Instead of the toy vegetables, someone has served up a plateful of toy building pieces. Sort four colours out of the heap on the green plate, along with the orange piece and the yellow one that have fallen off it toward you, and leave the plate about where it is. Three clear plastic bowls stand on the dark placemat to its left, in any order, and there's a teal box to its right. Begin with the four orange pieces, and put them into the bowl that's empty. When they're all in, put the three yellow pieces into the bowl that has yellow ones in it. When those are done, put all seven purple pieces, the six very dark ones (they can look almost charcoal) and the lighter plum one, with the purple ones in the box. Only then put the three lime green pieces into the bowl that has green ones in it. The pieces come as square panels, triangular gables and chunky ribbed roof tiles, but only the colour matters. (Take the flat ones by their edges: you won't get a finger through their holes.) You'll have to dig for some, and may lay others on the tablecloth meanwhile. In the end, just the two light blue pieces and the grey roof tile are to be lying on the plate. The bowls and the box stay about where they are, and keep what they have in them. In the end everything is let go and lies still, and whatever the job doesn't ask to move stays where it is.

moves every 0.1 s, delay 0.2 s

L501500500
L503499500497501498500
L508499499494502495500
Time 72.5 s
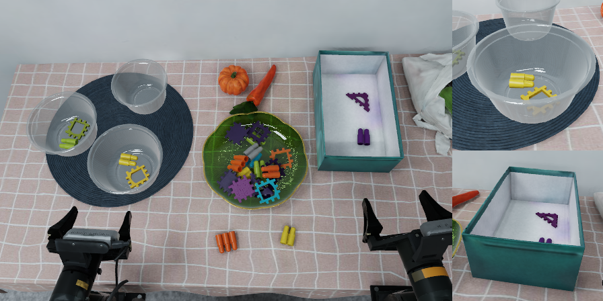C565 R567673305486521597599496515100 L428679298507536593599504491100

L512497499490503491500
L517494500487504489500
L521493500484504486500
L524493501481504486500
L528494501477503486500
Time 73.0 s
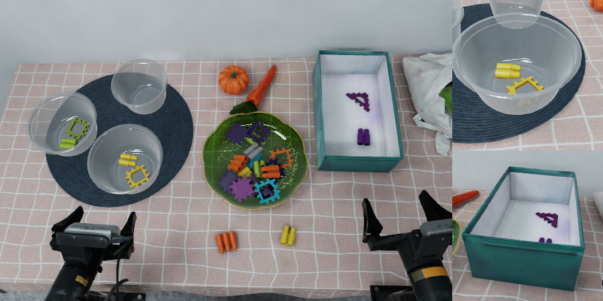C565 R567673305486521597599496515100 L432678298514547587599496487100

L533496502475503486500
L536497502473501488500
L540499502472500490500
L541502503471497493500
L542505503472496497500
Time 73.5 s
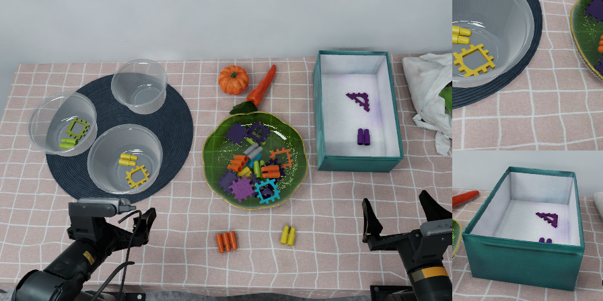C565 R567673305486521597599496515100 L445676299528570566596474488100

L546509500473495500500
L548513497474494503500
L547517495476493506500
L546520492478492508500
L544523489481492510500
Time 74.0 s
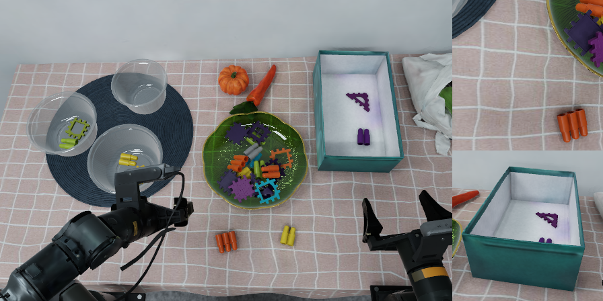C565 R567673305486521597599496515100 L463679299524590537596473503100

L542525487484492511500
L538525485487492511500
L533525484489493511500
L527523484492494511500
L521520486494495510500
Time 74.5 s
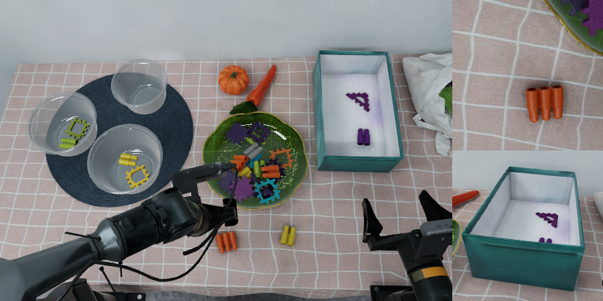C565 R567673305486521597599496515100 L481689295508598517598489517100

L515516488496496508500
L509511492497497506500
L504506495499498504500
L501503498
L500501498
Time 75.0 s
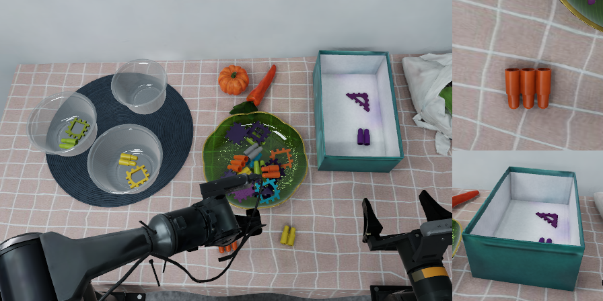C565 R567673305486521597599496515100 L487695291499599512598498521100

hold
hold
hold
hold
hold
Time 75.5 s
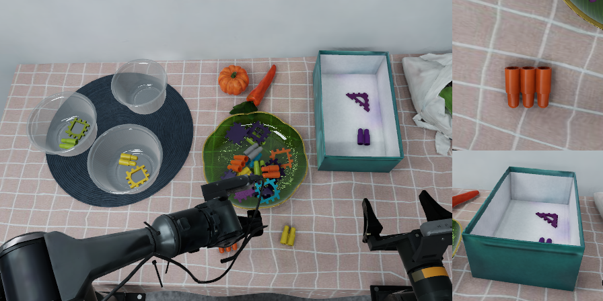C565 R567673305486521597599496515100 L487695291498599512598499522100

hold
hold
hold
L501514500500499499460
L501527500499498498460
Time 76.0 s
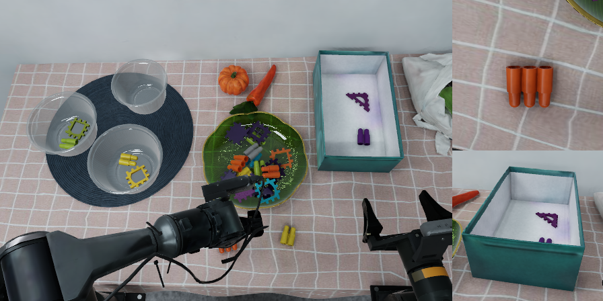C565 R567673305486521597599496515100 L487696291497599512598500522100

L501526499499499498472
L501526500500499498491
L500524501
L500524502
L499517502
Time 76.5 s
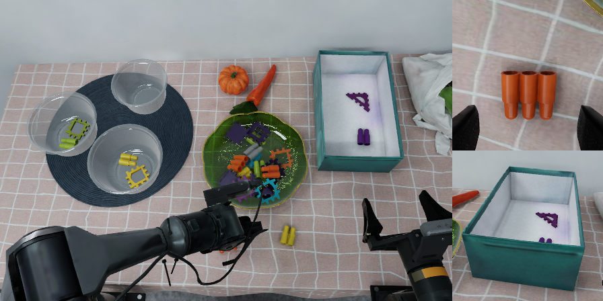C565 R567673305486521597599496515100 L488704290498599511597500523059

L499514502
L498513502
L498513501
L497513501
L497510501
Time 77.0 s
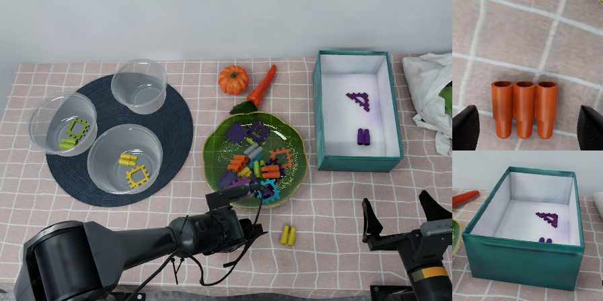C565 R567673305486521597599496515100 L488710291498599511597499523059

L497510501
L497510501
L497510501
L497508501
L497505501
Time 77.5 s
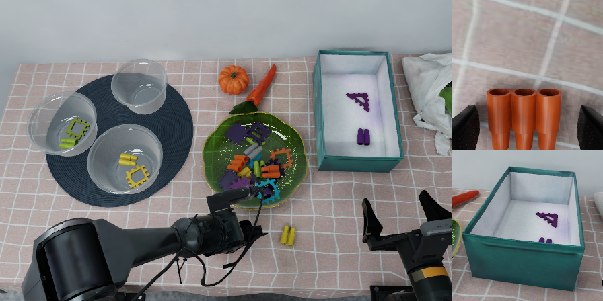C565 R567673305486521597599496515100 L488713291498599511597499523059

L497503501
L497503500
L496503500
L497503501
L497503500
L497502500
L497502500
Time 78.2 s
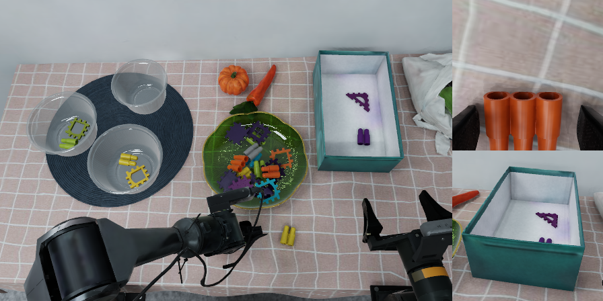C565 R567673305486521597599496515100 L488714291499599512597499523059

L497502500
L497502500
L497502500
L497502500
L497502500499500500460
L497502500499500500460
L498502500499500500460
L498502500500500500460
L498502500500500500460
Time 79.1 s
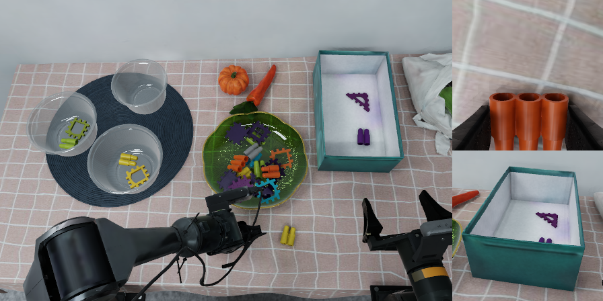C565 R567673305486521597599496515100 L488714291499599511597499524043

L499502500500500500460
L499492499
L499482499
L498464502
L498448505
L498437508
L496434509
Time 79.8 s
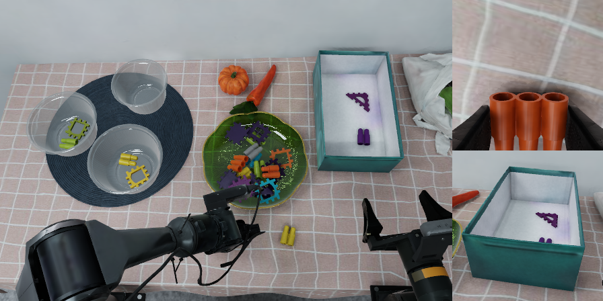C565 R567673305486521597599496515100 L487707292498599512597499524043

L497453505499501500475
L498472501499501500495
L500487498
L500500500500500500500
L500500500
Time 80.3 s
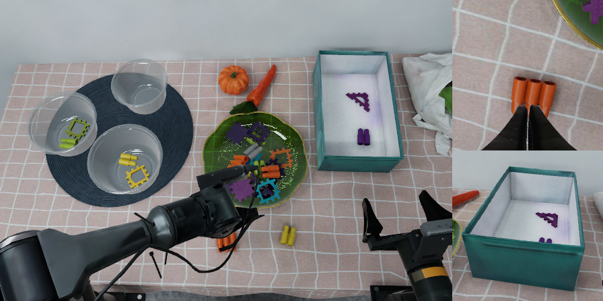C565 R567673305486521597599496515100 L485693294497599511597500524000

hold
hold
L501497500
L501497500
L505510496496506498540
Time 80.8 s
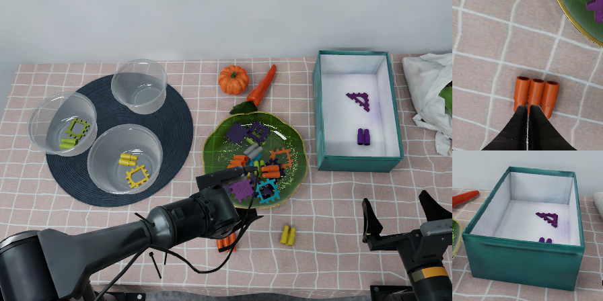C565 R567673305486521597599496515100 L485693294496599511597501524000

L508523492492512497540
L509533491491514497540
L508535491492512497529
L506524494495507497515
L504520497498504498505
L503518499
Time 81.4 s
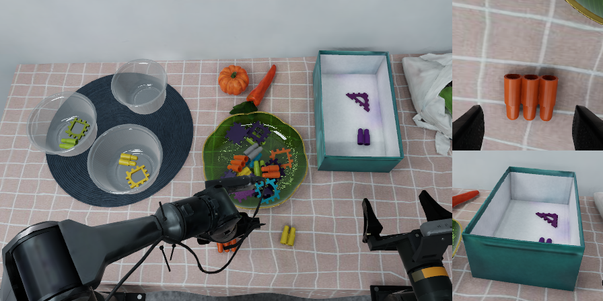C565 R567673305486521597599496515100 L487704292501600502599499510058

L502518499
L502516499
L501513498
L501512498
L501510498
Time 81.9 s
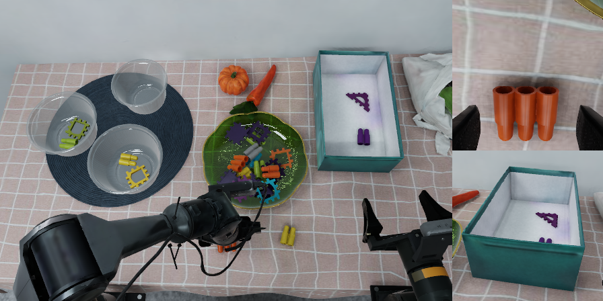C565 R567673305486521597599496515100 L488709292502600502600498509058

L501510497
L500510497
L500508497
L500506498
L501503498
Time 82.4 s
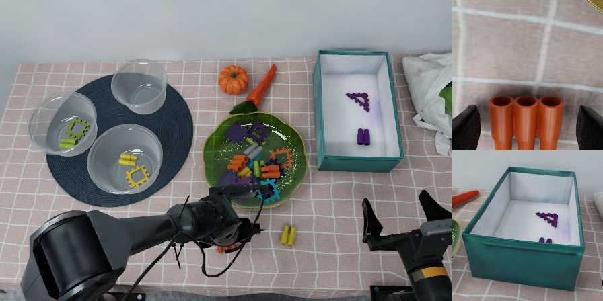C565 R567673305486521597599496515100 L487713292502600502600498510058

L501502497
L501502497
L500502497
L500501498
hold
hold
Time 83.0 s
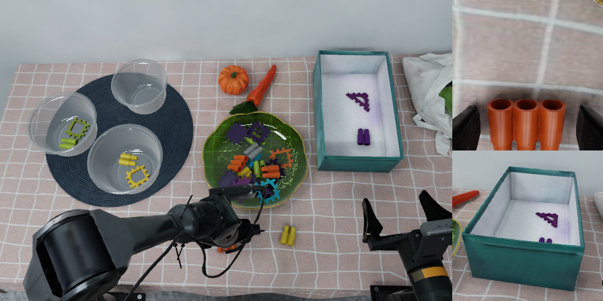C565 R567673305486521597599496515100 L487714292502600502600498510058

L500499500
hold
L500498500499500500460
L500499500499500500460
L500498500500500500460
L501498500500500500460
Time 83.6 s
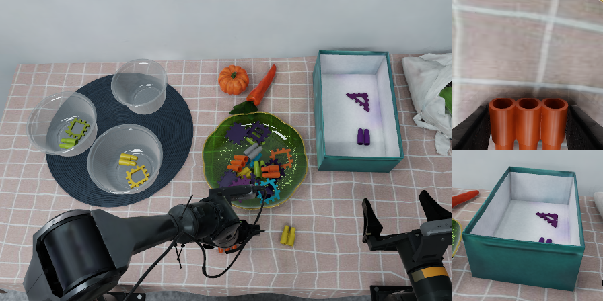C565 R567673305486521597599496515100 L488714291502600501600498509043

L501499500500500500460
L500499501500500500460
L500489501
L501479501
L500462503
L500450506
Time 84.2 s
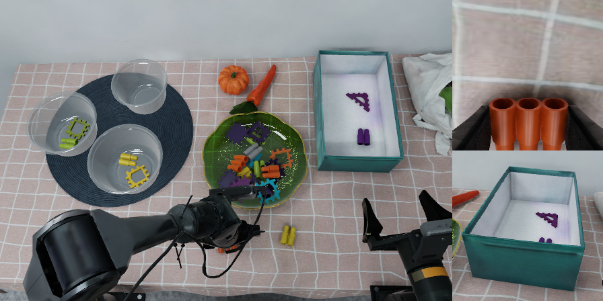C565 R567673305486521597599496515100 L487712291501600500600499509043

L497442510
L493439512
L493457509
L495477505
L497491502
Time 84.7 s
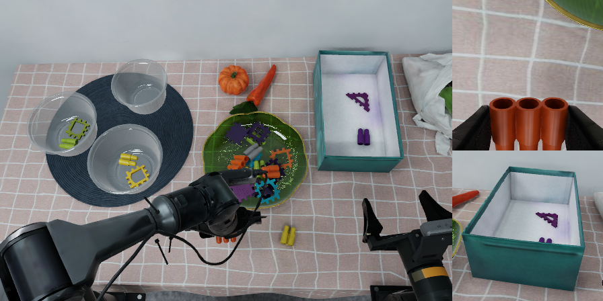C565 R567673305486521597599496515100 L487692294502600500599498510043

L499495502
L500495503
L500495503
L500496503
L500497502
L500498501
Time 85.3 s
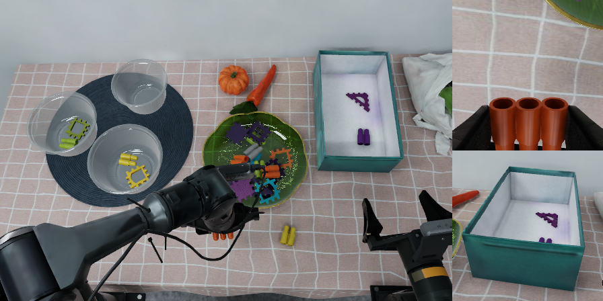C565 R567673305486521597599496515100 L486690294502600500600498509043

hold
hold
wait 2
L503498515501500499490
L505496530502500498490
L506496534502500498490
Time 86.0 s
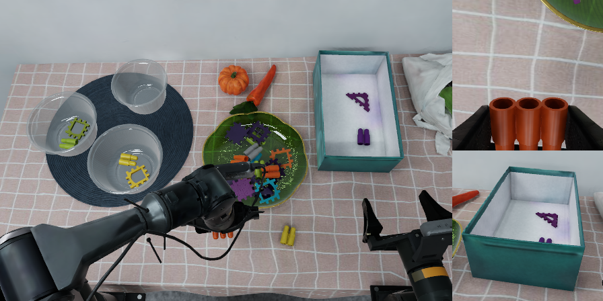C565 R567673305486521597599496515100 L487689297504600502599496509043

L503499536502500499490
L501500538502500499490
L500500542502500499490
L500501531
L497502531501501500490
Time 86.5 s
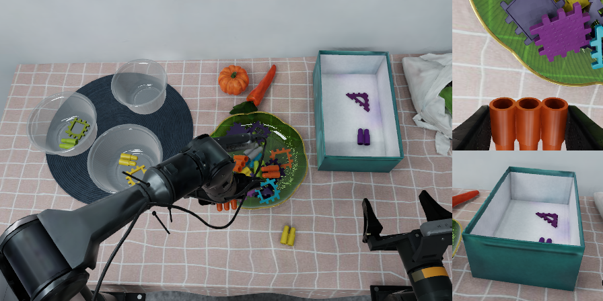C565 R567673305486521597599496515100 L488686311508600506599492510043

L495502534501501500490
L494501541502501500490
L495502530
L493502530502500500490
L491502533502500500490
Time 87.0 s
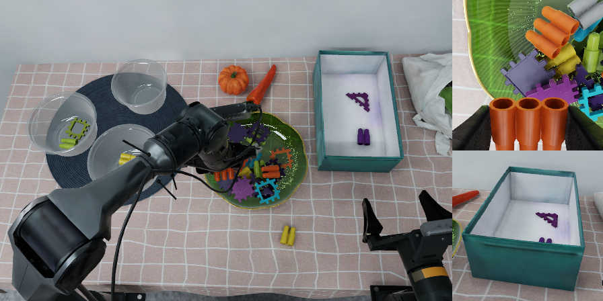C565 R567673305486521597599496515100 L487684326509599510599490509043

L488502540503500500490
L491503530
L488504530502501500490
L486503532502501500490
L482503538502500500490
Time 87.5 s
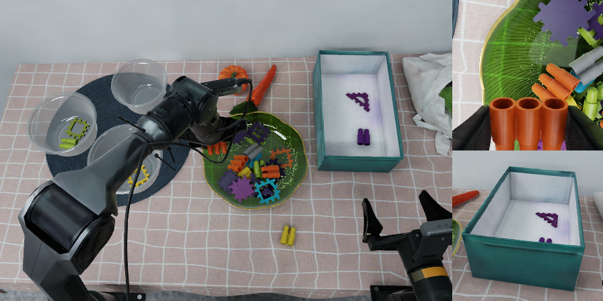C565 R567673305486521597599496515100 L483683339510598514599489509043

L487504529
L485504528501500500490
L483504529502500500490
L479503534503500500490
L484504526
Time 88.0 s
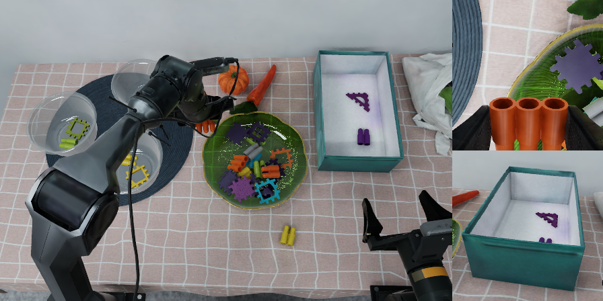C565 R567673305486521597599496515100 L475683353509598518599489508043

L482505526502500500490
L479505527502500501490
L475504532502500501490
L481504524
L479505523501500501490
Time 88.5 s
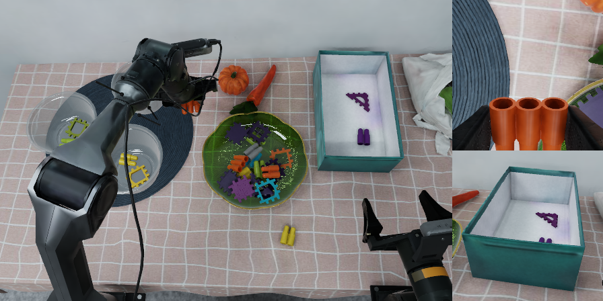C565 R567673305486521597599496515100 L465682366508597524599489508043

L476505524502500501490
L471505528503500501490
L477505521
L476507520501500501490
L473508521501500501490
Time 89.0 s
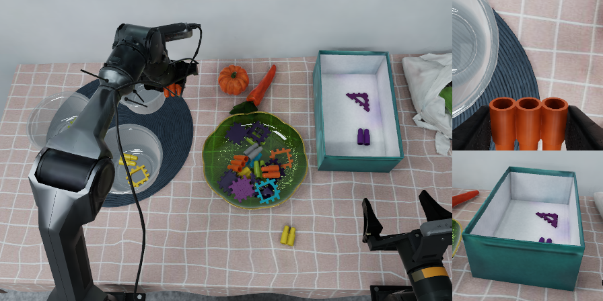C565 R567673305486521597599496515100 L455682375507596527599491508043

L468510525502500501490
L475509519
L477516517500500501490
L478523517499500501490
L475528519498500501490
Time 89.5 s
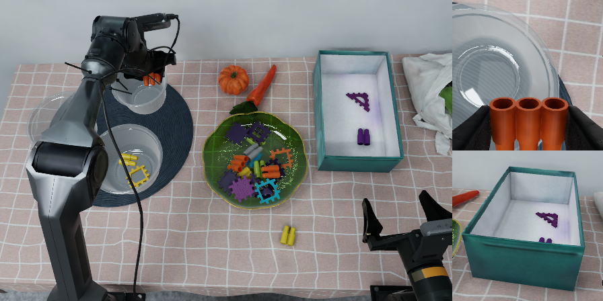C565 R567673305486521597599496515100 L442684384504595530599493508043

L480524514
L489527508496500500490
L497530503495501500490
L501532502495501499490
L501531501495500499490
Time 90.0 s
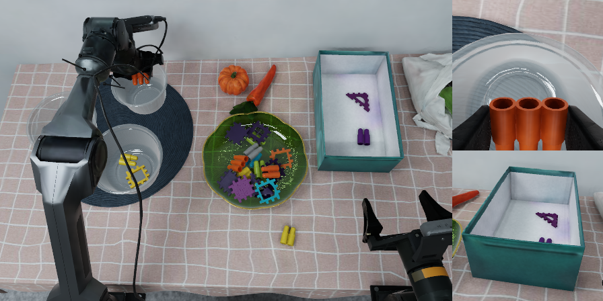C565 R567673305486521597599496515100 L435694388502597526600496508043

L501524502496500499490
L501519502
L502517501
L502516500498500499490
L502517500
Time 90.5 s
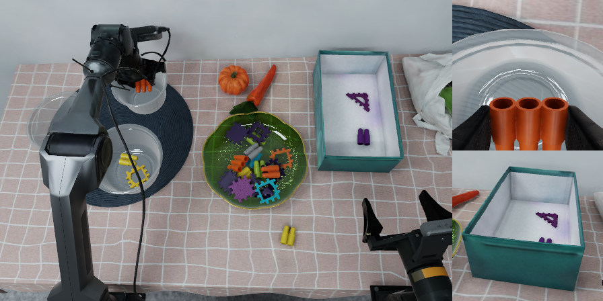C565 R567673305486521597599496515100 L435700388502597522600496508043

L502518500497499499490
L502517500
L503515501
L503511500499500499514
L503508501499500499509
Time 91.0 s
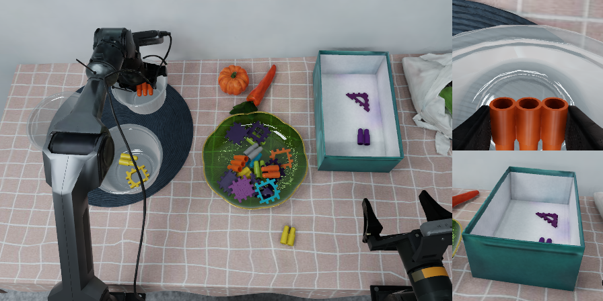C565 R567673305486521597599496515100 L435704388502598520600497508043

L503507501499500499507
L503507501
L503507500
L503505499
L502503500
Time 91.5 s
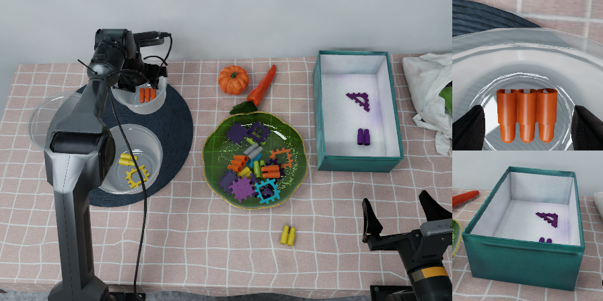C565 R567673305486521597599496515100 L435706388502598519600497508051

L502501500
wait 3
L500480501504500499500
L500460502508500499500
L511443498511500499500
L520434495513499499500
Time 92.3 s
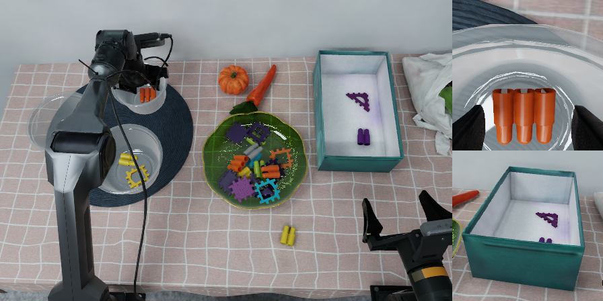C565 R567673305486521597599496515100 L435703387503598520600495508051

L530450491510499500500
L539469487506499500500
L542483485503499501500
L529491489
L528493488
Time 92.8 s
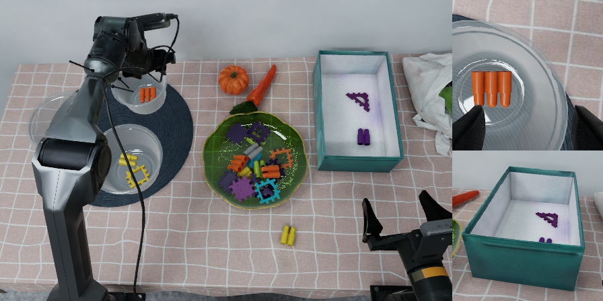C565 R567673305486521597599496515100 L449686384504595530599493508051

L531495486501498501500
L536495483501497502500
L529495487
L529495485
L530495482
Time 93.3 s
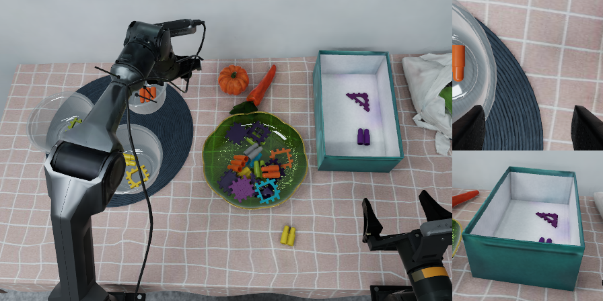C565 R567673305486521597599496515100 L461685379502595530599495509051

L533496480501498501500
L527495484
L527495483
L528495479502498502500
L531495476502498502500
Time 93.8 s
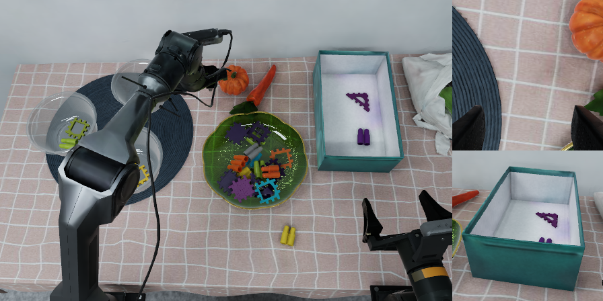C565 R567673305486521597599496515100 L474686371501595530599496511051

L526495480
L524495479
L524495476502498502500
L527496472502498502500
L522496477502498502500
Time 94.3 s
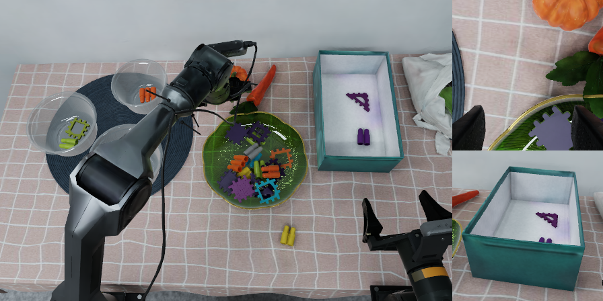C565 R567673305486521597599496515100 L487685363499595531599497512051

L522496476
L522495473503498501500
L524495469503498501500
L520495475503499501500
L519494475503499501500
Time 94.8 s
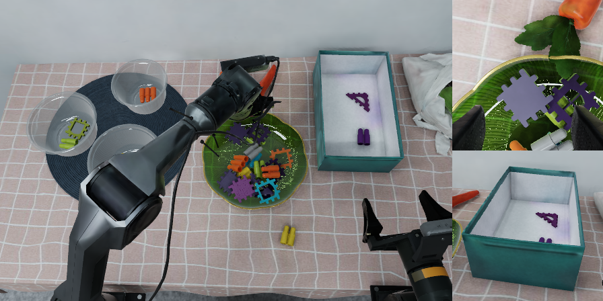C565 R567673305486521597599496515100 L497685353497594533599498513051

L519494472504499501500
L521494467504498501500
L517495474503499500500
L516495473503499500500
L516494471504499500500
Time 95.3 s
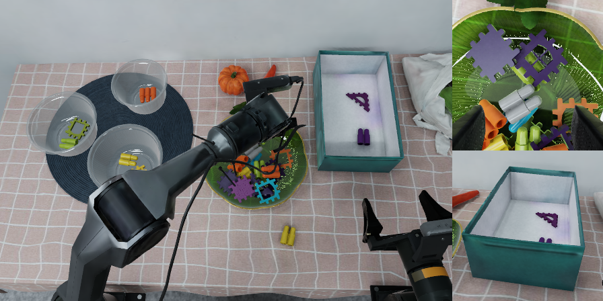C565 R567673305486521597599496515100 L507684341497593536599498513051

L515494469505498500500
L514494472504499500500
L510495477504499500500
L506495481503499500500
L504495484503499500500
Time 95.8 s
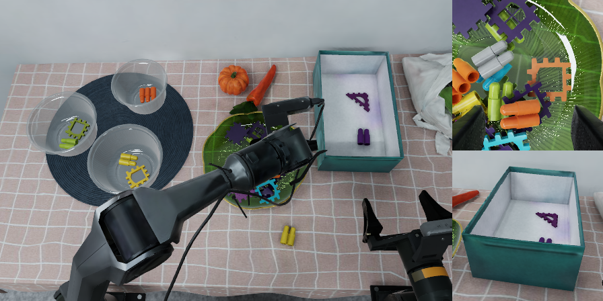C565 R567673305486521597599496515100 L515684331498592539599496514051

L503495486503499500500
L502495489
L501495491
L500495492
L500495492503500501500
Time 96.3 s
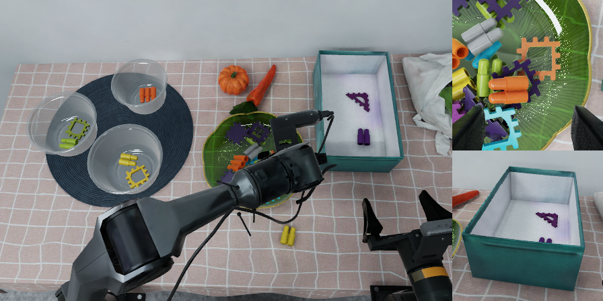C565 R567673305486521597599496515100 L518684325499591541599495514051

L500495492
L499495494
L498495496
L497496498
L496496499
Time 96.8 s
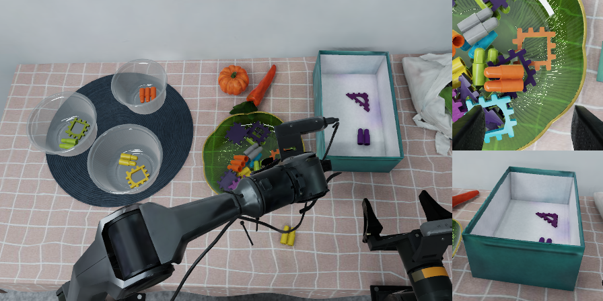C565 R567673305486521597599496515100 L519683322499591542599495514051

L496496500
L496496500
L496496500
L497496500
L498498500
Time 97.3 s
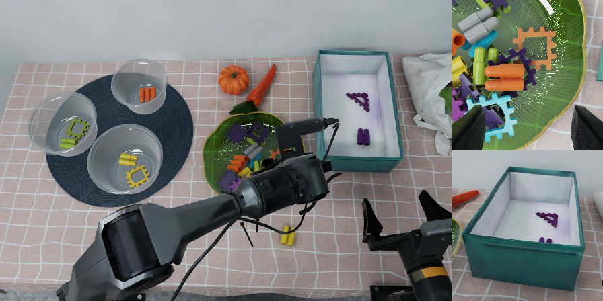C565 R567673305486521597599496515100 L519683322498590543599495514051

hold
hold
hold
hold
L496511506494498500505
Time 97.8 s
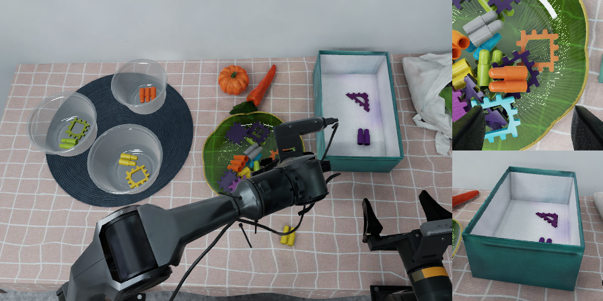C565 R567673305486521597599496515100 L518682322498590543599495514052

L492522513489496500505
L490531517486496500500
L489536520484496501500
L493536517488498501500
L497533513491499502500
L500523508495500501500
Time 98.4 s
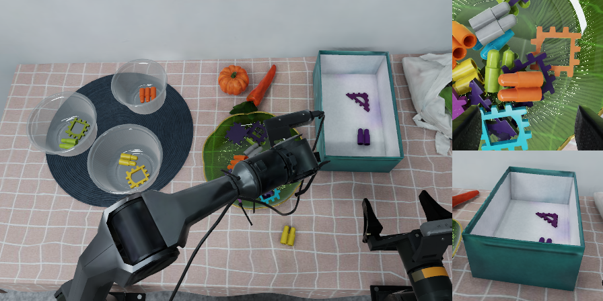C565 R567673305486521597599496515100 L514693328494596528598500520056

L502520507497500501500
L502518506
L502518507498500500500
L501517507
L501516506498500500500
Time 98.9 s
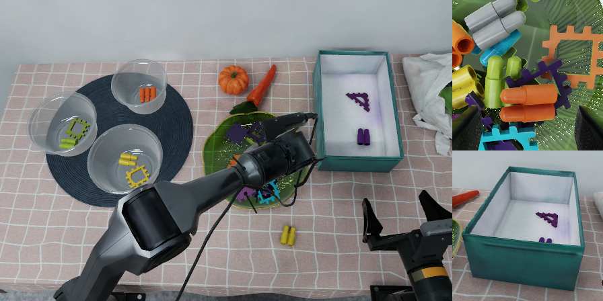C565 R567673305486521597599496515100 L513699329492597525598503521056

L501514506
L501513505
L501513505498500500500
L501513505
L501512505
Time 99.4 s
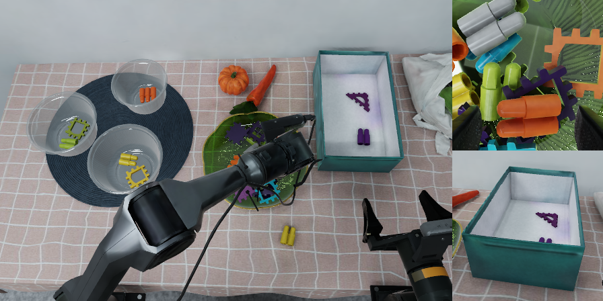C565 R567673305486521597599496515100 L513703330491597524598505521056

L502508505
L503505505
L503504504
L503504504
L502504504
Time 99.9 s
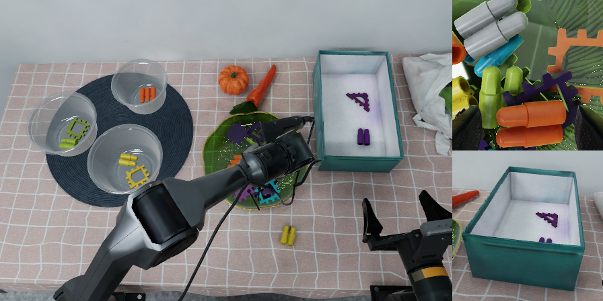C565 R567673305486521597599496515100 L512705330489597523598506521056

L502504503
L502503502
L501501501
hold
hold
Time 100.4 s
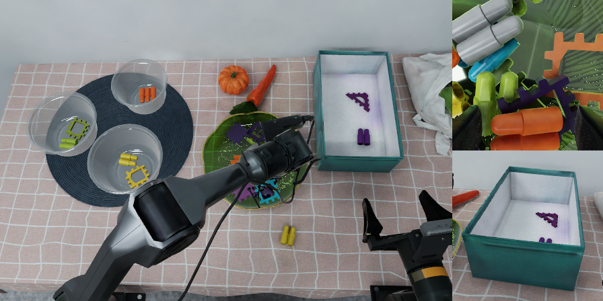C565 R567673305486521597599496515100 L513706331490597522598505521056

L500500500500500500460
L500500500500500500460
L500500500500500500460
L500500500500500500460
L500500500500500500460
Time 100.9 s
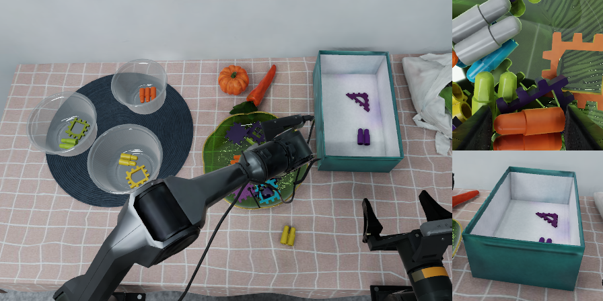C565 R567673305486521597599496515100 L513706331491597522598505521042

L500500500500500500460
L500493499
L500487499
L500476499501500498490
L498467500503500497490
L493459503505500495490
L488457506507500493490
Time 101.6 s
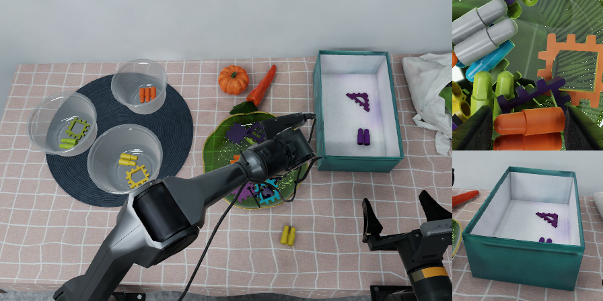C565 R567673305486521597599496515100 L514702331493597523598502520042

L488470505505500496490
L491485503503500498490
L495495501
L496498500
L497497500
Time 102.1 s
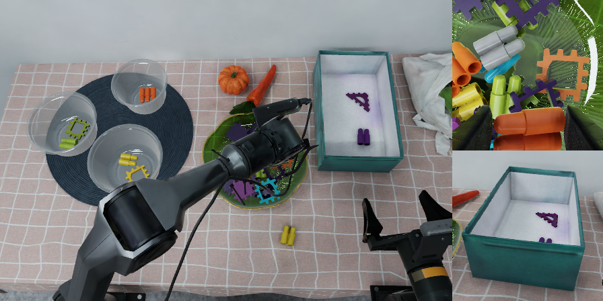C565 R567673305486521597599496515100 L511692332499596528598495521042

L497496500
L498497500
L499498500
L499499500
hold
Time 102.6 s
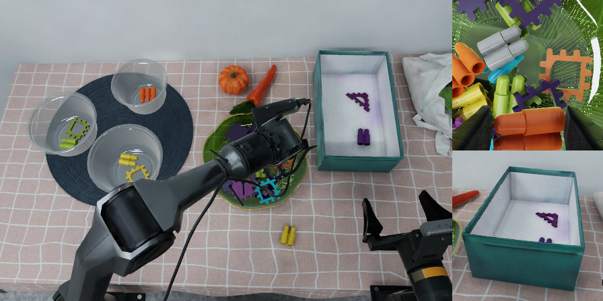C565 R567673305486521597599496515100 L511691332498596528598496521042

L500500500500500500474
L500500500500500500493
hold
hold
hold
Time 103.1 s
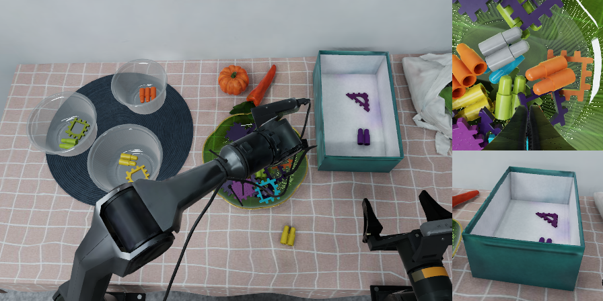C565 R567673305486521597599496515100 L510691332498596529598496521000

L501501501498508501540
L502502503496515502540
L502503504495521502534
L504504504494522501515
L505506503493523501500
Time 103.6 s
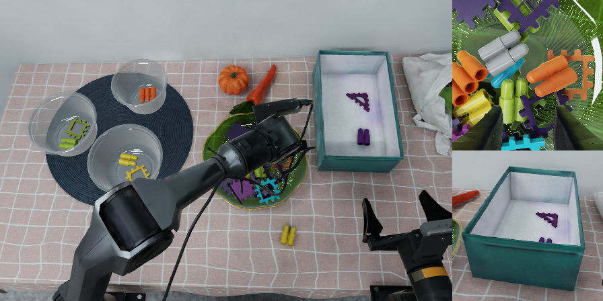C565 R567673305486521597599496515100 L510690333500596527600498508040

L506507503494523501500
L506507503494523500500
L505507502494523500500
L505506503495523499500
L504506503495524499500
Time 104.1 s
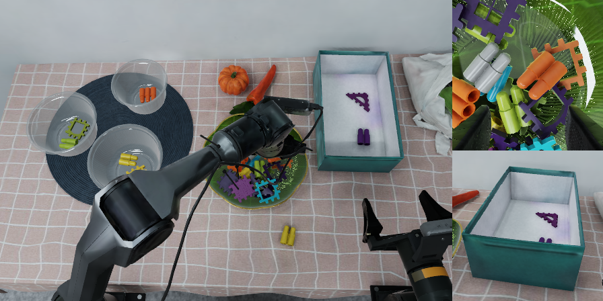C565 R567673305486521597599496515100 L511691335507598519597498475044

L505505503496524499500
L505505503496524498500
L505505503496524498500
L506506503496524497500
L506507503497523497500
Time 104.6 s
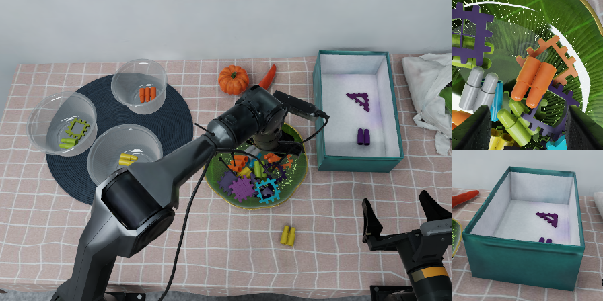C565 R567673305486521597599496515100 L512692337515598512583494445044

L506508503498523497500
L507517502497517498500
L508524500496511500500
L507522499496505500500
L506521498496502501500
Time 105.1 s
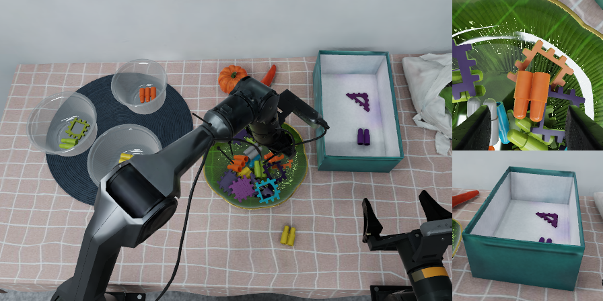C565 R567673305486521597599496515100 L513696339520598505564491424044

L507518498497500500500
L507517499497500500500
L507516498
L507514498497500500500
L507513498
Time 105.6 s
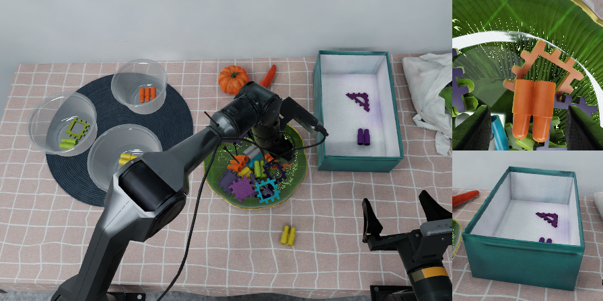C565 R567673305486521597599496515100 L513702339517598501564490424044

L507512498
L506511498
L507511498498500500500
L506510498
L506508497
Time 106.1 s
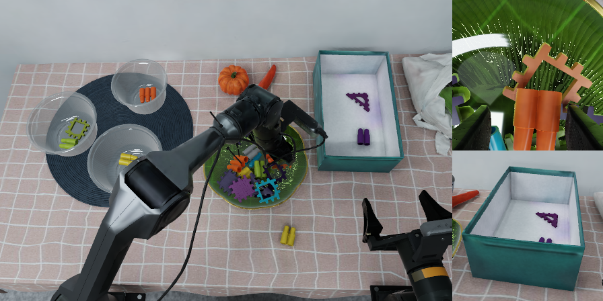C565 R567673305486521597599496515100 L514706340517599501564490424044

L505505496
L505504496
L505504496
L505504496
L505503497
L504501497
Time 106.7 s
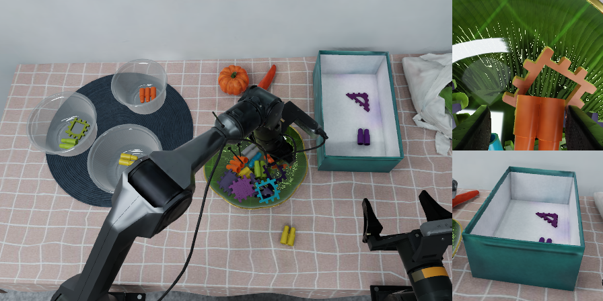C565 R567673305486521597599496515100 L514707340516599500564489424044

L502500498
hold
hold
hold
L499500500500500500460
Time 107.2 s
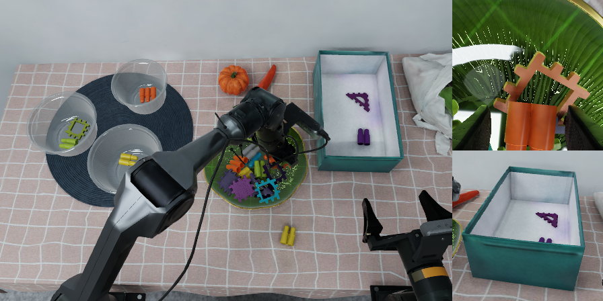C565 R567673305486521597599496515100 L515708339517599499564489424044

L499500500500500500460
L499500500500499500470
L499500500500499500472
L499500500500500500472
L499500499500500500472
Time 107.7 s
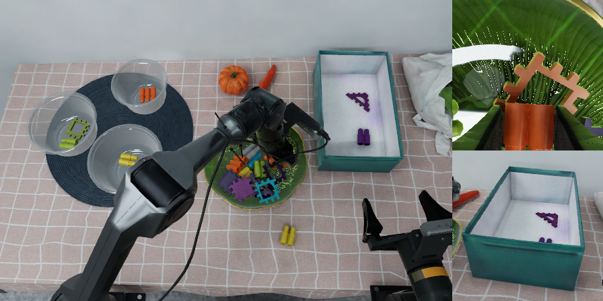C565 R567673305486521597599496515100 L515708339517599499564488424029

L498493499
L498487500
L498475501501500498490
L498465503503500496490
L494457507506499494490
L490454509507500493490
L489468508505499496490
L493483506503500498490
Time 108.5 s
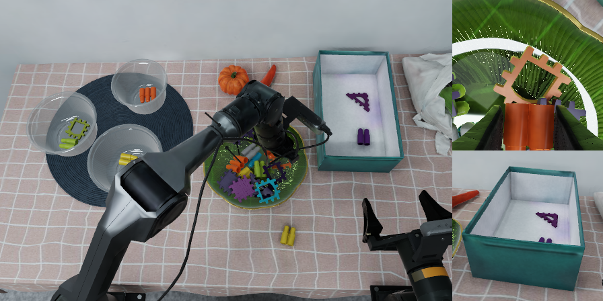C565 R567673305486521597599496515100 L514695339522598503563488424029

L496494504
L497498502
L497498502
L497498502
L498498503
L498497502
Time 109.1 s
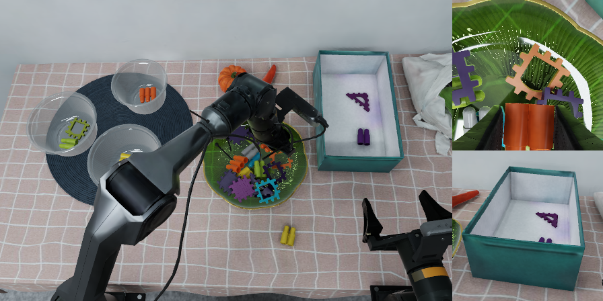C565 R567673305486521597599496515100 L513693340523597504563489423029

L499498502
hold
hold
hold
L490499511501496500490
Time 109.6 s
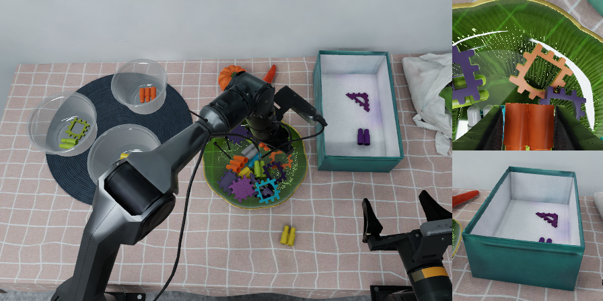C565 R567673305486521597599496515100 L512692340523597505563489423029

L480497523501492500490
L477497527501491500490
L473496530502490500490
L471496530502489500490
L469496530502488501490
L477496524502490500490
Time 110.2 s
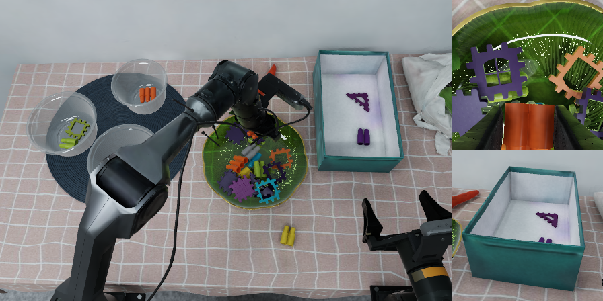C565 R567673305486521597599496515100 L503691350522597508571490430029

L476496523502490500490
L473496524502490500490
L468495528503488500490
L474495523503490500490
L473495523503490500490
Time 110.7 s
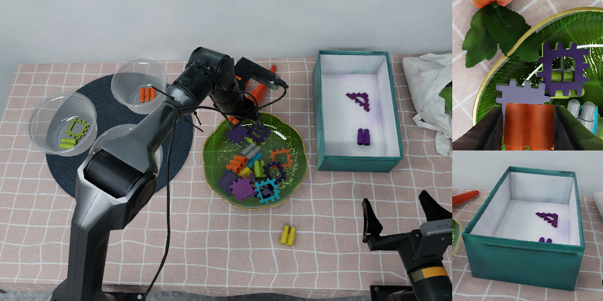C565 R567673305486521597599496515100 L492690359520597513580492440029

L472494524503490500490
L467492527503488500490
L473494522503490500490
L471496519502490501490
L468498518502490501490
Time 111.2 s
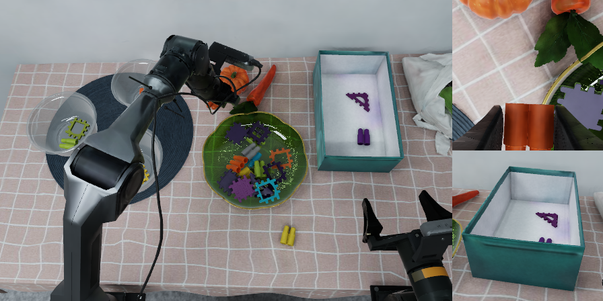C565 R567673305486521597599496515100 L479688368517597519587494451029

L464497521502488501490
L471497518502490500490
L470496517502490500490
L467498516502490501490
L461497518502488501490
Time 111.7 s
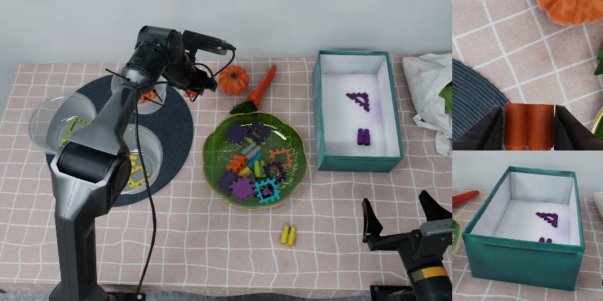C565 R567673305486521597599496515100 L466687375514596523593495464029

L469497515502490501490
L468498514502490501490
L466500513501490501490
L460500515501489501490
L468501513501491500490
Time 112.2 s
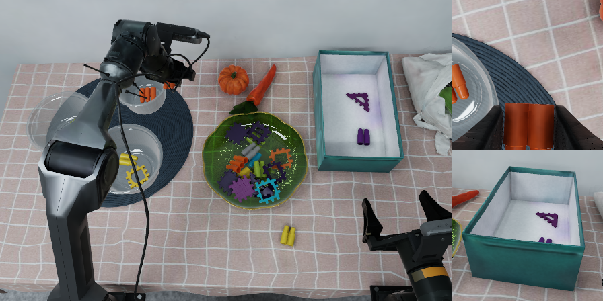C565 R567673305486521597599496515100 L454685379510596526597497475029

L469511510499491501490
L469520509498490501490
L465526511497489502490
L473521510498492501490
L483528508498495501490
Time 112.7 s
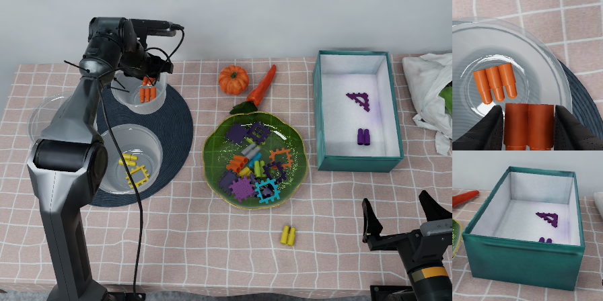C565 R567673305486521597599496515100 L440688383506596526599498487029

L493535506497497501490
L497540505496498501490
L498543502494498501490
L498542501494498501490
L499528501497499500514
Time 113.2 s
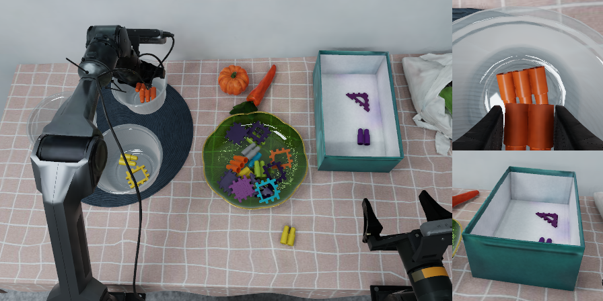C565 R567673305486521597599496515100 L435700384503598521600499491029

L499515503499499500509
L500506504501499500507
L500505503
L500505503
L500505503
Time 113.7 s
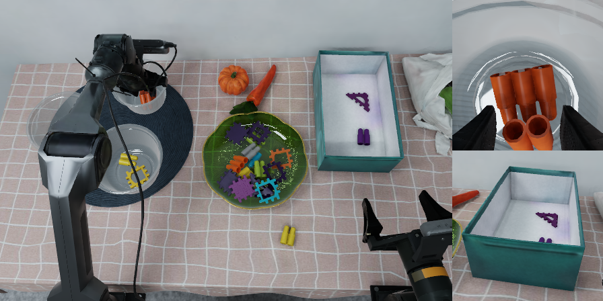C565 R567673305486521597599496515100 L435705384503598518600499491037

L500485503503499500500
L500465503506499500500
L500443502509499499500
L501426499511500499500
L505427492511500499513
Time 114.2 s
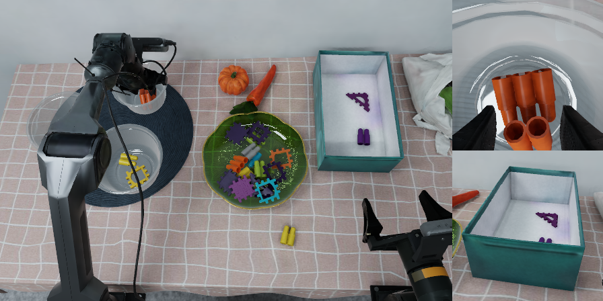C565 R567673305486521597599496515100 L435697385503597524600499492037

L509432488511500499513
L508457489507500499508
L505479492
L505495495
L504499496
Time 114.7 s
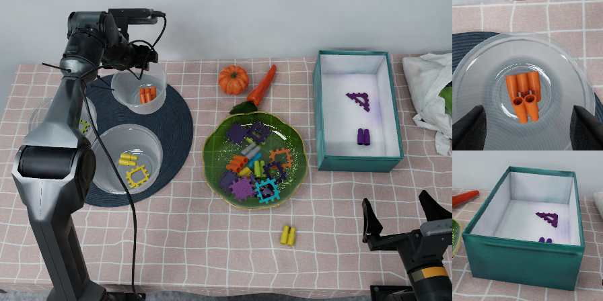C565 R567673305486521597599496515100 L436677384504593536600499493050

L504499497
L504498497
L504498498
L502497498
L501498499
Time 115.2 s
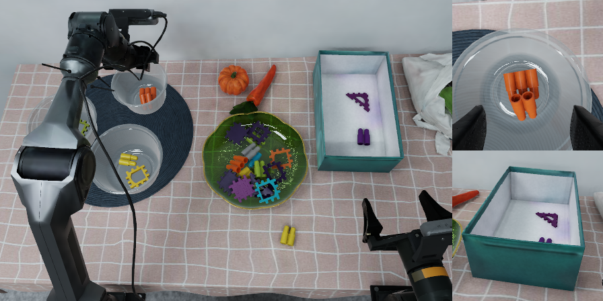C565 R567673305486521597599496515100 L437677383504594535600498492050

hold
hold
hold
L508504495498502499500
L530515483493509495500
L558528464487517490500
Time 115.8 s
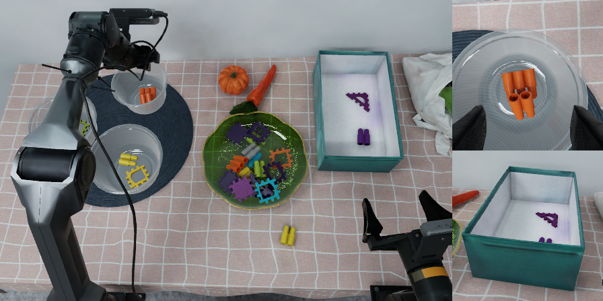C565 R567673305486521597599496515100 L437677383504594535600499492050

L585537443481526484500
L599538425478531479500
L599532415478531477500
L588523414480528477500
L570514426484522480500
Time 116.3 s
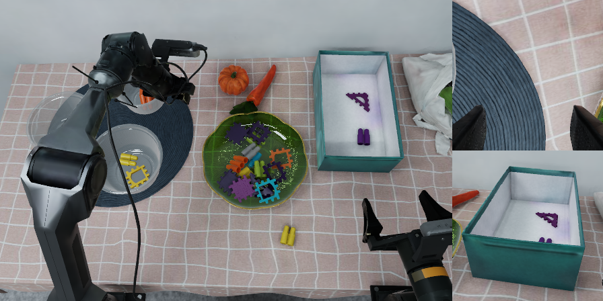C565 R567673305486521597599496515100 L470691356533594502588470464050

L546506448489515485500
L524501473494507491500
L510499490498503495500
L503498497
L501499499
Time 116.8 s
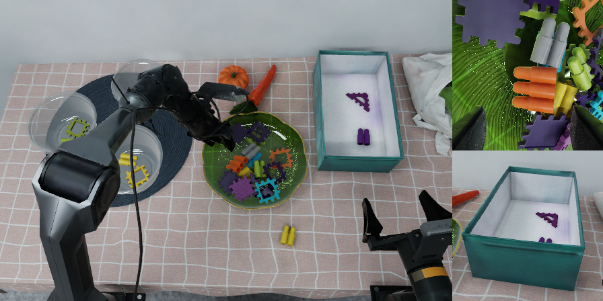C565 R567673305486521597599496515100 L485693340546588485576453455050

hold
hold
hold
hold
hold
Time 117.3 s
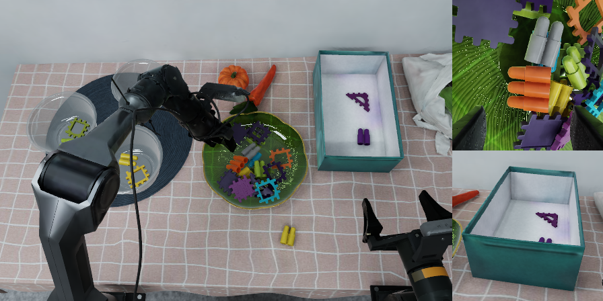C565 R567673305486521597599496515100 L486693340547587485575452455050

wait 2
L506510499498503501500
L512520499497507502500
L516527498496507503500
L517529496497507503500
L512521496498505502500
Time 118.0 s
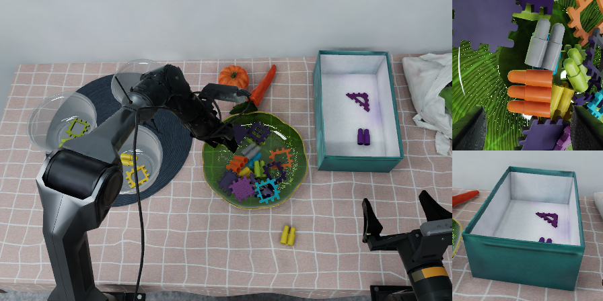C565 R567673305486521597599496515100 L488697340546587481574451454050

L510517497499503502500
L508515499
L509515499500501502500
L508515500
L508514499
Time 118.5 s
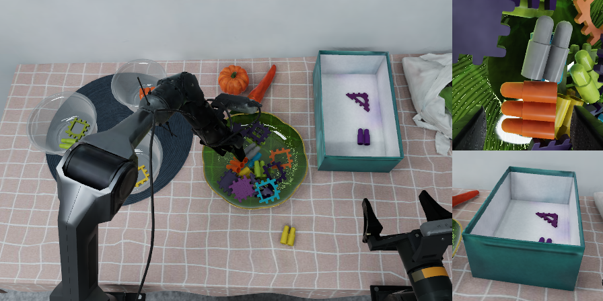C565 R567673305486521597599496515100 L491703338544587477573451453050

L507513500500500502500
L506511500
L506511499
L506511499
L505510500
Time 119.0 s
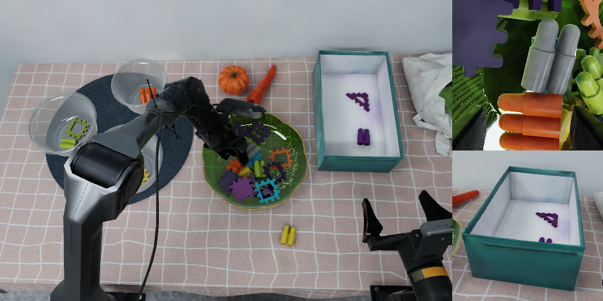C565 R567673305486521597599496515100 L493707337542587476573451452050

L504508499
L503507499
L503507499
L503506499
L503506499
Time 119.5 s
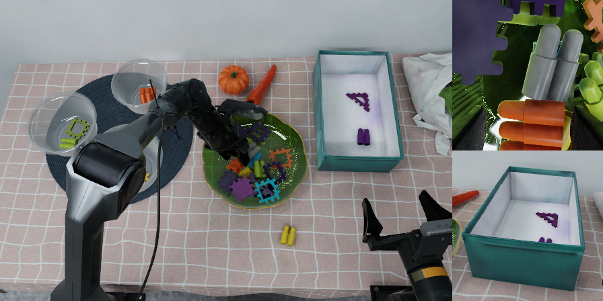C565 R567673305486521597599496515100 L493708337542588476573452452050

L503505499
L502503500
L501502500
L501502499
L501502499
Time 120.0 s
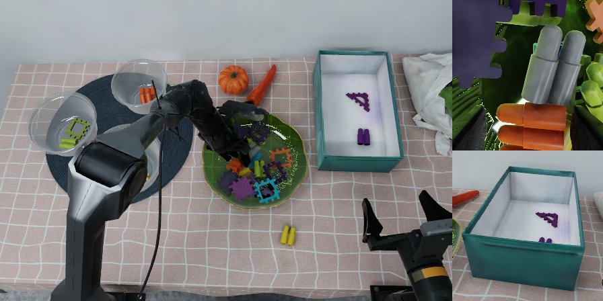C565 R567673305486521597599496515100 L493708337542588476573452452050

L501502499
hold
hold
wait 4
L499501500499500501460
L499501500499500501460
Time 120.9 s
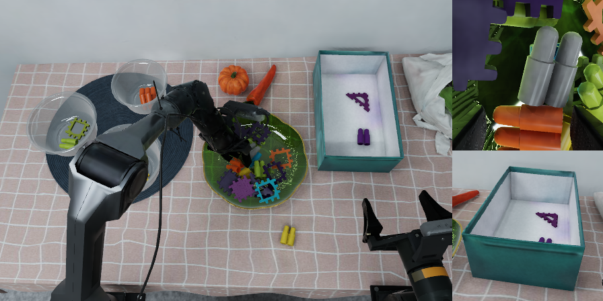C565 R567673305486521597599496515100 L494708337542588476573452452050

L499499501499500500460
L499499501500500500460
L499499501500500500460
L497492502
L496484504
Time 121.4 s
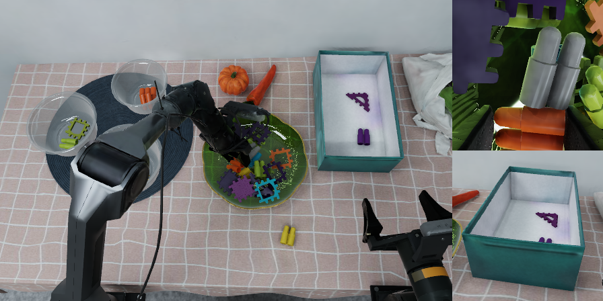C565 R567673305486521597599496515100 L494709337542588476574452453041

L496472508503500498490
L497460511506500495490
L494448514510500492490
L490440516514500490490
L491453513511500491490
L495470506506500494490
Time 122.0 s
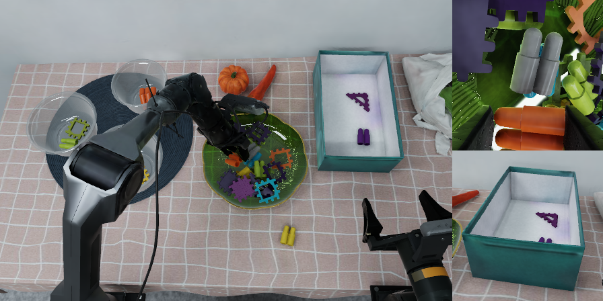C565 R567673305486521597599496515100 L492697340546587483571452448041

L497484502503500497490
L498488500
L498488500
L498488500
L498490500
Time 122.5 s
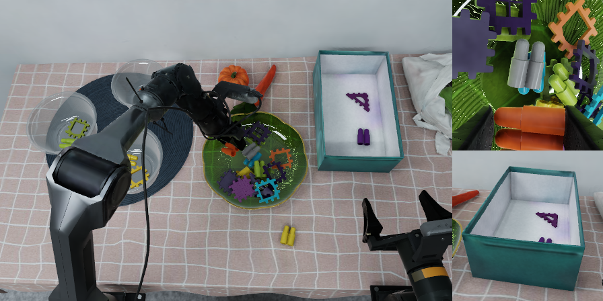C565 R567673305486521597599496515100 L492694341548587485570452447041

L499493500
L500497500
hold
hold
hold
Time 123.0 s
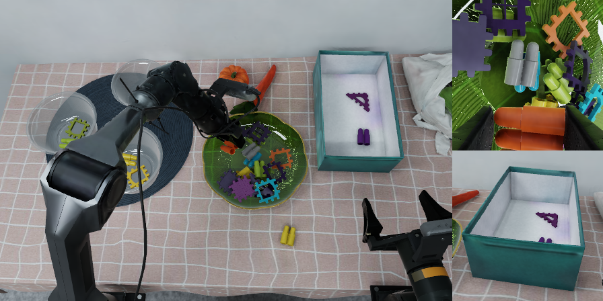C565 R567673305486521597599496515100 L491691342549586486569452446041

hold
L490499512501495502490
L480499524502490505490
L477499528502488506490
L473499532503487508490
L471501532503486508490
L469502533503485509490
L467502534503484509490
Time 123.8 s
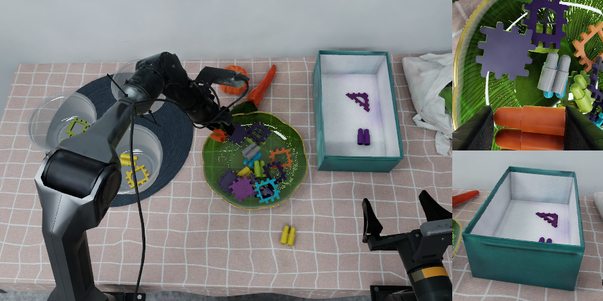C565 R567673305486521597599496515100 L483689351545589496579458454041

L466501535503484509490
L466501534503484508490
L464500533504483508490
L463499531504483508490
L464499530504484508490
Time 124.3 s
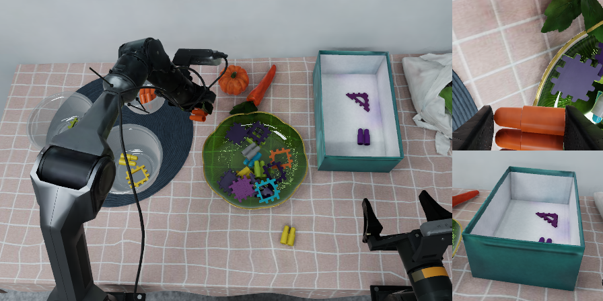C565 R567673305486521597599496515100 L469688364534594509591470472041

L463498530504484508490
L462497530505483507490
L463497528505483507490
L461497527505483507490
L460497528505483507490
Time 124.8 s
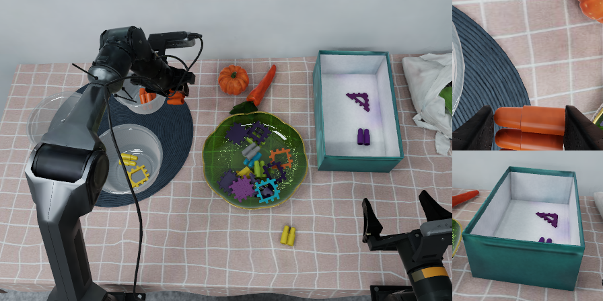C565 R567673305486521597599496515100 L456686373523596519597479489041

L461497527505483506490
L461505526504483506490
L461512525502484507490
L461517524501484507490
L472529518498489506490
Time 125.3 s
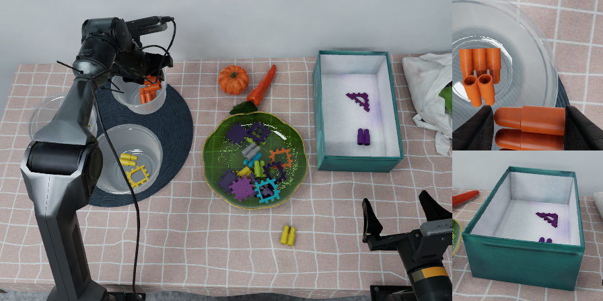C565 R567673305486521597599496515100 L440686383509596527599487512041

L483538510495493504490
L492541506494497503490
L496540503494498502490
L497536502495499502490
L498524503497499502514
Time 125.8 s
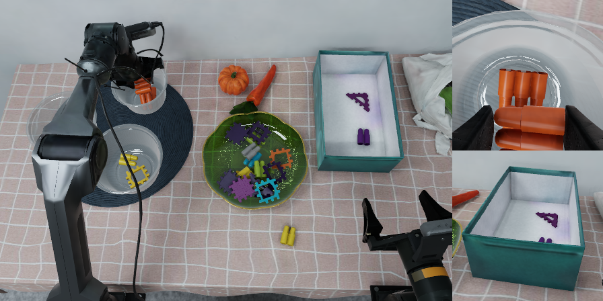C565 R567673305486521597599496515100 L435700385504598520598492519041

L498512504499499501509
L498504505501499501507
L498502504
L498502504
L498502504
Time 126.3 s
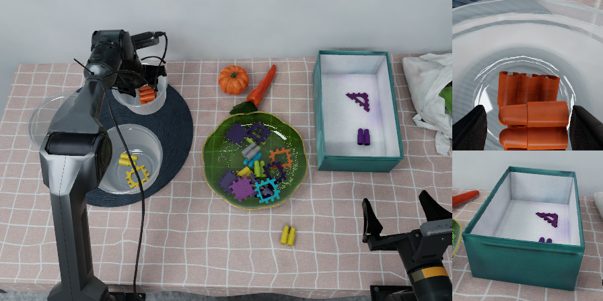C565 R567673305486521597599496515100 L435704385504598517598493520049

L498488504504499501500
L499474504506499501500
L499458503509500500500
L500445502511500500500
L502444499511500499508
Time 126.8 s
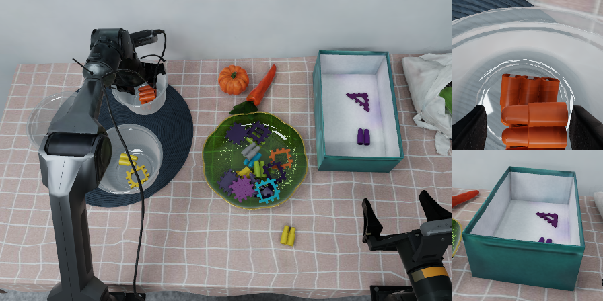C565 R567673305486521597599496515100 L434699386503598521598493520049

L503449497511500499508
L503468497507500499505
L502484499504500500500
L502495500
L502498499
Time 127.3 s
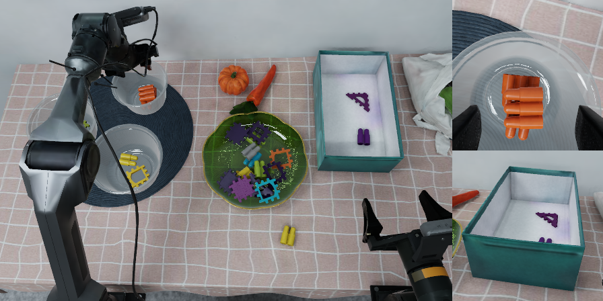C565 R567673305486521597599496515100 L435682386503595532598490519057

L502498499
L502497500
L502496501
L501497501
L500498500
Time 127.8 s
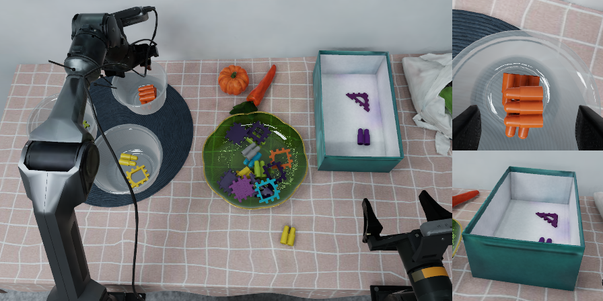C565 R567673305486521597599496515100 L435682386503595532597490520057

hold
hold
hold
hold
L508501499
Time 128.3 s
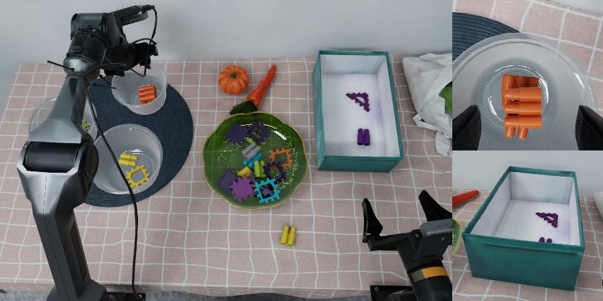C565 R567673305486521597599496515100 L435682386503594533597489520057

L529504496498501498500
L560508489497502495500
L591513478494503493500
L614518465491504492500
L627521450490503491500
L629525435487503492500
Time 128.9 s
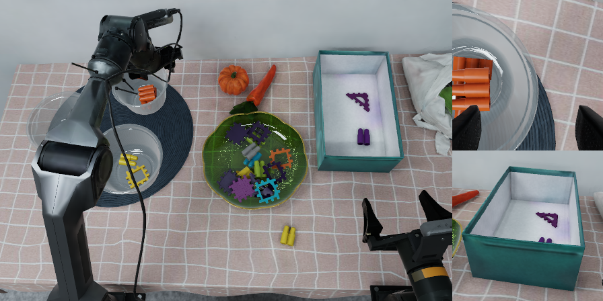C565 R567673305486521597599496515100 L464684379510595530597485516057

L585521450489501495500
L577520445489501496500
L573521437488500497500
L574522429488500498500
L567521430489502499500
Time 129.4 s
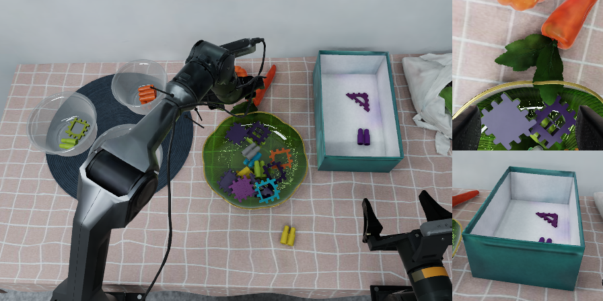C565 R567673305486521597599496515100 L499688361517596520597479515057

L543517448491501501500
L520512472494500501500
L504510489495499502500
L498509496496499502500
L498508497497499502500
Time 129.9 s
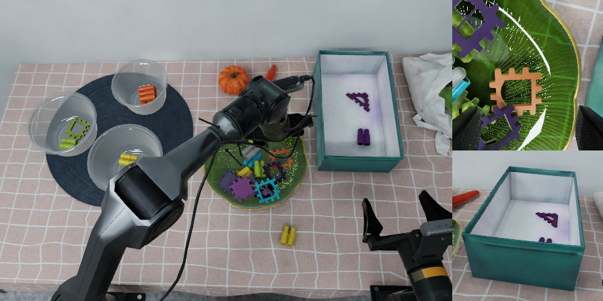C565 R567673305486521597599496515100 L518692342519597513597479514057

L499506498
L499506498
L499505498
L500503498
hold
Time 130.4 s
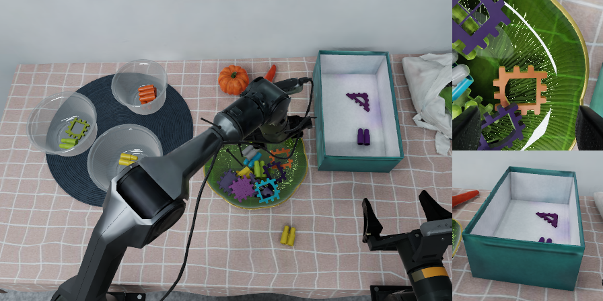C565 R567673305486521597599496515100 L517693341518598511597481515057

hold
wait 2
L502513501498500501500
L504525502497500502500
L503524501497500502500
L502524500497500503500
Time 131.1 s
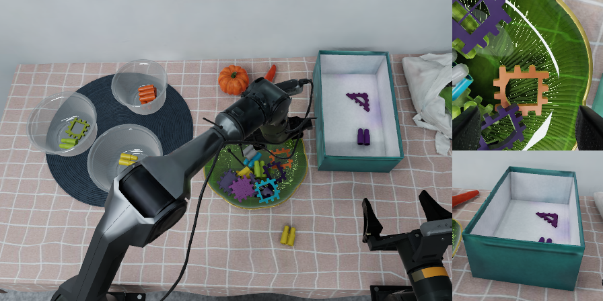C565 R567673305486521597599496515100 L518698342516598508597483516057

L503520501
L504519502498500502500
L502513501
L502511501
L501509500499500501500
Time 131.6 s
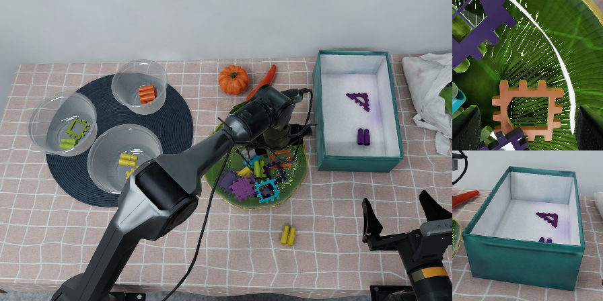C565 R567673305486521597599496515100 L519706342513599505597486517057

L502509500
L501510500
L501507500499500501500
L502507500
L502507499
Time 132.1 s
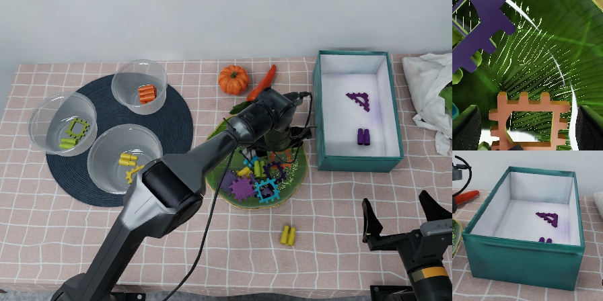C565 R567673305486521597599496515100 L519709342512599504598487518057

L501507498499500501500
L501505499
L501504498
L501504498
L500504498
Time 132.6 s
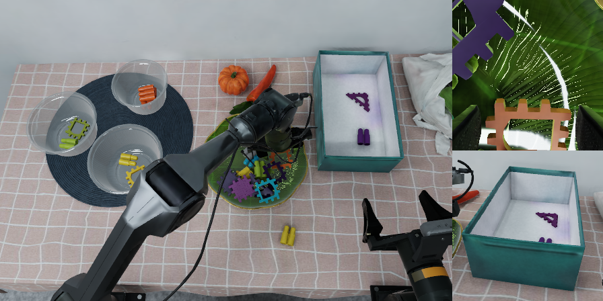C565 R567673305486521597599496515100 L519710343512599504598488518057

L501504498
L501504498
L500504498
L500504498
L500503498
L500503498
L500503499
L500503499
L500503499
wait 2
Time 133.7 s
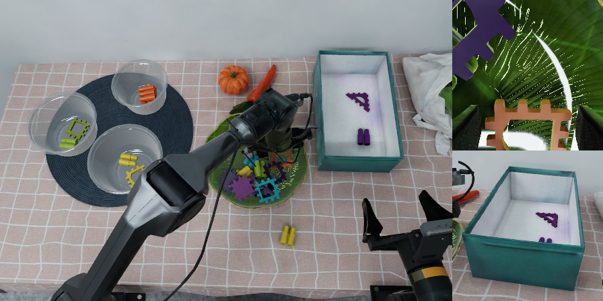C565 R567673305486521597599496515100 L519711343512599503598488518057

L500501499500501501460
L500501499500501501460
L499500500500500501460
L499500500500500500460
L499500500500500500460
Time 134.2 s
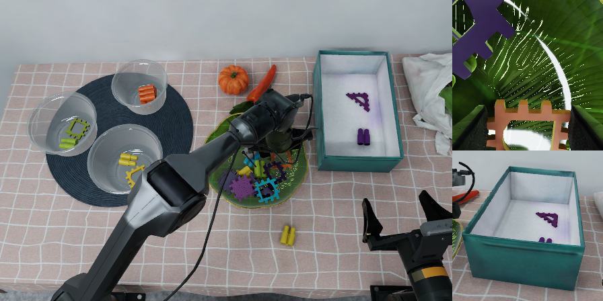C565 R567673305486521597599496515100 L519711342512599503598488518047

L499492501501500499490
L500484502502500498490
L500471508505500495490
L501458514508500493490
L497444518510500490490
L493433519511500489490
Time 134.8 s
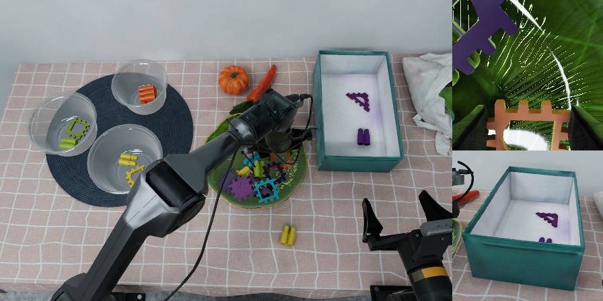C565 R567673305486521597599496515100 L519707342513599505598486517047

L493447516509500491490
L494464513506499494490
L497479510504499496490
L498484507503499497490
L498484507503499497490
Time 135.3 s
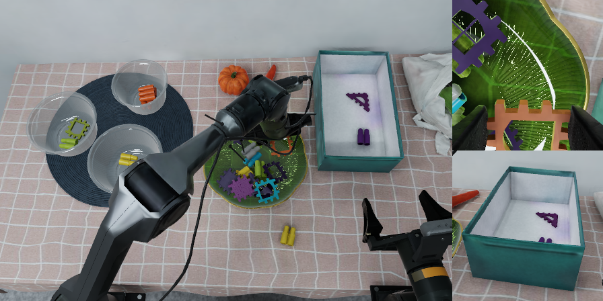C565 R567673305486521597599496515100 L518696345519598511597479515047

L498484507503499497490
L498486507503499497490
L499489505502499497490
L500494503
hold
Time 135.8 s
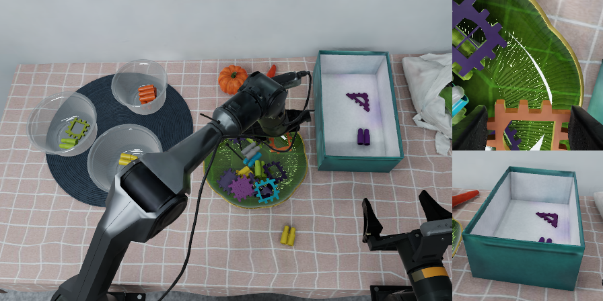C565 R567673305486521597599496515100 L518693347521597514596477516047

hold
hold
L489499510501501501490
L479497521503502502490
L475496524503502502490
L471495526504503502490
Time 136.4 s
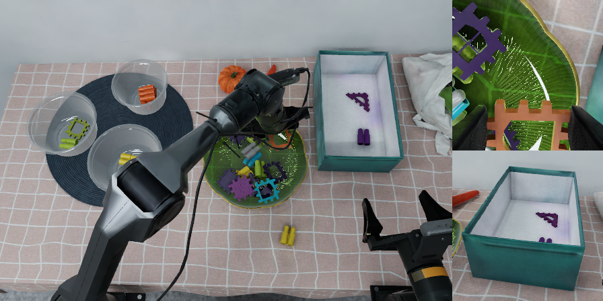C565 R567673305486521597599496515100 L515692349521597514596476515047

L469493527504503502490
L466492528505503503490
L475494521504502502490
L474494520504503503490
L471493521504503503490
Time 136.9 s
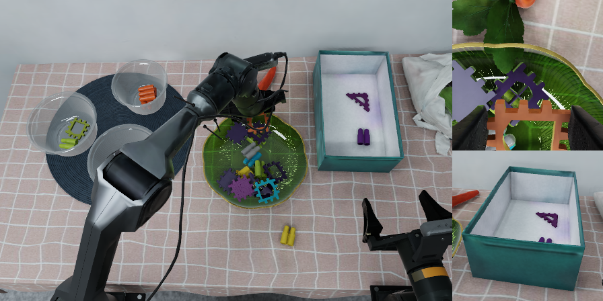C565 R567673305486521597599496515100 L503691359520596518597478511047

L465493525505504504490
L471493520504502503490
L470493519504502503490
L468492519504503503490
L464491521504504504490
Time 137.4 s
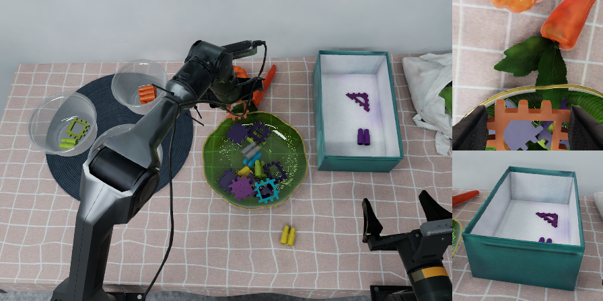C565 R567673305486521597599496515100 L491689367518596521598481507047

L471493517503502503490
L470493516503502504490
L466494515503503504490
L460493517504504505490
L468494513503502504490
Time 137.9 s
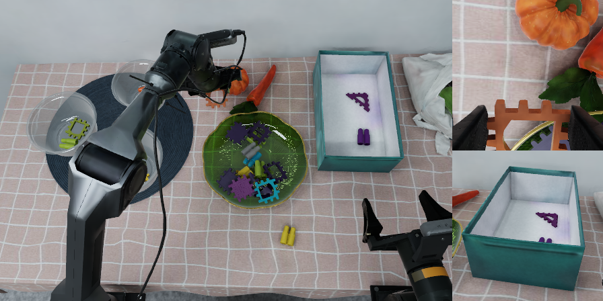C565 R567673305486521597599496515100 L480688374516596524599483503047

L467494512503502504490
L465495512502503505490
L460494513503504506490
L467495510502502505490
L467495509502502504490
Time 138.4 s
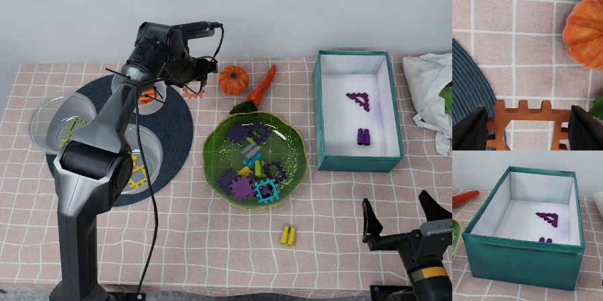C565 R567673305486521597599496515100 L465686379512595527599487499047

L464493509502502505490
L458492510502503505490
L467493508502502504490
L466497507501503505490
L464501506500503505490
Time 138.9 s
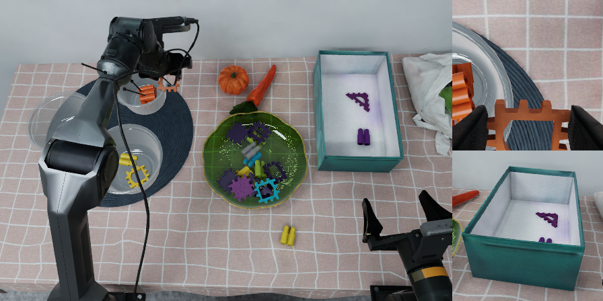C565 R567673305486521597599496515100 L449685383508595529600493496047

L459504507499503506490
L467504505499502505490
L477520503495501504490
L485535501492501504490
L489539500491501503490
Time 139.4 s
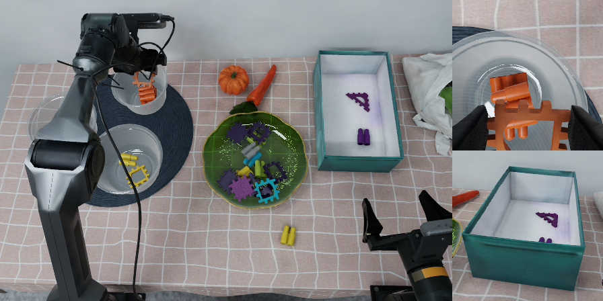C565 R567673305486521597599496515100 L437684386505595530600497493047

L492539498490501503490
L494535498491501502490
L496524498494500502514
L498514498496500501509
L498506499498500501507
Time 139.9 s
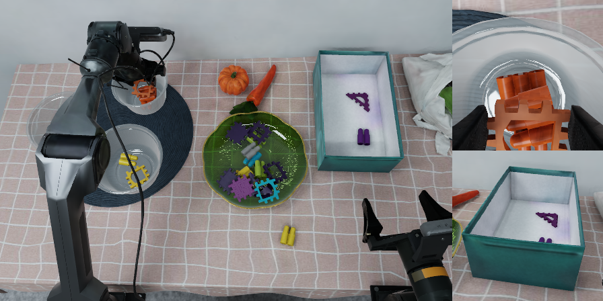C565 R567673305486521597599496515100 L436698385503598520600498492048

L498504499
L498504499
L498504499
L498489499502500501500
L499472500506500500500
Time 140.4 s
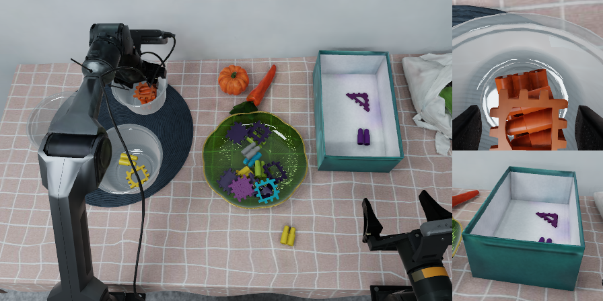C565 R567673305486521597599496515100 L436699385503598519600498492056

L499458499509500500488
L499448501512500499488
L499462501509500499493
L499480501505500500500
L500494500
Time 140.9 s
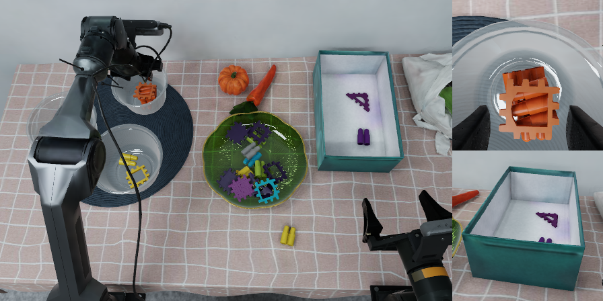C565 R567673305486521597599496515100 L435686385503596528600499492044

hold
hold
L505499499
L520500495500500499500
L542501489499501498500
L567503480497503496500
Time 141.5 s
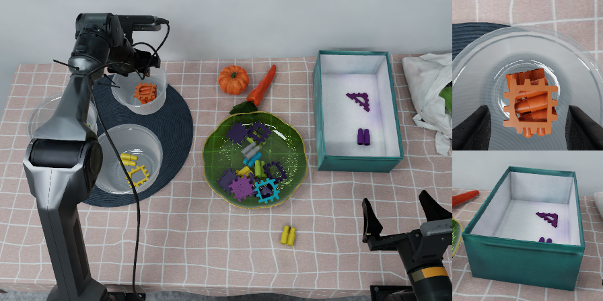C565 R567673305486521597599496515100 L437685384503596528600499492044

L589505468495504495500
L602508455494504495500
L609509441493504496500
L610509427492504497500
L605509415492504498500
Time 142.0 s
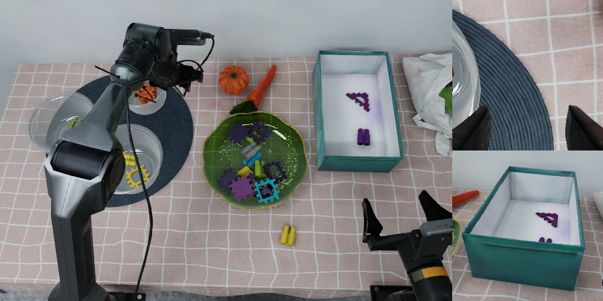C565 R567673305486521597599496515100 L468689371508598520599495486044

L596510405492503499500
L584510398492503500500
L571509395493503501500
L557508397494502502500
L543507402495502503500
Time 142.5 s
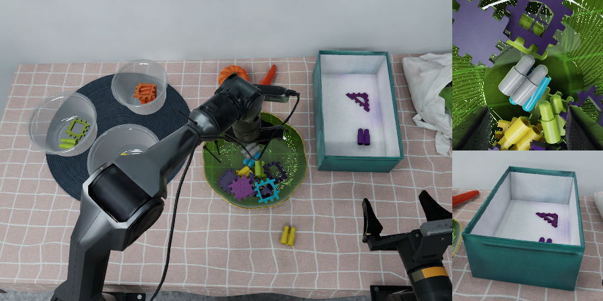C565 R567673305486521597599496515100 L509694328508599506597494479044

L531506412496502503500
L520505426497501503500
L513503443498500502500
L507501463
L503500482
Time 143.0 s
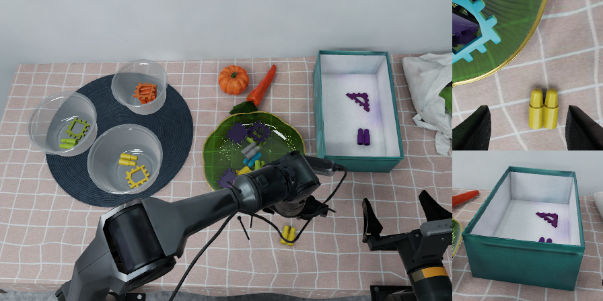C565 R567673305486521597599496515100 L520696298503600501597497475044

L502499493
L501499498
L501499498
L501499498
L501499498
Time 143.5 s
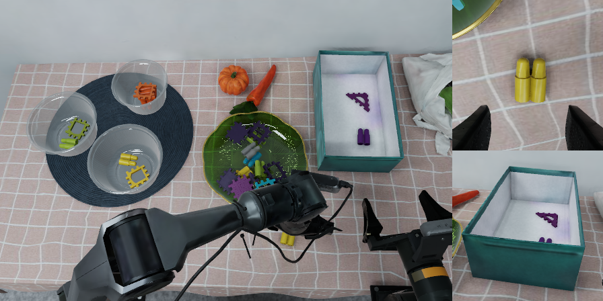C565 R567673305486521597599496515100 L521696294503600501597497476044

L501499498
L501499498
hold
hold
hold
hold
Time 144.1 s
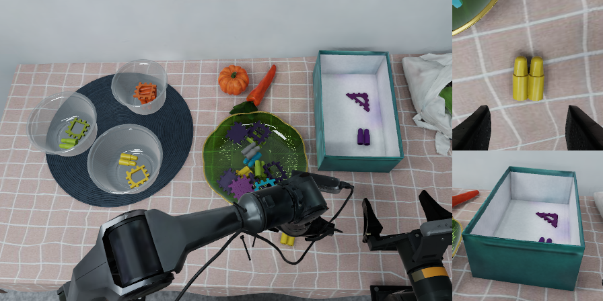C565 R567673305486521597599496515100 L521696293503600501597497476044

L500513499500501502500
L501525499
L501525499500502502500
L500529500
L500527500
L500527500
L499520500
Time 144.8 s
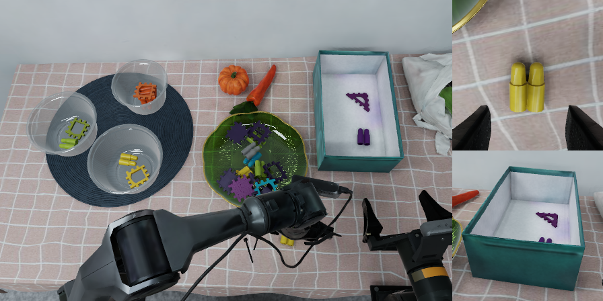C565 R567673305486521597599496515100 L521703293503600502597498475044

L499518500
L499516499
L499517499
L499517499
L499514499
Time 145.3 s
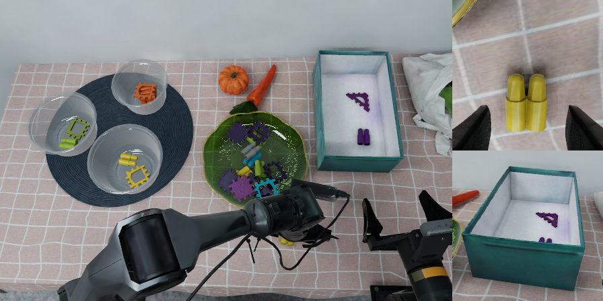C565 R567673305486521597599496515100 L522708293503600502597498475044

L498514500
L498514499
L498514499
L498512499
L498509499
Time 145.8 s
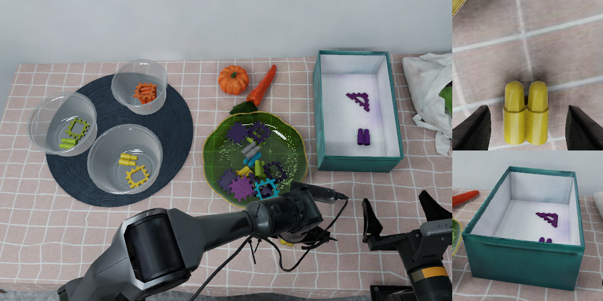C565 R567673305486521597599496515100 L522711293503600502597498475044

L498508499
L498507499
L498507499
L498507499
L498506499
L499503500
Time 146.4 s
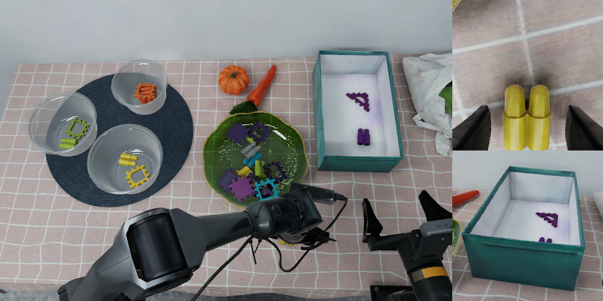C565 R567673305486521597599496515100 L521713293502600502597499475044

hold
hold
hold
L500500500500500500460
L500500500500500500460
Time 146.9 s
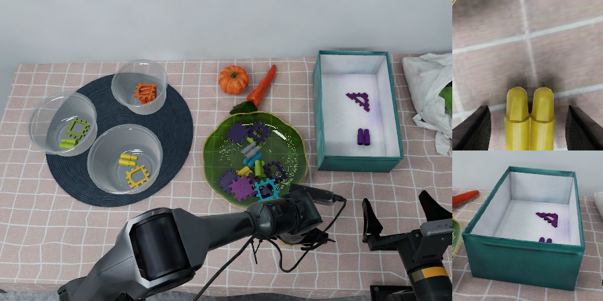C565 R567673305486521597599496515100 L521714293501600502597499475044

L500500500500500500470
L500500500500500500473
L500500500500500500473
L500500500500500500473
L500491500
L500481500
L499465501
L498450503501500498490
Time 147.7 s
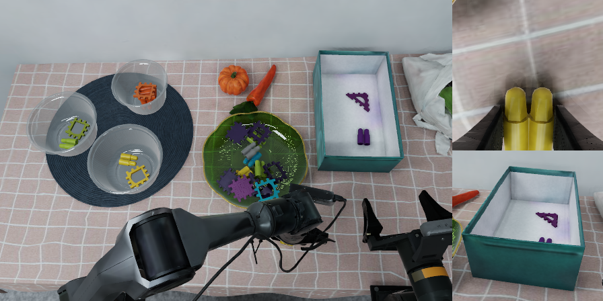C565 R567673305486521597599496515100 L521712293501600501597500475028

L495439505502500495490
L491436506502500494490
L492454506502500496490
L495473505
L498488504
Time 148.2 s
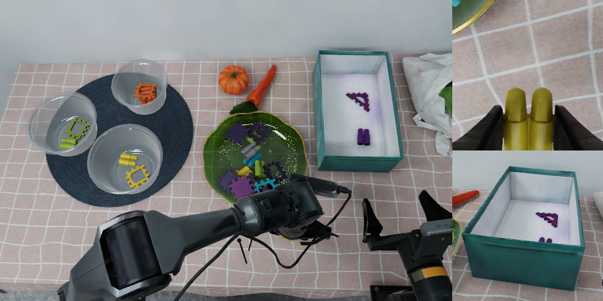C565 R567673305486521597599496515100 L519694293505600503596496474028

L499492503
L499492503
L499492503
L500493503
L500495503
L500497502
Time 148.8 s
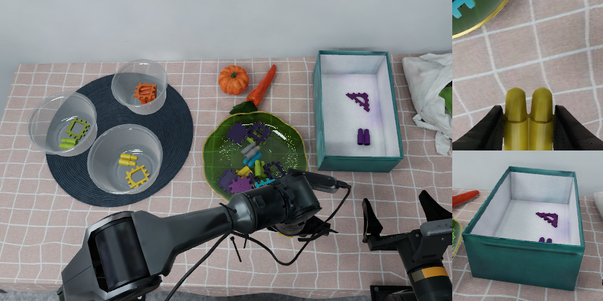C565 R567673305486521597599496515100 L519692294505600503596496474028

hold
hold
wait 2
L491499512500497500490
L482498524500494500490
L479498527500493500490
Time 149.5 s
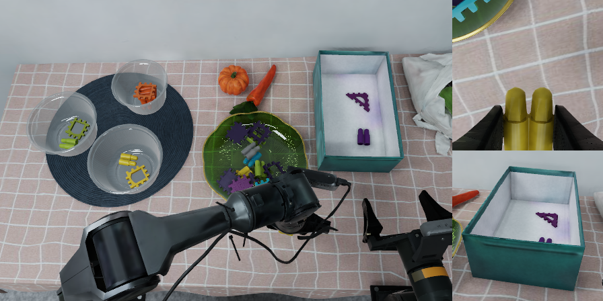C565 R567673305486521597599496515100 L518691296506600504597495476028

L474500527499492501490
L472500527499492501490
L469500529499491501490
L477501521499493501490
L475501519499493501490
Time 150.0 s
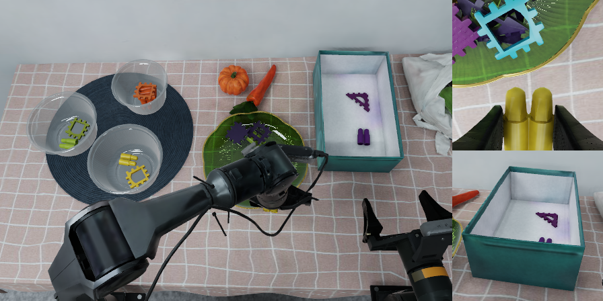C565 R567673305486521597599496515100 L509689308506600505599495486028

L471501520499493501490
L466501522499492501490
L474502517499494501490
L473502516498493501490
L470501516498493501490
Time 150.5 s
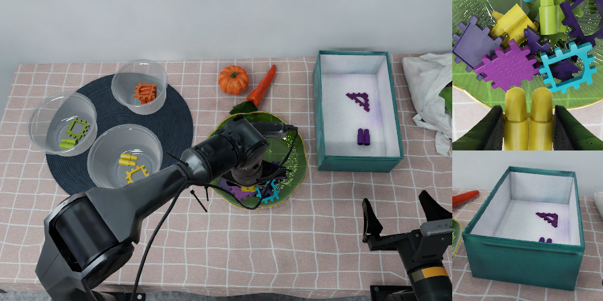C565 R567673305486521597599496515100 L497688318504600506600496497028

L464501518498491501490
L472501513498493501490
L471502511498493501490
L467502511498492500490
L462501513498491500490
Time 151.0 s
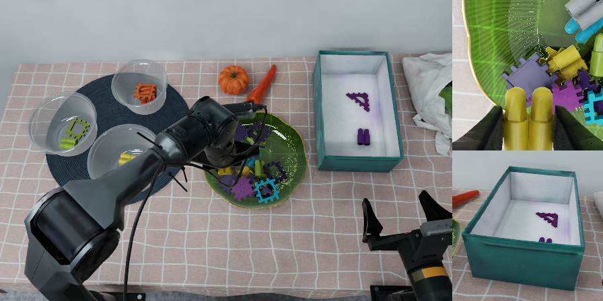C565 R567673305486521597599496515100 L486686326503600506600496507028

L471502510498493500490
L471502507498493500490
L467502506498492500490
L461501507498490500490
L470502506498492500490
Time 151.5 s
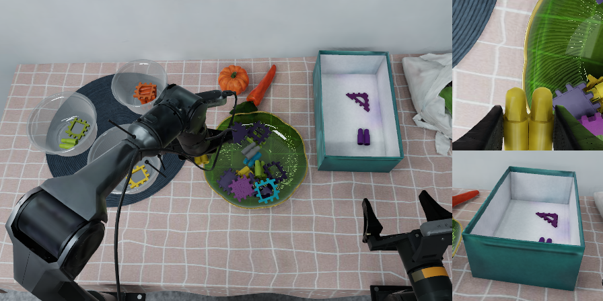C565 R567673305486521597599496515100 L470685332502600506598497520028

L470502503498492500490
L466502502498492500490
L460502502498490500490
L469502501498492500490
L469503499498492500490
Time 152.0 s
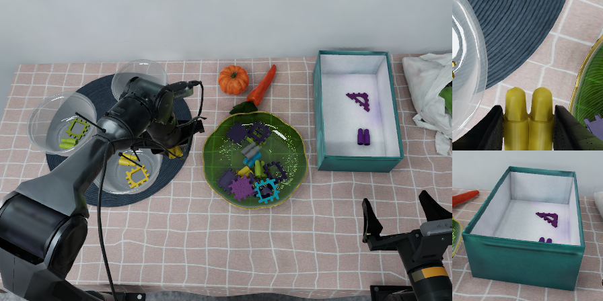C565 R567673305486521597599496515100 L457684335501600506595497530028

L466505497498492500490
L459506497498490499490
L470505497498492499490
L474514497498493499490
L474523497498493499490
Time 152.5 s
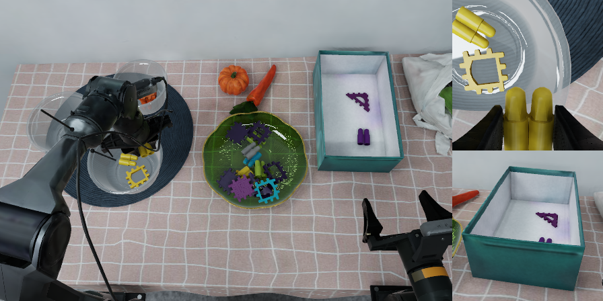C565 R567673305486521597599496515100 L441684336499600505591499542028

L471530497498492499490
L480524499499494499490
L490532499499496499490
L498541499
L500545498
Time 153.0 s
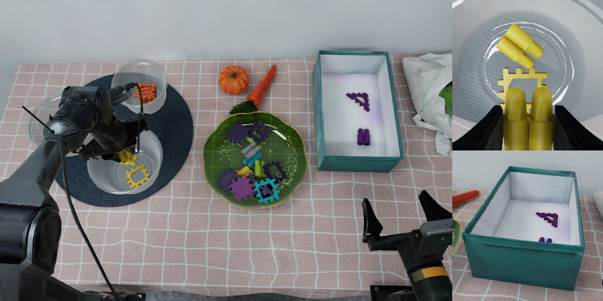C565 R567673305486521597599496515100 L432691335499600504587499549028

L500544497
L501541496498499499490
L502529497498499499514
L502519497498499499509
L502511497498499499507
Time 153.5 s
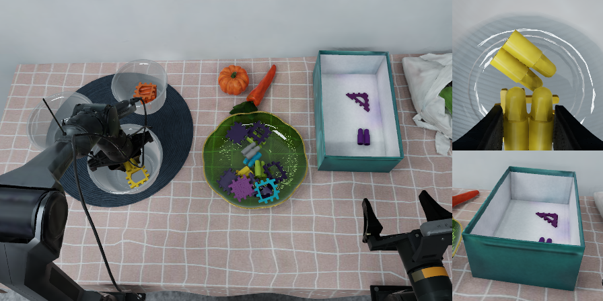C565 R567673305486521597599496515100 L431705334499600503587499550029

L502509497
L502509496
L502508496
L502492498
L501476501
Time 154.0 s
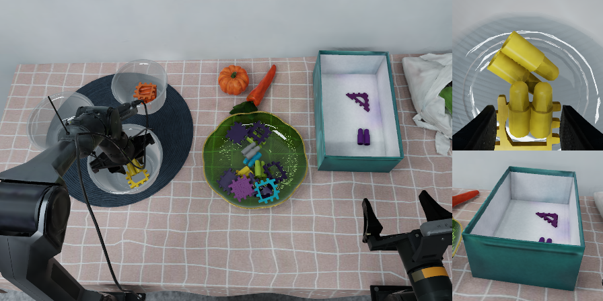C565 R567673305486521597599496515100 L432707334500600502587499550037

L501458501501500500500
L500444501
L500442498502500500529
L499445495502500500529
L498463495501500500518
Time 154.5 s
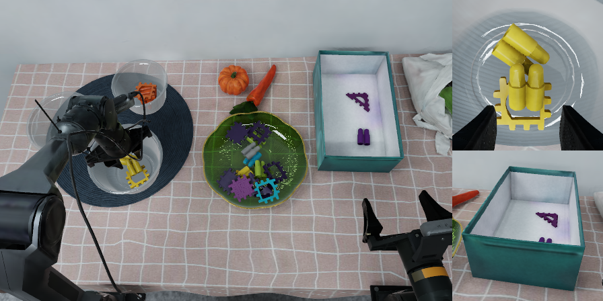C565 R567673305486521597599496515100 L432691335501600503587498550056

L498479497
L498490499
L498493500
L499493501
L499494501
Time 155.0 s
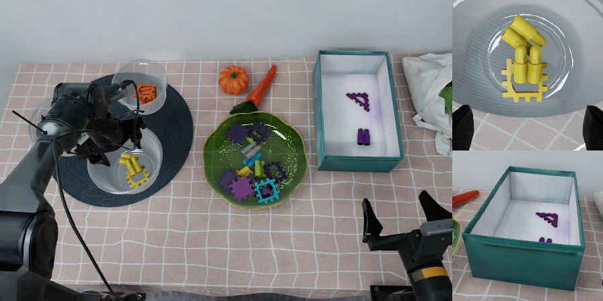C565 R567673305486521597599496515100 L432685334501600503586498550066

L499496501
hold
hold
hold
hold
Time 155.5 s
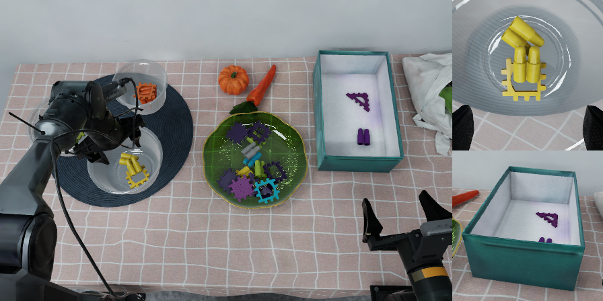C565 R567673305486521597599496515100 L432684334501600504586497550066

L504500501
L515501503
L532501504500500502500
L552503504500500502500
L569506501500500502500
L580509496500500502500
L587510489501500502500
L590510480502500502500
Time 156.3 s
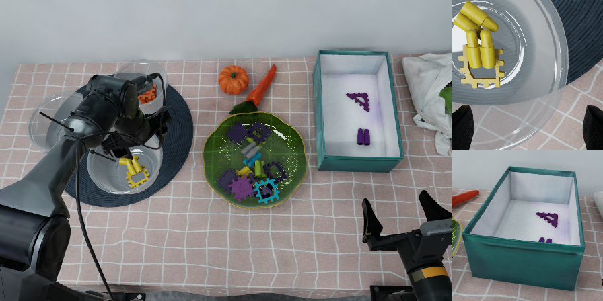C565 R567673305486521597599496515100 L456683335499600507588498548066

L588510473502499501500
L581510467502499501500
L570510466502499501500
L554509469
L535508477501499501500
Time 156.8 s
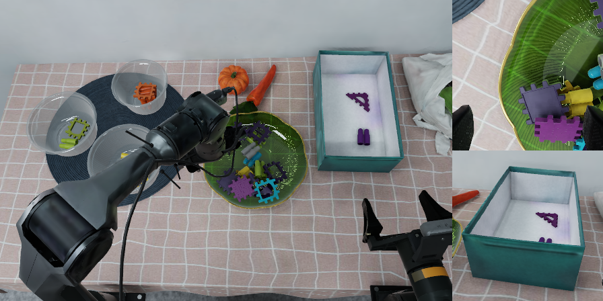C565 R567673305486521597599496515100 L487685326498599512589496546066

L517507487
L506507494
L502507498
L502506498
L502506498
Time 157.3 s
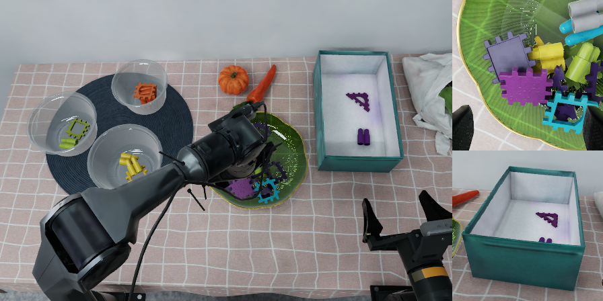C565 R567673305486521597599496515100 L495685321498599513588496546066

L502507498
L502506498
L502503498
hold
hold
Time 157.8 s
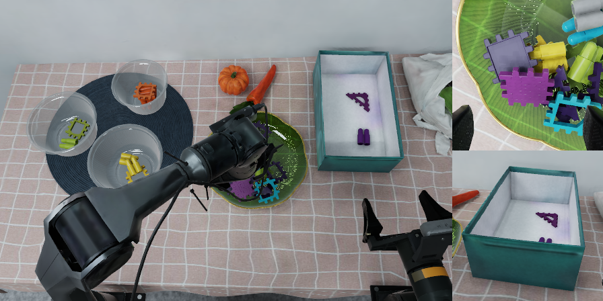C565 R567673305486521597599496515100 L496687321497599512588497547066

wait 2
L498509502494502496500
L495518504487503492500
L496526505485504488500
L497530505486504488500
L499522503491503491500
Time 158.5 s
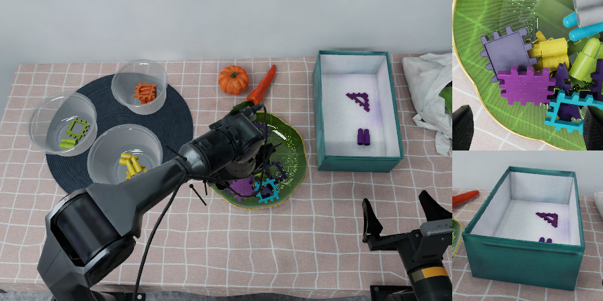C565 R567673305486521597599496515100 L495691321503600503589496545066

L501519501495502494500
L502517500498501497500
L502517499
L501515499
L501513499
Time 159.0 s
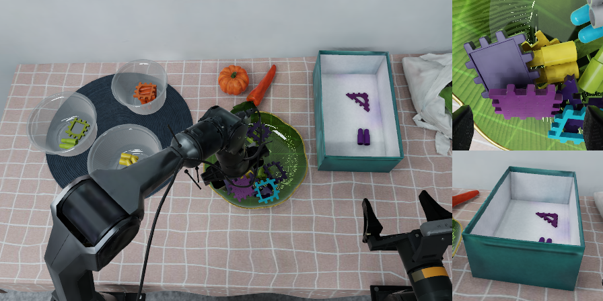C565 R567673305486521597599496515100 L495699322510599495590493543066

L501511499
L500509499
L500509498
L500510498
L500509498
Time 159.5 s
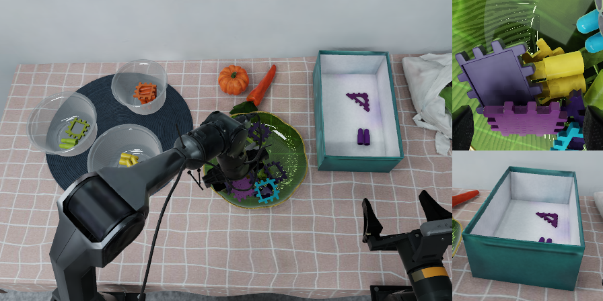C565 R567673305486521597599496515100 L495703322510599496590493544066

L500506498
L500503498
L500502498
L500502498
L500502498
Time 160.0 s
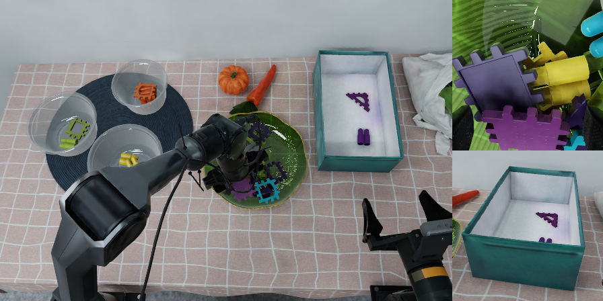C565 R567673305486521597599496515100 L495705322510599496590493544066

hold
hold
hold
L499500500500499500460
L499500500500500500460
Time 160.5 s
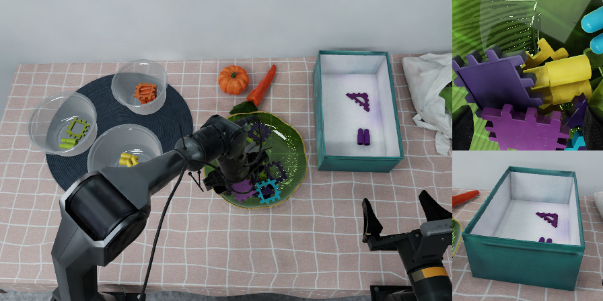C565 R567673305486521597599496515100 L495705322511599495590492544066

L499500500500500501460
L499500499500500501460
L499500500500500501460
L499500501500500500460
L499494501
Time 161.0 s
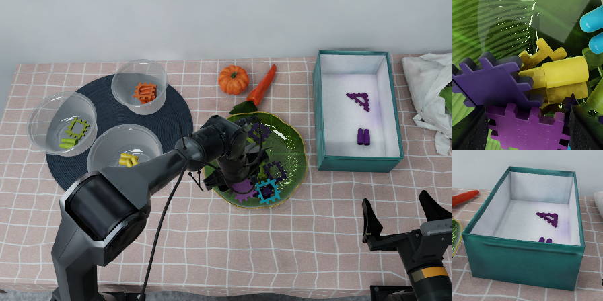C565 R567673305486521597599496515100 L496705322511599495590492544048

L499487501
L498477500
L497466499
L500457495
L503453492
L504465494
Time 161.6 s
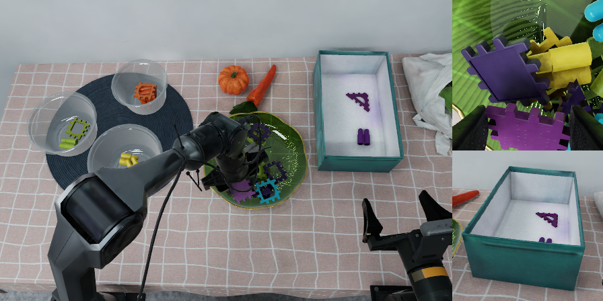C565 R567673305486521597599496515100 L494697320510599493590494543048

L504478497
L504487500
L503490501
L504490501
L503492501
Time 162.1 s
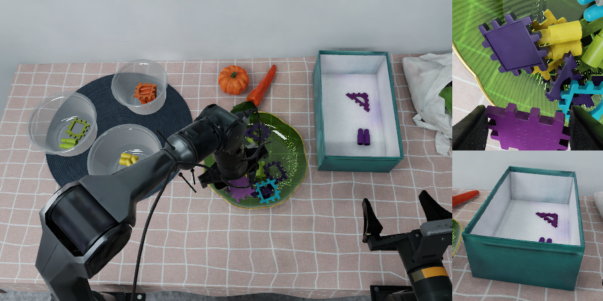C565 R567673305486521597599496515100 L494692319510599493590494544048

L502495501
L501497501
hold
hold
hold
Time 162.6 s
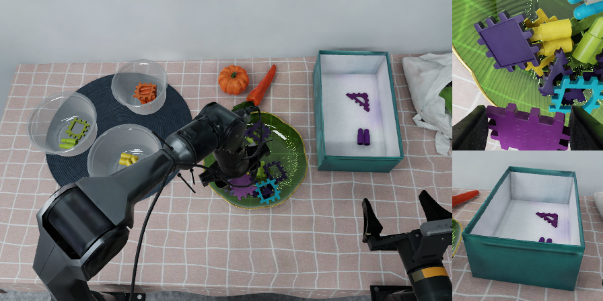C565 R567673305486521597599496515100 L495690319511599495590492544048

hold
L514503494498500498490
L527505488495500496490
L530506486494500496490
L534511482492500496490
L536513479490500496490
L539513477490500495490
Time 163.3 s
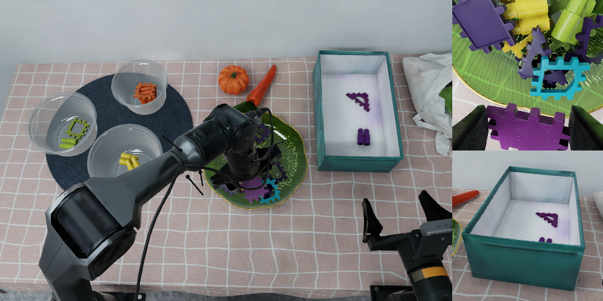C565 R567673305486521597599496515100 L504690316515598492590489543048

L528511482492499496490
L527514482492499497490
L529517481491499497490
L535521478490500497490
L526517483492500498490
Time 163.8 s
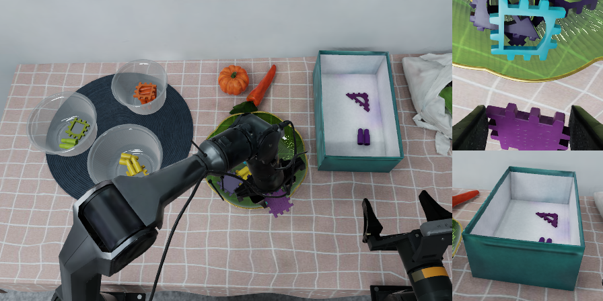C565 R567673305486521597599496515100 L516693309521596483589489544048

L518522488493499499490
L511526492495499501490
L510529494495499501490
L509527495496499501490
L508521497497499500490
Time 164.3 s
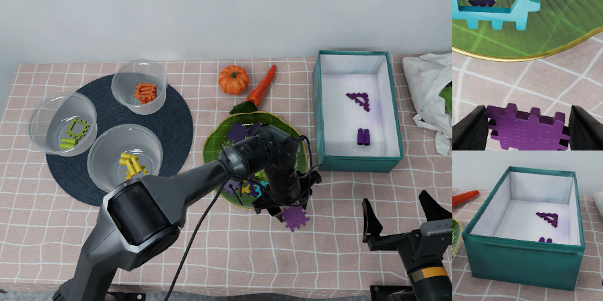C565 R567673305486521597599496515100 L523701304520594474589493544048

L506517498
L505516499499499500490
L504515499
L502516499498500501490
L502516499
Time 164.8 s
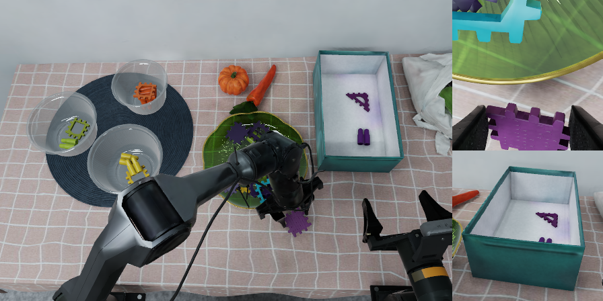C565 R567673305486521597599496515100 L524706303520594473589494545048

L502516499
L502513500
L502510500499500500514
L502508500499500500509
L502507500499499500507
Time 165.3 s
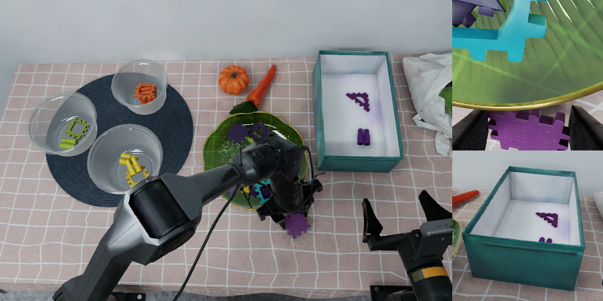C565 R567673305486521597599496515100 L524710303518594472589496545048

L502506500
L501506500
L501505499
L501504499
L500502500
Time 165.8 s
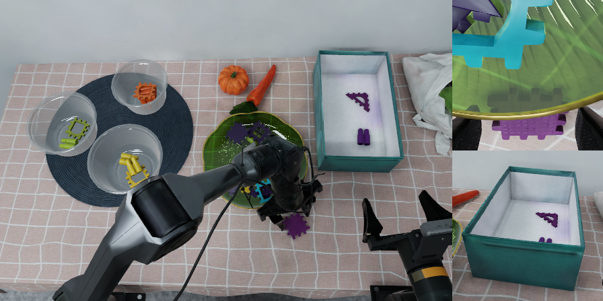C565 R567673305486521597599496515100 L525711303519594471589496546056

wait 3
L499483500501501498500
L500464500502501496500
L493456506506507495500
L484455510509513495500
L478466513512518497500
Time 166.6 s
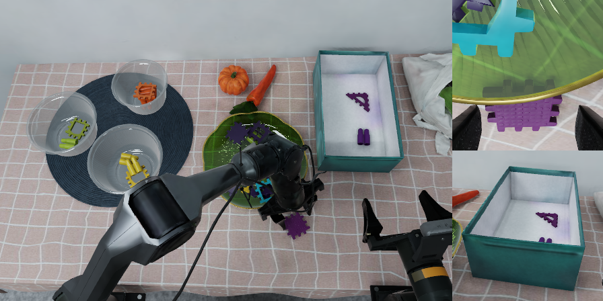C565 R567673305486521597599496515100 L526705303522594473589492545056

L472477517513520499500
L470486518512521501505
L469490518512521502505
L470491517511521502508
L470492517511522503506
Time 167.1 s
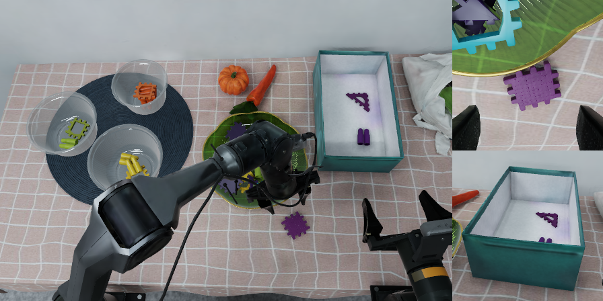C565 R567673305486521597599496515100 L518696308520596482597484517060

L470492517511522503500
L469492517511522504500
L469492516510522504500
L470491517510522504500
L470491516510522505500
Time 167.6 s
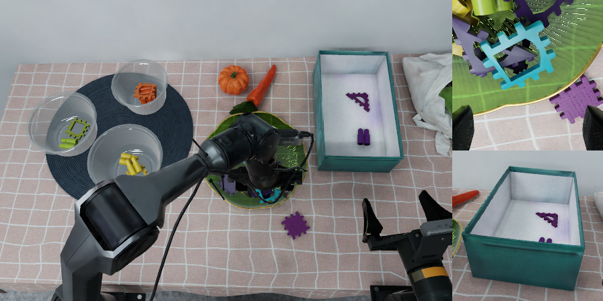C565 R567673305486521597599496515100 L507694314512599491597486482066

L469491516509522505500
L477493512506515504500
L478493511506513504500
L479493509505512504500
L479492509505513504500
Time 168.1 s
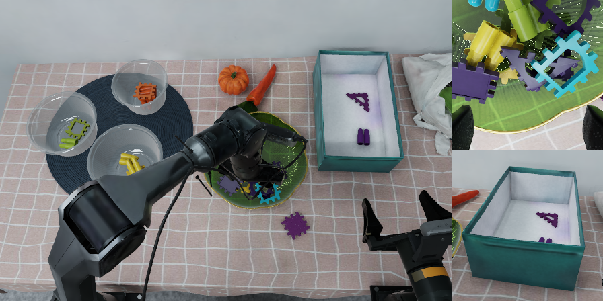C565 R567673305486521597599496515100 L500692318507600497591492460066

L484493508504509503500
L485494507504508503500
L486495505503507503500
L485494506503507503500
L485494506503507503500
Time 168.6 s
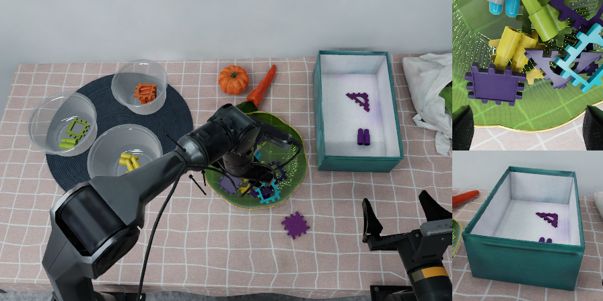C565 R567673305486521597599496515100 L495691320504600500585497447066

L485494506503507503500
L485494506503507504500
L488494504503505503500
L491495503502502502500
L493495502
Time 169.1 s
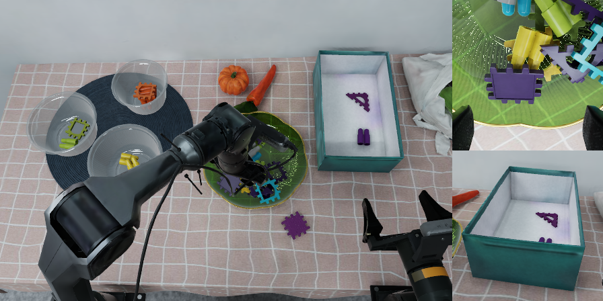C565 R567673305486521597599496515100 L492691322501600503580501439066

L494496502
L494496501
L494496501
L495496501
L496498501
L497499500
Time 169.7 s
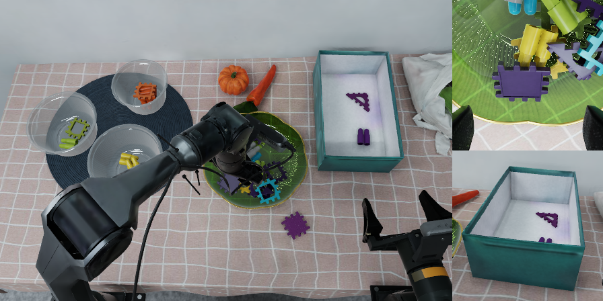C565 R567673305486521597599496515100 L491690322501600504579502439066

hold
hold
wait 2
L499514502
L499526503499500501500
L500524503
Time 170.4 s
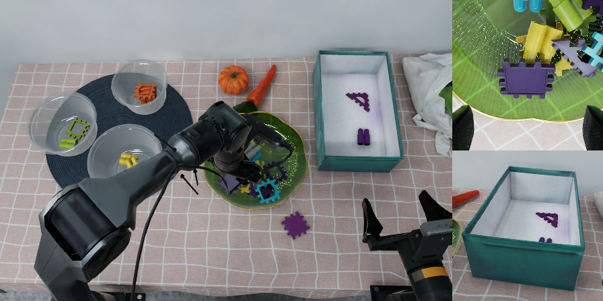C565 R567673305486521597599496515100 L489690322500600503579502439066

L502526505
L502526504
L502527504
L502521503
L502518503
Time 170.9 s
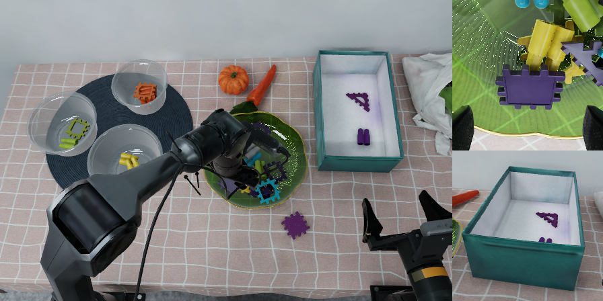C565 R567673305486521597599496515100 L489698322499600503579503439066

L502516502
L502516502
L502516502
L502513502
L501513502
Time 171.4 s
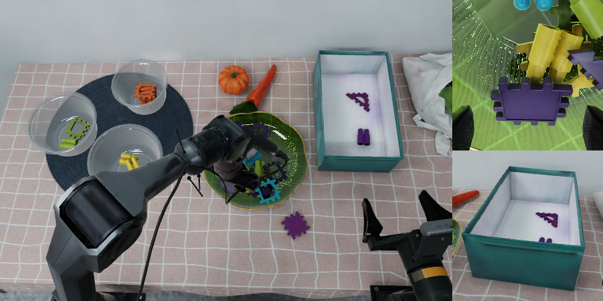C565 R567673305486521597599496515100 L488703323499600503579503439066

L501514502
L501514502
L501511501
L502508501
L502507501
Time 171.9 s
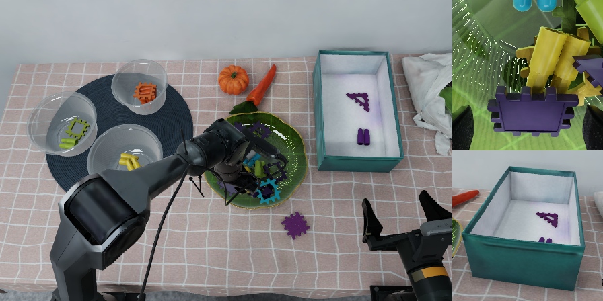C565 R567673305486521597599496515100 L488706323499600503579503439066

L502506501
L502506501
L502505501
L501503501
hold
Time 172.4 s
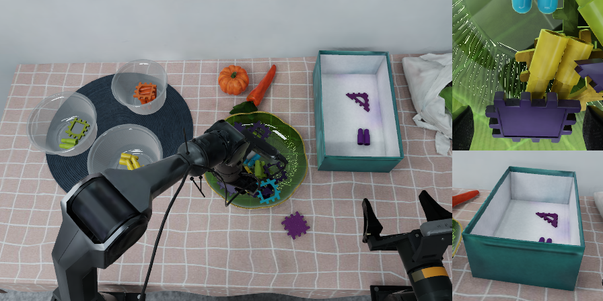C565 R567673305486521597599496515100 L488707323499600503579503439066

hold
hold
L500500500500500500460
L500500500500500500460
L500500500500500500460
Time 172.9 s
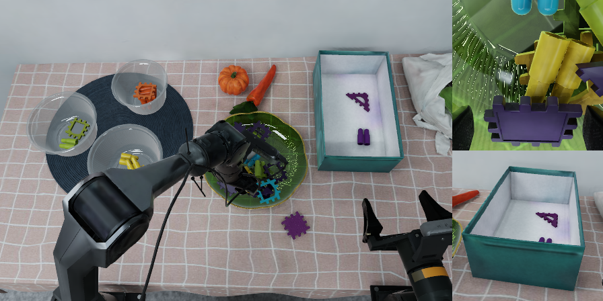C565 R567673305486521597599496515100 L489708323499600503579503439053

L500500500500500500460
L500500500500500500460
L500500500500500500460
L501493500
L501486500
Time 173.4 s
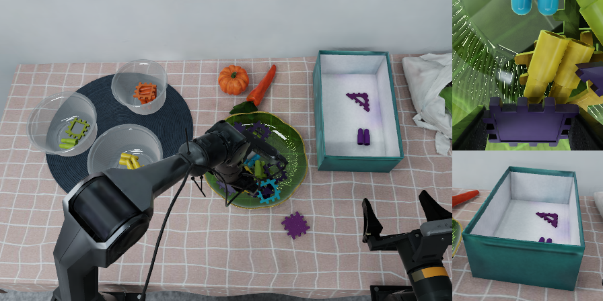C565 R567673305486521597599496515100 L489708323499600503579503439048

L501474499
L502463498
L504455493
L506452488502500499490
L504465489
L503478492
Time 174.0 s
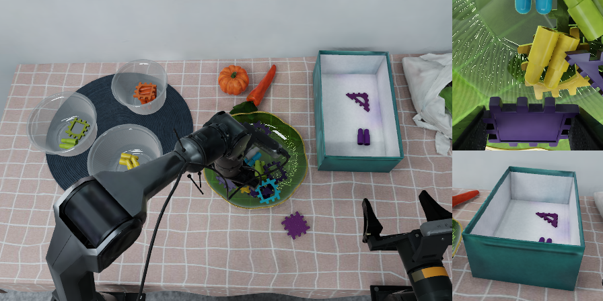C565 R567673305486521597599496515100 L489697322499600503579502439048

L502489496
L501492498
L502492499
L502492499
L502493499
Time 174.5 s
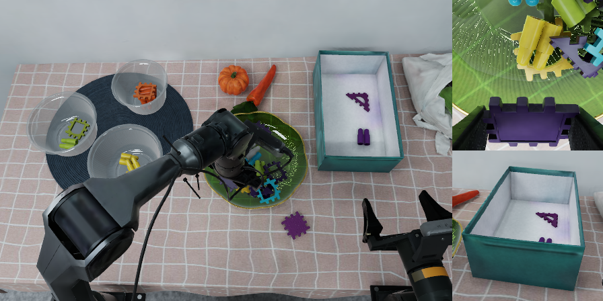C565 R567673305486521597599496515100 L490693321499600503579503439048

L501496499
L500498500
hold
hold
hold
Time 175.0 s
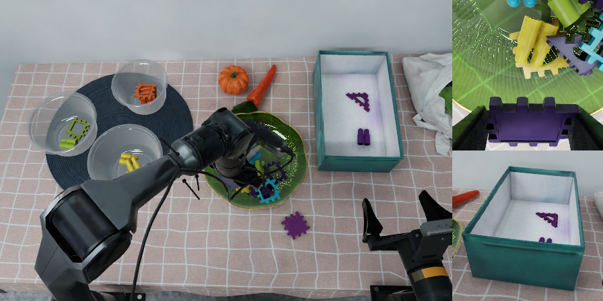C565 R567673305486521597599496515100 L490691320500600504579503439048

L501503485497501500490
L502506470493501500490
L501507472493501500490
L500511466491500501490
L499513461490500502490
L498513458490500502490
L498519457488500504490
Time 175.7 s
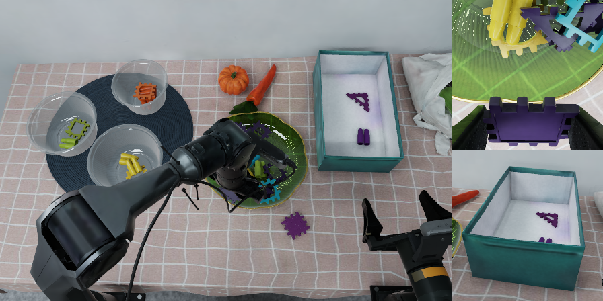C565 R567673305486521597599496515100 L491693311499600497578499438048

L497524459487500506490
L497526464487499507490
L496530474489499509490
L495531483490499509490
L495530488492499509490
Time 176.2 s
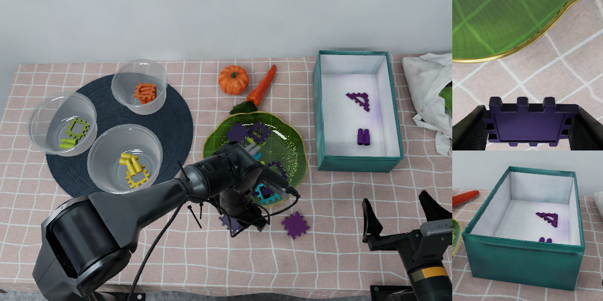C565 R567673305486521597599496515100 L491699297493599485578495437048

L496526491493499508490
L498520493495499506490
L499516495496499504490
L499514496496499504490
L499514496496499504490
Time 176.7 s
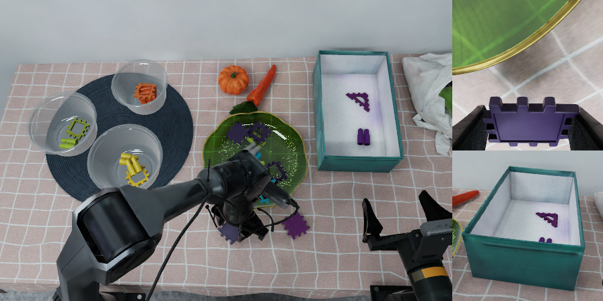C565 R567673305486521597599496515100 L490707295485596478578498438048

L498514496496499504490
L498514495496500504490
L498512495497500504490
L498509496497500503514
L498507496498499502509
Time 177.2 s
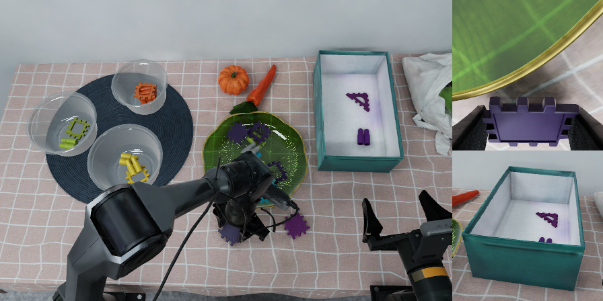C565 R567673305486521597599496515100 L490711295481595476579499438048

L498506497498499502507
L498506497
L498505497
L498504497
L499502498
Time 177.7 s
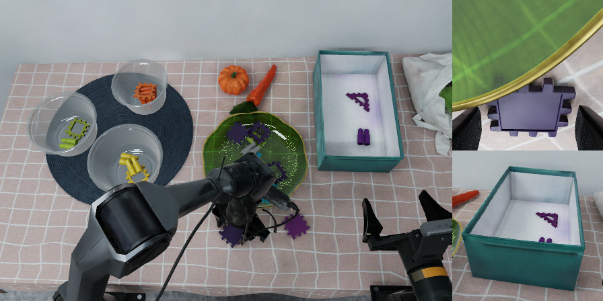C565 R567673305486521597599496515100 L490712295480595475579500438056

L499501498
hold
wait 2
L501482500503500494500
L502463501506500489500
L506455507510494487500
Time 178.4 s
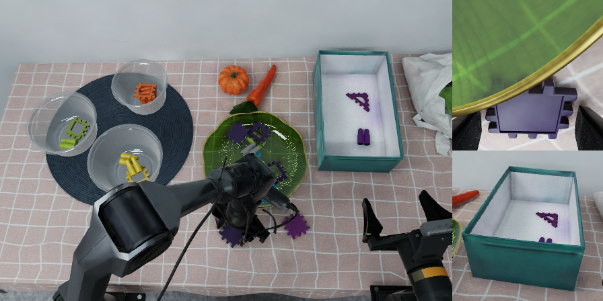C565 R567673305486521597599496515100 L490712294480595474579500439056

L511456513512488488500
L514468517512482492500
L515477520511478494500
L517481524510476495505
L518483525510476496505
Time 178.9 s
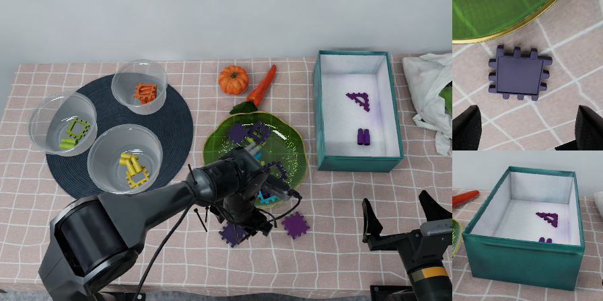C565 R567673305486521597599496515100 L494697297495599484589497455057

L518485526509476496508
L518487527509476496506
L517490526508476497500
L516493526507476497500
L516493526506475497500
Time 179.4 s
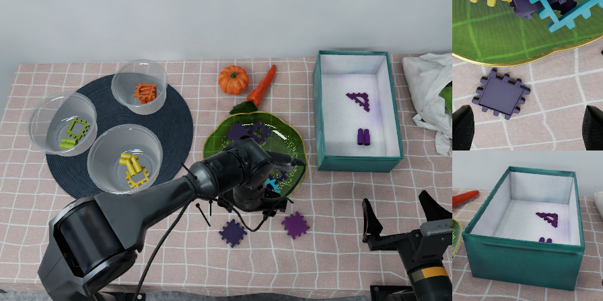C565 R567673305486521597599496515100 L501693304501600493598497483066

L516493526506476497500
L511495520505483498500
L508495518505485498500
L508496517504486498500
L509495518504485498500
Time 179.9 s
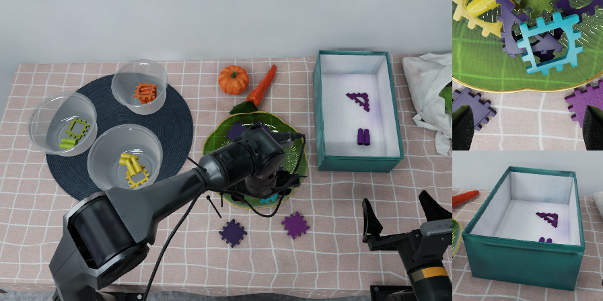C565 R567673305486521597599496515100 L506691310505600499599496511066

L506496515504489498500
L504496513504491498500
L504496512503492498500
L505496514503491498500
L505496514503490498500
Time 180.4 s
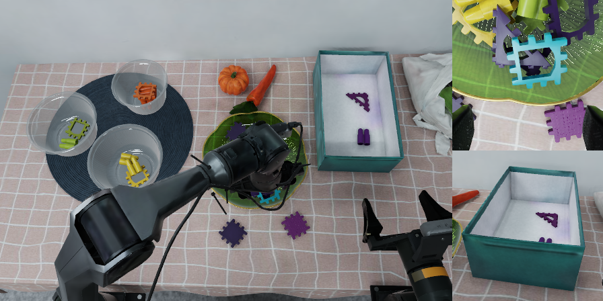C565 R567673305486521597599496515100 L509690314506600502596493526066

L505496515504490498500
L503496513504493499500
L501497510503496499500
L500497508
L500498507
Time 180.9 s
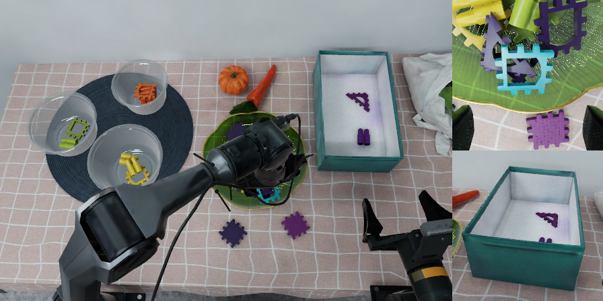C565 R567673305486521597599496515100 L511689316507600505593491536066

L500498507
L500498507
L500498506
L499499504
L500499503
hold
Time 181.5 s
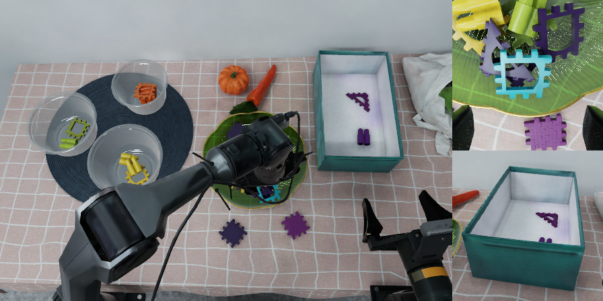C565 R567673305486521597599496515100 L511689318507600506593491536066

hold
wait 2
L500514501498500503500
L500525502497500505500
L500524502497500505500
L499523501498500504500
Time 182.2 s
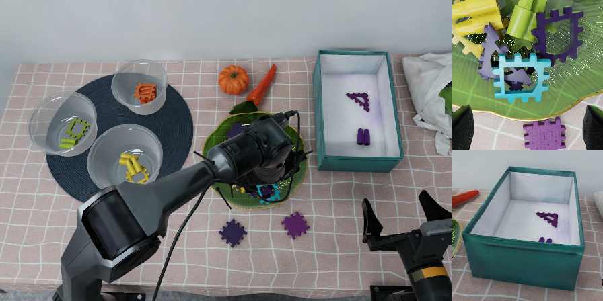C565 R567673305486521597599496515100 L511692318505600505593493537066

L501520501
L501520501499499501500
L500515500
L498514498
L497513497
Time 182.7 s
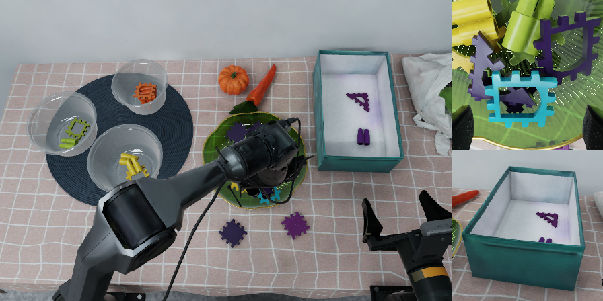C565 R567673305486521597599496515100 L512700319502600504593497537066

L497514497
L497514497
L497511497
L497510497
L497511497498500502500
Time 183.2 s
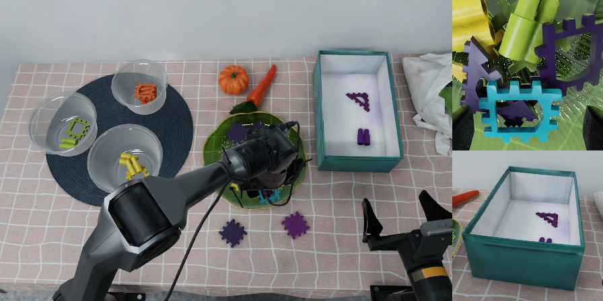C565 R567673305486521597599496515100 L512704319502600504593497537066

L497511497
L497508497
L498504497
L498502498
L499502498
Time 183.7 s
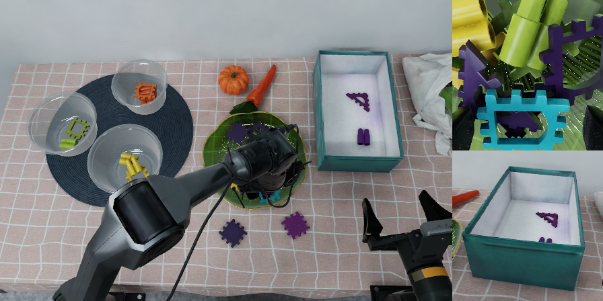C565 R567673305486521597599496515100 L511707319501600503593498537066

L499502498
L499502498
L499502498
L499501498
L499501499
hold
L499500499500500500460
L500500499500500500460
L500500500500500500460
L500500500500500500460
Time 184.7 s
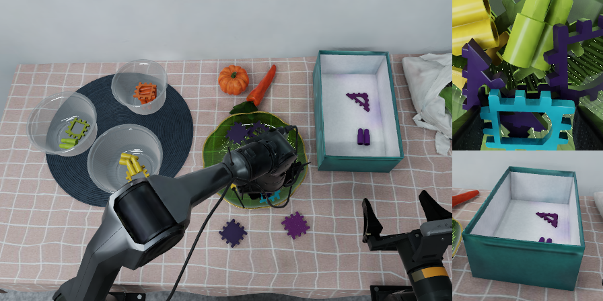C565 R567673305486521597599496515100 L511707319500600502593499537047

L500500500500500500460
L501499500500500500460
L500493500
L500486500
L500475499501500499490
L501464499
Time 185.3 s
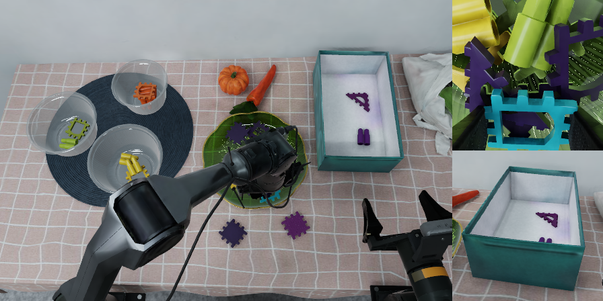C565 R567673305486521597599496515100 L511707319500600502593500537047

L500455494504500495490
L498452489505500493490
L498465490504500494490
L499481493502500497490
L501492495
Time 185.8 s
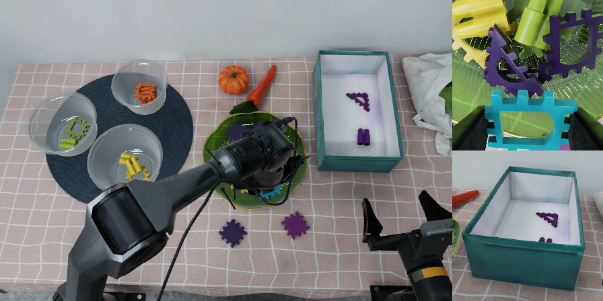C565 R567673305486521597599496515100 L510693317505600506592493537047

L501496496
L501496497
L501495497
L500496497
L500497498
hold
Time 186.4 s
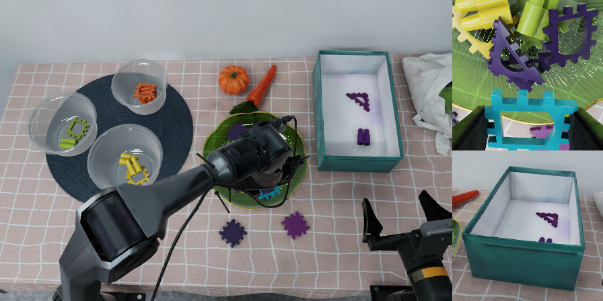C565 R567673305486521597599496515100 L510692316506600506592492537047

hold
hold
L485501501498495499490
L470502501495491499490
L468502502495490499490
L466503503494487497490
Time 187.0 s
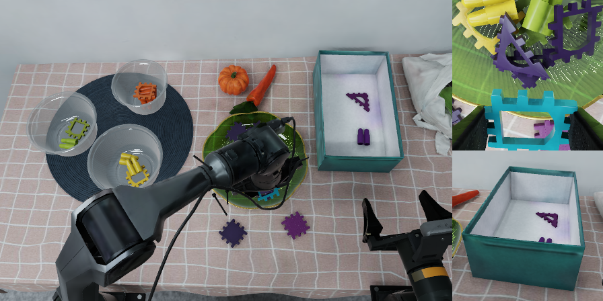C565 R567673305486521597599496515100 L504692315505600503591494541047

L464503501494486497490
L462504499494485496490
L461505496494484496490
L460506494494484496490
L464506494494485496490
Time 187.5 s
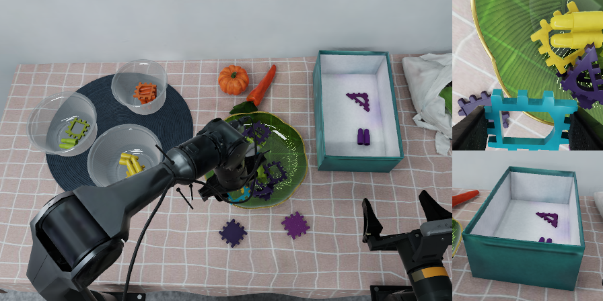C565 R567673305486521597599496515100 L490693314507600497582496557047

L467512492495485496490
L468517490495484496490
L470519490495485496490
L479524494497489497490
L488526498499493497490
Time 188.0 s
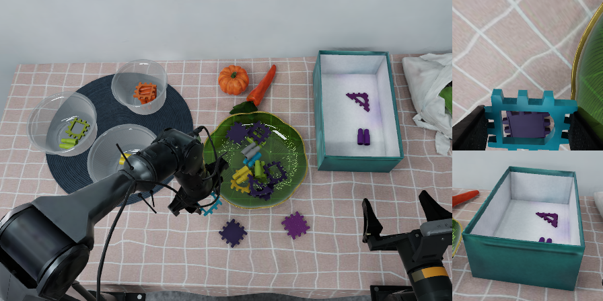C565 R567673305486521597599496515100 L475698308512599490567499574047

L494526500500496498490
L496524501500497498490
L496521501
L497518501
L497516502
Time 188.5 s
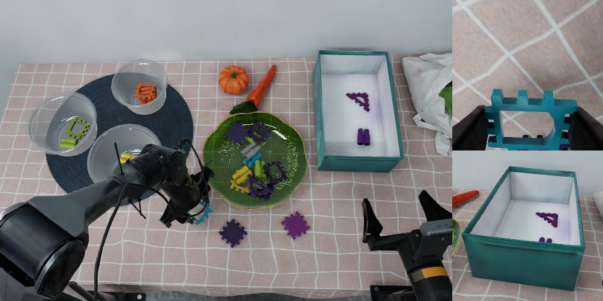C565 R567673305486521597599496515100 L471706307516598490562498579047

L498515502
L498515502
L497515501
L497515501
L497513501
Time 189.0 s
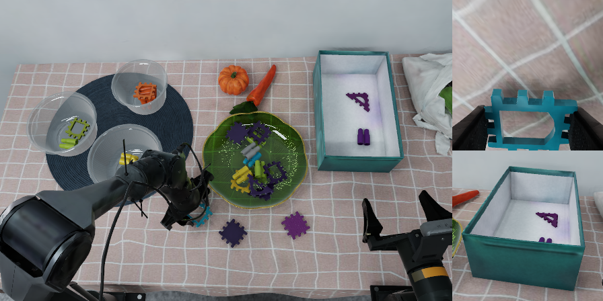C565 R567673305486521597599496515100 L471710307516598491562497579047

L498509501499499501514
L498507501499499501509
L498506501499499501507
L498505501
L498505501
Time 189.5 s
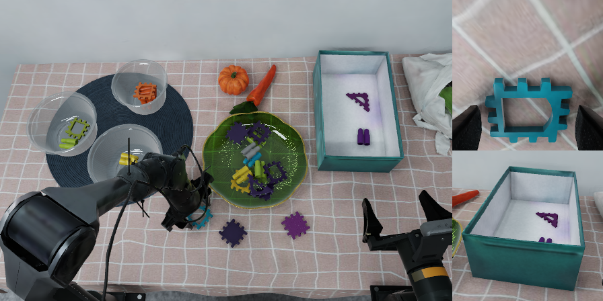C565 R567673305486521597599496515100 L471712307516598490562498579056

L499504501
L499503502
L499501502
hold
hold
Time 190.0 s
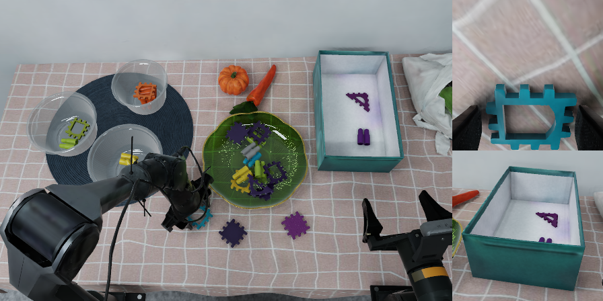C565 R567673305486521597599496515100 L470713307515598490561499579056

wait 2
L501483501
L502467501
L511453506501500498500
L517446509502500498500
L527457513502499497500
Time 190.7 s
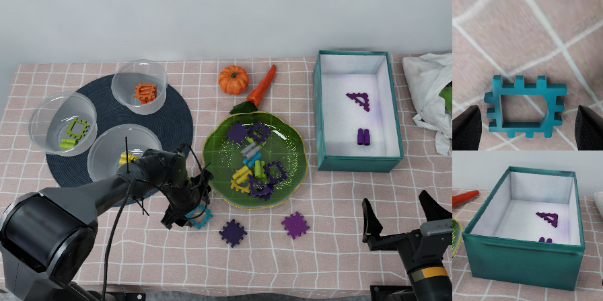C565 R567673305486521597599496515100 L472704309516598491561497579056

L533468514503499497500
L533479512503499497500
L535487511502500497494
L535492509501500498494
L533494508501500498500
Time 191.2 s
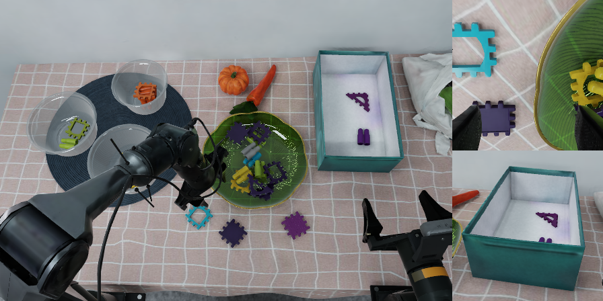C565 R567673305486521597599496515100 L483694316521598496559490580054

L526496505
L521497503501500498495
L518497501501500499495
L517497500
L515497500500500499500
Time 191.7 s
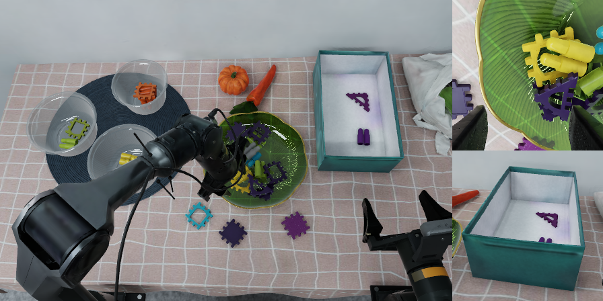C565 R567673305486521597599496515100 L493693319523597498558487580046

L513497500
L511497500500501499500
L511497499
L511497499500501499500
L510497498
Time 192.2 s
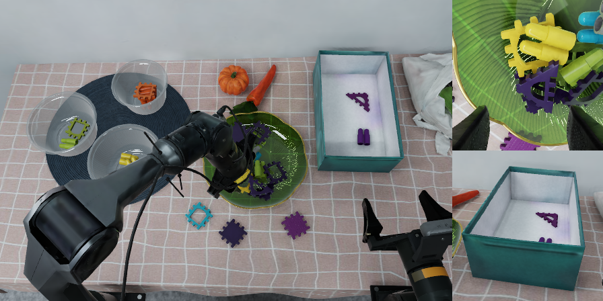C565 R567673305486521597599496515100 L498692321525597500558485580046

L507498497
L505498496
L503498496
L503498496
L503498496
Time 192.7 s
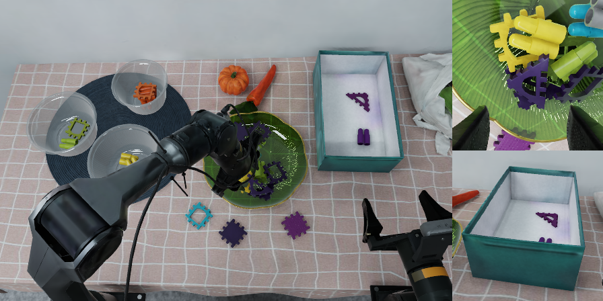C565 R567673305486521597599496515100 L500692322525597500558485580046

L503498496
L502498496
L502499498
hold
hold
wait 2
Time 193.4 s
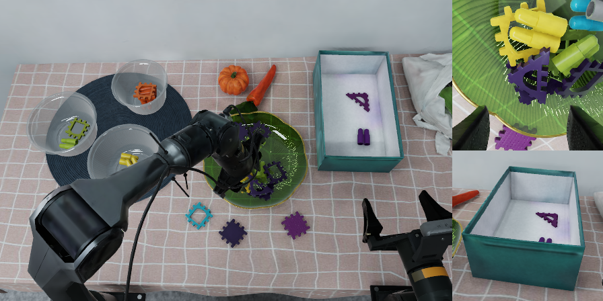C565 R567673305486521597599496515100 L500691321525597499559485580046

L504513499
L507525498
L507523498
L507524499
L506523500
L506523500
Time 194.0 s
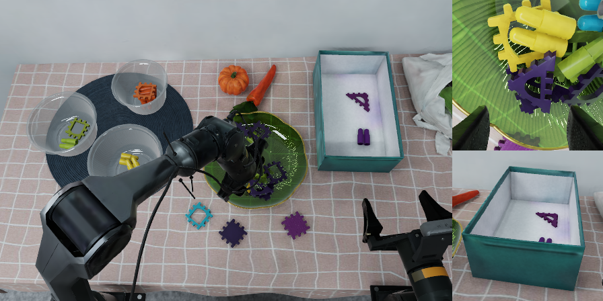C565 R567673305486521597599496515100 L502697320525597499559486580046

L504517499
L503514499
L502512499
L502512499
L502512500
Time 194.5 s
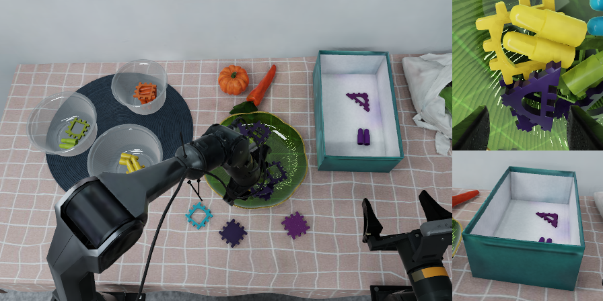C565 R567673305486521597599496515100 L504704320525597499558486580046

L501510499
L501510499
L501511499
L501510499
L500508499
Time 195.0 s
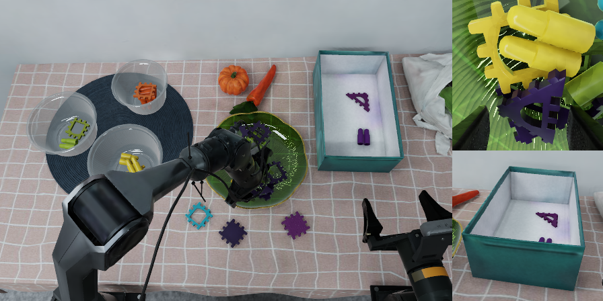C565 R567673305486521597599496515100 L505707320525597499558486580046

L499505499
L499504499
L499503499
L499503500
L499502500
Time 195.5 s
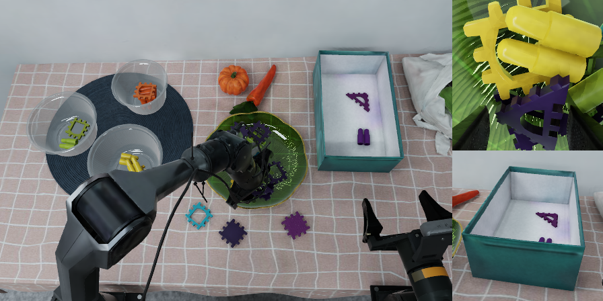C565 R567673305486521597599496515100 L505708320525597499558486580046

hold
hold
hold
L500500500500501500460
L500500500500501500460
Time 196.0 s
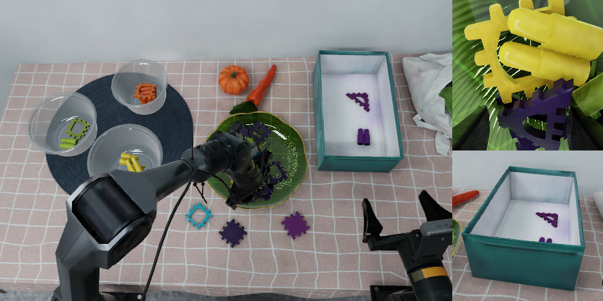C565 R567673305486521597599496515100 L505709320525597499559486580042

L500500500500500500463
L500500500500500500463
L500500500500500500463
L499492500
L498485500
L498472499
L499459498
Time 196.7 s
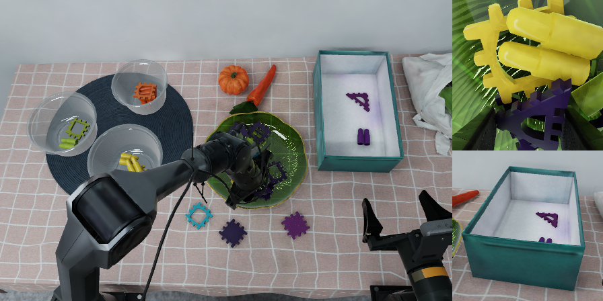C565 R567673305486521597599496515100 L505709320525597499559486579038

L499450495
L498447491
L498461492
L499477495
L500488498
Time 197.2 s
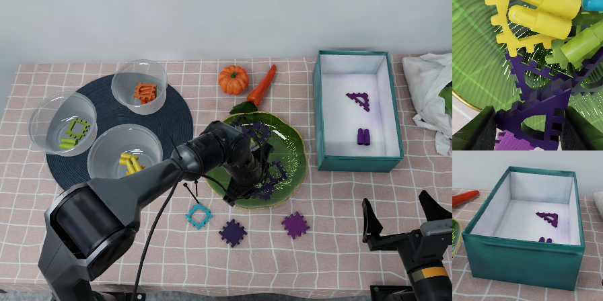C565 R567673305486521597599496515100 L505694317525597498559486579038

L500492500
L501492501
L501492502
L501493501
L500495501
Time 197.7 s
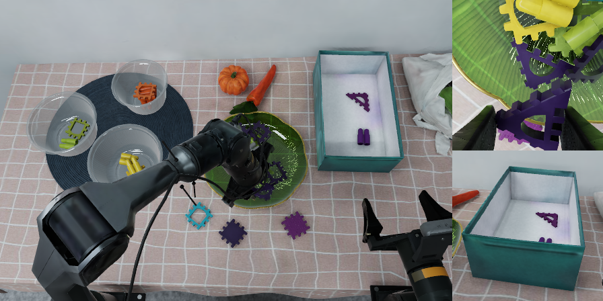C565 R567673305486521597599496515100 L505692316525597498559486580038

L500497500
hold
hold
hold
hold
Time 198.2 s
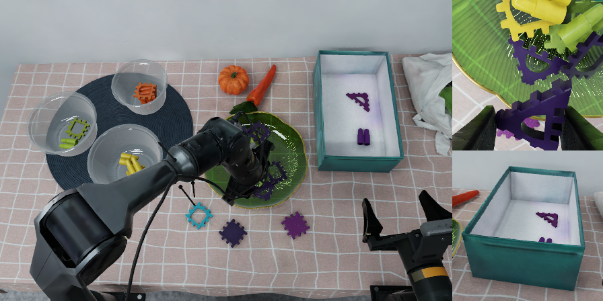C565 R567673305486521597599496515100 L505691317525597499559485579038

L502502494500508500490
L503503487501516501490
L504505482501523502490
L504506480501525502490
L503506480500526502490
L504507480500526502490
L503508479499526502490
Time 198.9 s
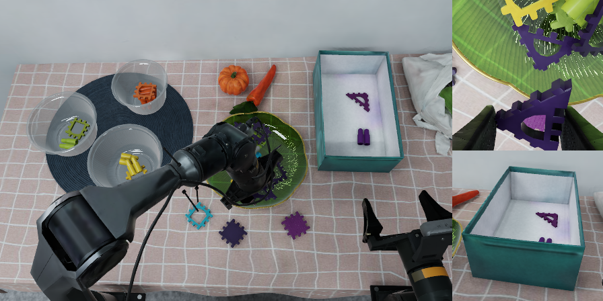C565 R567673305486521597599496515100 L506691311523597495578485561038

L504510479499525502490
L503511479498525503490
L503512479498525503490
L502513479497526503490
L502515480497526503490
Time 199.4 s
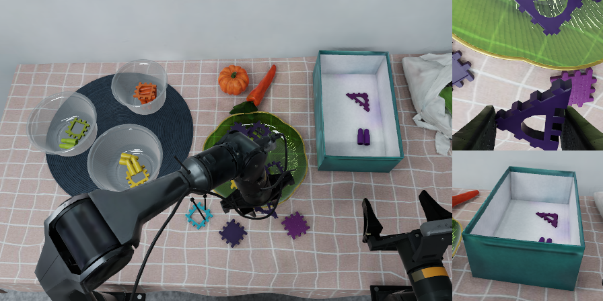C565 R567673305486521597599496515100 L508693302517598487595487527038

L502518480496526503490
L501521480495525504490
L501527484494520506490
L500530489494513507490
L499530492494509507490
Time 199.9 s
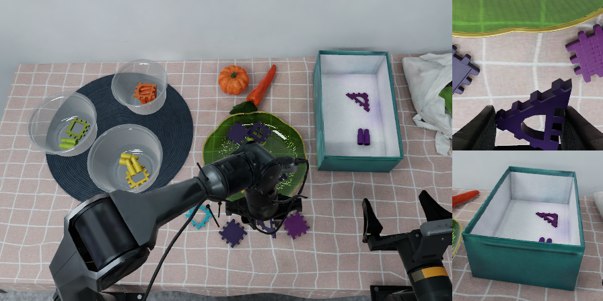C565 R567673305486521597599496515100 L509699295506597479600493497038

L499526494495506506490
L498518496496504505490
L498515497497503504490
L498515498498502504490
L498516498498502504490
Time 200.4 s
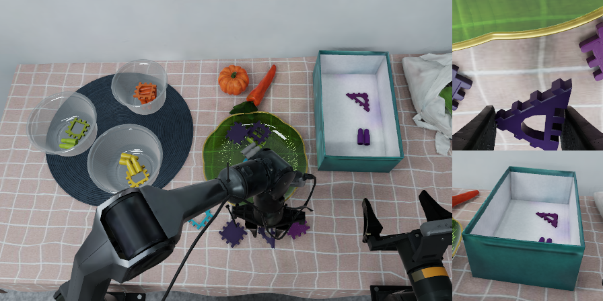C565 R567673305486521597599496515100 L509706293500597474600498491038

L497516498498501504490
L497515499497501504490
L497514499497501504490
L497513499498501504490
L497510499498500503514
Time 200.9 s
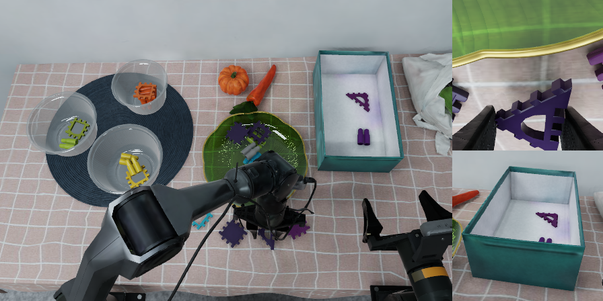C565 R567673305486521597599496515100 L509710293496596472599501490038

L497508498498500502509
L497506498499501502507
L497506498
L497506498
L498506498
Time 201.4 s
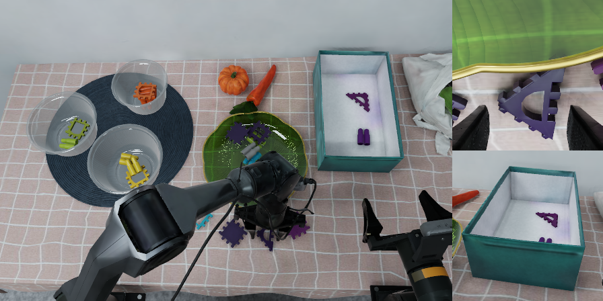C565 R567673305486521597599496515100 L509711293495596472599503489046

L498505499
L498503499
hold
hold
hold
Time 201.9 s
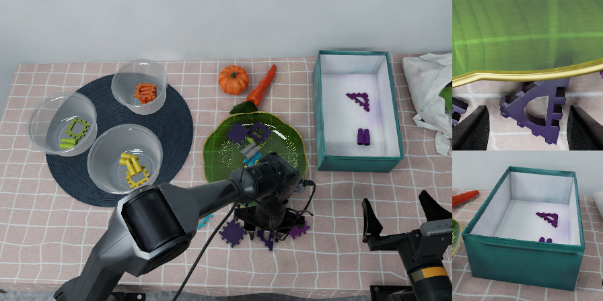C565 R567673305486521597599496515100 L508712293493596471599504489046

L501483500502500495500
L501465501504500490500
L500456508507504486500
L500455516509509483500
L498466525509513485500
L495476530510516488500
L493484534510518491500
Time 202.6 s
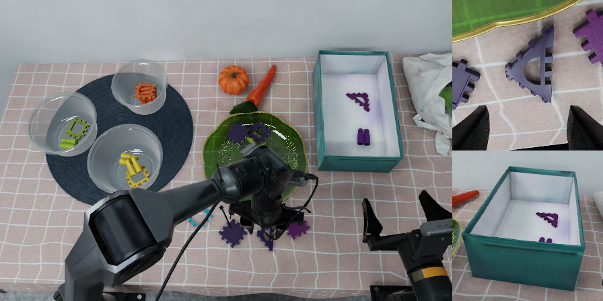C565 R567673305486521597599496515100 L508698295504598478597491480046

L493487537511520493500
L493488539511520494500
L493489540511521494500
L491491540511521496500
L490492540511521497500
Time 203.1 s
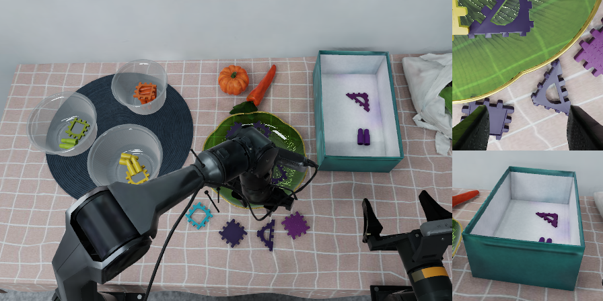C565 R567673305486521597599496515100 L504694307508599487587487453046

L489494537510520498500
L490496533508517499500
L491496528507514499500
L494497519505509499500
L495497516504507499500
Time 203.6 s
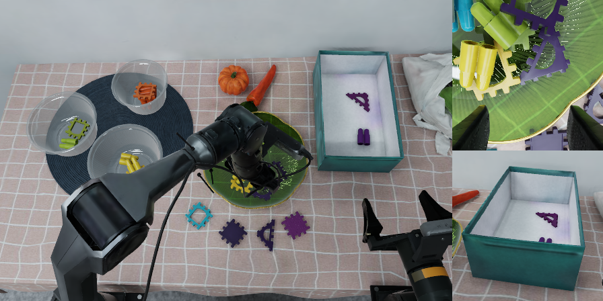C565 R567673305486521597599496515100 L500692320508600496571491430046

L495498515504506500500
L495497516504506500500
L495498515504505500500
L495498514503505499500
L495498513503505499500
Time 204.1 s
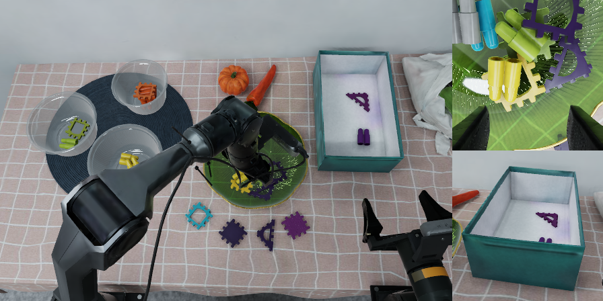C565 R567673305486521597599496515100 L498692324507600499564495424046

L495497513503505499500
L497498511503504499500
L498498509
L499499507
L500499506
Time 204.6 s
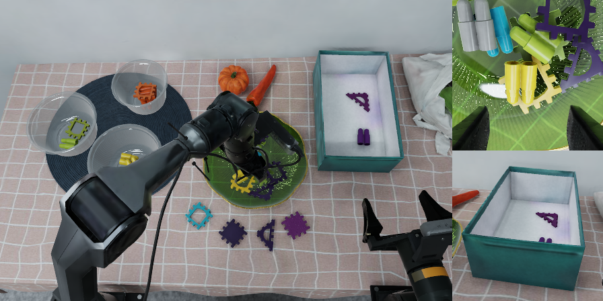C565 R567673305486521597599496515100 L496691327507600500559496419046

L500499506
L499499506
L499499504
L500499503
L501499502
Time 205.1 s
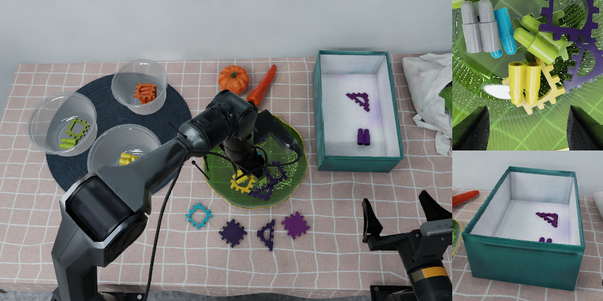C565 R567673305486521597599496515100 L496691328507600501559496419046

hold
hold
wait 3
L501513500498500502500
L502525500497500504500
L502524500497500504500
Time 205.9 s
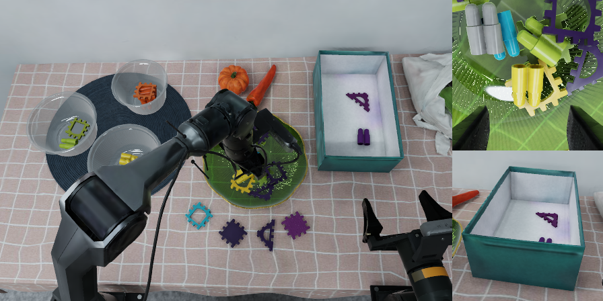C565 R567673305486521597599496515100 L496693328507600501559496419046

L502524499498500503500
L502521499
L503520499
L501516497
L500516495
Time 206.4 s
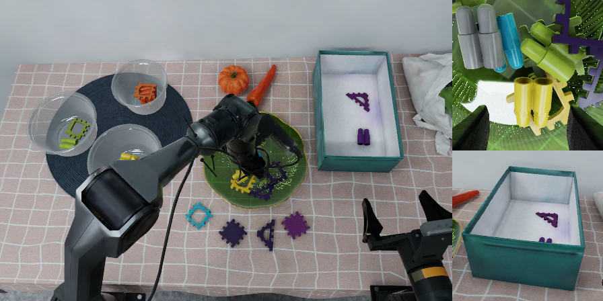C565 R567673305486521597599496515100 L497701330505600500559497419046

L499515494
L499515494
L499514494
L500512494
L500512493
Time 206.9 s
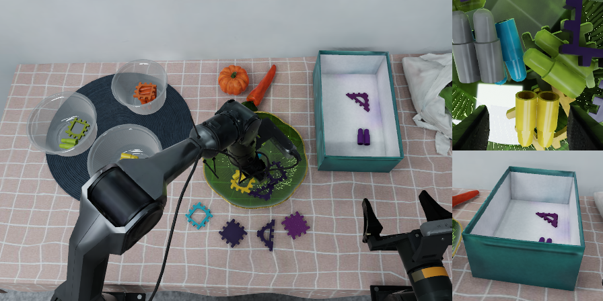C565 R567673305486521597599496515100 L497705330505600500559497420046

L500512493
L499512493
L500509493
L500507493
L500505493
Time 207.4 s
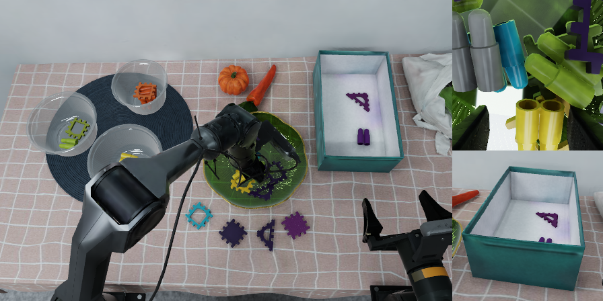C565 R567673305486521597599496515100 L497708330505600500560497420046

L500505493
L500505493
L500504493
L500504493
L500502495
L500501497
hold
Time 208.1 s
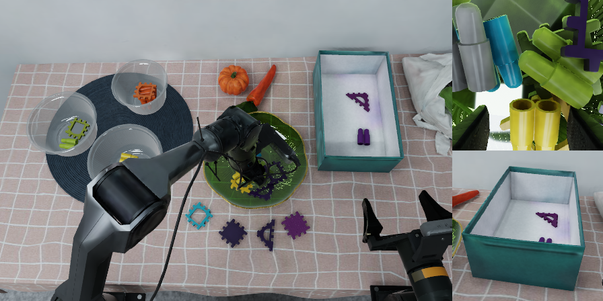C565 R567673305486521597599496515100 L496709329504600499559497419046

hold
L501500500499500500460
L500500500499500500460
L500500500499500500468
L501499501500500500472
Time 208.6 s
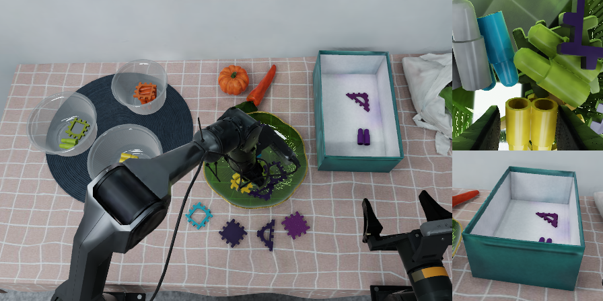C565 R567673305486521597599496515100 L496709328504600498559497419028

L501499501500500500472
L500499501500500499472
L500492501
L500484501
L498472501
L496461502502500499490
L491451502504500497490
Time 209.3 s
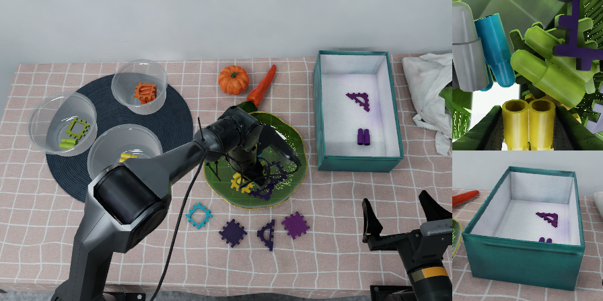C565 R567673305486521597599496515100 L497707328504600497559495419028

L486448503505500496490
L487462503504500497490
L490479502
L494492501
L495495500
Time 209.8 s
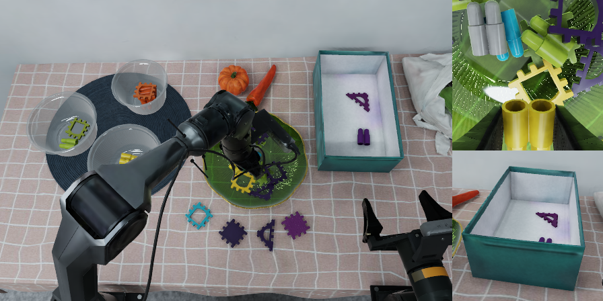C565 R567673305486521597599496515100 L495692329508600501559496419028

L495495500
L496496500
L497498500
hold
hold
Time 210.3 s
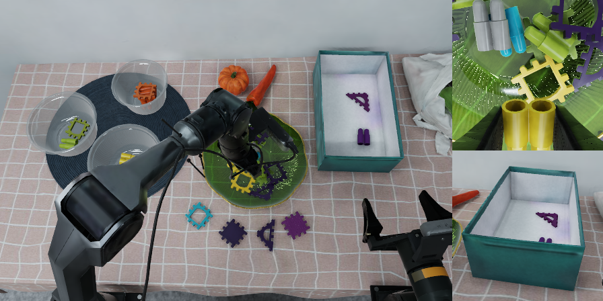C565 R567673305486521597599496515100 L494691329508600502559496419028

hold
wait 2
L486498507501497501490
L473496512501494501490
L471495514501493501490
L467495514500492501490
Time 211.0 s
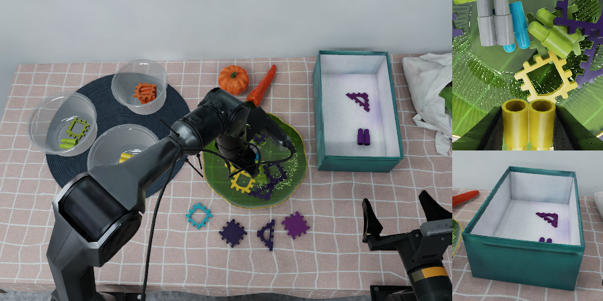C565 R567673305486521597599496515100 L491691330508600502561497421028

L465495513500492501490
L460495512500491501490
L472497508500494500490
L471497507500493500490
L467496507500492501490
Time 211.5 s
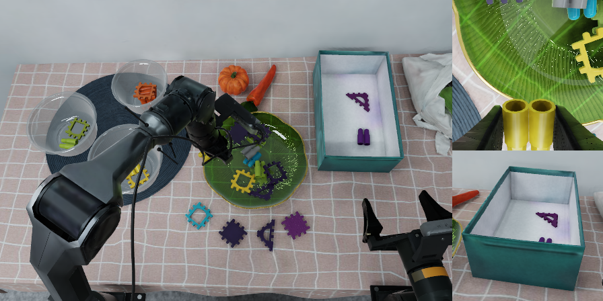C565 R567673305486521597599496515100 L476688335506600503570498429028

L461495508500491501490
L472496506500493500490
L470497503500493500490
L466497501500492501490
L460496501500491501490
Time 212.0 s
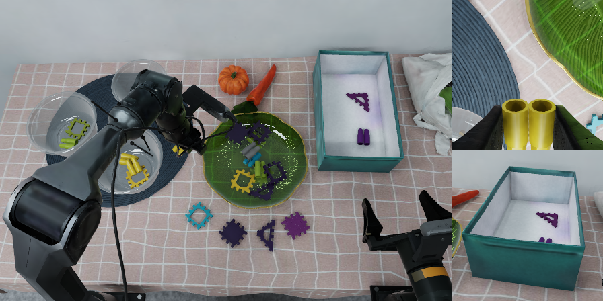C565 R567673305486521597599496515100 L463687337505600503577499437028

L471497502500493501490
L471498501500493501490
L467499498500492501490
L459499496499490501490
L470499498500493500490
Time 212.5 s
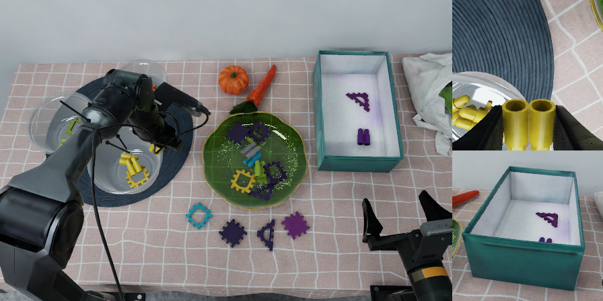C565 R567673305486521597599496515100 L449685337503600503584499446028

L472508498500493500490
L471516497500493500490
L468521496500492501490
L476529500501494500490
L487536502501496500490
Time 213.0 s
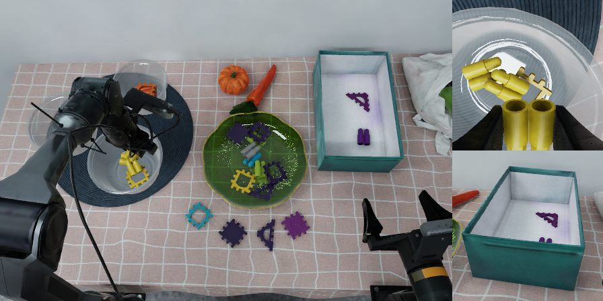C565 R567673305486521597599496515100 L434690334501600501590499457028

L495536504
L499537503
L500535502
L501525502500499499514
L501515502500499499509
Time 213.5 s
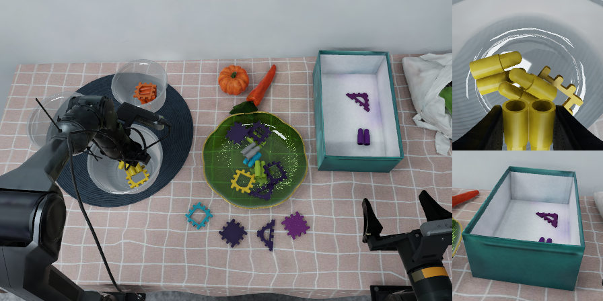C565 R567673305486521597599496515100 L431701334501600502591500459028

L502508502500499499507
L502506502
L502506502
L502505502
L502490503
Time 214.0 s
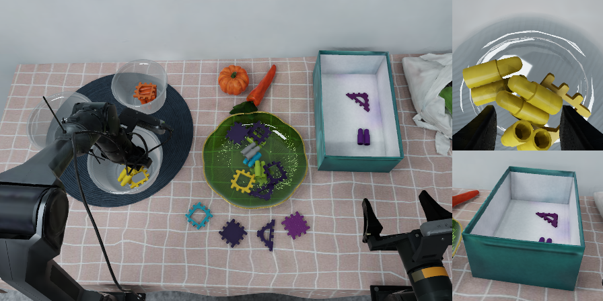C565 R567673305486521597599496515100 L431704334501600502591500459037

L502474503
L501456503
L501443500502500500500
L502441498504500500529
L503445496506500500529
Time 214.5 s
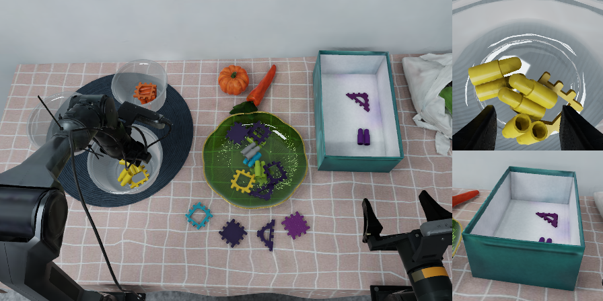C565 R567673305486521597599496515100 L432695335502600502591499459037

L502463497504499500518
L501479498
L500490499
L500493500
L500493500
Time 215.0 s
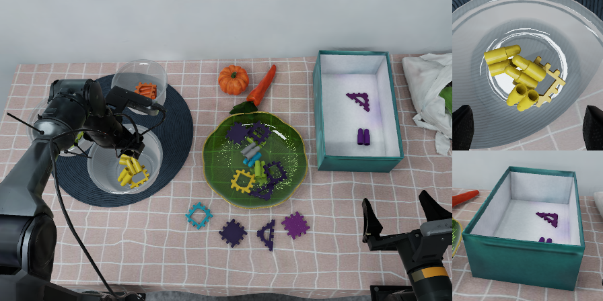C565 R567673305486521597599496515100 L432683334503600506591500459066

L499493501
L499494501
L500495501
L500498500
hold
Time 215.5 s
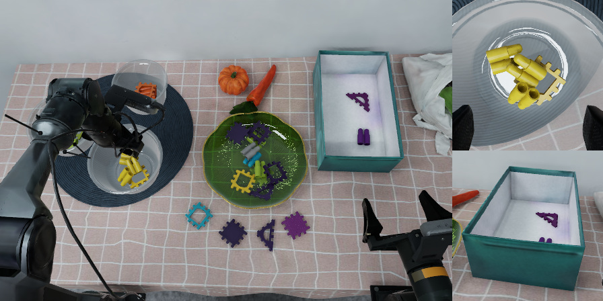C565 R567673305486521597599496515100 L432681334502600506592501460066

hold
hold
L507501502
L525504505500501499500
L551508509499501498500
L578514508497501497500
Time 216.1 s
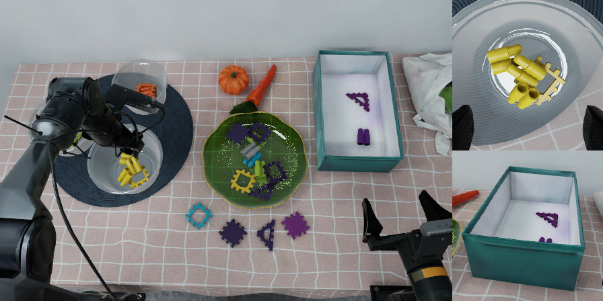C565 R567673305486521597599496515100 L434681334502600507591501460066

L598520502495501496500
L610524490494501496500
L611526478494500496500
L603525469493499496500
L584523467494499497500
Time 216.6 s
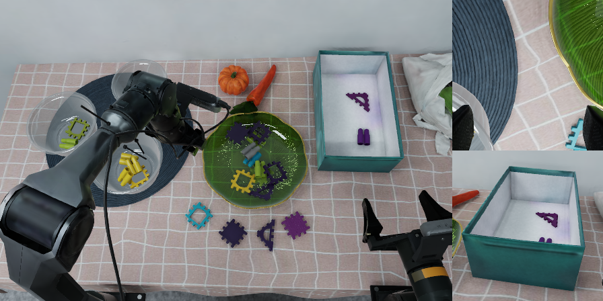C565 R567673305486521597599496515100 L472687334506600503590497456066

L557517474495499498500
L529511486497498499500
L512507495
L503506500
L501505500
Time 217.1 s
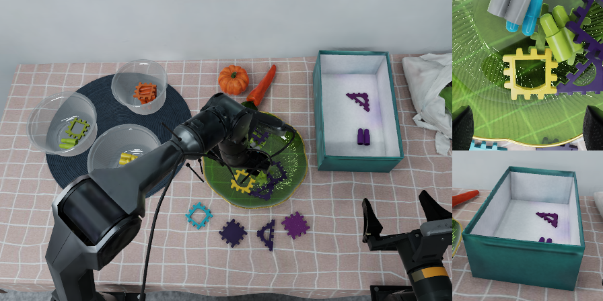C565 R567673305486521597599496515100 L495692325508600499589493456066

L500505501
L500506501
L501505500
L501503500
hold
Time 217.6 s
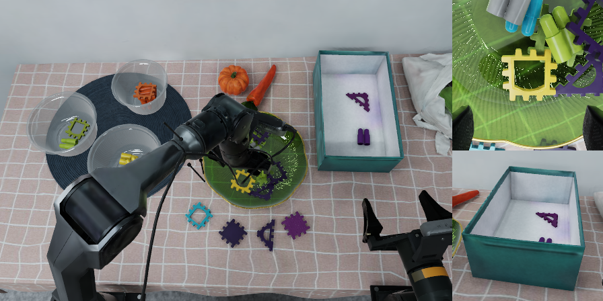C565 R567673305486521597599496515100 L495693325507600498590493456066

hold
hold
L502513501
L503525502
L502525501
L500526499
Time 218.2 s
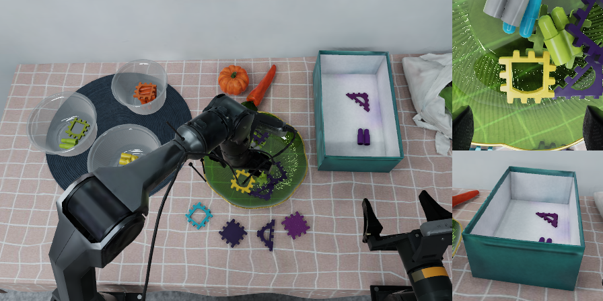C565 R567673305486521597599496515100 L496695326508600498590492457066

L500524498
L501523498
L500517498
L499515497
L499513497
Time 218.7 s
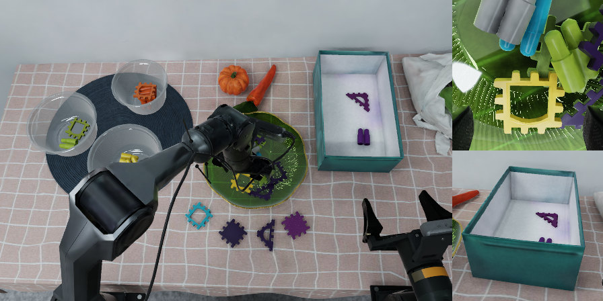C565 R567673305486521597599496515100 L496705326508600498590492458066

L499513496
L499513496
L499511496
L499511496
L499511495
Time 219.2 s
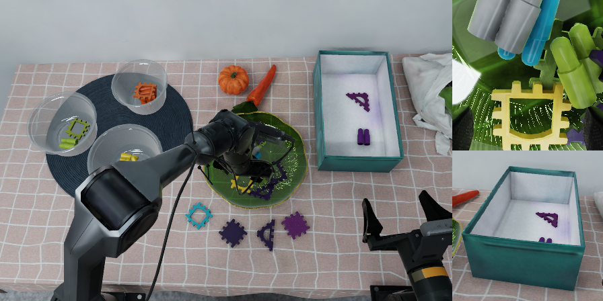C565 R567673305486521597599496515100 L496708327508600499591492459066

L499511495
L499508495
L499505495
L499503495
L499503495
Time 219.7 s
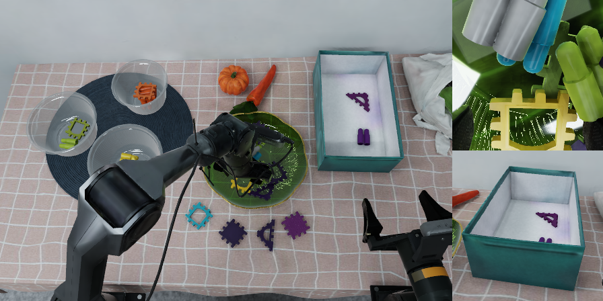C565 R567673305486521597599496515100 L496711327508600499591492459066

L499503495
L500502496
L500501498
hold
hold
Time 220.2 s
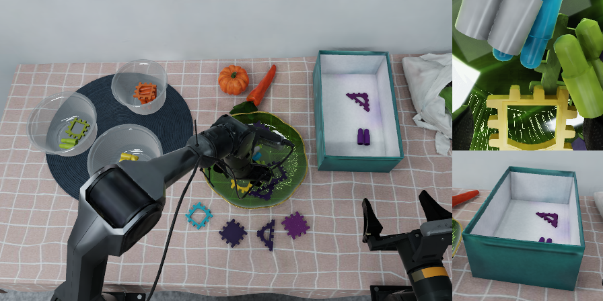C565 R567673305486521597599496515100 L496711326508600498590492458066

L500501499500500500460
L500501499500500500460
L498501500500500500460
L497500501500500501460
L497500501500500501460
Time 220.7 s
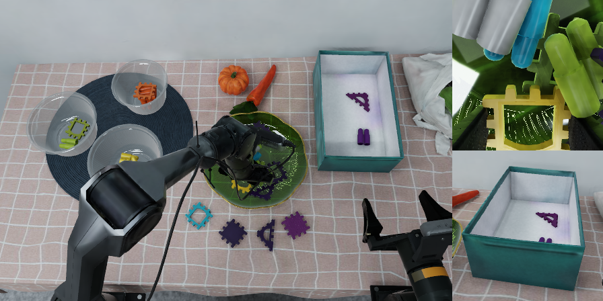C565 R567673305486521597599496515100 L497711325508600498590492457047

L498500500500500501460
L497492500
L497483499
L494469498
L493456497
L491445500
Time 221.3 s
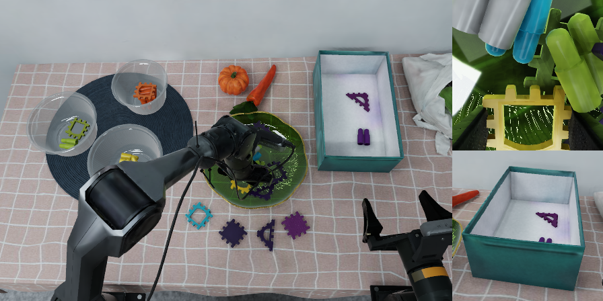C565 R567673305486521597599496515100 L496709324507600497590493457047

L488441503
L491456505
L496473505
L500486504
L501490504
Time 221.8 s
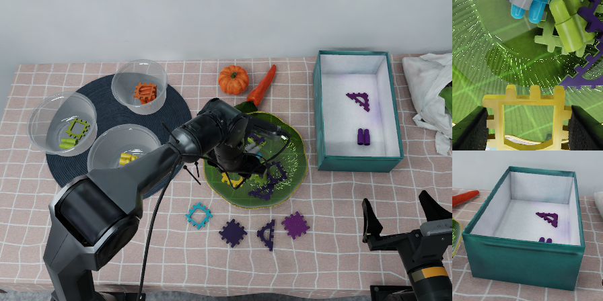C565 R567673305486521597599496515100 L492693323507600497590493457047

L501491504
L502491505
L501492504
L501494503
L500497501
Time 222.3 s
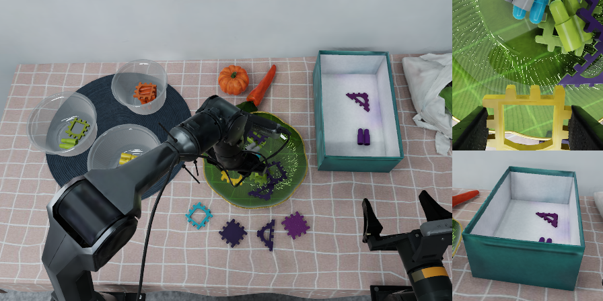C565 R567673305486521597599496515100 L492692324507600498590492457047

hold
hold
hold
L487498507
L473496514501500500490
L472497513
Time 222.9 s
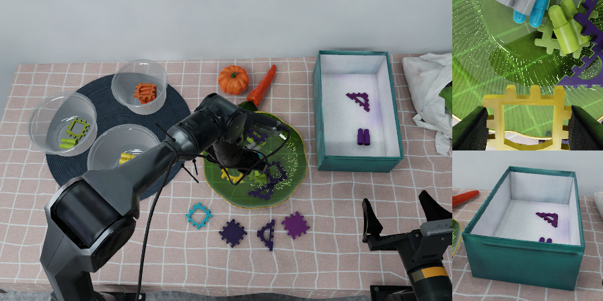C565 R567673305486521597599496515100 L492691325508600498590492457047

L468498511501500501490
L465499511
L461499512501501502490
L458499512
L457499509501501502490
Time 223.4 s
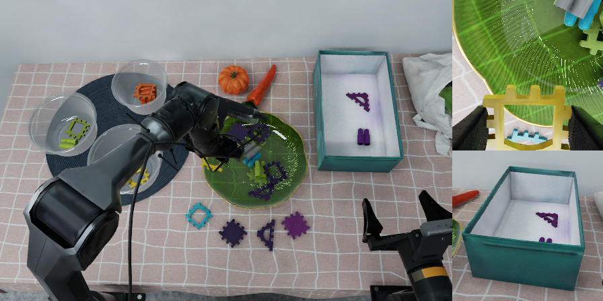C565 R567673305486521597599496515100 L478688331508600501591493458047

L457498508
L457498506501501502490
L457498504
L457499503500502503490
L456500501500501503490
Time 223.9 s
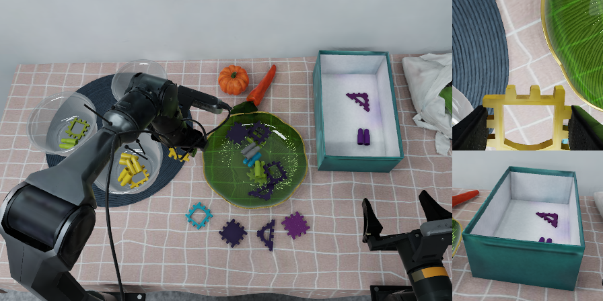C565 R567673305486521597599496515100 L461686336506600503591496458047

L456501498
L456501496499501502490
L458507495
L459514494499502502490
L461518494
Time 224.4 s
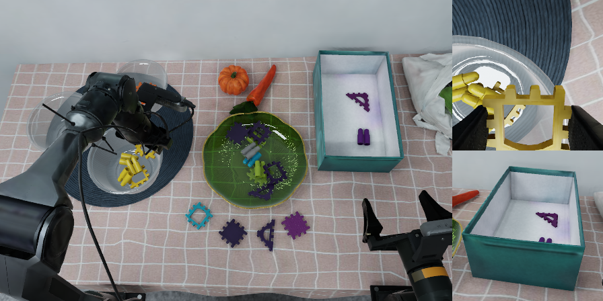C565 R567673305486521597599496515100 L442685336504600503591498458047

L473524497500501502490
L485527499
L493528499
L497527499
L498523499
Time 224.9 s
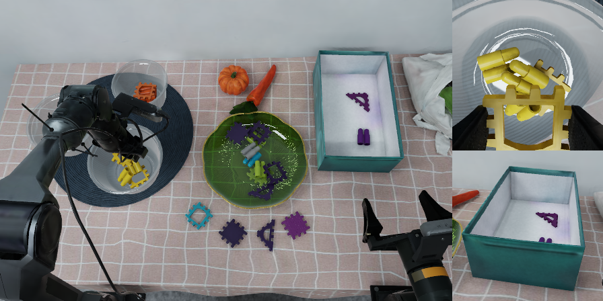C565 R567673305486521597599496515100 L432692334502600503590500457047

L499521499
L499519498498500500490
L500518497
L500518497
L501518497
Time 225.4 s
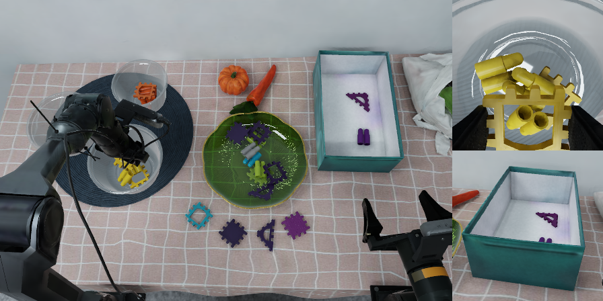C565 R567673305486521597599496515100 L431697334501600503590500457047

L501518497
L501515497
L501512497498501500514
L501509497498501500509
L501509497498500499507
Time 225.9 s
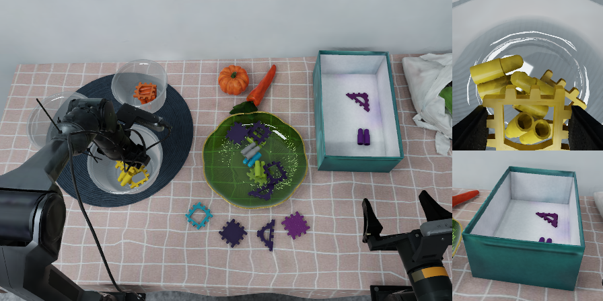C565 R567673305486521597599496515100 L431700334501600503590500457048

L501508497
L501508497
L502507498
L501505499
L501502499
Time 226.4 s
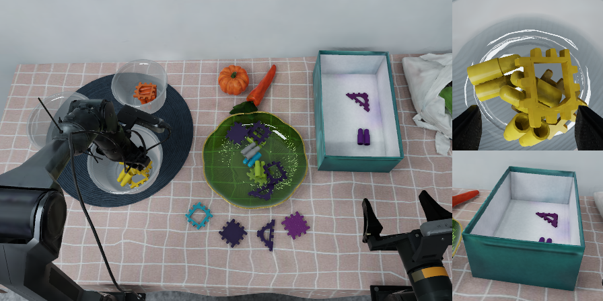C565 R567673305486521597599496515100 L431702334501600502590499457056

hold
hold
hold
hold
R495501501494498501483 L500485501
R490503501487495502483 L500470502
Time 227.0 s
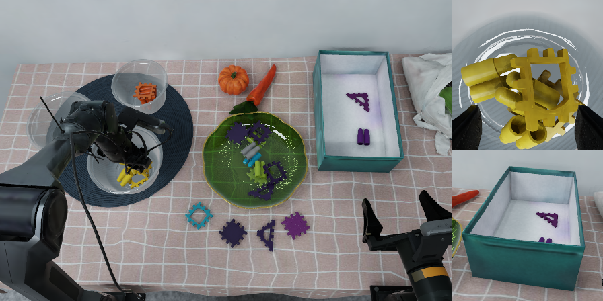C565 R567673305486521597599496515096 L431702333502600501590499457056

R489502501487495502491 L500467503
R488502501486495502482 L494460502503500501500
R488504501485495502483 L487457501504500501500
R487504501484495502491 L484456501505500501500
R485505501483495502500 L476460501506501501500
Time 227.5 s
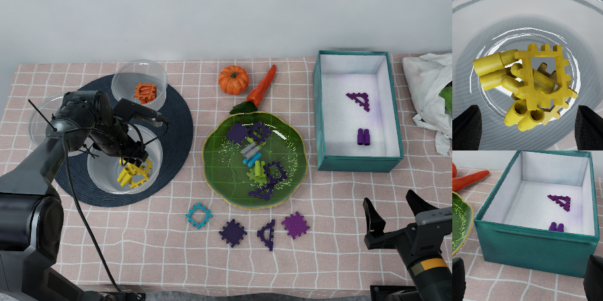C565 R563675306480538590598499522067 L430690334502600503591499458056

R484505502482495502500 L469464500507501502500
R486505502483496502500 L468469500507501502500
R483507502481495501500 L467472500507501503500
R480509501479495499500 L467475499507501503500
R477511501477494498500 L477482499505501503500
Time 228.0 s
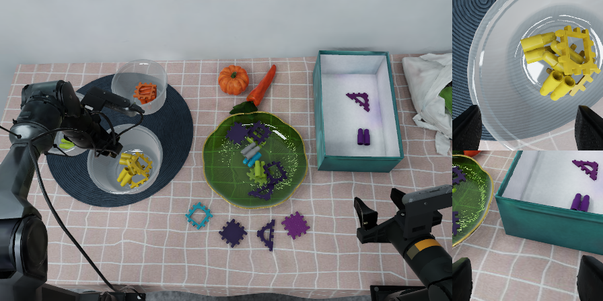C565 R558676306475556579596505527067 L419680334502599510591503458056

R477512501476495496500 L488487500503501502500
R477514501477494494500 L496491500
R476515499477494493500 L498491501
R474517498477494492500 L499492500
R473518496477494491500 L499492500
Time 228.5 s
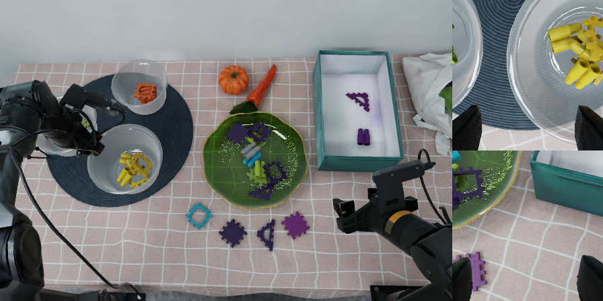C565 R548681307472579554594511533067 L414678334500599513590505458056

R473521495478494489500 L499494500
R474522493478494488500 L499496500
R476523492480495488500 L499498500
R480521491483495488500
R483517491486496490500
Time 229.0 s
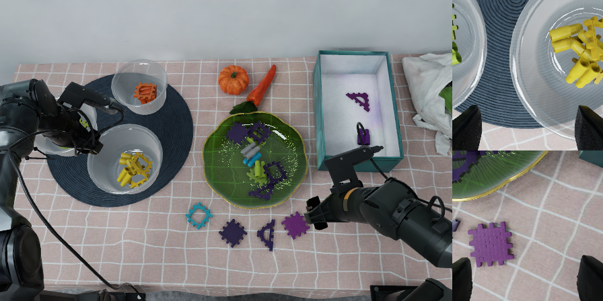C565 R536690305481595525592508539067 L414676334500599515590507457056

R487514492489497491500
R490512492491498492500
R493510493493499494500
R495509494494499494500
R496508494494499495500
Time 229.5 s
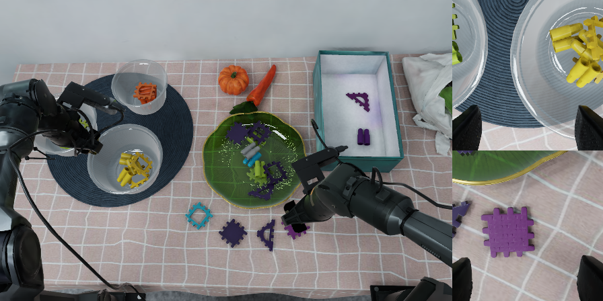C565 R529696303491599510590504543067 L414676334500599515590507457056

R496507494495499495500
R496506495495499495500
R496506495495499495500
R499504496496500496500
R501502496497500498500
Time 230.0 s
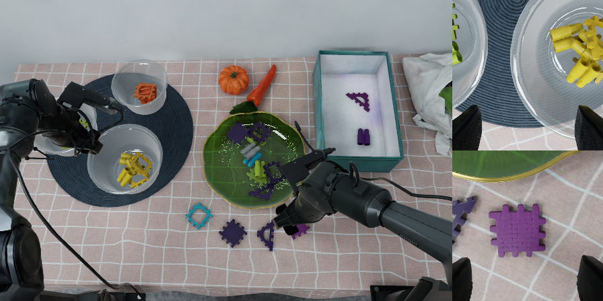C565 R527699302496600505589502545067 L414676334500599515590507457056

R502500497
R501500497
R501500497
R501500497
R501500498
hold
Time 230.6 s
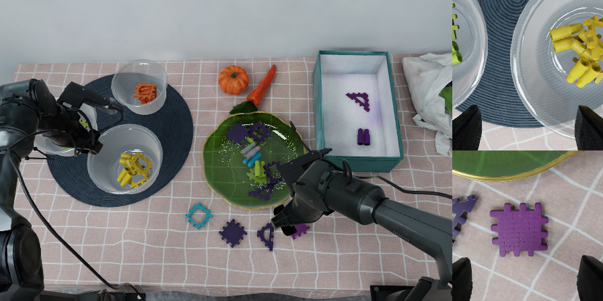C565 R527699302497600504589501545067 L414676334500599515590507457056

hold
hold
hold
R497513501501501501500
R494524501502501502500
R495523501
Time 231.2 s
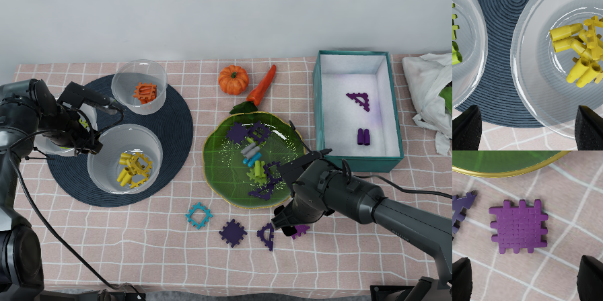C565 R528700301498600502589501545067 L414676334500599515590507457056

R496523501
R497521501
R498521501
R499515500
R499513500
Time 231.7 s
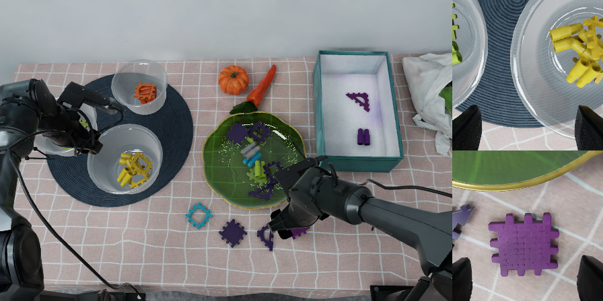C565 R526709301497600503590502544067 L414676334500599515590507457056

R500512500
R500512499
R501511499
R501509499
R501509499
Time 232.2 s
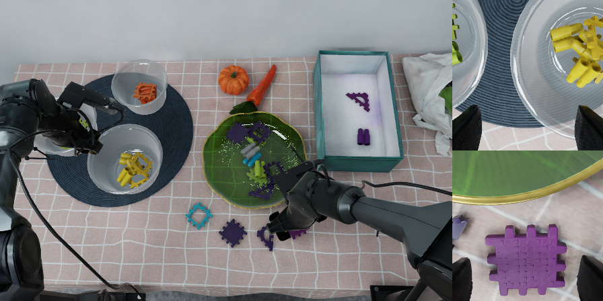C565 R526713301496600503590502544067 L414676334500599515590507457056

R501510499
R501509499
R501506499
R501504500
R501503499
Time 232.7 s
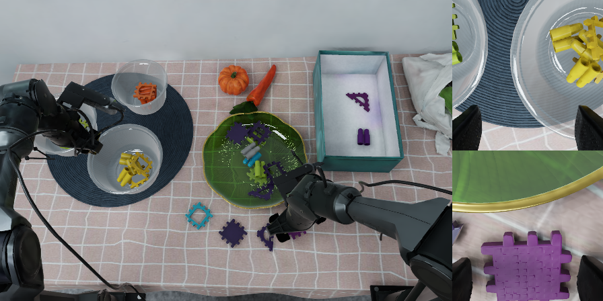C565 R526716301496600503590502544067 L414676334500599515590507457056

R501503499
R501503499
R501503500
R501503499
R501503499
R501503499
R501503499
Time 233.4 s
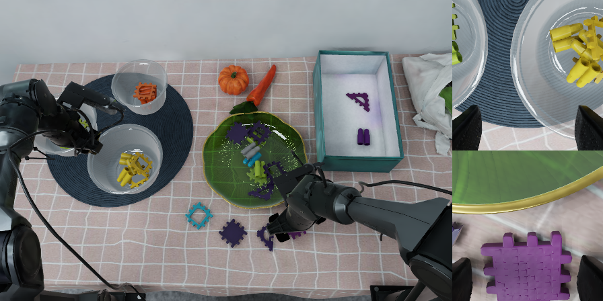C565 R526716301496600503590502543067 L414676334500599515590507457056

R501503499
R501503499
R501503499
R501502499
R501502499
R501502499500499500460
R501502499500499500460
R501502499500499500460
R501502499500499500460
R501502499500499500460
R501502499500499500460
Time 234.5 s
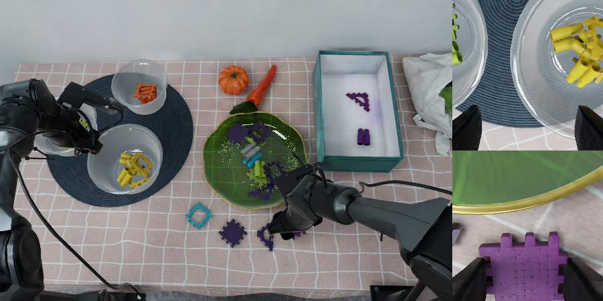C565 R526716301496600504590502543048 L414676334500599515590507457056

R501492499
R501482499
R502464502
R502449505
R503438509
R507435510
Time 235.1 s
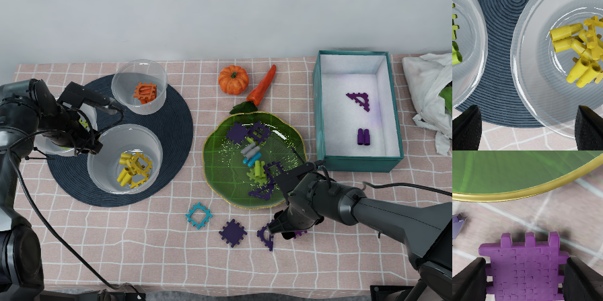C565 R526708302496600504590502545048 L414676334500599515590507457056

R507454506
R506474502
R503488500
R501492501
R500492502
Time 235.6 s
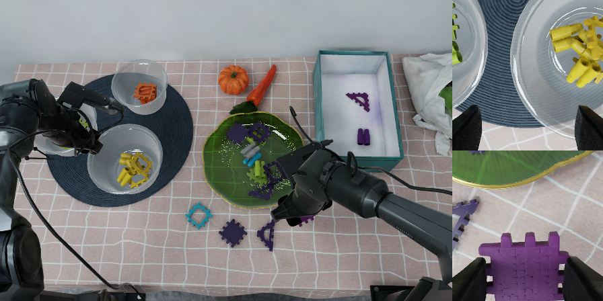C565 R527694304497600503589501545048 L414676334500599515590507457056

R500492502
R500493501
R500495501
R501498500
hold
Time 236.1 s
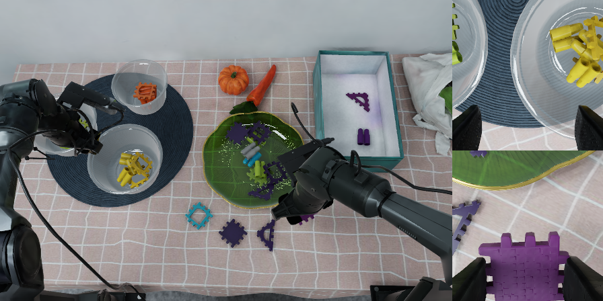C565 R527693304496600504589502545048 L414676334500599515590507457056

hold
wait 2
R505497514501504501490
R511494527501508501490
R510494527501508501490
R513496529501509500490
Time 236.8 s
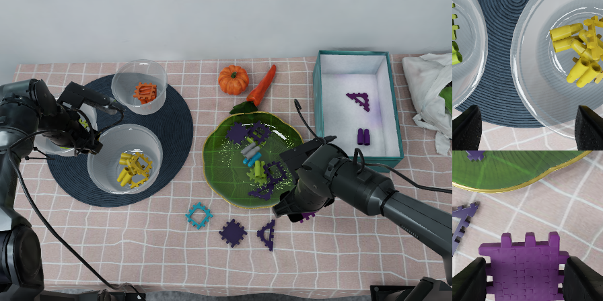C565 R529691310494600506592503540048 L414676334500599515590507457056

R516497530500510500490
R519497533500511500490
R522496534501511500490
R525496534501511500490
R525497532501511500490
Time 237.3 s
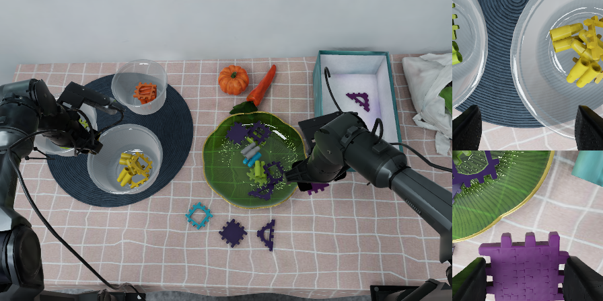C565 R535688321494599509596503527048 L414676334500599515590507457056

R528497531501511500490
R529497530500511500490
R530498528500510500490
R531501527500510500490
R533505526500510500490
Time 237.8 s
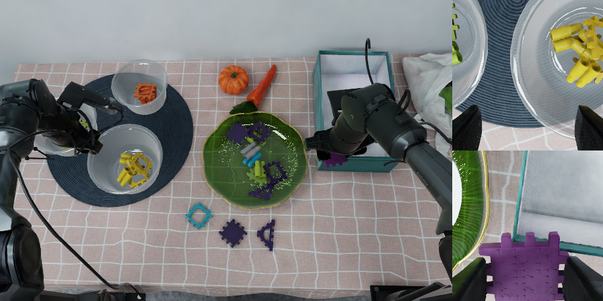C565 R547685334495599512599503511048 L414676334500599515590507457056

R532507525500510500490
R529518522499508499490
R525528519498507499490
R521533516497506499490
R513538512497504499490
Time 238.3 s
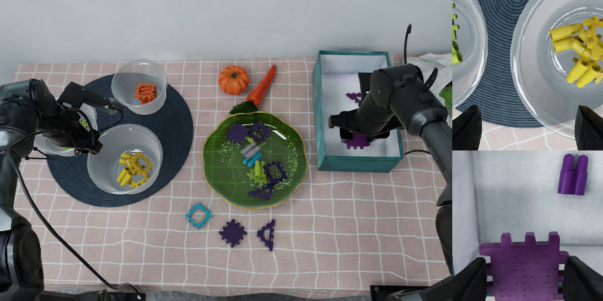C565 R561691343498599510600503496048 L414676334500599515590507457056

R506543507497502500490
R501536504
R501533500498500500490
R501530499498500499490
R500522499498500499514
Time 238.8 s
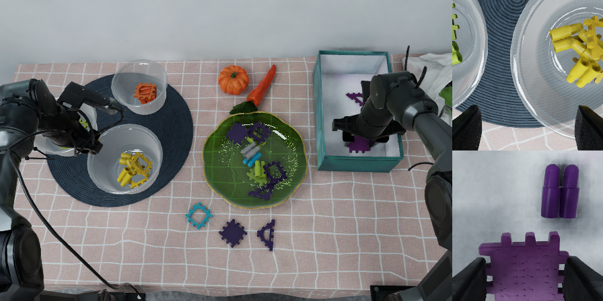C565 R563703345498600507600502494048 L414676334500599515590507457056

R500515499498500500509
R500508500499500500507
R500506500
R500506500
R500506500
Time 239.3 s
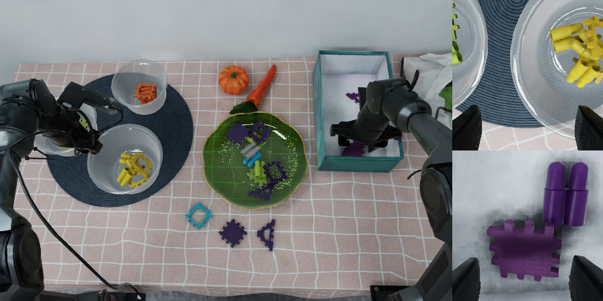C565 R563707344498600505600502494056 L414676334500599515590507457056

R500487501502500500500
R499467502503500500500
R499446501505500500500
R499431499507500501500
R496431494509500501500
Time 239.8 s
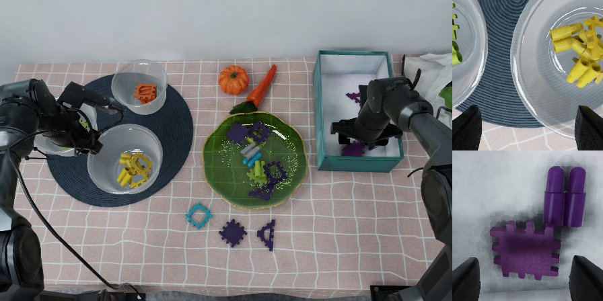C565 R563701345498600508600503494056 L414676334500599515590507457056

R494436489510500501500
R495458491507500501500
R496477495504500501500
R497491498
R497495499
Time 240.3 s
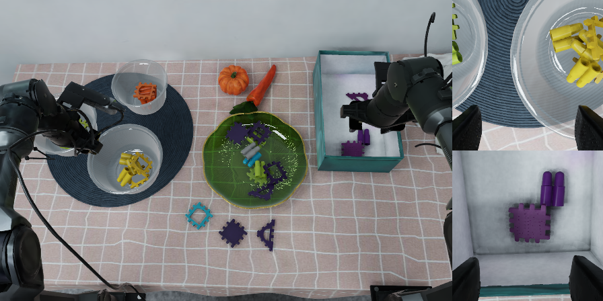C565 R563680343497598518600504494056 L414676334500599515590507457056

R497495499
R497495499
R498495499
R499497499
R500498500
hold
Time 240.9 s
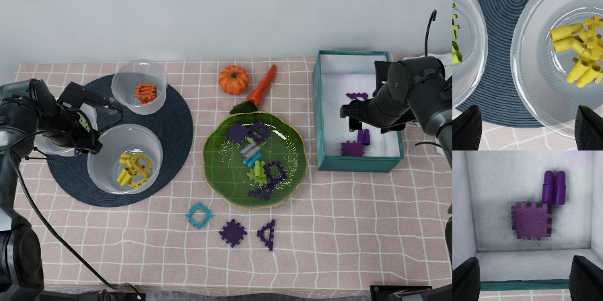C565 R562679343497598519600505495056 L414676334500599515590507457056

hold
hold
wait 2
R496501499
R485504496499500501500
R470509490497501501500
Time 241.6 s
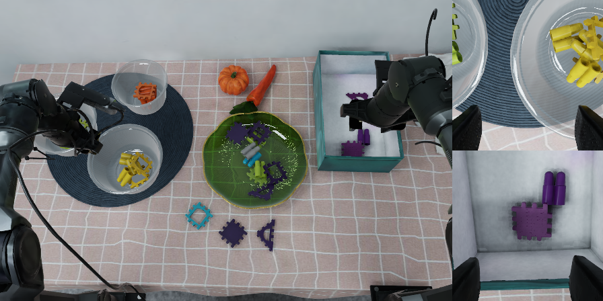C565 R562679343497598519600505495056 L414676334500599515590507457056

R454515483496501502500
R442521474495501502500
R435525465494501502500
R431527457494502501500
R433528449494502500500
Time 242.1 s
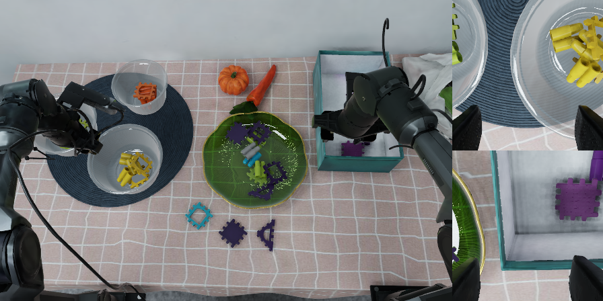C565 R542683335494599514600507494056 L414676334500599515590507457056

R438529443494502499500
R446529439495502498500
R456527439495502497500
R466525442496502497500
R475522450497502496500
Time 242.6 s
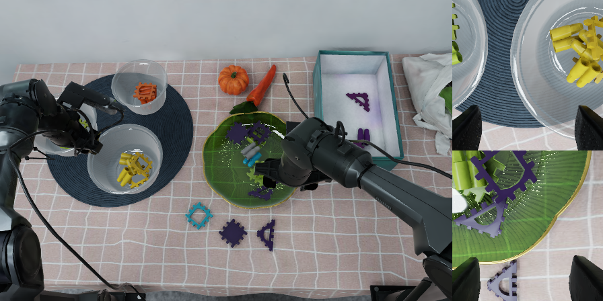C565 R516692311494600507600506492056 L414676334500599515590507457056

R484519461499501496500
R492515475500501497500
R498511488
R502508497
R503507501
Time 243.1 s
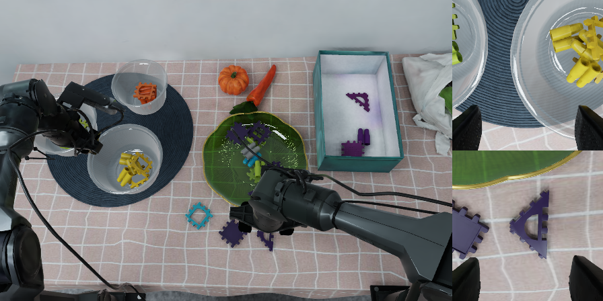C565 R509696295497600504599504490056 L414676334500599515590507457056

R504507502
R504507501
R504507502
R503506501
R502504501
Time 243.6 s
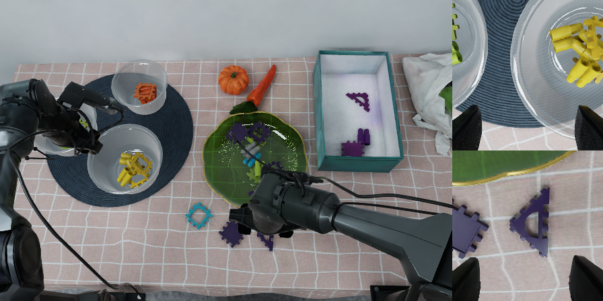C565 R509697295497600505599503490056 L414676334500599515590507457056

R501502500
hold
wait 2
R500513502
R500525503
R500523503
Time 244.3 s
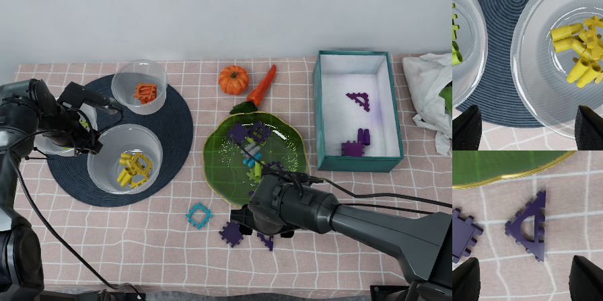C565 R509700295499600505600502491056 L414676334500599515590507457056

R499522503
R499520503
R499521503
R499514503
R500511502
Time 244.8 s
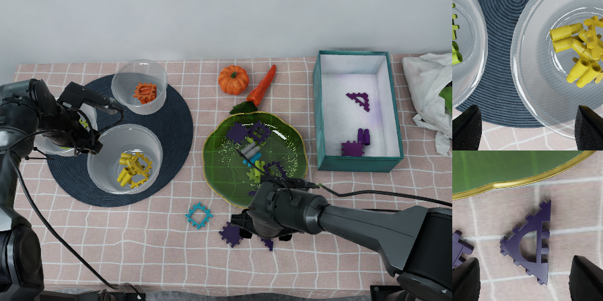C565 R509709295499600505600501491056 L414676334500599515590507457056

R500509502
R500510502
R500510502
R501507502
R501507501
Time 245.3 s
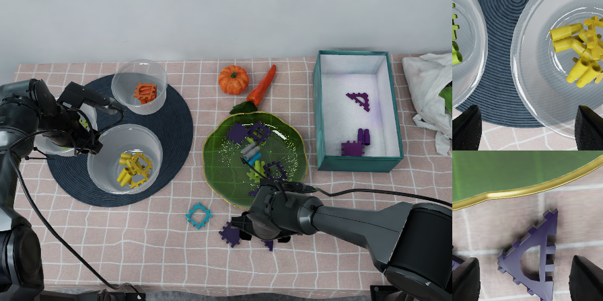C565 R509713296499600505600502491056 L414676334500599515590507457056

R501507501
R501507501
R501505501
R501503501
R501503501
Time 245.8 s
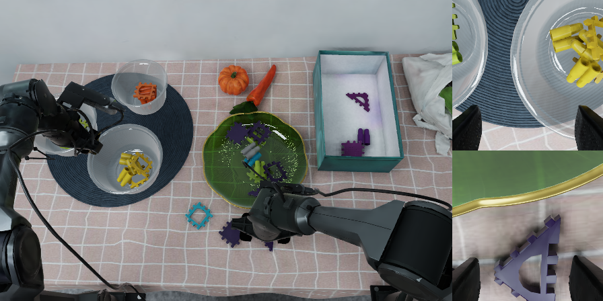C565 R509716296499600505600502491056 L414676334500599515590507457056

R501503501
R501503501
R501503501
R501503501
R501503501
R501503501
R501503501
R501503501
R501503501
R501503501
R501502501
R501501501
R501501501500500500460
R501501501500500500460
R499501501500500500460
R499501501500501500463
R499501501500500500463
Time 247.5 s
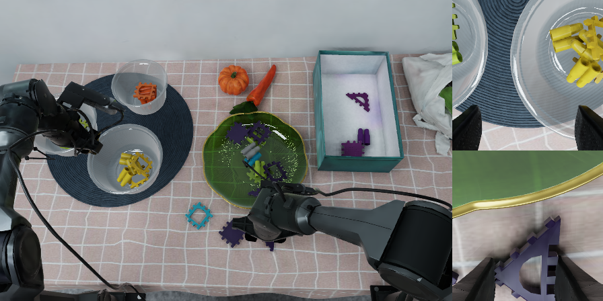C565 R510716296499600505600501491037 L414676334500599515590507457056

R499501501500500500463
R499491501
R499481501
R501464503
R502448505
R505438507
R509435507
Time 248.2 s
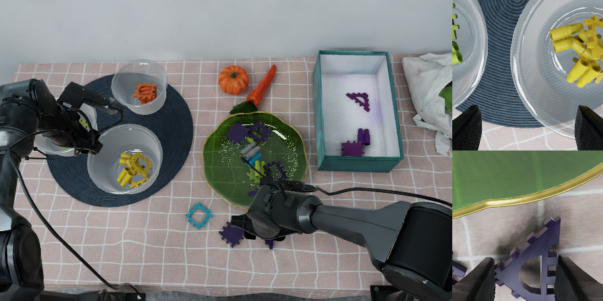C565 R509709297499600506600502490037 L414676334500599515590507457056

R508453503
R506472499
R503487497
R501491497
R500491497
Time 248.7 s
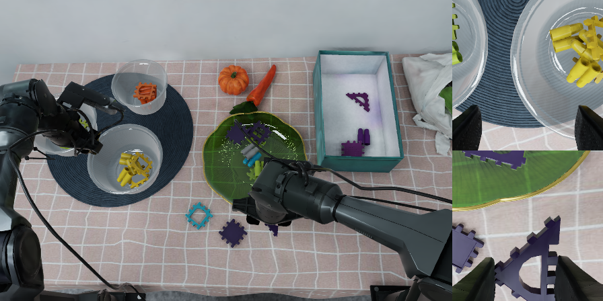C565 R511695300500600506600501491037 L414676334500599515590507457056

R500492498
R500495498
R500498499
hold
hold
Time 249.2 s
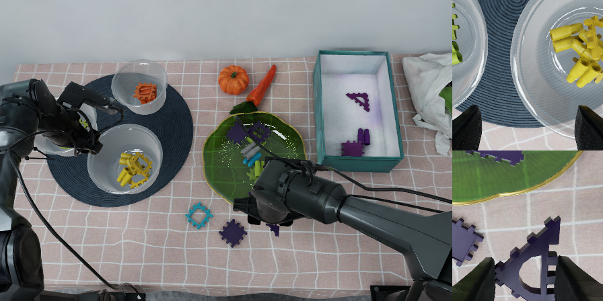C565 R511693299499600506600502491037 L414676334500599515590507457056

hold
R504498515501506501490
R507496529501512501490
R508496531501513501490
R511497534501515501490
R514499535500516501490
R516500537500517501490
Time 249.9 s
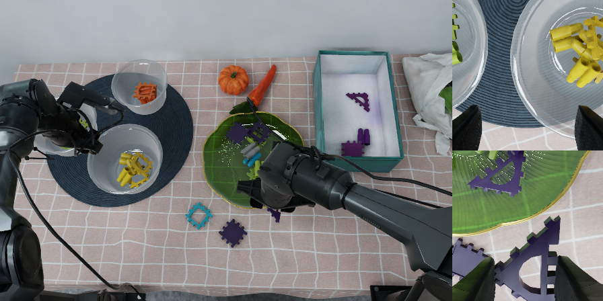C565 R513690308497600508598505479037 L414676334500599515590507457056

R518500537500517501490
R520499536501517501490
R521499536501517501490
R524499535501518500490
R525500535500518500490
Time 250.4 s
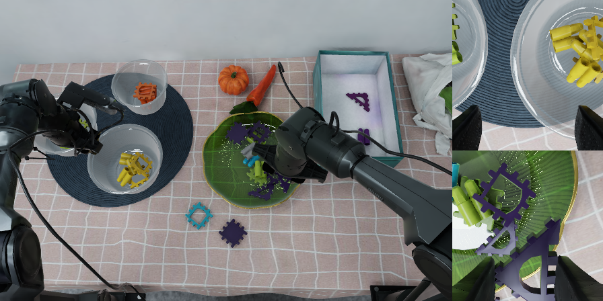C565 R521688325496599511589509456037 L414676334500599515590507457056

R527500534500518501490
R519502523500512500490
R521502522500512500490
R524501524500513501490
R530500529500516501490
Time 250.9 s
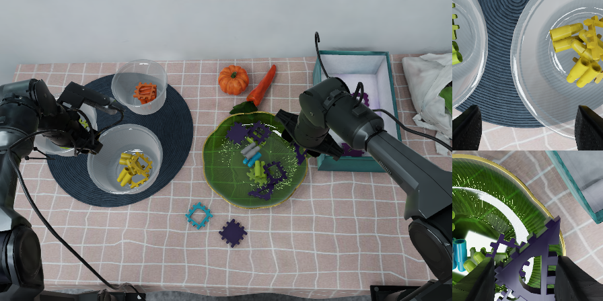C565 R531686337497599514579511440037 L414676334500599515590507457056

R523501522500512501490
R524501520500512500490
R527501520500513500490
R534501524501516501490
R527502519500512501490
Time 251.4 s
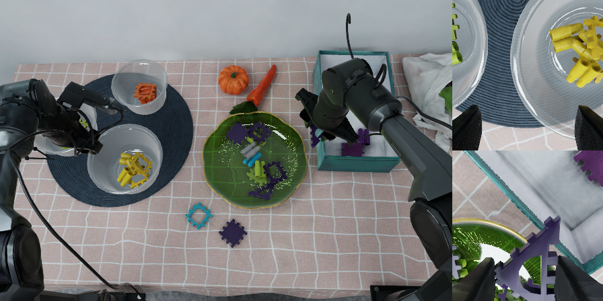C565 R540685345498599516569513428037 L414676334500599515590507457056

R528505518500512500490
R530507519499513500490
R535509521499515500490
R527508516499512500490
R524518513498510500490
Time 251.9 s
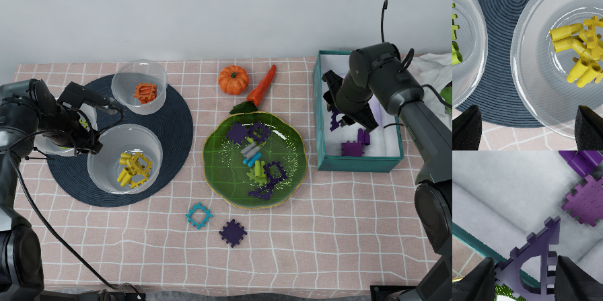C565 R553685354500598517555514417037 L414676334500599515590507457056

R522528512496509500490
R525536514495510500490
R518527511497508500490
R509530508497505500490
R503536505496503500490
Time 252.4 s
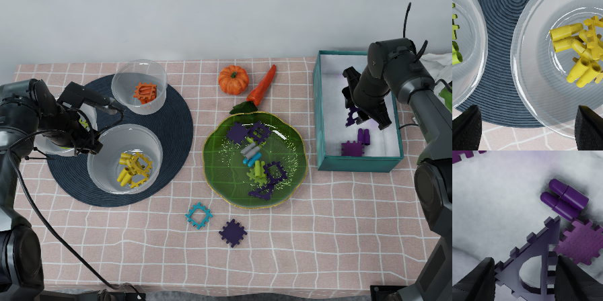C565 R563694357503599511544509411037 L414676334500599515590507457056

R501540503495502500490
R501541501494502500490
R501539498494501499490
R501528498496501499514
R500518499498501500509
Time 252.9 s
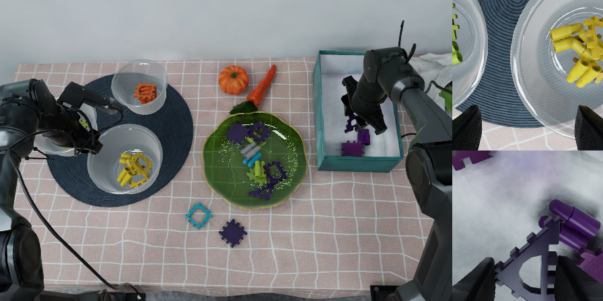C565 R564707358504600504543502410037 L414676334500599515590507457056

R500510499499501500507
R500507499
R500507499
R500507499
R500493500502501500500
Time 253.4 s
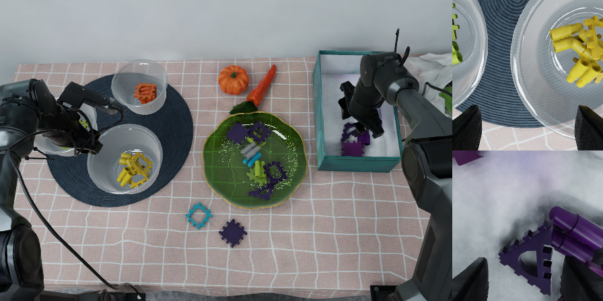C565 R564709358504600503543502410046 L414676334500599515590507457056

R500477501504501500500
R499459502507501501500
R499445502509501501500
R499440500510500501500
R500438497510500501500
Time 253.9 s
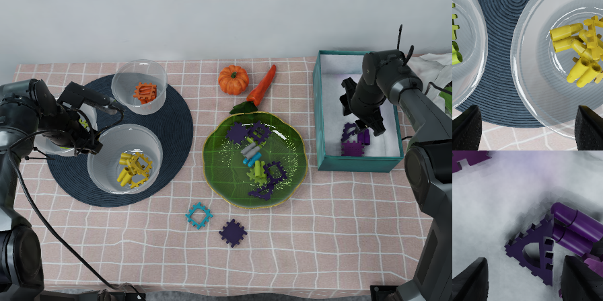C565 R563699359503599511542508410046 L414676334500599515590507457056

R497443494509500501520
R494448492509500501520
R495466494506500501511
R496480496503500500500
R497491498
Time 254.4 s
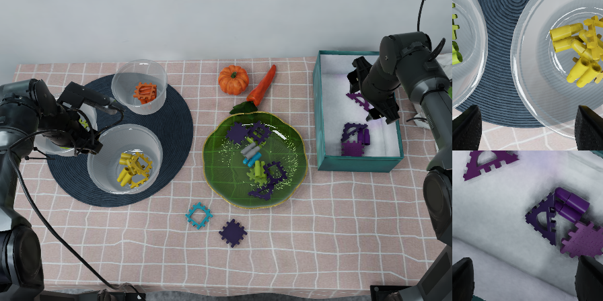C565 R563681358502598522541519411065 L414676334500599515590507457056

R497494498
R497494499
R498493500
R498494500
R499495500
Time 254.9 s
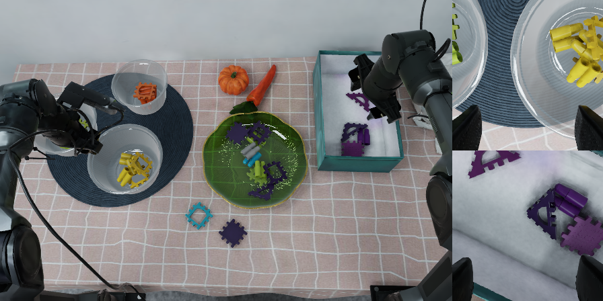C565 R562680357502598521541519411065 L414676334500599515590507457056

R499498500
hold
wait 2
R496501499
R483504496499498501500
R464508492498495501500
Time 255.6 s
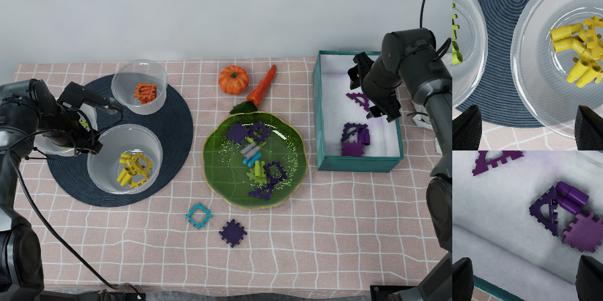C565 R562679357502598522541519411065 L414676334500599515590507457056

R445513484496492501500
R429519474495490501500
R418524463493488500500
R413527452493487500500
R413529443493486499500
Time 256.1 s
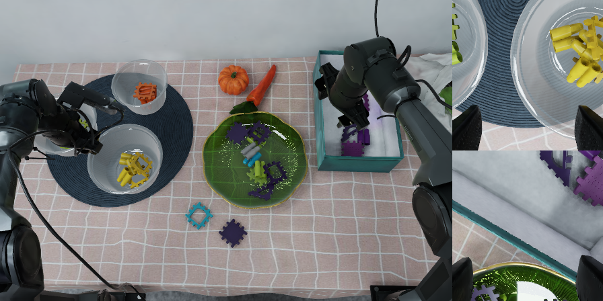C565 R539682349498598518552516416065 L414676334500599515590507457056

R417531433493486498500
R424530427493486497500
R434529423494486496500
R446527423495487495500
R459525428496488495500
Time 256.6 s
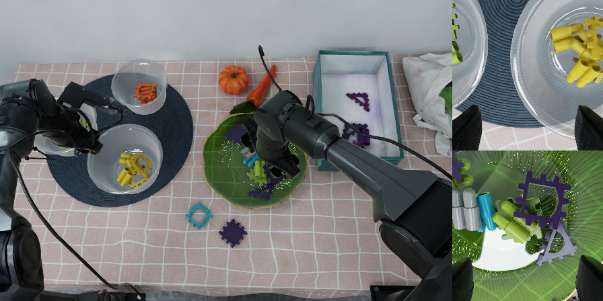C565 R504691321497600508569508428065 L414676334500599515590507457056

R471522438497490495500
R481519451498493496500
R490515469499496496500
R497512486500498497500
R501509496
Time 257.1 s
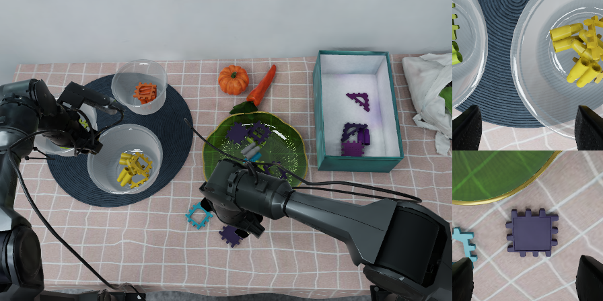C565 R491696296499600504579503439065 L414676334500599515590507457056

R503508501
R504509502
R504508502
R504508501
R503507501
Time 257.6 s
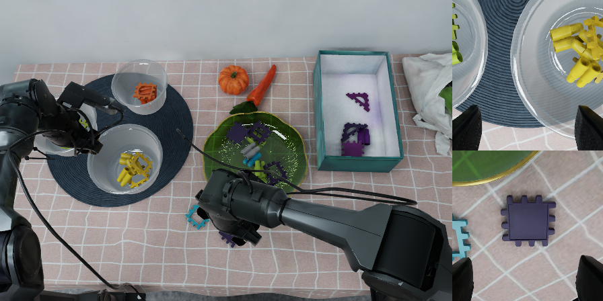C565 R490697295500600505579503439065 L414676334500599515590507457056

R502505501
R501502501
hold
hold
hold
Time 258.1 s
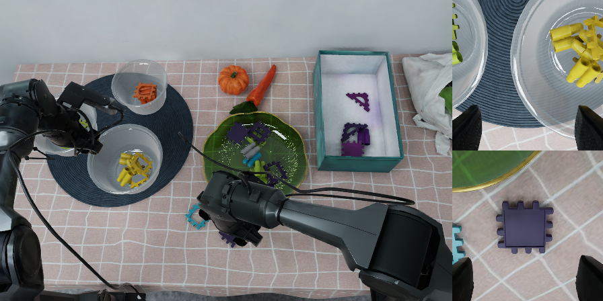C565 R491698295502600505579502439065 L414676334499599515590507457056

R500513501
R500525502
R500524502
R499524503
R499521503
R500520502
R500514502
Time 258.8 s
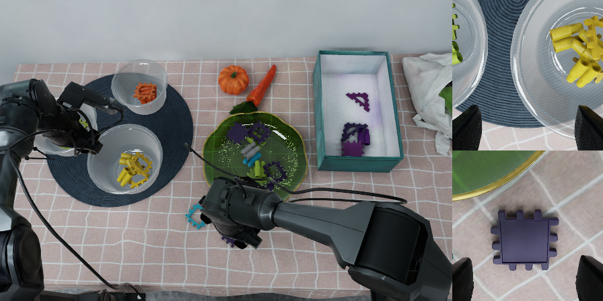C565 R491708295502600505580501439065 L414676334499599515590507457056

R500511502
R500510502
R501510502
R501510502
R501508502
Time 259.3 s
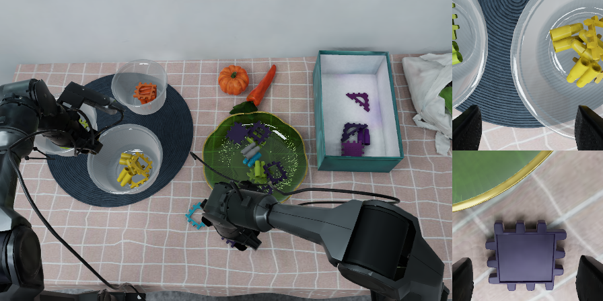C565 R491713295502600505580502440065 L414676334499599515590507457056

R501507502
R501508501
R501508501
R501505501
R501503501
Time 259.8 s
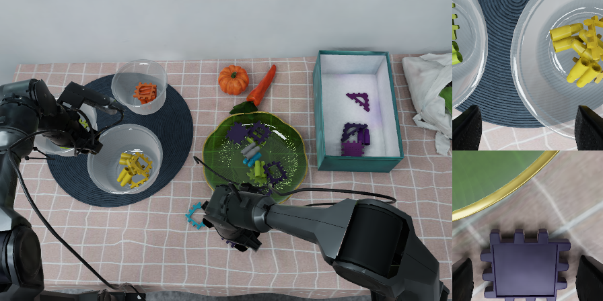C565 R491716295502600505580502440065 L414676334499599515590507457056

R502504501
R502504501
R502503501
R502503501
R502503501
R502503501
R502503501
R501503501
R501503501
R502503500
R501503500
R501503501
R502503501
R502502501
R501501500
R501501500500501499460
R502502500500501499460
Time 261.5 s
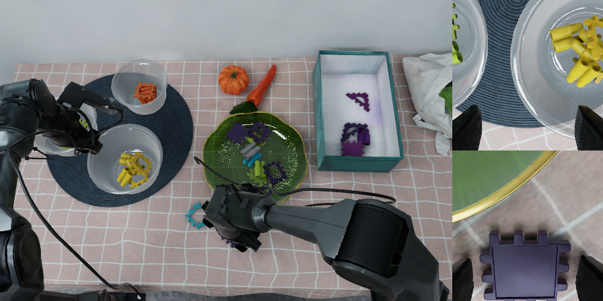C565 R491716295502600505579502439065 L414676334499599515590507457056

R501501501500501500460
R501501500499500500460
R501502500499500499460
R501501500500500500460
R501491500
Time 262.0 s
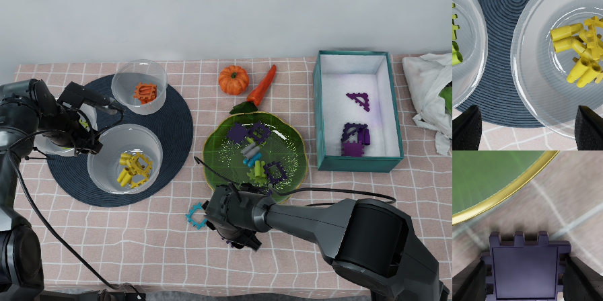C565 R491716296502600505579501439048 L414676334499599515590507457056

R501482500
R502465502
R502448504
R503434506
R505428507501499504490
R504447504501499503490
R502466501501499503490
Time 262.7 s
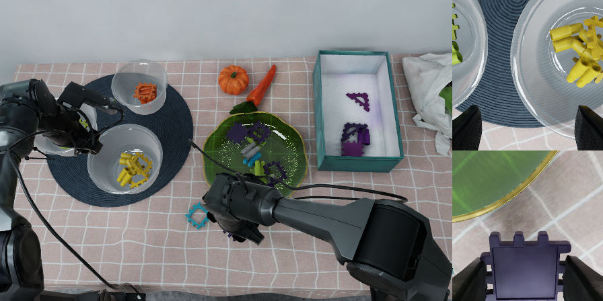C565 R494699298503600505578501438048 L414676334499599515590507457056

R499481497
R498486497
R497486497
R497486497
R497488497
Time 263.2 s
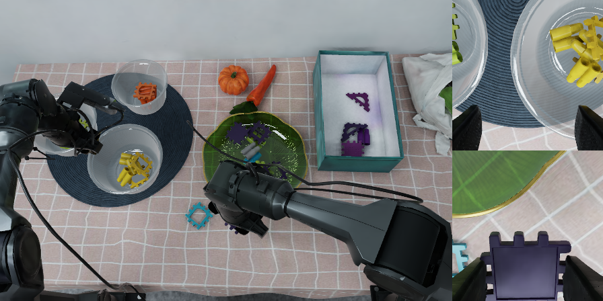C565 R494696299502600505578502437048 L414676334499599515590507457056

R497492498
R498496498
R499499499
hold
hold
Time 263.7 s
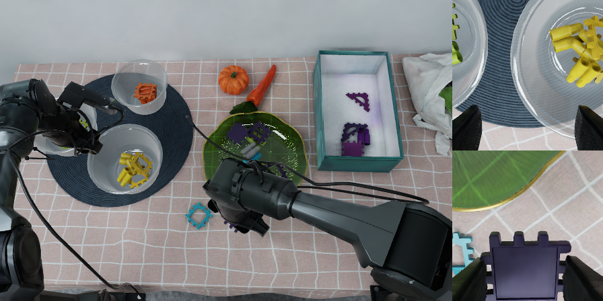C565 R494693299501600506578503438048 L414676334499599515590507457056

R507498512500497500490
R516497525501495500490
R518496528501494500490
R523496531501494500490
R525497532502493500490
R528496534502492500490
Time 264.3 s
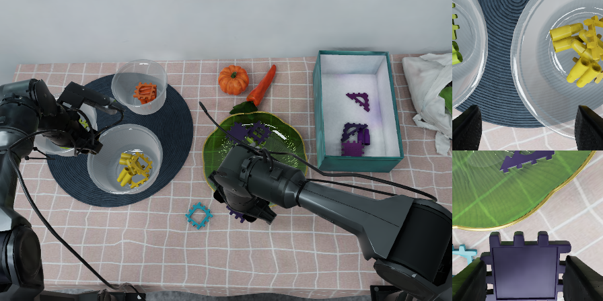C565 R498692306499600506582504443048 L414676334499599515590507457056

R521498524501494500490
R524499523501494499490
R528499525501494499490
R533498529501493499490
R526500521501495499490
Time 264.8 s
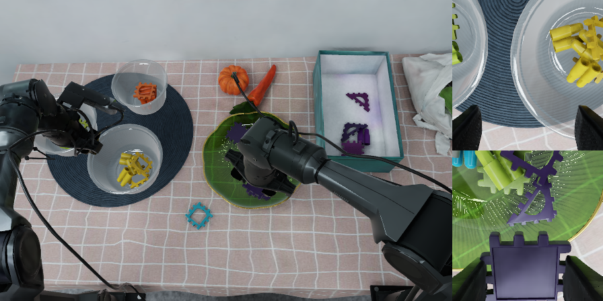C565 R509690319498600508587506452048 L414676334499599515590507457056

R527500519501494499490
R531499520501494499490
R537498524501493499490
R528499518501495499490
R529500515501494499490
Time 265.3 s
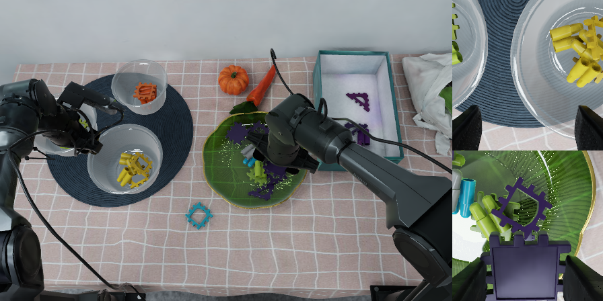C565 R519688328497600509591507458048 L414676334499599515590507457056

R532499516501493498490
R539498519501493498490
R530500514501495499490
R531499512501494499490
R535499512501493498490
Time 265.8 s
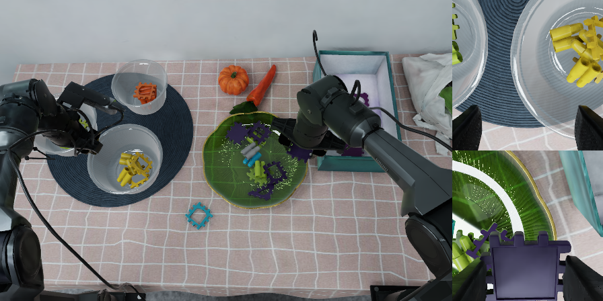C565 R531687336497599510594506466048 L414676334499599515590507457056

R541498515502493498490
R531499511501495499490
R532501509501494498490
R536503508501493498490
R543503510501492498490
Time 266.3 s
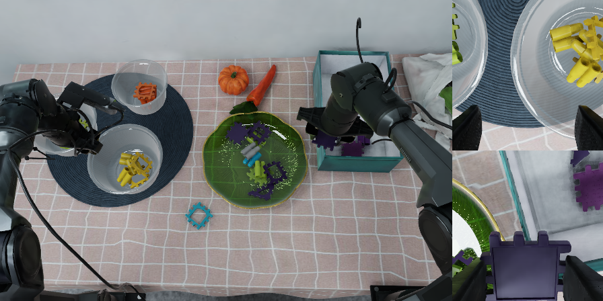C565 R544685341497599512597506475048 L414676334499599515590507457056

R532503507500495499490
R528513506499495499490
R528523506499495498490
R532530507498495498490
R524540506497496498490
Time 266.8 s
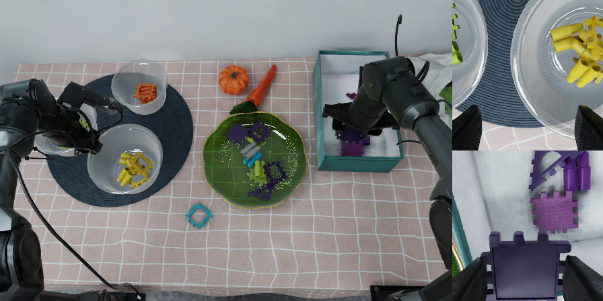C565 R557687343498599511598504483048 L414676334499599515590507457056

R514546504496498499490
R506544502496499499490
R503541500497500500490
R503537499497500500490
R503527500498501500514
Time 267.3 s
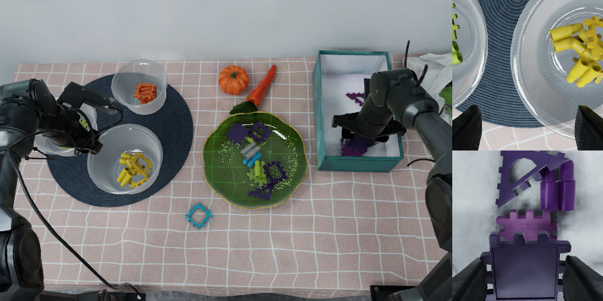C565 R563701344499600506599502487048 L414676334499599515590507457056

R503517500499501499509
R502509500500501500507
R502507500
R502507500
R502506500
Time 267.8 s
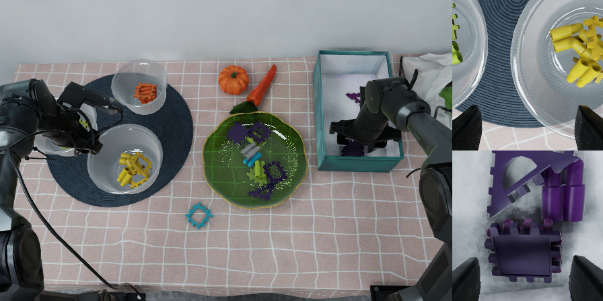C565 R563706344499600505599502487056 L414676334499599515590507457056

R502491501501501500500
R501475502502500500500
R501457501504500500500
R500443502506500500500
R501441499506500501510
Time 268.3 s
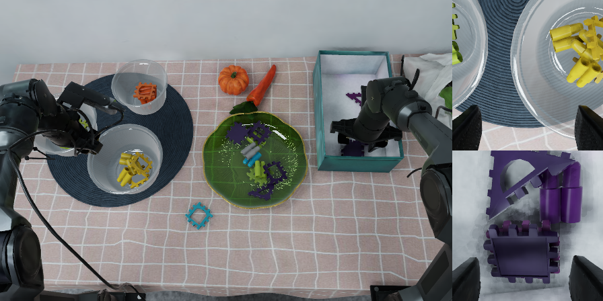C565 R563700345499600508599503487056 L414676334499599515590507457056

R501445496506501501510
R501464496503501500505
R501480497
R500491499
R500494499
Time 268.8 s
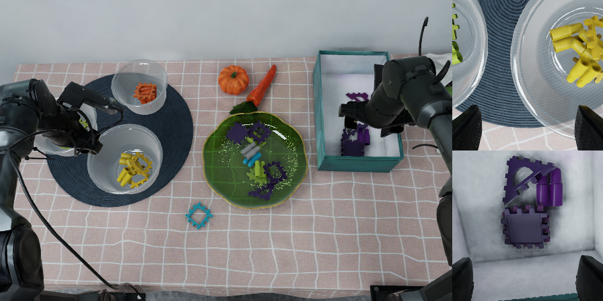C565 R563685345498599513599504487065 L414676334499599515590507457056

R500494500
R500494500
R500495500
R500496500
R500498500
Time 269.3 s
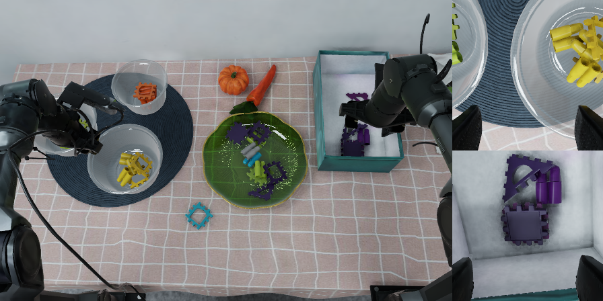C565 R563684344498599513599504487065 L414676334499599515590507457056

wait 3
R496500503501497500500
R484501510502491498500
R466503519503482495500
R445508527504472492500
R427513529504464490500
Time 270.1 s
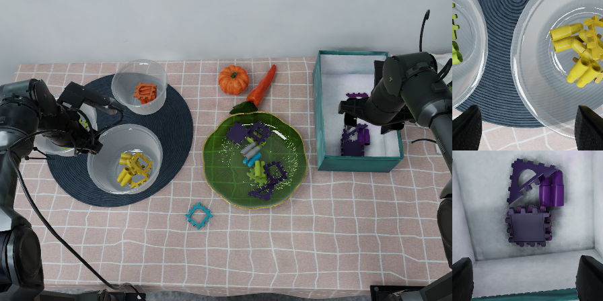C565 R559683347498599515600503492065 L414676334499599515590507457056

R411516527506459488500
R399518520508457488500
R394519511509457488500
R396519501509459490500
R405517494509464491500
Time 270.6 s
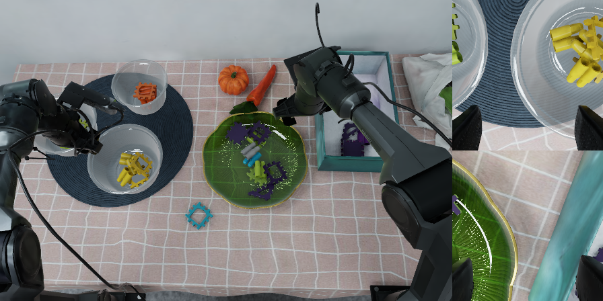C565 R522688357501597523589489544065 L414676334499599515590507457056

R423515490508471493500
R448512492506480495500
R474508497504488497500
R492505503503495498500
R498504505502497499500
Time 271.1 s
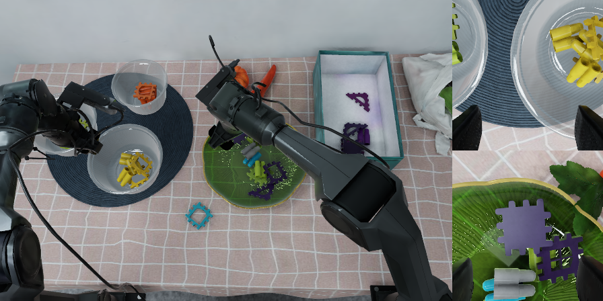C565 R492693352498595531566478572065 L414676334499599515590507457056

R499504504
R498504504
R499504503
R499504503
R500503502
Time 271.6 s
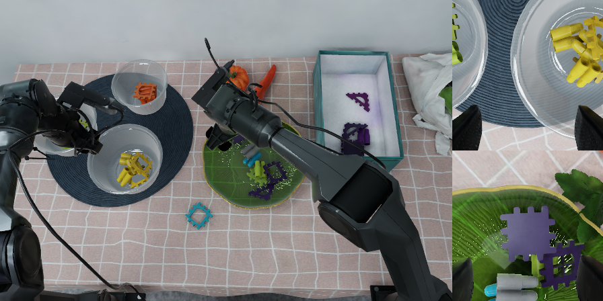C565 R492693353497595532565477573065 L414676334499599515590507457056

hold
hold
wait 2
R502513504497500497500
R504524508495500495500
R505522507495500496500
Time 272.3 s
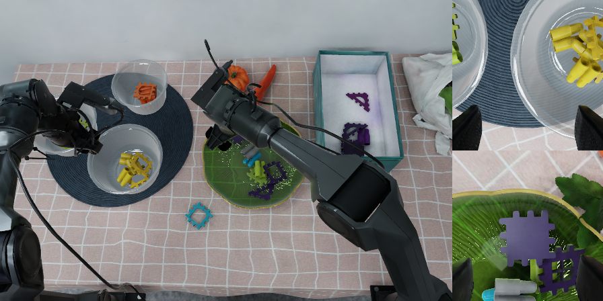C565 R491694354498595532564477573065 L414676334499599515590507457056

R506522505496501497500
R504518503497501498500
R502517503497501499500
R501512502
R501510503
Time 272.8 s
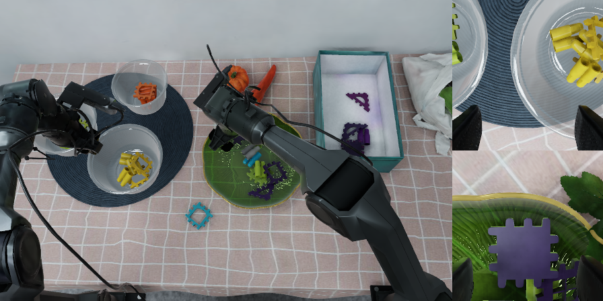C565 R493704357503596528562476575065 L414676334499599515590507457056

R499508503
R499508503
R499509502
R499506501
R500507500
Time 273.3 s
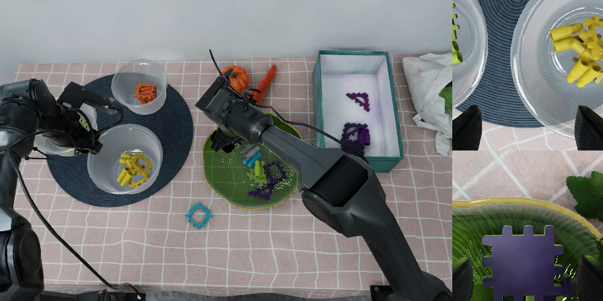C565 R493708358503596528562477575065 L414676334499599515590507457056

R501509500
R501509500
R502507500
R502504499
R502502498
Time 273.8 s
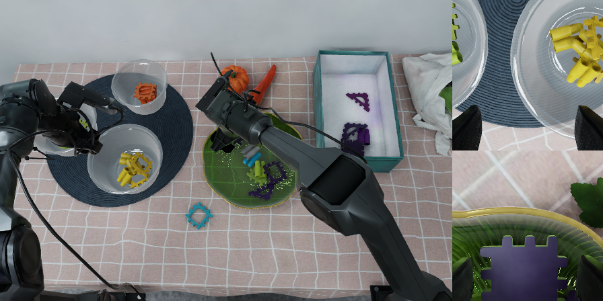C565 R493710359502596528562477575065 L414676334499599515590507457056

R501502498
R501502498
hold
hold
R501501499499501500460
R501501499499501500460
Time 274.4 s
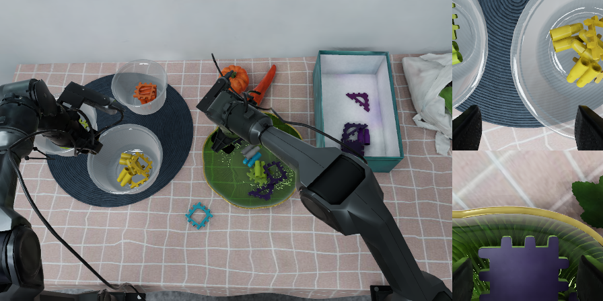C565 R493711358503596527562477575059 L414676334499599515590507457056

R500500499499501500460
R500500499499500500460
R500500499499500500460
R500500499499500500460
R499493499
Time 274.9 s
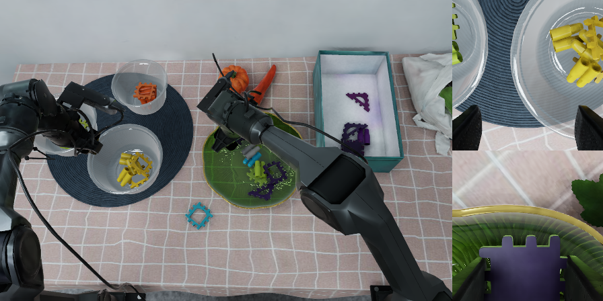C565 R494711358502596527562478575048 L414676334499599515590507457056

R499486498
R500474499502500500490
R501465500503499501490
R505454502506499503490
R510449503507498505490
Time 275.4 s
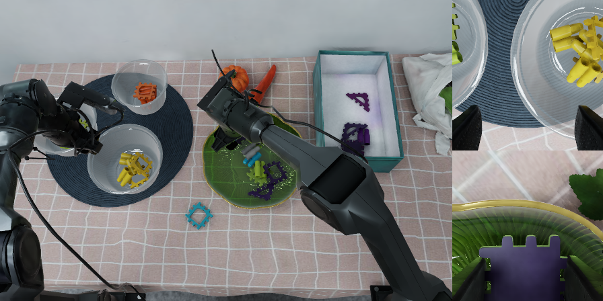C565 R494707358503597526564478574048 L414676334499599515590507457056

R509462503506499504490
R507479503504499502490
R501492502
R499496502
R499495502
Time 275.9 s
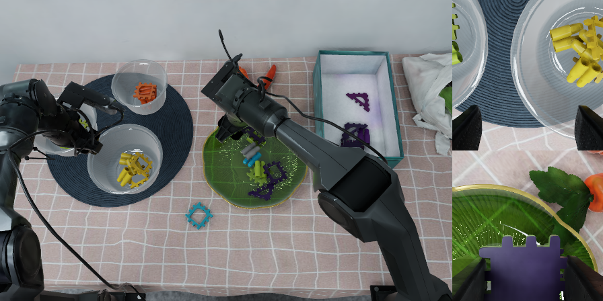C565 R497695358500595530565477573048 L414676334499599515590507457056

R499494502
R499495502
R499495502
R500497501
hold
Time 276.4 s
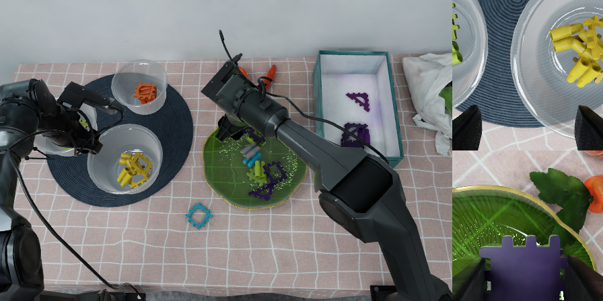C565 R496694358499595531564477573048 L414676334499599515590507457056

hold
hold
hold
hold
R513498507499498499490
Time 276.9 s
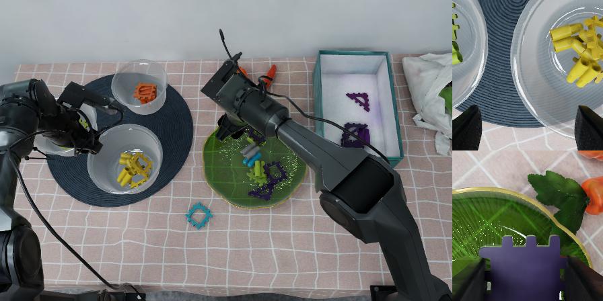C565 R497694359499595532563476574048 L414676334499599515590507457056

R526496514498497499490
R529495516498497499490
R533494516498497499490
R534494514497497500490
R537493514497496500490
R527495510497497501490
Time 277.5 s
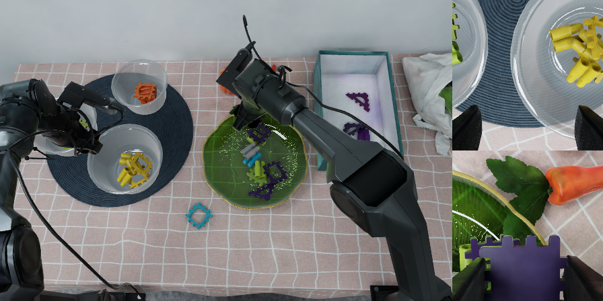C565 R508692365500595530559476577048 L414676334499599515590507457056

R528495509497497501490
R531495508497496500490
R537494510497496500490
R528496507498497501490
R529495505498497501490
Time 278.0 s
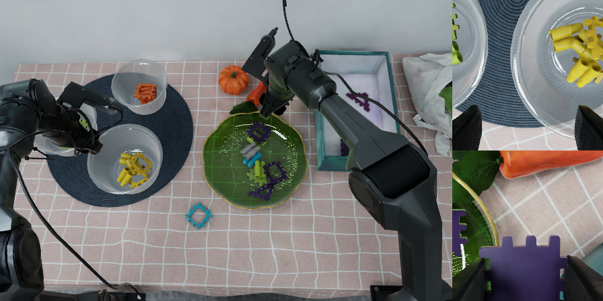C565 R521689371498596528554477581048 L414676334499599515590507457056

R532495504497496501490
R537493507498495501490
R528495505498497501490
R529495503498497501490
R531495501498496501490
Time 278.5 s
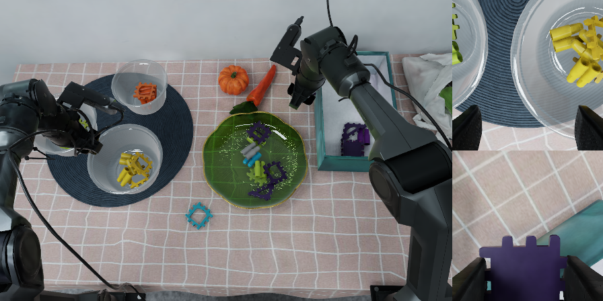C565 R536686375497596527550477584048 L414676334499599515590507457056

R538493501498495501490
R529495501498497501490
R529499500498497501490
R532503499497496501490
R538504499497495502490
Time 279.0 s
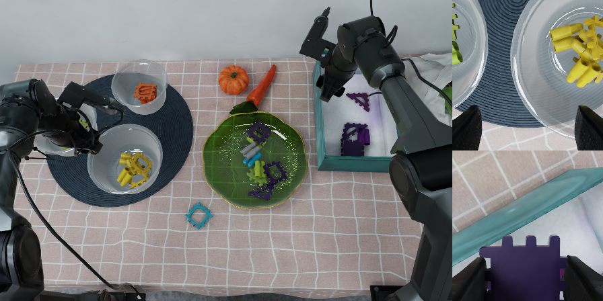C565 R548684377496596527545478586048 L414676334499599515590507457056

R529503500497497502490
R520515500495498502490
R514528500493498502490
R514539500491497502490
R510546500490499501490
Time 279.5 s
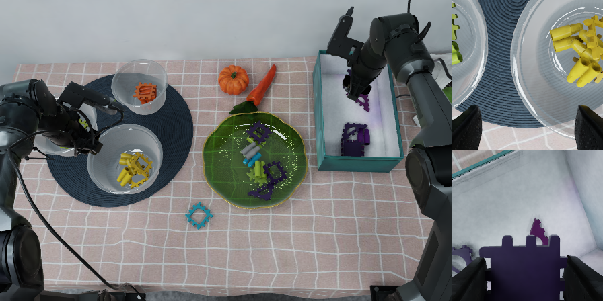C565 R560686377495597523540481590048 L414676334499599515590507457056

R505549499491500501490
R499543499492501502490
R498539499493501502490
R498536498493501502490
R498525498495501502514
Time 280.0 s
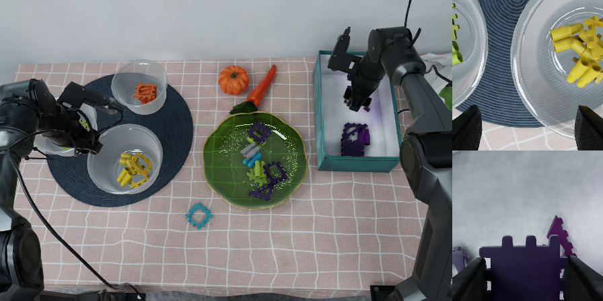C565 R564704376495599511539492592048 L414676334499599515590507457056

R498515499497501502509
R497507500499501502507
R497505500
R497505500
R497505499
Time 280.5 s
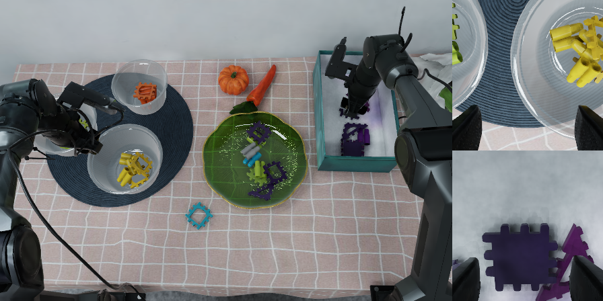C565 R564708376496600509539494592057 L414676334499599515590507457056

R498485500502501502500
R499465501506501501500
R500443500510500501500
R500428499512500501500
R497428493512500501510
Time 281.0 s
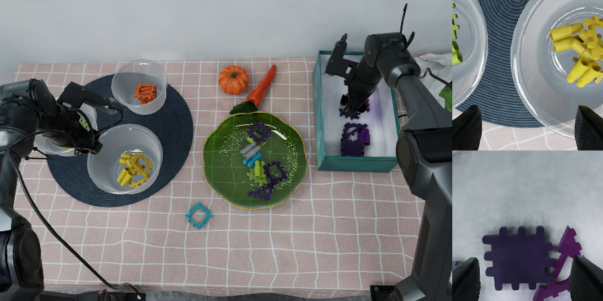C565 R563701377494599515539489591057 L414676334499599515590507457056

R494433488511500501510
R495456490507501501505
R495478493503501501500
R497495495
R497500495
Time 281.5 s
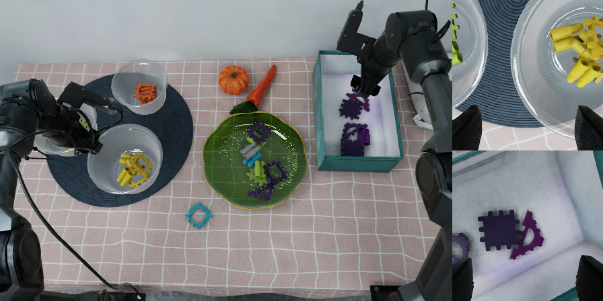C565 R562678376493596529539476589065 L414676334499599515590507457056

R497499496
R497498497
R498497497
R498497498
R499498499
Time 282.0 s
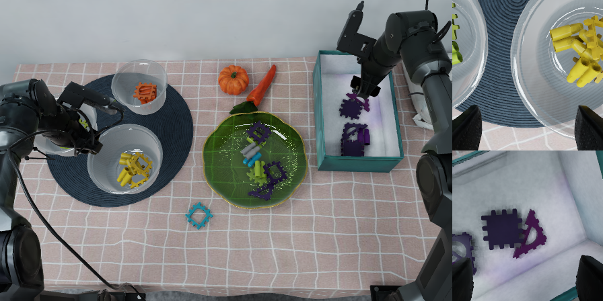C565 R562678375493596527540478589065 L414676334499599515590507457056

hold
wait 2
R492502496500496500500
R469508485498486499500
R440516469497472499500
R416523450496458498500
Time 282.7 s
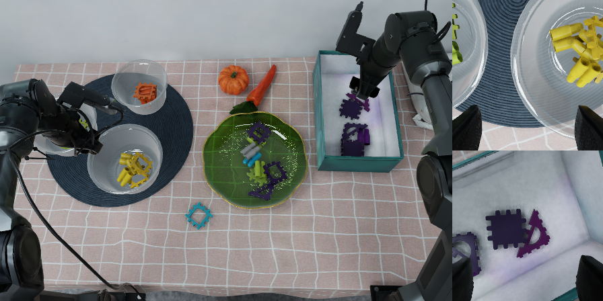C565 R559679372492596525538479590065 L414676334499599515590507457056

R406527433496450498500
R411529420497447498500
R426527418498450499500
R447522428499458499500
R467515450500471500500
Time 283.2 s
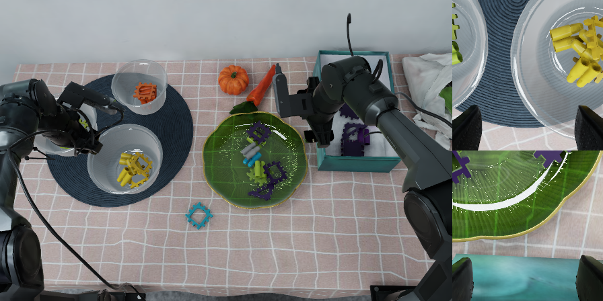C565 R521690339482598506468488594065 L414676334499599515590507457056

R485507477501484500500
R494502494502493501500
R498500502502497501500
R499500503
R499501503
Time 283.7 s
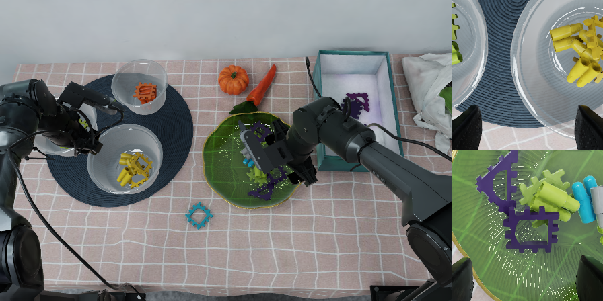C565 R516693329481598502451489587065 L414676334499599515590507457056

R499501503
R499501502
hold
hold
hold
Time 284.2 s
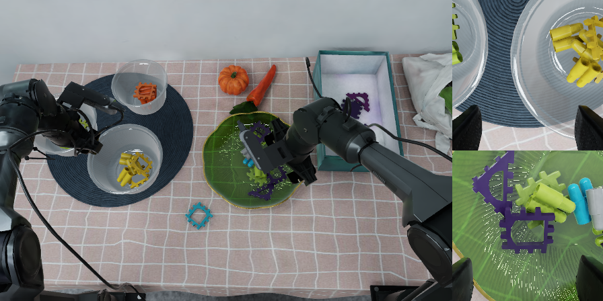C565 R515693329480598503450487586065 L414676334499599515590507457056

hold
R498514502
R495526504
R495525503
R495525503
R495523502
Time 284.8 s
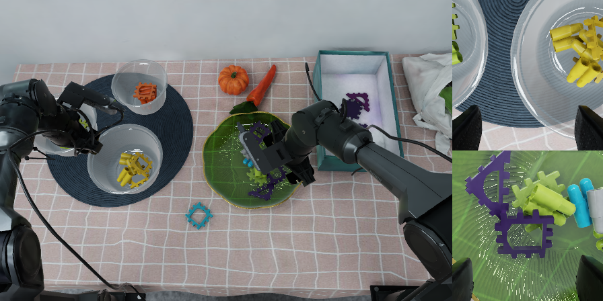C565 R515698330480598503451487586065 L414676334499599515590507457056

R495523502
R496516501
R497514501
R497513500
R497513500
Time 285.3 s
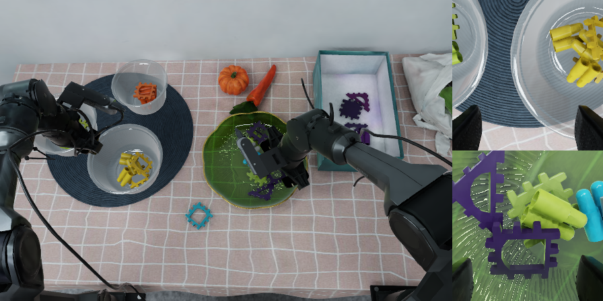C565 R513705331480598504451487586065 L414676334499599515590507457056

R498513499
R498510499
R498510499
R498510499
R499510499
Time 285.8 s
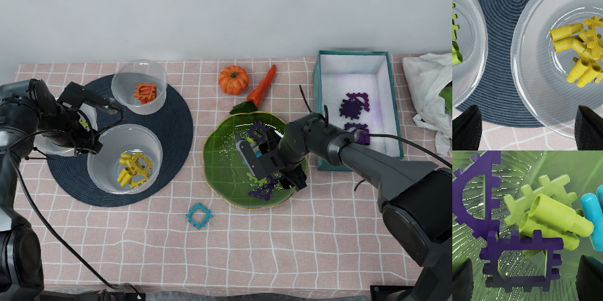C565 R513708332480598504451487586065 L414676334499599515590507457056

R499508499
R499506499
R499504499
R499503498
R499503498
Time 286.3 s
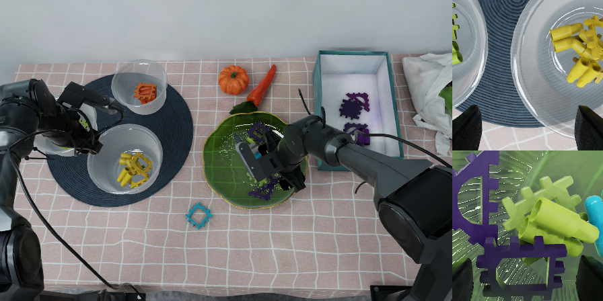C565 R512710332480598504451487586065 L413676334499599515590507457056

R499503498
R500503499
R500502499
R500502499
R500502499
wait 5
R500501499500501500460
R500501499500501500460
R501501498499501500460
R502500498499500500460
R502500498499500500460
R502500498499500500460
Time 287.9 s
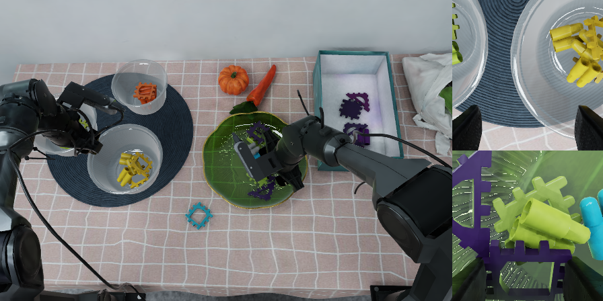C565 R512711332479598505451485586048 L413676334499599515590507457056

R502493498
R503485498
R504473499
R504460503
R505448511503501501490
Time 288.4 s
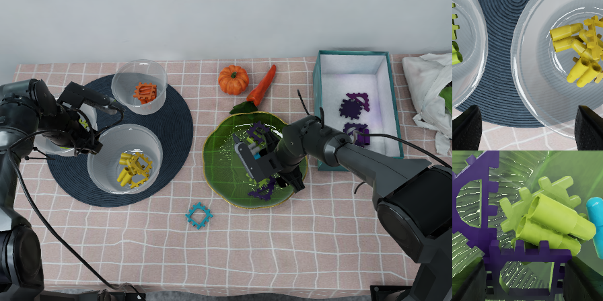C565 R513709329481598500450491586048 L413676334499599515590507457056

R508442516505501502490
R509456515505501502490
R507472512505501501490
R504483510504500501490
R502487509504500501490
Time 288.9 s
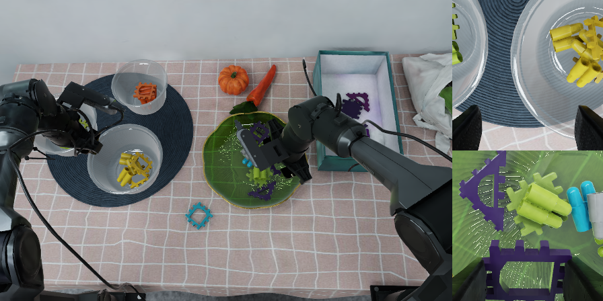C565 R514696331480598500451490587048 L413676334499599515590507457056

R502487510505500501490
R501487510505500501490
R501489509505500501490
R501492506503500501490
R501496503
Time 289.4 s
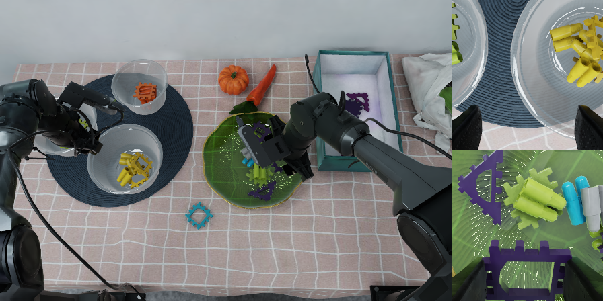C565 R514694333480598502451488587048 L413676334499599515590507457056

hold
hold
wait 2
R509494510501504500490
R519489521502508499490
R520489521502509499490
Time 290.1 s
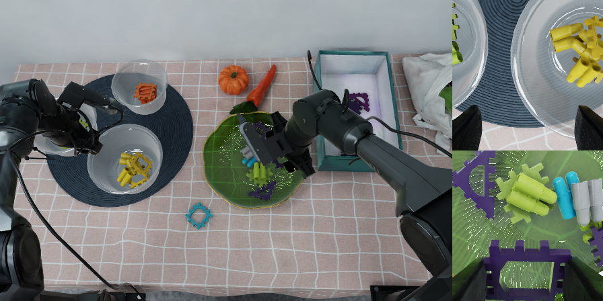C565 R515693334479598503452487587048 L413676334499599515590507457056

R524488522502510499490
R527488522502512499490
R531486524502514499490
R534485524502514499490
R535484523502514499490
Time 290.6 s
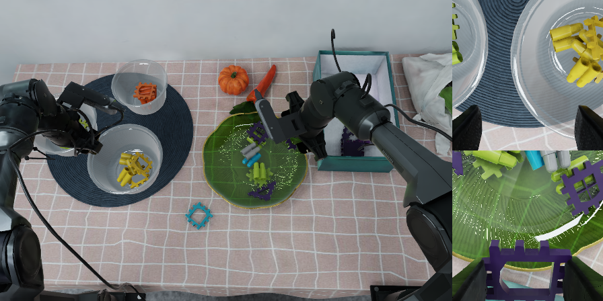C565 R525687345481598511464483592048 L413676334499599515590507457056

R535484521502514499490
R536485520502514499490
R537487518501514499490
R538488518501514499490
R539499517499514498490
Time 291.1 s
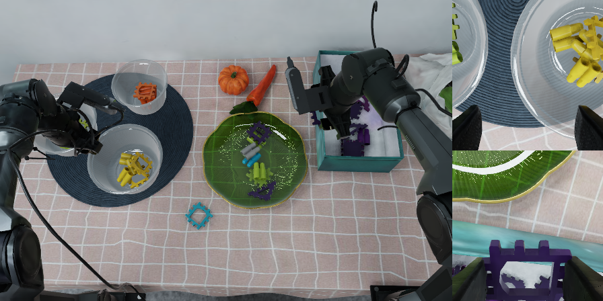C565 R540680355485597519481479596048 L413676334499599515590507457056

R539510517496514498490
R535518515495513498490
R523531510492509498490
R512541505490506498490
R505548502489503498490
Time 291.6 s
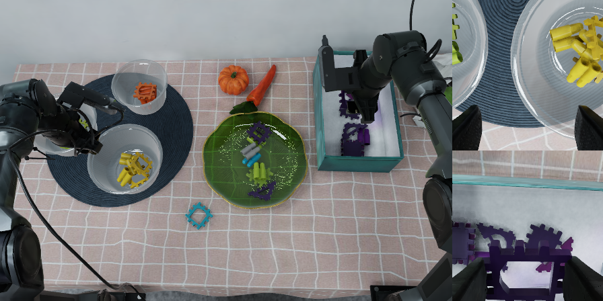C565 R555681362490598518496481598048 L413676334499599515590507457056

R502550500489503499490
R501550500490502499490
R501542499492502499490
R501537498492502499490
R501535496493502499490
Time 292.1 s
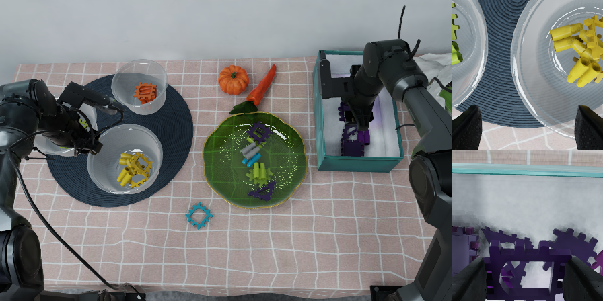C565 R556698362493600504498495600048 L413676334499599515590507457056

R500526497495501499514
R500516498497501500509
R500509498498501500507
R500507498
R500507498
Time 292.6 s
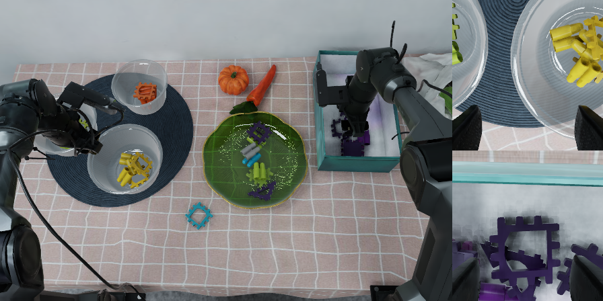C565 R556705361494600499498500600056 L413676334499599515590507457056

R500507499
R499489500502501500500
R499469501506501501500
R499448500510501501500
R499434499512500502500
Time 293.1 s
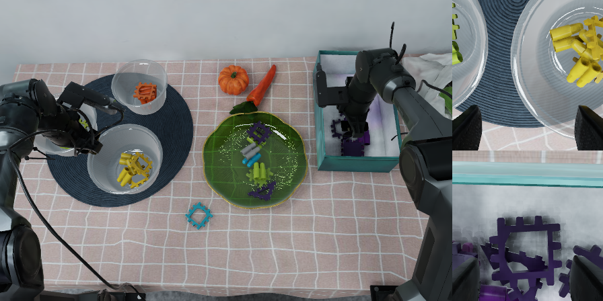C565 R556704361494600501499499600056 L413676334499599515590507457056

R495434496512500502510
R492438495512500502510
R492459496509500502505
R494477497505500501500
R496491498
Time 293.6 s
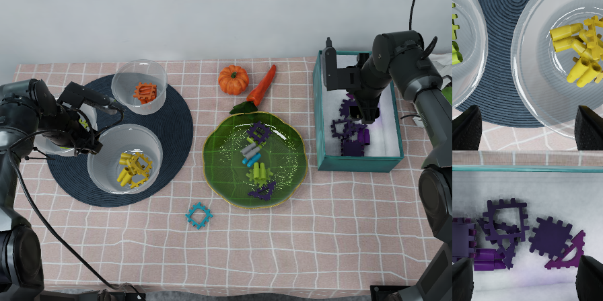C565 R555680362491598518500482598065 L413676334499599515590507457056

R496496497
R497496497
R497496497
R497496498
R498497499
hold
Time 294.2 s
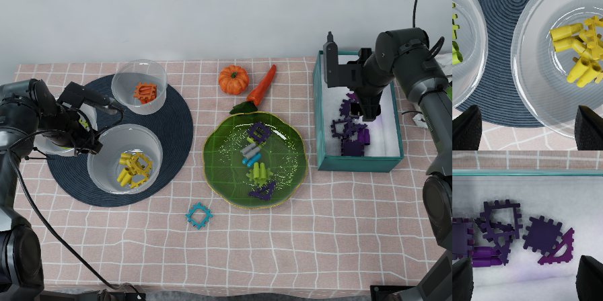C565 R555679362491598519500481598065 L413676334499599515590507457056

hold
hold
hold
hold
hold
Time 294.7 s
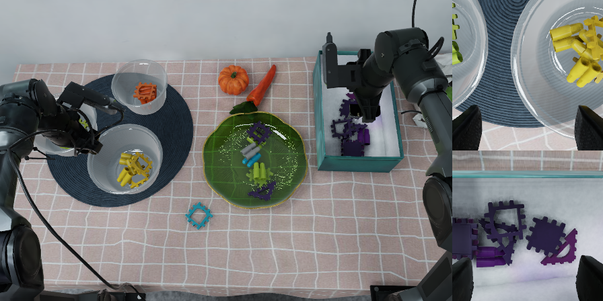C565 R554678361491598518500481598065 L413676334499599515590507457056

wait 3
R490503502500495499500
R463511505499480496500
R427522506499461492500
R397535500498445488500
R384542489498439486500
R393540480499443486500
R424531481500458489500
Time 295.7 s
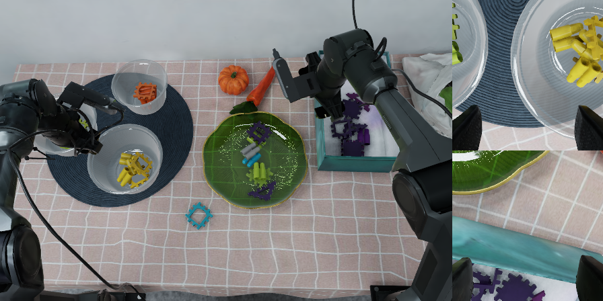C565 R518687360491599514443484580065 L413676334499599515590507457056

R462519488500477493500
R491510497499491496500
R503506502499497498500
R504505502
R504506501
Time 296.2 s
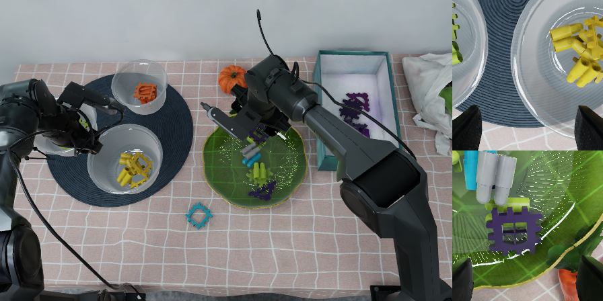C565 R503692355494599513422487561065 L413676334499599515590507457056

R505506501
R504506501
R503504500
R501503499
hold
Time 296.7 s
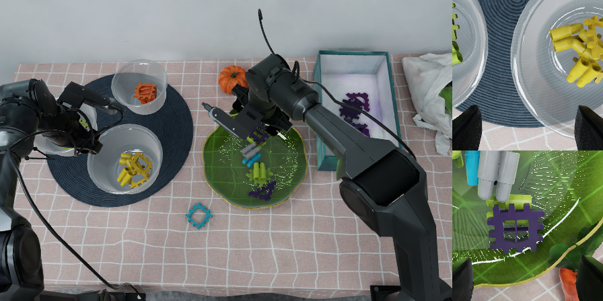C565 R504693356495599512421488560065 L413676334499599515590507457056

hold
R501515501498501498500
R502526503496501497500
R502524503497501497500
R501522505
R499518507
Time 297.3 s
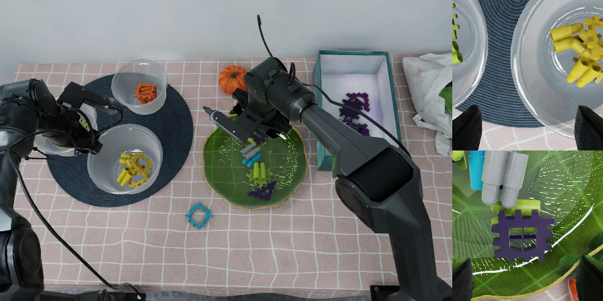C565 R505700355498600507421494561065 L413676334499599515590507457056

R498518506
R499514505
R499512504
R499510505
R499510505
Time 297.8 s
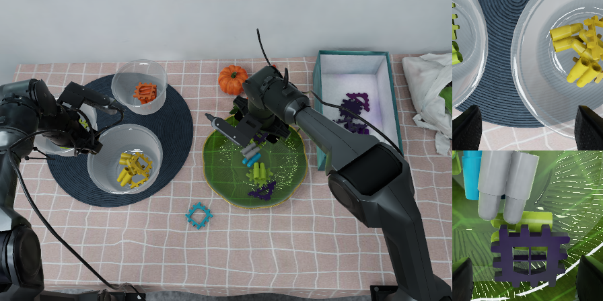C565 R505707356499600507421495561065 L413676334499599515590507457056

R499510504
R499507503
R499507503
R499507504
R499507504
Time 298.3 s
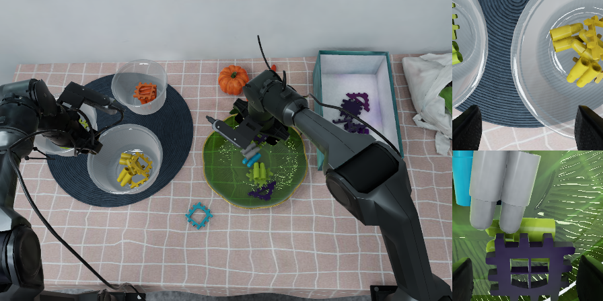C565 R505710356499600507421495561065 L413676334499599515590507457056

R500505503
R500503502
R499501502
R499500503
R499499503
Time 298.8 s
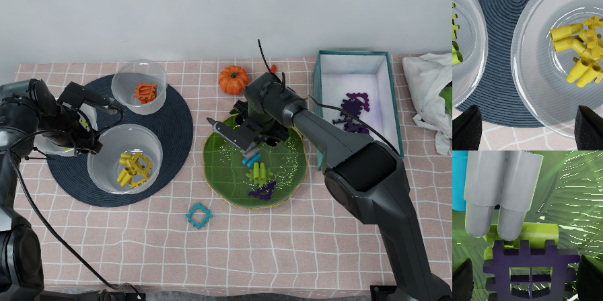C565 R505712356499600507421495561065 L413676334499599515590507457056

R499499503
R499499502
hold
hold
hold
hold
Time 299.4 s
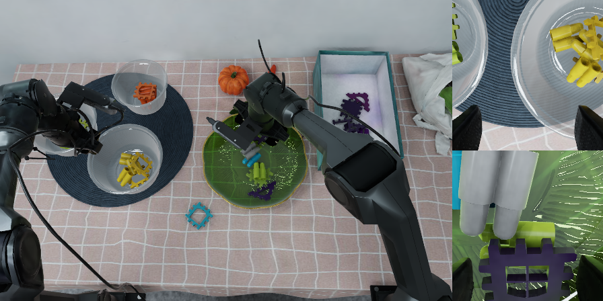C565 R505712357498600508421494561065 L413676334499599515590507457056

R500500500499500500460
R500500500499500500460
R500500500499500500460
R499500500500500500460
R499500501500500500460
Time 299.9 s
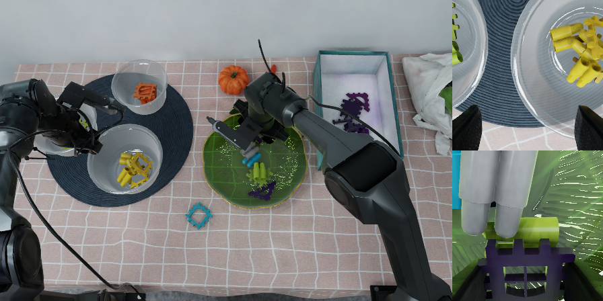C565 R505712357498600508421494561048 L413676334499599515590507457056

R499500501500500500460
R500493499
R500485499
R501473499
R503462499501500501490
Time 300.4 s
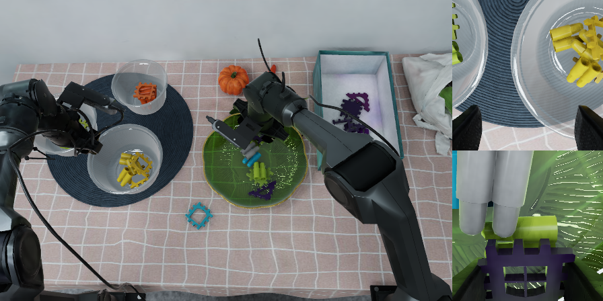C565 R505711358498600508421494561048 L413676334499599515590507457056

R508453500504500503490
R512449501507500504490
R509464500506499503490
R506481497503499502490
R502494496
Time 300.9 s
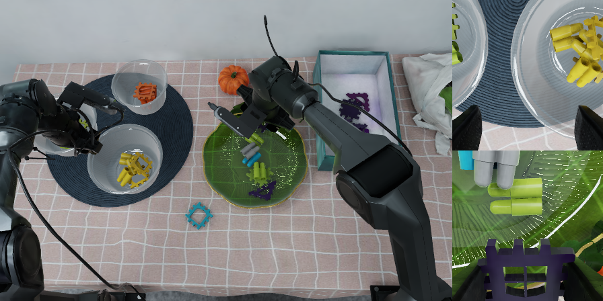C565 R507695359495599514422488562048 L413676334499599515590507457056

R501498496
R500497497
R500497497
R500497498
R499497499
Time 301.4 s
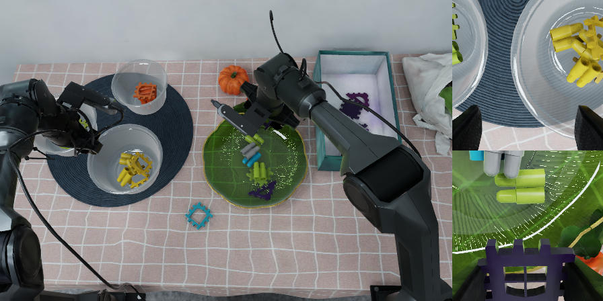C565 R508695358496599513422488561048 L413676334499599515590507457056

hold
hold
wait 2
R513497505499507501490
R526493511499514503490
R527493510499514503490
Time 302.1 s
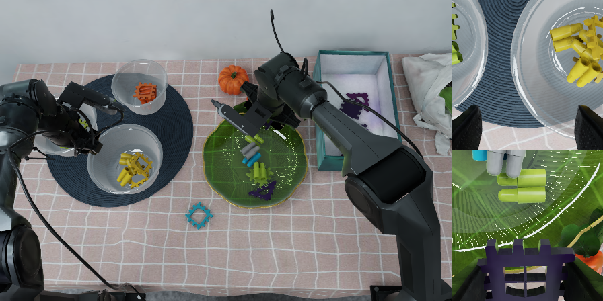C565 R508694358495599514422488561048 L413676334499599515590507457056

R532491511500517503490
R535491510500519504490
R529493507499516503490
R532492508499518504490
R535491508499519504490
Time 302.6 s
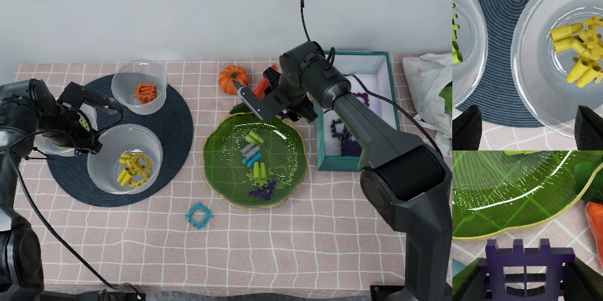C565 R521690364494599515438484577048 L413676334499599515590507457056

R530493505499517503490
R533492505499518503490
R536492504500519504490
R530493503499517504490
R533492502500518504490
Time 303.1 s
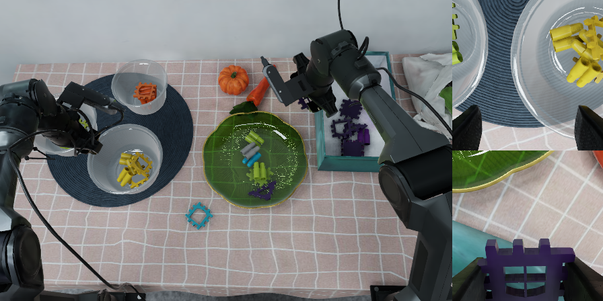C565 R534686367493598518457481588048 L413676334499599515590507457056

R535491502500520504490
R529493501500516504490
R533494501500518504490
R536494500499520505490
R529495500499517504490
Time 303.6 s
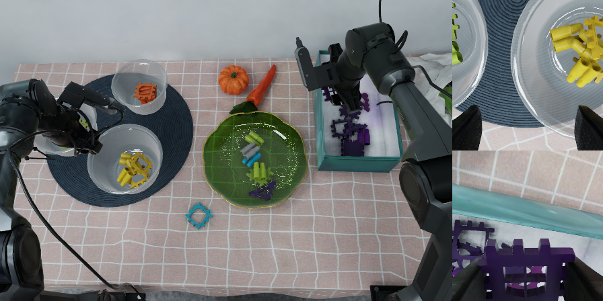C565 R548683369493598520479479596048 L413676334499599515590507457056

R532500499498518504490
R535506498497520504490
R528506497497516503490
R521518498495513502490
R515530500493510502490
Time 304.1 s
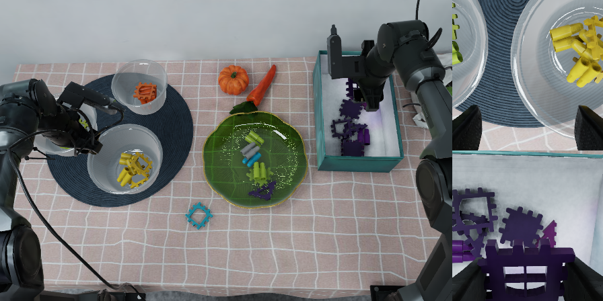C565 R562683369493598520504480598048 L413676334499599515590507457056

R514540500491509502490
R510545500490507501490
R506542500491504500490
R502536500493503500490
R501530501494502500490
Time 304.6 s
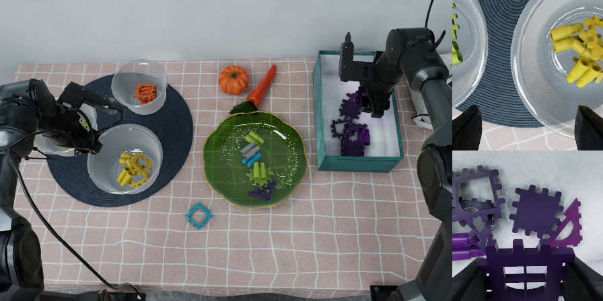C565 R566695368494599510513491599048 L413676334499599515590507457056

R501523501496502500490
R501519500496501500490
R501516501
R501515501498501500490
R501514501498501500490
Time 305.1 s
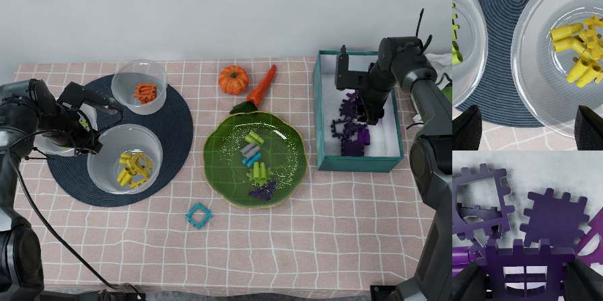C565 R567703368494600504513497599048 L413676334499599515590507457056

R501514500497502500490
R501515500497502500490
R500513500
R500509501498501500514
R500506501499501500509
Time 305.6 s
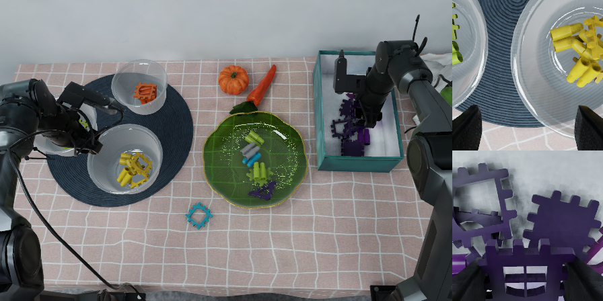C565 R567707367494600502514499599048 L413676334499599515590507457056

R500505501499501500507
R500504501
R500504501
R500504501
R500503501
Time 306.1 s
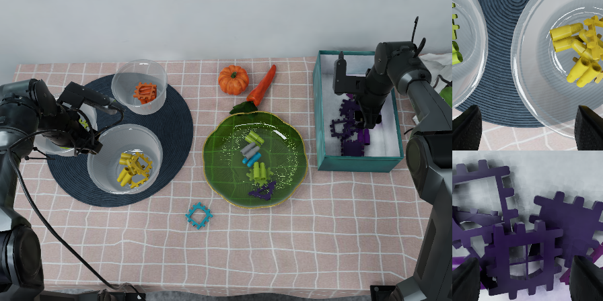C565 R567708367494600501514500599057 L413676334499599515590507457056

R500502501
hold
hold
hold
hold
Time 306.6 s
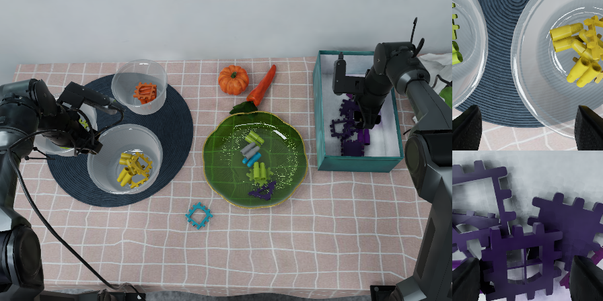C565 R567709368494600501515500599057 L413676334499599515590507457056

R500481502504500500500
R500463503508500500500
R499443503512500500500
R498431501515501500500
R483439493512506503500
R468450486508511505500
R458473481501514507513
R453491480497515508513
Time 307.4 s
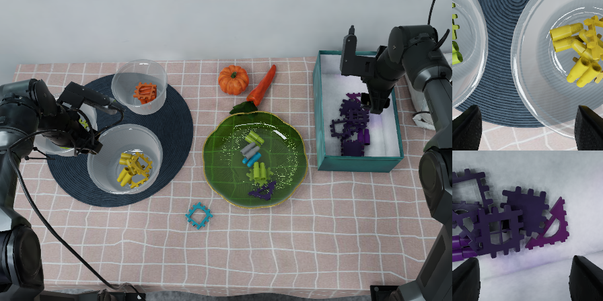C565 R564685370493598520521482596057 L413676334499599515590507457056

R458501481495514507507
R461506480494514506514
R461507480494515505514
R463507480494514505507
R463508478494515505500
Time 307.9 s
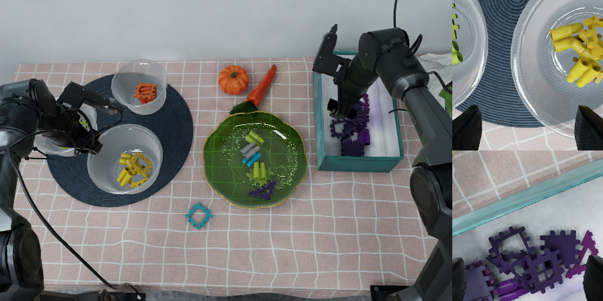C565 R547684363489598517541489591081 L413676334499599515590507457056

R463508477493515504500
R465508477494514504500
R465508476494514503500
R465510473493515503500
R468508475493514503500
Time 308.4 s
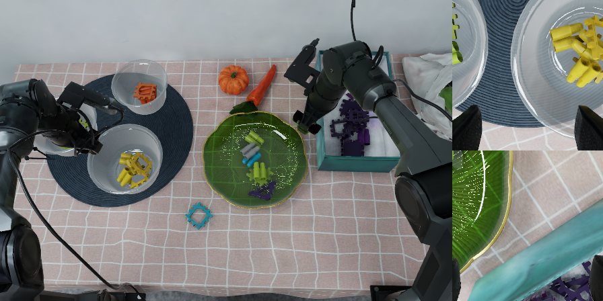C565 R531688354487599511560499580082 L413676334499599515590507457056

R468509473493515502500
R468509471493515501500
R472510471493515500500
R473511469492515500500
R475511469492514499500
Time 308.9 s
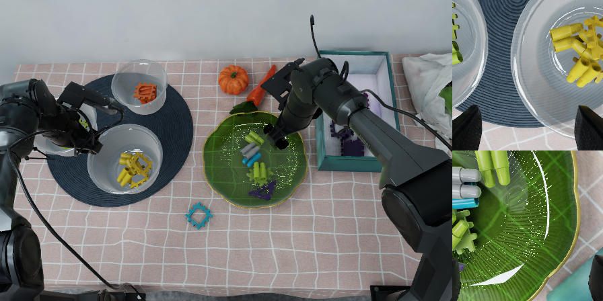C565 R519691345487599507574505567082 L413676334499599515590507457056

R478511471493513499500
R484509477494509499500
R488508480495508499500
R491507482496507498500
R492507483496506498500
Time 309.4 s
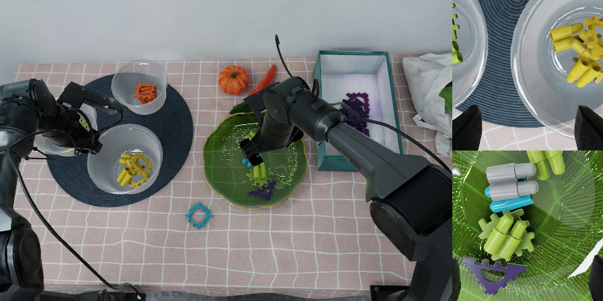C565 R510693336487599503584509554082 L413676334499599515590507457056

R493507485496505498500
R495506487497504498500
R497506487497504498500
R497505487497503498500
R497505488497503498500
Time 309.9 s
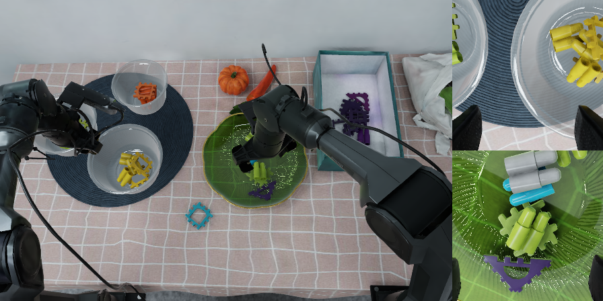C565 R507695332489599501588509546082 L413676334499599515590507457056

R497504489497503498500
R499504491497502498500
R500504493
R501503495
R501502496
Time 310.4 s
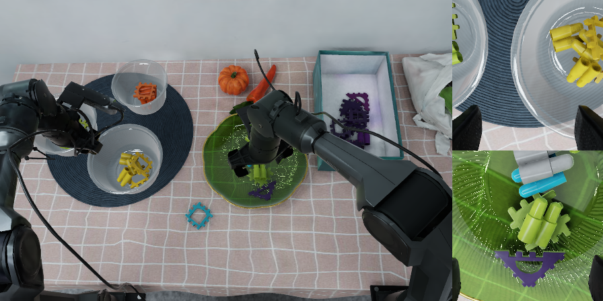C565 R506696329490599500590509542082 L413676334499599515590507457056

R501502496
R501502496
R501502496
R501502497
R501501498
hold
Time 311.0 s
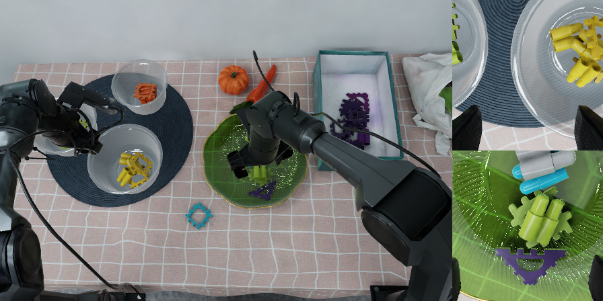C565 R506696328491600499590509542082 L413676334499599515590507457056

hold
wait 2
R501511498498499498500
R502522495495499495500
R503529494493499494500
R503529494493499493500
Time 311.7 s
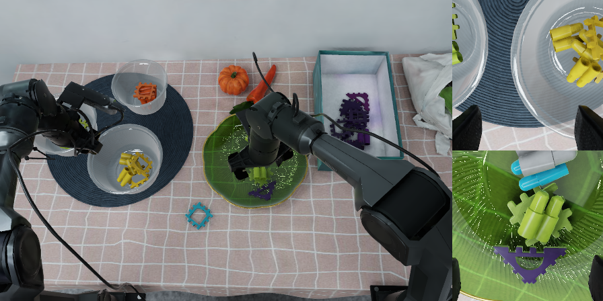C565 R506699328493600497590508542082 L413676334499599515590507457056

R502519497496500496500
R501514498497500496500
R500511499497500497500
R500511500497500497500
R499509500498500498500
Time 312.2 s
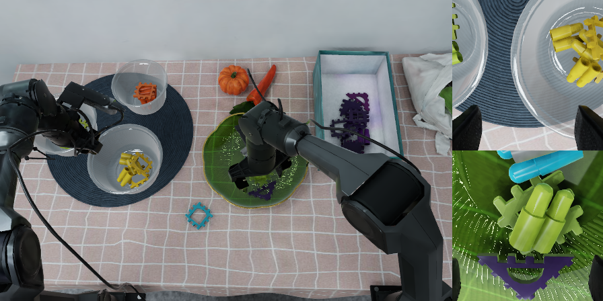C565 R508709324501599487591505542082 L413676334499599515590507457056

R499507501499500498500
R499506501
R499504502500500499500
R499505502499500499500
R499506501499500498500
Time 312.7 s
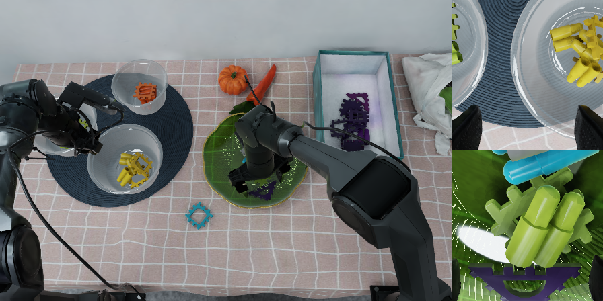C565 R508712323504599484591503542082 L413676334499599515590507457056

R499504502
R499501502
R499501502
R499501502
R499501502
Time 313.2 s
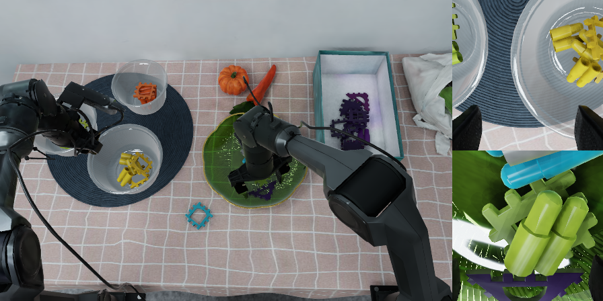C565 R508713323505598483591503541082 L413676334499599515590507457056

R499501502
R499501502
hold
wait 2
R500501501501499501460
R500501501500499501460
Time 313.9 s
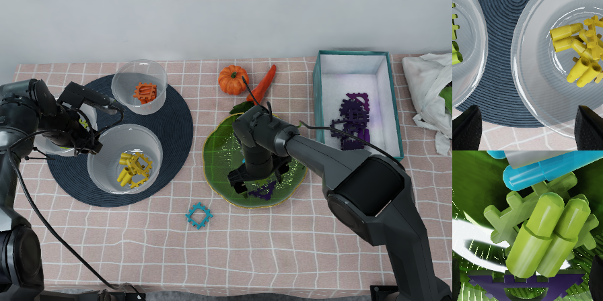C565 R508713323505598483591503541082 L413676334499599515590507457056

R500500500500500500460
R501500499500500500460
R500500500500500500460
R500492501503500503490
R500483501505500505490
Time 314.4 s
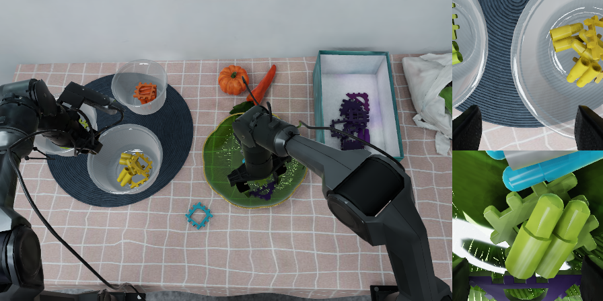C565 R508714323505598483591502541069 L413676334499599515590507457056

R501469503508500507490
R501456505510500509490
R505447508512500511490
R509444509514500512490
R509460508510500509490
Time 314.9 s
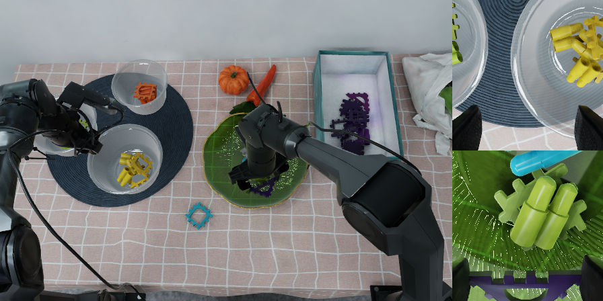C565 R508703324497600492590506543069 L413676334499599515590507457056

R505477506506500505490
R502490503502500502490
R502494501
R502494501
R502494501
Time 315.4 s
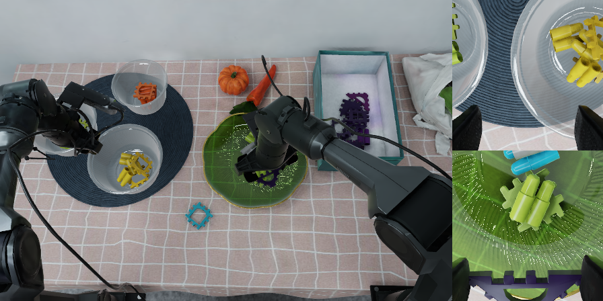C565 R509695326490600500590509544069 L413676334499599515590507457056

R502495501
R501496501
hold
hold
hold
R509497511503493501490
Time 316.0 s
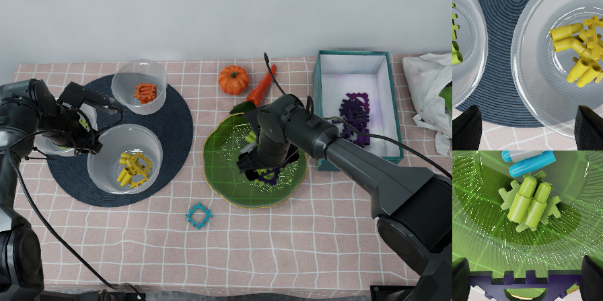C565 R509694327489599501590509543069 L413676334499599515590507457056

R519494523505485501490
R517495520504487501490
R519494523505485500490
R521491526506482500490
R517492522506485500490
R521492523506484499490
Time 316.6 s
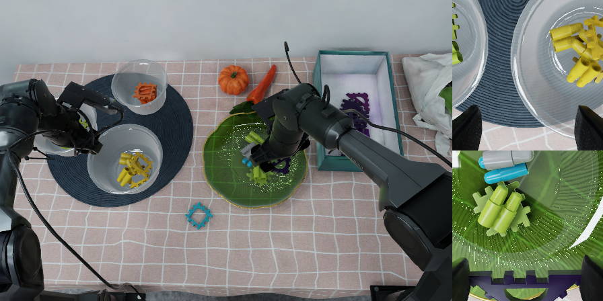C565 R517692334488599503580508559069 L413676334499599515590507457056

R524491525506482499490
R520492521506485499490
R524492522506484498490
R527492522506482497490
R523492519505484497490
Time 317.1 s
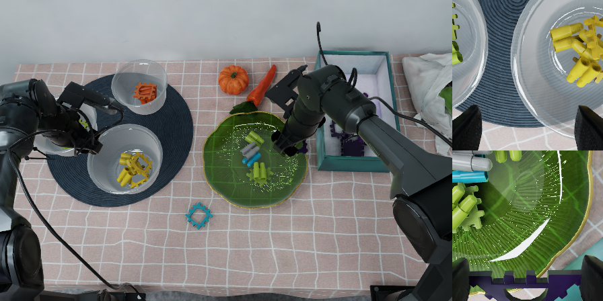C565 R525689343486599506566504575069 L413676334499599515590507457056

R527492519506483496490
R531492520506482496490
R526493517505485496490
R529492518505484495490
R532492518505482495490
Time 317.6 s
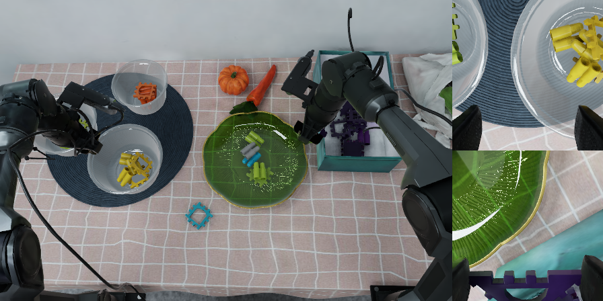C565 R536686351486599511547497588069 L413676334499599515590507457056

R527494515504485495490
R531498515503484494490
R534501516503482493490
R529503514502484494490
R527516512499486494490
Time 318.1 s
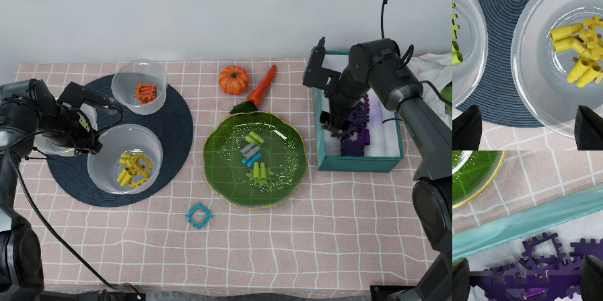C565 R547683357488598514527489596069 L413676334499599515590507457056

R524527511496487495490
R523532511495488495490
R516535508495492496490
R508533506495496497490
R503531505496498498490
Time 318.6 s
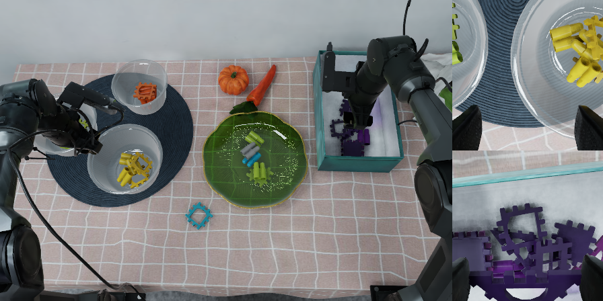C565 R556692360491599508509493599069 L413676334499599515590507457056

R502528503496499499490
R501522503497499499490
R501519501497500499490
R501517501
R501516501498500499490
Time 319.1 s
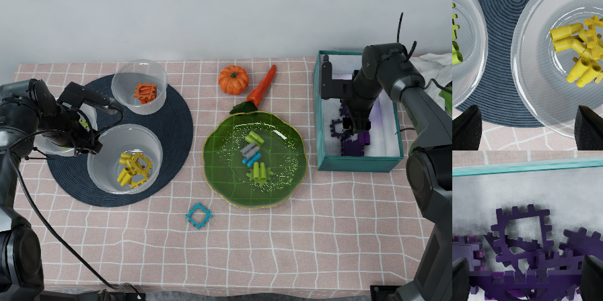C565 R557701361492600503508498600069 L413676334499599515590507457056

R501515500
R501516499497500499490
R501516499497500499490
R501514499
R501510500498500499514
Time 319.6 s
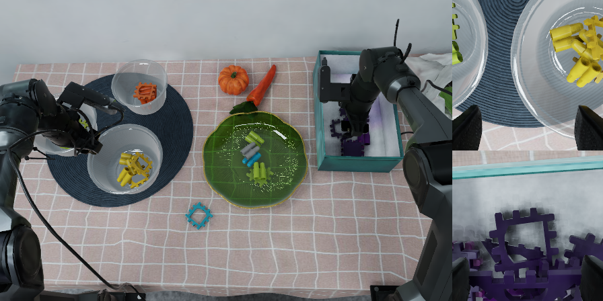C565 R557705361493600500508500600069 L413676334499599515590507457056

R501507501499500499509
R500507500499500499507
R501506500
R500506501
R500504501
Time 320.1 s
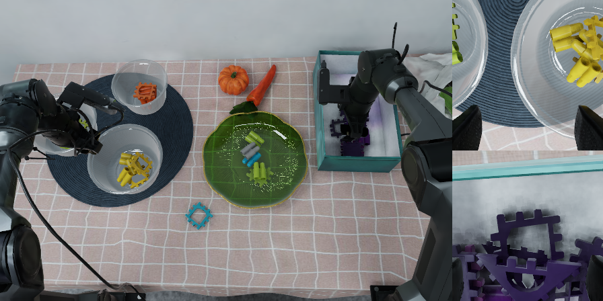C565 R557706360493600499508501600078 L413676334499599515590507457056

R500503501
hold
hold
hold
hold
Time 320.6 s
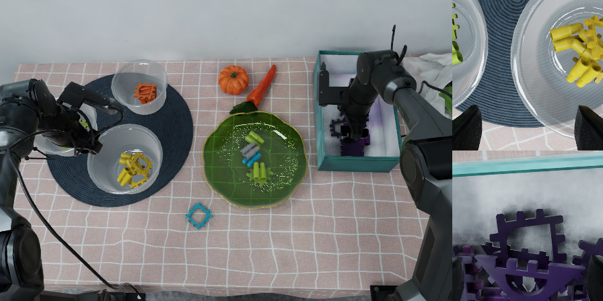C565 R557707360494600498507502600078 L413676334499599515590507457056

R500484501503500500500 L513501507500498500494
R500469502506500501500 L526503514500495499494
R500462502507500501500 L532504517500494499500
R503456500508500501500 L536506516500493499493
R507455496508500501500 L538507516499493499493
R511454493508500501500 L541507516500492499500
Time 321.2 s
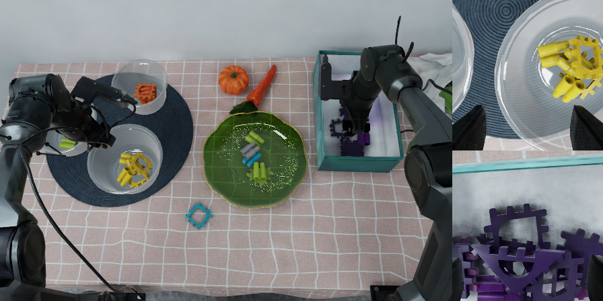C565 R557697363493599508507493599078 L424676338500599515592506462046

R510466492505500500500 L531506513500494499500
R518473487503500500500 L531507510500494499500
R525477483502500499500 L535507511500494500500
R532476481503500499500 L542508511500493500500
R525481484 L532506509501495500500
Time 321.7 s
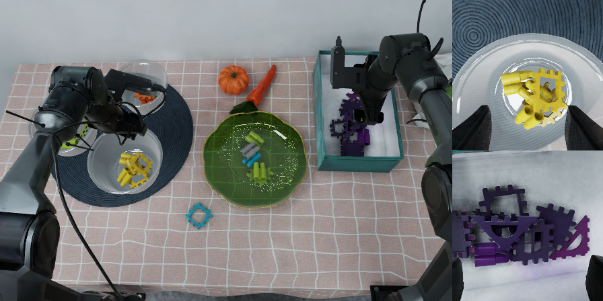C565 R562684361493598516508484598078 L436678342500599514595504469044

R521487485502499499500 L532507506501494500500
R520491484 L536507505501494499500
R523491482501499499500 L543508506501493499500
R518493486 L534507505501495499500
R509495490 L534507503501495499500
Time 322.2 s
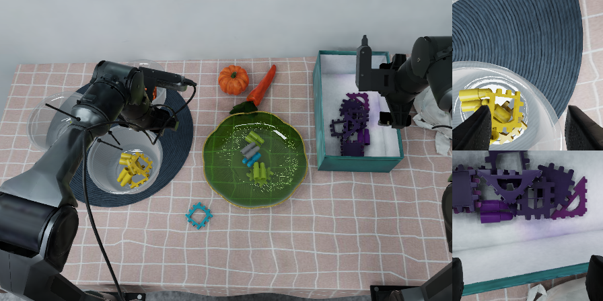C565 R573678356495598520508481598078 L453681344499599514597504477044

R502498494 L536508501501495500500
R500499495 L543509500502494500500
R500499495 L533508500501495500500
R500498496 L533507498501495499500
R500498497 L536508496502495499500
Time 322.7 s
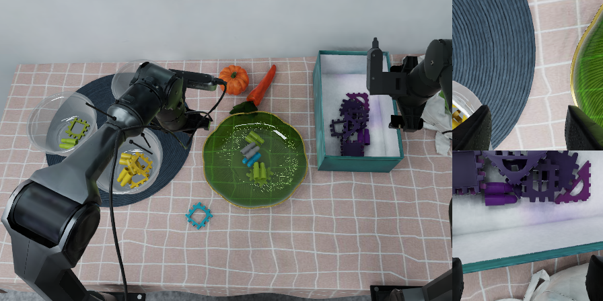C565 R575677355495598520507480598078 L466683344499599515598504483044

R499499498 L542509494502494499500
R499500498 L534508496502495499500
R499501498 L533508495502495499500
L536508492502495499500
L542509490502494499500
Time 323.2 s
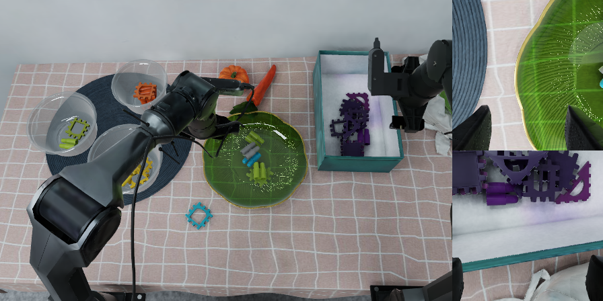C565 R575677354495598520507480598078 L479685341499599516599503490044

L533508492502496499500
L531508490502496499500
L532509487502495499500
L536509486502495498500
L532508488502496498500
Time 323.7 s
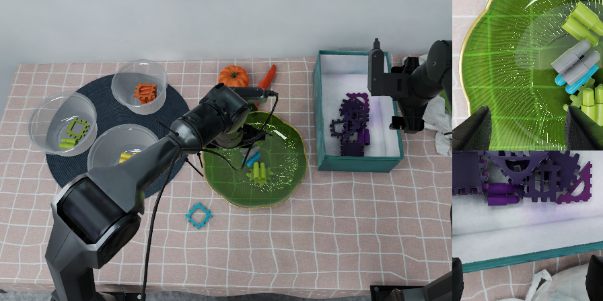C565 R574677354495598520507480598078 L492688337498598517600502496044

L527507490501496499500
L522506492502497499500
L518506492501497499500
L514506493
L513505495
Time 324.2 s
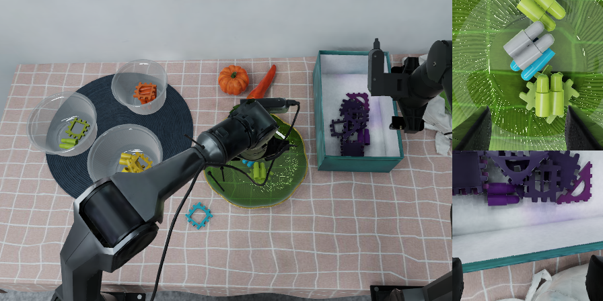C565 R574677354495598520507480598078 L502690332499598519600500501044

L512504496501499500500
L511504495
L509504495501499500500
L509504495
L507504497
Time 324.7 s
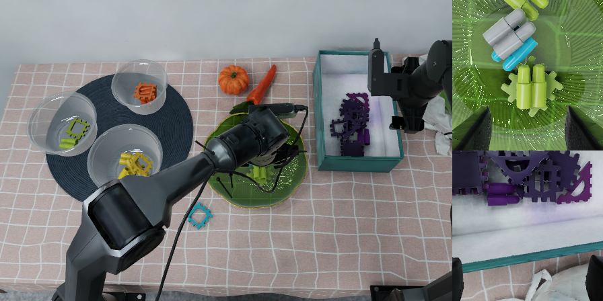C565 R574677354495598520507480598078 L507691329500598519600499503044

L505504499
L503503500
L503502500
L503502500
L502502500
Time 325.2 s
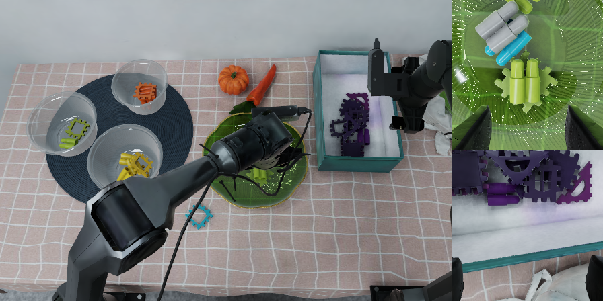C565 R574677354495598520507480598078 L508692329500598519600500503044

L501502500
hold
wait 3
L499513502497499502500
L497525504494499504500
L496523504494499504500
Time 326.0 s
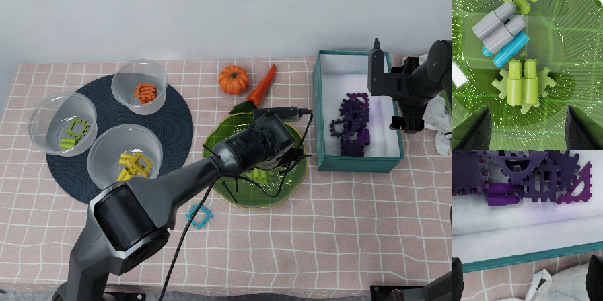C565 R574677354495598520507480598078 L508693329499598519600500503044

L496523502495499503500
L496520503496499502500
L496519503497499501500
L497513503
L497511503
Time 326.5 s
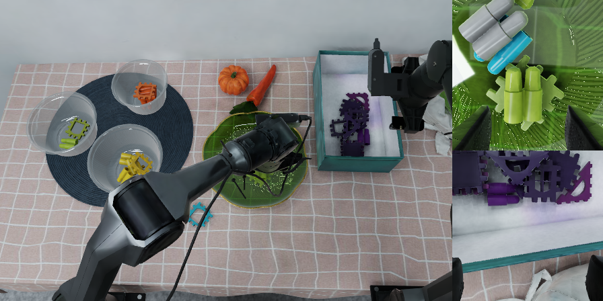C565 R574677354495598520507480598078 L508703330494599514600505504044

L496511502
L496512501
L495513500
L495511500
L494510500
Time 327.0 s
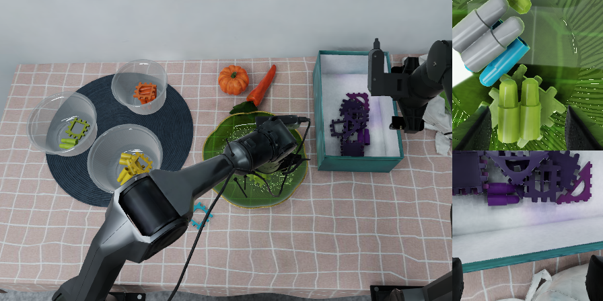C565 R574677354495598520507480598078 L508707331495599515600504504044

L494511500498500501500
L494510500
L494508500
L494505500
L495504500
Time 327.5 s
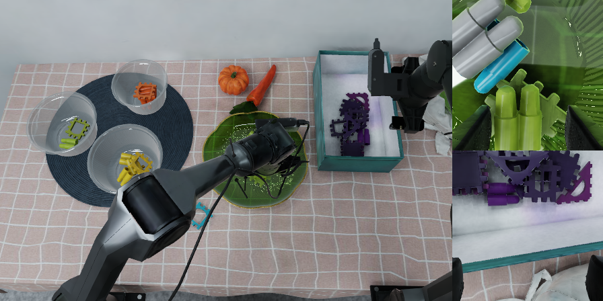C565 R574677354495598520507480598078 L508709331495599514600505503044

L495503499
L496503499
L497502499
hold
hold
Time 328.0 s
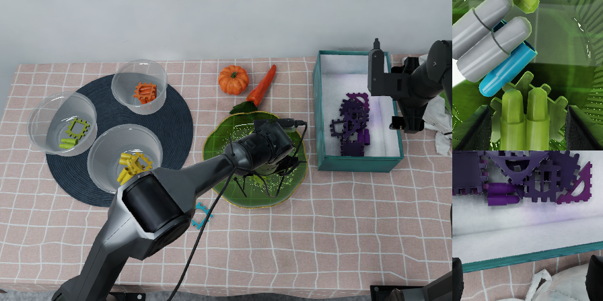C565 R574677354495598520507480598078 L507710331494599513600505503044

hold
hold
L501499500500500500460
L501499500500500500460
L501500500500500500471
L500499500500500500472
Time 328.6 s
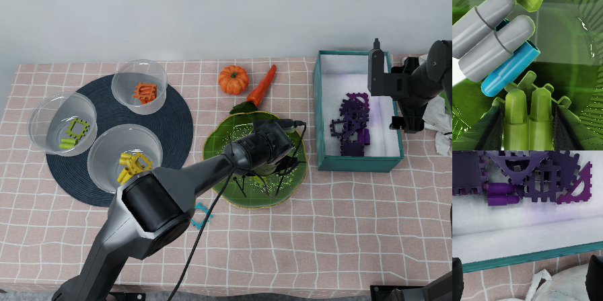C565 R574677354495598520507480598078 L507710331494599513600505503028

L500499500500500500472
L500499500500500500472
L501492500
L501484499
L500471500
L498459501502500498490
L493449502505500495490
L489445504507500493490
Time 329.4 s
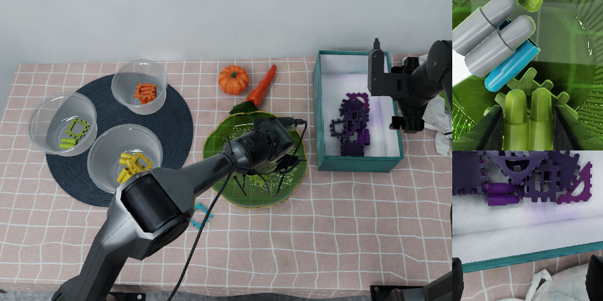C565 R574677354495598520507480598078 L507705331494599512600506503028

L490462503505500495490
L493480501503500497490
L496494500
L496498499
L498496500
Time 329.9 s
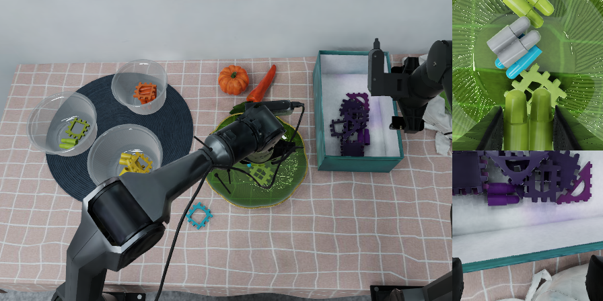C565 R574677354495598520507480598078 L504692332500598518600499504028

L499495500
L499496501
L500497501
hold
hold
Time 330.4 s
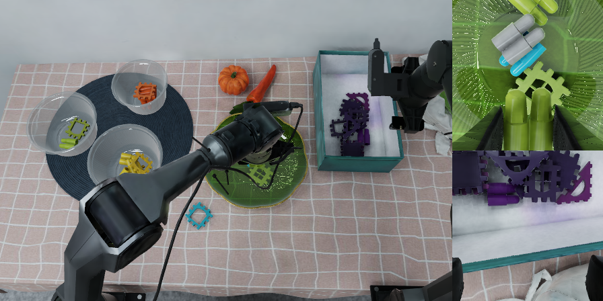C565 R574677354495598520507480598078 L504692331500598518600499504028

hold
L489499510
L478498520500500501490
L475498523
L472498524
L470497523
L467497525499500501490
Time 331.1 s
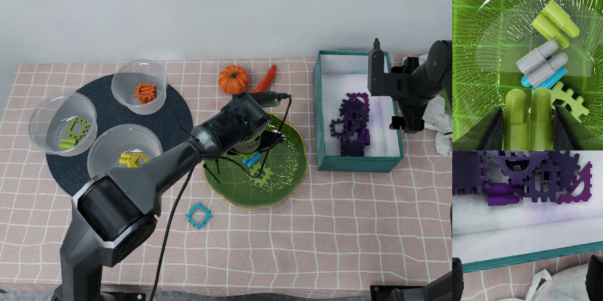C565 R574677354495598520507480598078 L496691338499598519600500504028

L475498518
L475498517
L472498517
L466497520
L473497515
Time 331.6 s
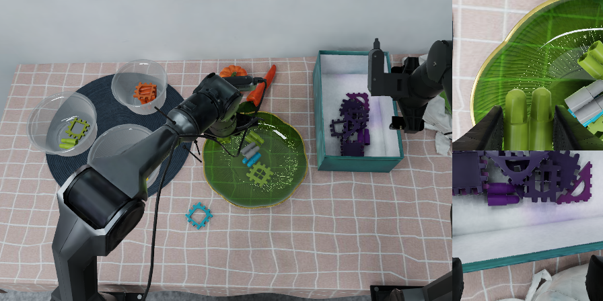C565 R574677354494598520507480598078 L484690347499598518600501504028

L472498514
L470498514499500501490
L466498516
L472498512
L471497511
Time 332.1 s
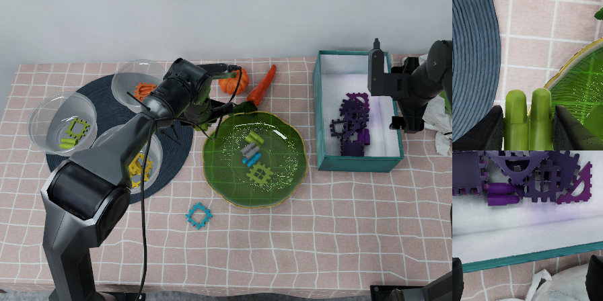C565 R574677354494598520507480598078 L471689354498598517600501504028

L468497511
L463496512
L471497509
L470498508
L467498507499500500490
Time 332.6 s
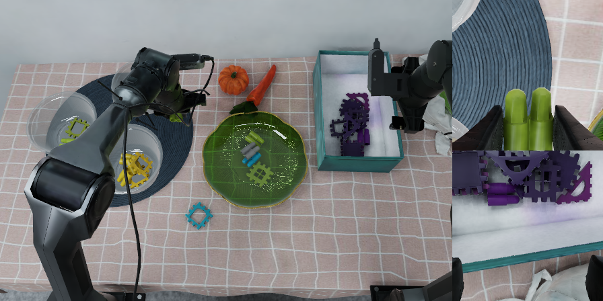C565 R574677354494598520507480598078 L455688359498599517600502505028

L462497508
L470498506
L470497504499501501490
L468497503
L462496503
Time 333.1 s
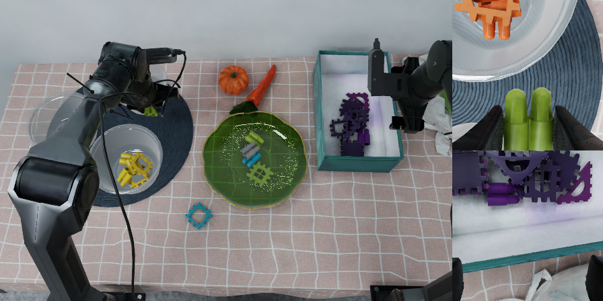C565 R574677354494598520507480598078 L442687362497599517600502505028

L470496502
L469496501
L467496500
L461495500
L470496500
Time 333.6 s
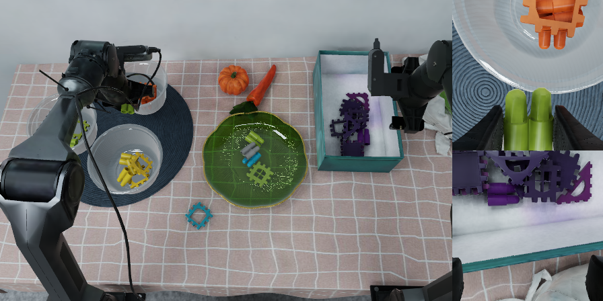C565 R574677354494598520507480598078 L429687363497599517600502504028

L470495498500500501490
L467495497
L462494496
L469496496
L470499494
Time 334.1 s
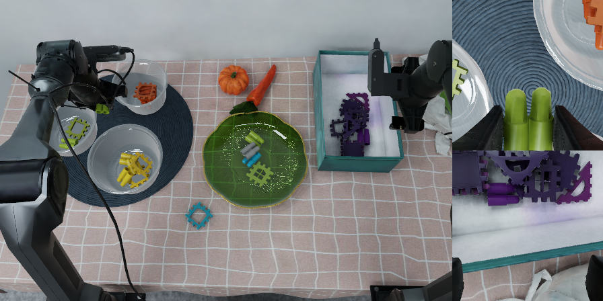C565 R574677354494598520507480598078 L412685362496599517600503505028

L468500493
L462501492499501500490
L471501493
L475511493497500499490
L476521494495500498490
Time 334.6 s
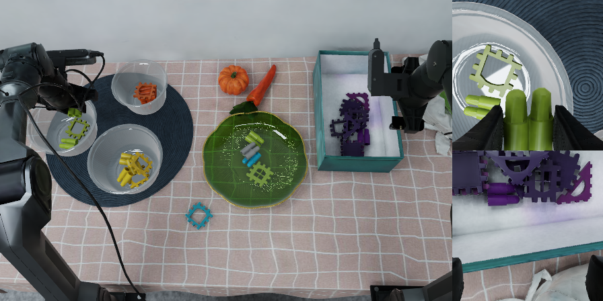C565 R574677354494598520507480598078 L399685360495599517600504504028

L473530493494501498490
L479540495493500498490
L489545498493500497490
L497544501494500497490
L502542499494500497490
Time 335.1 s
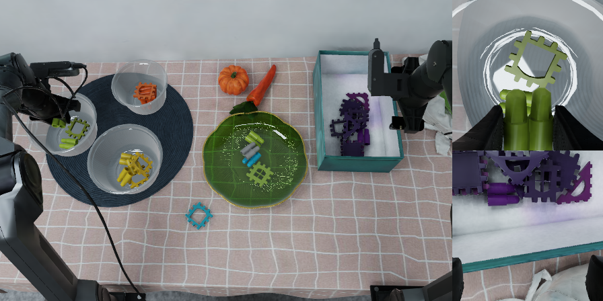C565 R574677354494598520507480598078 L389695357497599510600503504028

L502539498494500497490
L502528498495500498514
L502517499497500498509
L502509499498500499507
L502506500
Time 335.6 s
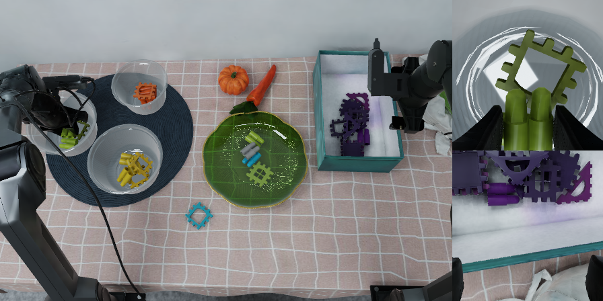C565 R574677354494598520507480598078 L390706357499600504600501504037

L502506500
L502506500
L502487501502500500500
L501466503505500501500
L501445502509500502500
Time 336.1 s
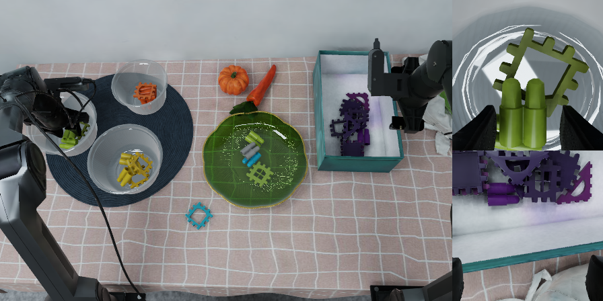C565 R574677354494598520507480598078 L390707357499600503600500504037

L502430500511500503500
L506429498511500503518
L510433496510500503518
L509456496506499501510
L506476497503499500500
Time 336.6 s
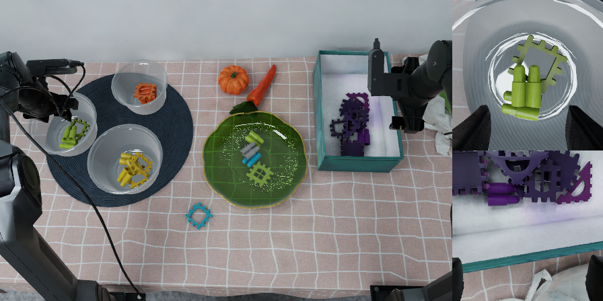C565 R574677354494598520507480598078 L390683357495598518600504504054

L505490498
L504494499
L504494500
L504494500
L503494500
L502496500
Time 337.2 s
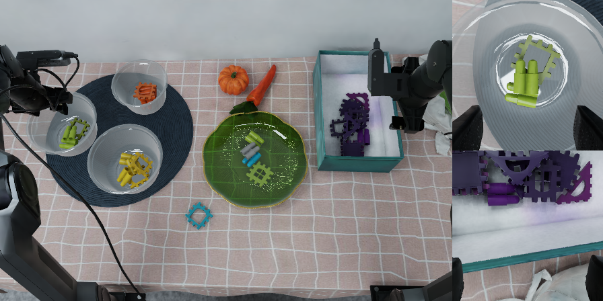C565 R574677354494598520507480598078 L391680357495598519600504504054

L501497500
hold
hold
hold
L504501503500501500500
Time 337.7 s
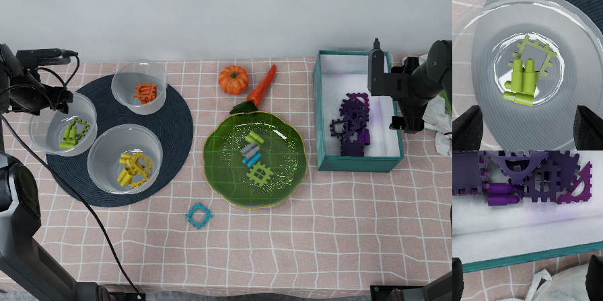C565 R574677354494598520507480598078 L392678357495598519600504504054

L517502509500504500500
L536505517500507500500
L558509523499511500500
L578515527499515500500
L595519525498518500500
L608521520498520500500
L618522512498521500500
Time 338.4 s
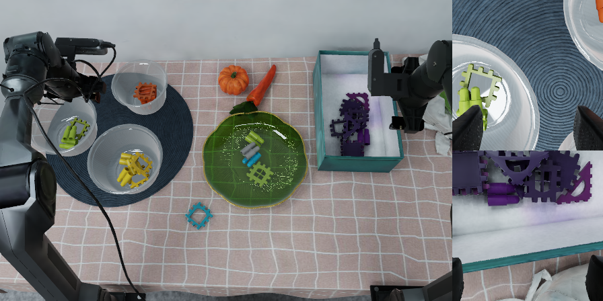C565 R574677354494598520507480598078 L417680366500598521599503487054

L624523500498522501500
L626523487498522501500
L621523476498521501500
L612523467499519501500
L598522462499517502500
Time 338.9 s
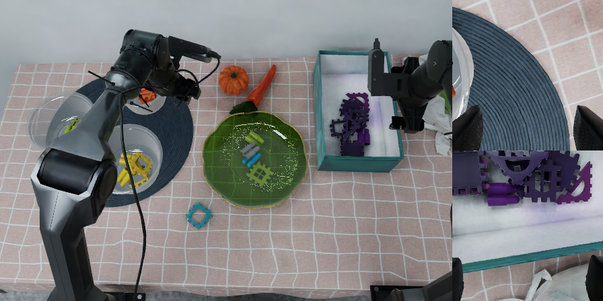C565 R574677354494598520507480598078 L474687364508598519589501454054

L580520462499515502500
L560516469500511502500
L536513480500507502500
L515510492500503502500
L501508500
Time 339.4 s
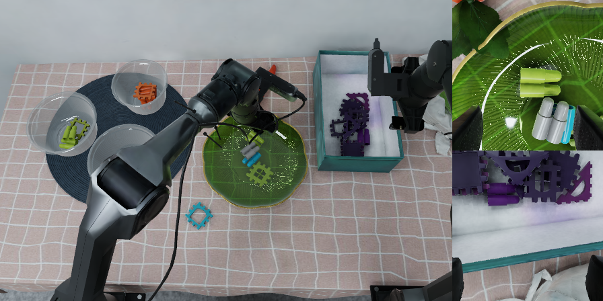C565 R574677354494598520507480598078 L505692349512598516578501438054

L496507503
L495507504
L495507504
L495507503
L496506503
L497504502
L498502502
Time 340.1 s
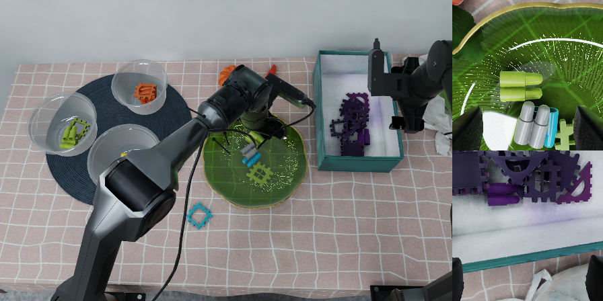C565 R574677354494598520507480598078 L505693349510598516578502438054

hold
hold
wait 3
L499513503499500503500
L499525506498500505500
L498523505498500505500
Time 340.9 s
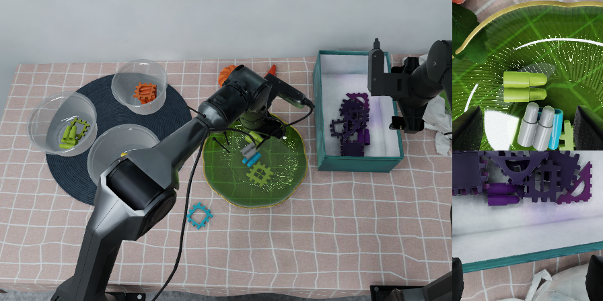C565 R574677354494598520507480598078 L504694350510598516578503438054

L499523504498500504500
L500520503
L501519503
L500513502
L501512502500500501500
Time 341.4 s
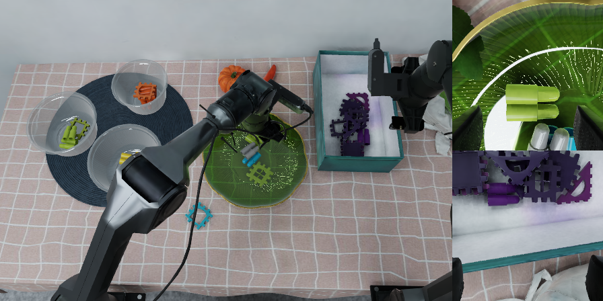C565 R574677354494598520507480598078 L504704352504599514578505437054

L500512502
L500513502
L502511502
L502507502
L502507502
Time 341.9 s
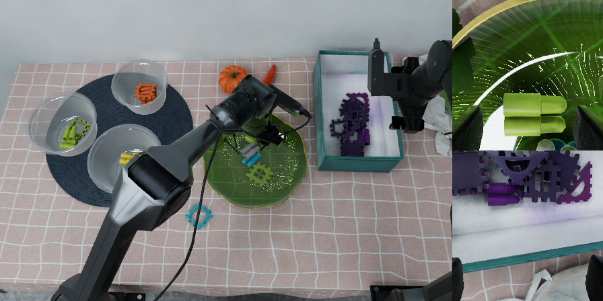C565 R574677354494598520507480598078 L504708352503599513578506437054

L501509501
L500510501
L500508500
L500505499
L499504499
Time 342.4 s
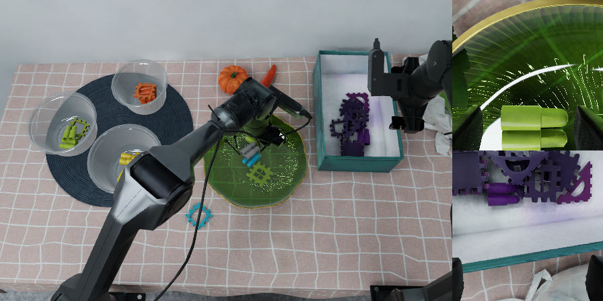C565 R574677354494598520507480598078 L504710353504599514578506437054

L499503499
L499503499
L500502500
hold
hold
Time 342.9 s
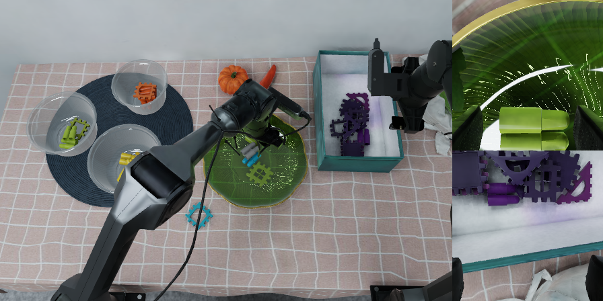C565 R574677354494598520507480598078 L504711353503599513578506437054

L500500500500500500460
L500500500500500500460
L500500500500500500460
L500500500499500500461
L500500500499500500461
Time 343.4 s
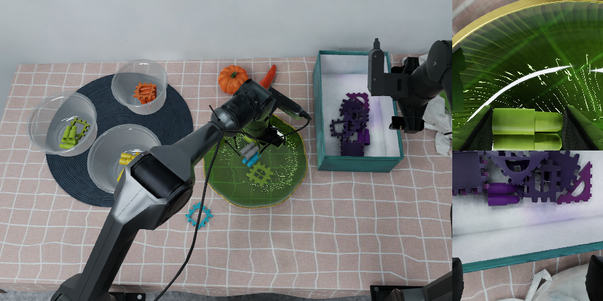C565 R574677354494598520507480598078 L504711353503599514578506437040

L500500500500500500461
L500492500
L500484500
L500470501502500498490
L499459503504500496490
L494448504507500495490
L489443503508500494490
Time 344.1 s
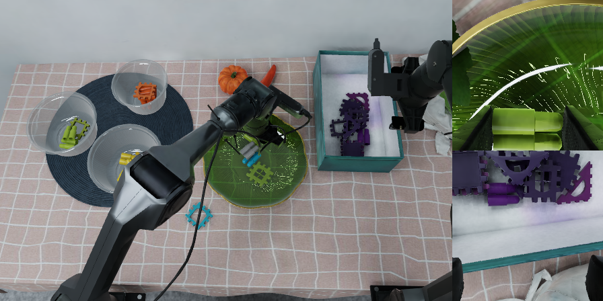C565 R574677354494598520507480598078 L504707353504599514578506438040

L491459501506501496490
L495477500503501498490
L499491500
L500496499
L500496499
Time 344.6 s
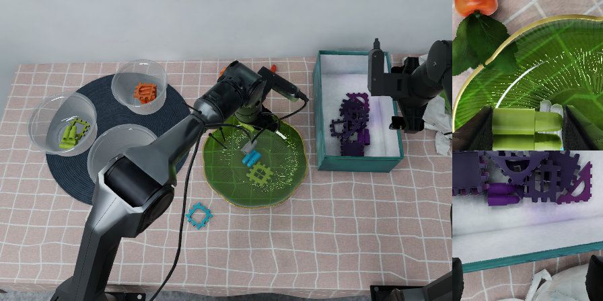C565 R574677354494598520507480598078 L501693355509597521579506439040

L500496499
L500496499
L500496499
L500497499
L500498499
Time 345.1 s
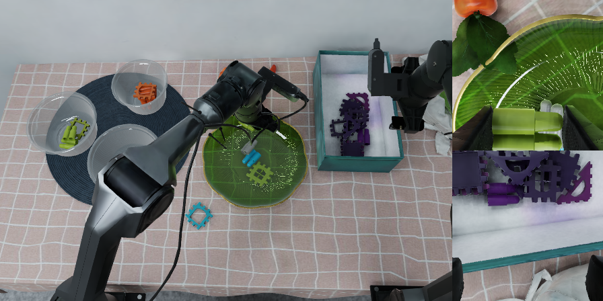C565 R574677354494598520507480598078 L501692355509597521579506438040

hold
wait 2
L487499506
L474498513500500501490
L469498517
L466497519500500501490
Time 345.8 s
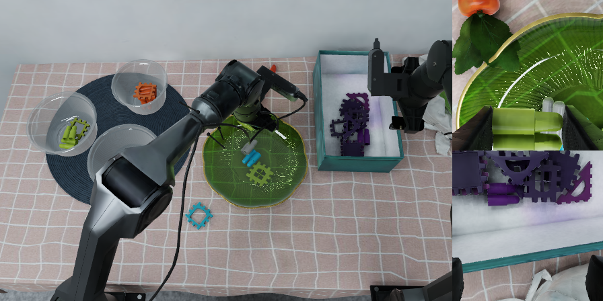C565 R574677354494598520507480598078 L498692356508597521578507438040

L465497517500500501490
L463497517
L472498512
L471498511500500501490
L468498511
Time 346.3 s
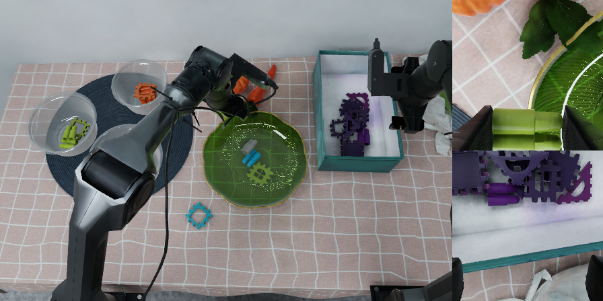C565 R574677354494598520507480598078 L483690363506598521578509438040

L463497512500500501490
L470498511
L469498509500500500490
L467498508499500501490
L462497509
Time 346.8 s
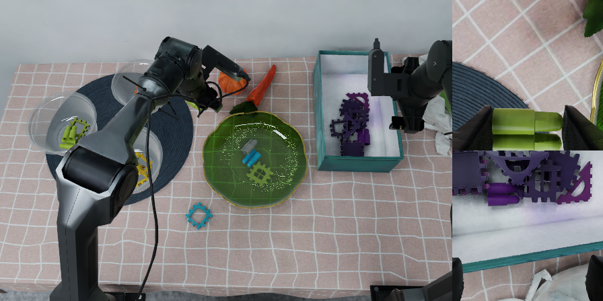C565 R574677354494598520507480598078 L469689367503598521578510439040

L470498507
L469498505
L467498503499500500490
L462498504499500501490
L469498504
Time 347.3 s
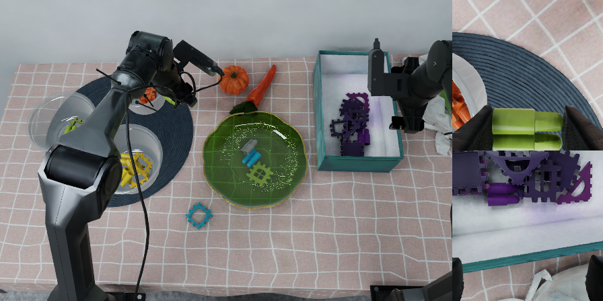C565 R574677354494598520507480598078 L455688370502598520578511438040

L468498502
L466498500499500501490
L460498499
L469499499
L468499498
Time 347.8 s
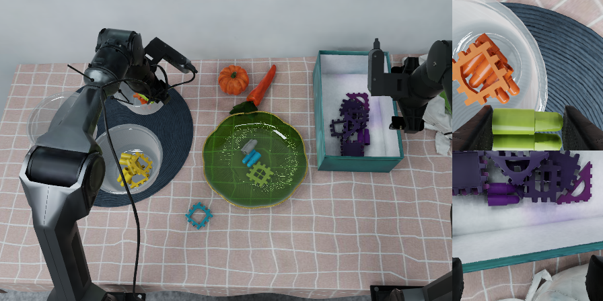C565 R574677354494598520507480598078 L438687371500598520578513438040

L466499497499500500490
L461498496
L469498496
L470498494499500500490
L468499492498500500490
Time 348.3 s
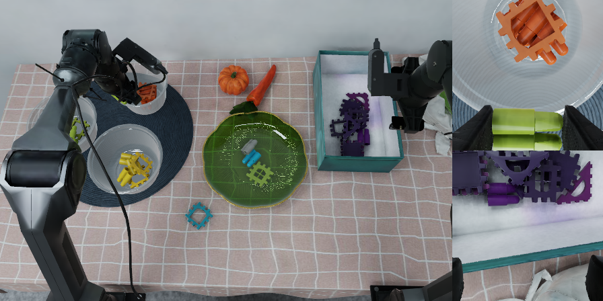C565 R574677354494598520507480598078 L424686370499598519578513438040

L462499491
L470499493
L470499491499500500490
L468499489
L463500487498500500490
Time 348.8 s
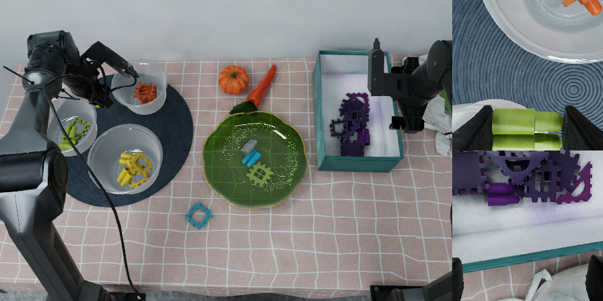C565 R574677354494598520507480598078 L411685367497598518577513438040

L470500490
L472507489498500500490
L471513488497500499490
L467518486496500499490
L475514491497500499490
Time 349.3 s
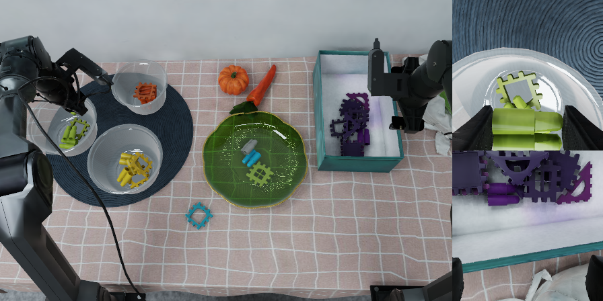C565 R574677354494598520507480598078 L397686361497599514577512438040

L485526495495500498490
L493539498493500497490
L496544499492500496490
L498543500493500496490
L499540501494499497490
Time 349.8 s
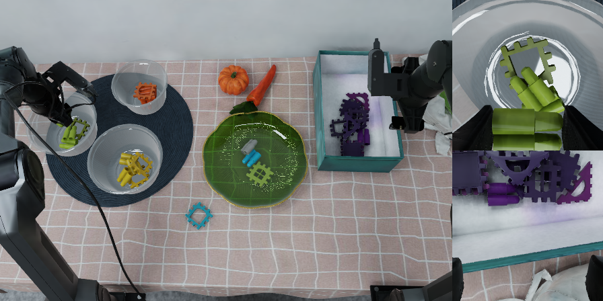C565 R574677354494598520507480598078 L390695358498600507577506437040

L500527502497499498514
L500516503499499499509
L500508504501499499507
L501506503
L501506503
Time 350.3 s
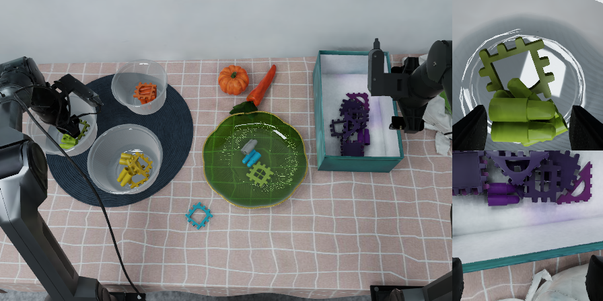C565 R574677354494598520507480598078 L390703357500600502577501436049

L501506502
L501490502502499500500
L500473502505500501500
L500453501509500502500
L500438500511500503500
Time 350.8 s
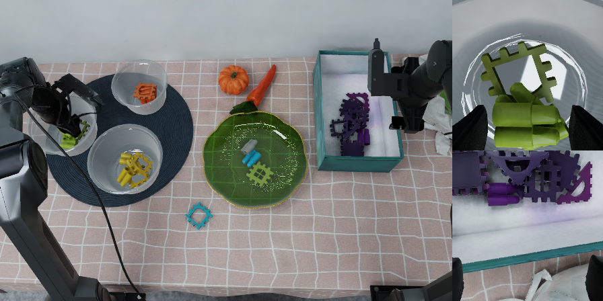C565 R574677354494598520507480598078 L390702358500600504577502437048

L505438497511500503518
L510443493509500503518
L509463494506500502510
L507481495
L505494497
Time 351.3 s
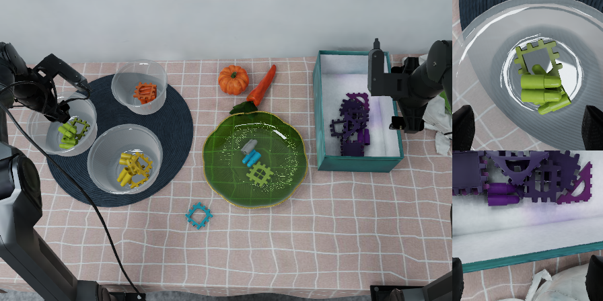C565 R574677354494598520507480598078 L390680358495598519577516438065

L505497498
L504497498
L503497498
L502497499
L501498499
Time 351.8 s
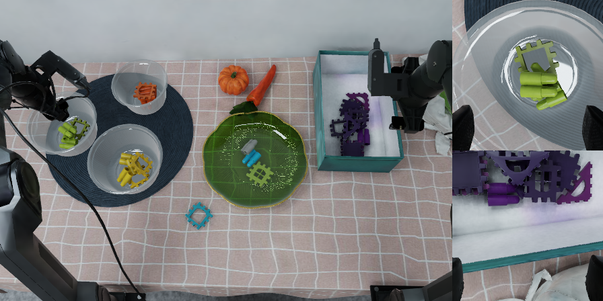C565 R574677354494598520507480598078 L391679358496598519577515438065

hold
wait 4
L503501502500501500500
L516502506500506500500
L534505510499512500500
L555508514498520500500
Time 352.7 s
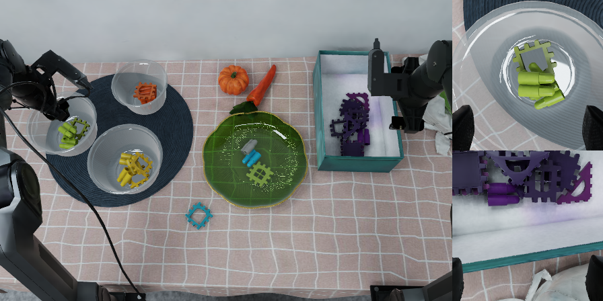C565 R574677354494598520507480598078 L393679358496598519576516437065

L574511516498526501500
L590515514497532501500
L603518508496536502500
L611519500497540502500
L617518490497542502500
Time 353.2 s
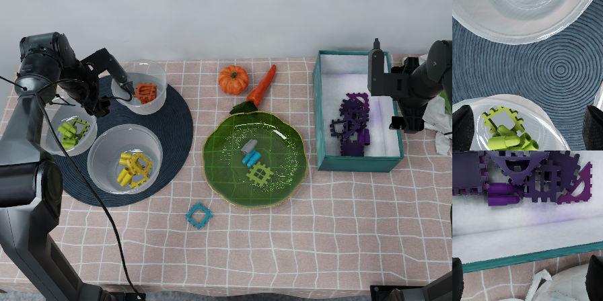C565 R574677354494598520507480598078 L423682363501599517550514414065

L619518480498543502500
L617519469498542502500
L612518460498541502500
L603517453499540502500
L591516450499537502500
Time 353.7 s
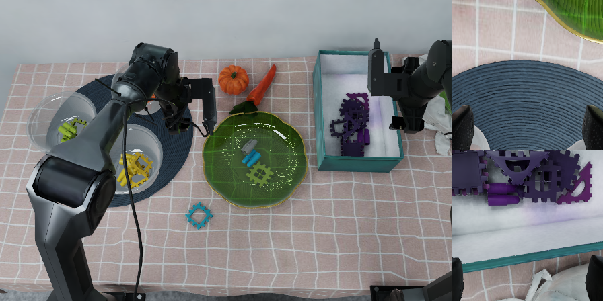C565 R574677354494598520507480598078 L471688353506599509493510401065

L577514451500533502500
L562513456500527501500
L546510465500521501500
L529508478500514500500
L515505492501508500500
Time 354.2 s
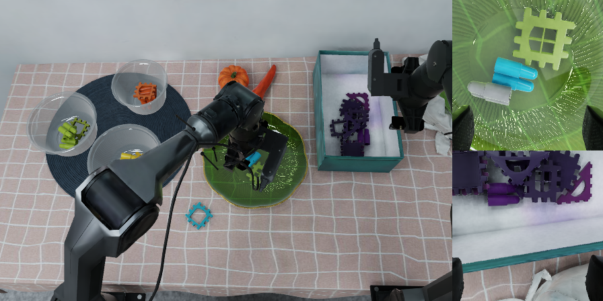C565 R574677354494598520507480598078 L501693332506600504451507413065

L507504500501504500500
L504504503
L503504504
L503504504
L503504504
L503503503
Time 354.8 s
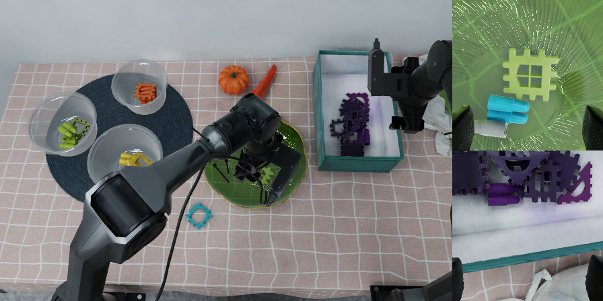C565 R574677354494598520507480598078 L504694329506600504445507417065

L502501503
L501500502
hold
hold
hold
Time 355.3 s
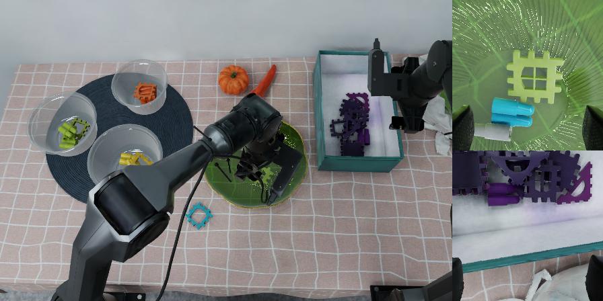C565 R574677354494598520507480598078 L505694330507600504444507417065

L500514500497500502500
L501526500495500504500
L501525499495500504500
L500524498496499503500
L501521499498499502500
L501520499
L501514499
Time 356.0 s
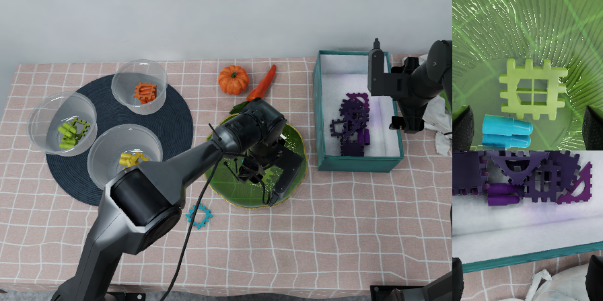C565 R574677354494598520507480598078 L505703330502600500444501417065

L500513498498500501500
L499513496
L498513496
L499511497
L499509497
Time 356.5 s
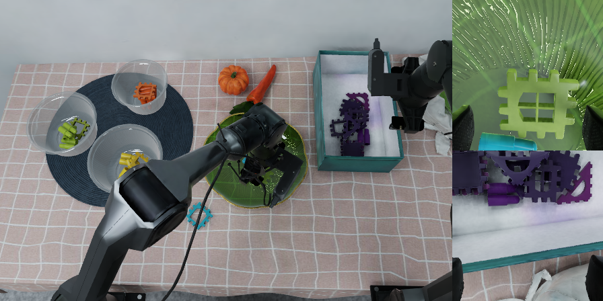C565 R574677354494598520507480598078 L505709331501600500444500417065

L498510496
L498511495
L498511495
L498509495
L498506495
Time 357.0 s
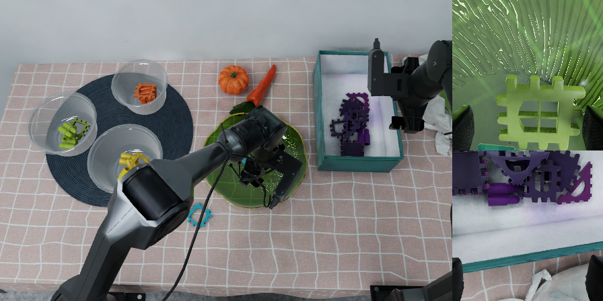C565 R574677354494598520507480598078 L505711331501600500444501417065

L498504495
L498504495
L498504495
L498503495
L498503496
L498503496
L499503497
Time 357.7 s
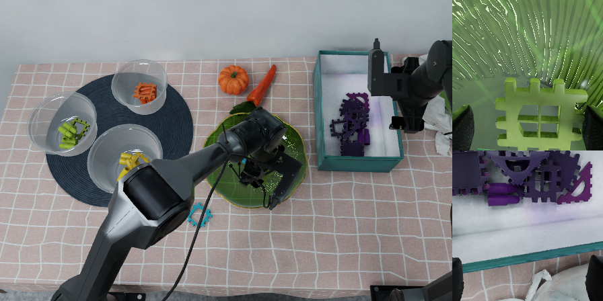C565 R574677354494598520507480598078 L505712331502600500444501417065

L499503497
L499503497
L499503497
L499502497
L499502497
L499502497
L499502498
L499502498
L499502498
L499502498
L499502498
L499502498
L500502499
L499502499
L499502499
L500502499
L500501499499500501460
L500501499499500501460
L502500502501500500460
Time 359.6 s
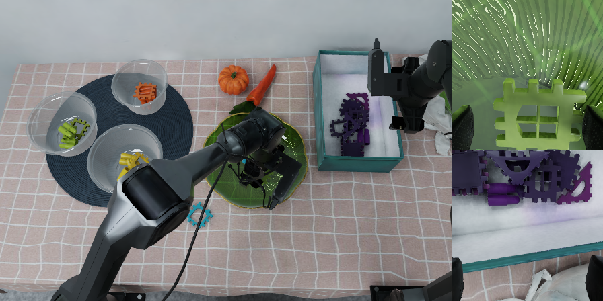C565 R574677354494598520507480598078 L504712330500600497444498417050

L504500505502500499460
L504500505502500499460
L504500505502500499460
L504491504
L504482504
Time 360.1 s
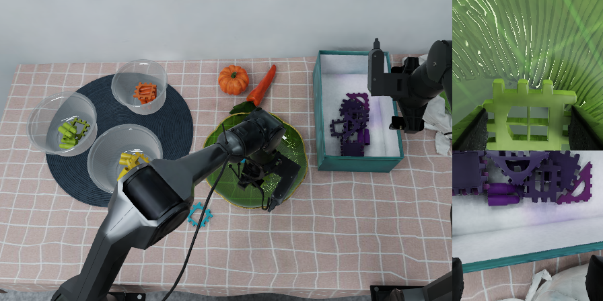C565 R574677354494598520507480598078 L504712329500600497444497417047

L502467504503500497490
L501451504505500496490
L496436507508500493490
L492425509511499490490
L492441509509499491490
L493462507506499495490
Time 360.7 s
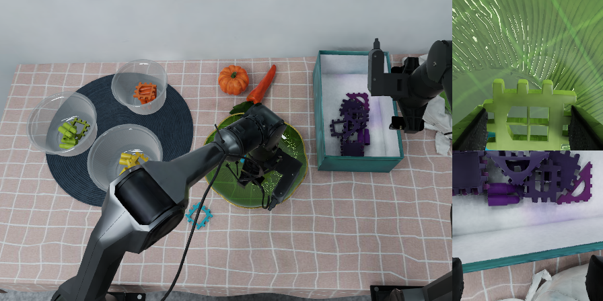C565 R574677354494598520507480598078 L504701329504600500444502417048

L495477508504499497490
L496482507504500498490
L496481507504500498490
L496481507504500497490
L497484507503499498490
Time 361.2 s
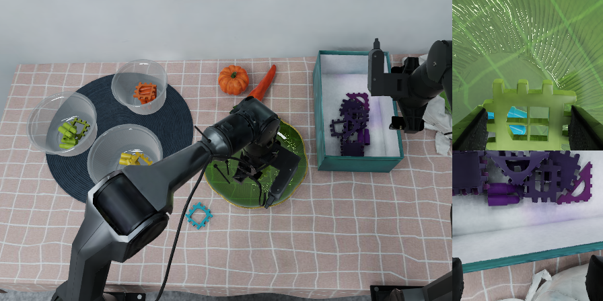C565 R574677354494598520507480598078 L504696329507600503444506417048

L497489505
L499495503
L500496502
L501497501
L501498501
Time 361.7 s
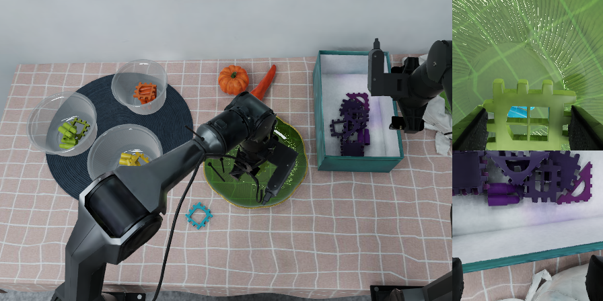C565 R574677354494598520507480598078 L503692330508600505444509417048

hold
hold
hold
hold
hold
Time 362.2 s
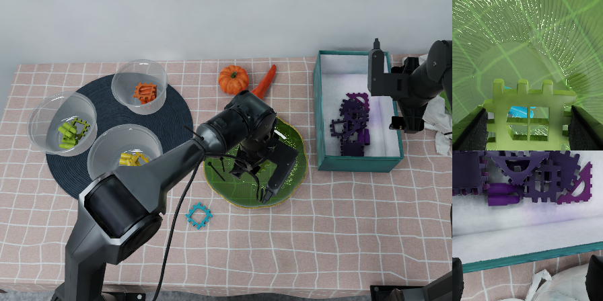C565 R574677354494598520507480598078 L503691330508599506444509417048

L489500510500498500490
L478499521501495500490
L476498523501494500490
L473498524501494500490
L470498524501494500490
L467498526501493500490
L476498518500495500490
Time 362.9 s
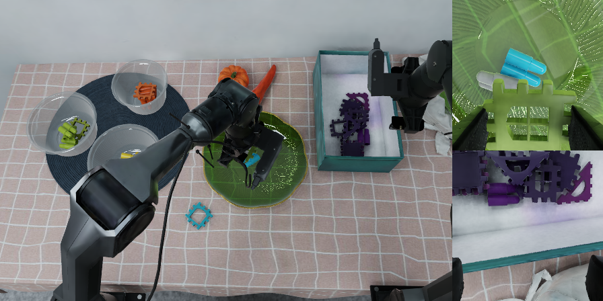C565 R574677354494598520507480598078 L493691339508599507452510413048

L475499517500495500490
L471498518500494500490
L466498521501493500490
L474498516500495500490
L474498515500495500490
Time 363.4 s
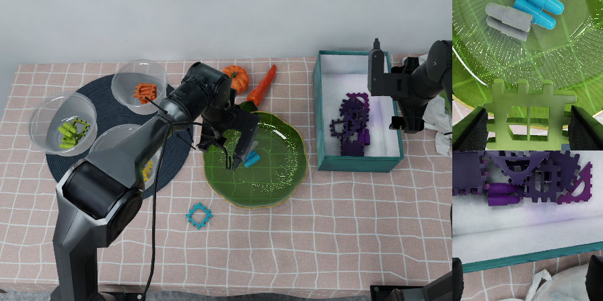C565 R574677354494598520507480598078 L481690348507599509460511409048

L470498515500495500490
L465498518501493500490
L473498513501495500490
L473498512501495499490
L469497512501494500490
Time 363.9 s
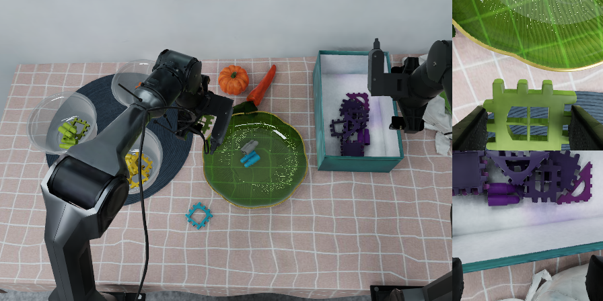C565 R574677354494598520507480598078 L467689355506599510469511405048

L463498514501493500490
L472499510500495500490
L471499509500495500490
L468498509500494500490
L462498510501493500490
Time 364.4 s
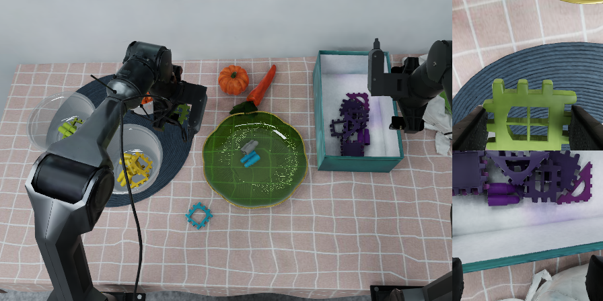C565 R574677354494598520507480598078 L455688360504599511477512403048

L471498508501495500490
L470498506501495500490
L467498506500495500490
L461497506501494500490
L470498504500495500490
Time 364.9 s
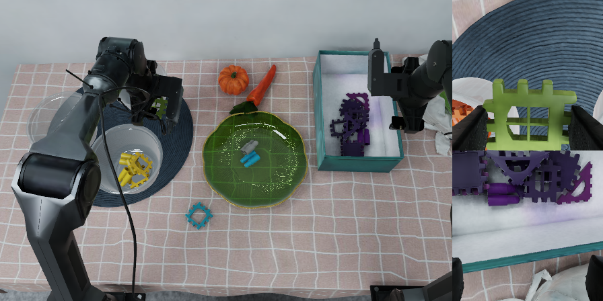C565 R574677354494598520507480598078 L442687362503599512485513402048

L470498503500495500490
L467498502501494500490
L461498502501493500490
L470498501501494500490
L470499500500495500490
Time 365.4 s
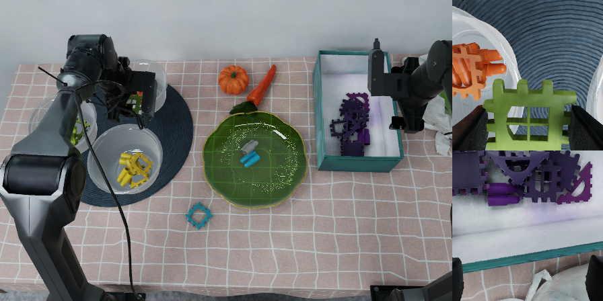C565 R574677354494598520507480598078 L426686364501599513495513401048

L467499499500494500490
L461498498501494500490
L470498498501495500490
L470498497500495500490
L468499495500494500490
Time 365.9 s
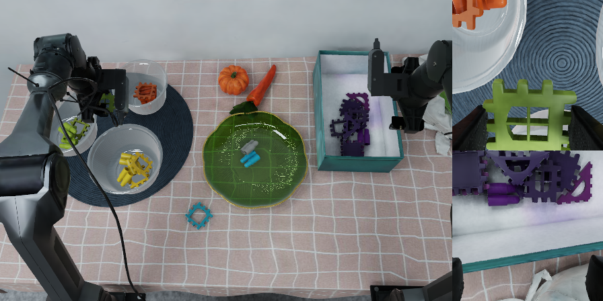C565 R574677354494598520507480598078 L412685363500599514503514401048

L462499494500493500490
L470500495500495500490
L471504494499495500490
L469509493498495500490
L464513492497494499490
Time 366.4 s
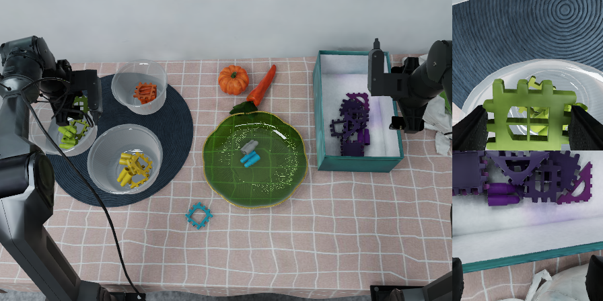C565 R574677354494598520507480598078 L400685361498599514512514402048

L472513494498495499490
L482526495495497498490
L490537497493498497490
L494539498492499497490
L497538500493499497490
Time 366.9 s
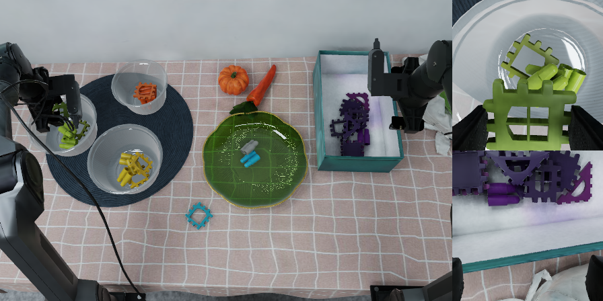C565 R574677354494598520507480598078 L389690358498600509518509402048

L499535501494500498490
L500525501496500498514
L500515501498500499509
L500508502500500500507
L500505502
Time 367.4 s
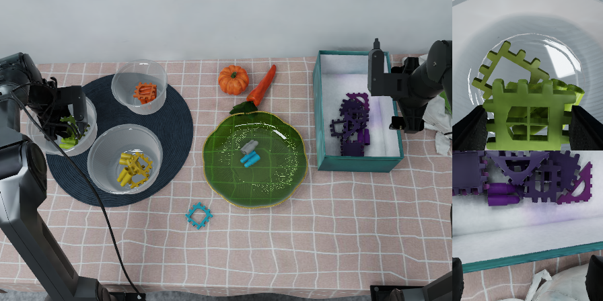C565 R574677354494598520507480598078 L389701357501600501519501402056

L500505502
L501505502
L501488502503500501500
L501469502507500502500
L503449500511500503500
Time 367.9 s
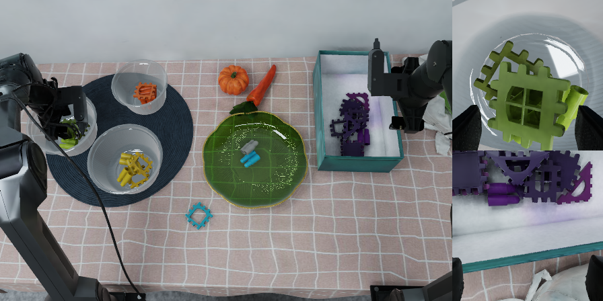C565 R574677354494598520507480598078 L388700358500600503519503402056

L504435497513500504500
L511432492514500504500
L518435487513500503500
L523442483512500502510
L525447482511500501510
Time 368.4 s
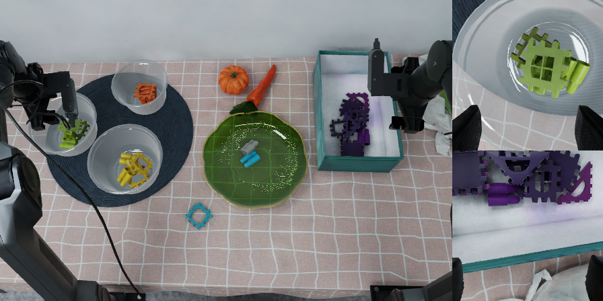C565 R574677354494598520507480598078 L389677358494598520518521404056

L519467487507500500506
L512484492
L507497496
L506501497
L506500497
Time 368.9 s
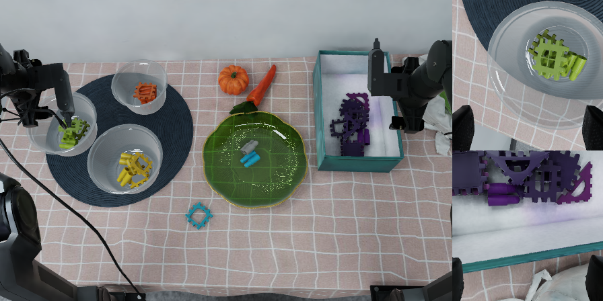C565 R574677354494598520507480598078 L394664354492595530517531406065

L506500498
L504500498
L502499499
hold
hold
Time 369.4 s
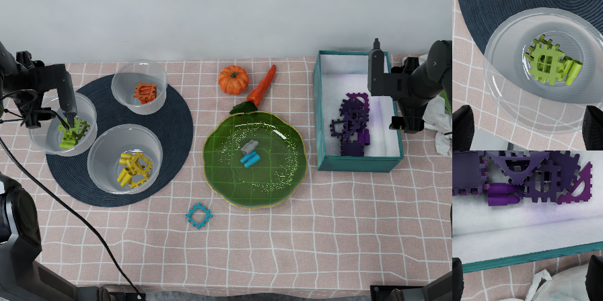C565 R574677354494598520507480598078 L395664353493595529518530406065

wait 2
L505501500500501500500
L518506500498504500500
L538513500497509499500
L558521496495514499500
L575528490493518499500
L586532483493521499500
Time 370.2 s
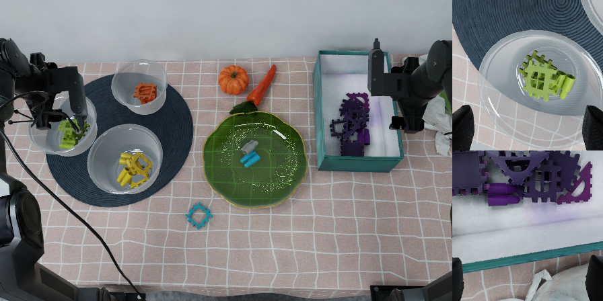C565 R574677354494598520507480598078 L406667352497597526510526404065

L592535472493523499500
L592536461492525500500
L589536450492526501500
L580536441492526502500
L569534435493525502500
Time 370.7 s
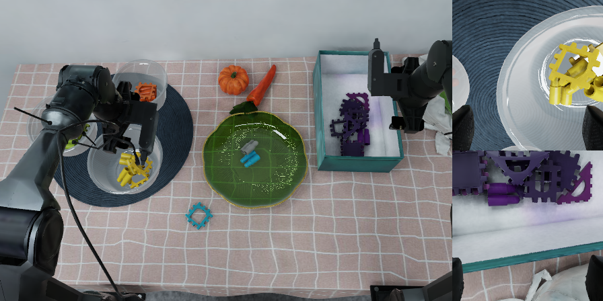C565 R574677354494598520507480598078 L447683336504599510473511404065

L556531435494524503500
L543527439495521503500
L531523447496518503500
L520518458497514502500
L511512474498509501500
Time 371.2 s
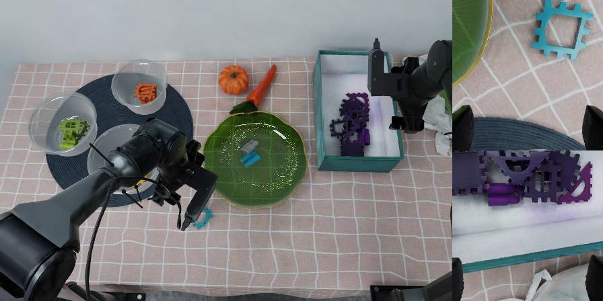C565 R574677354494598520507480598078 L467694310501600499444500417065

L505506488500504500500
L502502497
L501501501
L501501502
L501502501
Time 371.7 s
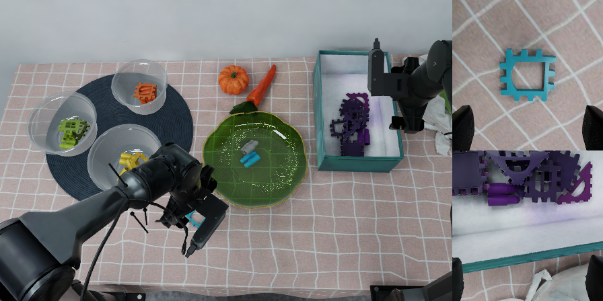C565 R574677354494598520507480598078 L469696306501600498439499420065

L501502501
hold
hold
hold
hold
hold
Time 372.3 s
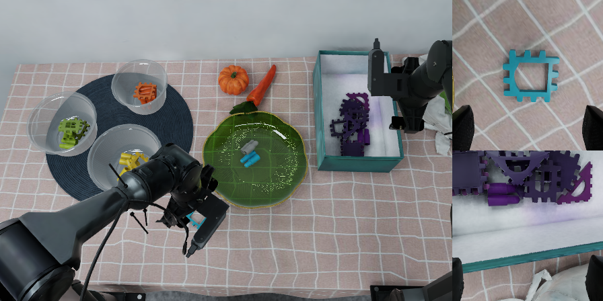C565 R574677354494598520507480598078 L469696306501600499439500420065

L500514500
L501526500
L501525501
L502526501
L502524501
L501524500
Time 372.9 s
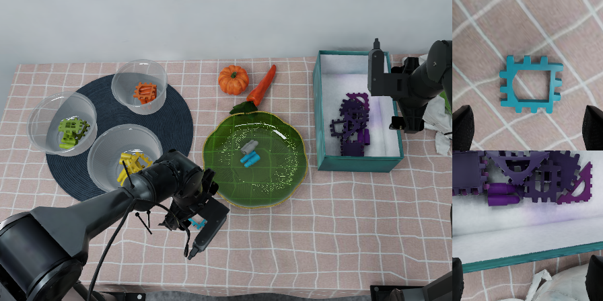C565 R574677354494598520507480598078 L469703306501600500439501420065

L501517499
L501514499
L500513499
L500514498
L500513498
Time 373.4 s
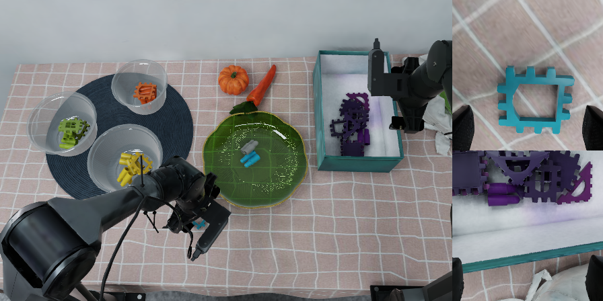C565 R574677354494598520507480598078 L469709306501600500440501420065

L500510499
L500510499
L500511499
L499511498
L499508498
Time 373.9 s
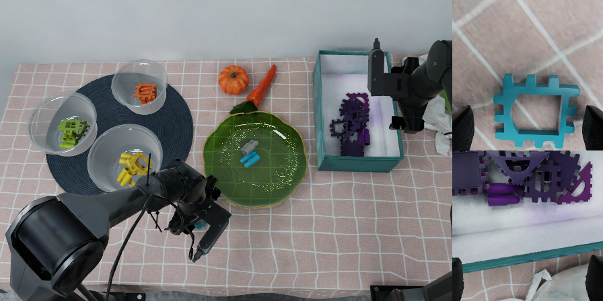C565 R574677354494598520507480598078 L469712306501600500440501420065

L500506498
L500504498
L499504498
L499503498
L499503498
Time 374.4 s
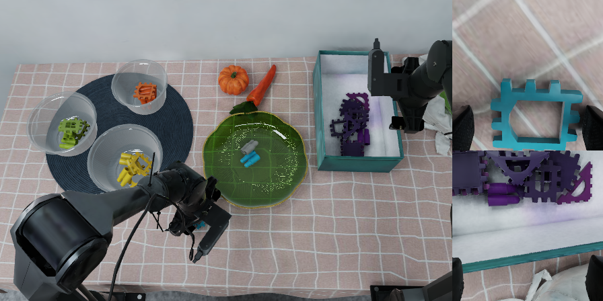C565 R574677354494598520507480598078 L469714306502600500440501420065

L499503498
L499503498
L499503498
L499503499
L499503499
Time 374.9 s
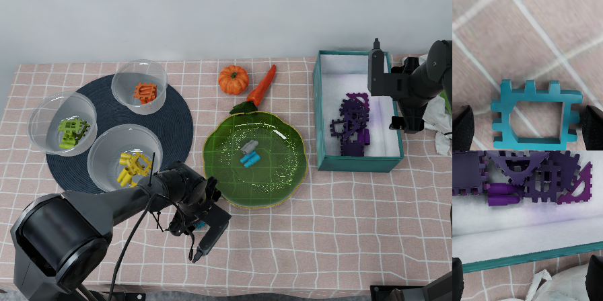C565 R574677354494598520507480598078 L470714306502600500439501421065

L499502499
L499502499
L499502499
L499503499
L499502499
L499502499
L499502499499500501460
L499502499499500501460
L501501501500499500460
L501501501500500500460
L501501501500500500460
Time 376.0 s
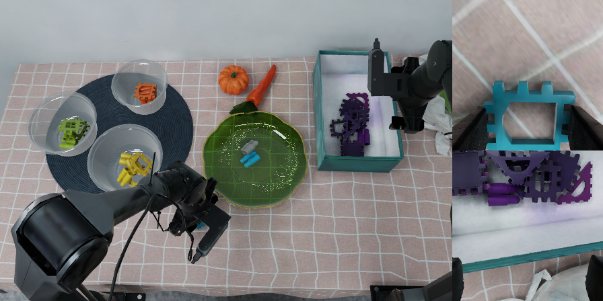C565 R574677354494598520507480598078 L469714305501600499439499421047

L501501501500500500460
L501491501
L501481501
L504463504
L506447507
L508434510
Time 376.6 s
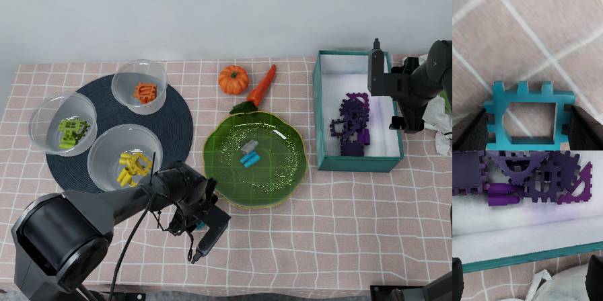C565 R574677354494598520507480598078 L469712305500600497439497421047

L507430510
L503448507
L499468504
L497483502
L498487503
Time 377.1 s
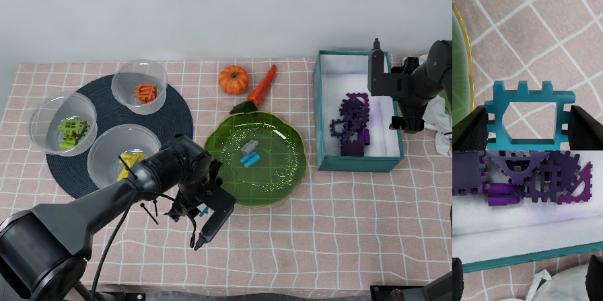C565 R574677354494598520507480598078 L472694308501600496439497421047

L498487504503500500490
L498487504503500500490
L499489503
L500494502
L500497501
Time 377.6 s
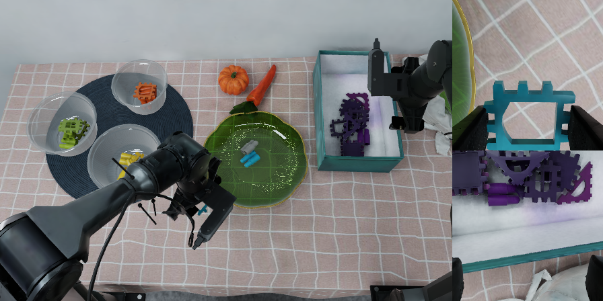C565 R574677354494598520507480598078 L472691308500600498439498421047

hold
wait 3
L513500508501503499490
L525500516501506499490
L527502517501507499490
L530506517500509501490
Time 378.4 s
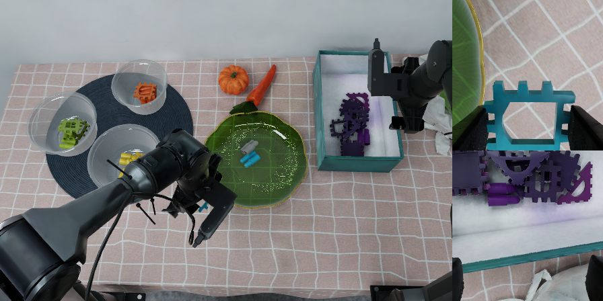C565 R574677354494598520507480598078 L475689311502600500438501421047

L532509517500510501490
L537510519500512501490
L525509513499509501490
L525514511499509501490
L528519511499509501490
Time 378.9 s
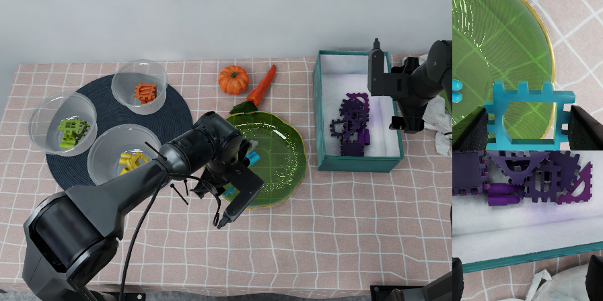C565 R574677354494598520507480598078 L489690320503600502430503429047

L534524514500510501490
L524519509500508501490
L517527506499506502490
L513536504498505502490
L512537504498505502490
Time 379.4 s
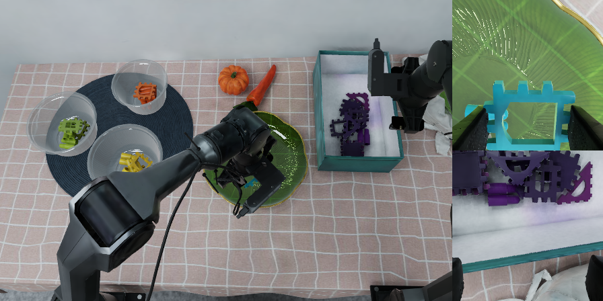C565 R574677354494598520507480598078 L498696324503600502424503435047

L508537503499504501490
L505534501499503501490
L503524500500502500514
L501517498499501501509
L500511497499501501507
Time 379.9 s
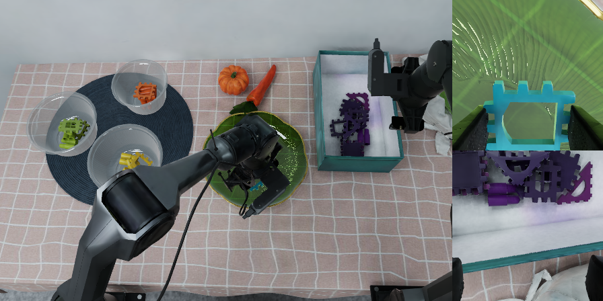C565 R574677354494598520507480598078 L501708326501600500422500438048

L500509497
L500508497
L500508498
L500493498500501500500
L500478499501501499500
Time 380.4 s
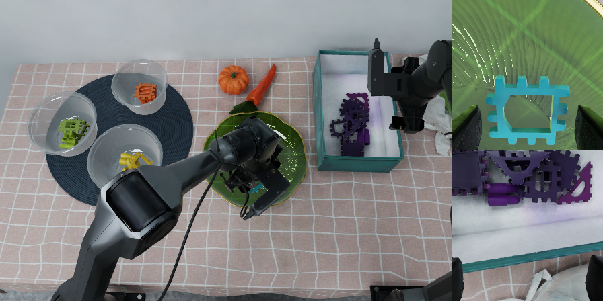C565 R574677354494598520507480598078 L501710325500600500422500438056

L500460499502501498500
L500445499503501496500
L500437500505501494500
L500436500507501492500
L499442500508500492500
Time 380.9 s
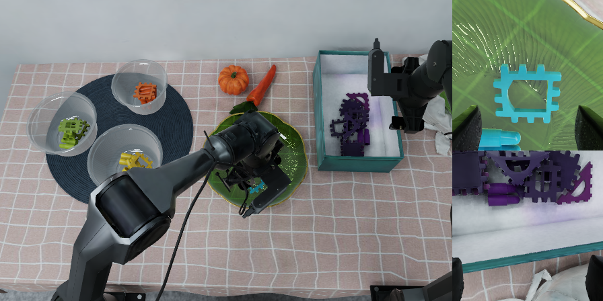C565 R574677354494598520507480598078 L501697325503600502421504438056

L498446500508500491500
L498464500505500494500
L498479500503500497500
L498491500
L498494500
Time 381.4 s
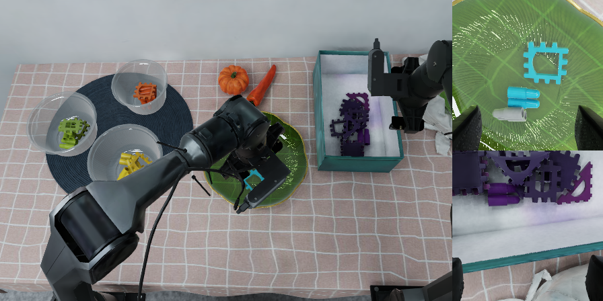C565 R574677354494598520507480598078 L502681325512599510422516440056

L498493500
L498494500
L498494500
L499496501
L499498501
hold
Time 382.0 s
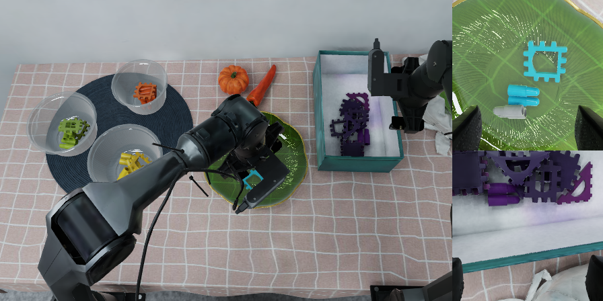C565 R574677354494598520507480598078 L501679325513599511422516440056

hold
hold
hold
hold
hold
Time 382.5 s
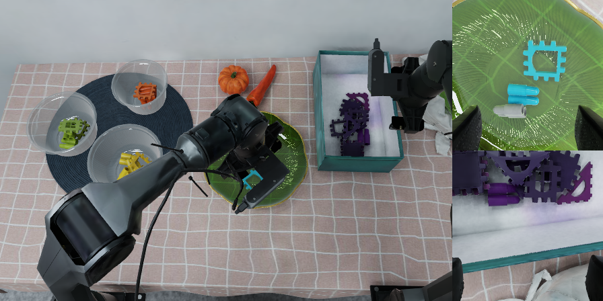C565 R574677354494598520507480598078 L501679325513599511422516440056

hold
hold
hold
hold
hold
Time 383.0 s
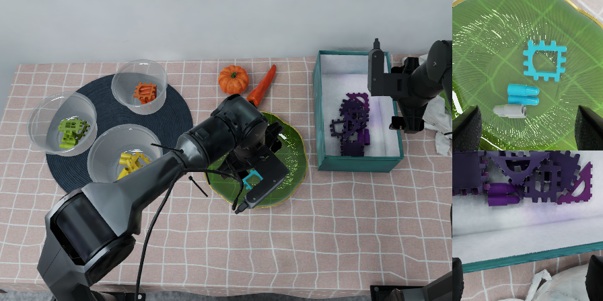C565 R574677354494598520507480598078 L501679325513599511422516440056

hold
hold
hold
hold
hold
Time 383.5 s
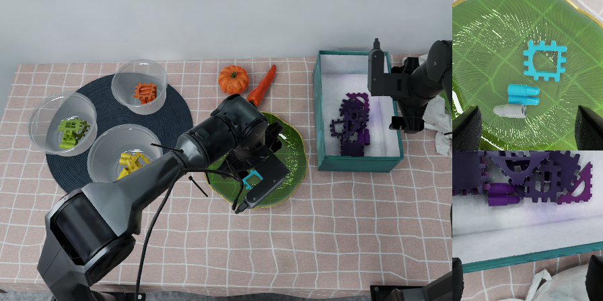C565 R574677354494598520507480598078 L501679325513599511422517440056

done
